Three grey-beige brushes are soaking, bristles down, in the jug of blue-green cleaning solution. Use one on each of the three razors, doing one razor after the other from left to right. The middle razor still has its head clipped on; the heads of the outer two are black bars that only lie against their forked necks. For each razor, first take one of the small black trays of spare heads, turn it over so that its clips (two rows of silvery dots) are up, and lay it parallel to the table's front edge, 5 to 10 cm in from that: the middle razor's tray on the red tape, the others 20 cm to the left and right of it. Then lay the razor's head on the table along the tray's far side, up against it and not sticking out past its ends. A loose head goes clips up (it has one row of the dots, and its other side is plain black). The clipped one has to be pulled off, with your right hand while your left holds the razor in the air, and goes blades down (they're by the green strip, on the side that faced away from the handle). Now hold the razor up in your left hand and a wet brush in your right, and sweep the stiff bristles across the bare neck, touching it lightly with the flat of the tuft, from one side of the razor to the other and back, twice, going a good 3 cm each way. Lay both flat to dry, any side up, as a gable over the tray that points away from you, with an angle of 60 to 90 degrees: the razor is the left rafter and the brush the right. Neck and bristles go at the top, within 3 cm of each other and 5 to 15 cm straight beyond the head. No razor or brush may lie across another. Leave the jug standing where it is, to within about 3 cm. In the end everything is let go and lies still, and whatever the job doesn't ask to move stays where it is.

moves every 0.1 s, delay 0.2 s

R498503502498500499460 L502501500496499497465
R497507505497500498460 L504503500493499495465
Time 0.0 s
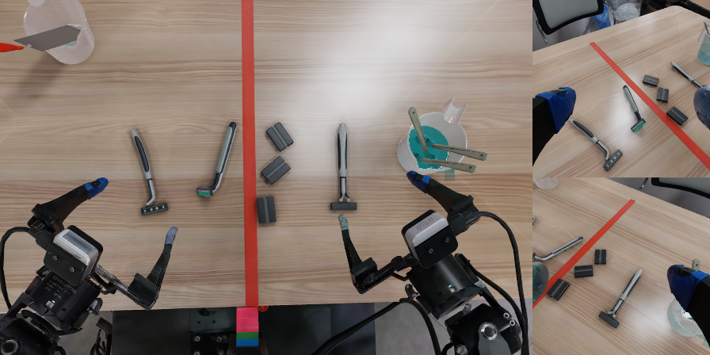C581 R539665270456537582587494550094e567629177 L470661269557526578581499441094e433631176

R493513510495500497465 L508506500486497490479
R490518514492500496483 L512508500480496485500
R487521516490499495494 L515508501477496482500e496506510
R486522518490499495500 L515508501476495481500e495507513
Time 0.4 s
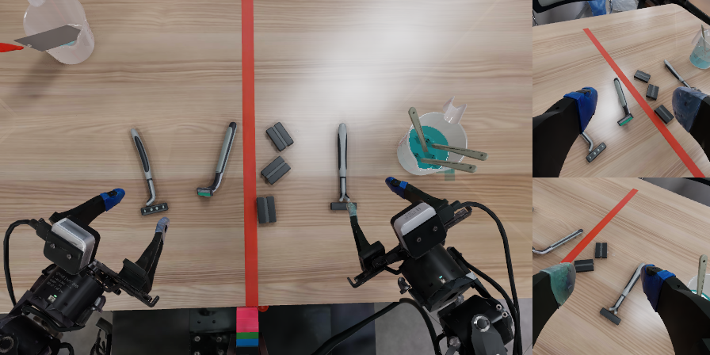C581 R537670271457545579586494550049e567632180 L472663269557532575582480446060e433632177

R485522519491500495500 L515509500475496482500
R485522519490500495500 L515509500475496482500
R485522518490500495500 L515508501475496481500
R486522519490500495500 L515509501475495481500
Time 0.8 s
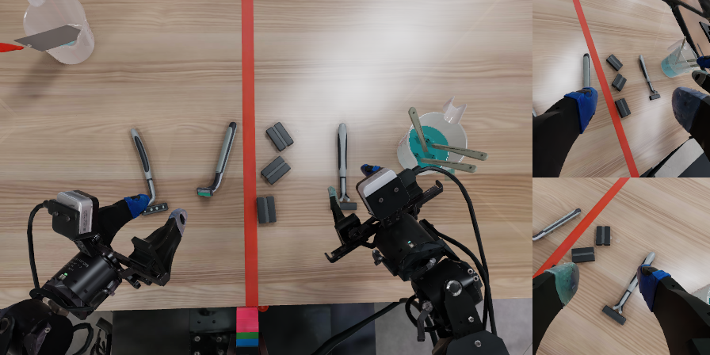C581 R532679277461560570586495552045e565639189 L478667269562540567574441468060e433635182

R486523519490499495500 L514510501475495481500
R486523520490499494500 L515510500475495481500
R486523519490500494500 L514510500474495481500e528519509
R485522519490500494500 L515510500474495480500e533520509
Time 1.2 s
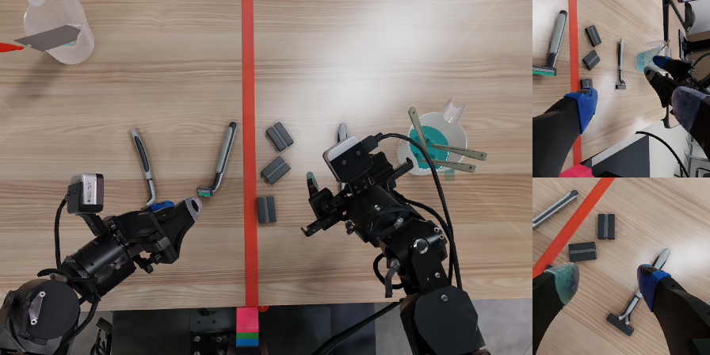C581 R527689284466573560585497552045e560646201 L483671269569544557554416499060e436640187

R486523518489500494500 L513507504475493479500
R486523519489499494500 L512508503475494481500
R487521518490499495500 L512508502476495482500
R487520517491500495500 L512507502478495482500
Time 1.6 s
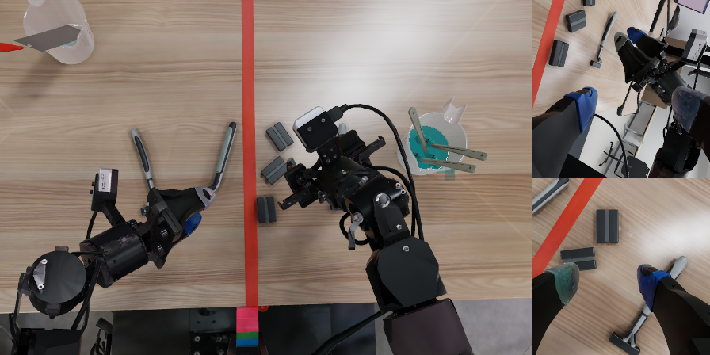C581 R521699290472584547585499553045e553649214 L490675269578542546527411536060e447647191

R491515512493500496500 L508505502484496487500e524506509
R494510508495499497500 L505503502489497491500
R499505505498499497500 L501501502495498496500
R499501503e503497506
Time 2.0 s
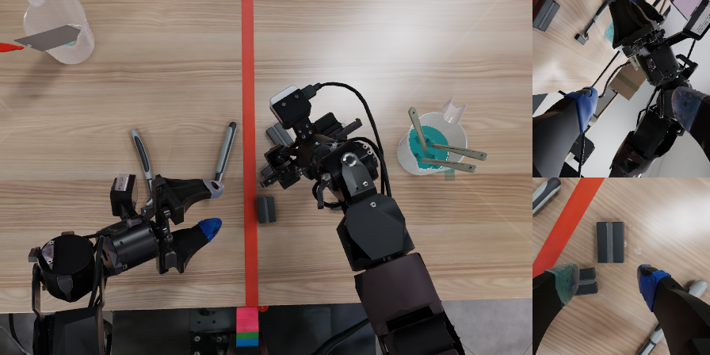C581 R517706295476590537585500553045e546648225 L494678269584536540505421561060e456650195

R499500501e504498503
hold
R504500502
R503500502
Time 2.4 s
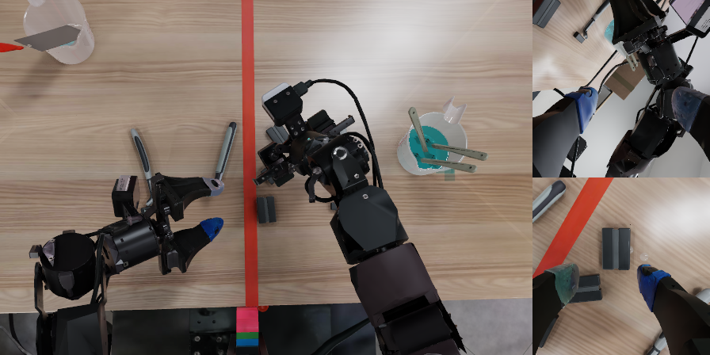C581 R515706295477590536584501554045e546648227 L494678269584536540503422563060e457651196

R502500501
hold
hold
hold
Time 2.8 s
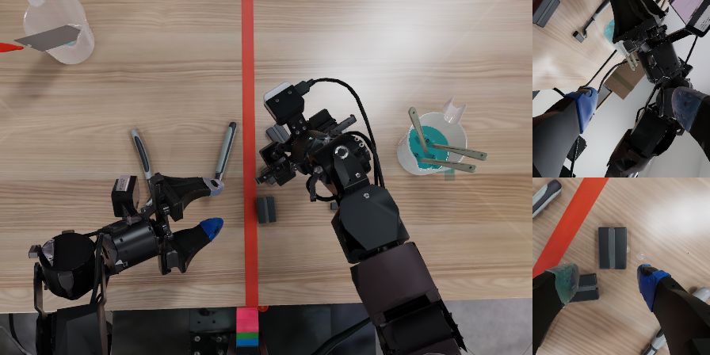C581 R516706296477591536584500554045e546648228 L494678269585536540503422563060e457651196

hold
R499503502
R498507503
R497514505
R495519507 Le514501502
R494517506 Le516501502
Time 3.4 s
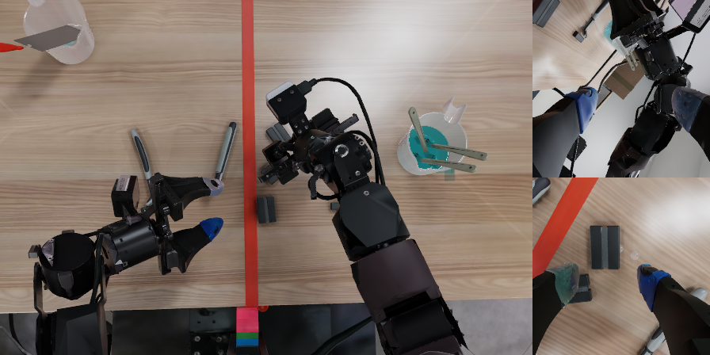C581 R517709297479591536585499553045e546647229 L494678269585536540503422563060e458651196

R494513504 L501499502
R495506502499499501472
R496503500499499501472e503497506
R498499499500499500484e506498503
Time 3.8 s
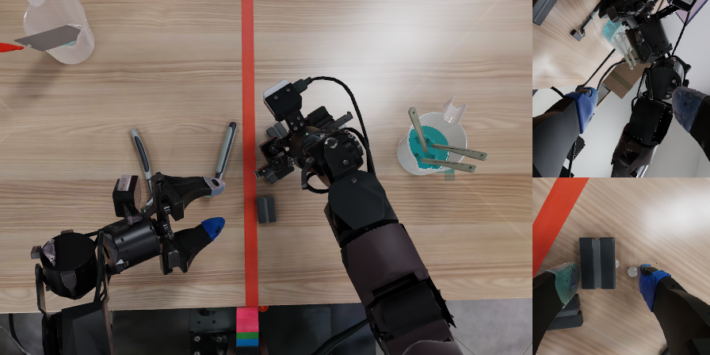C581 R516714300479591537585499553040e543646234 L495678270585535540502423563060e461651196

R499497498500499500491
R500488496501500504491 L500500499
R496480492502500509491 L500499499
R494473484506500518490 L501499500
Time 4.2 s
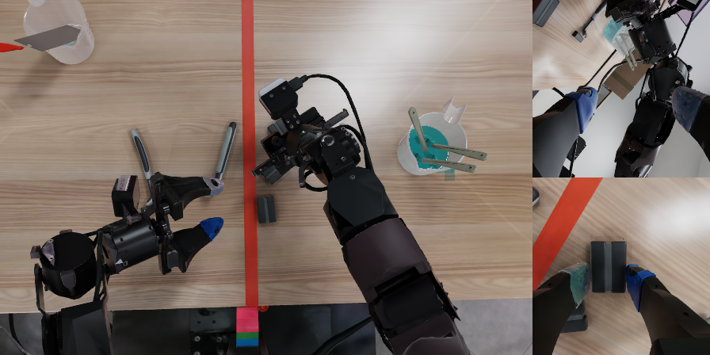C581 R514713300477590537584499554027e545645233 L494678270585535540503423563060e461651196

R493468479509501525490 L502499500500499501500
R493468473509501529490 L503498500
R491467471510500531490 L504497500500500499500
R491466471511501532490 L504497499499502498500
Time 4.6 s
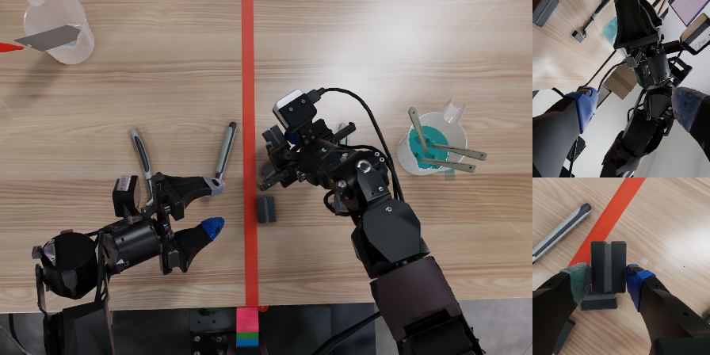C581 R511702293454577544582518555027e552648222 L495678270584536540503422563060e462651196

R491466470510501532490 L505495499499503498500
R491466469510501532490e515492472 L505492498499504497500
R492467470510501532490e514492478 L504490498499505495500
R491471469508499529490 L502488498500506495500
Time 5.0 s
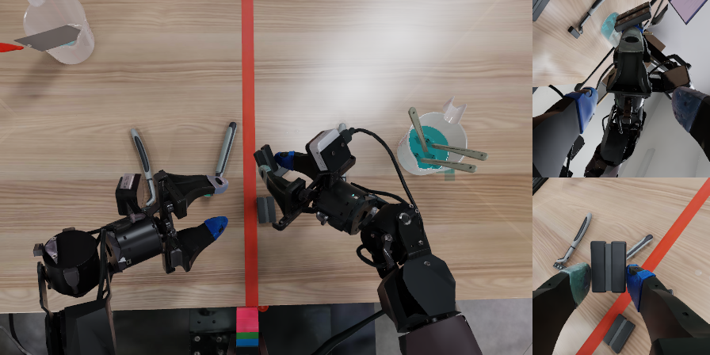C581 R507686283426539555567544559027e558647207 L496676270586534538502423564060e462651197

R490473470507500528490 L501488497499506495500
R493480478505501521490 L500490497499505496500
R494490482502498512490 L500493498500503497500
R497496491501499506490 L500496498
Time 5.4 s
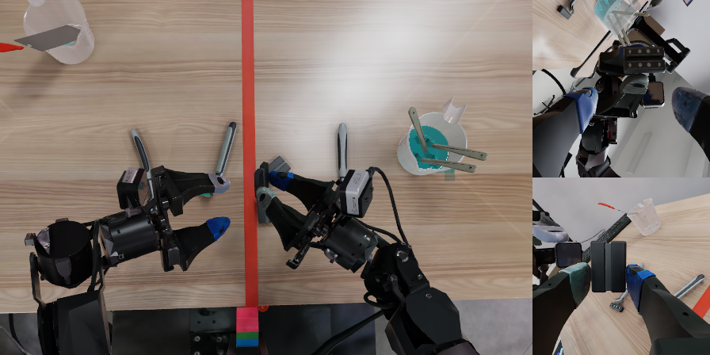C581 R504672273420498559547559566027e562645201 L497671269590528532501423564060e460652199

R499498498 L500498499
hold
hold
hold
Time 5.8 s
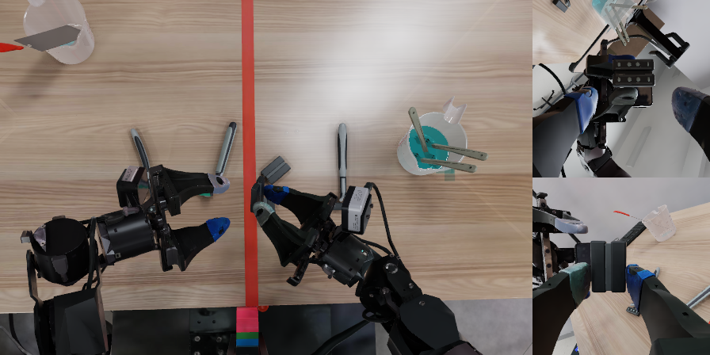C581 R503671270419491558542562567027e565643202 L497670269591527530501423564060e459652200

hold
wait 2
L504501500
L507502502
L514503505
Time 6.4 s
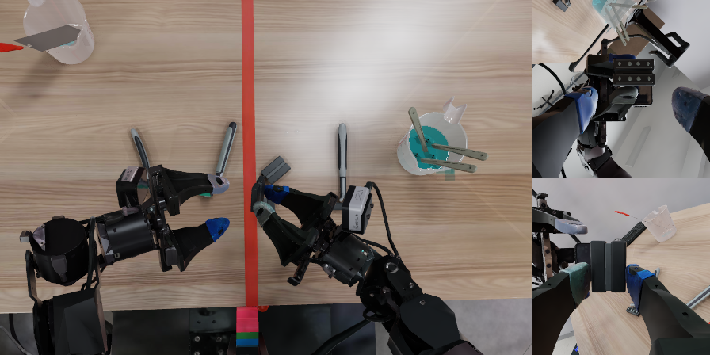C581 R503671270419491558541562567027e565643202 L497670268592527530501423564060e459652200

L519505507
L520505506
L517505506
L511503504
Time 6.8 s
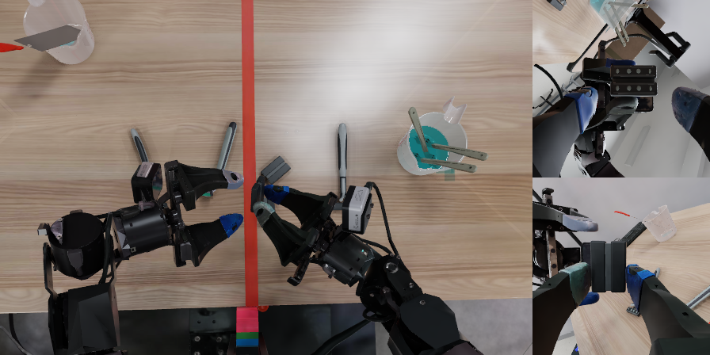C581 R503671270419491558541562567027e565643202 L502671270592526530501424565060e461652201

L507502503
L503502502500500501472
L502501501500500500472
L501501500500500500485
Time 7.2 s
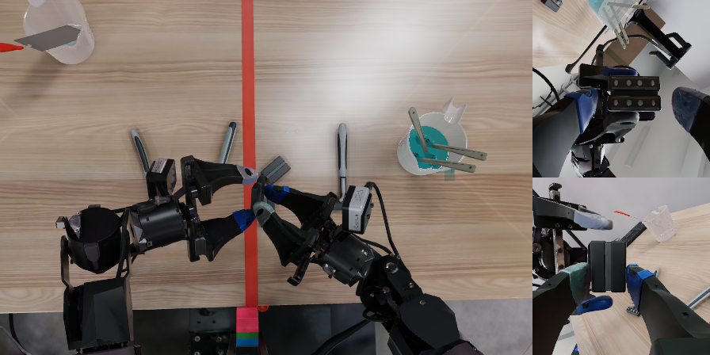C581 R503671270419491558541562567027e565643202 L506672271592526529501424565053e464652202

L501501500500500500491
L501501501500500500491
L501501501500500500491
hold
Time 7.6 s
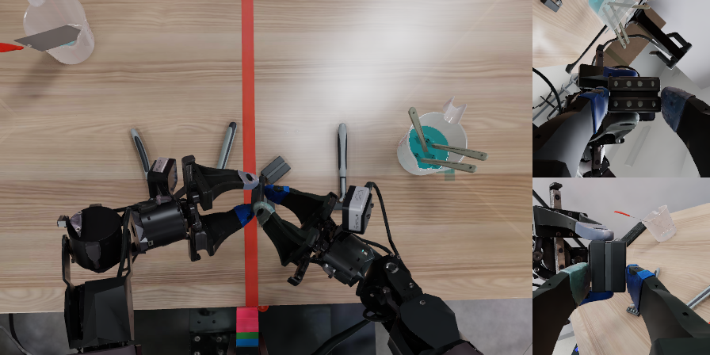C581 R503671270419491558541562567027e565643202 L506672271592526529501424565041e464652203

hold
hold
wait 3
R499500500500500500517
R499500499500500500517
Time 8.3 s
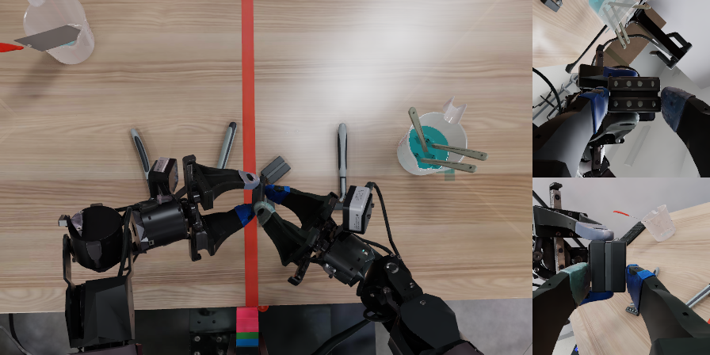C581 R504671270419491559542562567027e565643202 L506672271592526529501424565041e464652203

R500500500500500500511
hold
hold
hold
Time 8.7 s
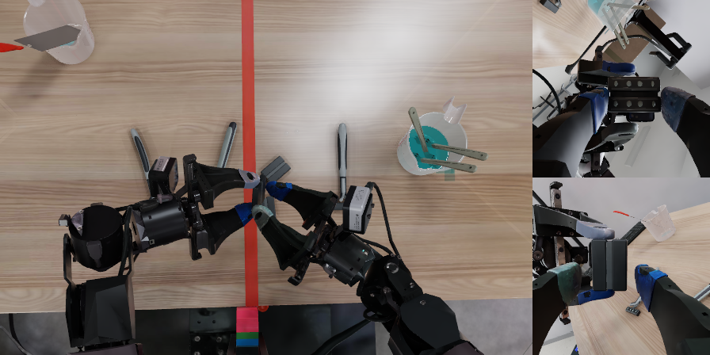C581 R504671270419491559542562567042e565643202 L506672272592526529501424565041e464652203

hold
R502501498
R504501497
R512502491 L493501497501500503490
R519502485500500499500e521486499 L487502496502501505490
R520503483499502497500 L477509493507502514490
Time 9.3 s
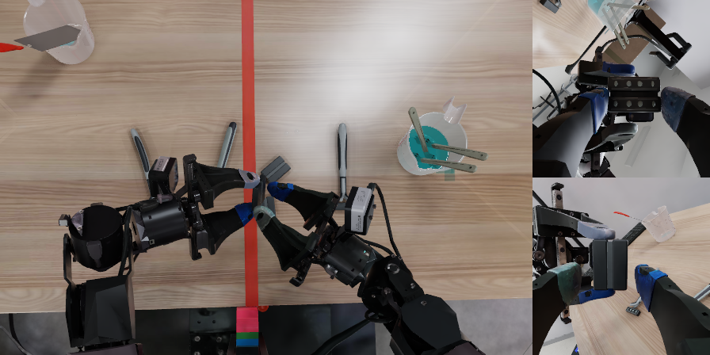C581 R505671269420490559542562567042e566642202 L506672272592526529501424565041e463652203

R516502484499503496500 L469515490512502521490
R512498488500504497500 L466520488515503527490
R510497492500504496500e515487499 L466524489516503530490
R509497495501504497500e514487503 L467525488517504531490
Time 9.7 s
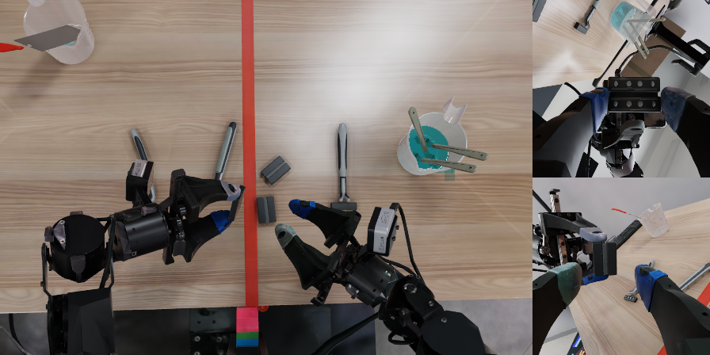C581 R511671263421493561545561565042e573637200 L497677269585542531521419555041e458651199

R506498493500502497500 L468524486516505530490
R506499495500502498500 L468524486516505530490
R506499495500502499500 L468525486516505530490
R507500496 L469524484515505528490
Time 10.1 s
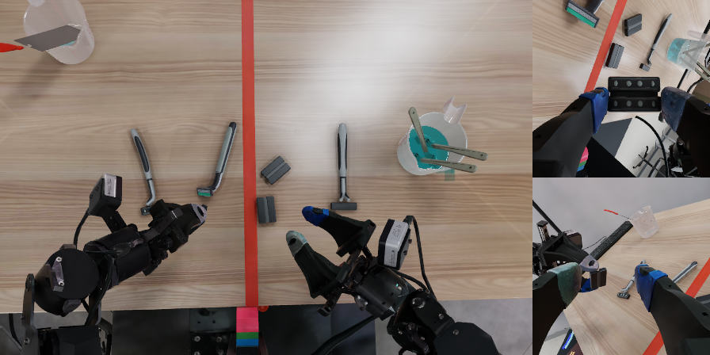C581 R515670262424495565551558564042e577633200 L483687265561568541559426533041e452647189

R507499496e508492504 L469524484515505528490
R507499497e509492506 L470524485514505527490
R505500496 L473524485513504525490
R505499498 L474523485511503523490
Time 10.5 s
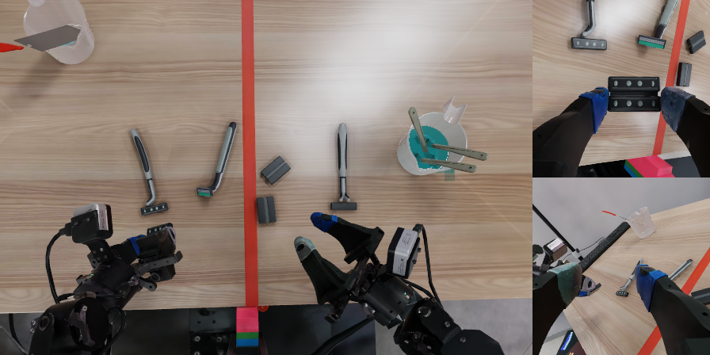C581 R518670260425496566552558563042e579631199 L469697260532576556587453514041e449642179

R505499498 L476522485510503520490
R505499497499499501500 L479519488509503518490
R504499496e506494507 L481518488507503516490
R504500497e506495508 L487516491505502511490
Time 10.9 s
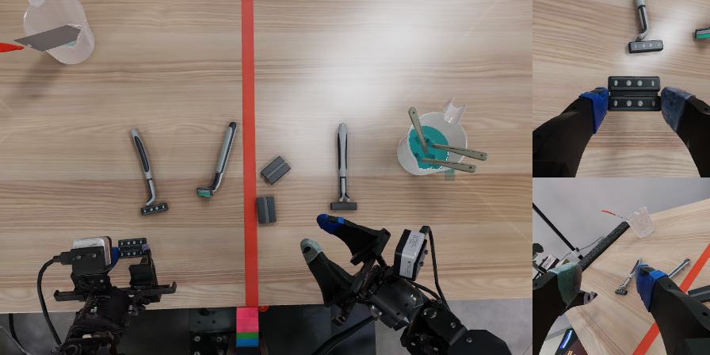C581 R519669259425496566552558563042e581630201 L458704256510572569598483503041e449638174

R502500499500498500500 L490517493503501508490
L494513497502500505490
L497508500
L499503501
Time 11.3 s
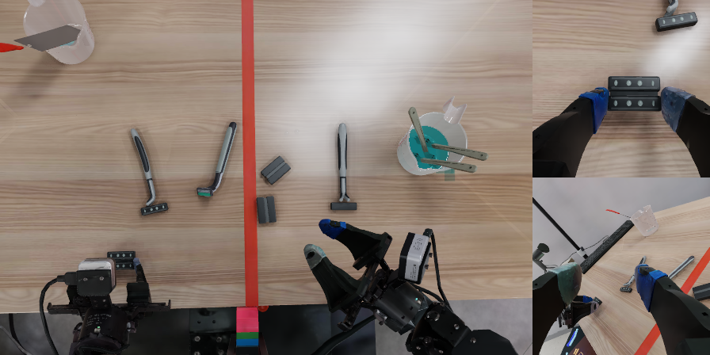C581 R520669258424495565550559563042e582628202 L453711253502568573600498499041e449638174

hold
hold
hold
hold
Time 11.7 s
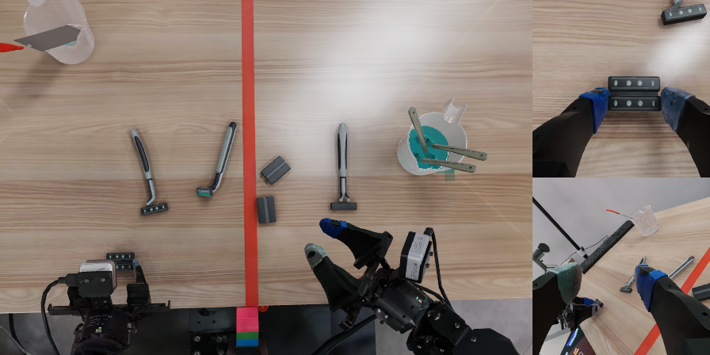C581 R520669258424495564550559563042e582628202 L452712253501568573600499500041e449639175

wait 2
L500501500
L500502500
L501504500
L501506501
L500507500
L500508500
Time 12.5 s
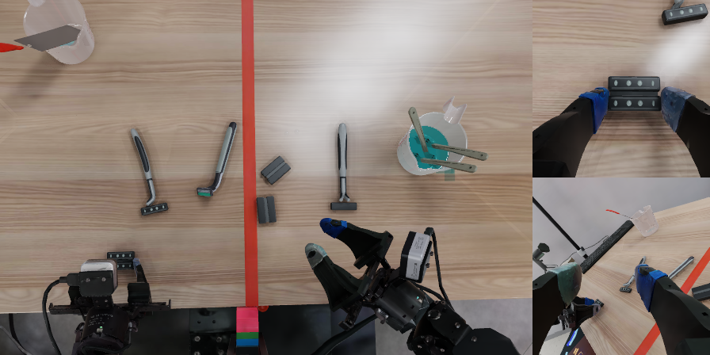C581 R520669258424495564550559563042e582628202 L452713253501568574600499500041e450639176

L500506499
L500500500500500500490
L500500500
hold
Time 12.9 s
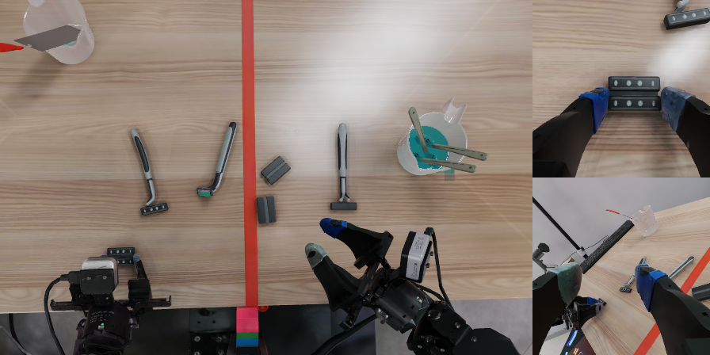C581 R520669258424495564550559563042e582628202 L452714254500565576600499500041e450640177

hold
L500501497
L500501496
L500501495498500500490
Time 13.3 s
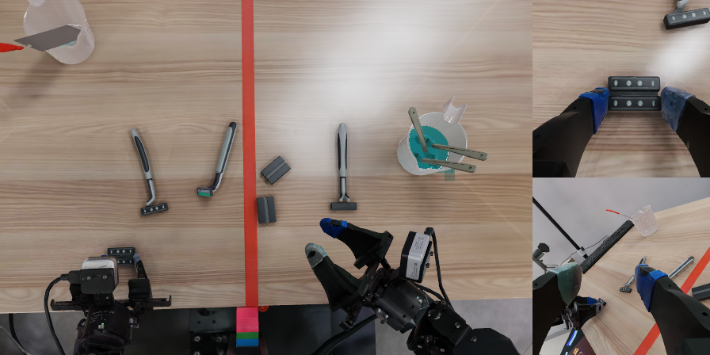C581 R520669258424495564550559563042e582628202 L452714254501566575600499500041e450640177

L500501494
L500500493498500500514
Re503498506 L499498494498500500514
Re503497507 L500491496498500500510
L501485499498499500500
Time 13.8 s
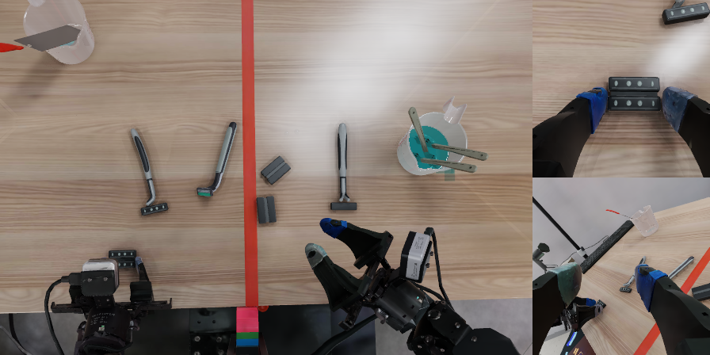C581 R520669258424495564550559563042e582628203 L453714253501567574600499500048e450640176

L509484509495495500500
L515485519491491499500
L526488532490489497500
L529492541489487498500
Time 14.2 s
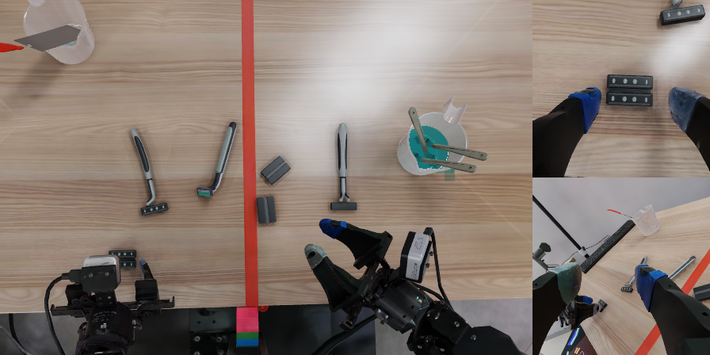C581 R520669258423495564549559564042e583628204 L454711253497574567600500505054e452639176

L524494534492490498500
Re503497507 L518495525495494498500e503514529
Re503497507 L506500509496497499500e494506515
L501501503
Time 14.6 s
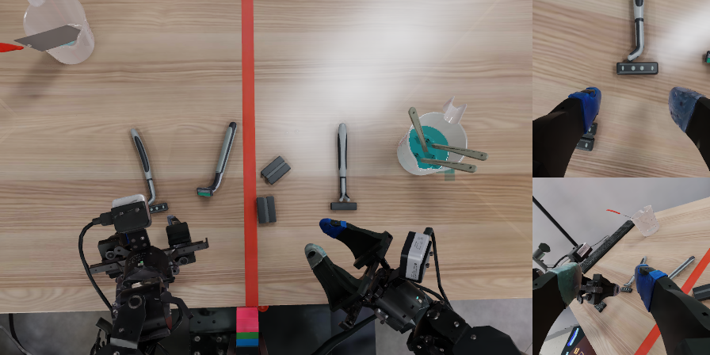C581 R520669258424495564550559563042e583627204 L465707266490582556598498520054e459647186

hold
L499501499
hold
hold
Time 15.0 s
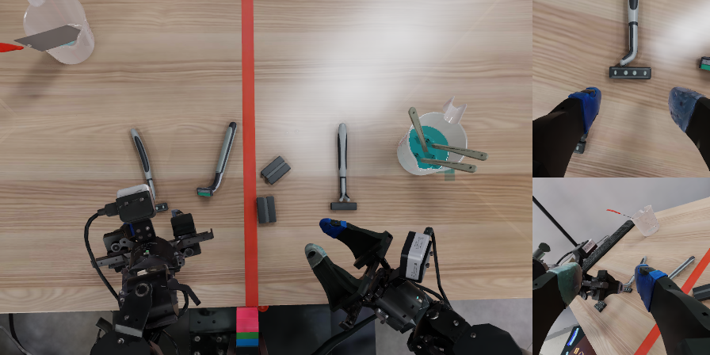C581 R520669258423495564549559564042e583627206 L466707268490584554598498521054e458648189

hold
hold
hold
L498503503
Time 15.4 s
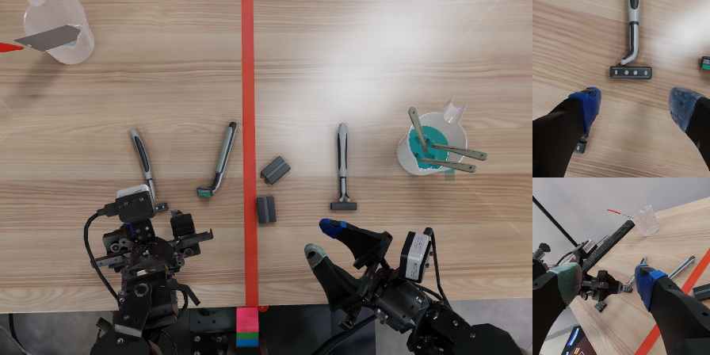C581 R520669258423495564549559563042e583627206 L466707268490584554598498521054e458648189

L497506506500501501500
L495510512
L495513516501502500500
L495512513
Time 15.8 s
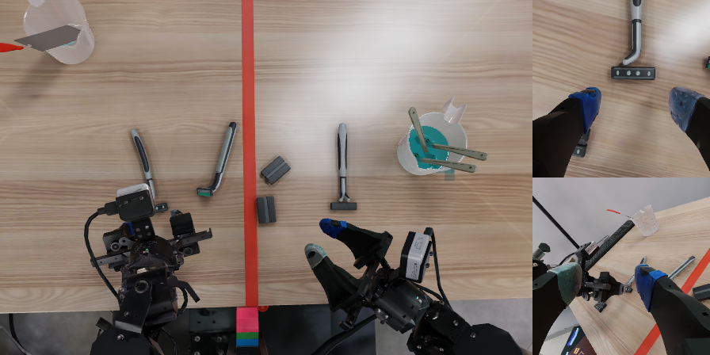C581 R520669258423495564550559563042e583627206 L465710268489584553598499521054e458649191

L495510509
L498505505500500501477e493502508
L499501504500499500477e492501506
Re502498506 L500498502501501500488
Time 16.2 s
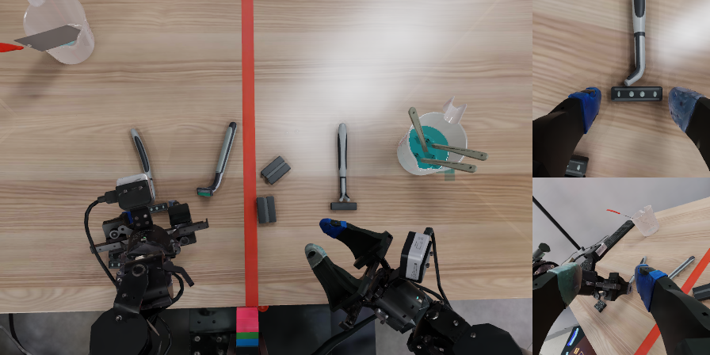C581 R520669258423495564550559563042e583627206 L464714272490584553598499520049e457650195

Re502498507 L501496500501500500492
L499491495501501500492
L498486491500503500491
L489489486500507501490
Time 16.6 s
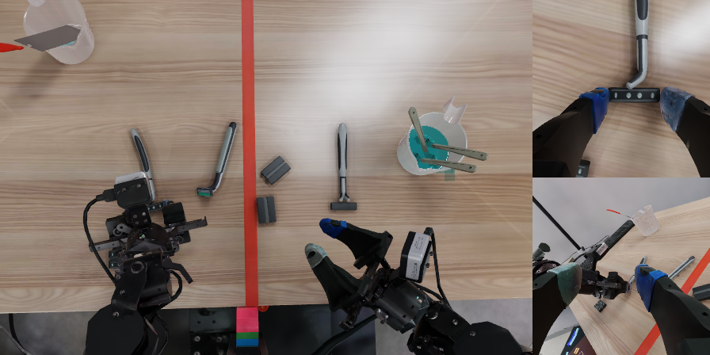C581 R520669258423495564550559563042e584627207 L463714273490584554598499520041e455650195

L482491484501510501490
L476498482500511500490
L475501484500510500490
L481501488500507501490
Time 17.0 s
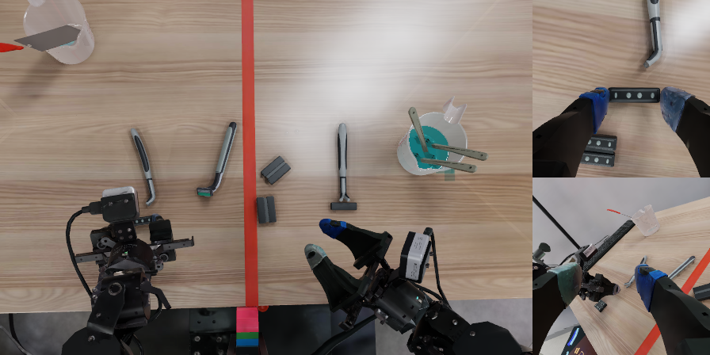C581 R520669258423495564549559563042e584627208 L459710267496584554600499510041e448647190

L489500492501504500490
L496499498
L498499500
hold
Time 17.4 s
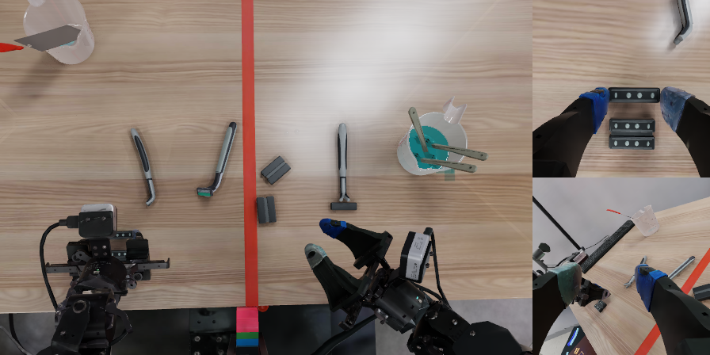C581 R520669258423495564549559563042e584627208 L452711262500584554600499501041e442643186

hold
L500501499
L500503498
L501506494500501500490
L501508491
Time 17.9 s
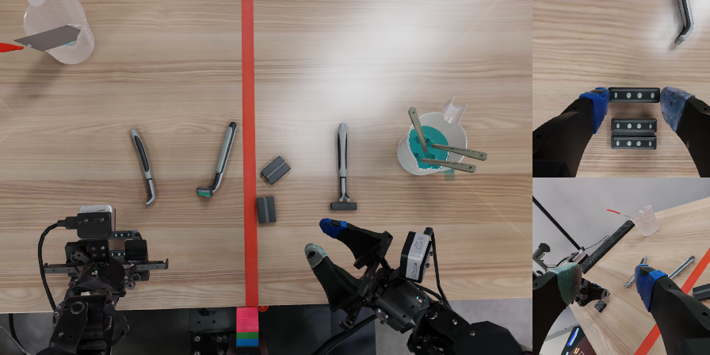C581 R520669258423495564550559563042e584627208 L452711262501583555600499501041e442643186

L501508490
L502506491
L503503493
L503502495
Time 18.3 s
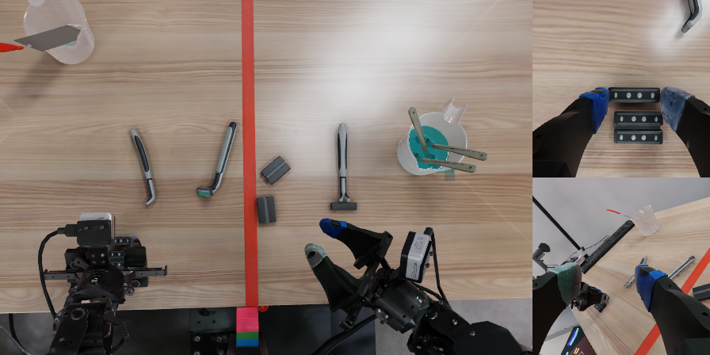C581 R520669258423495564550559563042e584627208 L451713260500583556600499500041e442642185

L503500498
L502500499
L503500499
L502501499
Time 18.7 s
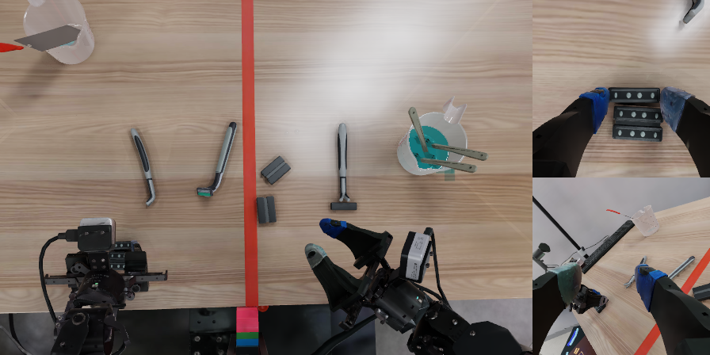C581 R520669258423495564550559563042e584627208 L452714259500583555600499500041e442642184

L502501499
L502500500
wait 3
L501500500
hold
L502500499
L502500499
L502501497
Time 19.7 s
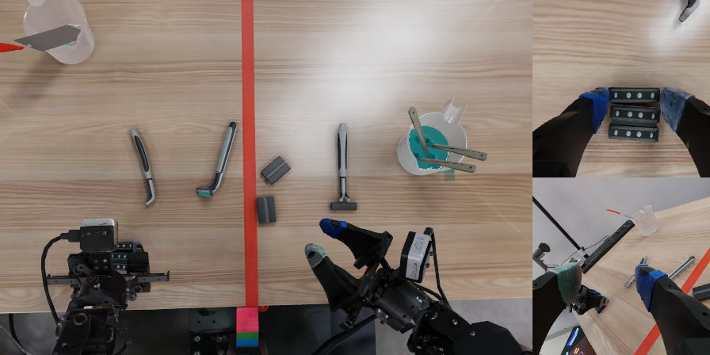C581 R520669258423495564550559563042e584627208 L452714258501583555600499500041e442642184

L501501496
L500501497
L500500498
hold
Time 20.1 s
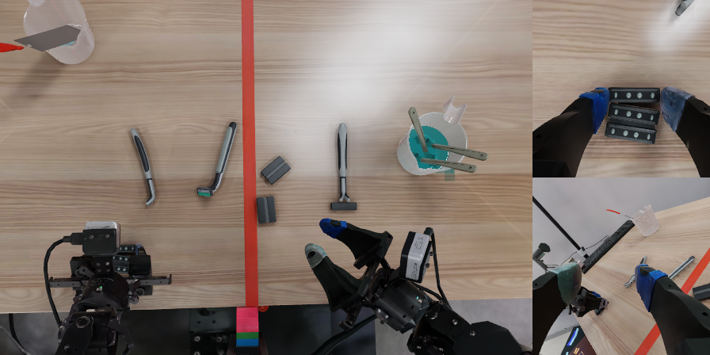C581 R520669258423495564550559563042e584627208 L453714257501584555600499499041e443642183

hold
hold
hold
L499500499499500500518
L499500499500500500518
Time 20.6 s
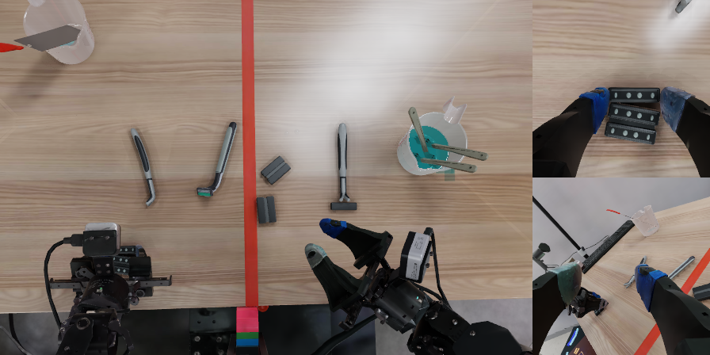C581 R520669258423495564550559563042e584627208 L453714257501584555600499499041e443642183

L499500500500500500511
hold
hold
hold
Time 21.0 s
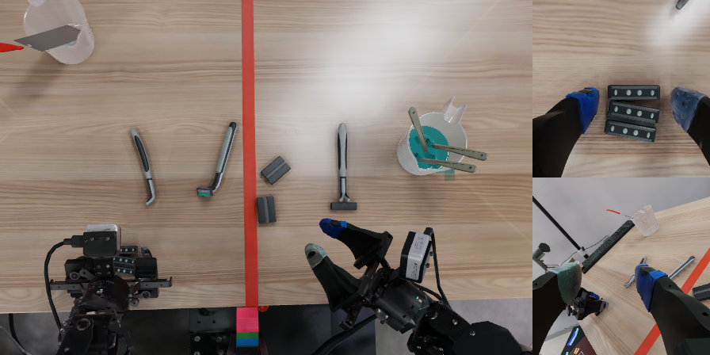C581 R520669258423495564550559563042e584627208 L453714256502584555600499499057e443642182

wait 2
L500500499
L501499498
L500499494
L500499490
L500500488
L499501490
L499501493
L499501495
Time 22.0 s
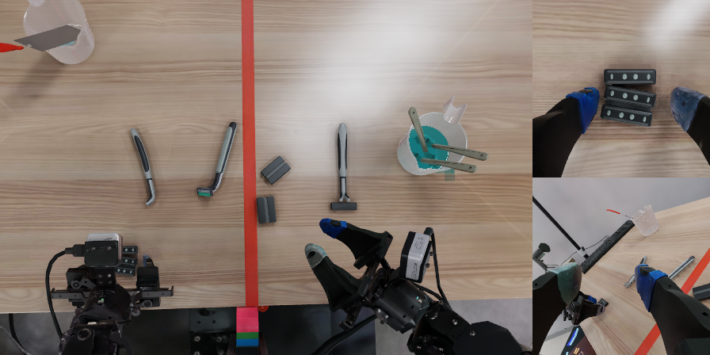C581 R520669258423495564550559563042e584627208 L454715253502584554600498499057e443640180

L498501497500500501474
L498500498500500501474
L499500499500500501487
L499500498500500500489
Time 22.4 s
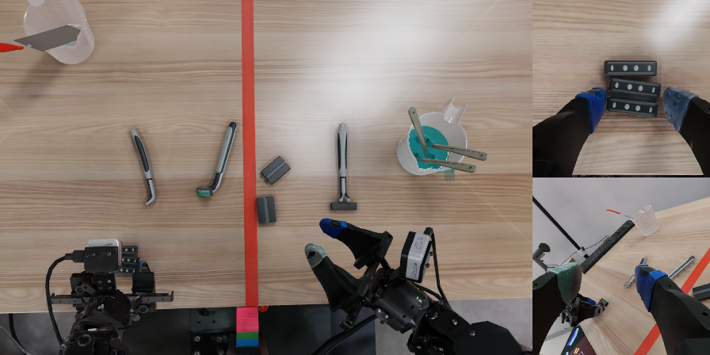C581 R520669258423495564550559563042e584627208 L454715251502584555600498499044e443640179

L499500498500500500489
L499500499500500500489
hold
hold
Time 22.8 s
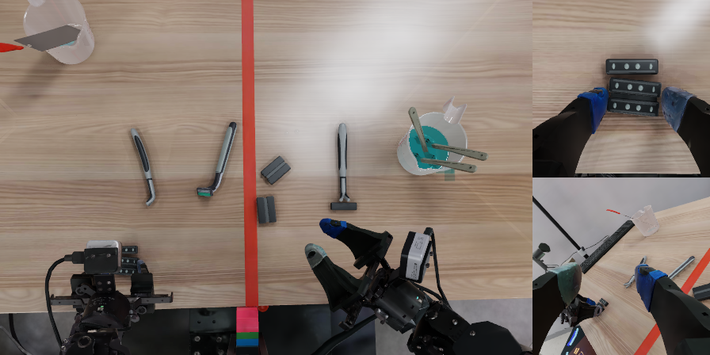C581 R520669258423495564550559563042e584627208 L454715251502584555600499499043e443639179

L500500502
L500500503
L500500505
L500499506
L500499506
L501499505
L501499503
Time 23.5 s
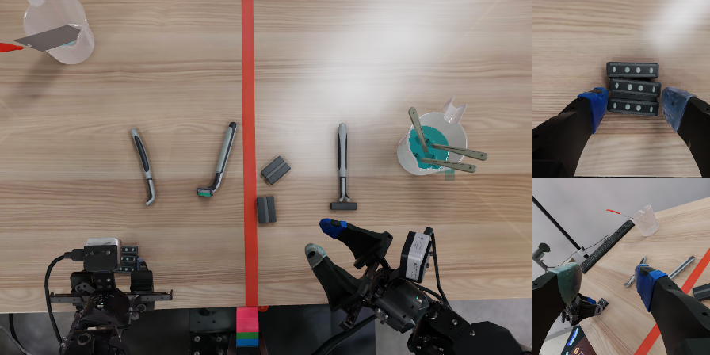C581 R520669258423495564550559563042e584627208 L454714252502584555600499499043e443640180

L501499502
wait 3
L500500501500499500490
L500500500500498500490
L500500499500496500490
L500500498500494500490
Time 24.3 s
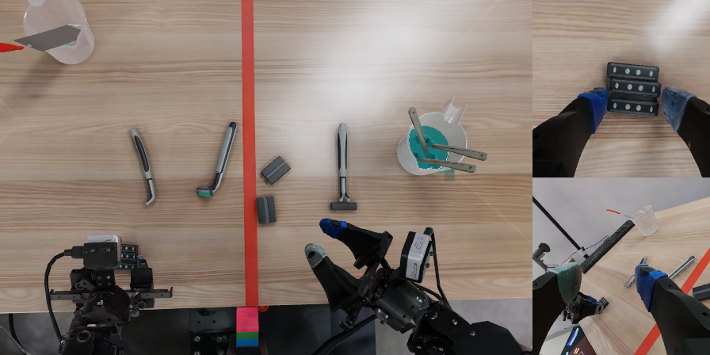C581 R520669258423495564550559563042e584627208 L453714253501584555600499499043e443640180

L499500498500494500490
L498500499500494500490
L498500501500495500490
L499500502500497500490
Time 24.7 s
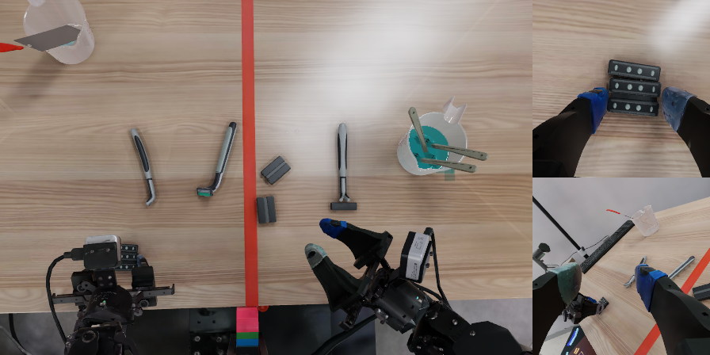C581 R520669258423495564550559563042e584627208 L453714253498584555600499506043e445641180

L499500503
L499500504
L499500503
L499500502
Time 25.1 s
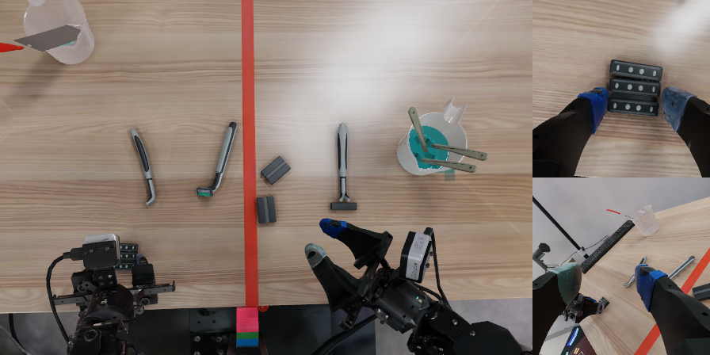C581 R520669258423495564550559563042e584627208 L453714253496584555600499508043e446641180

hold
hold
hold
hold
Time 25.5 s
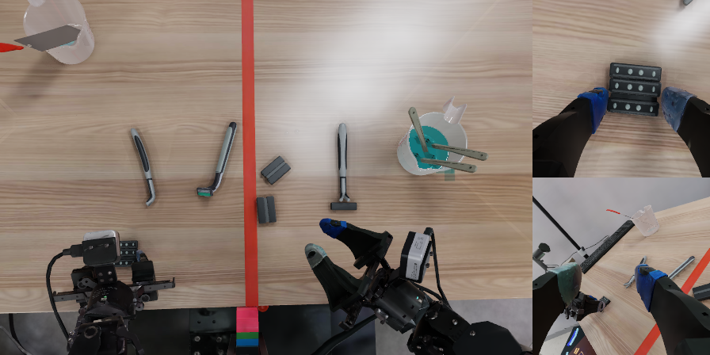C581 R520669258423495564550559563042e584627208 L453714254496583555600499508043e446641180

L500500500500499500514
L500500500500499500514
L500500500500500500509
hold
hold
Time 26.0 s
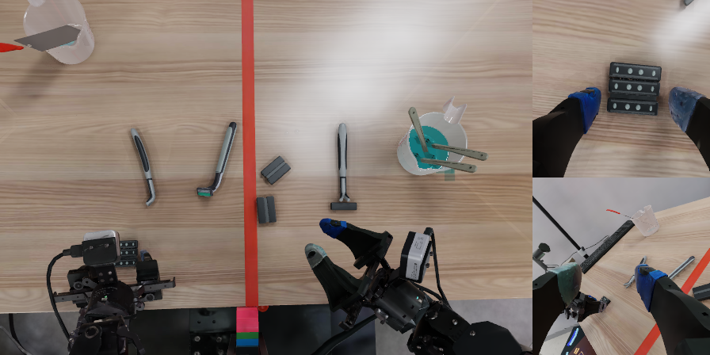C581 R520669258423495564550559563042e584627208 L453714254496583555600499509055e446641180

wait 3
L500494501
R501500500500501500500 L500489501500501500500
R505501501498503499500 L501485504501509501500
R508501502497505499500 L500486503500516502500
R513501503495508499486 L501490508502524504478
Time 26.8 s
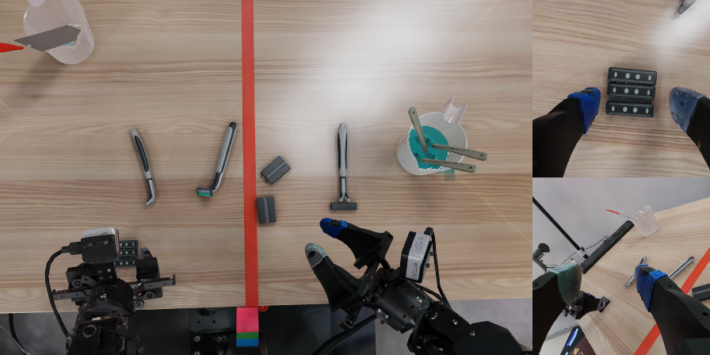C581 R521669258424496565551559563042e584626208 L453712255497583555600498508055e444641181

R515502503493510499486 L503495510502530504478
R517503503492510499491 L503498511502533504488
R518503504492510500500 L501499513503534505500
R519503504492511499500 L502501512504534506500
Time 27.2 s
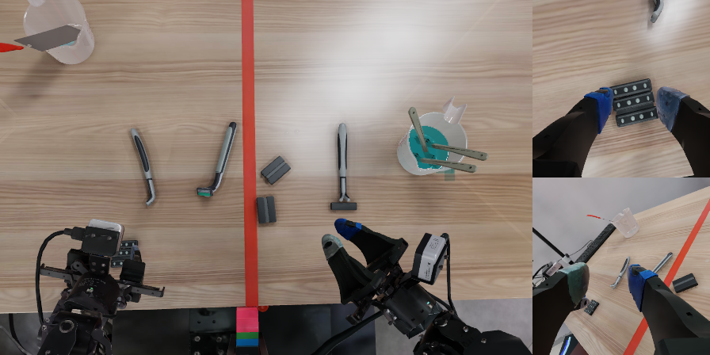C581 R526670260433503574559563551029e586623207 L454708258513583555596503472034e435638184

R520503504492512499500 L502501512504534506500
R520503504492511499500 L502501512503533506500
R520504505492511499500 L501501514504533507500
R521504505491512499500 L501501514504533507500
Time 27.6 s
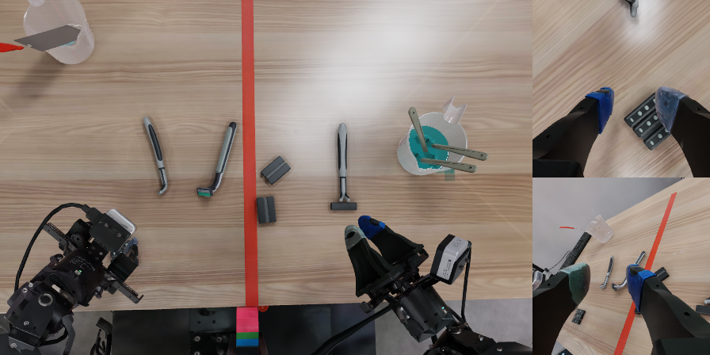C581 R535671262446513583566567533028e588619206 L456707264533581548571513431033e425636194

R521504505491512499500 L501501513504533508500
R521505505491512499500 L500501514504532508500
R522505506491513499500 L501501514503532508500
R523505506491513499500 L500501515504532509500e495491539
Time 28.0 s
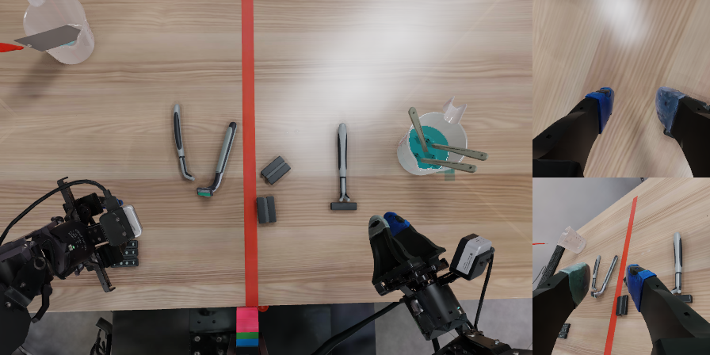C581 R544673265462525589572569512028e589616205 L457707269544583535529524407033e421635207

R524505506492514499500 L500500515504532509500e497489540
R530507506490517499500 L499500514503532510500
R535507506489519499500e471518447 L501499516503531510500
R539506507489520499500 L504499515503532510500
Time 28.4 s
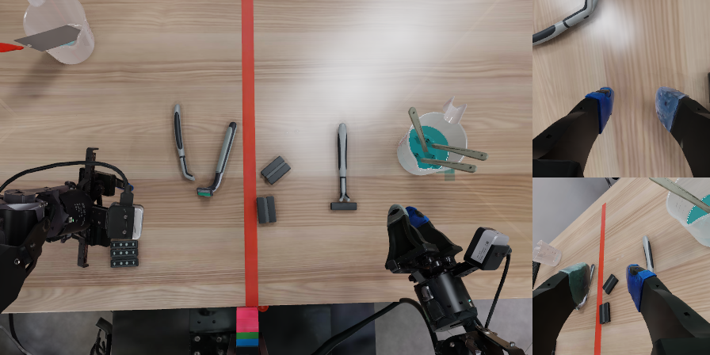C581 R551676268476536590574567493028e587616197 L457708275546587518480530407033e420632221

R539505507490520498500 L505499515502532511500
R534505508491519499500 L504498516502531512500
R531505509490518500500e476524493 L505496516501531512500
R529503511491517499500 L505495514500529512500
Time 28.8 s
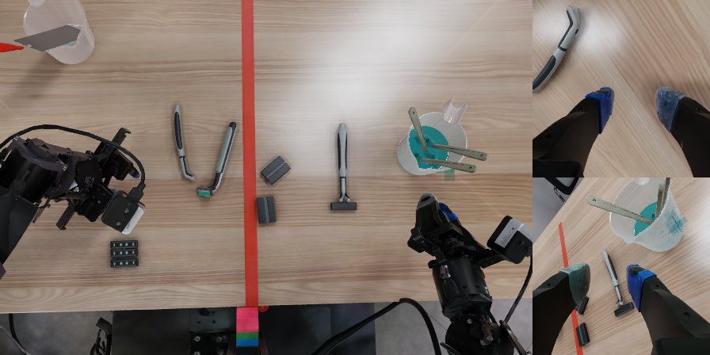C581 R564680270499552586570561464028e578623184 L458708280536593502436526428033e425629235

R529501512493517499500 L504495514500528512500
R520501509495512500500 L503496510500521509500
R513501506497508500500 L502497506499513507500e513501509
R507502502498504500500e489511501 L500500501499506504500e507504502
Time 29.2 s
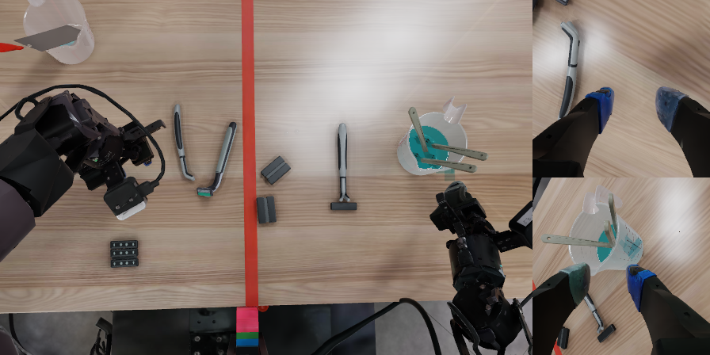C581 R575682274518563576561554441028e572630183 L460706286519598492410514460033e432626246

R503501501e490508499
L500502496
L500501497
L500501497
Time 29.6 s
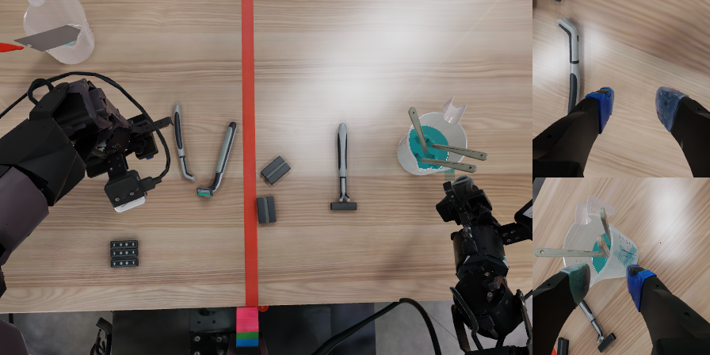C581 R577683275521565573558552437028e570633185 L460705288513599491406510468033e435626249

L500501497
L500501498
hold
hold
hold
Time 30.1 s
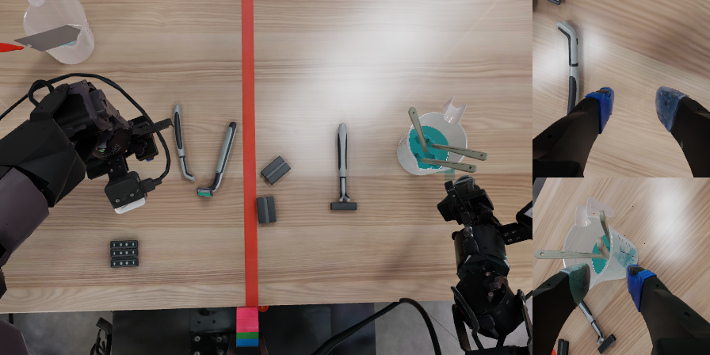C581 R578683275522564573557552437028e569633185 L460705287513599491406510468033e435627249

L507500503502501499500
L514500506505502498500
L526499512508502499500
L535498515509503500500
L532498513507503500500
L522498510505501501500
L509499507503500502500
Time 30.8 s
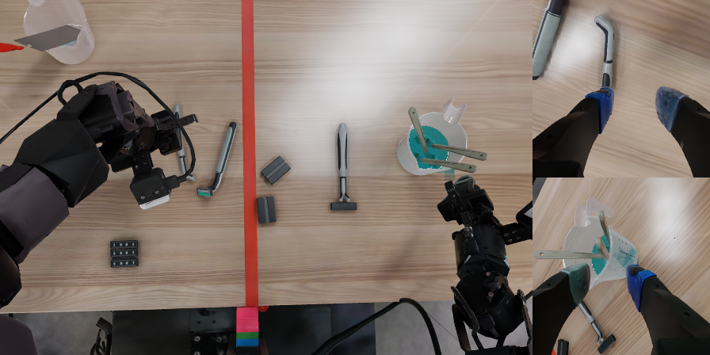C581 R578683275522564573557552437028e569633185 L470705291514599499405514472033e438628250

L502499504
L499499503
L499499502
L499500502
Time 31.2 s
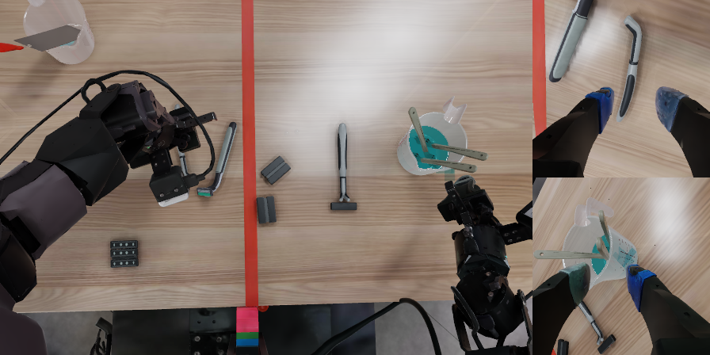C581 R578683275522564573557552437028e569633185 L475705293514599501405514473033e441629251

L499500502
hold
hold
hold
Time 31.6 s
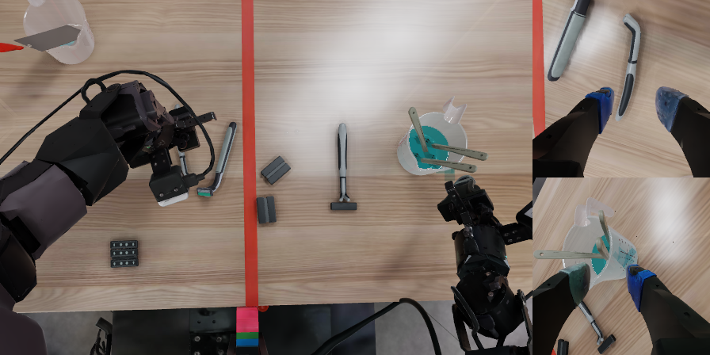C581 R578683275522564573557552437028e569633185 L474705293513599502405513473033e441629251

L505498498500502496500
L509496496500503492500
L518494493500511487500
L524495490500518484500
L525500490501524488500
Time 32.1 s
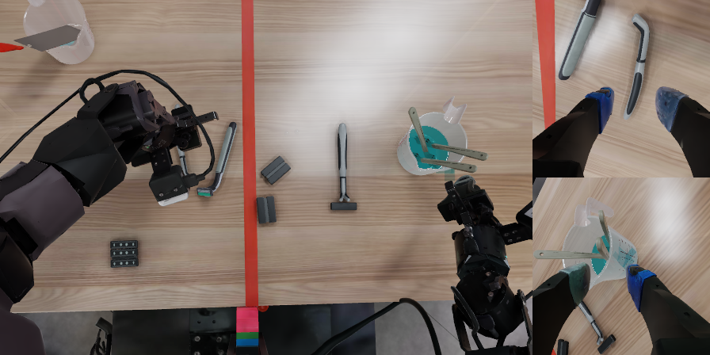C581 R578683275522564573557552437028e569633185 L477704293520598503405520478033e441629250

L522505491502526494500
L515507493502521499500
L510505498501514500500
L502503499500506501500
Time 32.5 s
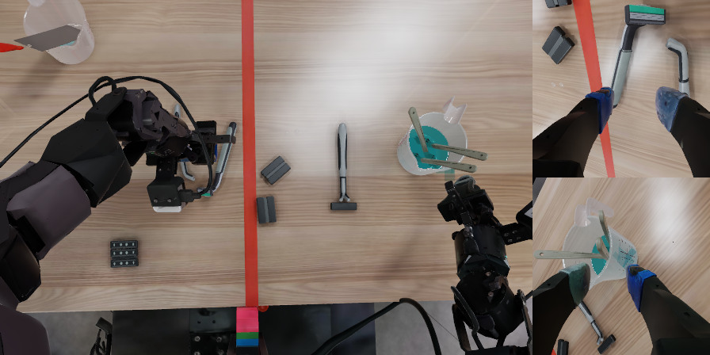C581 R578683275522564573557552437028e569633185 L487704289534594495406534509033e443629251

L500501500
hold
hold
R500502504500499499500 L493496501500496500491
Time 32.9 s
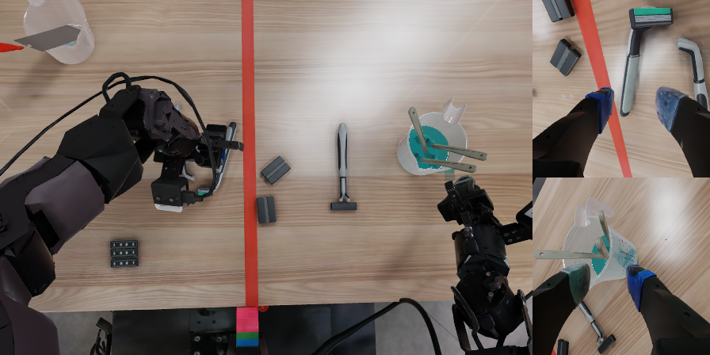C581 R578683275522564573557552437028e569634185 L488705289533594493408534518033e445629252

R500505507499498499500 L487491503499490500491
R500509513499497498500 L475489507499480503495
R499514517499496498500e489517516 L470489511500474505500
R500512516500497499500e485518514 L475501511502478509500
R500509512 L481512510502483512500
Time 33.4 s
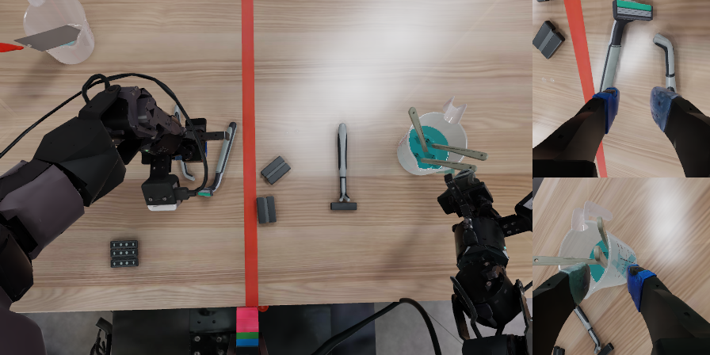C581 R579685278522565573560550438028e569636188 L481702291530596499404530499025e441628251

R503503507500501500472 L494522504500491508500
R501500504500500500472 L500526503500496505500
R501497500500499500486e490505498 L500523501500498503500
R503494496e489505495 L501519499
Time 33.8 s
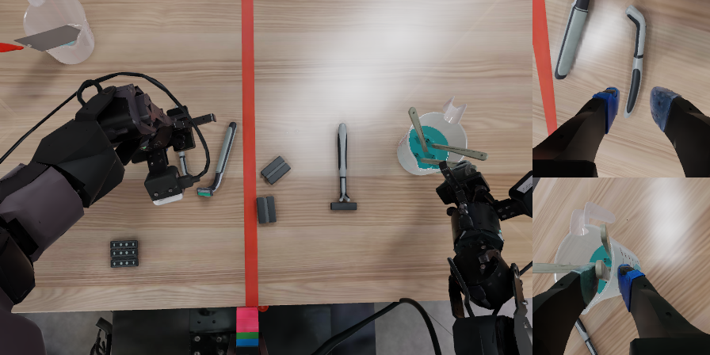C581 R579688283521565573561550438009e566640191 L475707295517598506404518479025e441629250

R508483492 L499513500
R513472489 L499510499
R514462488 L499507499
R515456488e502491486 L499506498
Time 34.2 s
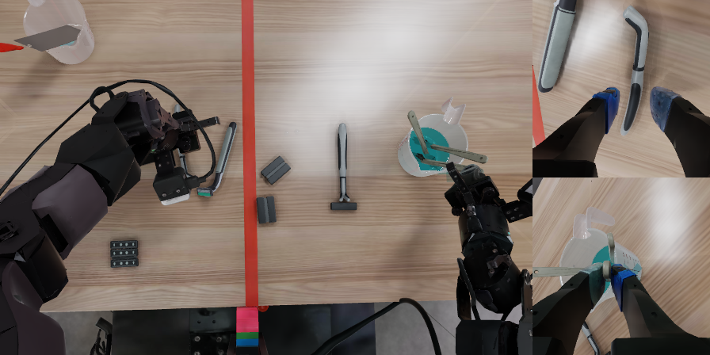C581 R581684281520565573560550438003e564640190 L475713296515599507404517478025e448632251

R510455492e499496491 L500504498500500500475
R508457495 L500503498500500500475
R503471498 L500501498500500500489
R501484500 L500500498500500500490
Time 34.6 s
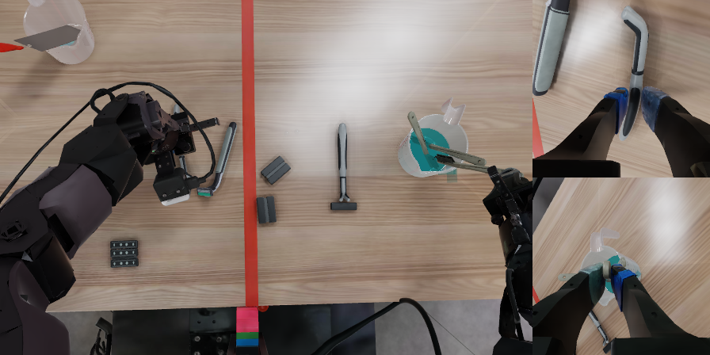C581 R586668277520566573560550438003e565637185 L475714296515599507404516478011e449632251

R498495500e492507503 L501491497498499498490
R499498500e489510503 L501483496497498497490
R499497502 L504475489492494490490
R499497502 L511468486488491483490
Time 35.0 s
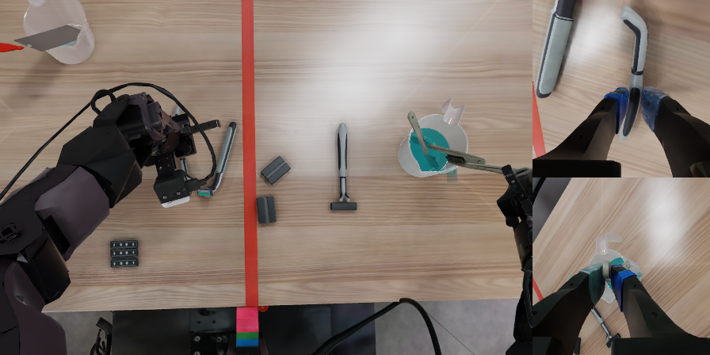C581 R586663276521566572561549437004e566637185 L475713294516599505404516478010e447632250

R499498501 L512466482483488479490
R499498501 L513466479481486476490
Re493506502 L512467478480485474490
Re491507503 L511470476479485474490
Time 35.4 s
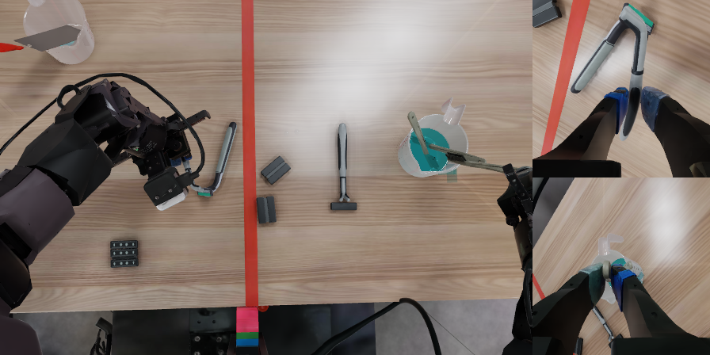C581 R586662276521565573561550438004e564638186 L480701287539591490414532460010e438630248

L511471476478486475490
L511470478479487475490
L510470479479487474490
L509471479478487474490
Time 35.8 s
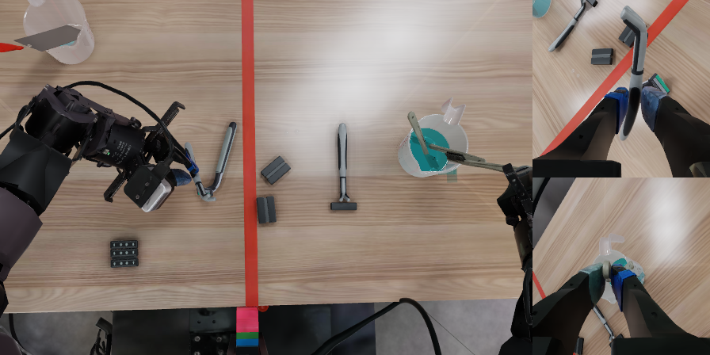C581 R586662277521565573561550438004e562639186 L485687278572565477440543433010e432631243

L508471480478487474490
Re491507503 L508471481478487474490e490504482
Re490507504 L507471481477488474490e490503482
L506473479477489476490
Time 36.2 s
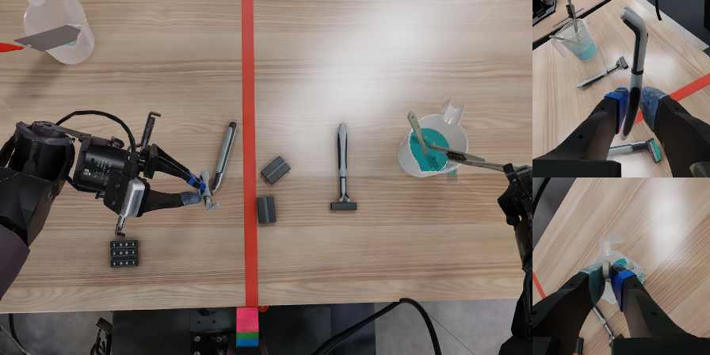C581 R586662277521565573561549438004e562640187 L489674271594526479471537412010e429634236

R499500500 L507473480477489476490
R498500499501499499497 L506473483478489476490
R487497499506493499497 L504479487483492481490e495501486
R478493498511488500497 L502485490488494486490e494497493
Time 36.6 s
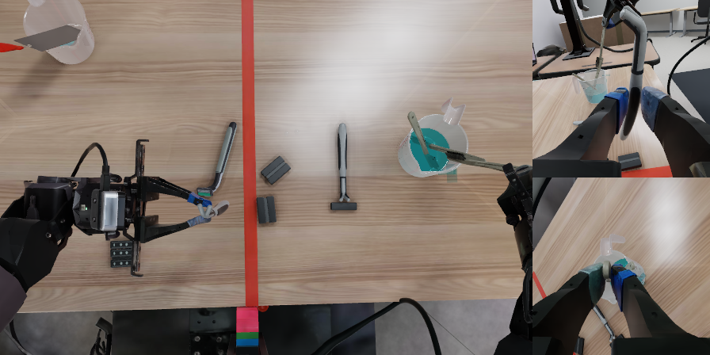C581 R586662277520565574561550439004e560641187 L492663264599486494496512401010e426636227

R466490495516482500497 L501493494494497493490
R460487495521478499497 L500497498498499497490
R456488493522475499497
R457488493521475499497 Le497495506
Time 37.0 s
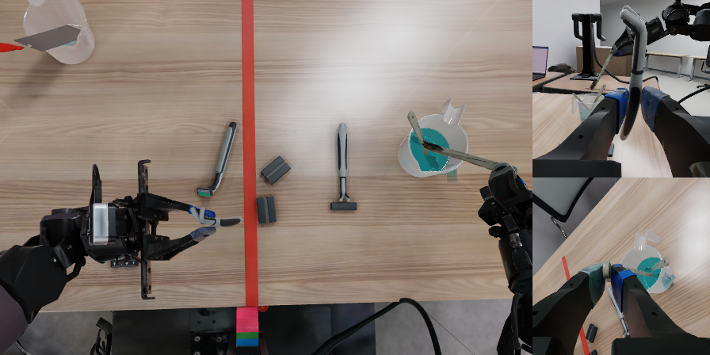C581 R574656277503547588573560466004e554640181 L493658261595470504503497400010e425636224

R457490493520475500497 Le497494507
R456489494521474500497 L499498501
R457490494521474499497 L499498502
R458488495522473499497e586456514
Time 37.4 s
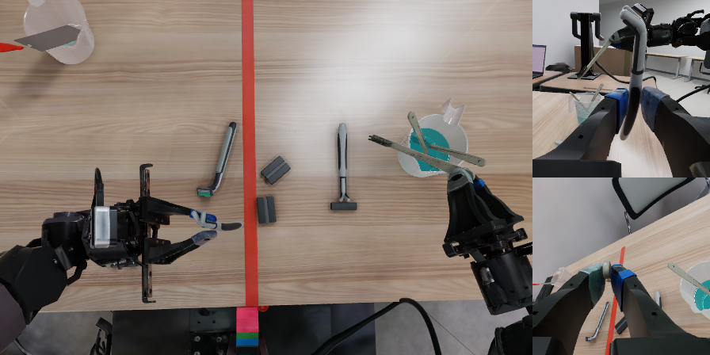C581 R557648275469515594577562516004e554637178 L493658260595469504503496400010e424636225

R456490494521471498497e606441539
R450496489519467496497
R450495487521465496497
R457491491522467496497e528485572
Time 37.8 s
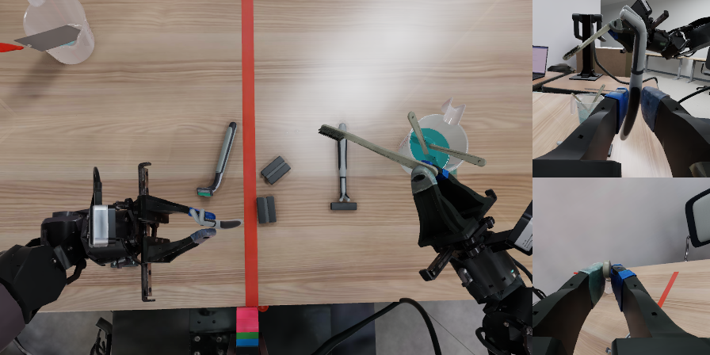C581 R542640274441484579565549559004e575627185 L493658261595469505504496400010e424635225

R461490493521471497497
R461490492521473497497
R464494490515480497497
R469500488508489498497
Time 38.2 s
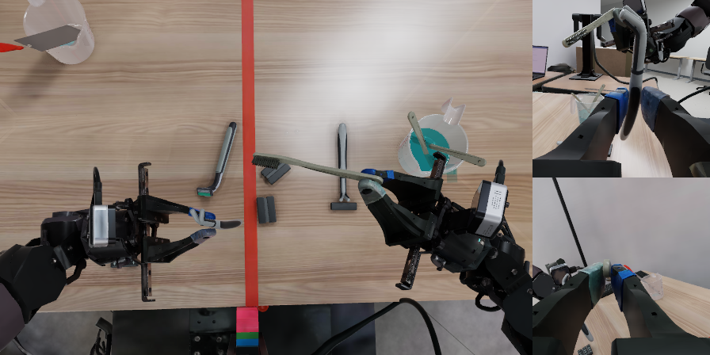C581 R527637270416467543536526590004e587621207 L493658261595469505504496400010e424635225

R477504487503495499497
R483504489e500499508
R490504494e501497508
R495502496
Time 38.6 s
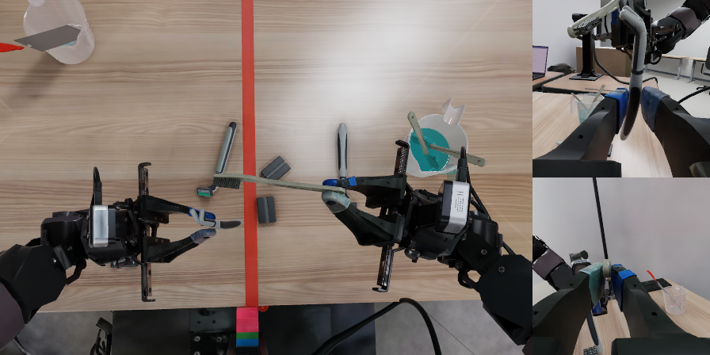C581 R518636266411465529525515596004e586623214 L493658261595469505504496400010e424635225

R498501500
R498501500
R497501500
R497500500
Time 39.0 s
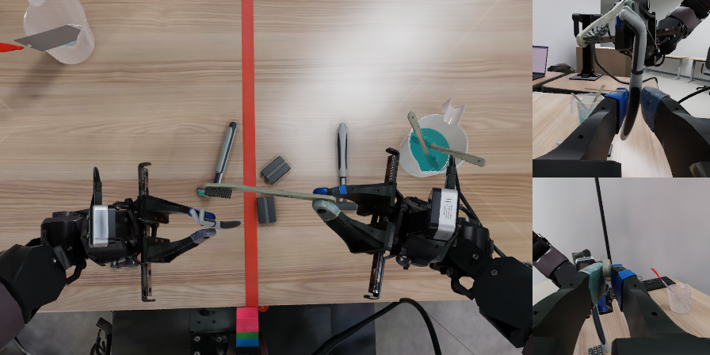C581 R516637265411465528524516596004e586622216 L493658261595469505504496400010e424635225

hold
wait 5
R498500498502498500497
R496499496503497500497
R493497494503496500497
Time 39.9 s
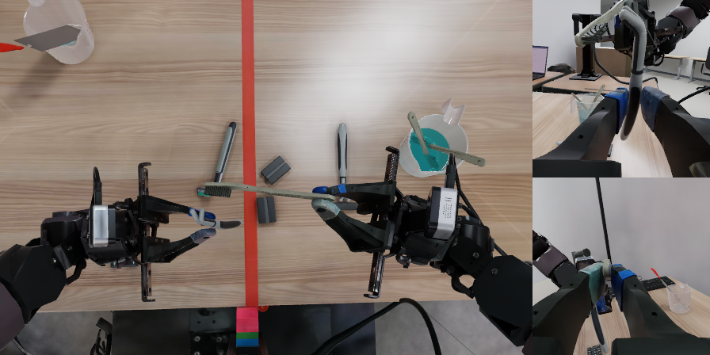C581 R516637265410466527523515596004e586622216 L493658261595469505504496400010e424635225

R492497492504495500497
R494497491503496500497
R495497491501497501497e502494506
R497498493e503493506
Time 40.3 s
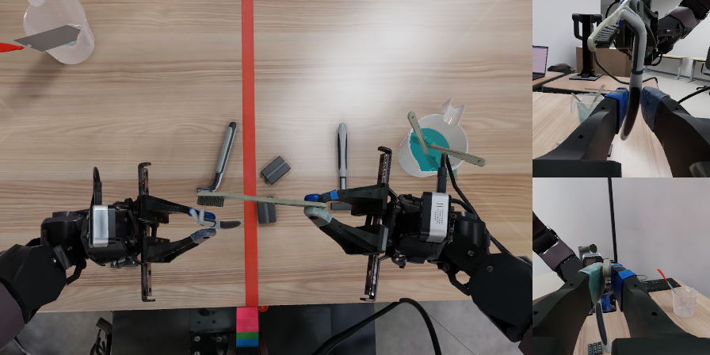C581 R514636262408466520518509598004e586623217 L493658261595469505504496400010e424635225

R499499495
R500499496
R500499497
R500499497
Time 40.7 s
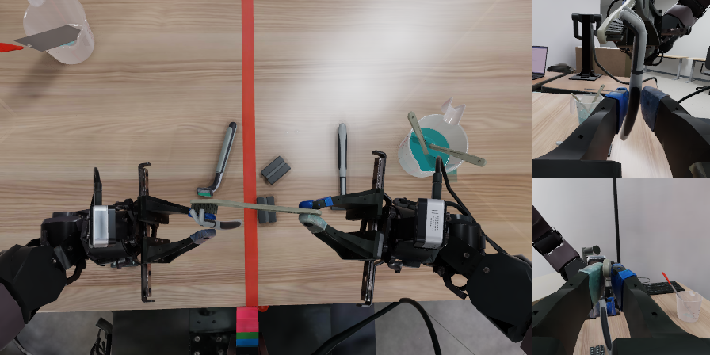C581 R512636261408465519517508598004e586621218 L493658260595469504503496400010e424635225

R500500497
R500500497
R499500498
R499500498
R499500498
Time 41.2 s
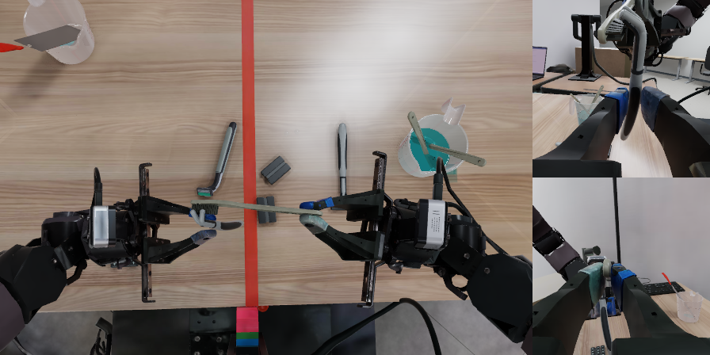C581 R513636261408465519517508598003e586621218 L493657260595469504503496400010e424635225

R499500498
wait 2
R510496499
R520493499
R525493511 L499500502
R523496524
R510501527503503499497
R498505524504504499497
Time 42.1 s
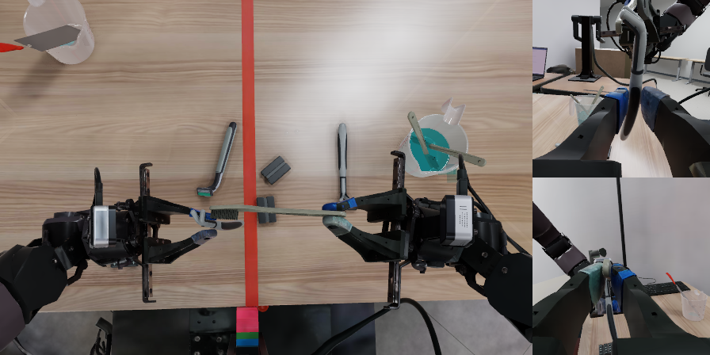C581 R519634261408464516513512599004e588618218 L493657260595468505503496400010e424635225

R484508514503503500497
R478509508502503499497e492510511
R485504495502503500497e499500503
R493499484
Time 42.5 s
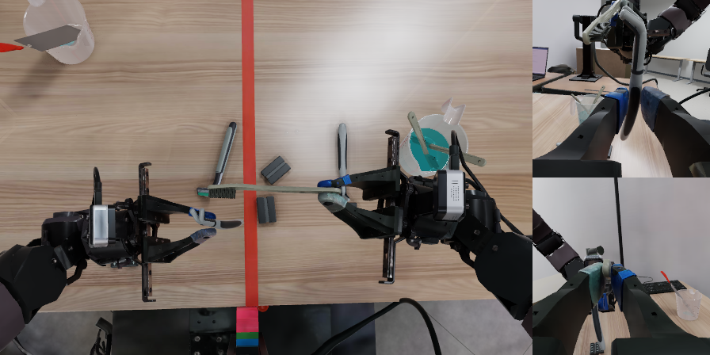C581 R516636267408465516513510599004e585622221 L493657261595468505504496400010e424635225

R498497486
R501500491500503499497
R500501497
R500501498
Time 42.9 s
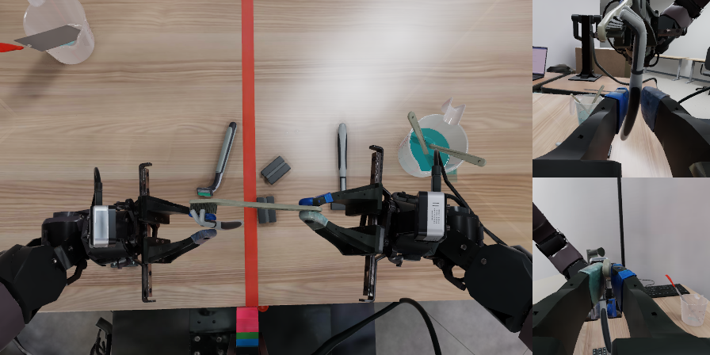C581 R512635261408464516514508599004e586621221 L493658260595469504503496400010e424635225

R493504500
R485508501
R480511502
R479512502
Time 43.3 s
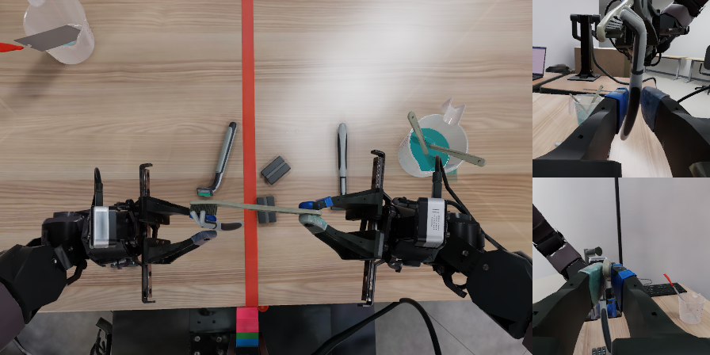C581 R511636261408464518516508598003e586621220 L493657260595469504503496400010e424635225

R482513512
R485514524
R499507527
R512500524502504499497
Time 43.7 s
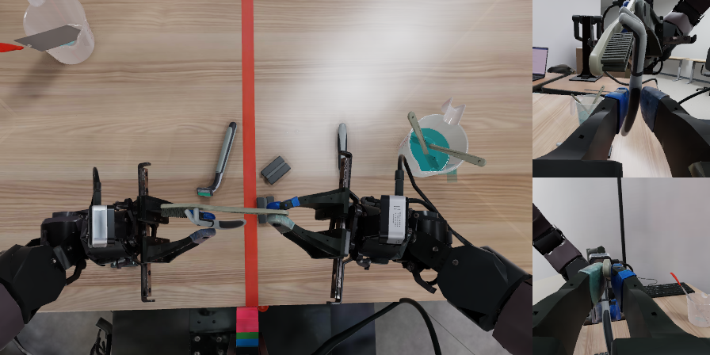C581 R503639262408464516513510599003e582626223 L493657260595468505504496400010e424635225

R523494514502504499497
R528491507502504499497
R519493494501504499497
R506494484502503499497
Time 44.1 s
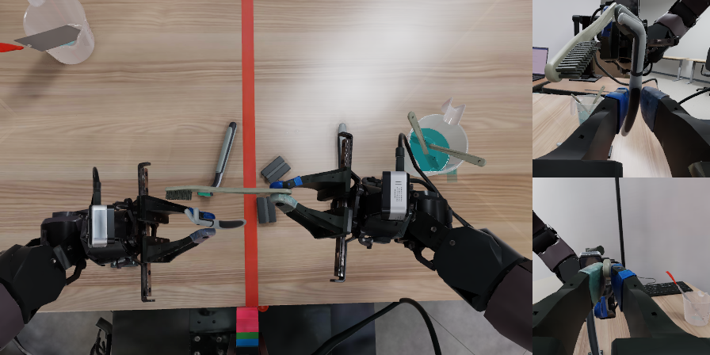C581 R507640266408464515513510599004e581627225 L493657261595468505504496400009e424635225

R501496485
R502498492501503500497
R502499496
R502499498
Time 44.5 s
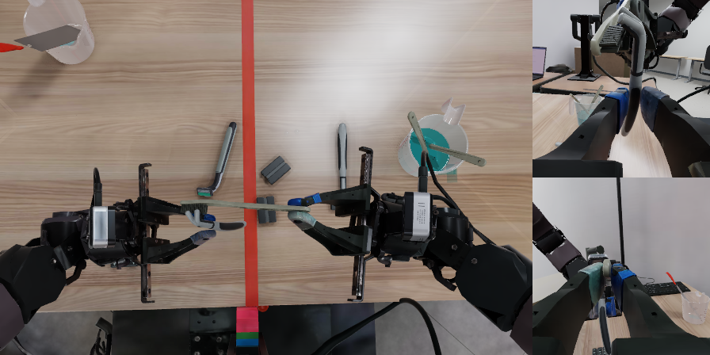C581 R510637261408465517515508599004e585623221 L493657260595469504503497400009e424635225

R507496499
R513494500
R510495500 L499499501
R504498501
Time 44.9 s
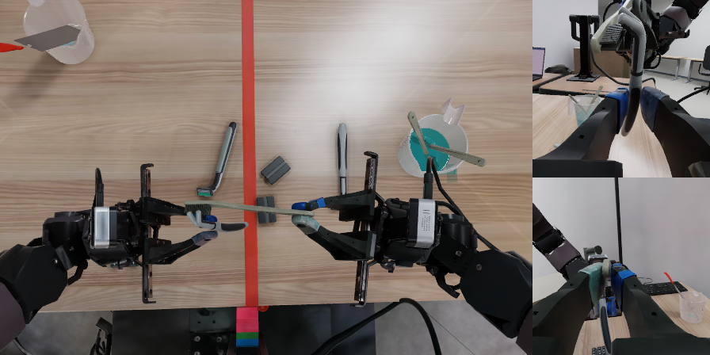C581 R511636261408465518516508598004e586621220 L494657260595468503502497400009e424635225

hold
hold
hold
R510496501
R519493501
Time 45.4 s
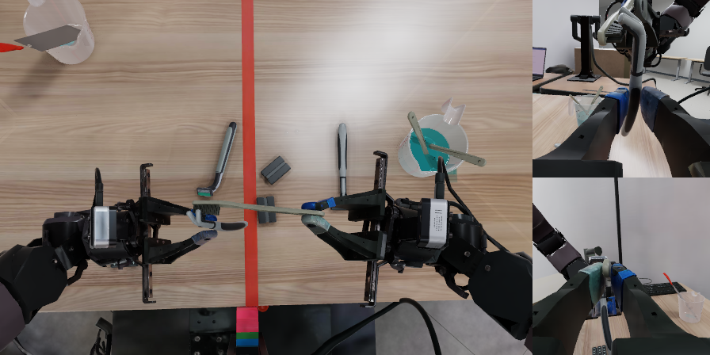C581 R513636261408465518516508598004e587620220 L493657260595468504503496400009e424635225

R523494511
R521497523
R510501529503504498497 L502502497
R497504524503503499497 L502501497
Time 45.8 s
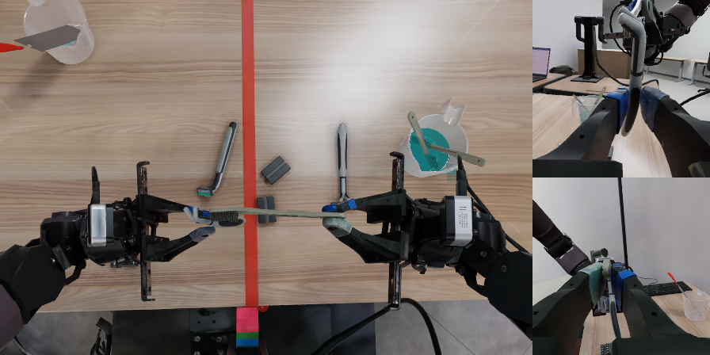C581 R519634261408464516513511599004e588618219 L493657261595468506505496400010e424635225

R484508513 L501501498
R477509507502503500497
R483504494502503500497
R493499484
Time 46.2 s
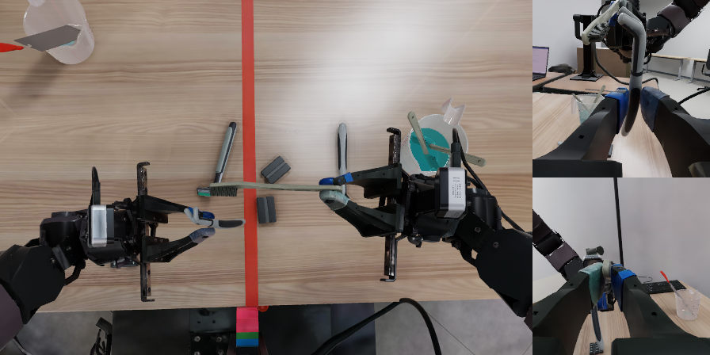C581 R517636267408465516513510599004e586621222 L493657261595469505504496400010e424635225

R498498485
R500500491500503499497
R500501496
R499501498
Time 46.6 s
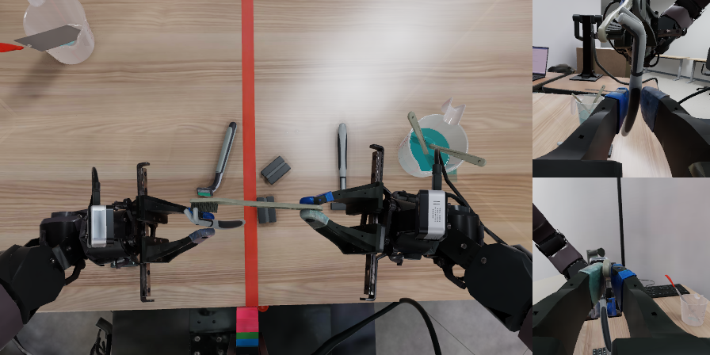C581 R513635262408464516514508599004e586621221 L493657260595469505504496400010e424635225

R492505501
R485507502
R480510502
R479511502
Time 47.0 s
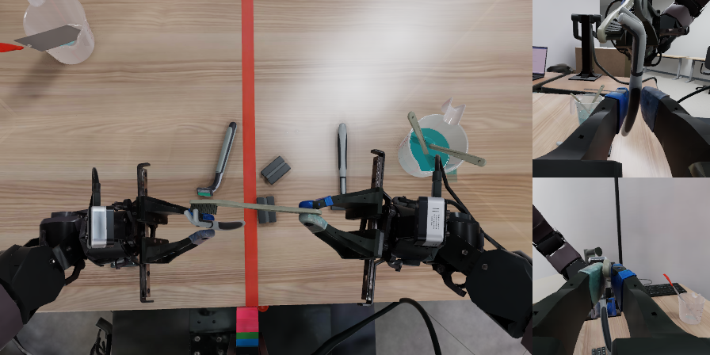C581 R512636261408464518516508598004e586621220 L493657260595469504503497400010e424635225

R482513513
R485513524
R498507526
R510500523502503499497
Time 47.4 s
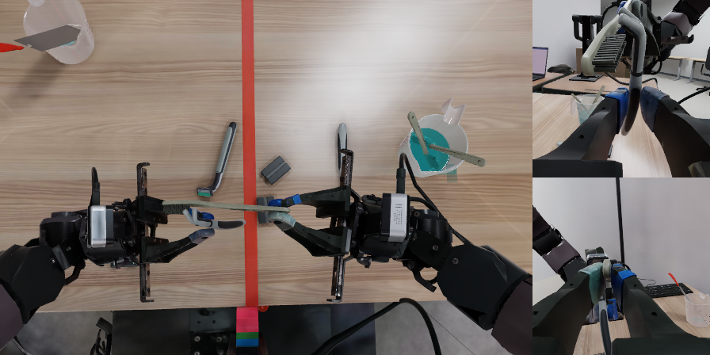C581 R504640263408464516514510599004e582627223 L493657260595468505504496400010e424635225

R522495513502503499497
R527491505501503499497
R518493493501503498497
R505494483502503499497
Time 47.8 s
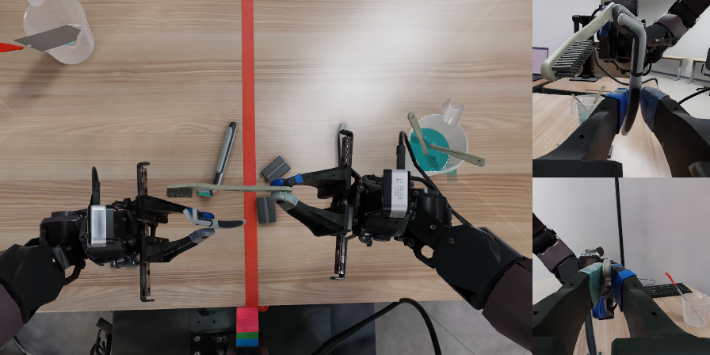C581 R507640267408464515513510599004e581627225 L493657261595468505504496400010e424635225

R500497485501503500497
R500498491
R502499497
R502499499
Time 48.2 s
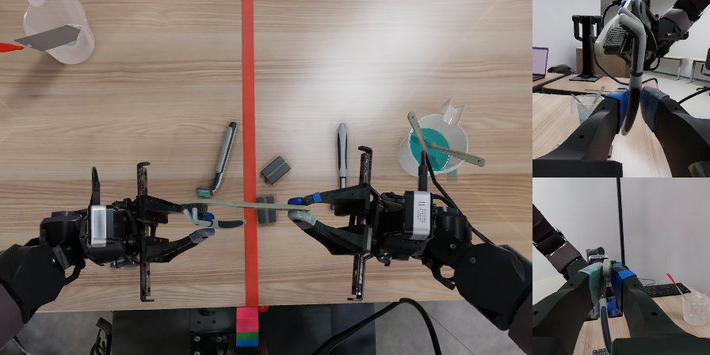C581 R510637262408464516514509599004e585623222 L493657260595469504503497400010e424635225

R507497500
R513494501
R510496501
R504499502
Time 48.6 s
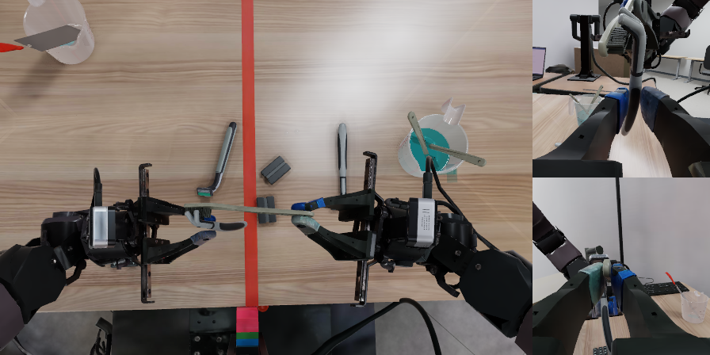C581 R511636260408465517515509598003e586622220 L493657260595469504503497400010e424635225

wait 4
R503499501
R505498501
R511496503
R515495504
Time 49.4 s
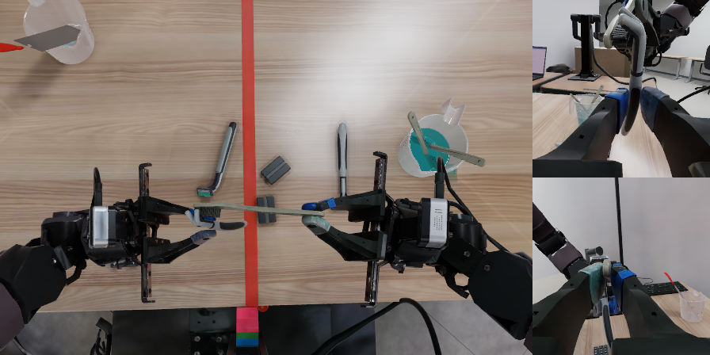C581 R513636260408464518515509598003e587620220 L493657260595469504503496400010e424635225

R518496510
R519496517 L501501498
R511501520502505497497 L497506498497498507491
R503507520501507495497 L492510498494496512491
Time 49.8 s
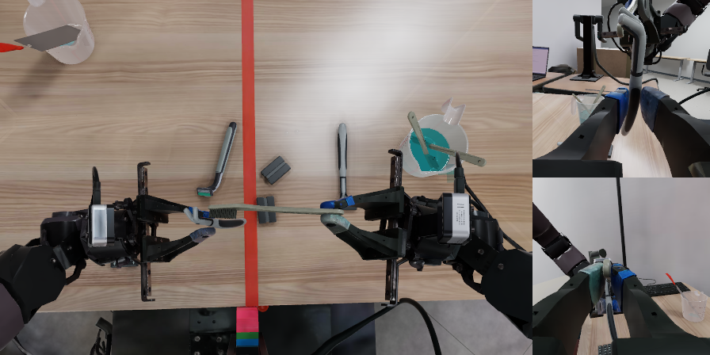C581 R519634261408463516513511598003e588618219 L493657261595468505504496400010e423635225

R489515516500509493497 L484516496491493519491
R479521513500511492497 L482521496488490525491
R472523509499510493497 L478523495486489527491
R470525507498510493497 L478523495486490527491
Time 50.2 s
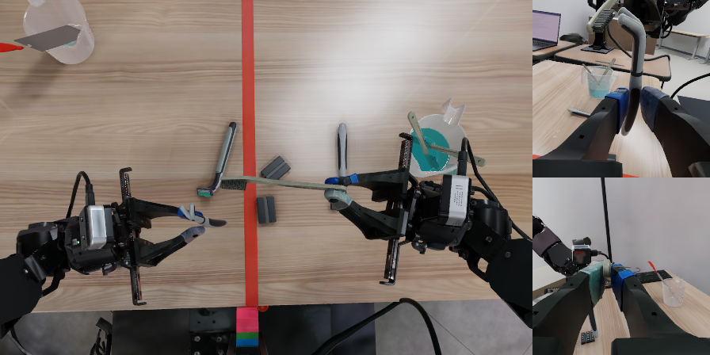C581 R518639268407472525523509597003e587619220 L488664262598492517516488402010e418629221

R470526507498510494497 L477523497485490527491
R470526507498510494497 L476522498485489527491
R470528507497510494497 L475523499485489527491
R470528507496509494497 L476523499484490527491
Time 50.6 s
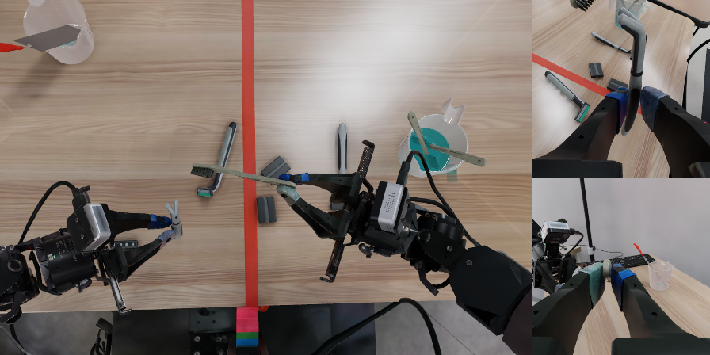C581 R506649271409482537537507593004e583626221 L478675262588536530540478411010e410617215

R470530507496509494497 L475522501484491526491
R471531508496509494497e474527495 L475520504485491526491
R471531506496508494497e472526494 L474521505485491526491
R473530508497508495497 L476520506485491525491
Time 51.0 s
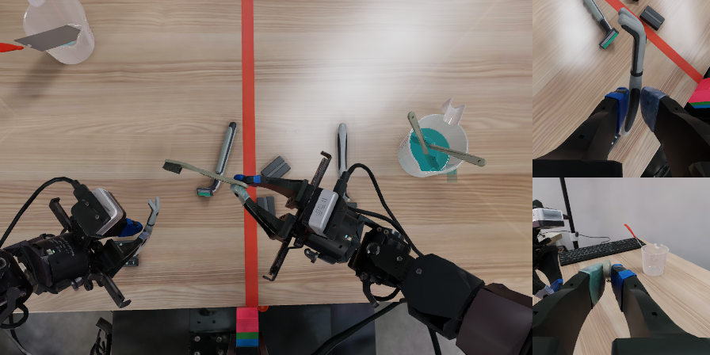C581 R493660272412492547546507588004e575634222 L466686261561574528562477425010e409612215

R475529509497507495497 L479520507485492523491
R475529507496507495497 L479519508486492522491
R477527505497506495497 L478519508487493521491
R478526502497504496497 L480519507488494520491
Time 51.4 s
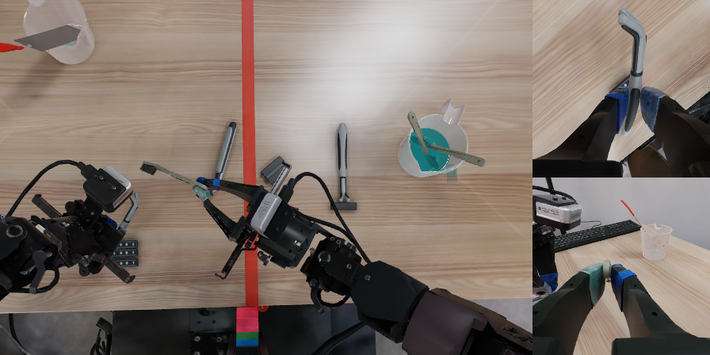C581 R482671274416500554554507584004e564643221 L455695262527595513577487438010e411618219

R482525503497504496497 L482517506489495518491
R483522503497504496497e475509497 L484515506490496516491
R488524503498503497497e475507497 L487514505492497512491
R492526503497503498497 L490514503494498510491
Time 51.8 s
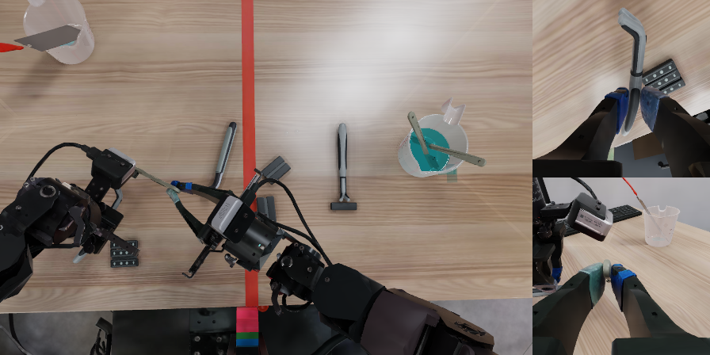C581 R472680274418506557558507581004e554647222 L447703264500600497584498446010e417625227

R502533500494504493497 L493512501497500506491e511511504
R506535496491505489497 L497509501498500503491e507509500
R510536489485507483497 L498505499
R514545482477508475496 L499502498
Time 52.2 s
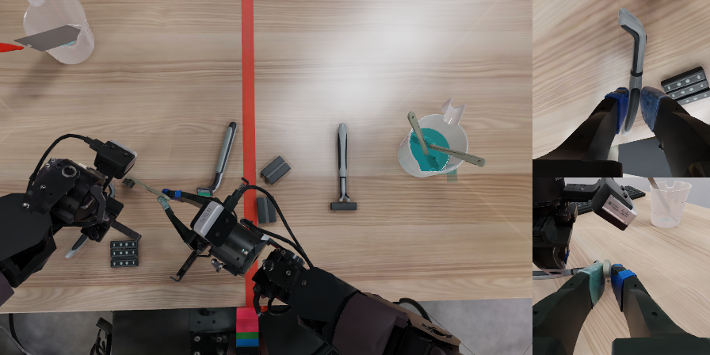C581 R469690273420512558559508580004e547649220 L444707266490599490586504449010e422629232

R515541481476507476496
R512537483477507478496
R508531488481506482496
R505526490484505485496
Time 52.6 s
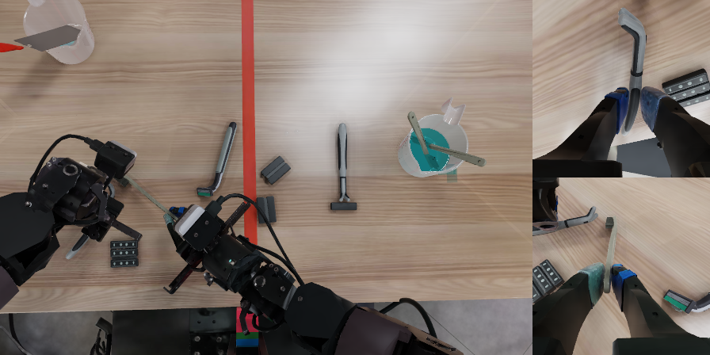C581 R471702267433548556568511573004e547650217 L444708266489599489586504450010e423630232

R504522492488504488496
R504519494490503490496
R504515496492502493496
R505512497494502495496
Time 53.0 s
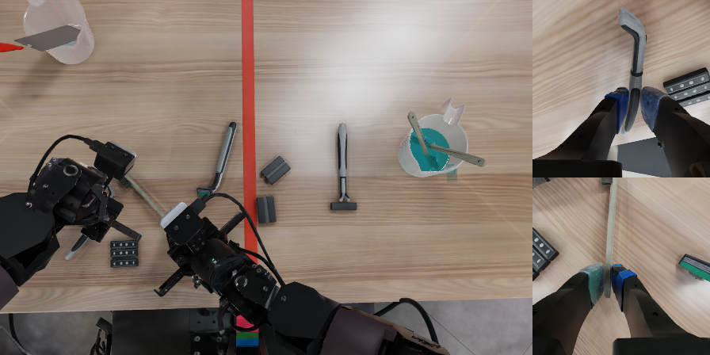C581 R471710263445568548573511567004e544650218 L444708266489599489586504449010e423630232

R505508499496502496496
R505506499497502497496
R506506499498502497496
R506506499498502497497
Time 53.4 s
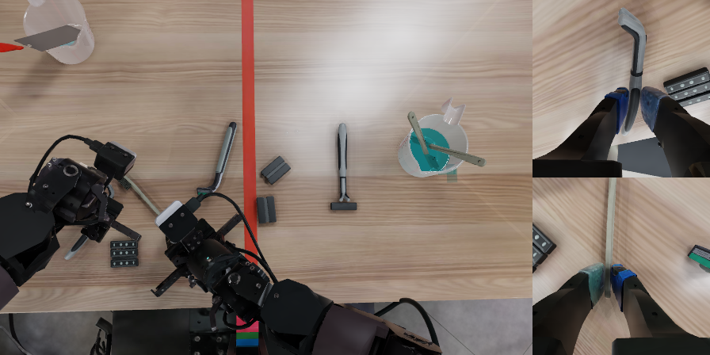C581 R471713262448573545574512567004e542650218 L444708266489599489586504449010e423630232

R506505500498502498497
R505505500
R504504500
R503502500
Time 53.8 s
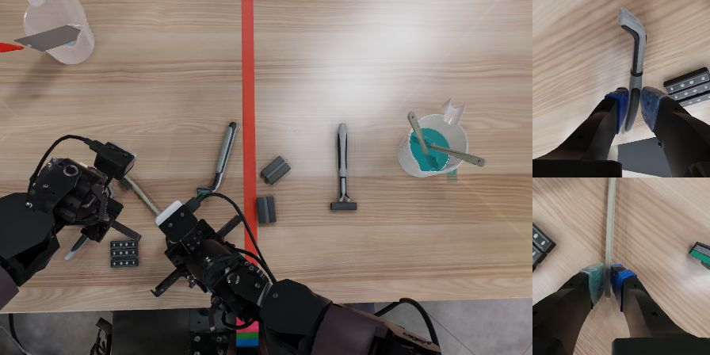C581 R471713262449574544574512566004e542650219 L444708266489599489586504449010e423630232

hold
hold
hold
L501502501
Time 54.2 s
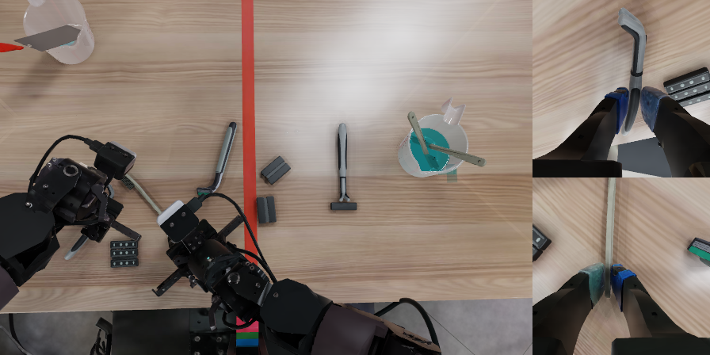C581 R472714262450574544575512565004e542650219 L444708266489599489586504449010e423631232

L502505502
L504508503500499501491
L505511504
L505510505500498500491
L504508505
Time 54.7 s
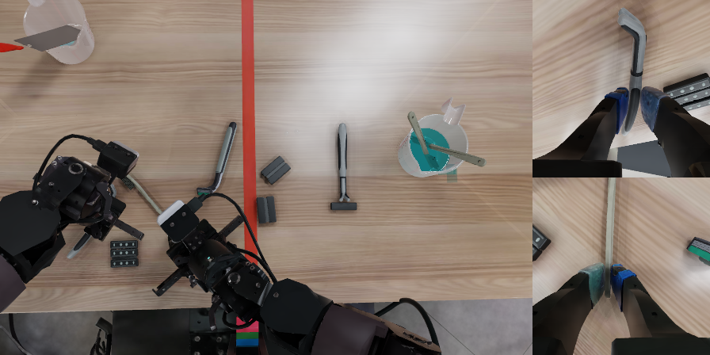C581 R472714262450574544575512565004e542650219 L444710267488599488586505450010e425632233

L503505504
L503502504
L501501504
L501500503
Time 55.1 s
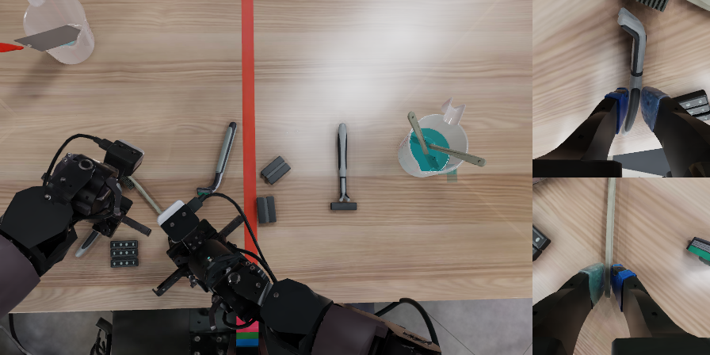C581 R472714262450574544575512565004e542650219 L446713267488598487587504452010e428634234

L501500502
hold
hold
hold
hold
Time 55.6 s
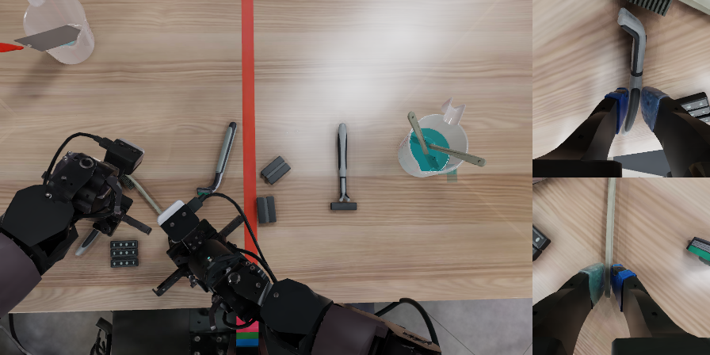C581 R472714262450574544575512565004e542650219 L446713268488598487587504451010e428634234

hold
hold
R500500500500500500516 L500500500500500500515
R500500500500500500516 L500500500500500500515
R500500500500500499511 L500500500500500500511
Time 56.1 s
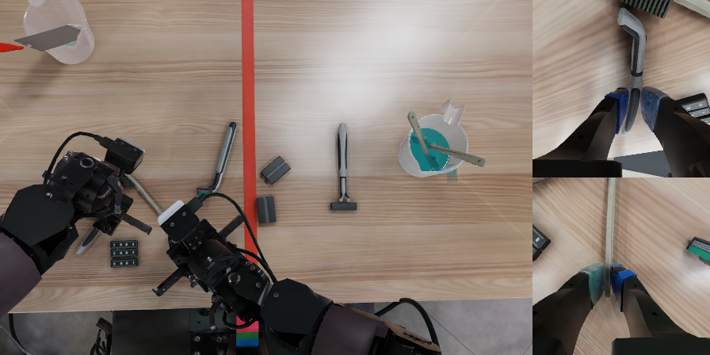C581 R472714262450574544575512565005e542650219 L446713268488598488587505451011e428634235

hold
hold
hold
hold
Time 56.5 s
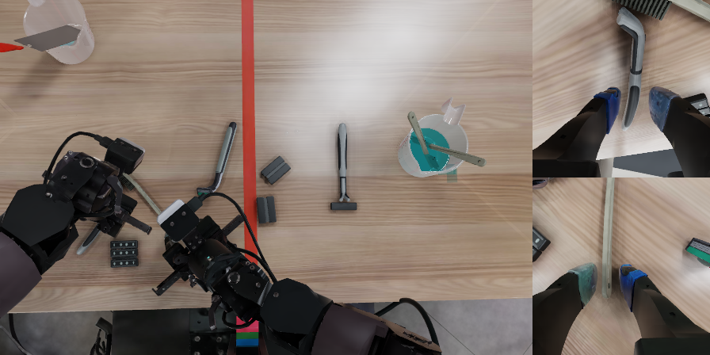C581 R472714262450575544575511565017e542650219 L446713268488599488587505451023e428634235

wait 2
R501497499 L501496500
R502493498 L501492500
R503482497502498501500 L502483501
R501472496504497503500 L501476502500501500500
R502466494511492506500 L509477502501504498500
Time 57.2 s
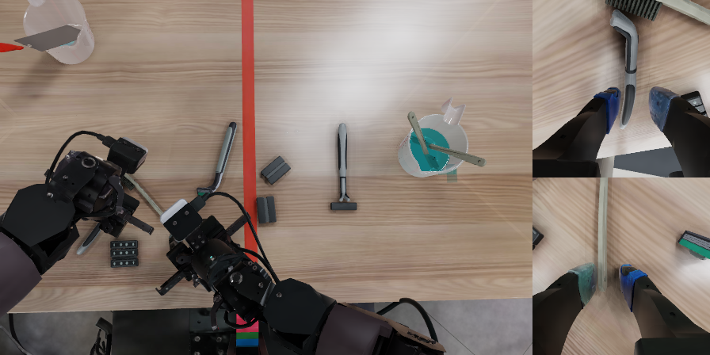C581 R475713262453577544576510564017e544650219 L447712268488598488587504450023e427633235

R505465492516488507500 L516480502502506496500
R512468488521483506527 L523488501501509495535
R512467487526479507527e535488483 L526493502502510494535
R514469485527478507515e533486482 L529496501502512494521
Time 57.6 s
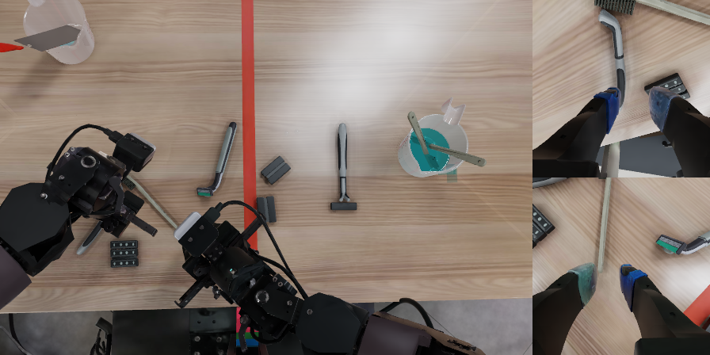C581 R480703260446568550568500573023e555648216 L451704269490599490583503444030e425631235

R516470485525480507500 L530497500502514494500
R517469488526480506500 L531498502502514494500
R515469487527478506500 L531498503502514495500
R514470486526478506500e519485495 L532499503502514495500
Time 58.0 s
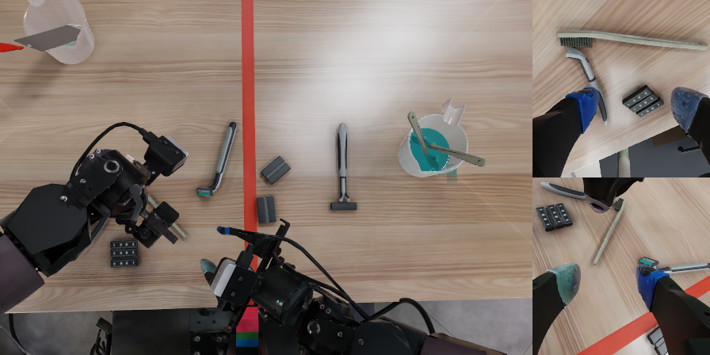C581 R488693255427544552545473585043e569641212 L462702269497600493573498431058e428632236

R515470487527479506500e515487495 L533499502503515495500
R516472488526480506500 L533500502503515496500
R515473488526480505500 L534501501502515496500
R513473490527479505500 L536502501502516495500e522512503
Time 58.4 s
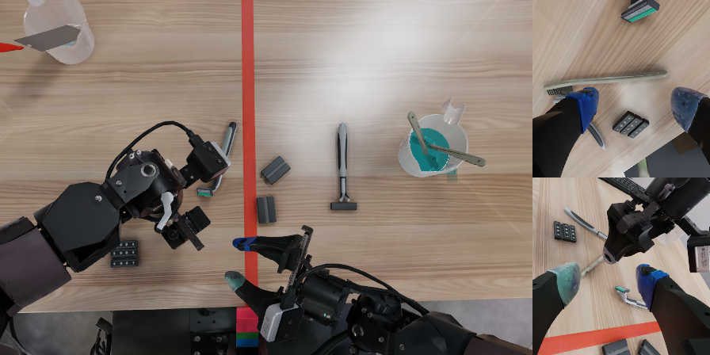C581 R495681249410519539522443579043e577635211 L476702270503600497557496418058e433634240

R512473490527479505500 L534504502502516496500e524513501
R511475490528479505500 L537505498501515496500
R510475490528479505500 L537506498502516497500
R508478491526480505500 L537506497502516498500
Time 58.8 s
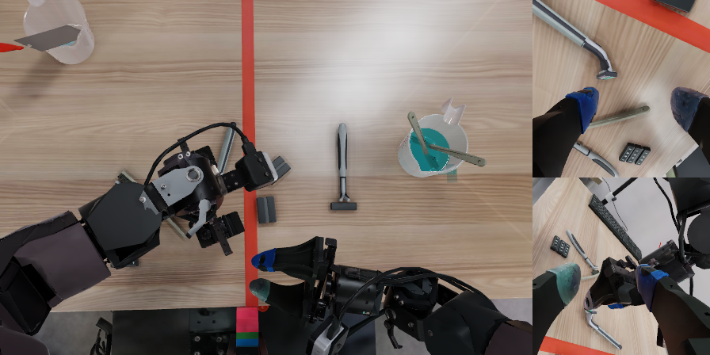C581 R501672244401503515507418557043e581631214 L491702271509600500535497406058e442638242

R507480492524481505500e499501505 L535506498502515498500e529509499
R503485494517485503500e498503502 L525504499501511498500e522509496
R501488498512491503500 L517504496499506498500
R498492496506494503500 L506503498
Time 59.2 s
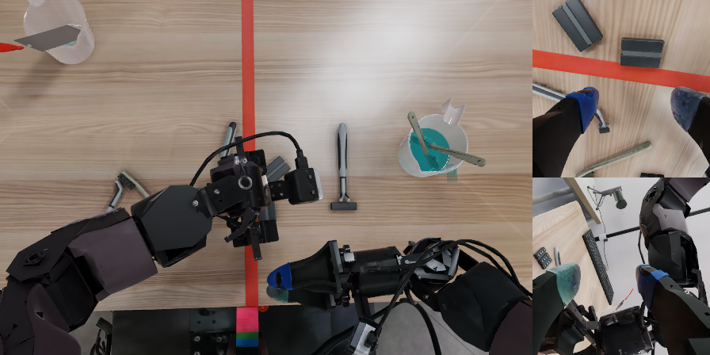C581 R506666241401497489500403526043e582629217 L506704271512599501512500401058e452640244

R497495498502497502500 L500502500
R497496497501497501500
R497496497501497501500
R497496497501498501500
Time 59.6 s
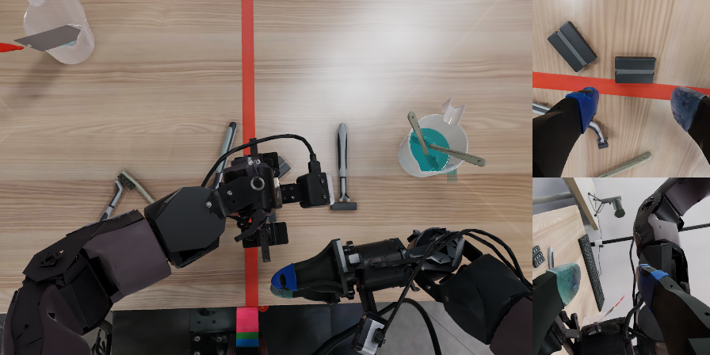C581 R506664241401497485500402519044e582629217 L509705270514599500509499400058e455641243

R497496498
R498497498
R498498499
R499499499
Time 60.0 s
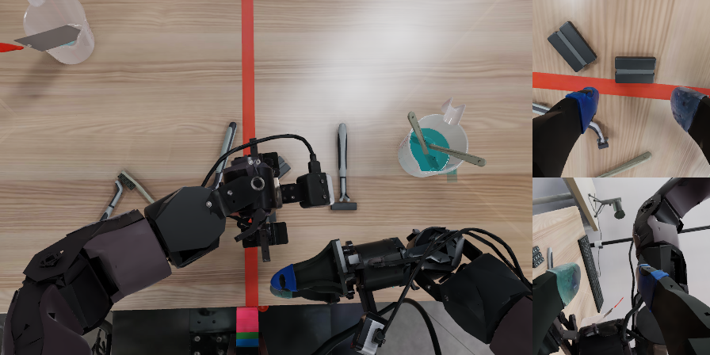C581 R506664241401497484500402518044e582629217 L509705270513599500509499400058e455641243

hold
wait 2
L500505499
L501509499
L501516498500501501500
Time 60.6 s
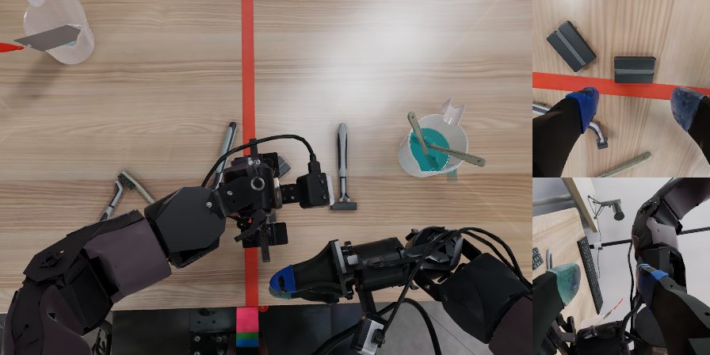C581 R506663241402497483500402518044e581629217 L509705270514599500509499400058e456641243

L501522498
L500522497499501501500
L499519498e511505493
L500511499500501501474e508505494
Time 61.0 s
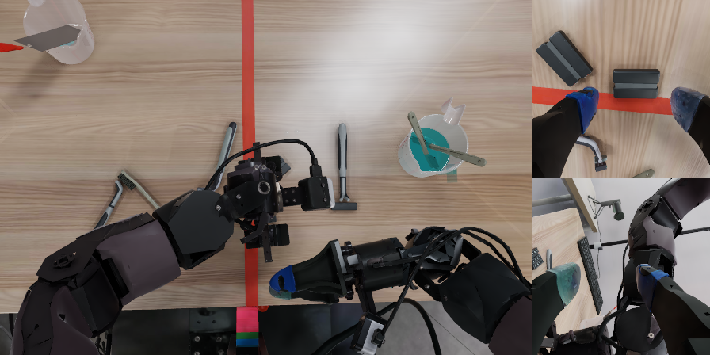C581 R506663241402497483500402518044e581629217 L510711270514599501508500400058e458642242

L501505498499499500474
L500500501500499500486
L498498501500499500491
L497489499500499497491
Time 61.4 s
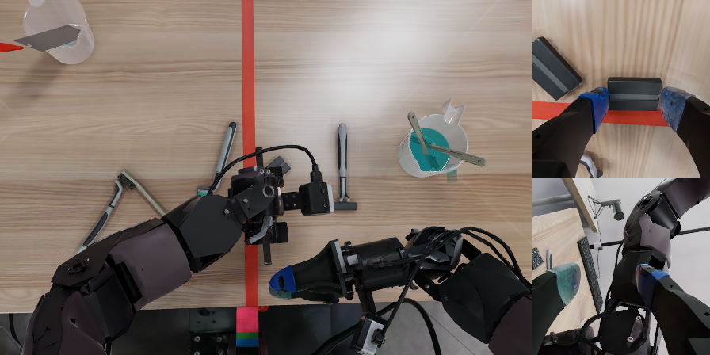C581 R506663241402497483500402518044e581629217 L510715269513599500506499400041e461643241

L497481497500499494491
L493471492499498485490
R500501500500499501500 L492464487499498476490
L488461483499497470490
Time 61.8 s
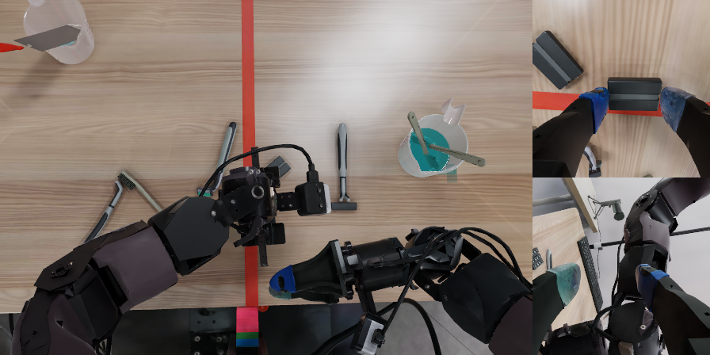C581 R506663241402497483500402518044e581629217 L510710268520598499507498400041e454643239

R501501502 L490460479499497467490
R501501502 L489461477499498466490
L489463476499498466490
R501501500500499501500 L489464476499498467490e463474477
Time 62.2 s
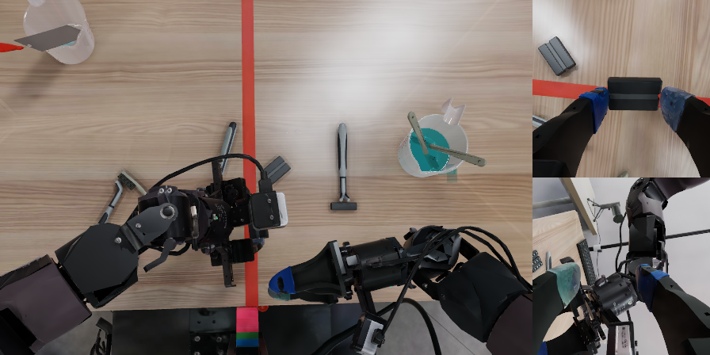C581 R506664241402496482501402518044e581630218 L506695261560580500509494401041e433640229

L488465476498498468490e471475482
L488467475498499468490
R500501500500499501500 L490467475498499468490
L490470477498498470490
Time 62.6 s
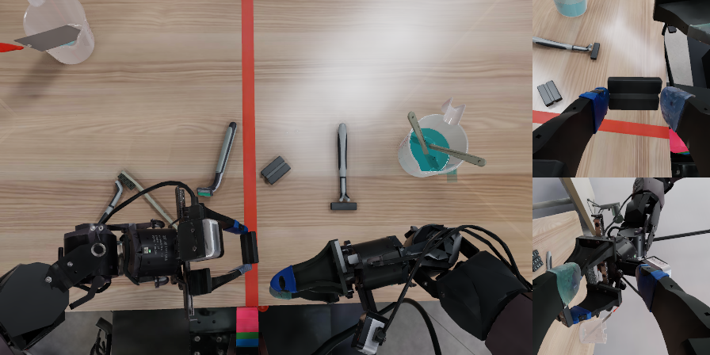C581 R506664241402495481501402518044e581630218 L503678252592540502507489401041e420632219

R501501501 L490471480498498471490
L493480485498499480490e498497501
L496488490499499488490e498497505
L497494496500500494490
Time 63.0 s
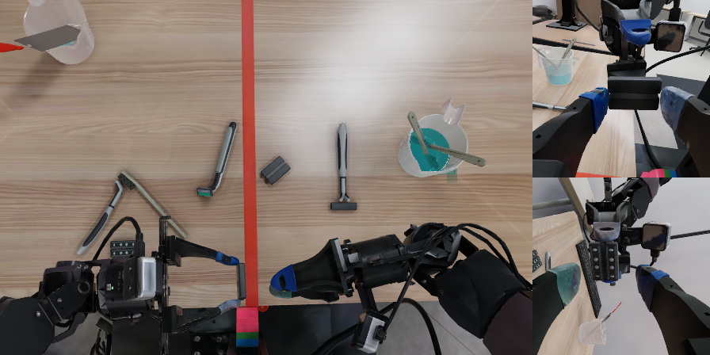C581 R506664241402495481502402518044e580630218 L500664243600496502502486401041e417630213

L498499501
hold
hold
hold
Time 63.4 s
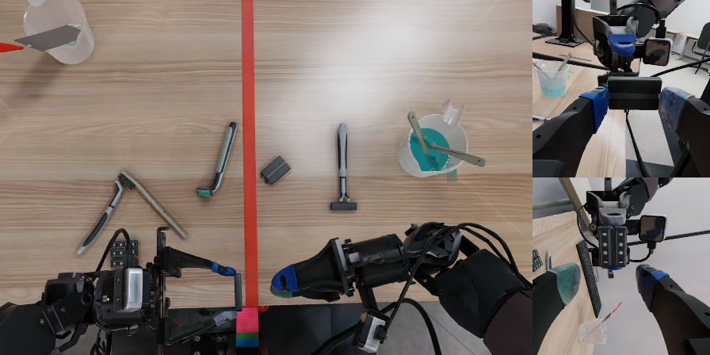C581 R506664241402495480502402518044e580630218 L499662241599488503501484401041e417630214

R496500499500499501500
R493500499
R486499498
R481499497
R479497495
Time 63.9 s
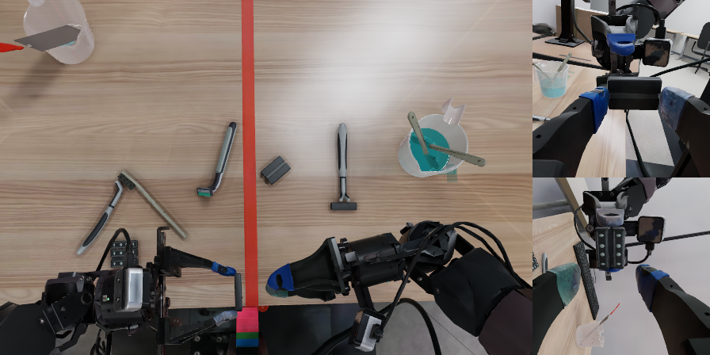C581 R504664241402494480503402517044e579631219 L499662241599488503501484401041e417630214

R481498494
R488499496
R493500496
R498501497500500499474
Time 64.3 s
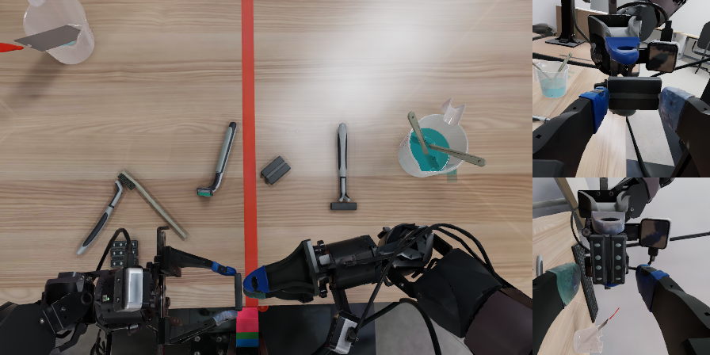C581 R497663241402494480503401517044e577633219 L499662241599488503501485401041e417630214

R499501497500499500474
R500501498500499500485
R500501498500500500491
R499500498500499500491
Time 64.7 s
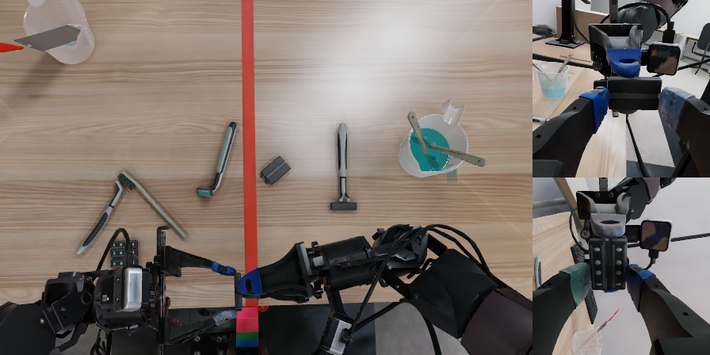C581 R496663241402494480503401516027e577634219 L499662241599487503501485401041e417630214

R500500499500500500491
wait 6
L500500500500500501516
L500500500500500501516
L499500501500499500511
hold
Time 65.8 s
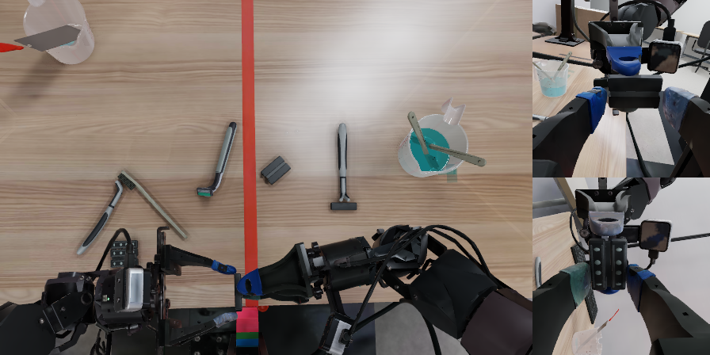C581 R496663240402494481503401517027e577634219 L499662241599489503501485401050e417630214

hold
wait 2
L497500500
L494500500
R504503502498501498490 L485502499
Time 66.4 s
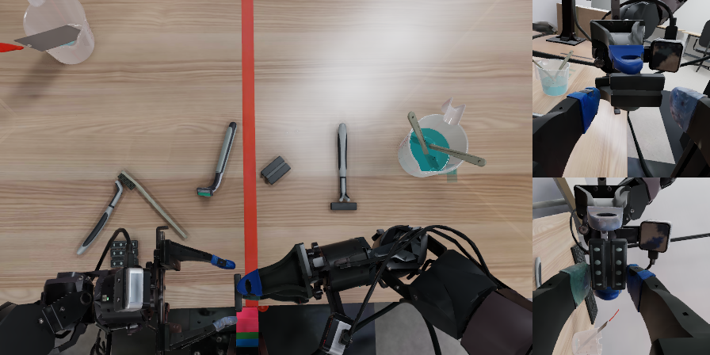C581 R496663240402494480503401517027e577634219 L499662241599489503501485401056e417630214

R508505503497503496490 L477503498
R510514506491509489490 L476505498
R511521508486514483490 L480504498
R507526506483516480490 L486502497
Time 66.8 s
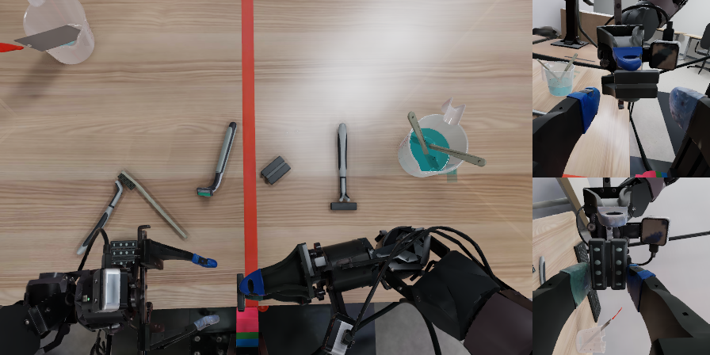C581 R498665241401497484499402520027e578633218 L493662241599487504503486401056e415627214

R504528505481518478490 L490502497
R502529503480518478490 L491501497500500501500
R502528502480518478490 L491501497
R502527503480518478490e498504490 L491501497
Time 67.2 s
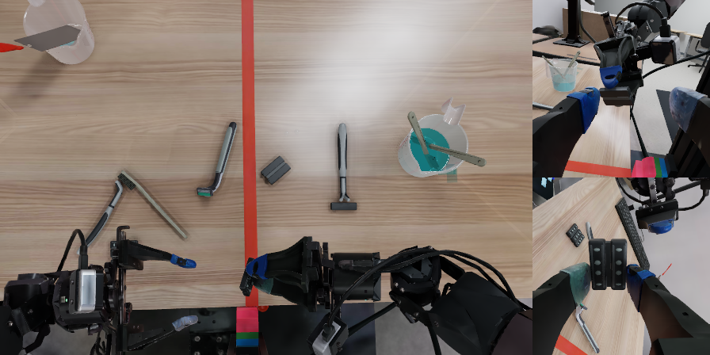C581 R500676245404526506480413546027e582629214 L487662241599488504503487401056e414625214

R501526503481518478490e493509491 L491501497500500501500
R501525507482519479490 L491501497
R498523506482518481490 L491501497
R499524506482518480490 L491501497499500502500
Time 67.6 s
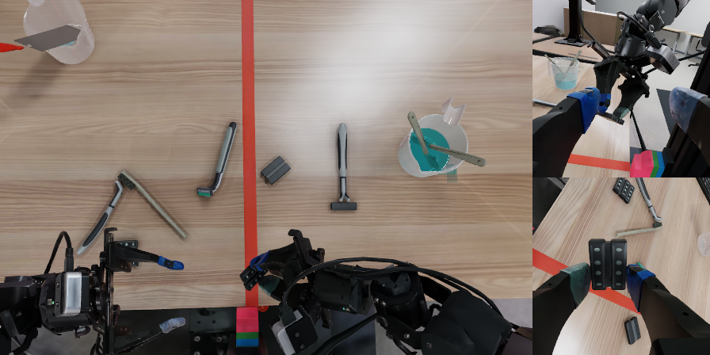C581 R503689246423561518470441575027e581630211 L483661241599488505503487401056e413623213

R499523506483518481490 L491501497
R499521506485516483490 L492500498
R500522506485515483490e472519514 L493500498500500500500
R500520505486514484490e475514519 L493501497
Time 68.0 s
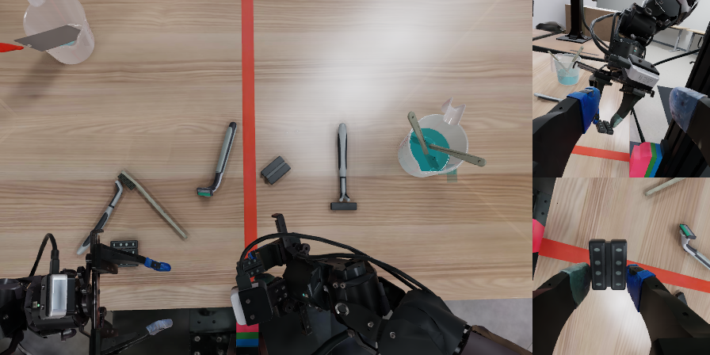C581 R503699247449585516478470593027e572639211 L480661241599490506504486401056e412621213

R500517508489512485490 L494502497
R499515505491510489490 L495502497
R499515504492509491490 L496501498500500501500
R501515505495506493490e491500519 L497501498
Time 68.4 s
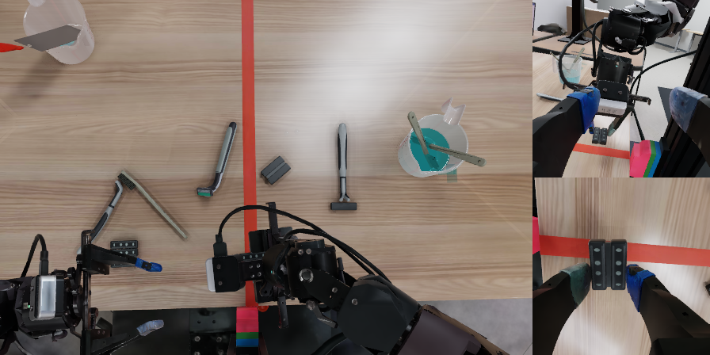C581 R503707248473596506493492599027e561645216 L478661240599489506504487401056e411620213

R500514505497504496490e498497521 L498501498
R502512503 L499501498
R503511501 L500501498
R501508501 L500501498
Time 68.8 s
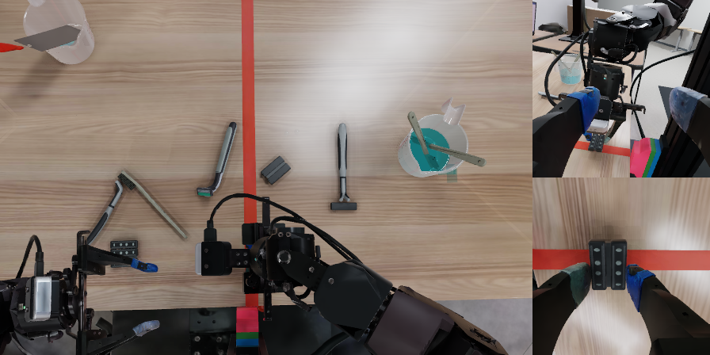C581 R503712250480598501501499600027e557647221 L477661240599490506505487401056e411619213

R501505502e502497510 L500502498
R499502502e503496510 L500501498
R501502501
R503501502
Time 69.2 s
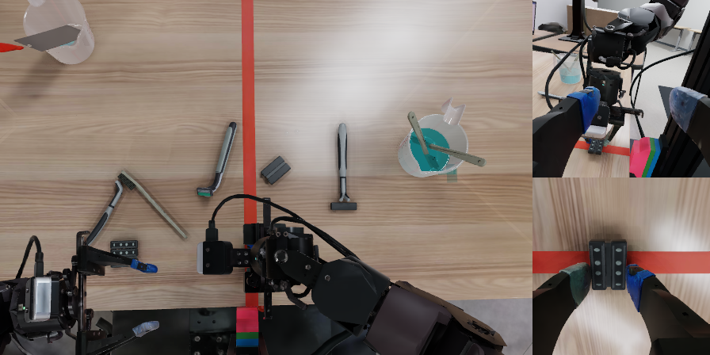C581 R503714250481598501501499600027e557646223 L476661240599490506505487401056e411619213

R503501502
R503501501
R502501501
R502501501
R502501500
hold
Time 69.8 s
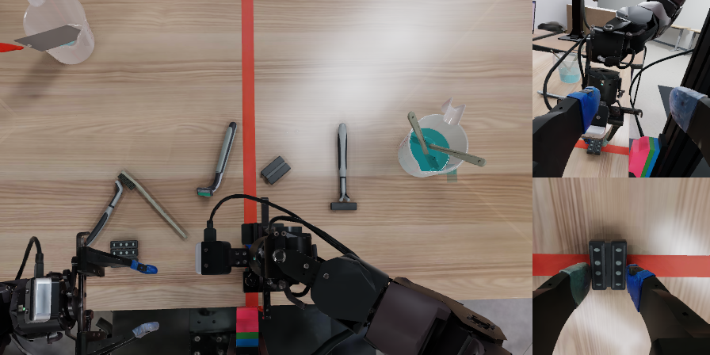C581 R502714250480598501500499600027e557646224 L476661240599490506505487401056e411619213

hold
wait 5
R501499500500500500515
R501498500500500500515
R501490500500501500510
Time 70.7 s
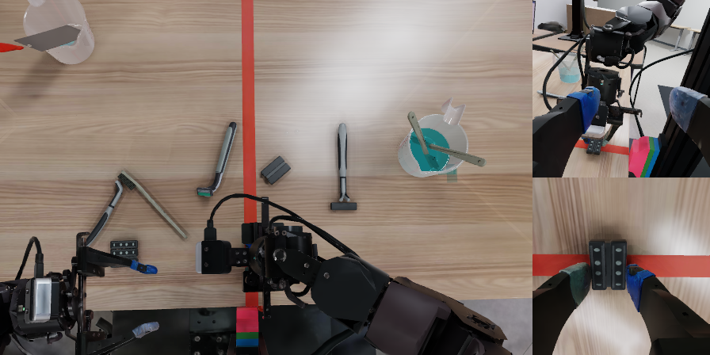C581 R502714250480598501500499600028e557646224 L476661240599490506505487401056e411619213

R500481502500502501500 L501500500502500500500
R497478509500510504500e508495503 L503500502509501500500
R496479517500518506500e506497502 L505499503515502500500
R497485526501526507493 L508498506523503500479
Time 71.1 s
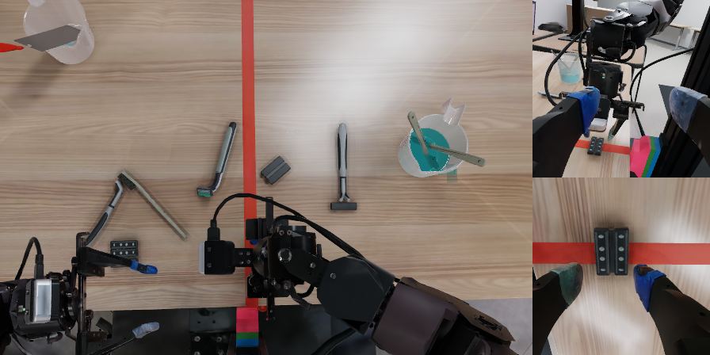C581 R504711250481598500504500600040e558645224 L476661239599491505504489401056e411620213

R494491530501532509493 L510498509530504500479
R493495529499535510495 L510498510532504500489
R492497528498535510500 L509498510531504499500
R492497530499535510500 L509498510531505499500
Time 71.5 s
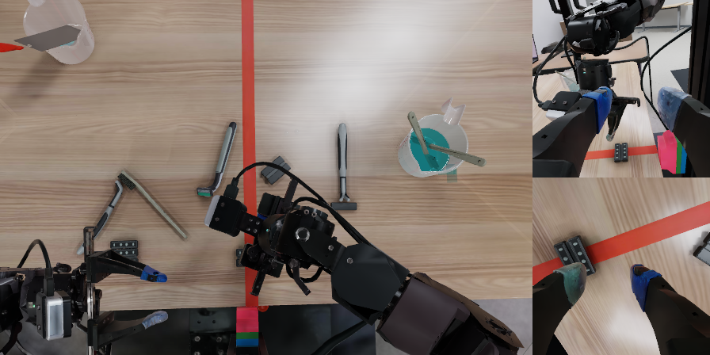C581 R504706260475596510542501591034e559645223 L479662240600493496498523403036e412622214

R492498530499535510500 L510499510532505499500
R491498529499535510500 L509499511533504498500
R491499529499535510500 L509500511533504498500
R490500529499535510500 L510501511533505498500
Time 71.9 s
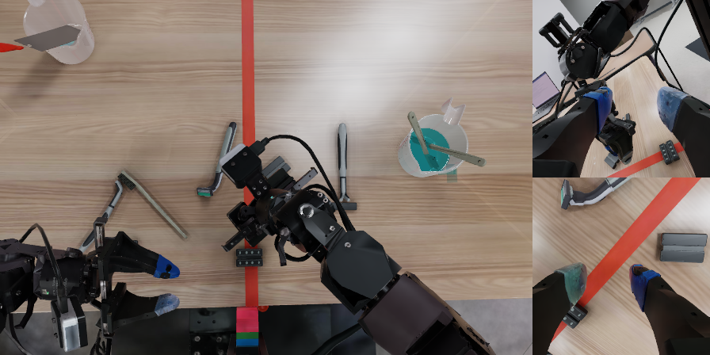C581 R501706273472593524580509559033e552648222 L483662242599497486491563423036e414625216

R491500529498535510500 L512501511533505498500
R490499528498533510500 L512501512532504498500
R490499528499532509500 L512500511531504498500
R491498521500524507500 L510499509523502498500
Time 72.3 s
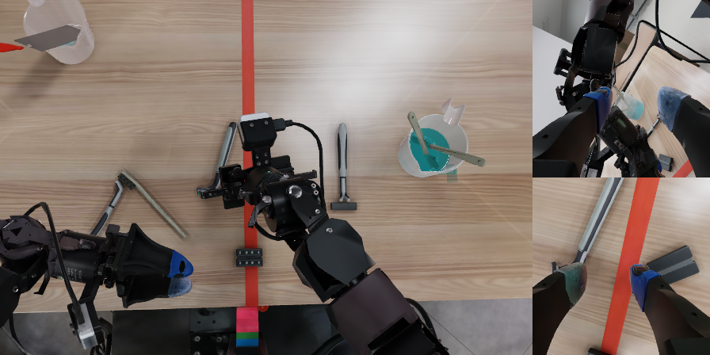C581 R498706285476590536597520513033e542650222 L487664244598504478488591460036e416628219

R493499513500516505500 L508498508516501498500
R497499507500508503500e497498506 L505498505509501498500
R497498503500502502500e503499505 L503497504504500498500
R497497503 L501498503
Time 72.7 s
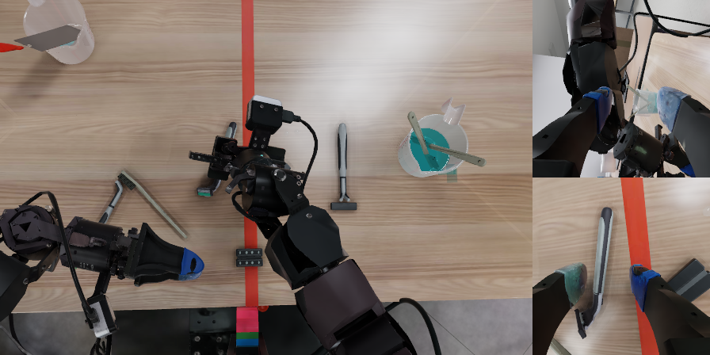C581 R496706292481589542595528483033e533649224 L489665246597509477487598487036e417629221

R499498501 L501498503
R498498501 L501498503
R498498501 L501498503
R498499501 L501498502
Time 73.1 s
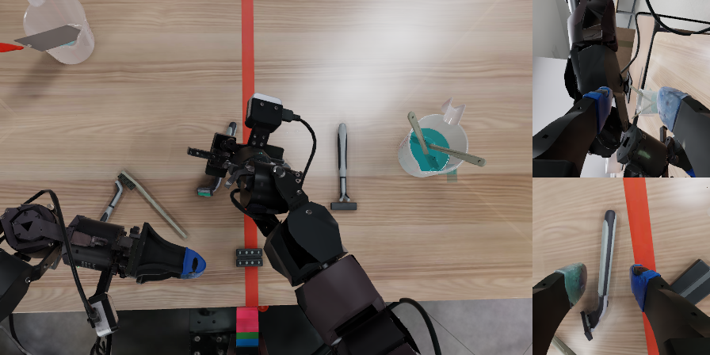C581 R496706293481589542594528483033e534649225 L490665247597509477488599489036e418629221

L501499501
R499499501
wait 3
R498502502500502502490
R496504505500503503490
R494510507499503503495
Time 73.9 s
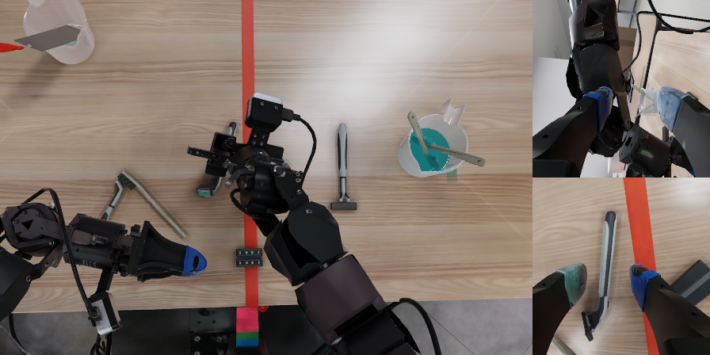C581 R496706293481588543594529482031e533649225 L490665247597508477489599490036e418629221

R493513511500503504500
R496513508500502502500
R499512505
R498509502
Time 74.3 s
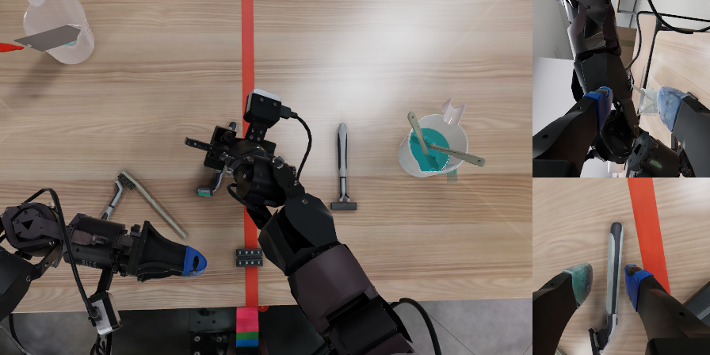C581 R494710297479587544591534478024e531648229 L490665247597508477489599490036e418629221

R500507501
R500506500
R500506499
R501507497
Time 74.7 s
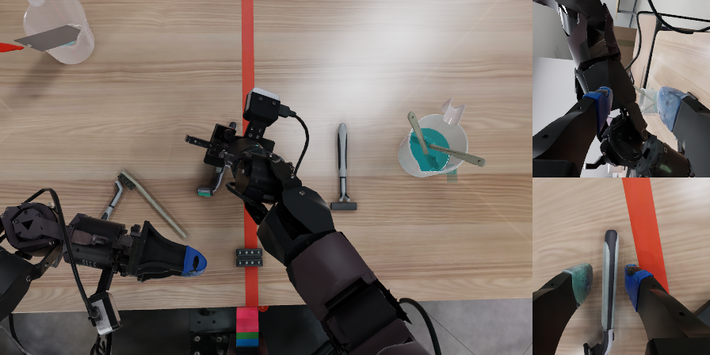C581 R493713298479587545592534478024e531646232 L490665247597508477489599490036e418629221

R501506497
R501506495498500500476
R501506494497500499476
R501504495498499499489
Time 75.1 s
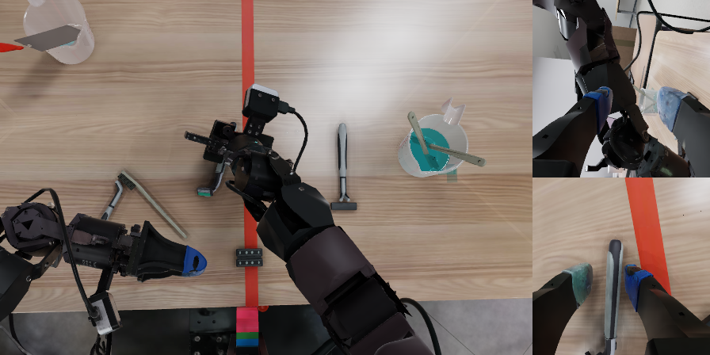C581 R493713300479586546591534478017e531645234 L490665247597508477489599490036e418629221

R501504496498499500490
R500503496498500500490
R500503496498500500490
R501500496
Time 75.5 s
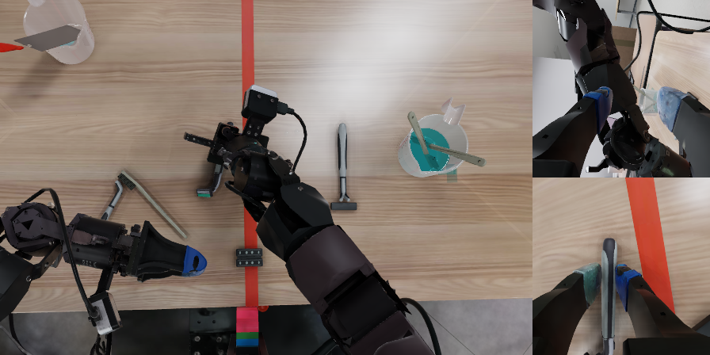C581 R493713300479586546592534479010e531645234 L490665247597508477489599490036e418629221

R501496497
R499484493500498504490 L499500501500501501500
R499473490502496508490 L499500502
R497462480504491516490 L498500504502503501500
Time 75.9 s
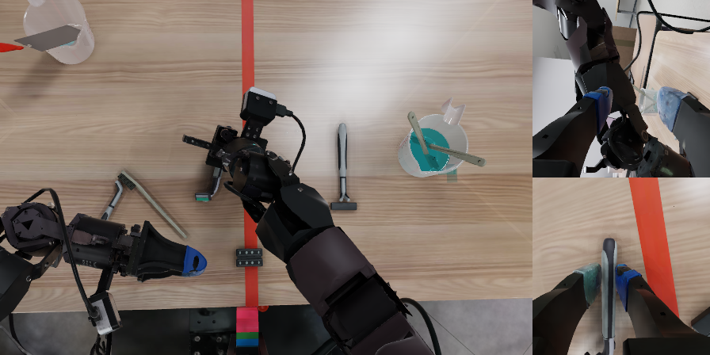C581 R492712297477588542591534478010e533646232 L490665247597508477489599490036e418629221

R494456470504487523490e547505470 L497502504503504501500
R496453463504485526490e547501467 L496502506504504501500
R497452461505484527490 L495503505504504501500
R496451460504485529490 L495504505505504501500
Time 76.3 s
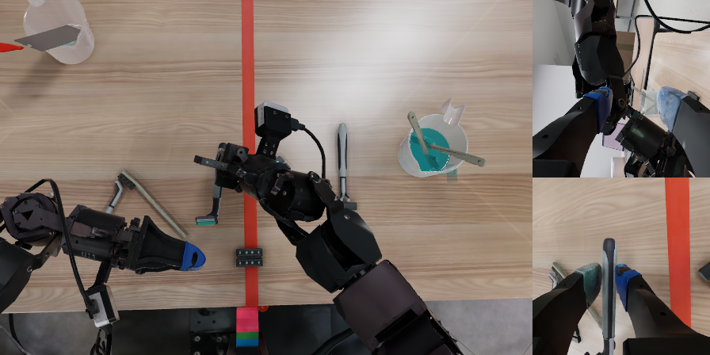C581 R491699286450578537582557490010e547649222 L489665249596510473488599494036e419630223

R498450462504486529490 L496505504505504501500
R500454465505487527490e509496469 L497505502505504500500
R500457467505488526490e499499471 L498505501505504500500e502498508
R500467478503493519490 L498505500503502500500e501497507
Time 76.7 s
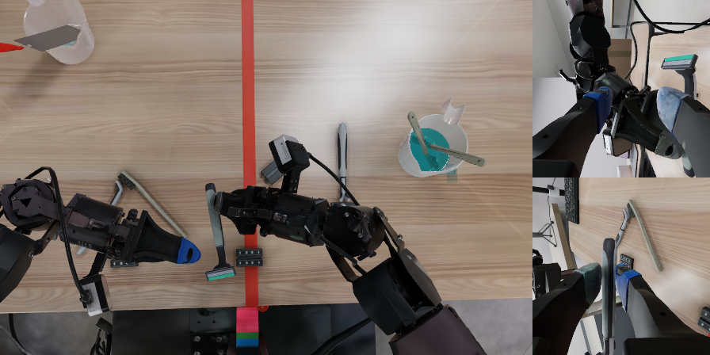C581 R489680268416549522552585508010e559647210 L488666250594513468487599501036e420631225

R500477488503496512490 L499504499501501500500
R500487496503498506490 L499503499
R500494501502501502490e494502496
R500496503e494502498
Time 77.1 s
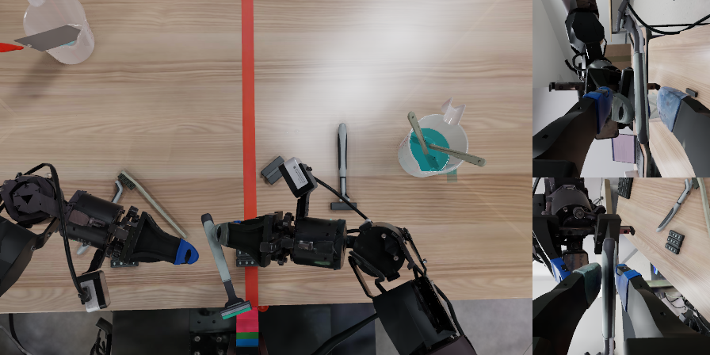C581 R489669258405527512529595514010e559646203 L487668250593514466487599507036e421630227

R499496504
R500497504
R500497504
R500497503
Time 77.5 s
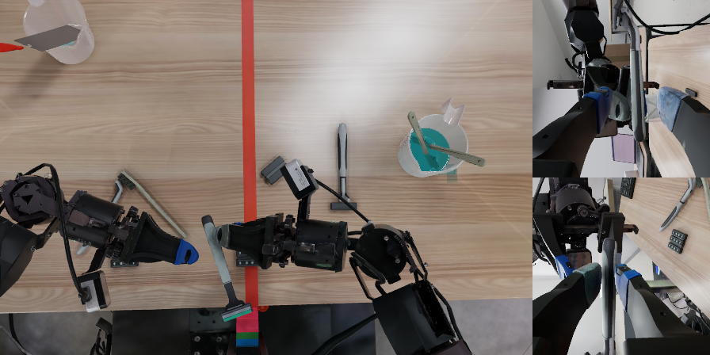C581 R489669258404526512528595514010e558647202 L487668250593514466487599507036e421630227

R500498502
hold
hold
hold
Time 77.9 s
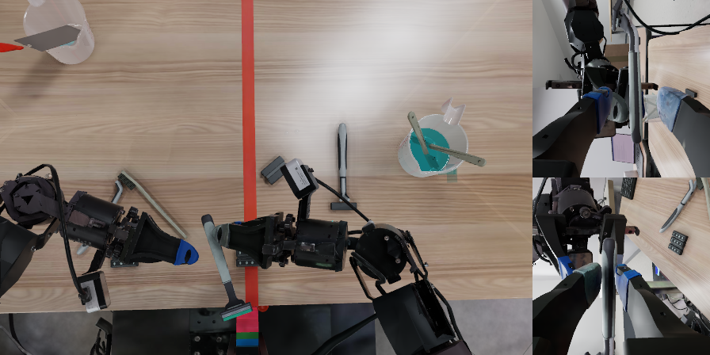C581 R489668258404526513528595515010e558647202 L487668250593514466487599506036e421631227

L503501498
L506502495501500498500
L511503490501500495500
L515505485500501494500
L517506485500501495500
L517505487500500497500
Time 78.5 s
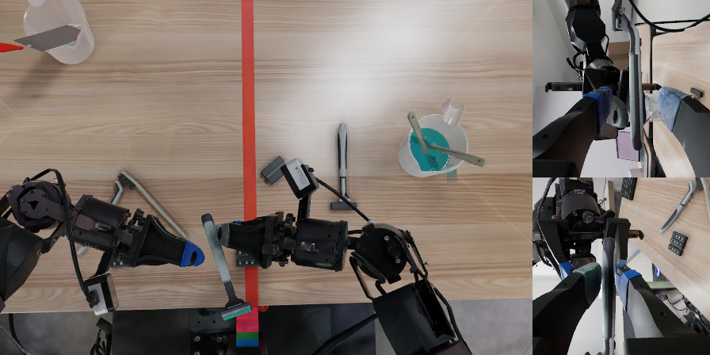C581 R489668258404526513528595515010e558647202 L490669249594511467491599508036e422632227

L513502491
L509501493
L504500496500501499464
L502500497500501500464
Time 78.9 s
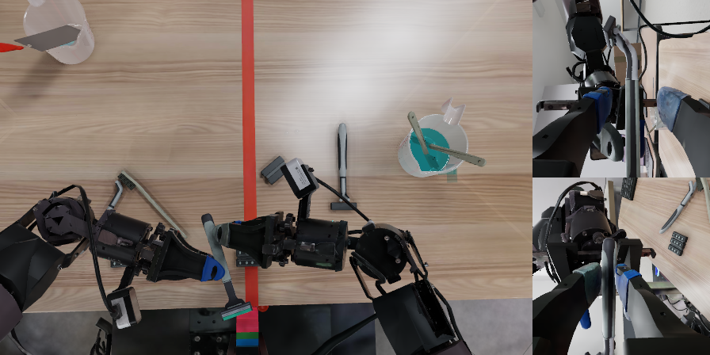C581 R489668258404526513528595515010e558647202 L496670245594507467495600508036e423634226

L501501498500500500479
L500501498500501500492
L500501498500501500492
L501501498500500500492
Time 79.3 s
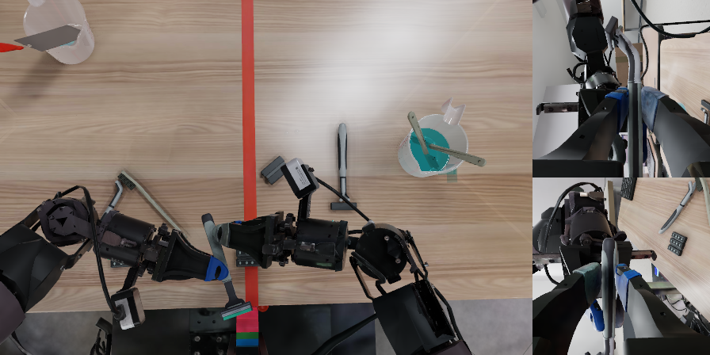C581 R489668258404526513528595515010e558647202 L496670245594507467496600508009e424635226

L501500498
L500501498
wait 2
R500499500500500501524
R500499500500500501524
R500500500500500500518
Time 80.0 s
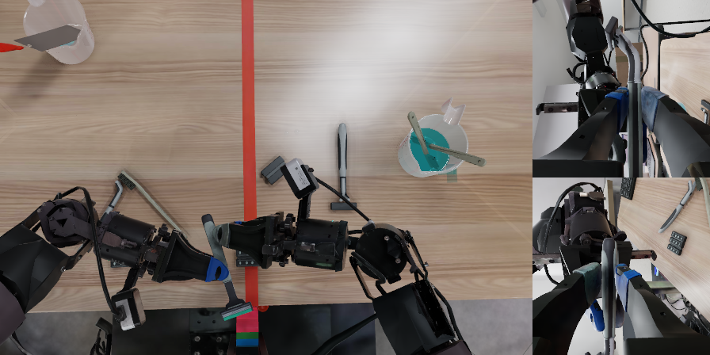C581 R489669258404526513528595515012e558647202 L496670244594507467496600509009e424635225

hold
hold
hold
hold
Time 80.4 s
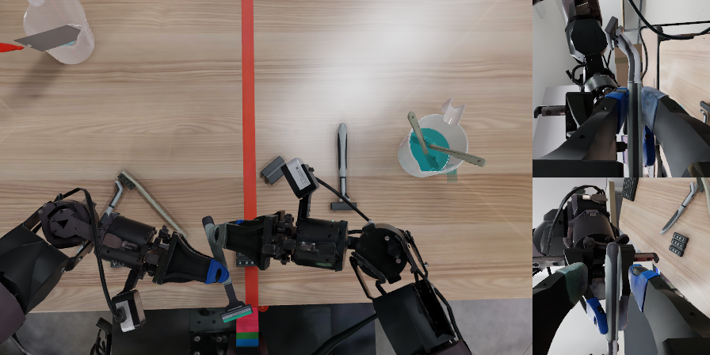C581 R489668258404525513527595515032e558646201 L496670244594507467496600509009e424635225

R502500499
R504499499
R514497499501501499500 L500501501497499500492
R521496498502503499500e495499484 L499501502494497499492
R522498500505508497522e490498476 L499504505485493499492
R517498503507512496522 L498507507477490499492
R510499504509513496512 L497510508472487498492
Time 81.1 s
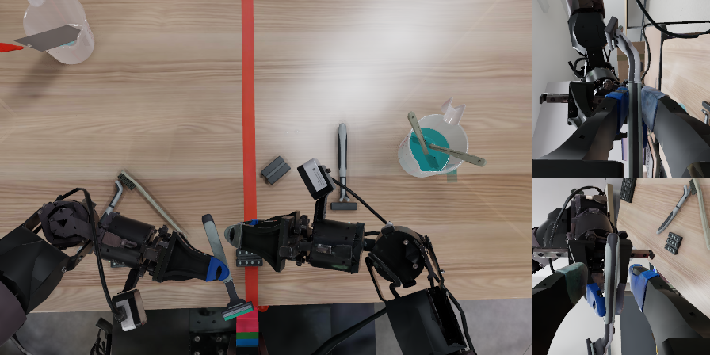C581 R495667258405527517529594517037e558646198 L497670245595503470497600502009e424635225

R506500506511514496500 L496512510469486498492
R503500506510514497500e478497478 L496513511468486498492
R503500507510514497500e479497481 L497512512468485498492
R504500509510513498500 L497512513469485498492
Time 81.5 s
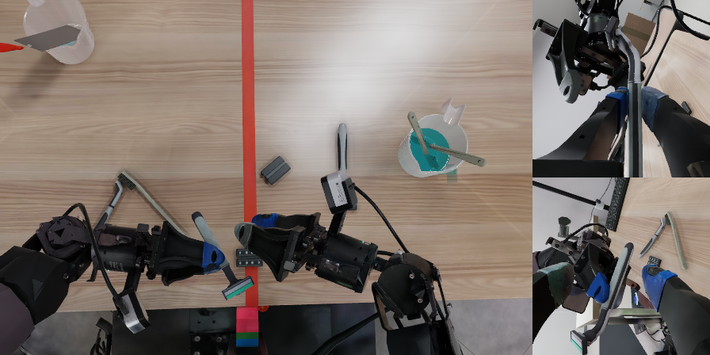C581 R498667261412528538539589524054e554644189 L495672250599491489505593463009e426638223

R504501508509512498500 L497513515469484498492
R504502508509512498500 L497511516469484498492
R503503508509511499500e501497494 L498511515469485497492
R503506508508510500500e506498499 L499509515470485497492
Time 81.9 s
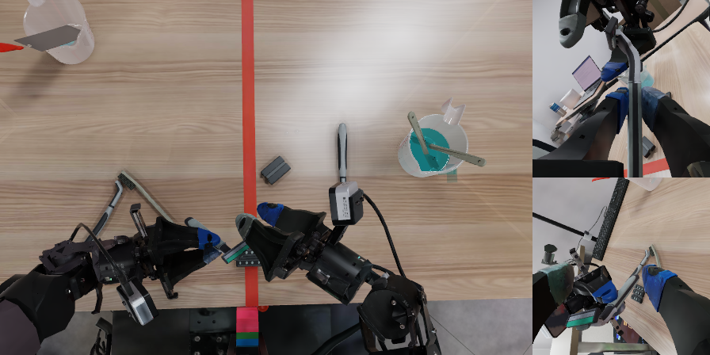C581 R500667265422524558547583530054e547643183 L494677256598488517520566428009e428640219

R499510504508507499500 L499508515470484498492
R498511504508507501500 L500505514470484497492e496498481
R497510505507508502500e499503505 L502504513470485496492e497499481
R496513505506507502500e504504508 L503501513472485496492
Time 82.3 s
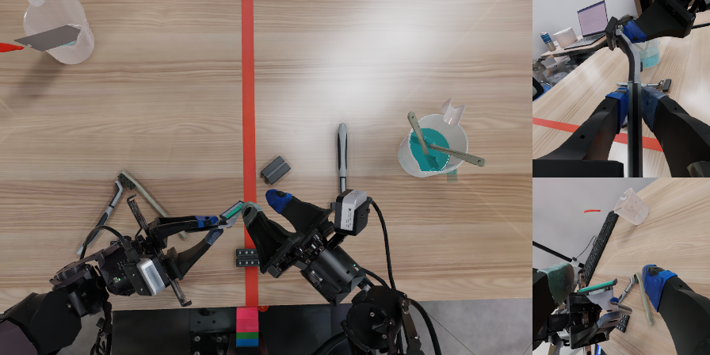C581 R502668269433515572553578533054e546643182 L494681264590498543542528414009e427640214

R494514503507505502500 L504500511474486497492
R495513502504503502500 L504498508481490498492
R495509501502502502500e506504509 L504497504488494498492
R496503501e510502507 L501498502494497499492
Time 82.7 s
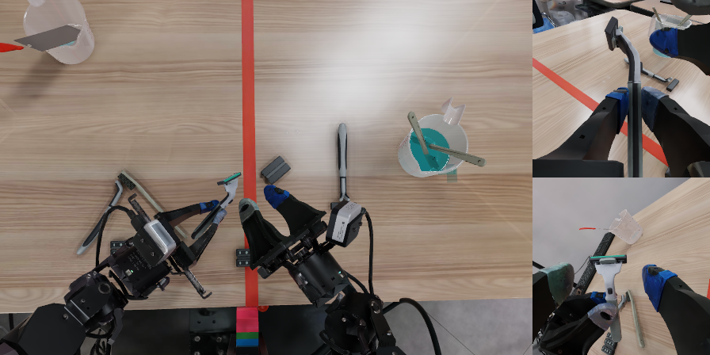C581 R502673271441506580555576535054e545644184 L495683270579515559561492421009e426640208

R497502499 L499500500
L498501501
L498501501
L498501501
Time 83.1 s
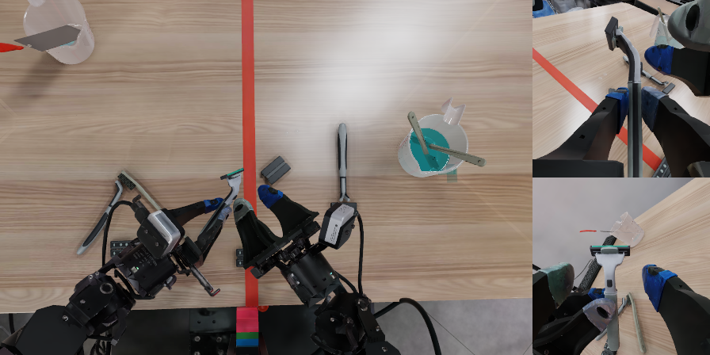C581 R500674272442503581554576536054e545645186 L496682270578518561563484424009e426639207

L498501501
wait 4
R497500503
R495500507
R491499512501500499500
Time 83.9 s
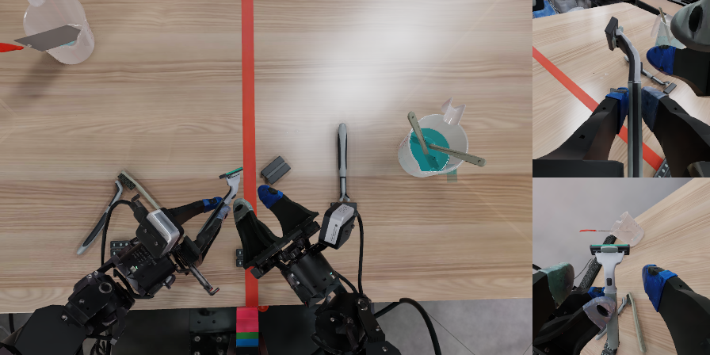C581 R500674272442503581554576536054e546645187 L495682270577518561563484424009e426639207

R488499516e507506519
R487498514e510506519
R490499509501498499500
R495500504501499499472
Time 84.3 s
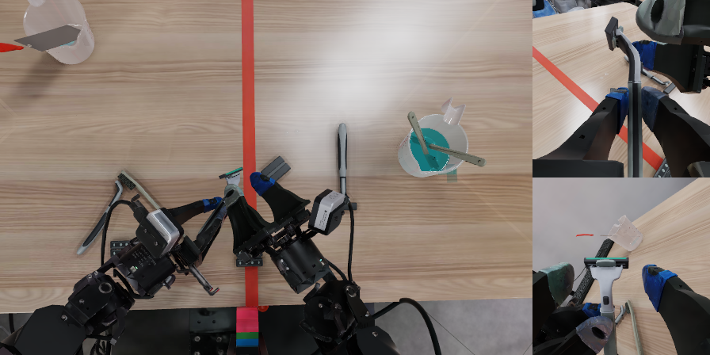C581 R497674277443503582555576535054e546647191 L495682270577518561563484424009e426639207

R498500502500499499472
R498500500500499500483e507500504
R499499501500500500489e506500504
R499499500500500500489
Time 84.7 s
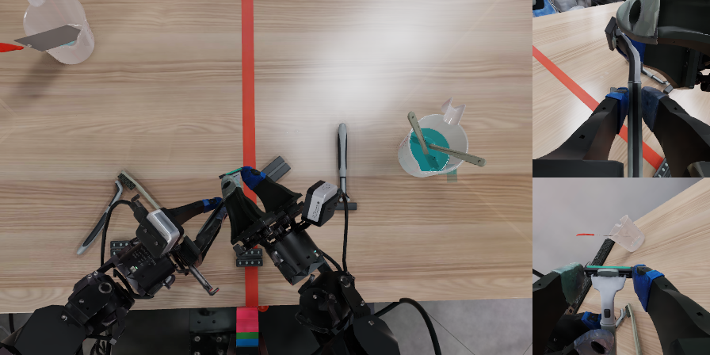C581 R495674279442503581555575536038e547648194 L495682270577519561563484424009e426639207

R499500500500500500489
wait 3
R501499501
R501498502
R503495506
R505492509
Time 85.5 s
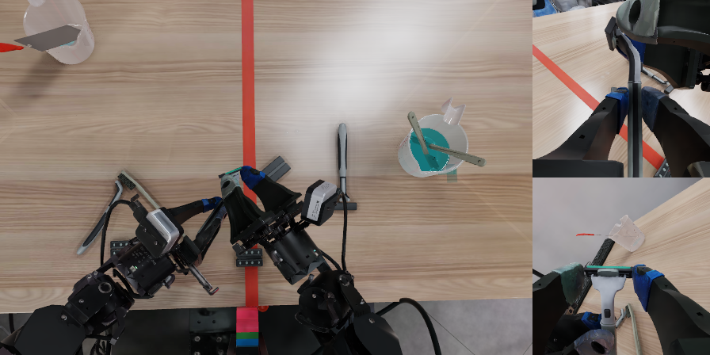C581 R495674279442503581555575536038e549648195 L495682271577519561564484425009e425639207

R509491509497499498490e514498505 L497500502500500501492
R512492508494498496490e518496504 L493500504499500503492
R516501503487497490490 L485501510497499507492
R520512499480496485490 L477502516496497510491
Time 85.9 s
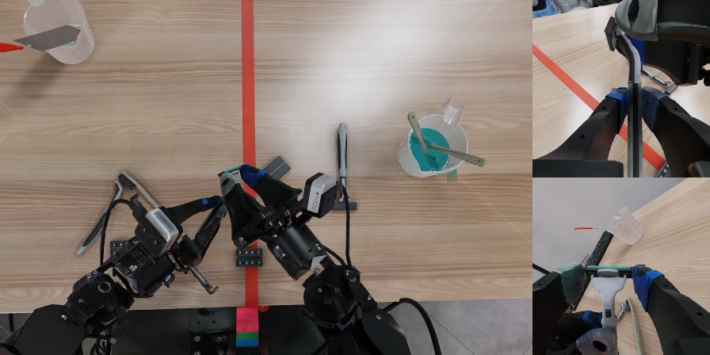C581 R495674279438510578555576534038e551647196 L495682271577519561563484424009e425639207

R522521495476496480490 L473501521497495511491
R522529493475496477490 L468501529498492512491
R521537490473495475490 L465498536500489512491
R520544485471494473490 L464495542502487511491
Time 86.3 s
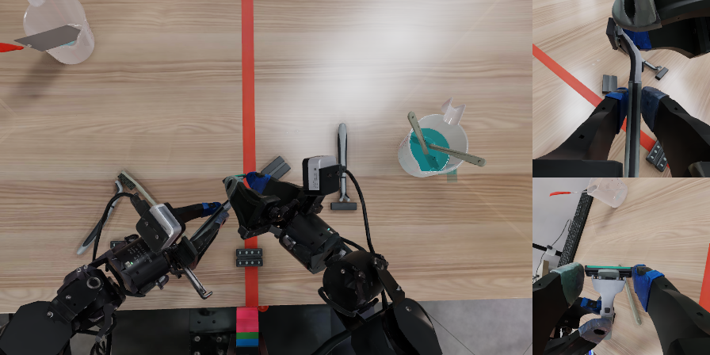C581 R497676277434541563565573521038e558646199 L495683268580531552558482421010e422636208

R514546480470493474490 L466489546504487508489
R513549476468493473490 L467486547505487507488
R512551471465493473490 L469481550507486506488
R514551467464494473490 L472475554509486503488
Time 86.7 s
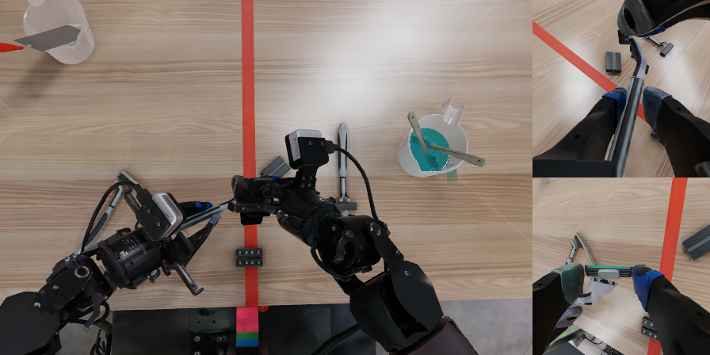C581 R499685277447574542583555507038e558647211 L491687268577545545558481420013e420634210

R515551462464495475490e476501530 L475469557512487500490
R516550458464495475490e472500525 L478463559514487498490
R520549455464497475490 L480459561515486496490
R518541456466496478490 L478462561515486498490
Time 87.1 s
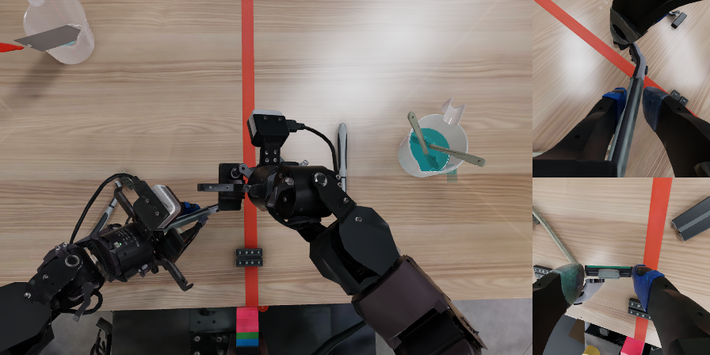C581 R497695276468594513595532502038e549647227 L487691268573556539558479421013e419633211

R518533462471496481490 L473470557514486501490
R521530464474497482490 L474469557515487501490
R522526465479498485490 L475468557516487500490
R524523466482498486490 L478465556517487499490
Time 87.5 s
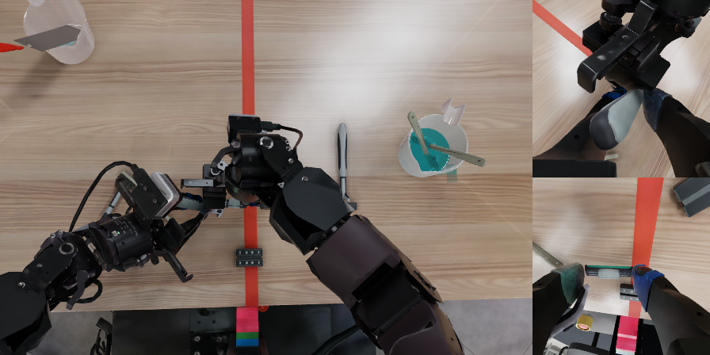C581 R495704272487598485599513499038e538644238 L488688270575555537557476421013e419633213

R526521466485499488490 L480464555518487499490
R527520467487499490490 L482463556519487499490
R527520468488500490490 L483463556519487498490
R527520468488500490490 L483463556519487498490
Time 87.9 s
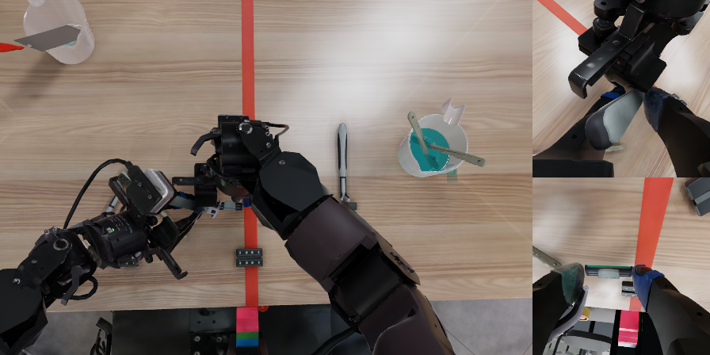C581 R494706271492597478600509500038e533641242 L486690270573557536558475422015e419632213

R527519468488500490490 L483463556519487498490
R527519468488500491490 L483462556519487498490
R527519468488500491490 L483462556519488498490
R527519468488500490490 L483462556519488498490
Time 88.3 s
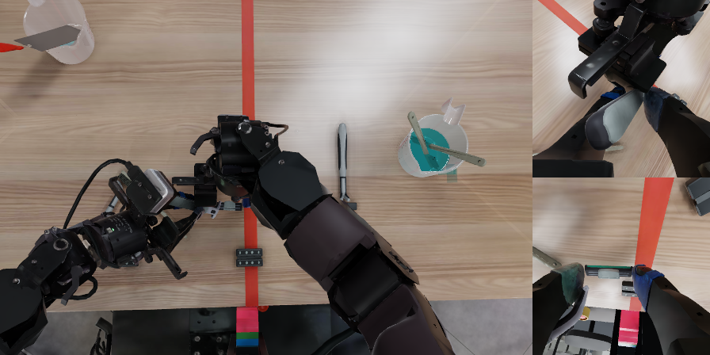C581 R494706271492597478600508500038e532641242 L486690270573558536558475422015e419632213

R526518470489500491490 L482465556518488498490
R525518471490500492490 L481467555517488498490
R522515474491499493490 L479473555515489499490
R518513477492499494490 L479477554513491499490
R514511480492499495490 L476484553511491499490
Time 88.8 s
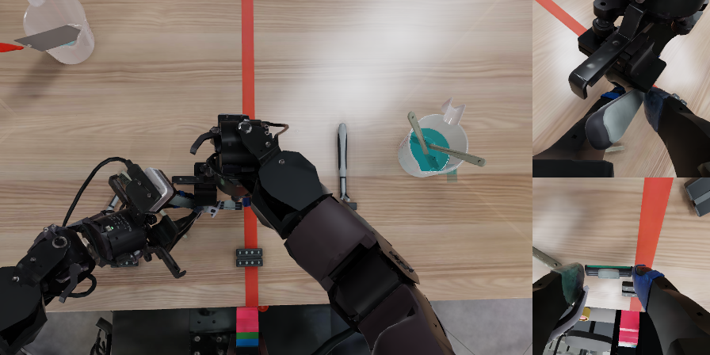C581 R494706271492597479600508500038e532641242 L486690271574557535556475421015e419633214

R510509482493499497490 L473490551509491501490
R505506484494499499490 L471495549507489502490
R501504484493499500490 L468500547505489504490
R500503482492498501490 L470502540505488506490
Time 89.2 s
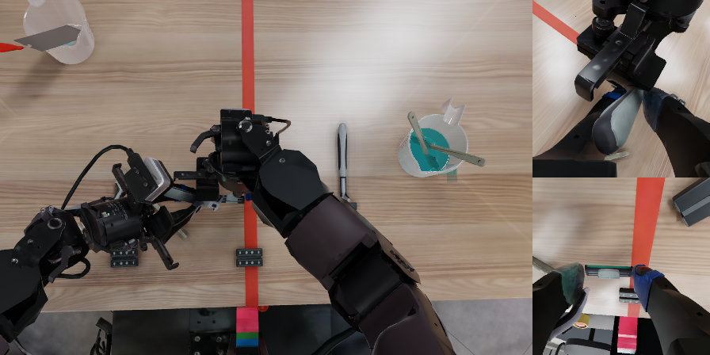C581 R495706274493598483600507499038e533641242 L486690273579554528549471418013e421634217

R498502481491498501490e503499502 L473504533505488507490
R498503478490498501490e503500501 L474503531506488507490
R499503477490498500490 L474502531506488508490
R499503476490499501490 L474502530506489508490e496494506
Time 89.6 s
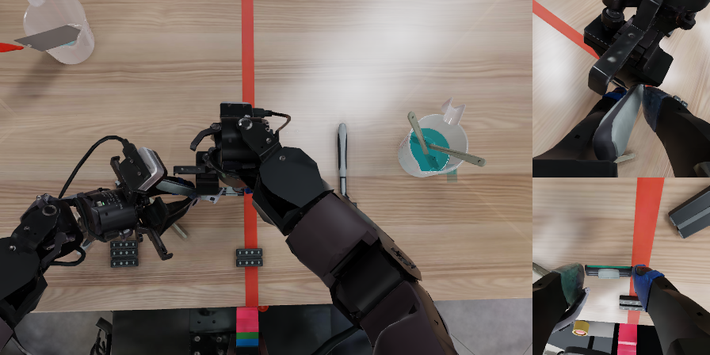C581 R495705277493599487600507499038e533640243 L485691275581552526547468418012e422635219

R499503476490499501490 L474502530506489508490
R498503476489498501490 L474502530506489508490
R498504475489498501490 L474503530506489508490
R499504476489499501490 L473502530506489508490
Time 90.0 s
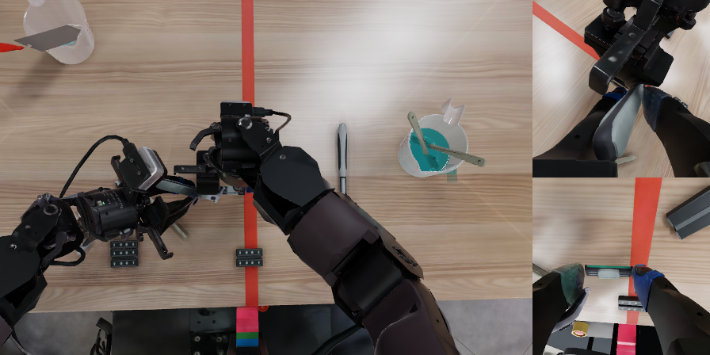C581 R495705277494599487600506499038e533640243 L485691275581552526547468418012e422634220

R500503477490499501490 L473502530506489509490
R500503477490499501490 L473502531506488509490
R498503478490499501490 L473502530506488508490
R498503479490499501490 L473502530506488508490
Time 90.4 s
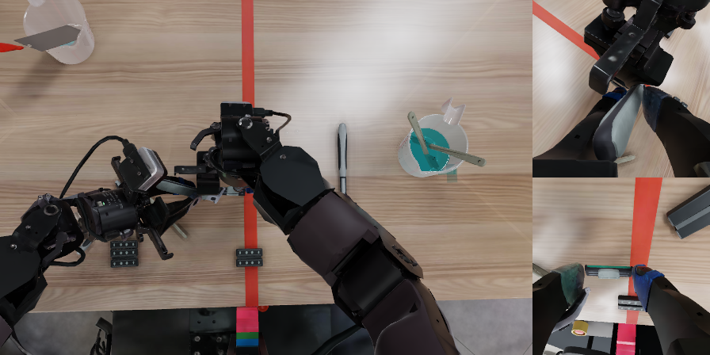C581 R495705277493599487600507500038e533640243 L485691275582552526547468418012e422634220

R499502484490499501490 L473502529506489509490
R500502488490499501490 L473502528506489509490
R500501492491499500490 L474502527506489508490
R500500495492500500490 L474502525505489508490
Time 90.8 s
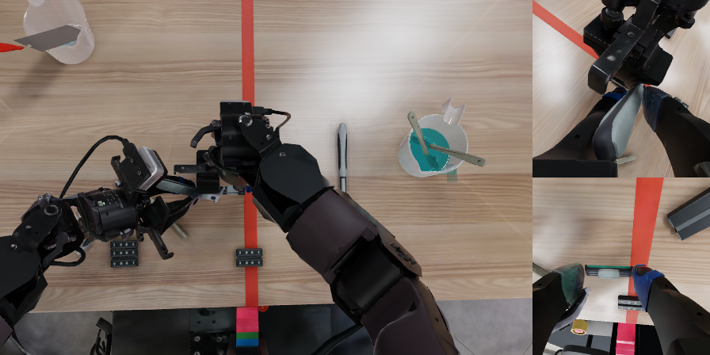C581 R495705277493599485600507500038e532639244 L485691275581552527548468418012e421634220

R501500497492500500490 L475503523505490508490e494491505
R504500500494499499490 L477503520504491507490e494491506
R508500503496498497490 L479503517504493507490
R509499504498499498490 L479504514503494508490
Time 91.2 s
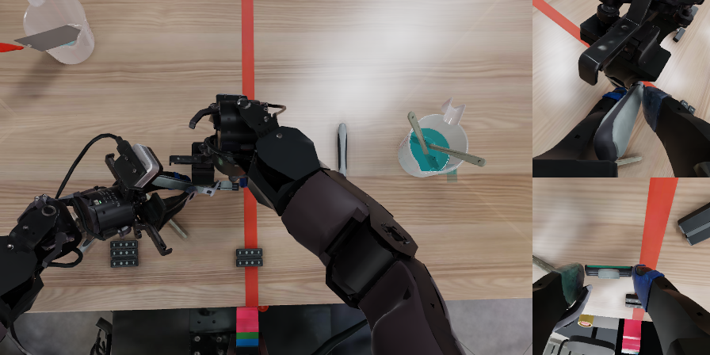C581 R492705279490598481600510500038e531634249 L484690277580552531551470420012e421633220

R510501502498500497490 L480505513503494508490
R509502499498500497490e501495504 L480507512502495507490
R510503498498500497490 L480508511501495507490
R510502498498500497490 L481507511502495507490
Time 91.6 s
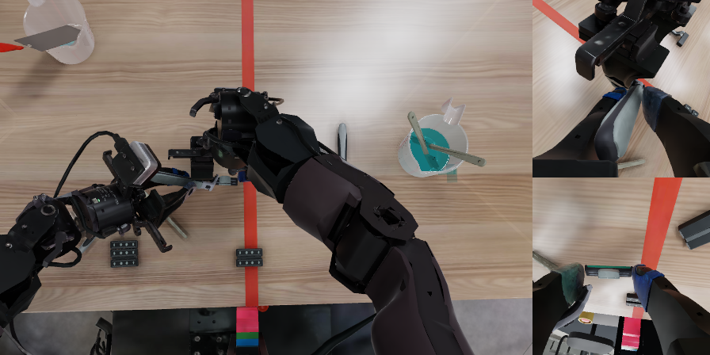C581 R492704280489597480599511501038e530630252 L483689279579551534553471420012e420632221

R510502499499501497490 L481507511502495508490
R510503498499501497490 L481507511502495508490
R510503498498500497490 L481508510501495508490
R510503497498500497490 L481508510501495508490
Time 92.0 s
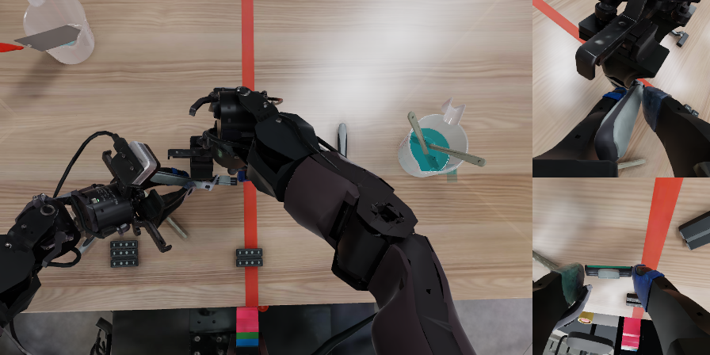C581 R492704280489597480599511501038e530630253 L483689279579551534553471420012e420632221

R510503498498501497490 L481508510501495507490
R510503498498501497490 L481507511502495507490
R515503499498502496490 L473511509502492511490
R515503499498501496490 L473511509502492511490
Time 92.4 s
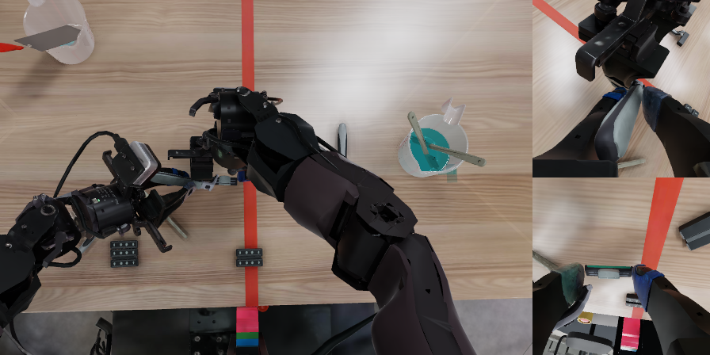C581 R492704280489597480599511501038e530630253 L483689279579551534553472420012e420632221

R515503499498501496490 L474511509502494510490
R515504500498501495490 L475511511501494509490
R515504499498502495490 L475511511501494509490
R515504499498501495490 L475511511501494509490
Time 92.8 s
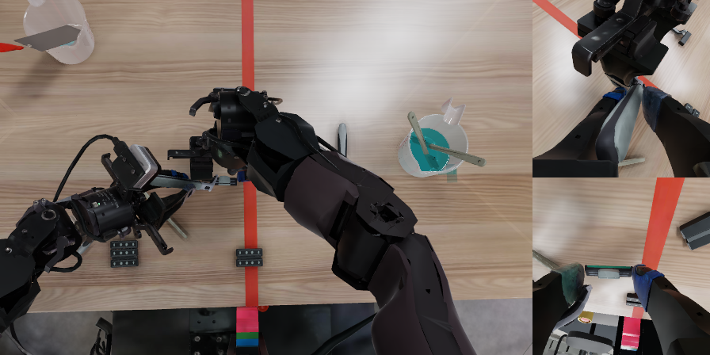C581 R492704280489597479599512501038e530629253 L483689278578552535554473420012e419632220

R515504499498501495490 L475511511501494509490
R515504500499501495490 L475511511501494509490
R514504500499501495490 L475511511501494510490
R514504499499501495490 L475511511501494510490
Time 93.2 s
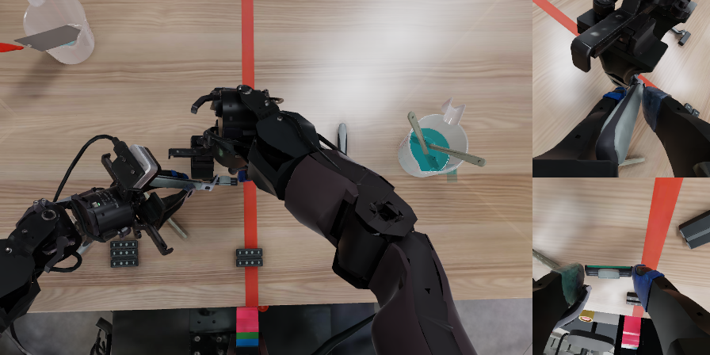C581 R492703280488597479599512501038e530629254 L483689278578552535554473420012e419632220

R519505502499501494490 L468514507502492512490
R519505502499501494490 L468514508502492512490
R519505502500501494490 L468512510501494512490
R517505501500501494490 L470510512501494511490
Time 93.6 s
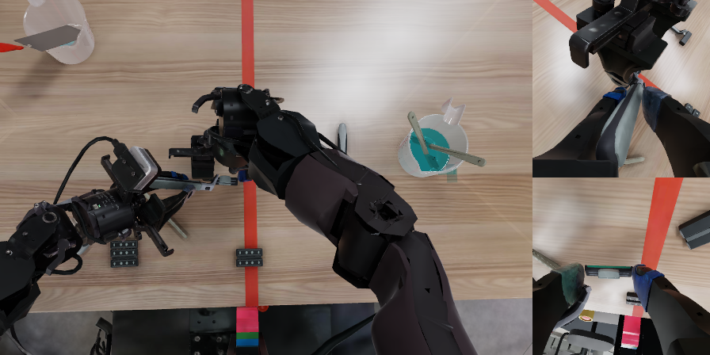C581 R492703280488597478599512501038e530629254 L483690277577552536555473421012e419631220

R517505501500501494490 L471510513502494511490
R518505501499502494490 L472510513502494510490
R518505501499502494490 L472510513502494510490
R518505501499501494490 L472510513502494510490
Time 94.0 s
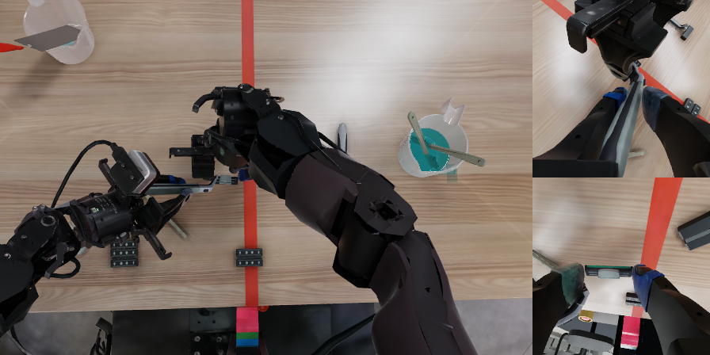C581 R492703281488597478599512501038e530629254 L482690277577553536555473421012e419631219

R518505501500501493490 L472510513502493510490
R517505501500501493490 L472510513502493510490
R517505500500501493490 L472510513502493510490
R517505501500501494490 L472509513502494510490
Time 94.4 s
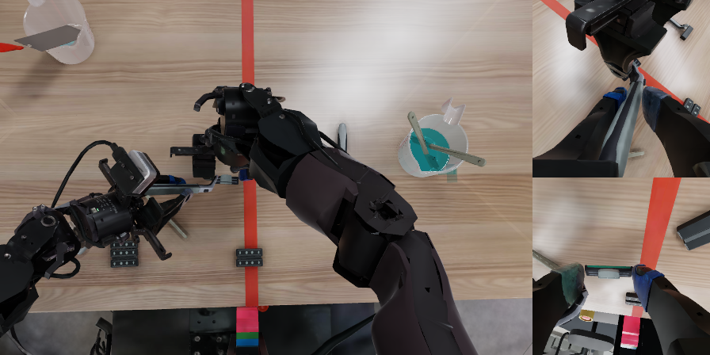C581 R492703281488597478599512501038e530629254 L482690277577553536555473421012e419631219

R517505501499501494490 L465510508502492512490
R517505501499501494490 L459511501502491514490
R519505501500501493490 L458510499502492513490
R518505501500501493490 L460508500502493512490
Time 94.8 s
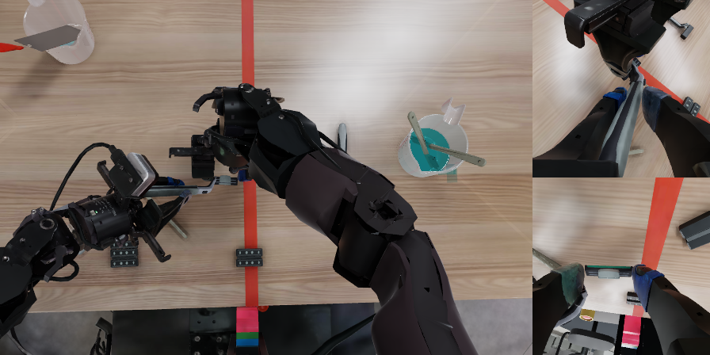C581 R492703281488597478599513501038e530629254 L481690275576554536556474421012e418630218

R503502499 L488497495501498502491
Re499506495 L500498493500500499491
Re500506495 L500499497500500499491
Re500506495
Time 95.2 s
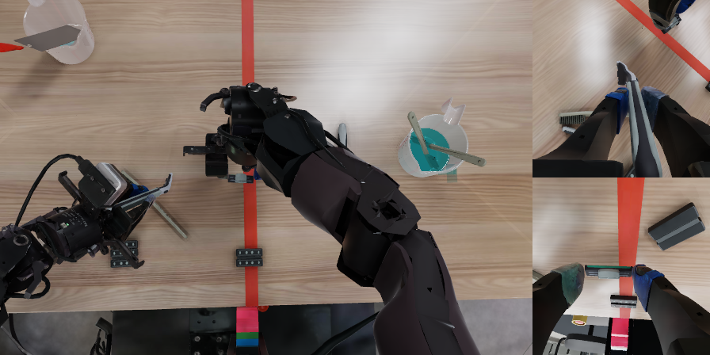C581 R498705281495598478600505499038e531629254 L468693275565562543565483426009e414625215

Re500506495
Re500506495
R501501495500500501490
R503502490
R505505480499499502490
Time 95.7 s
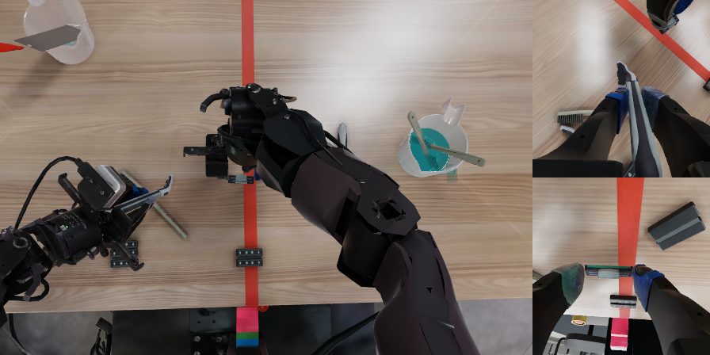C581 R498705281495597478600505499038e532629254 L468693274565562543565483426009e414625215

R508508475498499501490
R507510471496499499490e514518483
R506511471495499497490e506518482
R499508473493502498490
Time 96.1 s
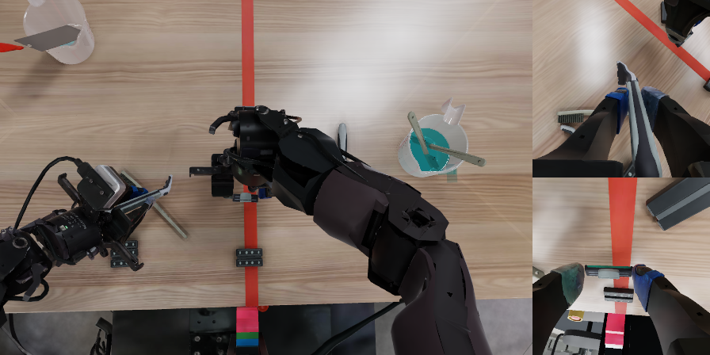C581 R501708273496597477600505501038e539633251 L468693274565562543565483426009e414625215

R501506480494501496490
R501504489496501496490
R499502493497500497490
R499501496e495506493
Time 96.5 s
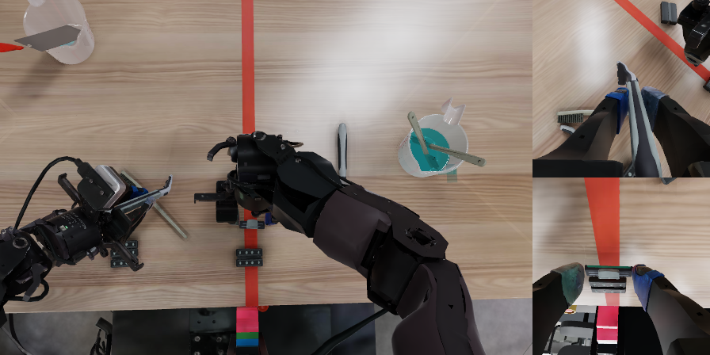C581 R502711264500595469600500500038e540637247 L468693274565562543565483426009e414625215

Re497506493
R496500498499502502490
R498499500
hold
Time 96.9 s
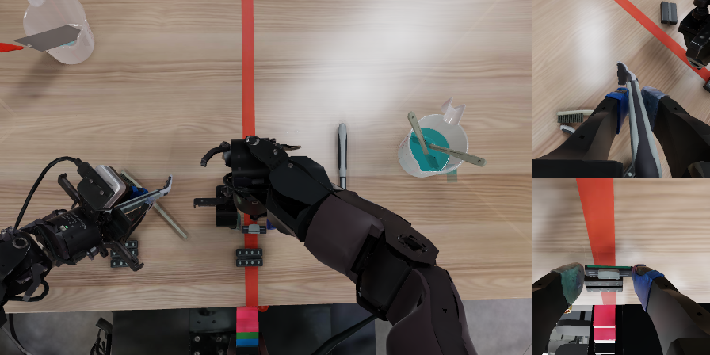C581 R503712262503594467600497501038e538638245 L468693274565562543565483426009e414625215

hold
hold
hold
hold
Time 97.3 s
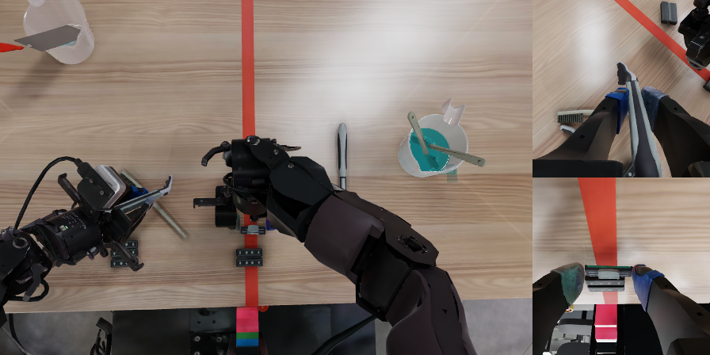C581 R503712262503594467600497500038e538639245 L468693274565562543565483426009e414625215

R499501498
R498502496
R496504491500498500490
R496505488
R496505488500498500490
R496505489
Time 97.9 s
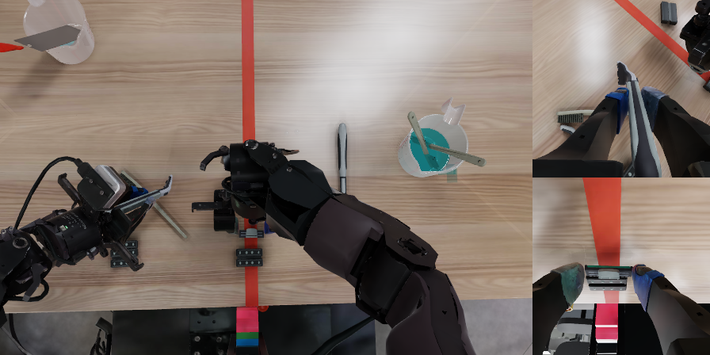C581 R502712260502594467600498501038e538639244 L468693274565562543565483426009e414625215

R499504493e498507490
R500503495e498506491
R496500495
R497500497
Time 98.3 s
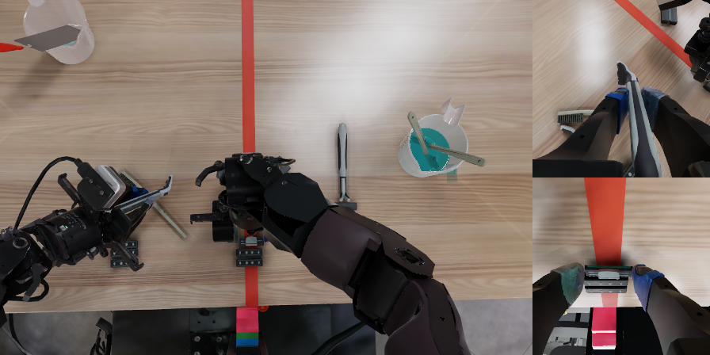C581 R502714257504595468600496503038e538641242 L468693274565562543565483426009e414625215

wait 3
R499501499
R499501500
R500502500
hold
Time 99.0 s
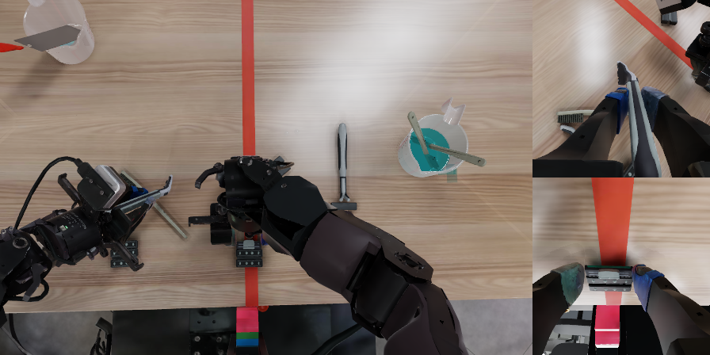C581 R501714256503594467600498503038e537642241 L468693274565562543565483426009e414625215

R501502500500499500515
R500501500500499500515
R501497501500500500510
R501493502
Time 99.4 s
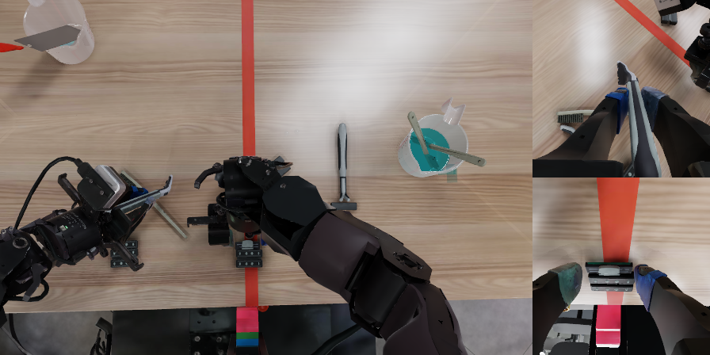C581 R500714256503594467600498504045e537642241 L468693274565562543565483426009e414625215

R508487510506497499500
R518484518510495498500
R532483530519493495477
R540484535525492493477
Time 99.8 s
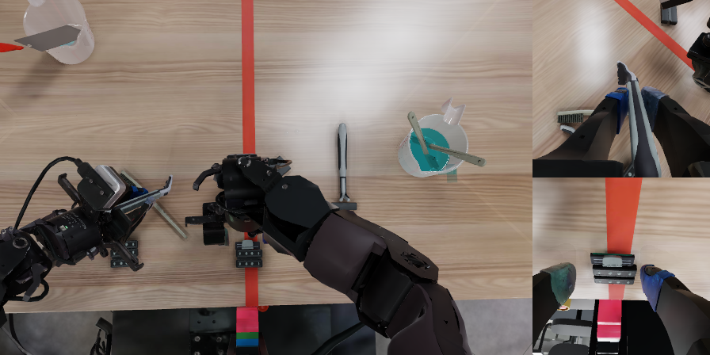C581 R501711258504596471600498506051e540642240 L468693274565562543565483426009e414625215

R547484533527496491487
R552483531528499488500
R551481527527503486500
R551479525526506484500
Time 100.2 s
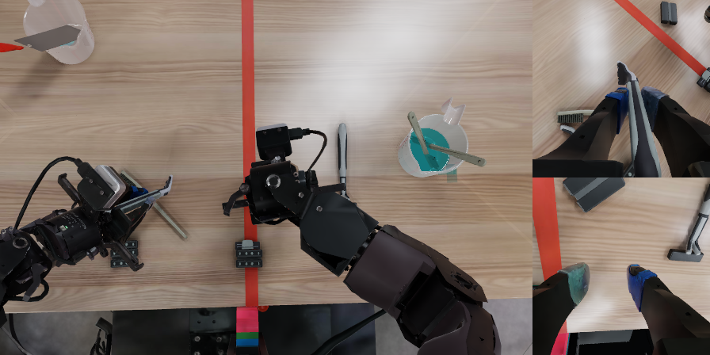C581 R519704273518598508597481512029e551643235 L468693274565562543565483426009e414625215

R550477523524509482500
R551475523522511480500
R545475522519512481500
R540476522517512481500e475508491
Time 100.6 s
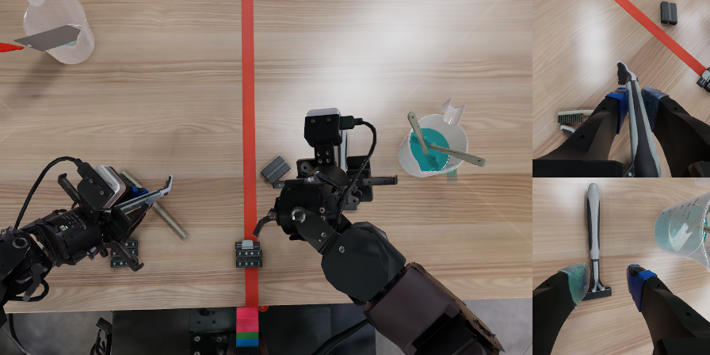C581 R540694285544580541589455492029e554647224 L468693274565562543565483426009e414625215

R530484515511509486500
R519492507506506491500
R510496504503503496500e491502499
R502500501
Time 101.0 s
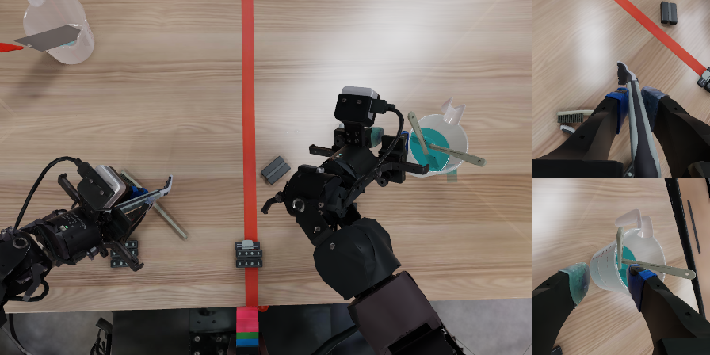C581 R554685294566556550574440469029e548649220 L468693274565562543565483426009e414625215

R500502499
hold
hold
hold
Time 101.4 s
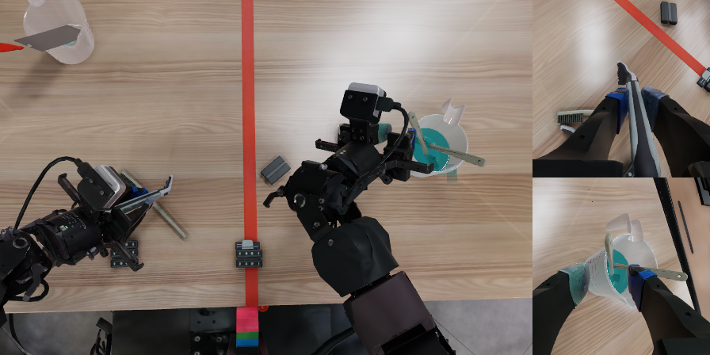C581 R556684295568554549572439466029e546650220 L468693274565562543565483426009e414625215

R503504502498502501500 L506499501504498500491
R505506504496504503500 L513498503508496499491
R510509509496506504500 L528497505517493497491
R513510513496507505500e487497517 L540495508524489495491
R514510511497505503500e488498513 L549495505526487493491
R511509508499504502500 L549496506527486494491
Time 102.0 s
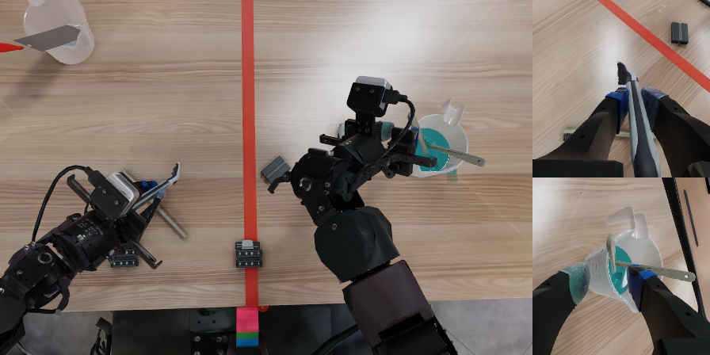C581 R559688296569559542572440466029e545649223 L474691278561551561572498431009e418630213

R507506504499502501471 L548497507527486495491
R503502502500501501471 L547497508528486495491
R500498503501500501485 L540499506524487496491
R498496503 L532502505519489498491
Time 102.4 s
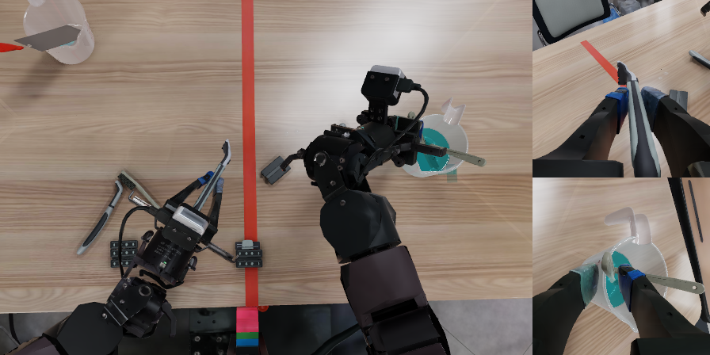C581 R563691299569561538572440465010e542648227 L494687282549514586585517449009e435645210

R493488506 L517502506511493500491
R489480510e491498508 L507503505505496501491
R484469517e489496513 L500500504503498501491e511501499
R481464518 L500501502
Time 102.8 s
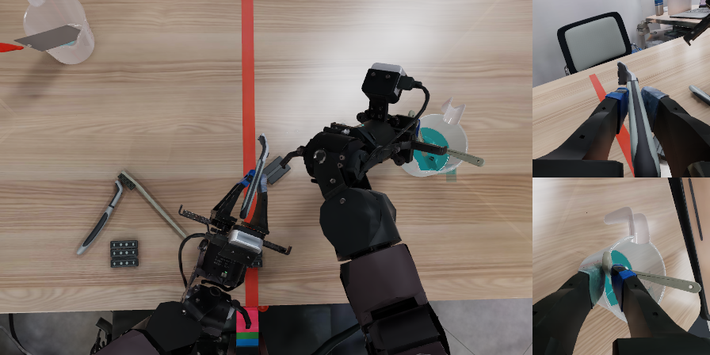C581 R562689299569562537572440465004e541648228 L506687283538492592591523464009e456652211

R483455516
R483451513503498501496
R475452509509493505496
R467454504513489508496
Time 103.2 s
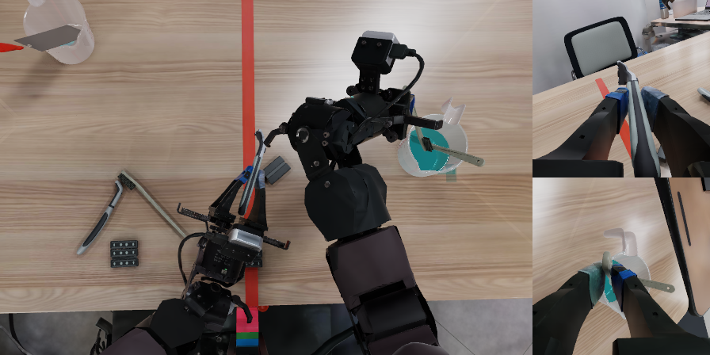C581 R556675304569563536572441464004e538647232 L505687284537490593591526467009e458652211

R452464497516483513496
R442473493518478517496
R437477488515476520496
R437477484512476521496
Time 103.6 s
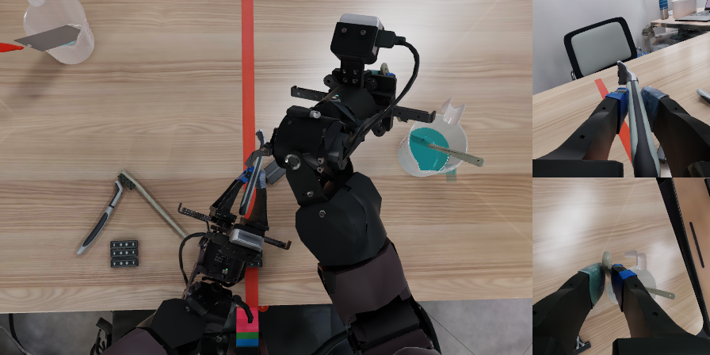C581 R541659305552562559585458469004e537648229 L505686284537490592591525467009e458652211

R437479480508477523496e506503487
R438483476503478525496e507502492
R450491477499483522496
R459500477496487520496
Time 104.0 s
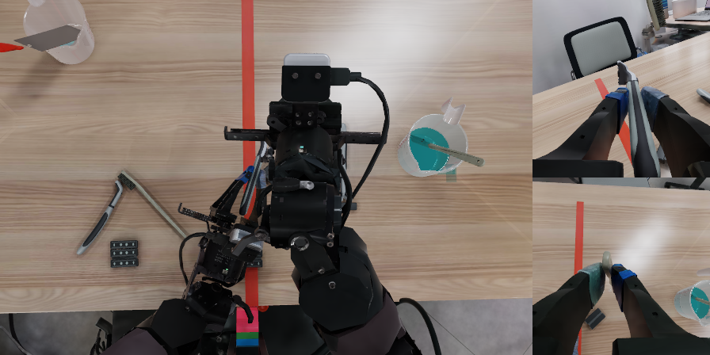C581 R515650298507563578600492497004e536650221 L505686284537490593591525467009e458652211

R479510485496492514496
R495516492497496508496e520501490
R506516498498499502496e522500495
R509513500
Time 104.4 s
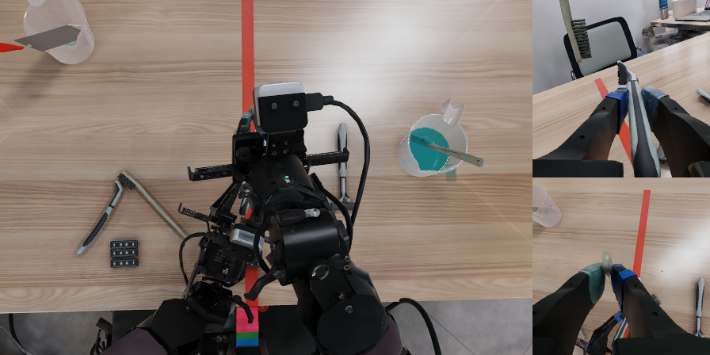C581 R501651290478564574598517513004e537651216 L505686284537490593591525467009e458653211

R504507499
R501503499
hold
hold
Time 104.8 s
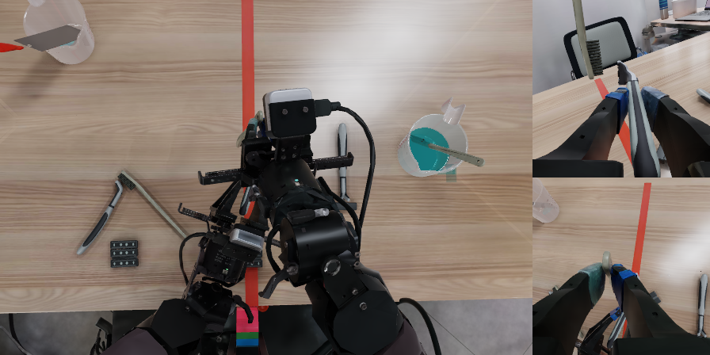C581 R503655290478565573597518514004e542651215 L505686284537490593591525467009e458653211

hold
R502504501501499501496
R504507501501498501496
R510513501501497500496
R512514502502497500496
R514513502501498500496
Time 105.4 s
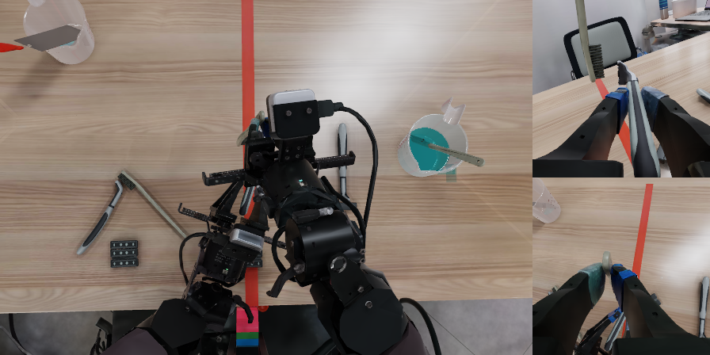C581 R503656291475563574597520517004e544651213 L505686284537490593591525467009e458653211

R512510501e516497496
R509505501e513497500
R506503501
R503500501
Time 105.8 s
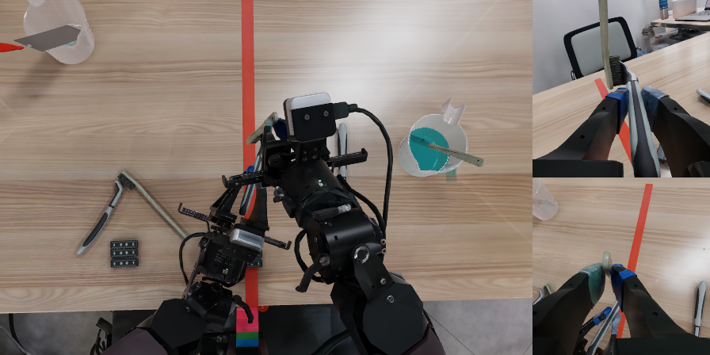C581 R507660291472561574596520520004e549650210 L505686284537490592591525467009e458653211

R502501500
R502500501
R502500501
R502500501
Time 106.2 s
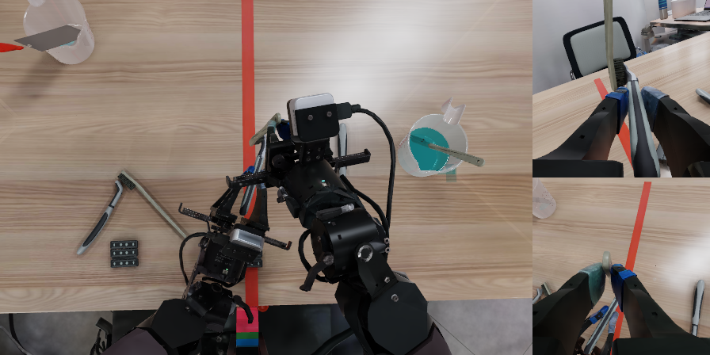C581 R508661291472562573596520520004e550650210 L506686284537490592591525466009e458653211

hold
R504488501
R507476501
R496468501
R483469500
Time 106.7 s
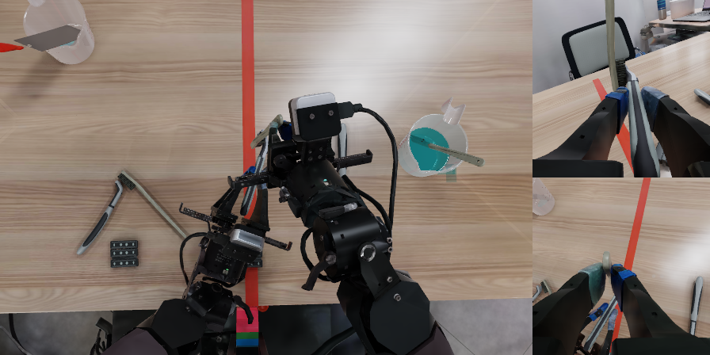C581 R509660291472564572596520520004e550650211 L506686283538490592591525466009e458653211

R476485498
R475500497501497502497
R485517498
R491528498
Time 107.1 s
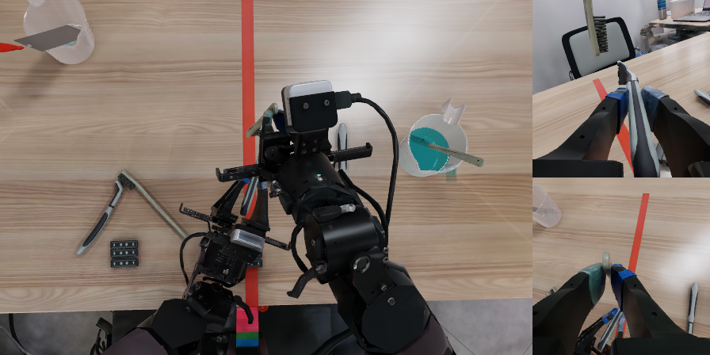C581 R506651291474562574597518518004e548650217 L506686284537490592591525466009e458653211

R505524498
R516514499
R519505502
R513502501
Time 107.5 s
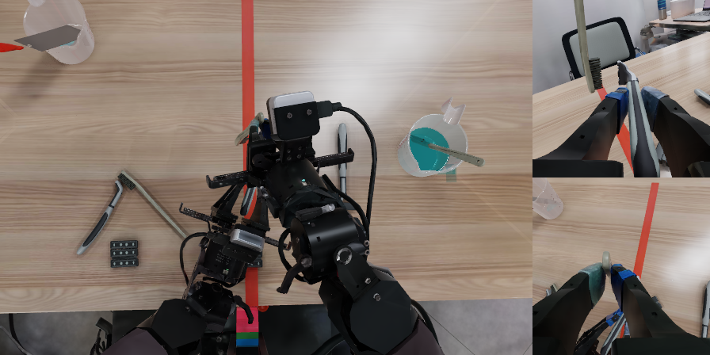C581 R504659291472562573596520520004e548650213 L506686284537490592591525466009e458653211

R505501500
R503501500
R501509500
R498516500
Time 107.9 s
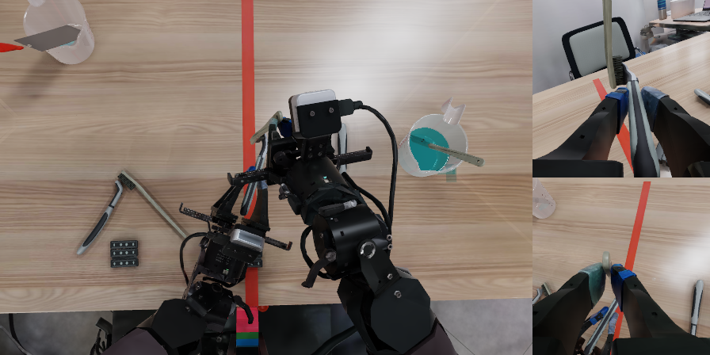C581 R508660292472562573596520520004e551650211 L506686284537490592591525466009e458653211

R497522499
R496524498
R485521496
R474517495
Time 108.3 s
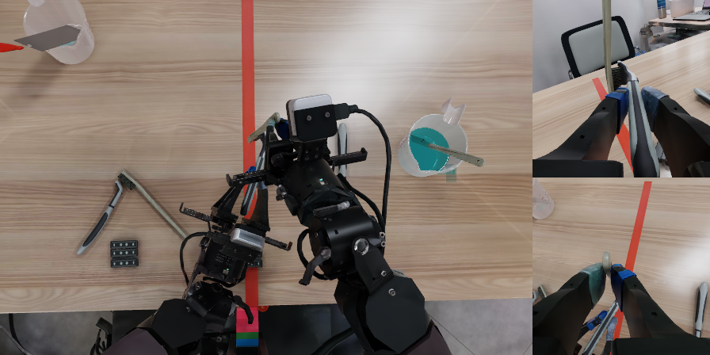C581 R508665292471561574596520520003e550650210 L506687284537491592591525466009e458653211

R477503495
R479490495
R492476498
R500469500
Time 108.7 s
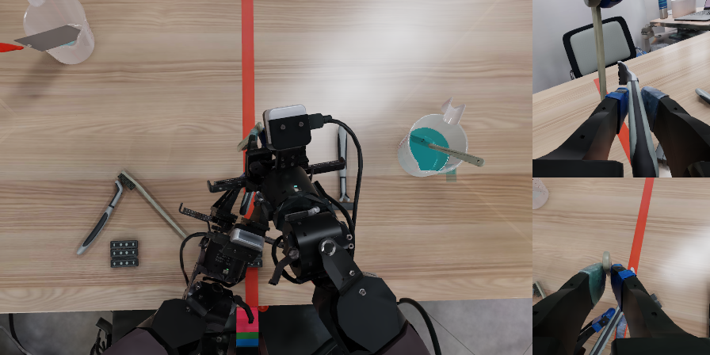C581 R503671291475563573597518518003e547650209 L506687284537490592591525466009e458653211

R512479503
R520493505
R520501504
R514501502
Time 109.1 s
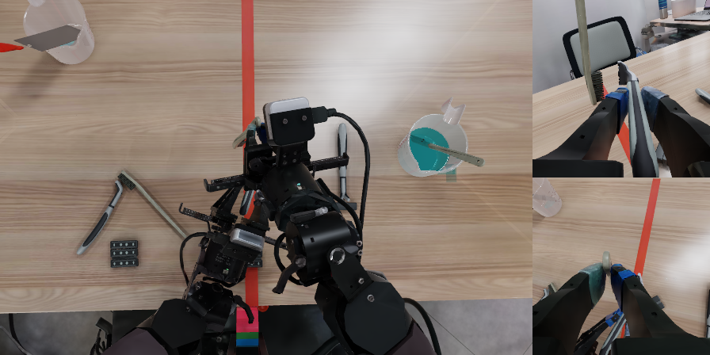C581 R503662291472562573596520520003e547650211 L506687284537490592591525466009e458653211

R506500500
R504499500
R503493500
R504487500
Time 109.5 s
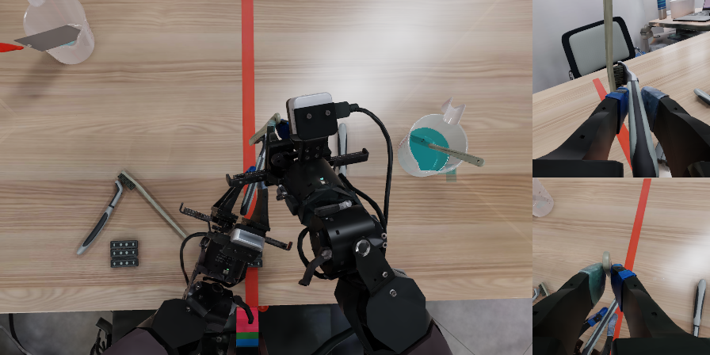C581 R508663292472562573596520520004e551650211 L506687284537490592591525466009e458653211

R503489500
R502493502
R501498501
R501498501
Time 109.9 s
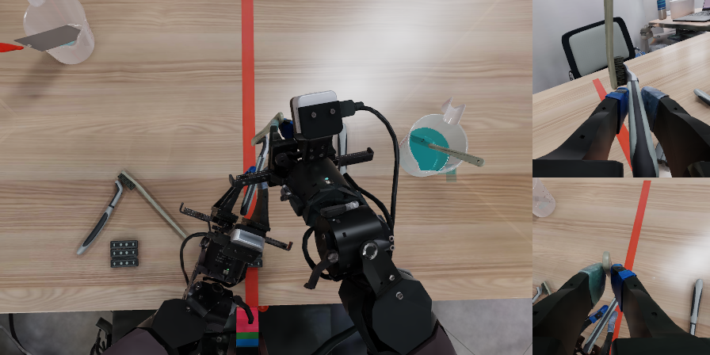C581 R509661291471563573596520520004e551650211 L506686284537490592591525466009e458653211

R501498501
R501498501
R501498501
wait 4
R502491500
R504482500
R494475500
R482474498
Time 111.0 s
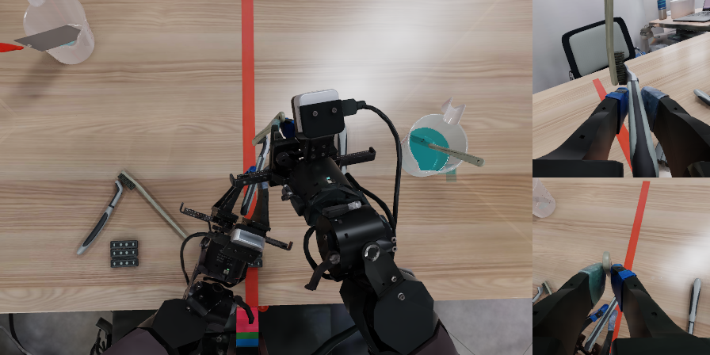C581 R509658291472563572596520520003e551649212 L506686284537490592591525466009e459653211

R474488496
R472502495500497503497
R482520496
R487530496498497501497
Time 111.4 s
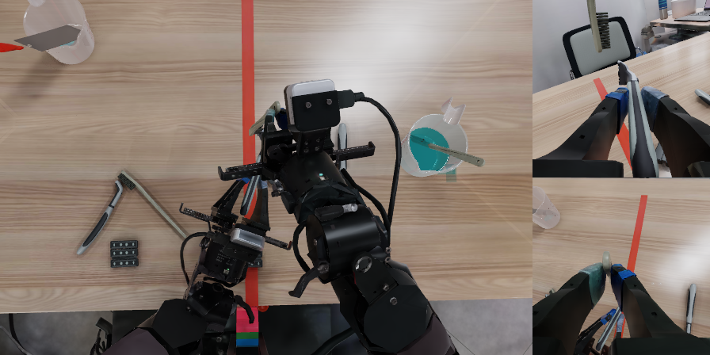C581 R506651292475561575597518517003e549650217 L506686284537490592591524466009e459653211

R502527496497497500497
R514517497497498501497
R516508499
R511505499
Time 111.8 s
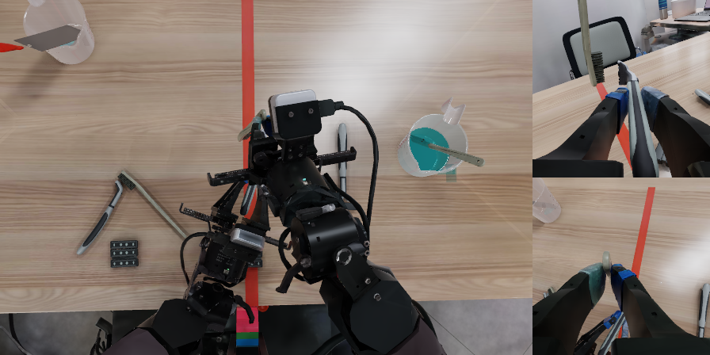C581 R505659292473561574596519519004e548650213 L506686284537490592591524466009e459653211

R503504498
R502505498
R498511499
R496518499
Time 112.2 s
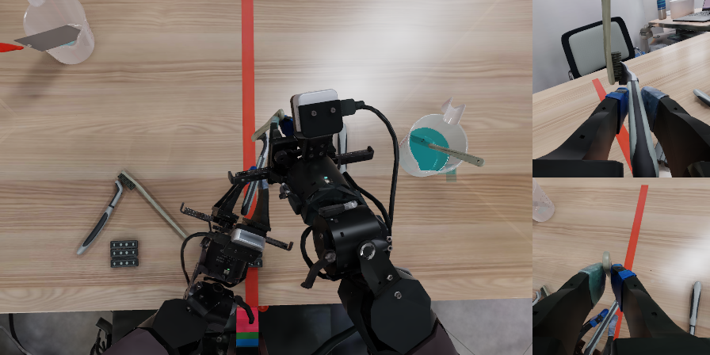C581 R509660292473561574596520519004e551649211 L506686284537490592591525466009e459653211

R495524497
R494527496
R483524494
R472521492
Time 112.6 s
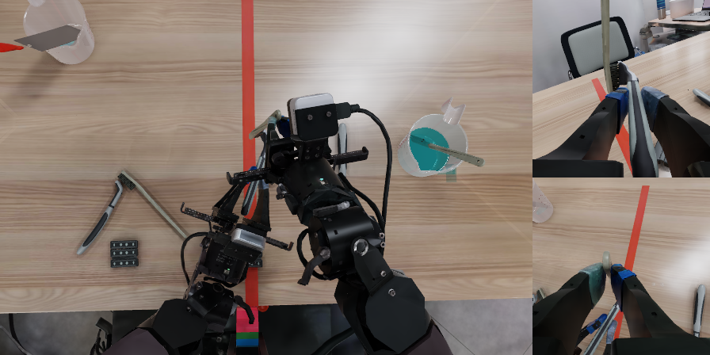C581 R508664293472559576596520520003e550650210 L506687284538490592591524466009e459653211

R475507493
R478493492498498502497
R490479496
R497472498500498502497
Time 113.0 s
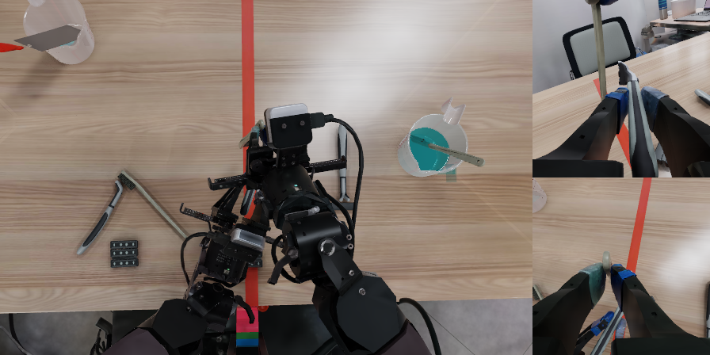C581 R503670292476562574597517517003e547650209 L506686284537490592591525466009e459653211

R509482501
R517495502
R517504501
R511504499
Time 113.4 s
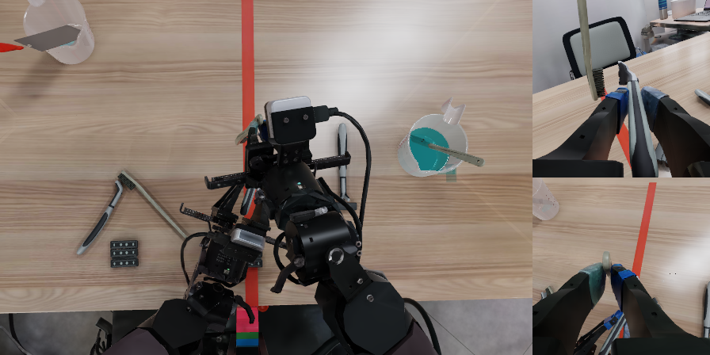C581 R504662292474561575596519519003e547650211 L506686284537490592591525466009e459653211

R503502498
R502502498
R502496498
R502490498
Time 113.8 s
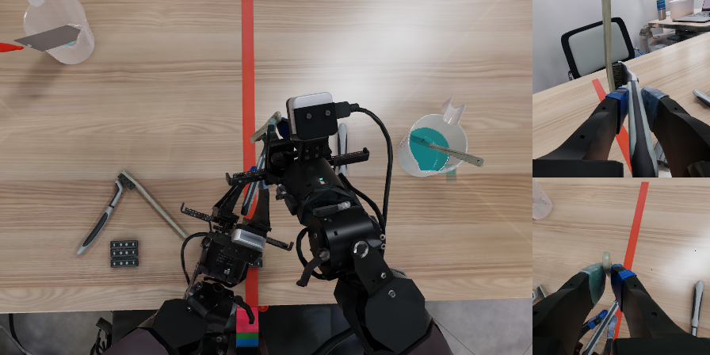C581 R508662292473562574596519519004e551650211 L506686283538490592591524466009e459653211

R502492499
R501496500
hold
hold
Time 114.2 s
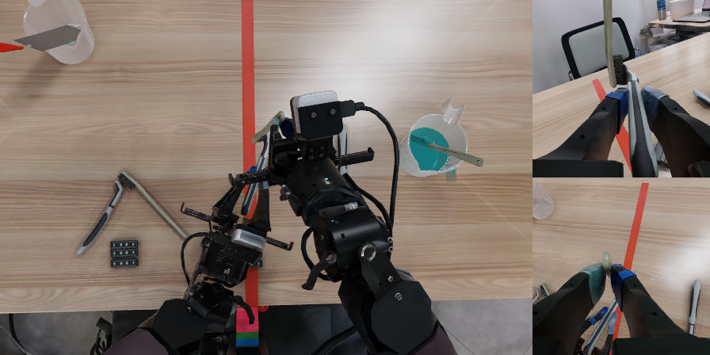C581 R509660292473562574596519519003e551649211 L506686283538490592591525466009e459653211

hold
R500498500
R501494500
R500487500
R499482500
R492480498 L500500499499501500491
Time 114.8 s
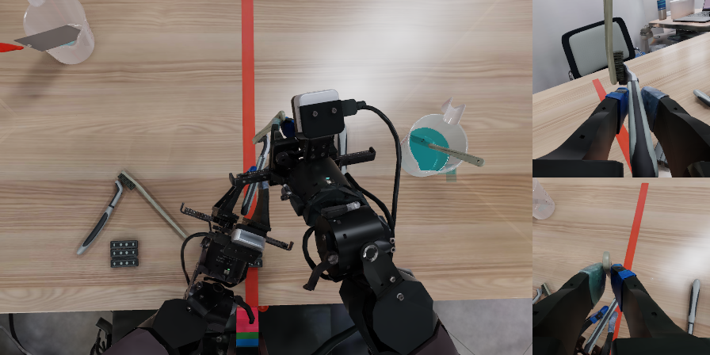C581 R509659291473563573596520519003e551649212 L506686284537490592591524466009e459653211

R486480496502499501497 L500501498
R483495486508495504497 L496507488492504501491
R486510479514492506497 L493513480485506502491
R494538465516489505497 L488517473480509502491
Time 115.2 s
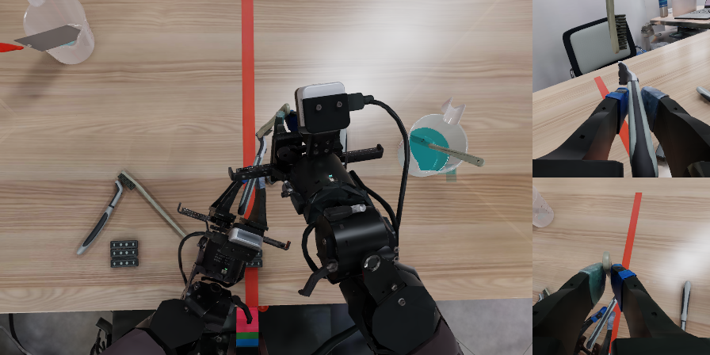C581 R509651292475558577597518518003e552649213 L505687283537493593591524466009e456652210

R501551461520488505497e524476431 L489517471477511501492
R505560459517487504497 L488514476479510500492
R507557463516487503497 L490511482482508500491e476489490
R507549468514488501497 L493508487486507500492e484492493
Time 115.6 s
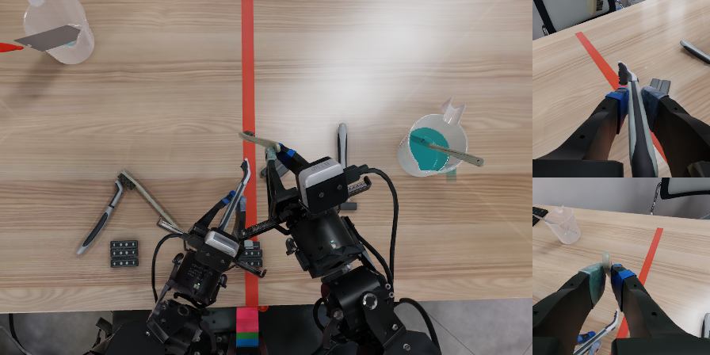C581 R507660281459527587591516538004e559644193 L498696275545521587586515451009e443649205

R506543471512488500497 L493505490489505499492
R502537476509489501497 L494506493492503499492
R502535481507491501497 L497507495494502500492
R502536485501495499497 L500510496496502500491
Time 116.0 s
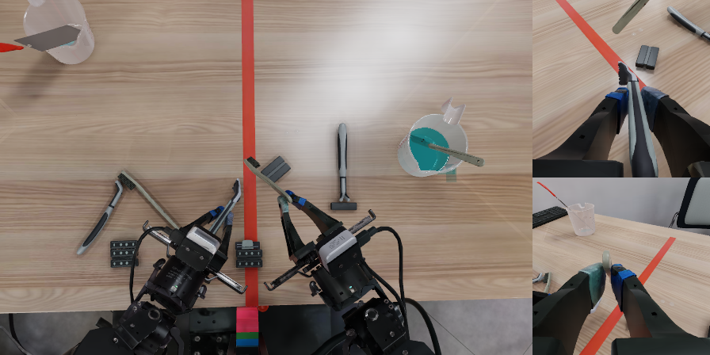C581 R511676270445505583584505555004e562641190 L494700270552537577582504443009e436646203

R502539487495497497497 L500513497
R503537485488499494497 L499515496497501501492
R507537483483500490497 L501512497496501502492
R507541480480500486497 L500510496493501504491
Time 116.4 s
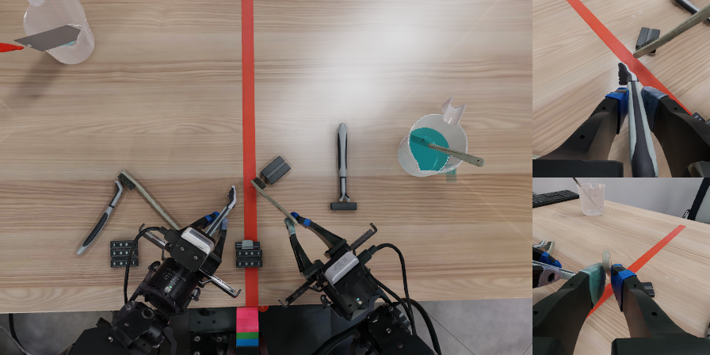C581 R514690265440506580580500560004e561644194 L493704268553541574581501442009e435646203

R510546477477500484496 L498513492490501507492
R506536483481501488496 L497515489487501508491
R502529487485501490496 L495519486486501510491
R500524489488501493496 L494520486486501510491
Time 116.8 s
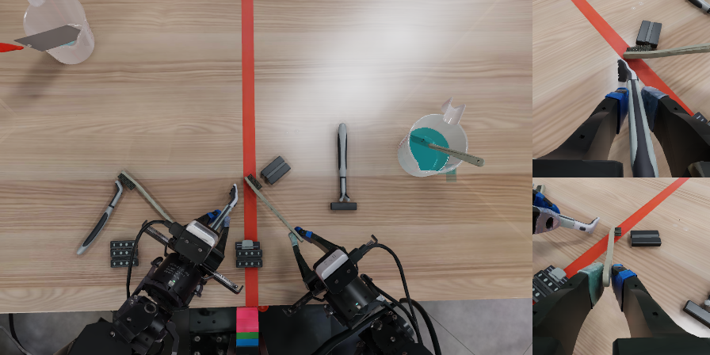C581 R517703260443534575580500560004e562643193 L493706269551547572581500442009e436646204

R499519491490501495496 L496518488487501509491
R498514493493500497496 L497514490489501507491
R497510494495500498496 L498511492492501505491
R496507494496500499496 L499507493495501503491
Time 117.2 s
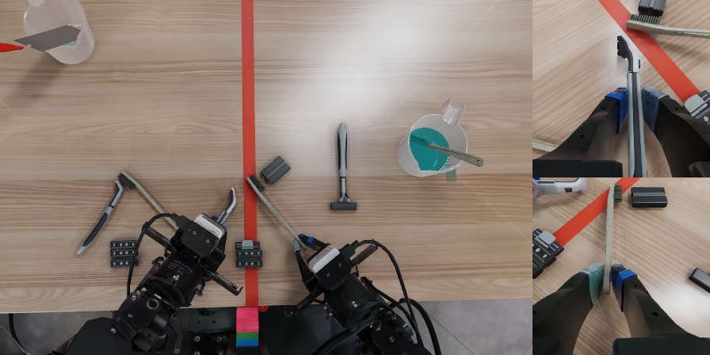C581 R519711258449549570580498560004e562642193 L492711267545563563581501442009e435646205

R496505494497500500496 L500506493496501502491
R496504495497500501496 L500505494497501501491
R496504495 L500505494497501501491
R496504495497500501497 L500505494497501501491
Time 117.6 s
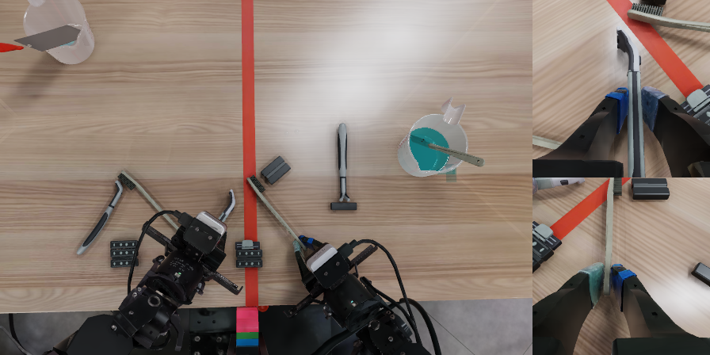C581 R519712258450552570580498559004e562643193 L491712266544566561581500442009e435646206

R496504495 L499505494497501501491
R498502497 L499504494
L499504495
L499503496
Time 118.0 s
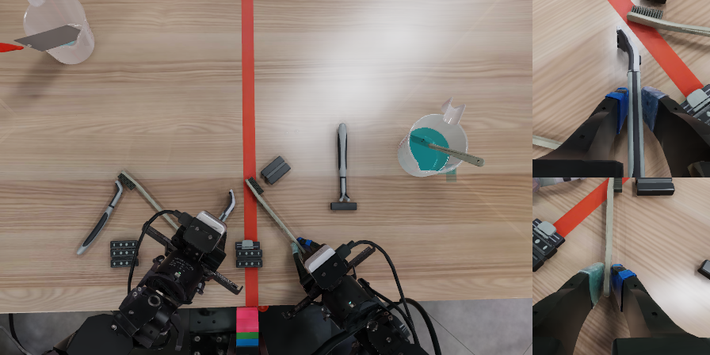C581 R519713257450553569580499559004e561643193 L491712266543567561581500442009e435646206

L499502497
L500501498
hold
hold
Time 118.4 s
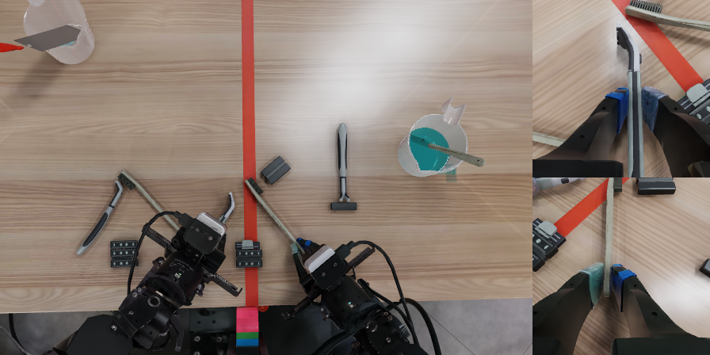C581 R518713257450553569581499559004e561643193 L491713265543568560581500441009e435646206

hold
L502499500
L504497502
L508497503
L513496505
L515497506
L514497508
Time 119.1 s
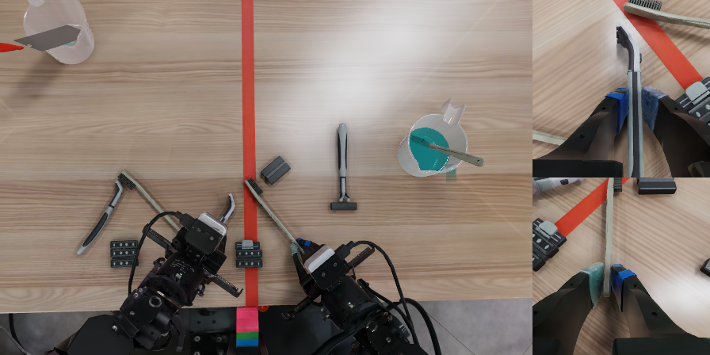C581 R518713257450553568580500559004e561643193 L492714265542569558581500442009e435646206

L509498508
L506499506
L503498505
L502498504
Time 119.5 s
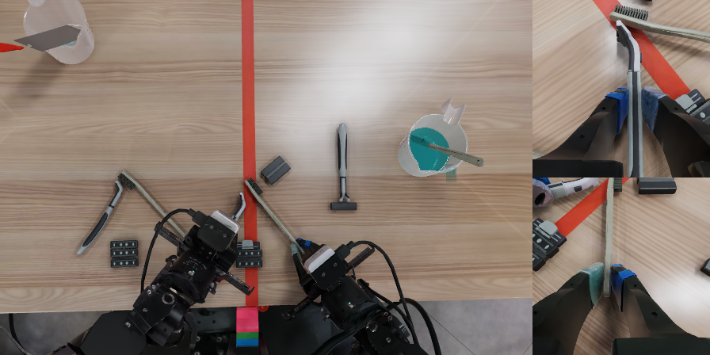C581 R518713257450553568580500559004e561643193 L496714265543569558581499441009e438647207

L502498504
L502498504
L501498504
L501498504
L501498504
L502497504
R500500500500500500516 L501498503501500500514
R500500500500500500516 L500498502501500500513
R499499501501500500511 L500498502501500500510
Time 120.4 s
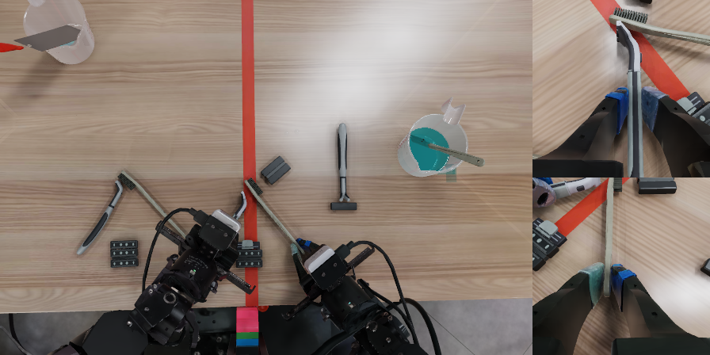C581 R518713257450553568580500559005e561643193 L496714266543569558581499441010e438647207

R499498501 L501497501
R501494500 L502496501
R502489498 L502495501500500499500
R503482495 L502488501
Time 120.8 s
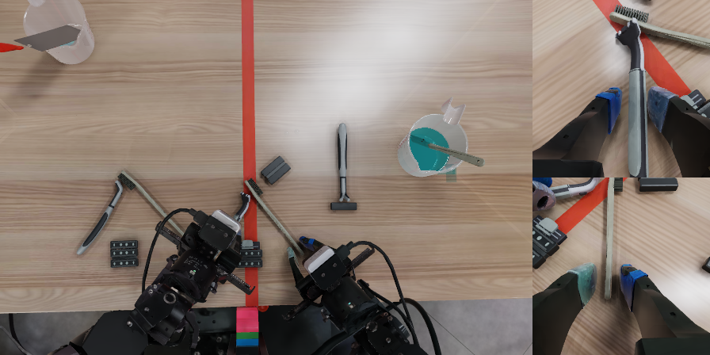C581 R518713256450553568580500560017e562642192 L496714265542570558581500441021e438647207

R507478493500501500500 L500480502
R503478493494503505500 L505474510499502501500
R498480493489504509500 L510472518497503503500
R491479492483505514540 L517474531496506504524
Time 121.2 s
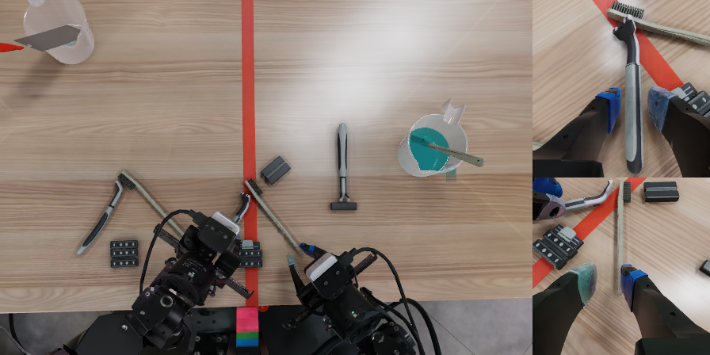C581 R518707253449554566580504559017e565639189 L495712263542573554580499440021e436646208

R489479492477507518540 L521481535493508505524
R488477495475508519527 L523486535494507504512
R488477498475508518508 L521491532495506504500
R489477501474507519500 L517495525496506504500
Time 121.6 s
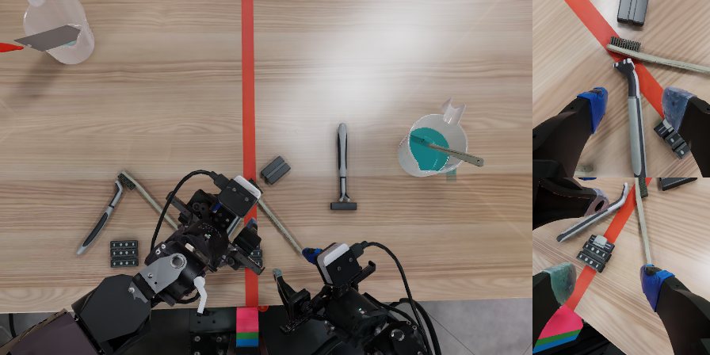C581 R514699249442561554581538545053e568635185 L500706271538583540575497434044e439647217

R491479502474508519500 L516494523498505504500
R494480507474508517500 L514495519498504503500
R493480508473508517500 L515495516499504502500
R493480510474508516500e487513508 L512496514500503502500
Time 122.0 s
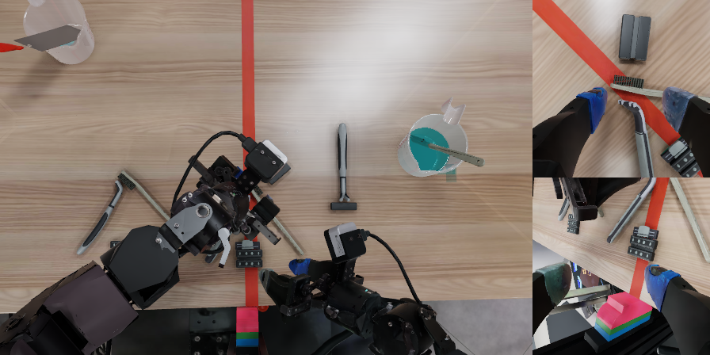C581 R509691247429561534568572513058e568635186 L505706279534589529570497428044e447647228

R493481510474508516500e481516506 L511496511501502501500
R493481512474510517500 L509496510501502501500
R496484511475509515500 L508496508
R497488510482508511500 L507495508
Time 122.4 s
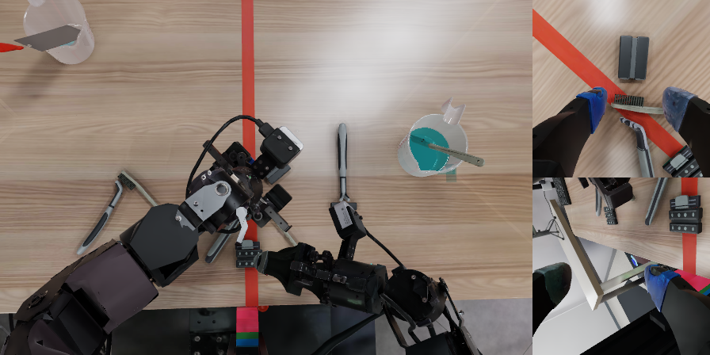C581 R505684248417554517549583474058e564640189 L509707282531592525567498426044e452646234

R498491509488506508500 L506495506503501499500
R500496505494503504500 L506494506503501499500
R501498504e492503500 L506494505503500498500
R501499503 L504494506503500498500
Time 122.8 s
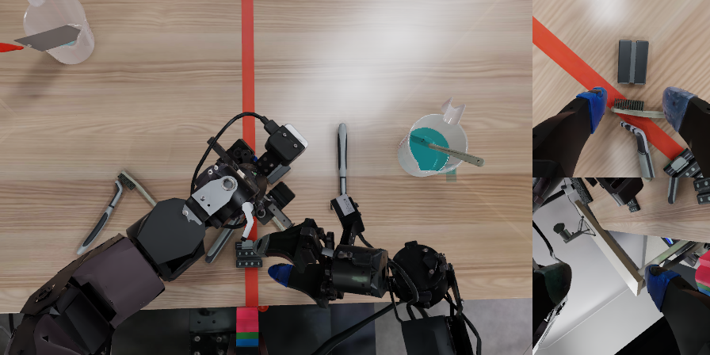C581 R504680250412546511535580451058e556644191 L510707283530592524566498425044e454646235

R502500503 L504495505
R502500502 L504495505
R502500502 L503496504
R501500502 L502497503
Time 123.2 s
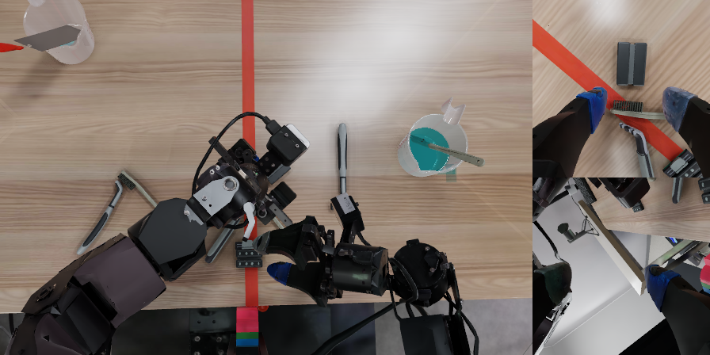C581 R504679251411545511534580450058e555645191 L510707283530592525566499425044e454646235

L501497503
L501498502
hold
hold
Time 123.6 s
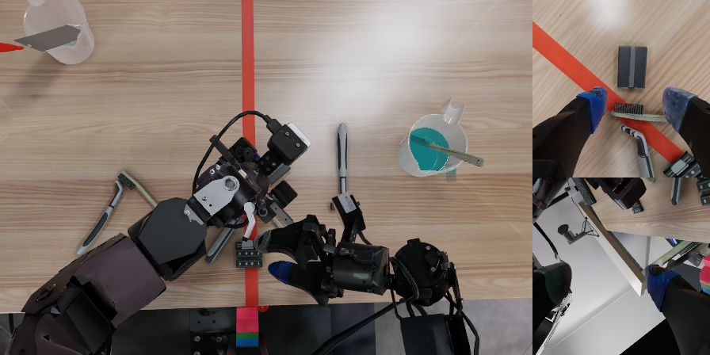C581 R504679251411545512534580450058e555645191 L510707283531591526566499425044e454646235

hold
L502503502
L503507503500501500500
L506514505
Re484504498 L507520506499502501500
Re479505498 L507519505
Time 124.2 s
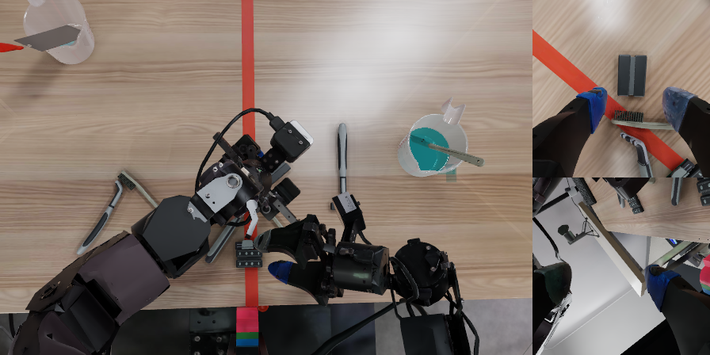C581 R504679251411545512534580450058e554645191 L512707285532591527565499424044e456646236

R499498502 L504516504
L501511501499500501473
L500507499499500501473
L500502499500500501485
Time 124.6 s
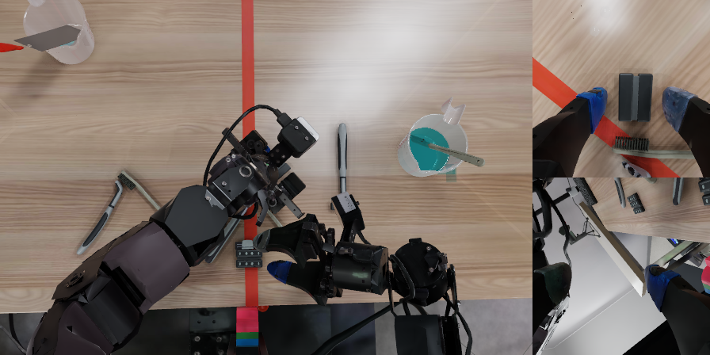C581 R504679252411544512533580449058e550646191 L515714288533591526564499424039e462645238

Re489502499 L499500498500501501492
Re489502499 L497494497500500498492e487499501
R500499501 L496488496500499495492e480500499
R501498501499501500500 L488484494503497488490
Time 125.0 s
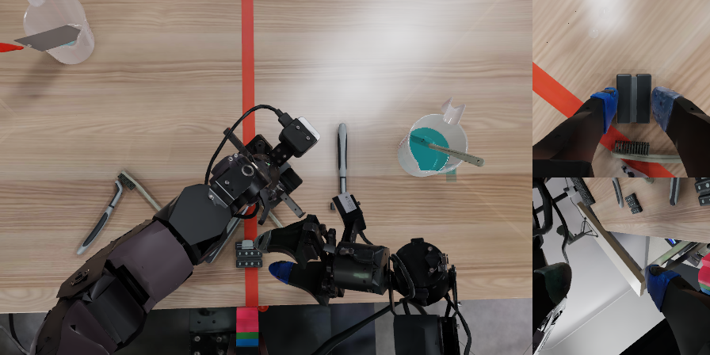C581 R504679251412545512534580450058e549647191 L515714287533591526564498423027e461645238

R501497501 L486481490505495480490
R500496502497501501500 L480485484504492474490
R498495503497502501500 L480485484505491470490
R497496505497502501500 L481485483505491469490
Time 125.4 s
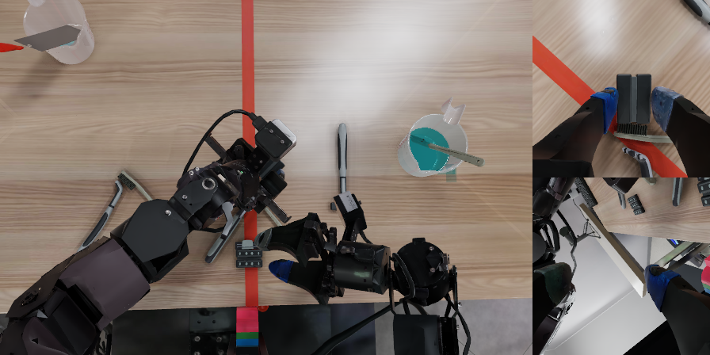C581 R504679252412545512533579448058e548647191 L511706286550579534567489427027e449646232

R496496505496501502500 L481484483504490469490
R495497506495500503500 L482482483504489469490
R494498507495499504500 L481482482504489470490
R493498511494499504500 L481481480504489470490
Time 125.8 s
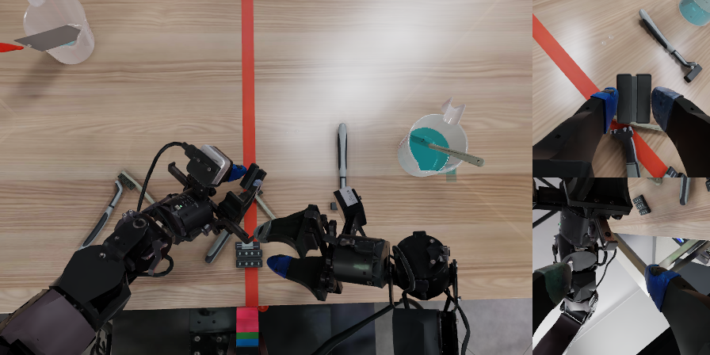C581 R504677254411544513531577444058e547648193 L504697281574545549566465433027e437646218

R491497513493498505500 L480479479503488471490
R491497516494498506500 L481478477503488472490
R492498518493497506500 L482477476503489474490
R494498515494497504500 L487484480502492482490
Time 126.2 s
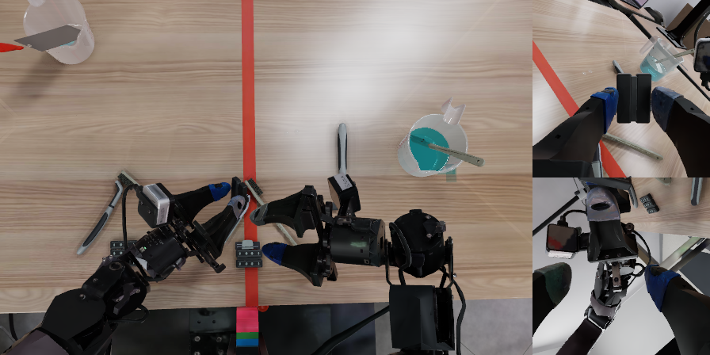C581 R502676259409541509527574439058e547649200 L498686274577505564555444438027e435646209

R495498512496498503500 L492489485501495488490
R496499505498499502500 L496495493500497494490e497498500
R497499500 L498501497e496498503
R498499498 L500502498
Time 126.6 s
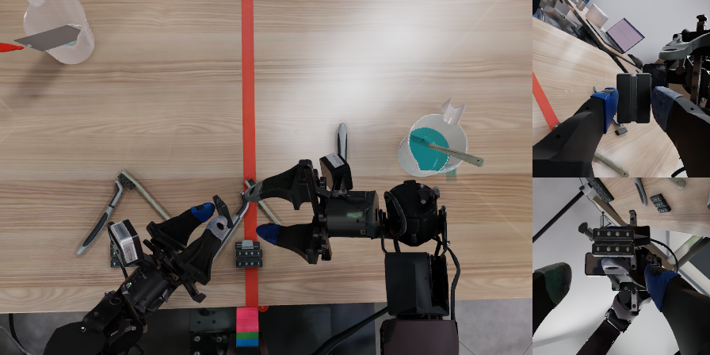C581 R501676265407537504526571435058e547650208 L493678268569484571546434441027e435645203

R498499498
R498499498
R497499498 L499502500
R498500499
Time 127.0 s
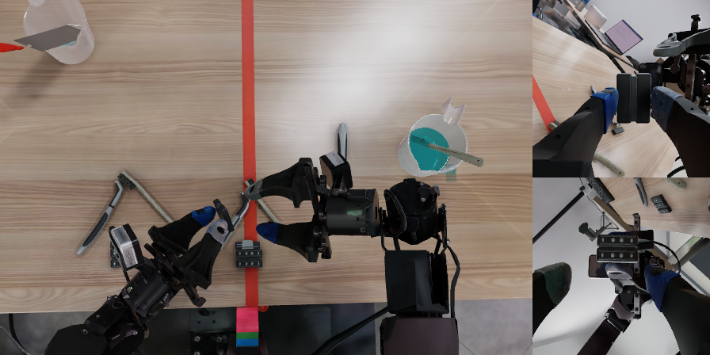C581 R501676266407537504525571435058e547650209 L493678267568484571545433441027e434645203

hold
hold
hold
hold
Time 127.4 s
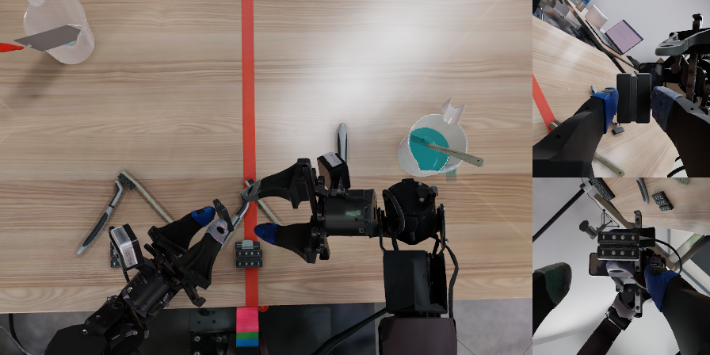C581 R500676265407536503525571435058e547650209 L493679267568484571545433441027e434645203

R497502499
R494505499
R488508499
R483511499
R482509499
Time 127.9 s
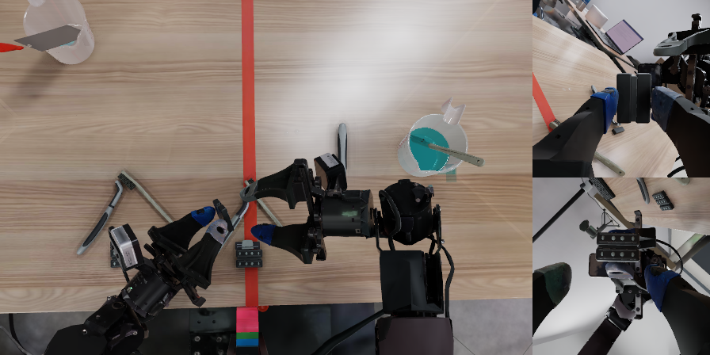C581 R498677265407536504525571434058e545651209 L493679267568484571545433442027e434645203

R484508499
R489505500
R493502501
R497500502500499500474
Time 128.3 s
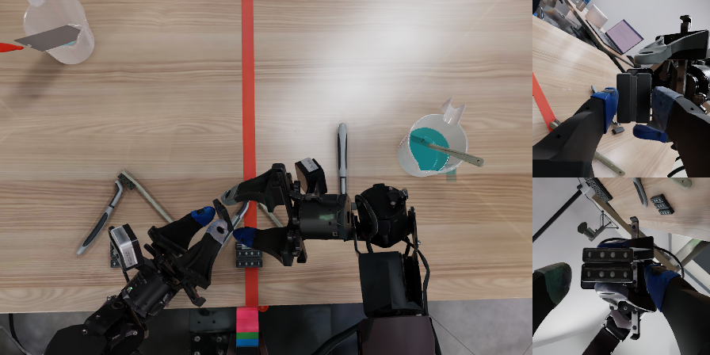C581 R492681264407536503525571434058e542651209 L493679267568484571545433442027e434645203

R499500501500499500474
R500500501501500500485
R500500500501500500491
R500500500500500500491
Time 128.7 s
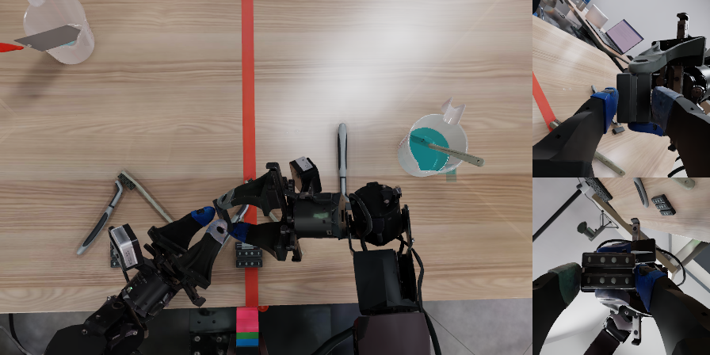C581 R491681265407535503525571434041e541651209 L493679267568484571545433442027e434645203

R500500501500500500491
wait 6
L500499500500500500517
L500500500500500500517
L500500499500500500511
hold
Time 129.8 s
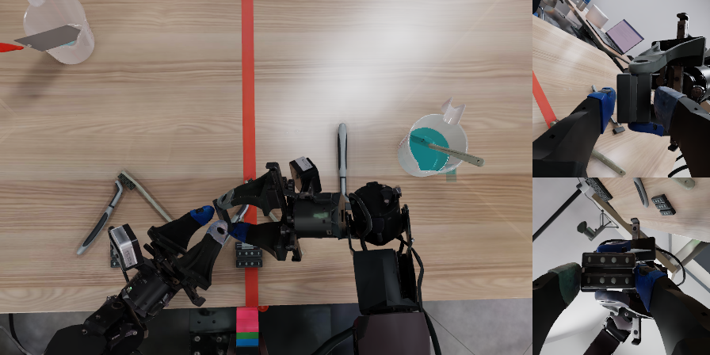C581 R491681265407535503525570434041e541651209 L492679267568484571545433442036e434645203

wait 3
L498501498
L496501496
R507500499502500498490 L489502489
R514500498504499495490 L483504482
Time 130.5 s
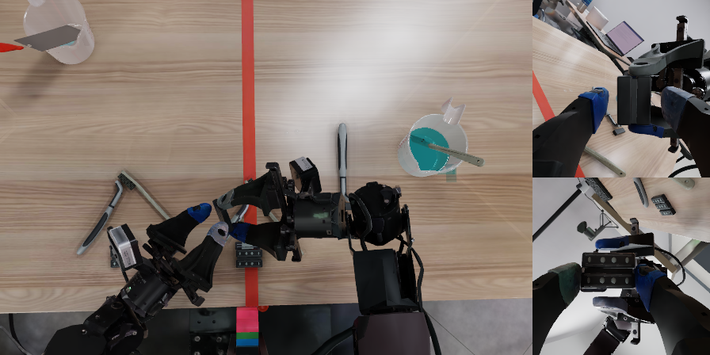C581 R491681265407535503525570434041e541651209 L492678267568484572546433442042e433645203

R528506495510499487490 L483504482e486491502
R538513492514498480490 L486503485e486491505
R543519490518497475490 L489501490
R543521490520497472490 L490499495500500501500
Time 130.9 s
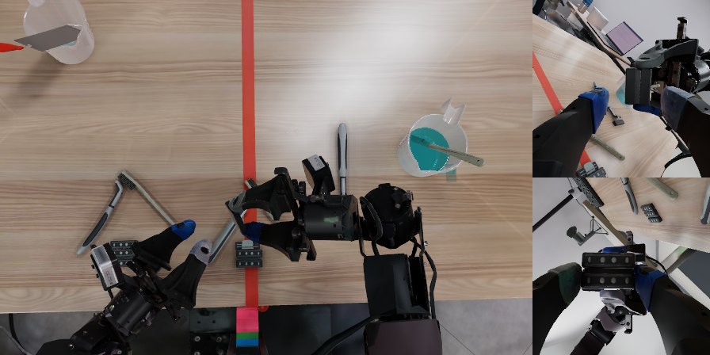C581 R497682264411545504534573441041e545650207 L486679260568484572545433442042e430642202

R543521488520497471490 L491499495
R542520487520496472490 L491499494499500501500
R542520487520496472490 L492499494e491493505
R542520487519497472490 L492498494e491493506
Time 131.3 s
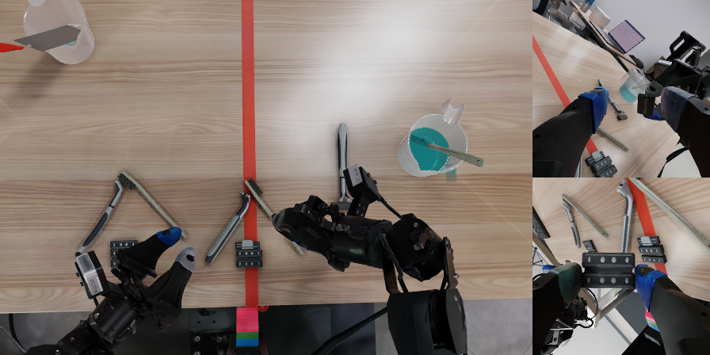C581 R514691261435573519565567465041e553647196 L482679259568485572547434442042e427640203

R540519486518497473490 L493498494
R537519486517496475490 L492498496500499501500
R535518486516496477490 L493499495
R533518487514497478490 L493499495
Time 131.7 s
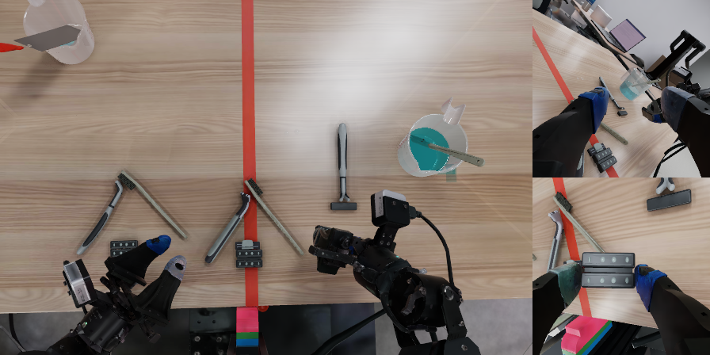C581 R531698258466584542589543485041e556641184 L478679256568486572547434442042e424637204

R529518485511498480490 L494499495
R525516487511498482490 L495499496e495495505
R521515489509498486490 L496499496e495496505
R517515490506498489490 L496499498
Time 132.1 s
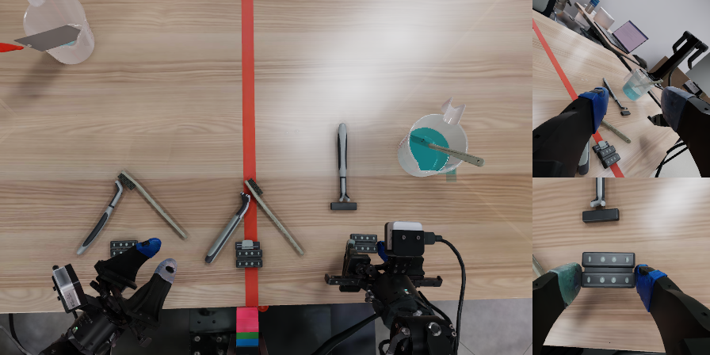C581 R545704256491579561599515496041e557636178 L475678255567486573549434443042e423636203

R512515493504499492490 L497499500
R507516494502500495490 L499500499
R503514497
R501511499
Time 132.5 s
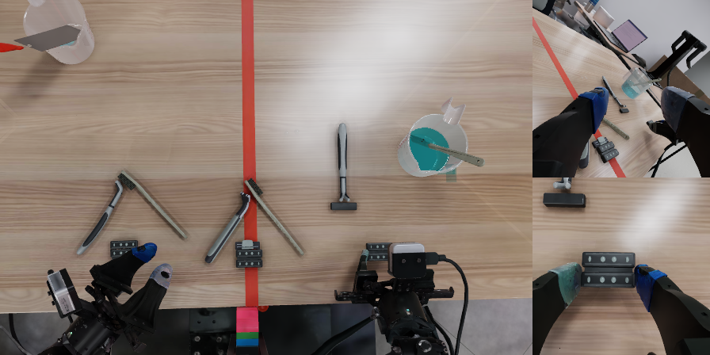C581 R552710253500573568600501500041e556636177 L474678254567487573548434443042e421635204

R500507500
R500505500
R500503500
hold
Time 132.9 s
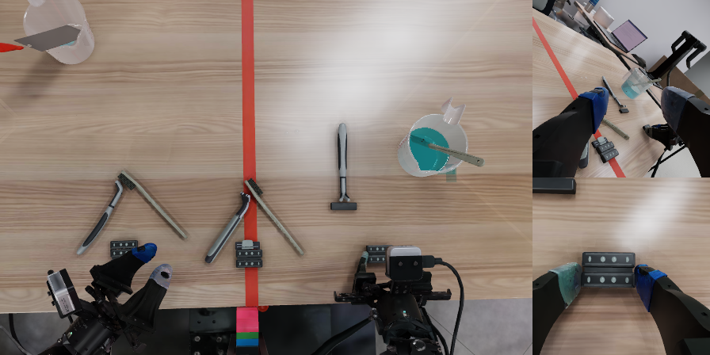C581 R552713252502573568600499499041e555637178 L474678254567486573548434443042e421635204

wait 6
R499500500
hold
R499499500500500500514
R500498500500500500514
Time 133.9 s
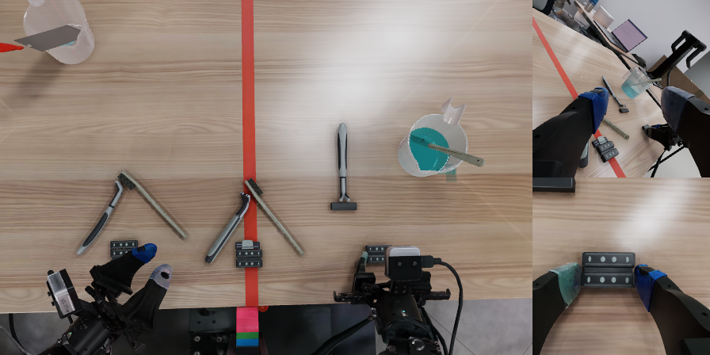C581 R552714252501573569600499499041e555638178 L474678254567487573548434443042e421635204

R500493498500500500510
R500487497
R494485504
R488485511500502500500
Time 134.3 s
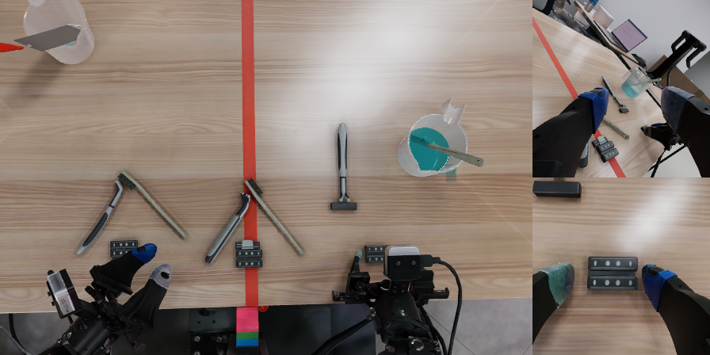C581 R551712252500572569600500500053e555638178 L474678254567487573548434443042e421635204

R479489525502503500500
R471495534502502500500
R474498531
R483499523502501501500
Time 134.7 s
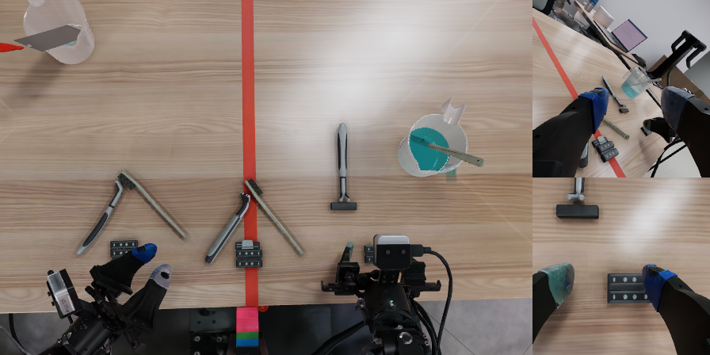C581 R546708258503573568600499497053e553638178 L474678254567487573548434443042e421635204

R494502509
R498502502
hold
hold
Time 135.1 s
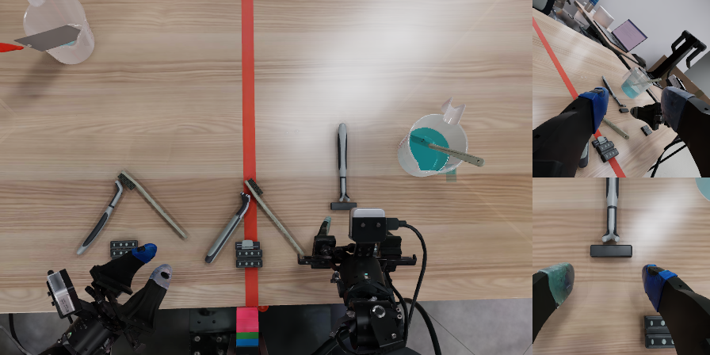C581 R539708266502571570600500497053e549643184 L474678254567487573548434443042e421635204

hold
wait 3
R501503502
R501506505
R500510509
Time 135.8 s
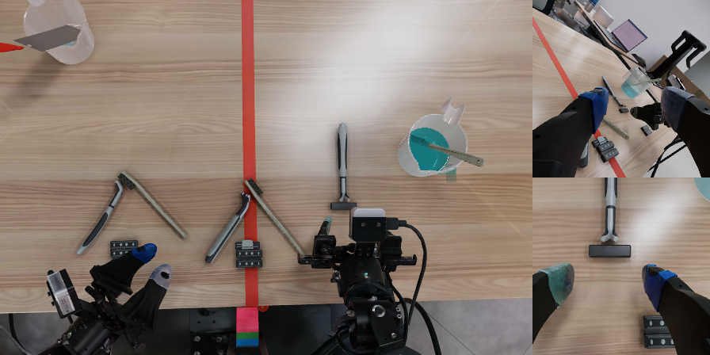C581 R539708266503571570600500496053e549643184 L474678254567487573548434443042e421635204

R499512513500499500500
R499510510
R499506508
R499503503500500500478e507501506
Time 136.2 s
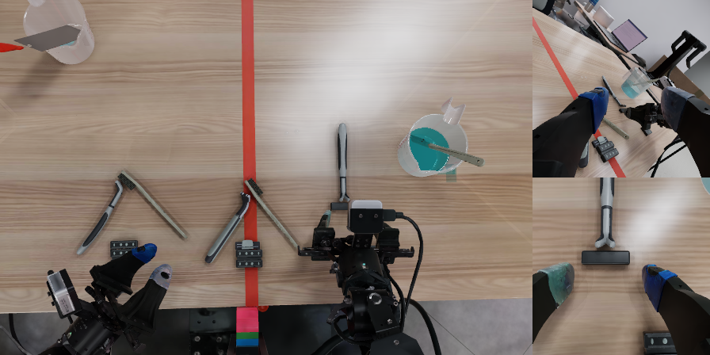C581 R540712269503572569600499496053e549645188 L474678254567487573548434443042e421635204

R499501502501500500478e508500504
R500497499501499500487
R502495496500500500492
R502489494496500500492
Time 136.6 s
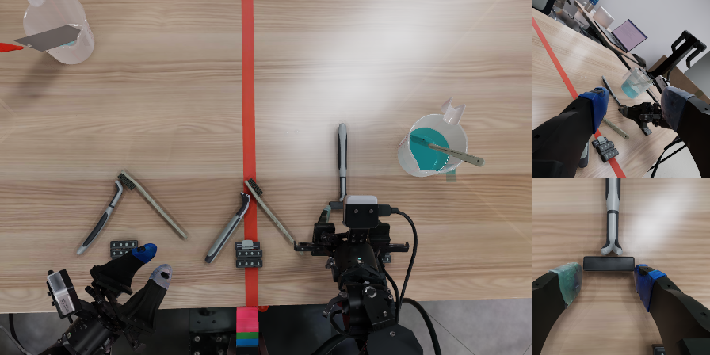C581 R539714270503572570600500496041e550646190 L474678254567487573548434443042e421635204

R502487492491500500492
R502487495483499500490
R502491497475499501490
R503492503473499501490
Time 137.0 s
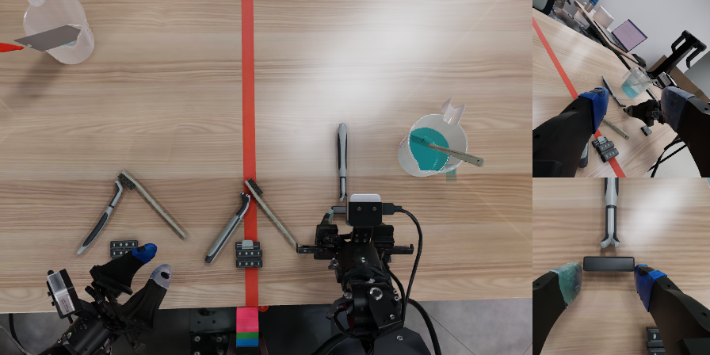C581 R539711267503580560600499497041e552645190 L474678254567487573548434443042e421635204

R502493506472499501490
R503496504471500500490
R504498504472500500490
R504499503474499500490
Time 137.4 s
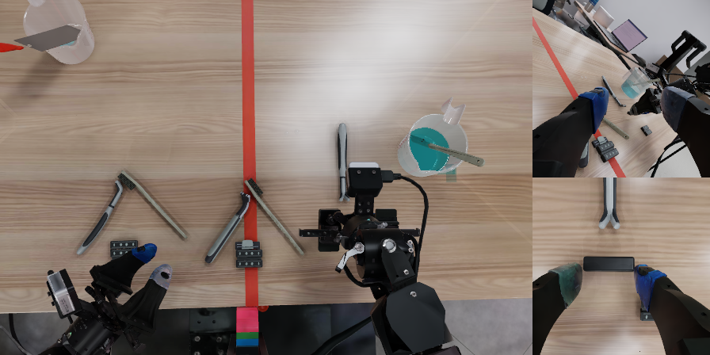C581 R539709265501598521600499498041e555648202 L474678254567487573548434443042e421635204

R503499501475499500490
R502500500477499500490
R501500501479499501490
R501502500482500501490
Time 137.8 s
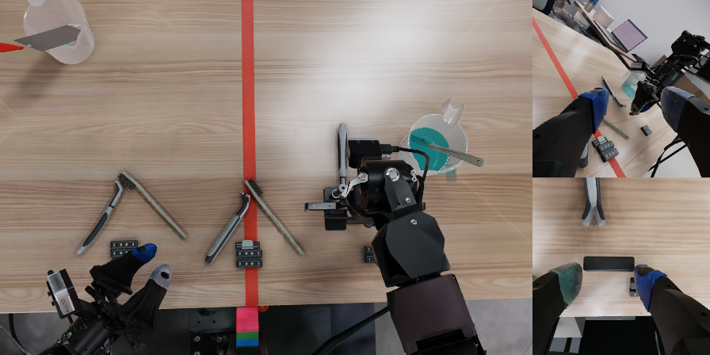C581 R542709264502598483600497499041e553648221 L474678254567487573548434443042e421635204

R501503500485500500490
R500506499490500500490e497490523
R500509499494500501490e499491517
R503508500498500499516
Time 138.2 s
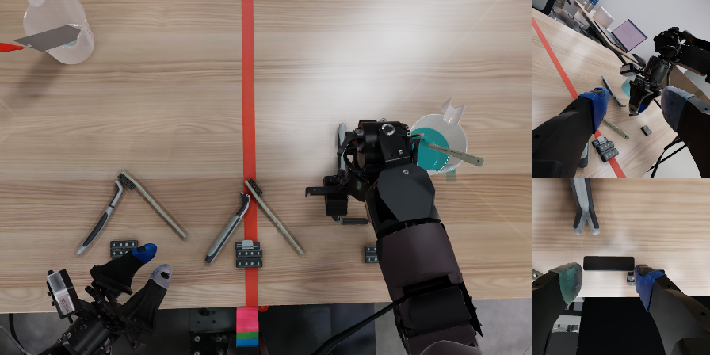C581 R542710264502592460600498500041e550644234 L474678254567487573548434443042e421635204

R502506499499500499516
R501503500503500500511
R499501501506499501500
R500500501516500501500
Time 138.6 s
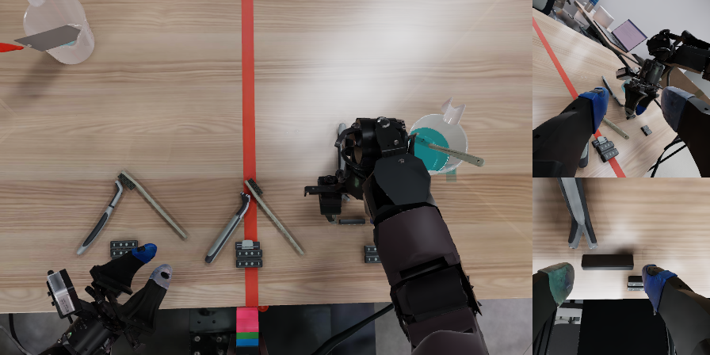C581 R542713264502590457600497500054e550643236 L474678254567487573548434443042e421635204

R503500499523501500500
R502499497529500500500e529507445
R501498498533500500500e525502442
R502496497534499500500
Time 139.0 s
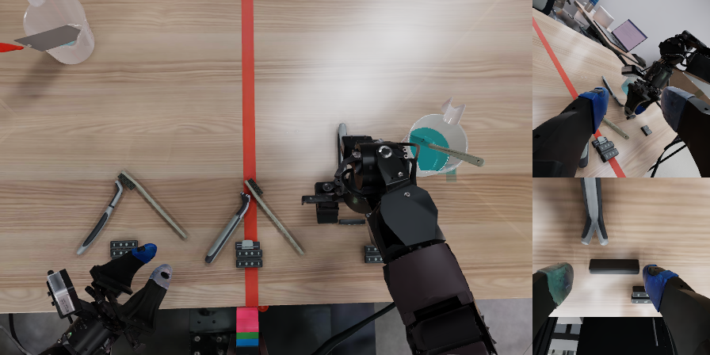C581 R541713265502598481600498499055e555646224 L474678254567487573548434443042e421635204

R500497495533499500500
R500496498533500500500
R503496497532500500500
R502496496530500500500
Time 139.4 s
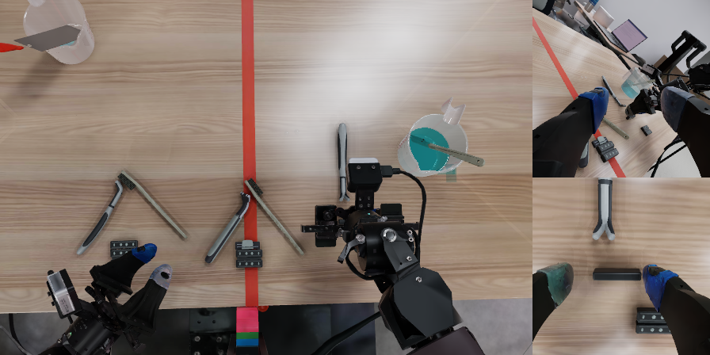C581 R540712267501595532600499500055e561645203 L474678254567487573548434443042e421635204

R502497496529500500500
R501500496520501501500
R503504493511501500500
R502501498506501500500
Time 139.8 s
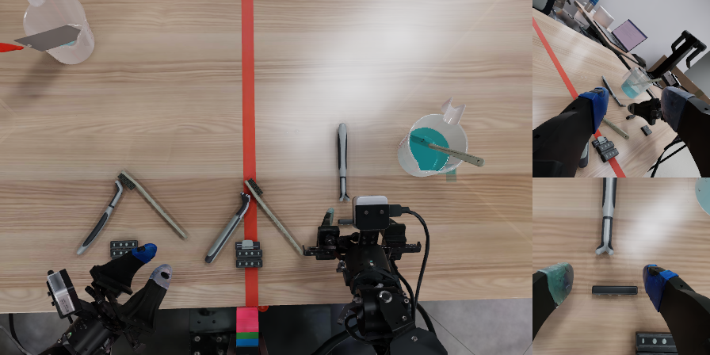C581 R541709268500571570600500500055e559643190 L474678254567487573548434443042e421635204

R502501498
R502500499
R502500499
hold
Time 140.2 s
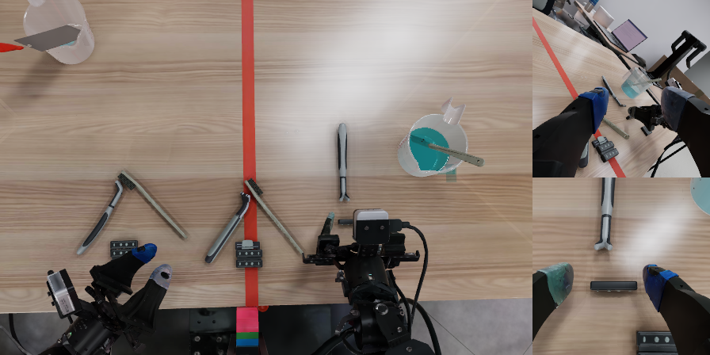C581 R541709268501565576600500499055e557643188 L474678254567487573548434443042e421635204

hold
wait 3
R501503498502499500500
R501505497503499500500
R502511493504500500500
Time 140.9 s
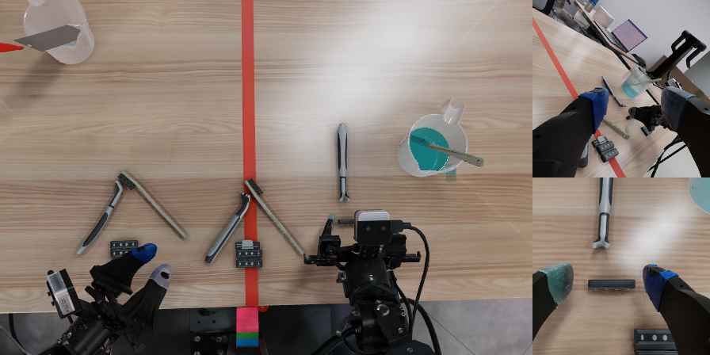C581 R541709268501565576600500499055e557643188 L474678254567487573548434443042e421635204

R501513492506500500500
R501513493503500500476
R501509496501500500477
R499503501501500500487
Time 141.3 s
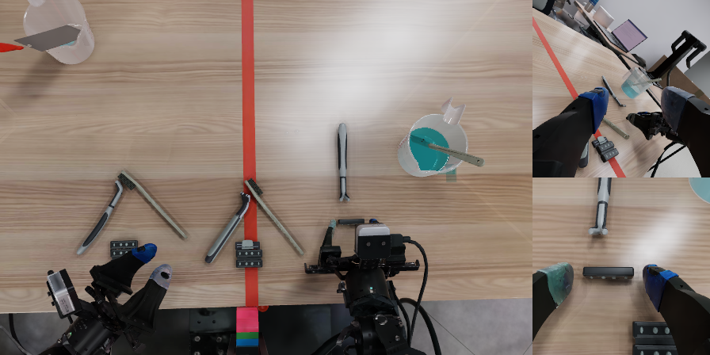C581 R542713265500559580600500500050e556643188 L474678254567487573548434443042e421635204

R499501501500500500491
R500500499496500500491
R501498499492500500492
R505498496482500500490
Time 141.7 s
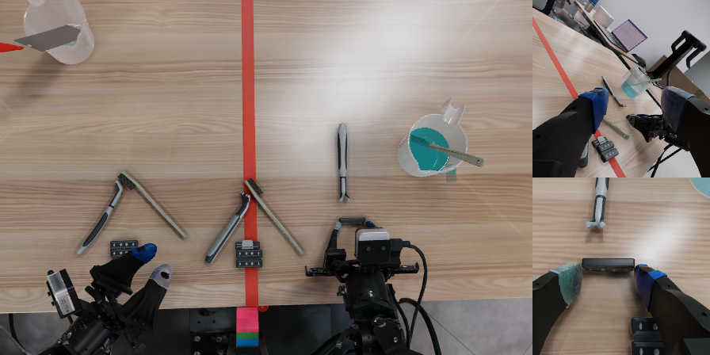C581 R542714265500558581600500500041e555643188 L474678254567487573548434443042e421635204

R510497494475500500490
R512496494471500499490
R513497495468500499490
R514498496467501499490
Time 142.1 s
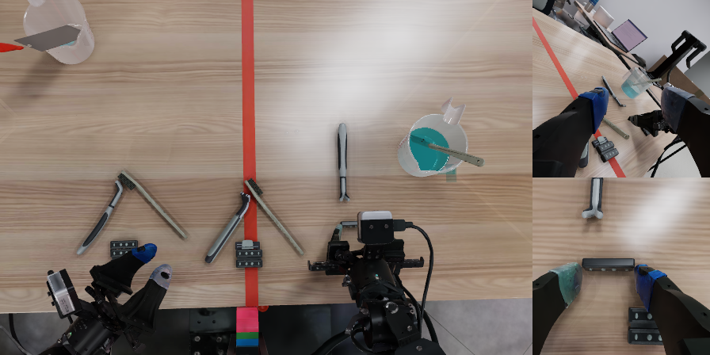C581 R543714262499579561600501501041e560642189 L474678254567487573548434443042e421635204

R516498496467501499490
R514499498471500499490
R513500500474500499490
R507502501483500499490
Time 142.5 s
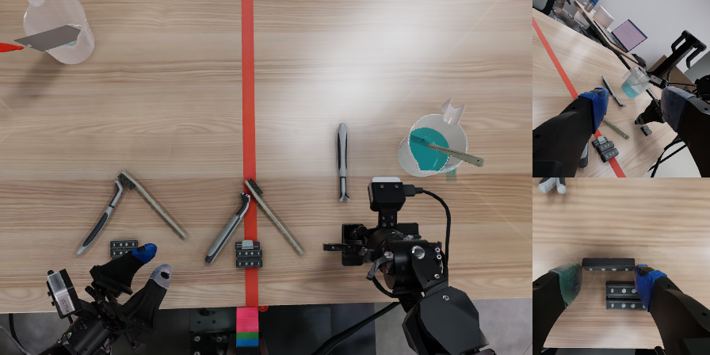C581 R549713259500599517600500499041e565643201 L474678254567487573548434443042e421635204

R505504502491500499490
R501503500496499500515
R499502500500500500515
R499500501506500500510
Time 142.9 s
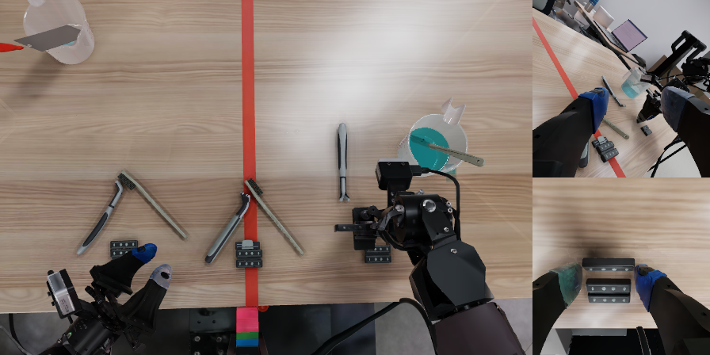C581 R552714259501600496600499499042e566644211 L474678254567487573548434443042e421635204

R499497504511499500500
R500496503512499499500
R502495504511501499500
R502497502506501500500
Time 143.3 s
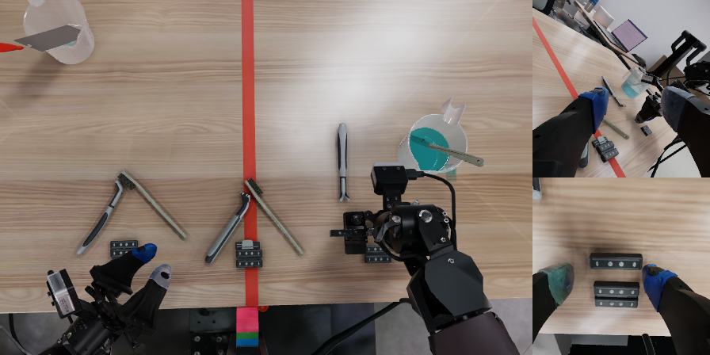C581 R550714260500600504600500501053e566644208 L474678254567487573548434443042e421635204

R502499501
R502499501
hold
hold
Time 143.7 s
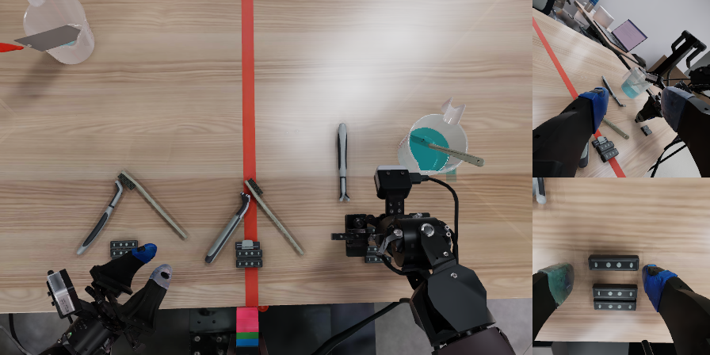C581 R551713260500599512600500500053e566643205 L474678254567487573548434443042e421635204

R502501502
R502503503
R502504505
R502505505
R501504504500500499478
R499503502500500499478
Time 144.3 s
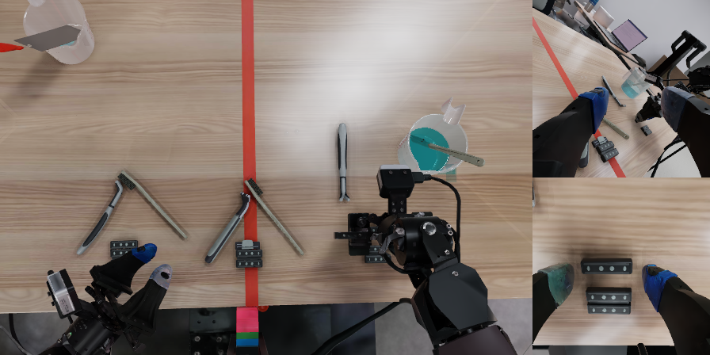C581 R552714261501599512600499500053e566643206 L474678254567487573548434443042e421635204

R499501501500500500487
R500501499500500500491
R500500495500500500492
R500498492500501500492
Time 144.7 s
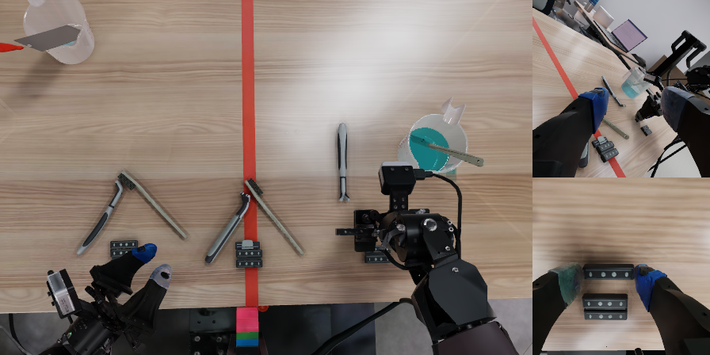C581 R553714262502599512600498499041e566643206 L474678254567487573548434443042e421635204

R499499488
R500500488
R500500492
R500500495
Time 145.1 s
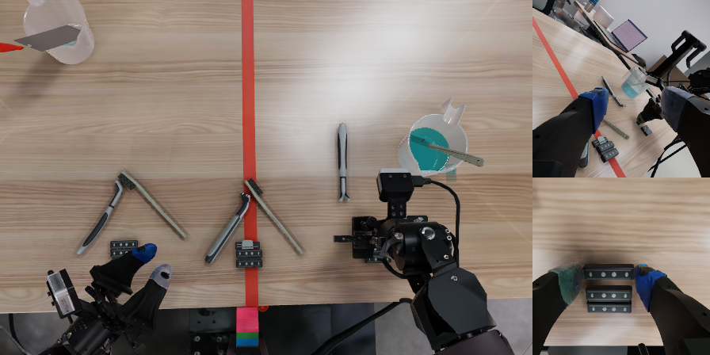C581 R552714259501599513600499500041e566643204 L474678254567487573548434443042e421635204

hold
hold
hold
hold
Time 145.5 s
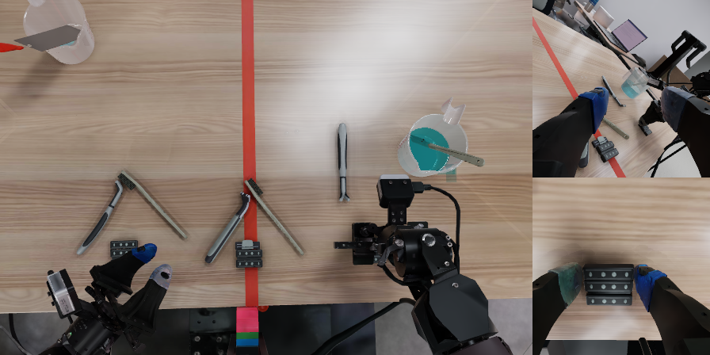C581 R552714257501599512600499499041e567642203 L474678254567487573548434443042e421635204

R500500500500500500514
R500500500500500500514
R500500500500500500509
hold
hold
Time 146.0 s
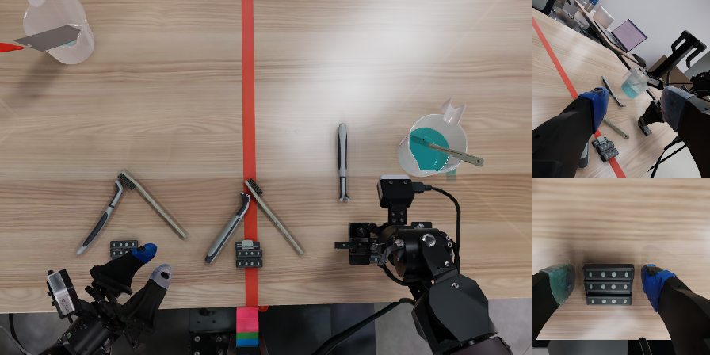C581 R552714257501599512600499499052e567642202 L474678254567487573548434443042e421635204

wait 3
R500494501 L501500500499500501500
R499488502 L502499500498501501500
R497484511502500499500 L513497502491504502500
R494483518503500498500 L523496505485507504500
R490487529504500498480 L536490506479512504493
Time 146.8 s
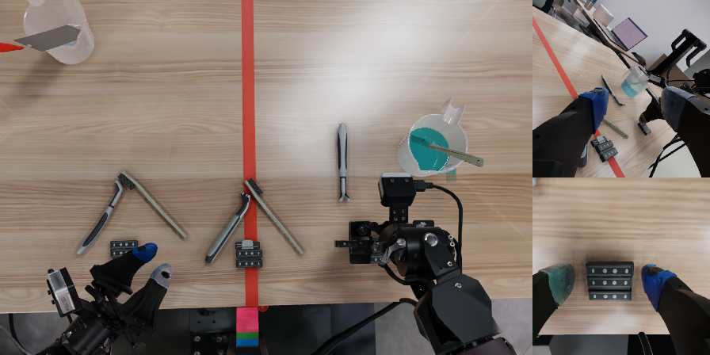C581 R552712258502599512600499499053e567642203 L475678254569490572549432445042e420634205

R486491536505499498480 L544488509473515505493
R483495537504499498488 L549484510472516505500
R483497536503500497500 L551482510472516504500
R483497538504500497500 L553482509471516504500
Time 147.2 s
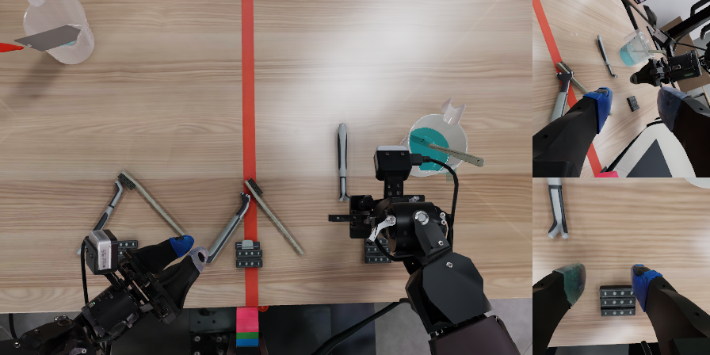C581 R549707269505598518600495498034e565644210 L489678258579520558548420464036e417629208

R482497538504500498500 L552481513472514503500
R484497537503500498500 L549483511470512504500
R485497536503500499500 L547481514473511503500
R488497528 L534485513482509503500
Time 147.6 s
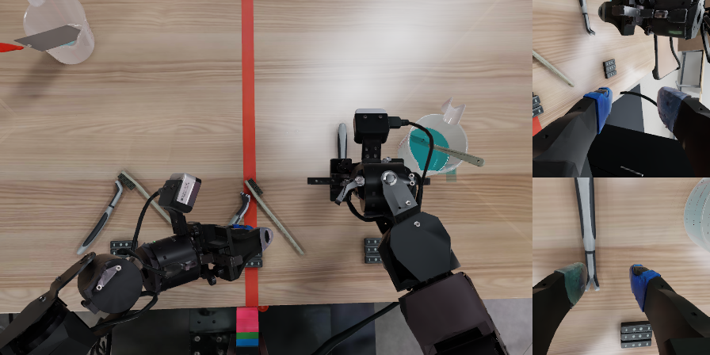C581 R543706283509597522600491497033e559646221 L510674260586546523549414489036e427640209

R492498519 L523491508488506502500
R496499510 L511498501494504501500e518505509
R497499504 L504499499e510504499
R498499501 L501499500
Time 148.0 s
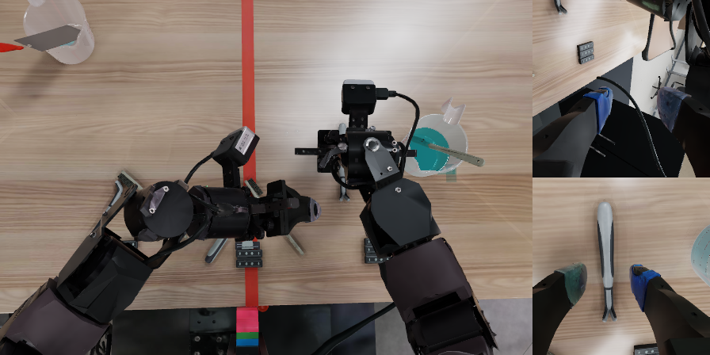C581 R540705292510597524599491495033e554645229 L522669264585553502552415503036e442648222

R498500501
R498500501
R498500501
R498499501
hold
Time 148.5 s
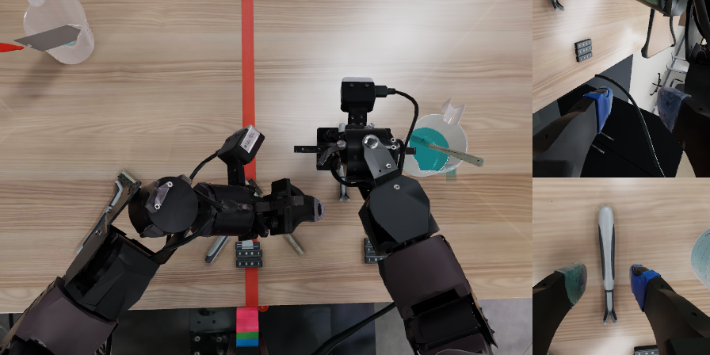C581 R540705293510597524599491496033e553645229 L523669264585552501552415504036e444648222

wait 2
R499504502501500499500
R500508503
R500515504
R501519506 Le512505491
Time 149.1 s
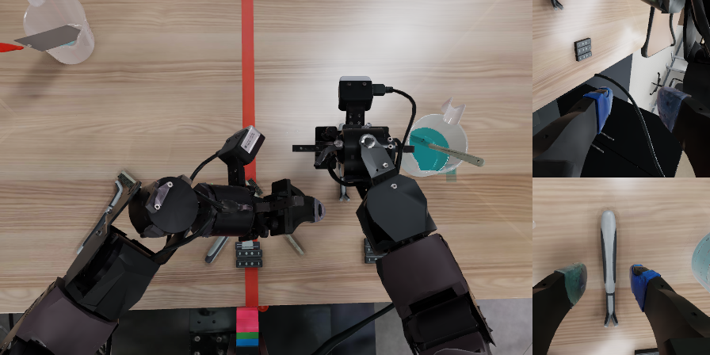C581 R539706293510596525599490496033e552645230 L523669264585552501552415504036e444649222

R500519505 Le515507490
R500516503 L501498499
R501510502499500500466
R501506500499500500466
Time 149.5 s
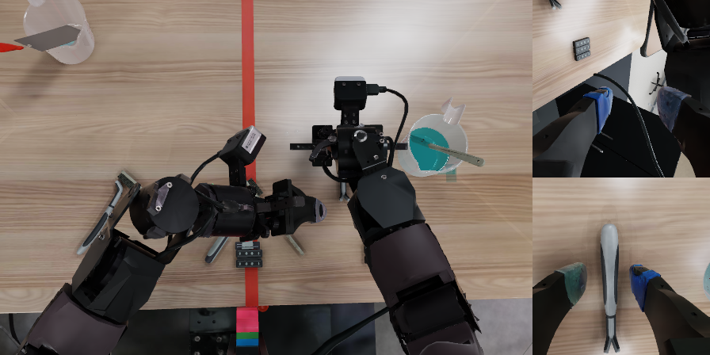C581 R539713296511596526599489497033e549645233 L523669264586552500552415504036e447650220

R502503499499501500481 Le516505490
R501502499500501500490 Le518506489
R502496498500500500490 L502499499
R502490498501500500490
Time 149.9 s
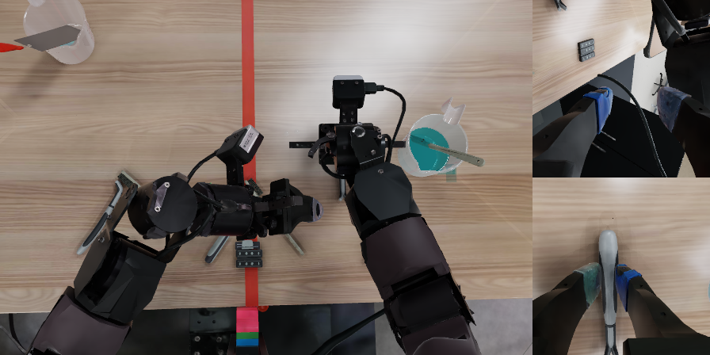C581 R539714297511596525599489497010e548644234 L523669264585553501553415504036e449651219

R502481496507496500490 L498501501499499500500
R506476493512492499490 L498500501
R505475486518487498490 L498499502497498499500
R504475483523482497490 L498499503496498499500
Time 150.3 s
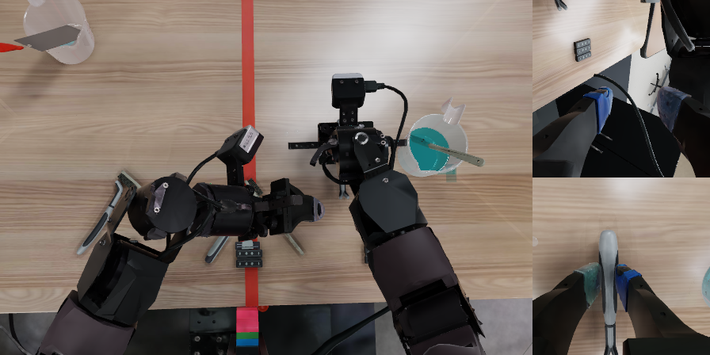C581 R538709297509594532600490501010e552645229 L523669264586552501552415505036e451651217

R501477479525480497490e536491450 L498499505496498499500
R500477477525480497490 L498499505495498498500e509501500
R497477475525480496490 L499499507495498498500e510501502
R495478474525480496490 L500499507495498498500
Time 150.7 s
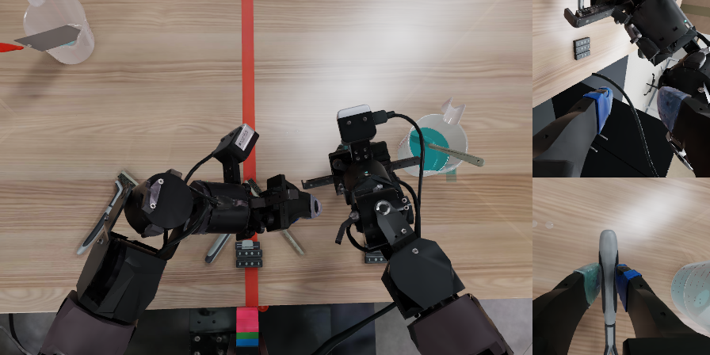C581 R540698292500577564596483520010e564644212 L522668265586550500550414510036e452651217

R493480474525480497490 L501500507494499499500
R493480474525480497490 L501499508494500498500
R493480474525481496490 L503498508493500498500
R493481474525482496490 L503499508493500498500
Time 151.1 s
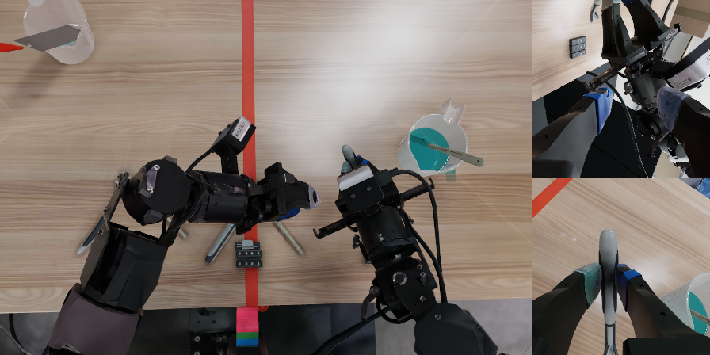C581 R537687284480546587587467537010e573637199 L522669267587549498548414517036e454651219

R492481475525482496490 L505498506492500498500
R491481476525482495490 L505499506491500498500
R490479477525482495490 L506498505491501498500
R489478478526482495490 L506498504490502498500
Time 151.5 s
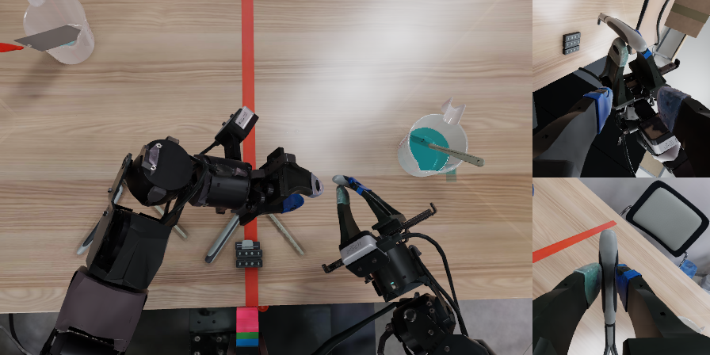C581 R532677274456512589574448543010e575633195 L523668270588546493546415525036e456651224

R490478481525483495490 L507498502490502498500
R491477484524484496490e495505501 L508498500490502498500
R494482489518489497490e494505499 L506499499492502499500
R499488496512495498490 L505499498495502499500
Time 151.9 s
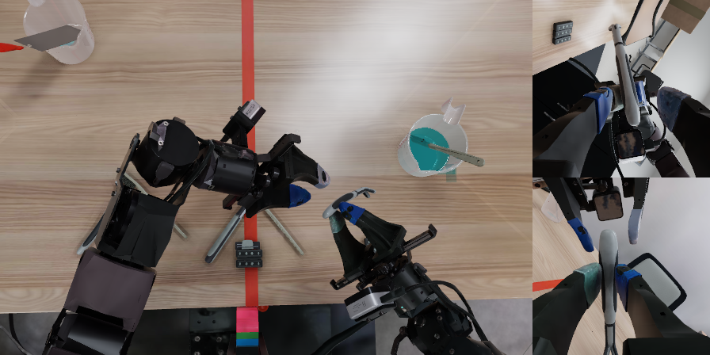C581 R526668265433485573558429539010e576634196 L525668271589543486545418536036e458649228

R500494498506498499490 L503499498497502499500
R502497501 L502498498
R502498502 L502498499
R502498502 L502499498
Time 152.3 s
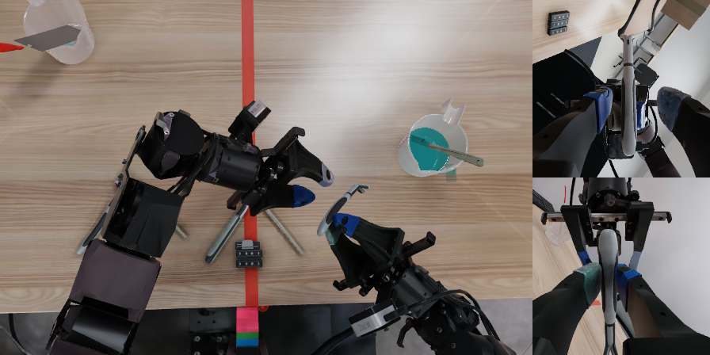C581 R524664262426477563554423534010e575635196 L526668271589541482545420540036e460649230

R502498502 L502499498
R502499502
R502499501
hold
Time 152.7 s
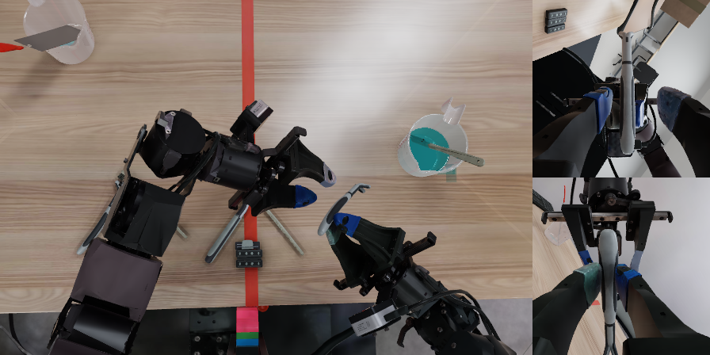C581 R525664262426476564554422533010e575635196 L527668271589540481545420540036e460649231

hold
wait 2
L503503500500501500500
L506505499500502500500
L513508498501504500500
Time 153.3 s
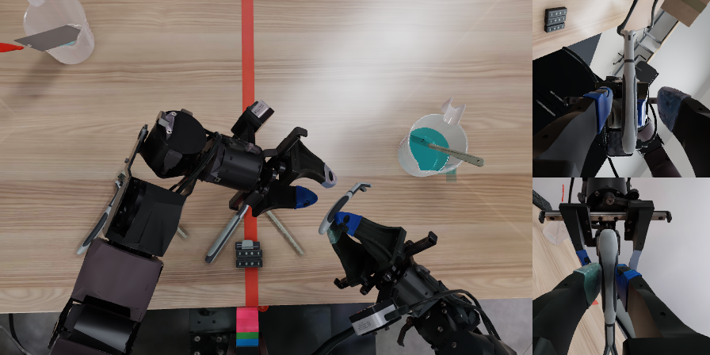C581 R525664262427476564554422533010e574635196 L527668270589540480545420540036e461648231

L518510497501505500500
L516509497500503501500
L511507498
L506504499501500500464
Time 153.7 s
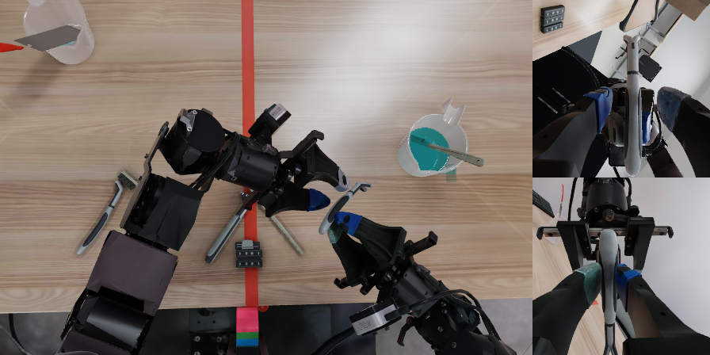C581 R525664262427476564554422533010e574635196 L532671269589540476546420539036e464648232

L503502499501500500464
L501501500501500500479
L501501500501500500491
L501501500501500500491
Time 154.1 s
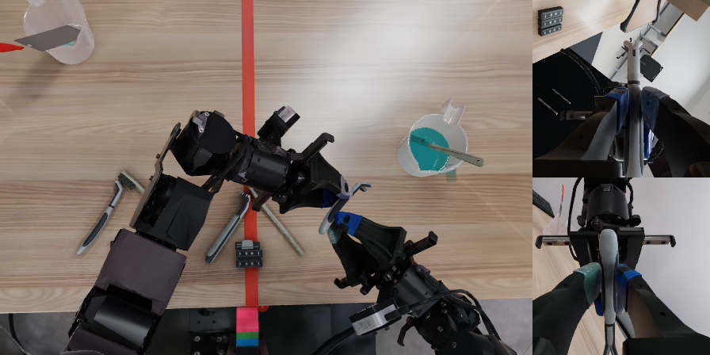C581 R525664262427476564554422533010e574635196 L535672269588540475547420538010e465647233

L501501501501500500491
hold
hold
hold
hold
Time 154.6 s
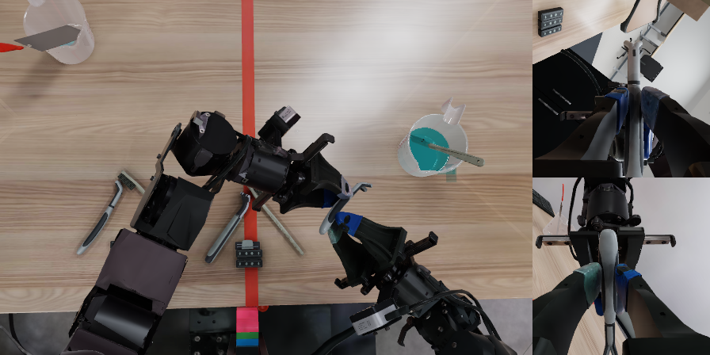C581 R525664262427476564554422533010e574635196 L535672269588540476547420538010e466647233

R499500500500500500524
R499500500500500500524
R500500500500500500518
hold
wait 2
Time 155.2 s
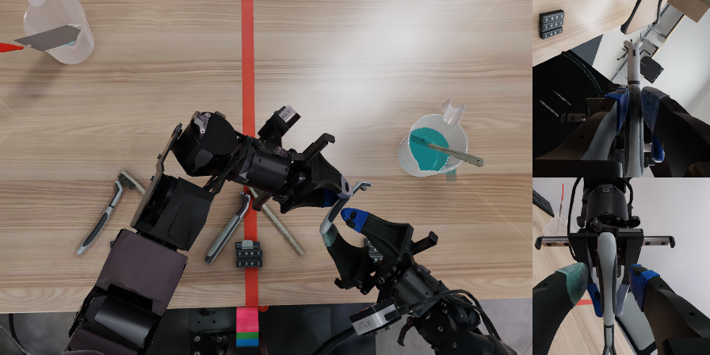C581 R525664262427476564554422532032e574635196 L535673269588540476547420538010e466647233

hold
R501501499
R503501498
R511503493498501502500
R519506489496502503500
R524511491490506509495
R528511496485510514495e493500486
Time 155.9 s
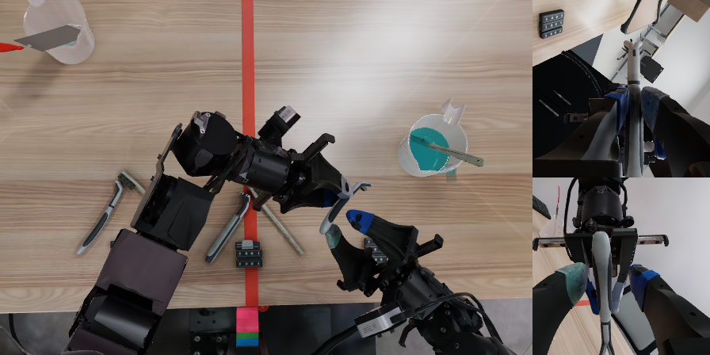C581 R527663261428474565557424532033e574634195 L535673269588540476547420538010e466647233

R526511502481512518500e491501485
R524510507479514521500
R524510509478515522500
R524509509479514523500
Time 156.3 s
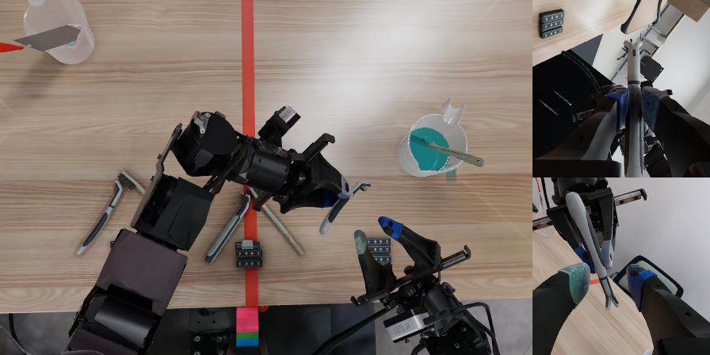C581 R538667261444477579575446537029e573634190 L535673269588540476547420538010e466647233

R524510509480514523500
R525511509480514523500
R527512508480514523500
R528512508480514523500
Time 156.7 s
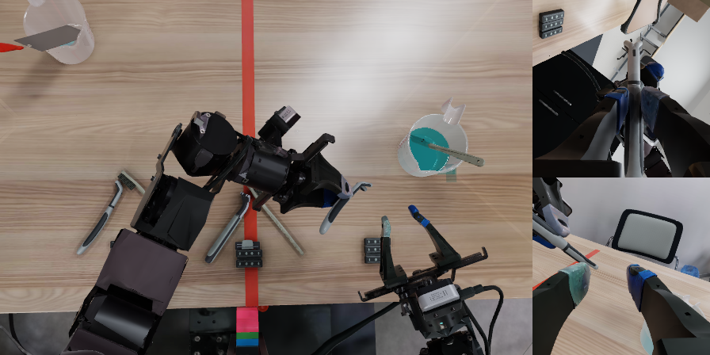C581 R549671266469490595594485529029e572632186 L535673269588540476547420538010e466647233

R530513509481514523500
R531512510482513523500
R534513511481513523500
R535513511481513523500
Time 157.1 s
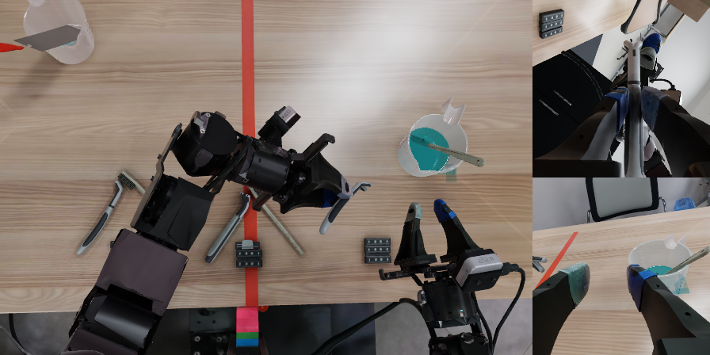C581 R561678270491513599597525506029e573630184 L535673269588540476547420538010e466647233

R534512511483512521500
R534511512485511520500e501503506
R526507511490508514500e496508504
R522502509495506509500
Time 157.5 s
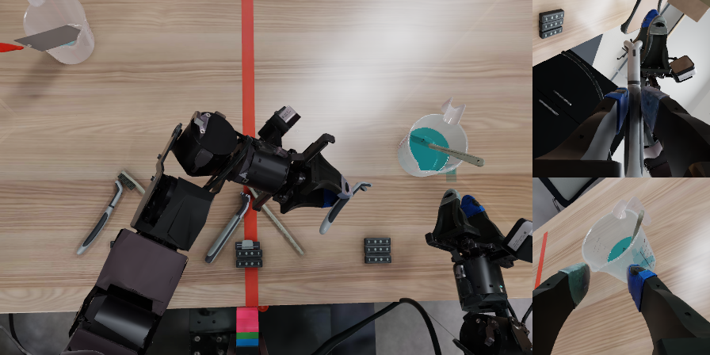C581 R575684273500540592582552477029e576628185 L535673269588540476547420538010e466647233

R509503503497503505500
R504501501e497503500
R501499501
hold
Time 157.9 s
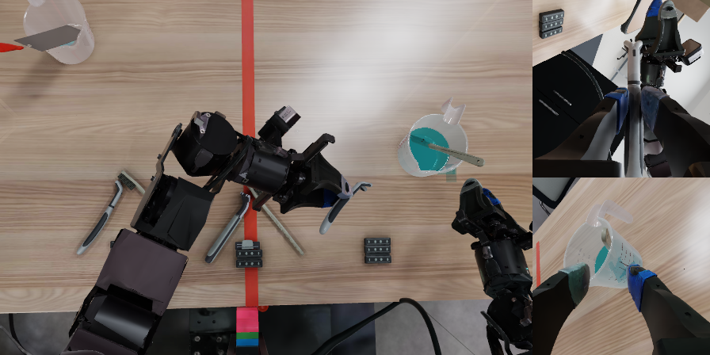C581 R582686276501548588574559467029e575630187 L535673269588540476547420538010e466647233

hold
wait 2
R499502505500500499500 L497502501504497501491
R499503509500500498500 L494505503509495501491
R499506516500500497500 L487511506518489502491
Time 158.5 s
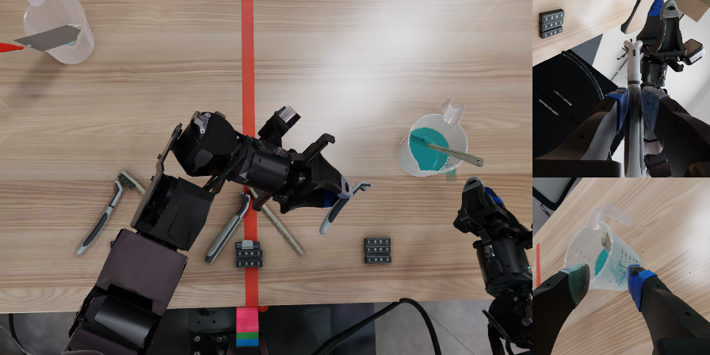C581 R582685277502547588574559467029e574631187 L535672269588541477547420537010e465648232

R498510520500500497500e484522514 L480517510524483504491
R498509518e482522513 L478518508527482504491
R500507514 L478517508529481504491
R503502508500501500471 L477517508530481504491
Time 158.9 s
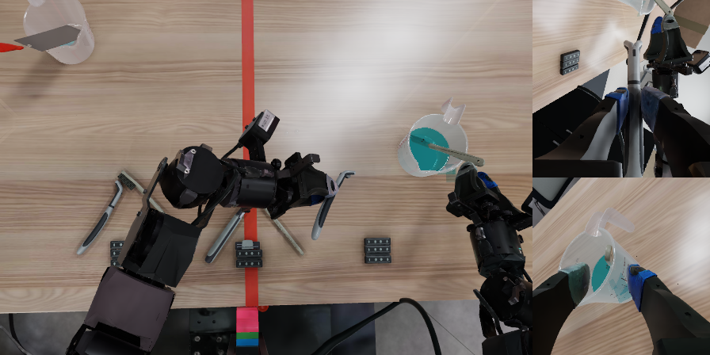C581 R581688283503547588577555468029e572635191 L530677272588547504545414522010e462651221

R501500504500500500471 L477518507529481504491
R502498499500500500485 L478518507527482504491
R503495497e494502495 L479517506525483503491e490496479
R508485491e496498488 L484515503518487502491e489498491
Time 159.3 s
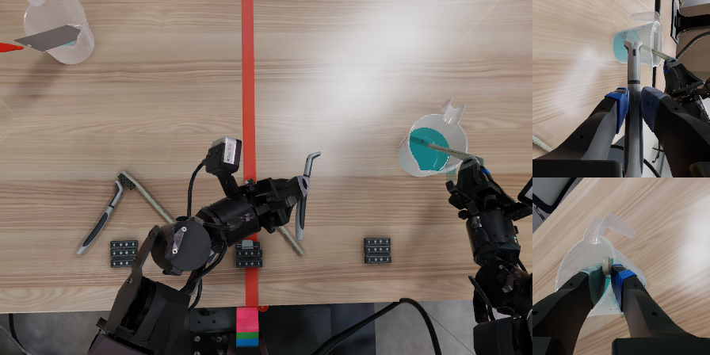C581 R581689286504547588576556467004e569638193 L521683277578540548548412495010e458652204

R514474487 L490513498511493503491
R516465484 L496506499505497502491
R517459484 L499503499
R504456489500497498497e498489480
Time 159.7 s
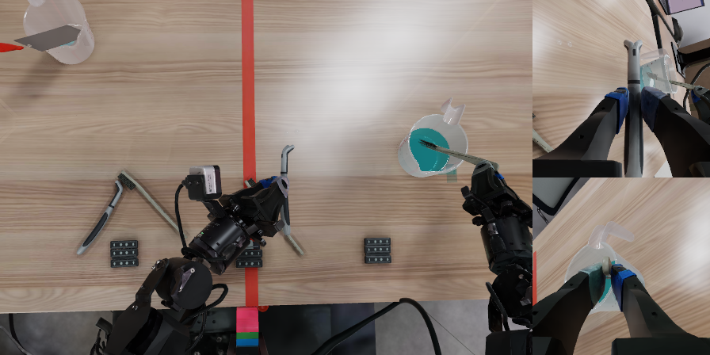C581 R585682282504547588575557466004e569637189 L515688279567530568553417484010e456651199

R492457493499495499497e491496484
R469467499501491501497 Le492500504
R451480501500487500497 Le490500505
R434495501497484501497
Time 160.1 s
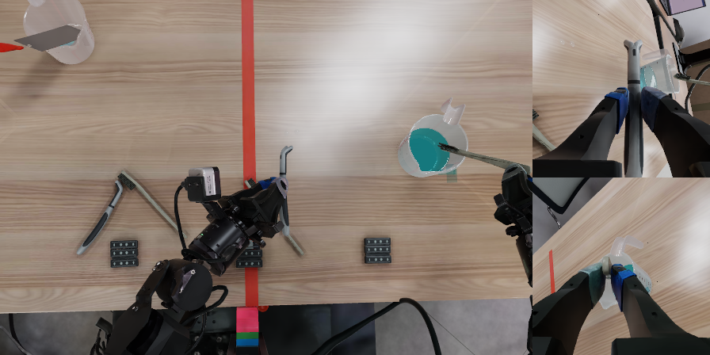C581 R585666279500547588578556470004e569632183 L515688279567529568553417483010e456651199

R428502501497482501497e489509500 L498499502
R429505501497484501497e487513504
R433503504498487501497
R443502505499491501497
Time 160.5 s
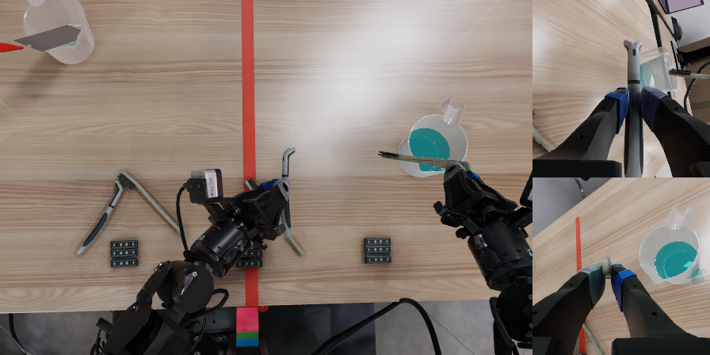C581 R561664279482551584583554485004e567633181 L515688279567529568553417483010e454651200

R454503504500495501497
R469503503
R479501503 Le494500504
R491500502 Le494500504
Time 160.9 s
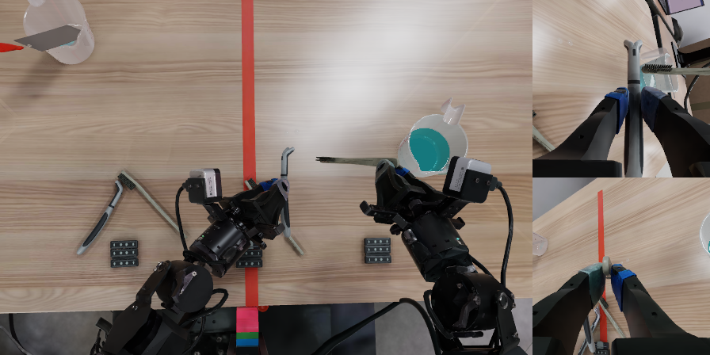C581 R541666280474553581584554492004e564637184 L515689279567529568553417483010e454651200

R495499501
hold
hold
hold
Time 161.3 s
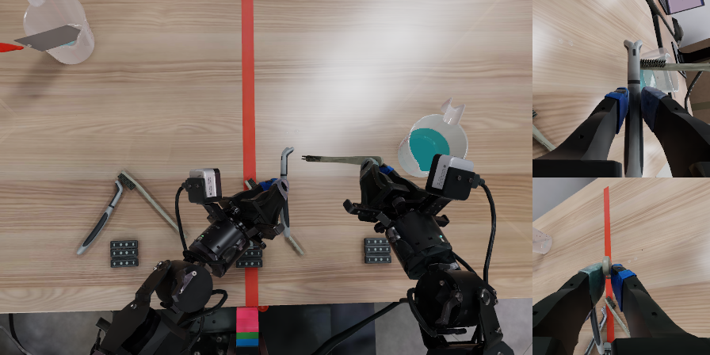C581 R538666281473553581584554493004e562639185 L515689279567529568554417483010e453651201

hold
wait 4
R497500500499499500497
R494500501
R490499503498499501497
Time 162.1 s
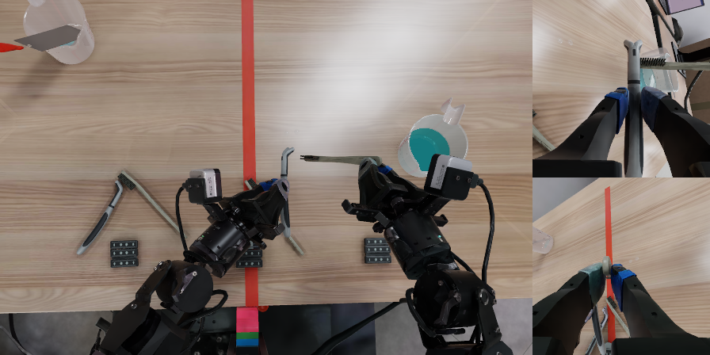C581 R537666281473553581584555493004e562639185 L515689279567529568553417483010e452651201

R488498503497499501497
R488496503
R489495502499500500497
R492497501
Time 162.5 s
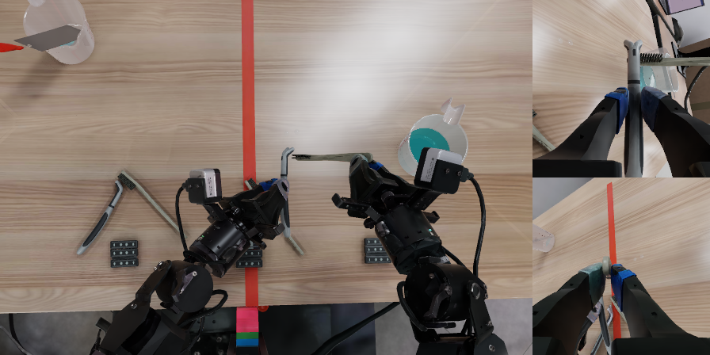C581 R534666282472555579583555492004e562640188 L515689279567529568553417483010e452651201

R494497500
R496498499
R496499499
R496499499
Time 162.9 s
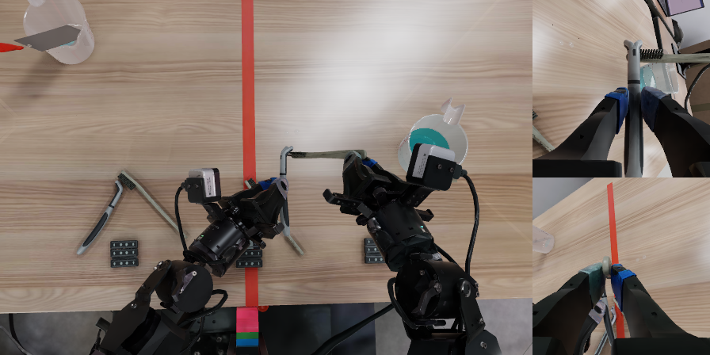C581 R532665282474556579584554490004e561641189 L515688279566529569554417483010e452651201

R496499499
R497499499
R497499500
R497499500
R497499500
R497499500
R498499500
R498499500
R498499500
R498500499
hold
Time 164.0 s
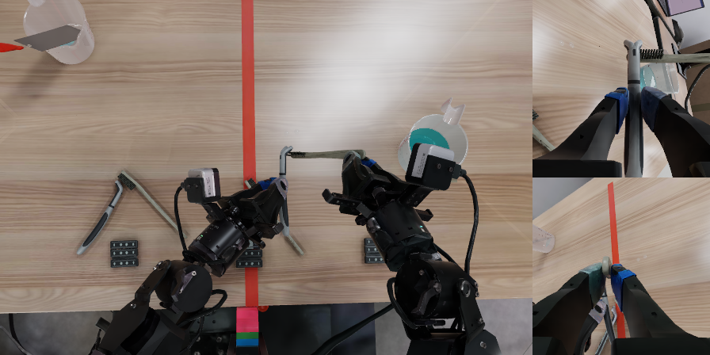C581 R532665282474556579584554490003e561641189 L514688279566529569554417483010e452651201

hold
R505493498
R511486495
R523489495
R533494496 L499503499
R530508499500502497497 L499502500
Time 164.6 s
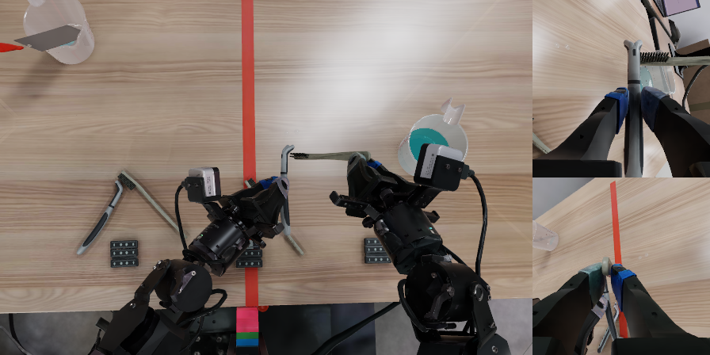C581 R533662281470555578582556492004e563640188 L515687279567528569553417481010e452651201

R525521501498504495497 L499498502
R510527503498505497497 L499498502
R498528505498504497497 L499498501
R489515504498503497497
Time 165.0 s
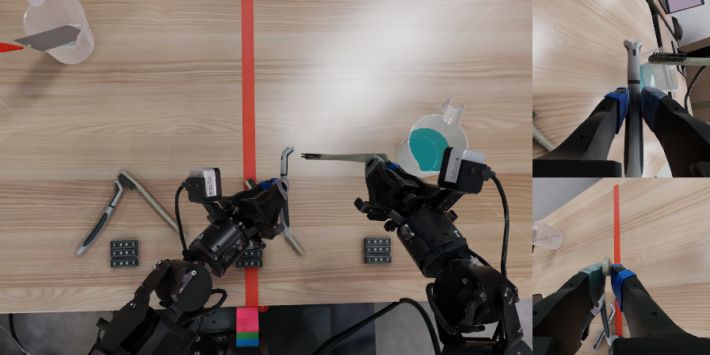C581 R538663281467553578582558495004e564638186 L515688279567529568554417482010e452651201

R488499504499503496497
R493493504500503497497
R498495504500503497497
R501498503500503497497
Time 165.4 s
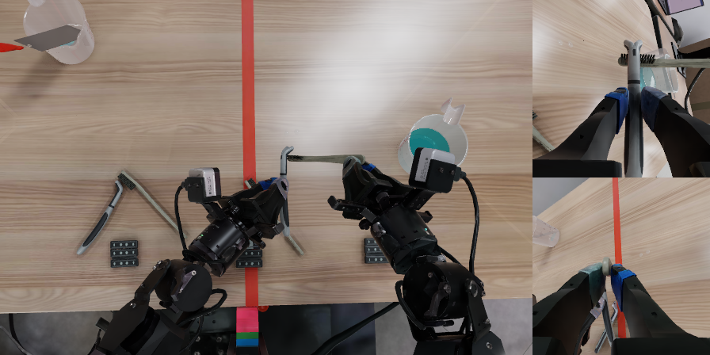C581 R532667281469555578582557493004e561641188 L515688279567529569554417482010e452651201

R502499502
R499506503 L501501499
R495513505 L501501499
R493518505 L502500498
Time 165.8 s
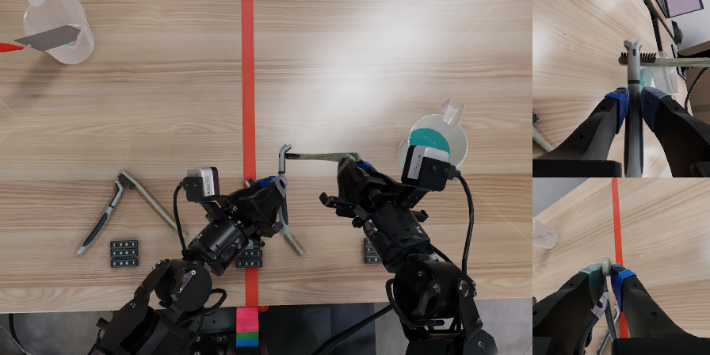C581 R530666282471556578583555492003e560642189 L514688280566529570554418483010e452651201

R493520505 L506497497501502498491
R502526503 L506497498
R512531502 L503499499
R524522499498502497497
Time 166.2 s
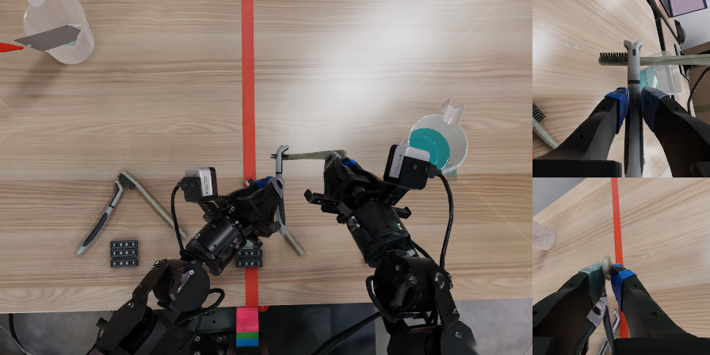C581 R527672283470554579582556493004e558643190 L514689279566529569554418483010e452651201

R530510498498503496497 L495501503
R531492498499504495497 L495501503
R528483496499504495497 L496501503
R513482499500504495497 L498501502
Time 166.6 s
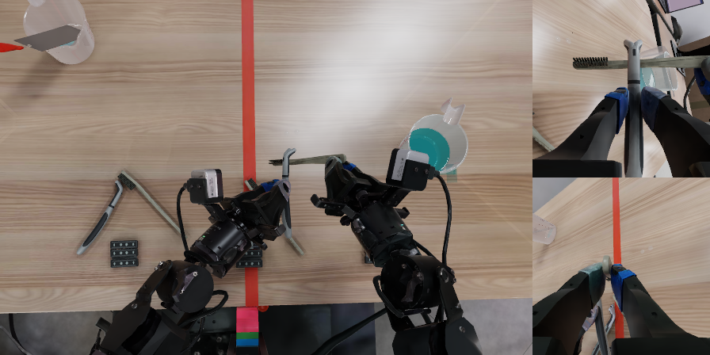C581 R529676283466553578581559495004e558643190 L515688278568529568553417482010e452651201

R500488501499504495497 L498500502
R496493502499503496497 L498500501
R498495502500502497497
R501497501
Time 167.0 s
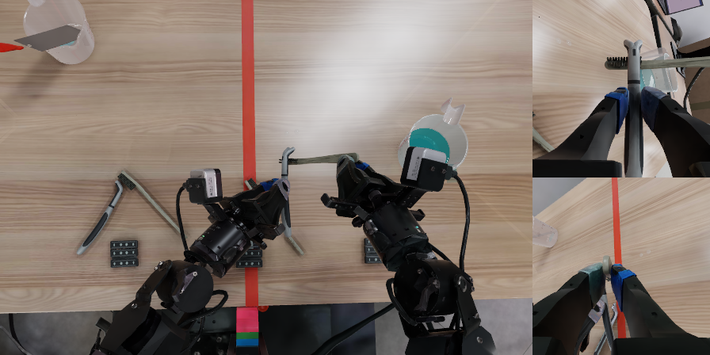C581 R531669282469555578582557493004e560642189 L515688279567528569553417482010e452651201

R501497501
R505494499
R509490498
R509492499 L500502499
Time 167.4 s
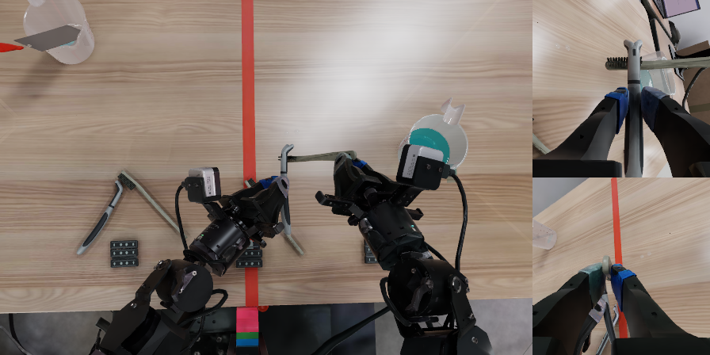C581 R530667282471555578583555492004e560642189 L515687280567527569553417482010e452651201

R507495501 L500503499
R505498502 L500503499
R505498502 L499503499
R505498502 L500502499
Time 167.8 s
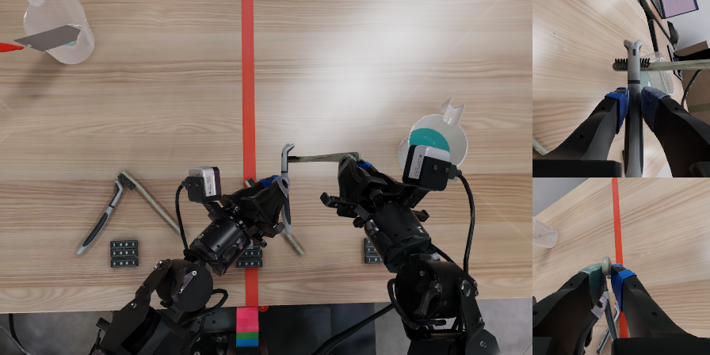C581 R531666282470556578583555492004e561641189 L515687280567527569552417481010e452651201

R505498502
R504498502
R503499501
R502499501
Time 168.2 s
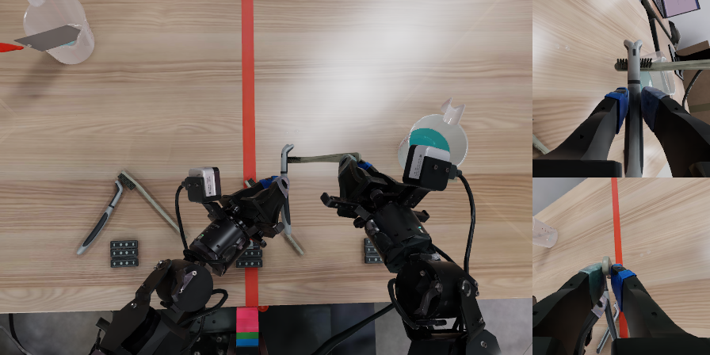C581 R531666281470556577583555492004e561641189 L515687280567527569553417482010e452651201

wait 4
R506492499
R511484497
R521488495
R529497494
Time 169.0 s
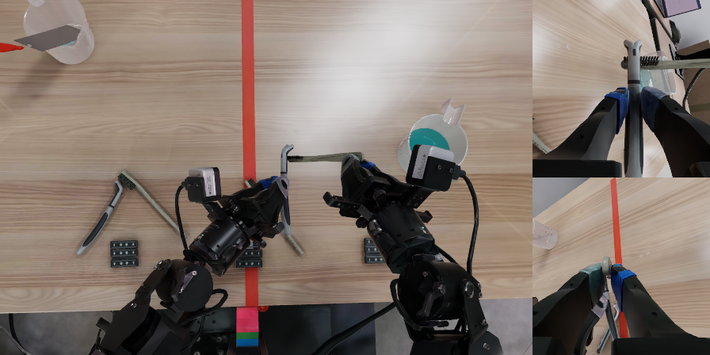C581 R532664281471556578583555491004e562641188 L515687279567528569553417482010e452651201

R528515495497502498497 L500496502
R518526497496503497497 L500496502
R501530500496502499497 L500496502
R490532501496501499497 L500497501
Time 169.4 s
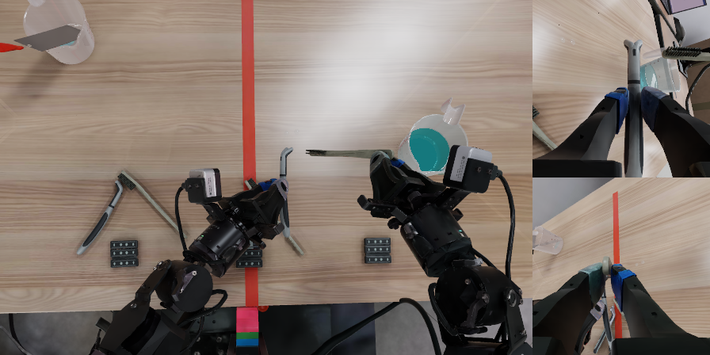C581 R540660281470552580582556495004e564638186 L515689279567530568554417483010e452651201

R482517501496501500497
R480502500497501499497
R484496500
R489499499
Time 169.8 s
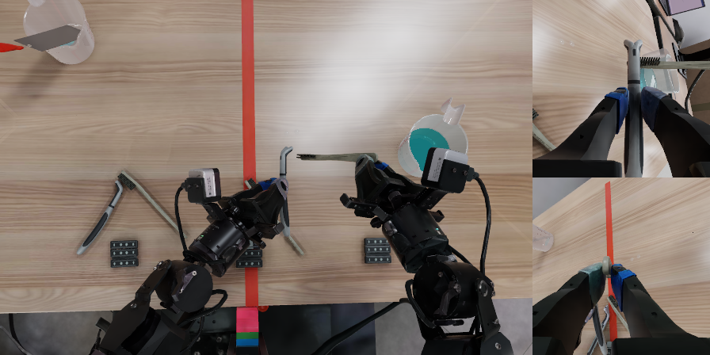C581 R536667282471554579583556492004e562640187 L515689279566529569554417483010e452651201

R494503498497500500497
R495504498
R492511499
R489518500
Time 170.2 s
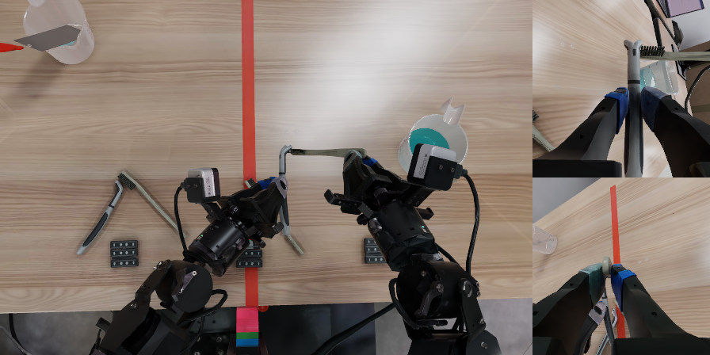C581 R532665283473554580583554492004e561642189 L514688279566529569554417483010e452651201

R486523501497499501497
R485525501497499500497 L502499499
R495530499497499500497 L502499500
R506536498497499501497
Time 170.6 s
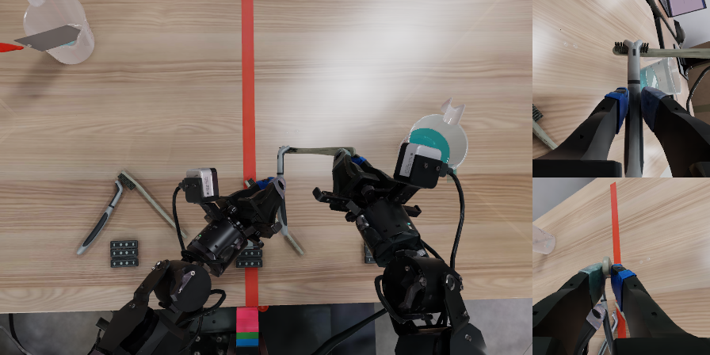C581 R529669284473553580583554492004e559643190 L514689279566529569554418483010e452651201

R515526495496500500497
R522514494496502498497 L499500502
R521494494497501498497 L498500502
R520486491496501498497
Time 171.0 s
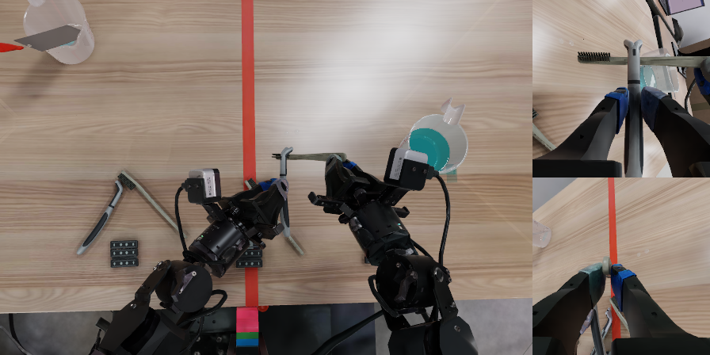C581 R529676284469553579582557494004e558643190 L515689279567529568554417483010e452651201

R505484495498501498497
R491490497498501498497
R488496498497501499497
R490499498
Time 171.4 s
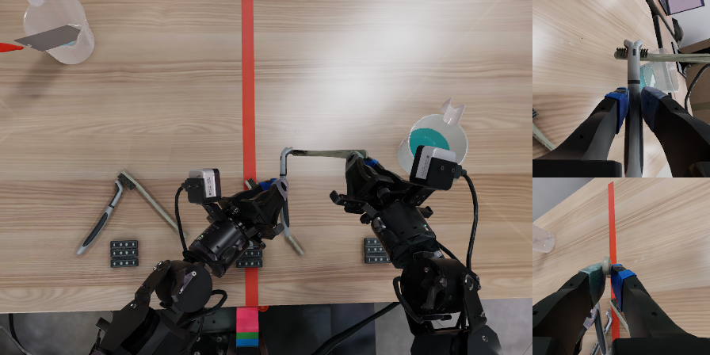C581 R533669283471553580583556493004e561641189 L515689279567529568554417483010e452651201

R495501498
R496502498
R500498497
R504493495
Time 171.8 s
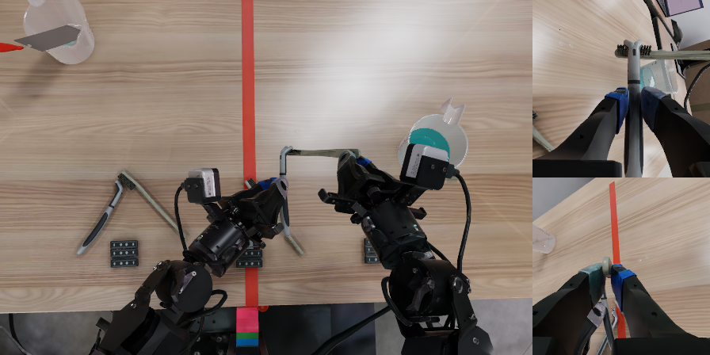C581 R531667283473554579583555491004e560642189 L515688279567528569553417483010e452651201

R503495496
R500500497 L499504499
R499504497 L500503499
R499504497 L500503499
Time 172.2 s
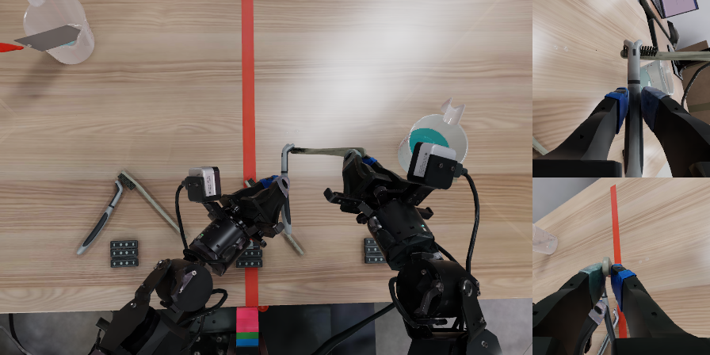C581 R532664283473554579583555491003e561641189 L515687280567527569552417481010e452651201

R499503498 L499502499
R499503499
R499503498
R499502498
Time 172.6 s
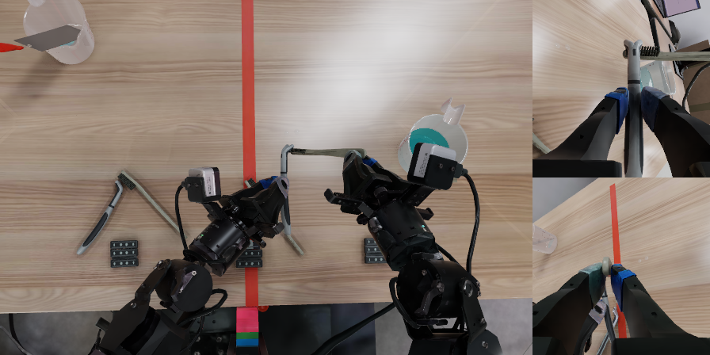C581 R532664283473555579583555491003e561641189 L515687279567527569553417482010e452651201

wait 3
R501498499
R502496498
R508491498
R512487497
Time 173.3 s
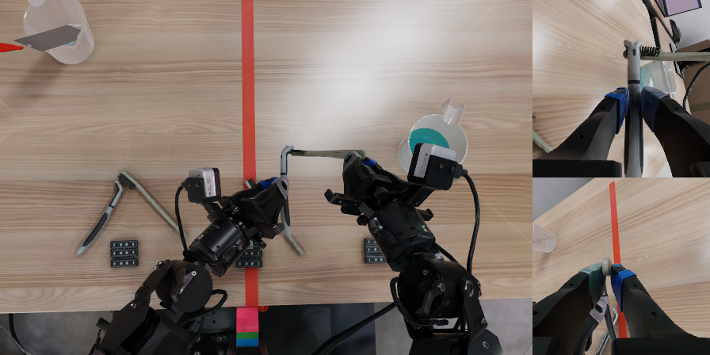C581 R532665282472555579583555490003e561641189 L515688279567528569553417482010e452651201

R520488497502500499497 L501501500500501501491
R527492496503500498497 L503501499
R538506494507500492497 L511503497502507506491
R540516491512498488497 L518508493502512511491
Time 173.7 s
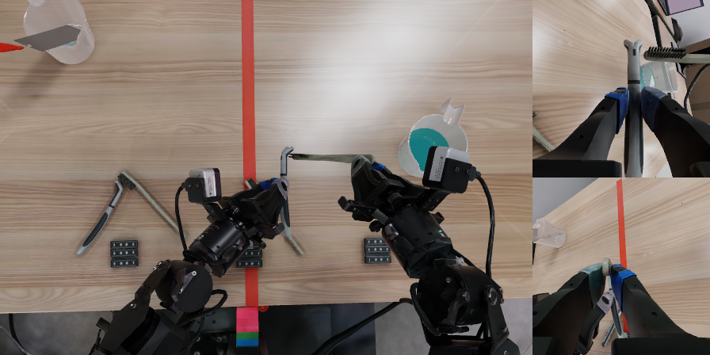C581 R535660280467554577581558494003e563639186 L515688279567529568554417483010e452651202

R540529486515495485497 L527512490502518516491
R539534485519493483497 L534516488502522519491
R536538485518493484497 L537515487503522518491
R532537485516494486497 L534515489503520517491
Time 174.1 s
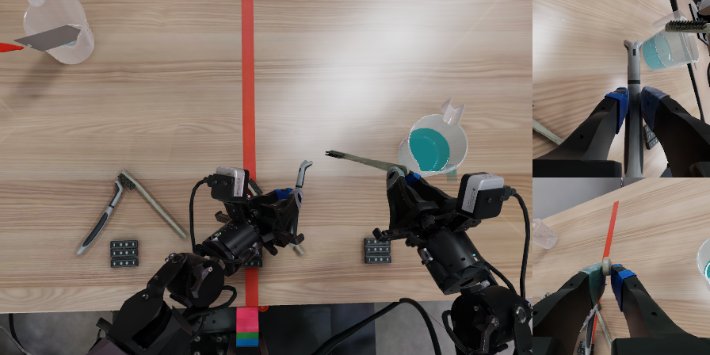C581 R546664277466538586588545515004e565634180 L523695274572543554564429471010e453652206

R525533486515494487497 L530515490503518516491e514499530
R520529488515494488497e513504519 L527512492503517514491e515497530
R514528489512495491497e516503522 L522511495503515512491
R511529489509494490497 L519510497502512510491
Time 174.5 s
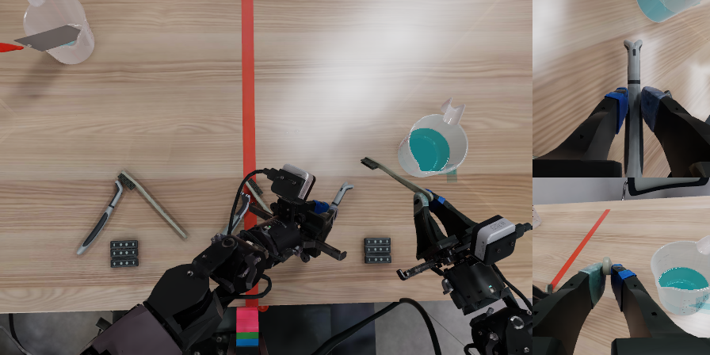C581 R557676271462520590591522534003e565635182 L535702269572560535569447451010e459652217

R508532490504495492497 L512509498501507506491
R508536491499496493497 L507508500501504503491
R511537489492495490497 L503506501501502501491
R513538486487494488497 L503501502
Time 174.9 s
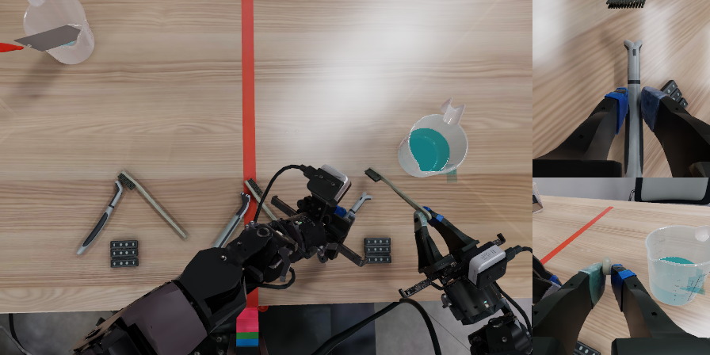C581 R560687266456514589590511543004e569637191 L541707267568569526568455442010e465651223

R514539484483493485497e513495514 L503497502e497498508
R513544481480492483496e512495512 L503496502e496498509
R509538484484492485496 L501497503
R507532489487494487496 L500498503
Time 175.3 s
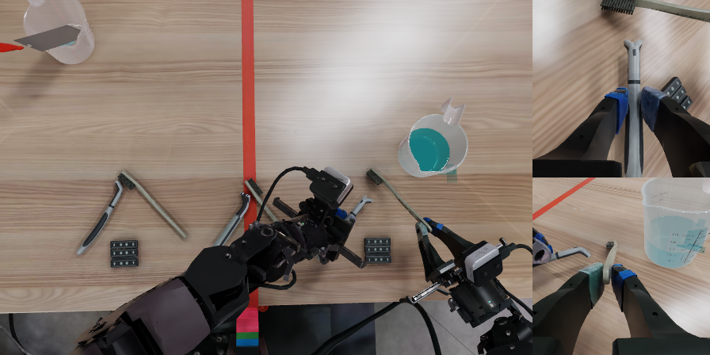C581 R564699263453532582588507547004e571638197 L542708266568569525567456441010e465650225

R506526493490496489496 L500499502
R504520495492497490496
R503515496495498493496
R502510497497498495496
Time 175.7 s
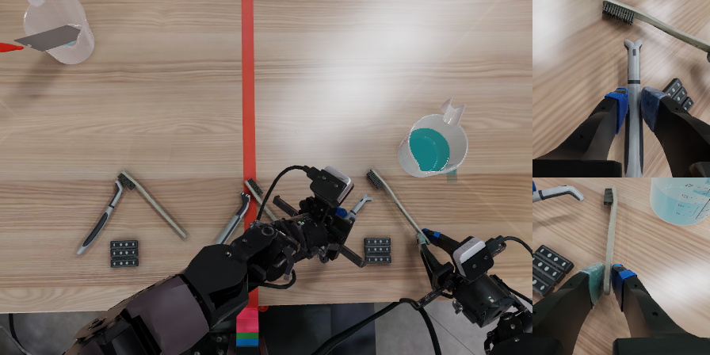C581 R567710260454551573586503552004e572638200 L542708267568569526567456440010e465650226

R502507497498498496496 Le497498506
R502505497499498496496 Le497498506
R502504497499498497497
R502504497499498497497
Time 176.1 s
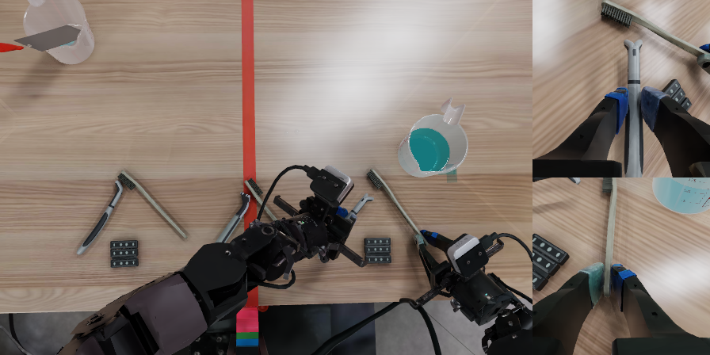C581 R567712259455555571585502552004e572638201 L542708267568569525567456440010e464650227

R502504497499499497497
R502504497499499497497
R502503498
R501502499
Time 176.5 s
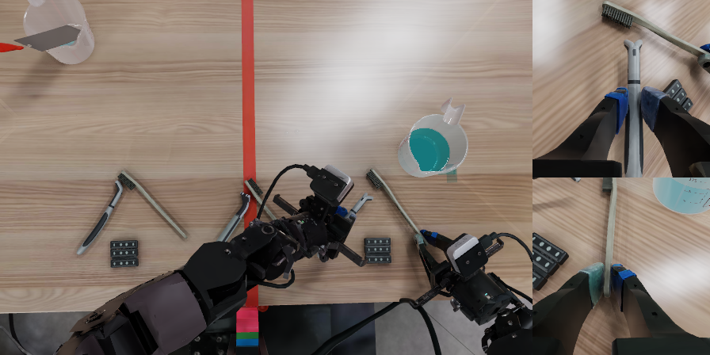C581 R567712259456555571585501553004e572638201 L542708267568569526567456440010e464650227

R501502498
hold
hold
hold
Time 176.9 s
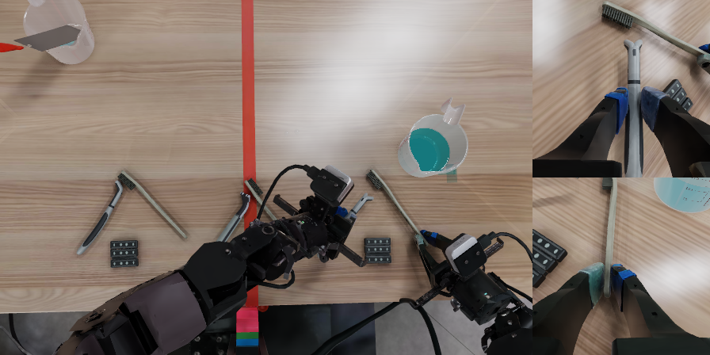C581 R567713259456556570585500553004e572638201 L542708267568569526567456440010e464650227

hold
L500502502
L501504504
L501508507500499500491
L504508508
L504508508500499500491
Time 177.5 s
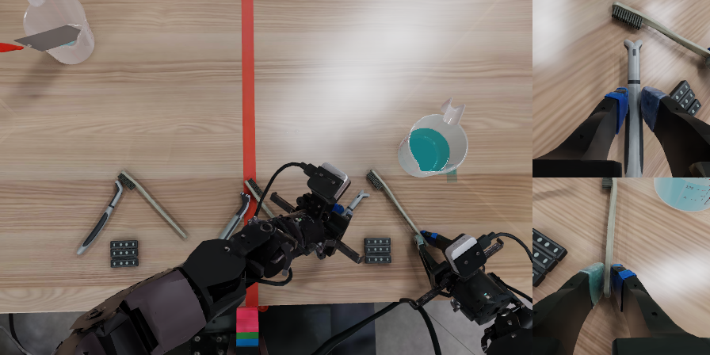C581 R567713259456556570585500553004e572638201 L541710268567569527568457440010e465649228

L504507509
L504504505
L504501503
L503500502
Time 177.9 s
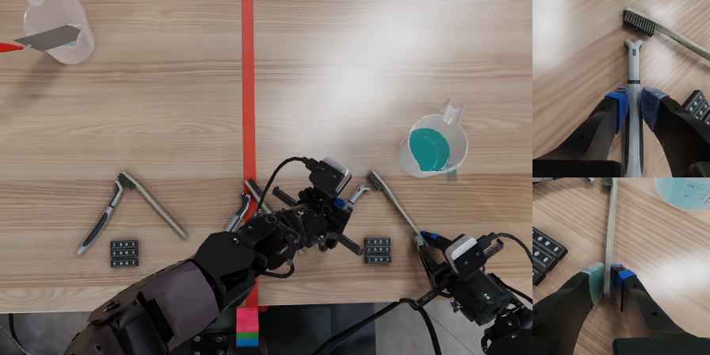C581 R568713259456556570585500553004e572638201 L542713271567569527568458440010e469648230

L503499501
L502499500
L502499500
hold
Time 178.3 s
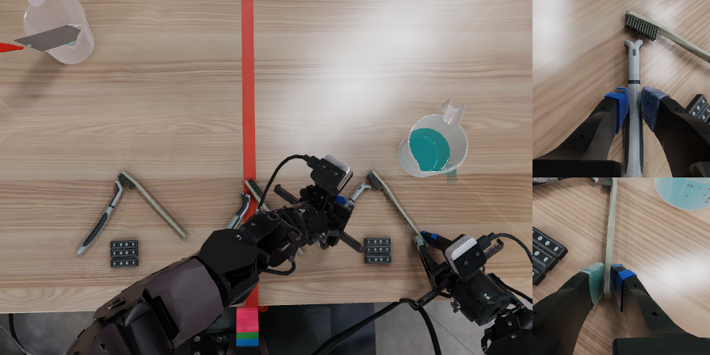C581 R568713259456556570585500553004e572638201 L543713272567569527568458440010e471648231

hold
hold
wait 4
R500499501501500500516
R500500500501500500516 L500501500
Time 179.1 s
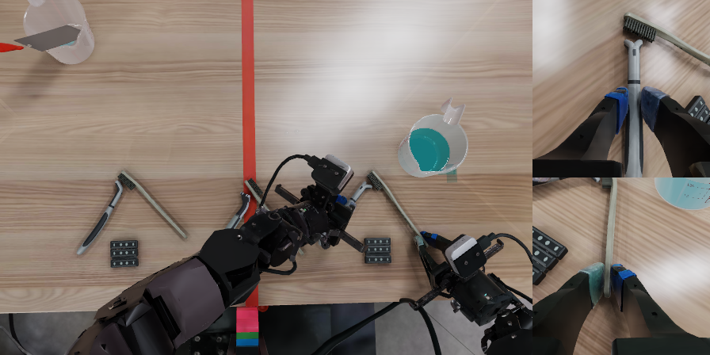C581 R568713259456556570585500553004e572638201 L543713272567569527568457441010e471648231

R500499501501500500511 L500501500500499500515
R499498503 L499501500500499500515
R500493502 L499499499500500500511
R502489499 L497498499
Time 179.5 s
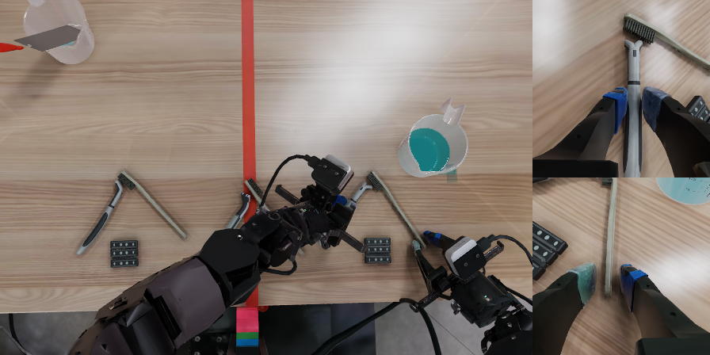C581 R568713258456557569585500553018e572638201 L544713272567569527568457441017e471648231

R504483495 L494488498
R508476494 L489481497
R506473496497501498500e521471482 L479472495501499504500
R505474498494502497500e522467485 L469467493503499507500
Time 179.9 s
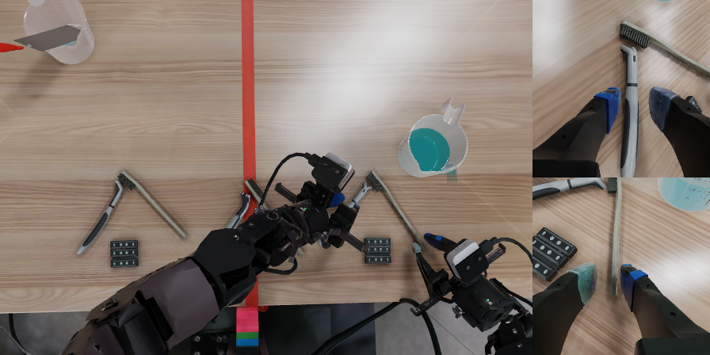C581 R567709257456557569585500553018e574635197 L542709272567569528568457440023e467648230

R503470500492501496522 L457465490505499510516e451496497
R503469499490503495522 L448466488506500513516e450492496
R504465503490504494512 L445466487506500515509
R505465505490504494500 L445465489507499514500
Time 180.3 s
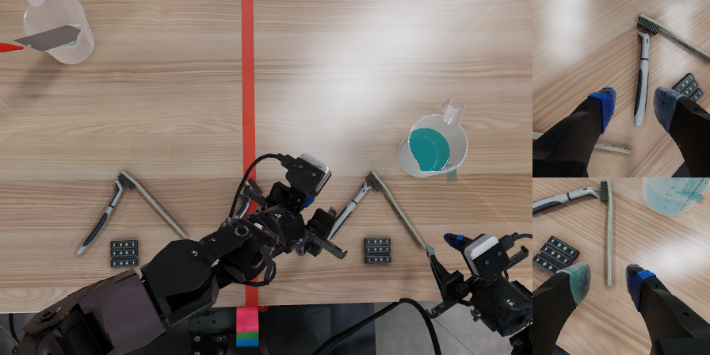C581 R571699256463566565588502548032e582623191 L527697270557576532575469441034e450648228

R504467504490503494500 L448468488506500513500
R504469503490503494500 L449469491506499513500e468485487
R502476503493502496500 L463476493505500510500e480492484
R501483503496501497500 L476485493502499506500
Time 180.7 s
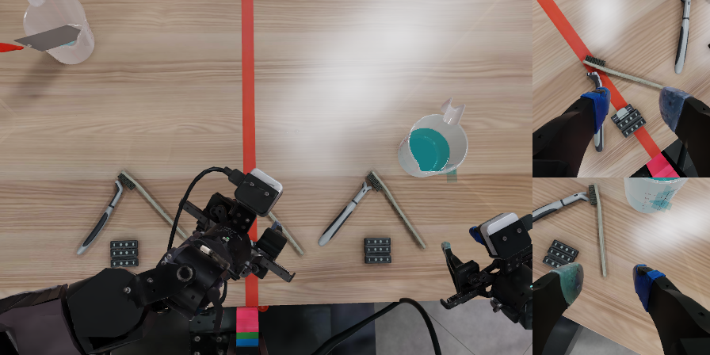C581 R574687257474579556591501541039e587609189 L504685266539583539580490441039e434642226

R501492501 L488494495
R499496502e497504496 L494498499
Re497505496 L498501500
R499498503 L498501500
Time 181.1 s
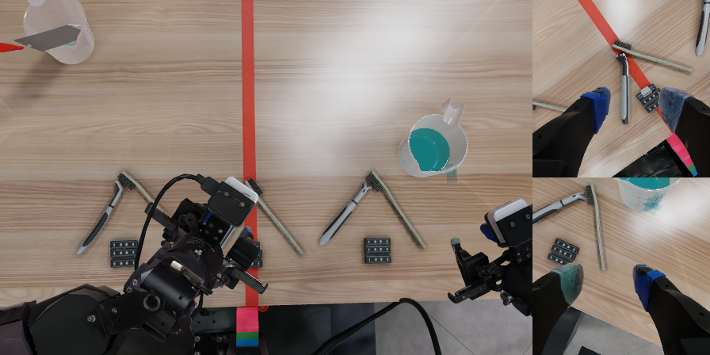C581 R574681257478583551592500540039e588605188 L496679264533584542580498441039e428640223

R499499502 L498501500
L498501500
L498501500
L498501500
hold
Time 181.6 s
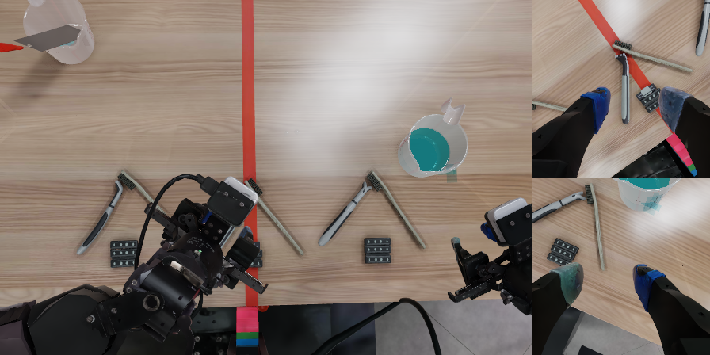C581 R574681257478583551592500539039e587606188 L496679264533584542581498441039e428640223

hold
hold
hold
hold
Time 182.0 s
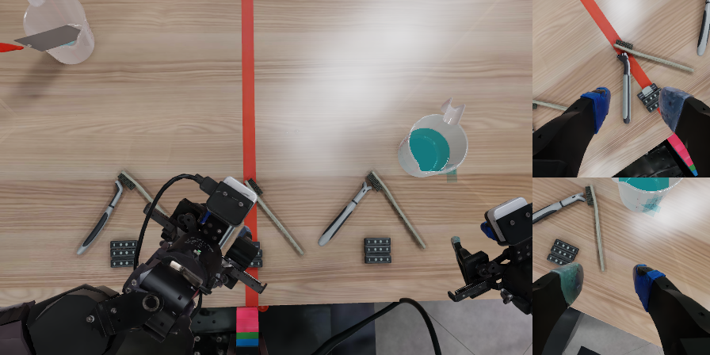C581 R574681258478583551592500540039e587606188 L496679264532585542581499441039e428640223

hold
hold
hold
hold
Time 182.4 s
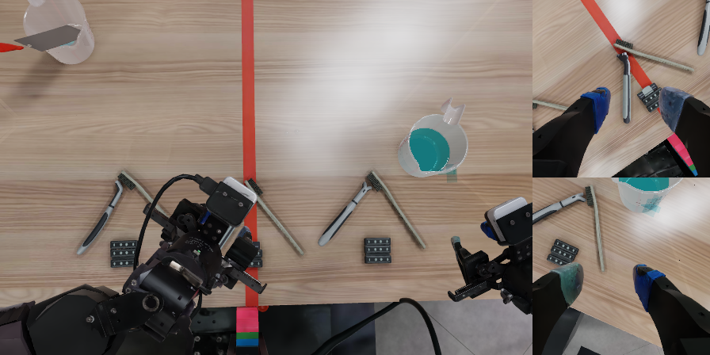C581 R574681258478583551592500540039e587606188 L496679264532585542581499441039e428640223

hold
hold
hold
hold
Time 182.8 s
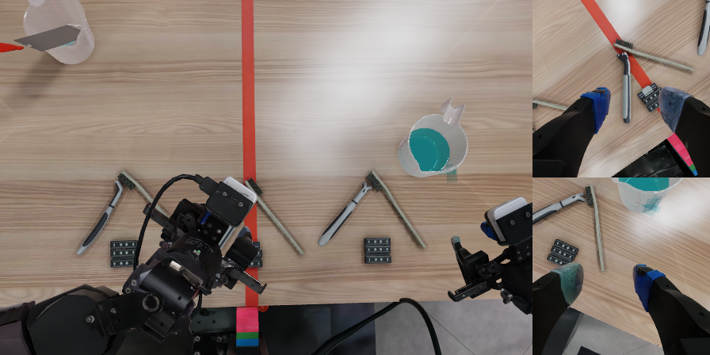C581 R574681258478583551592500540039e587606188 L496679264532585542581499441039e428640223

done
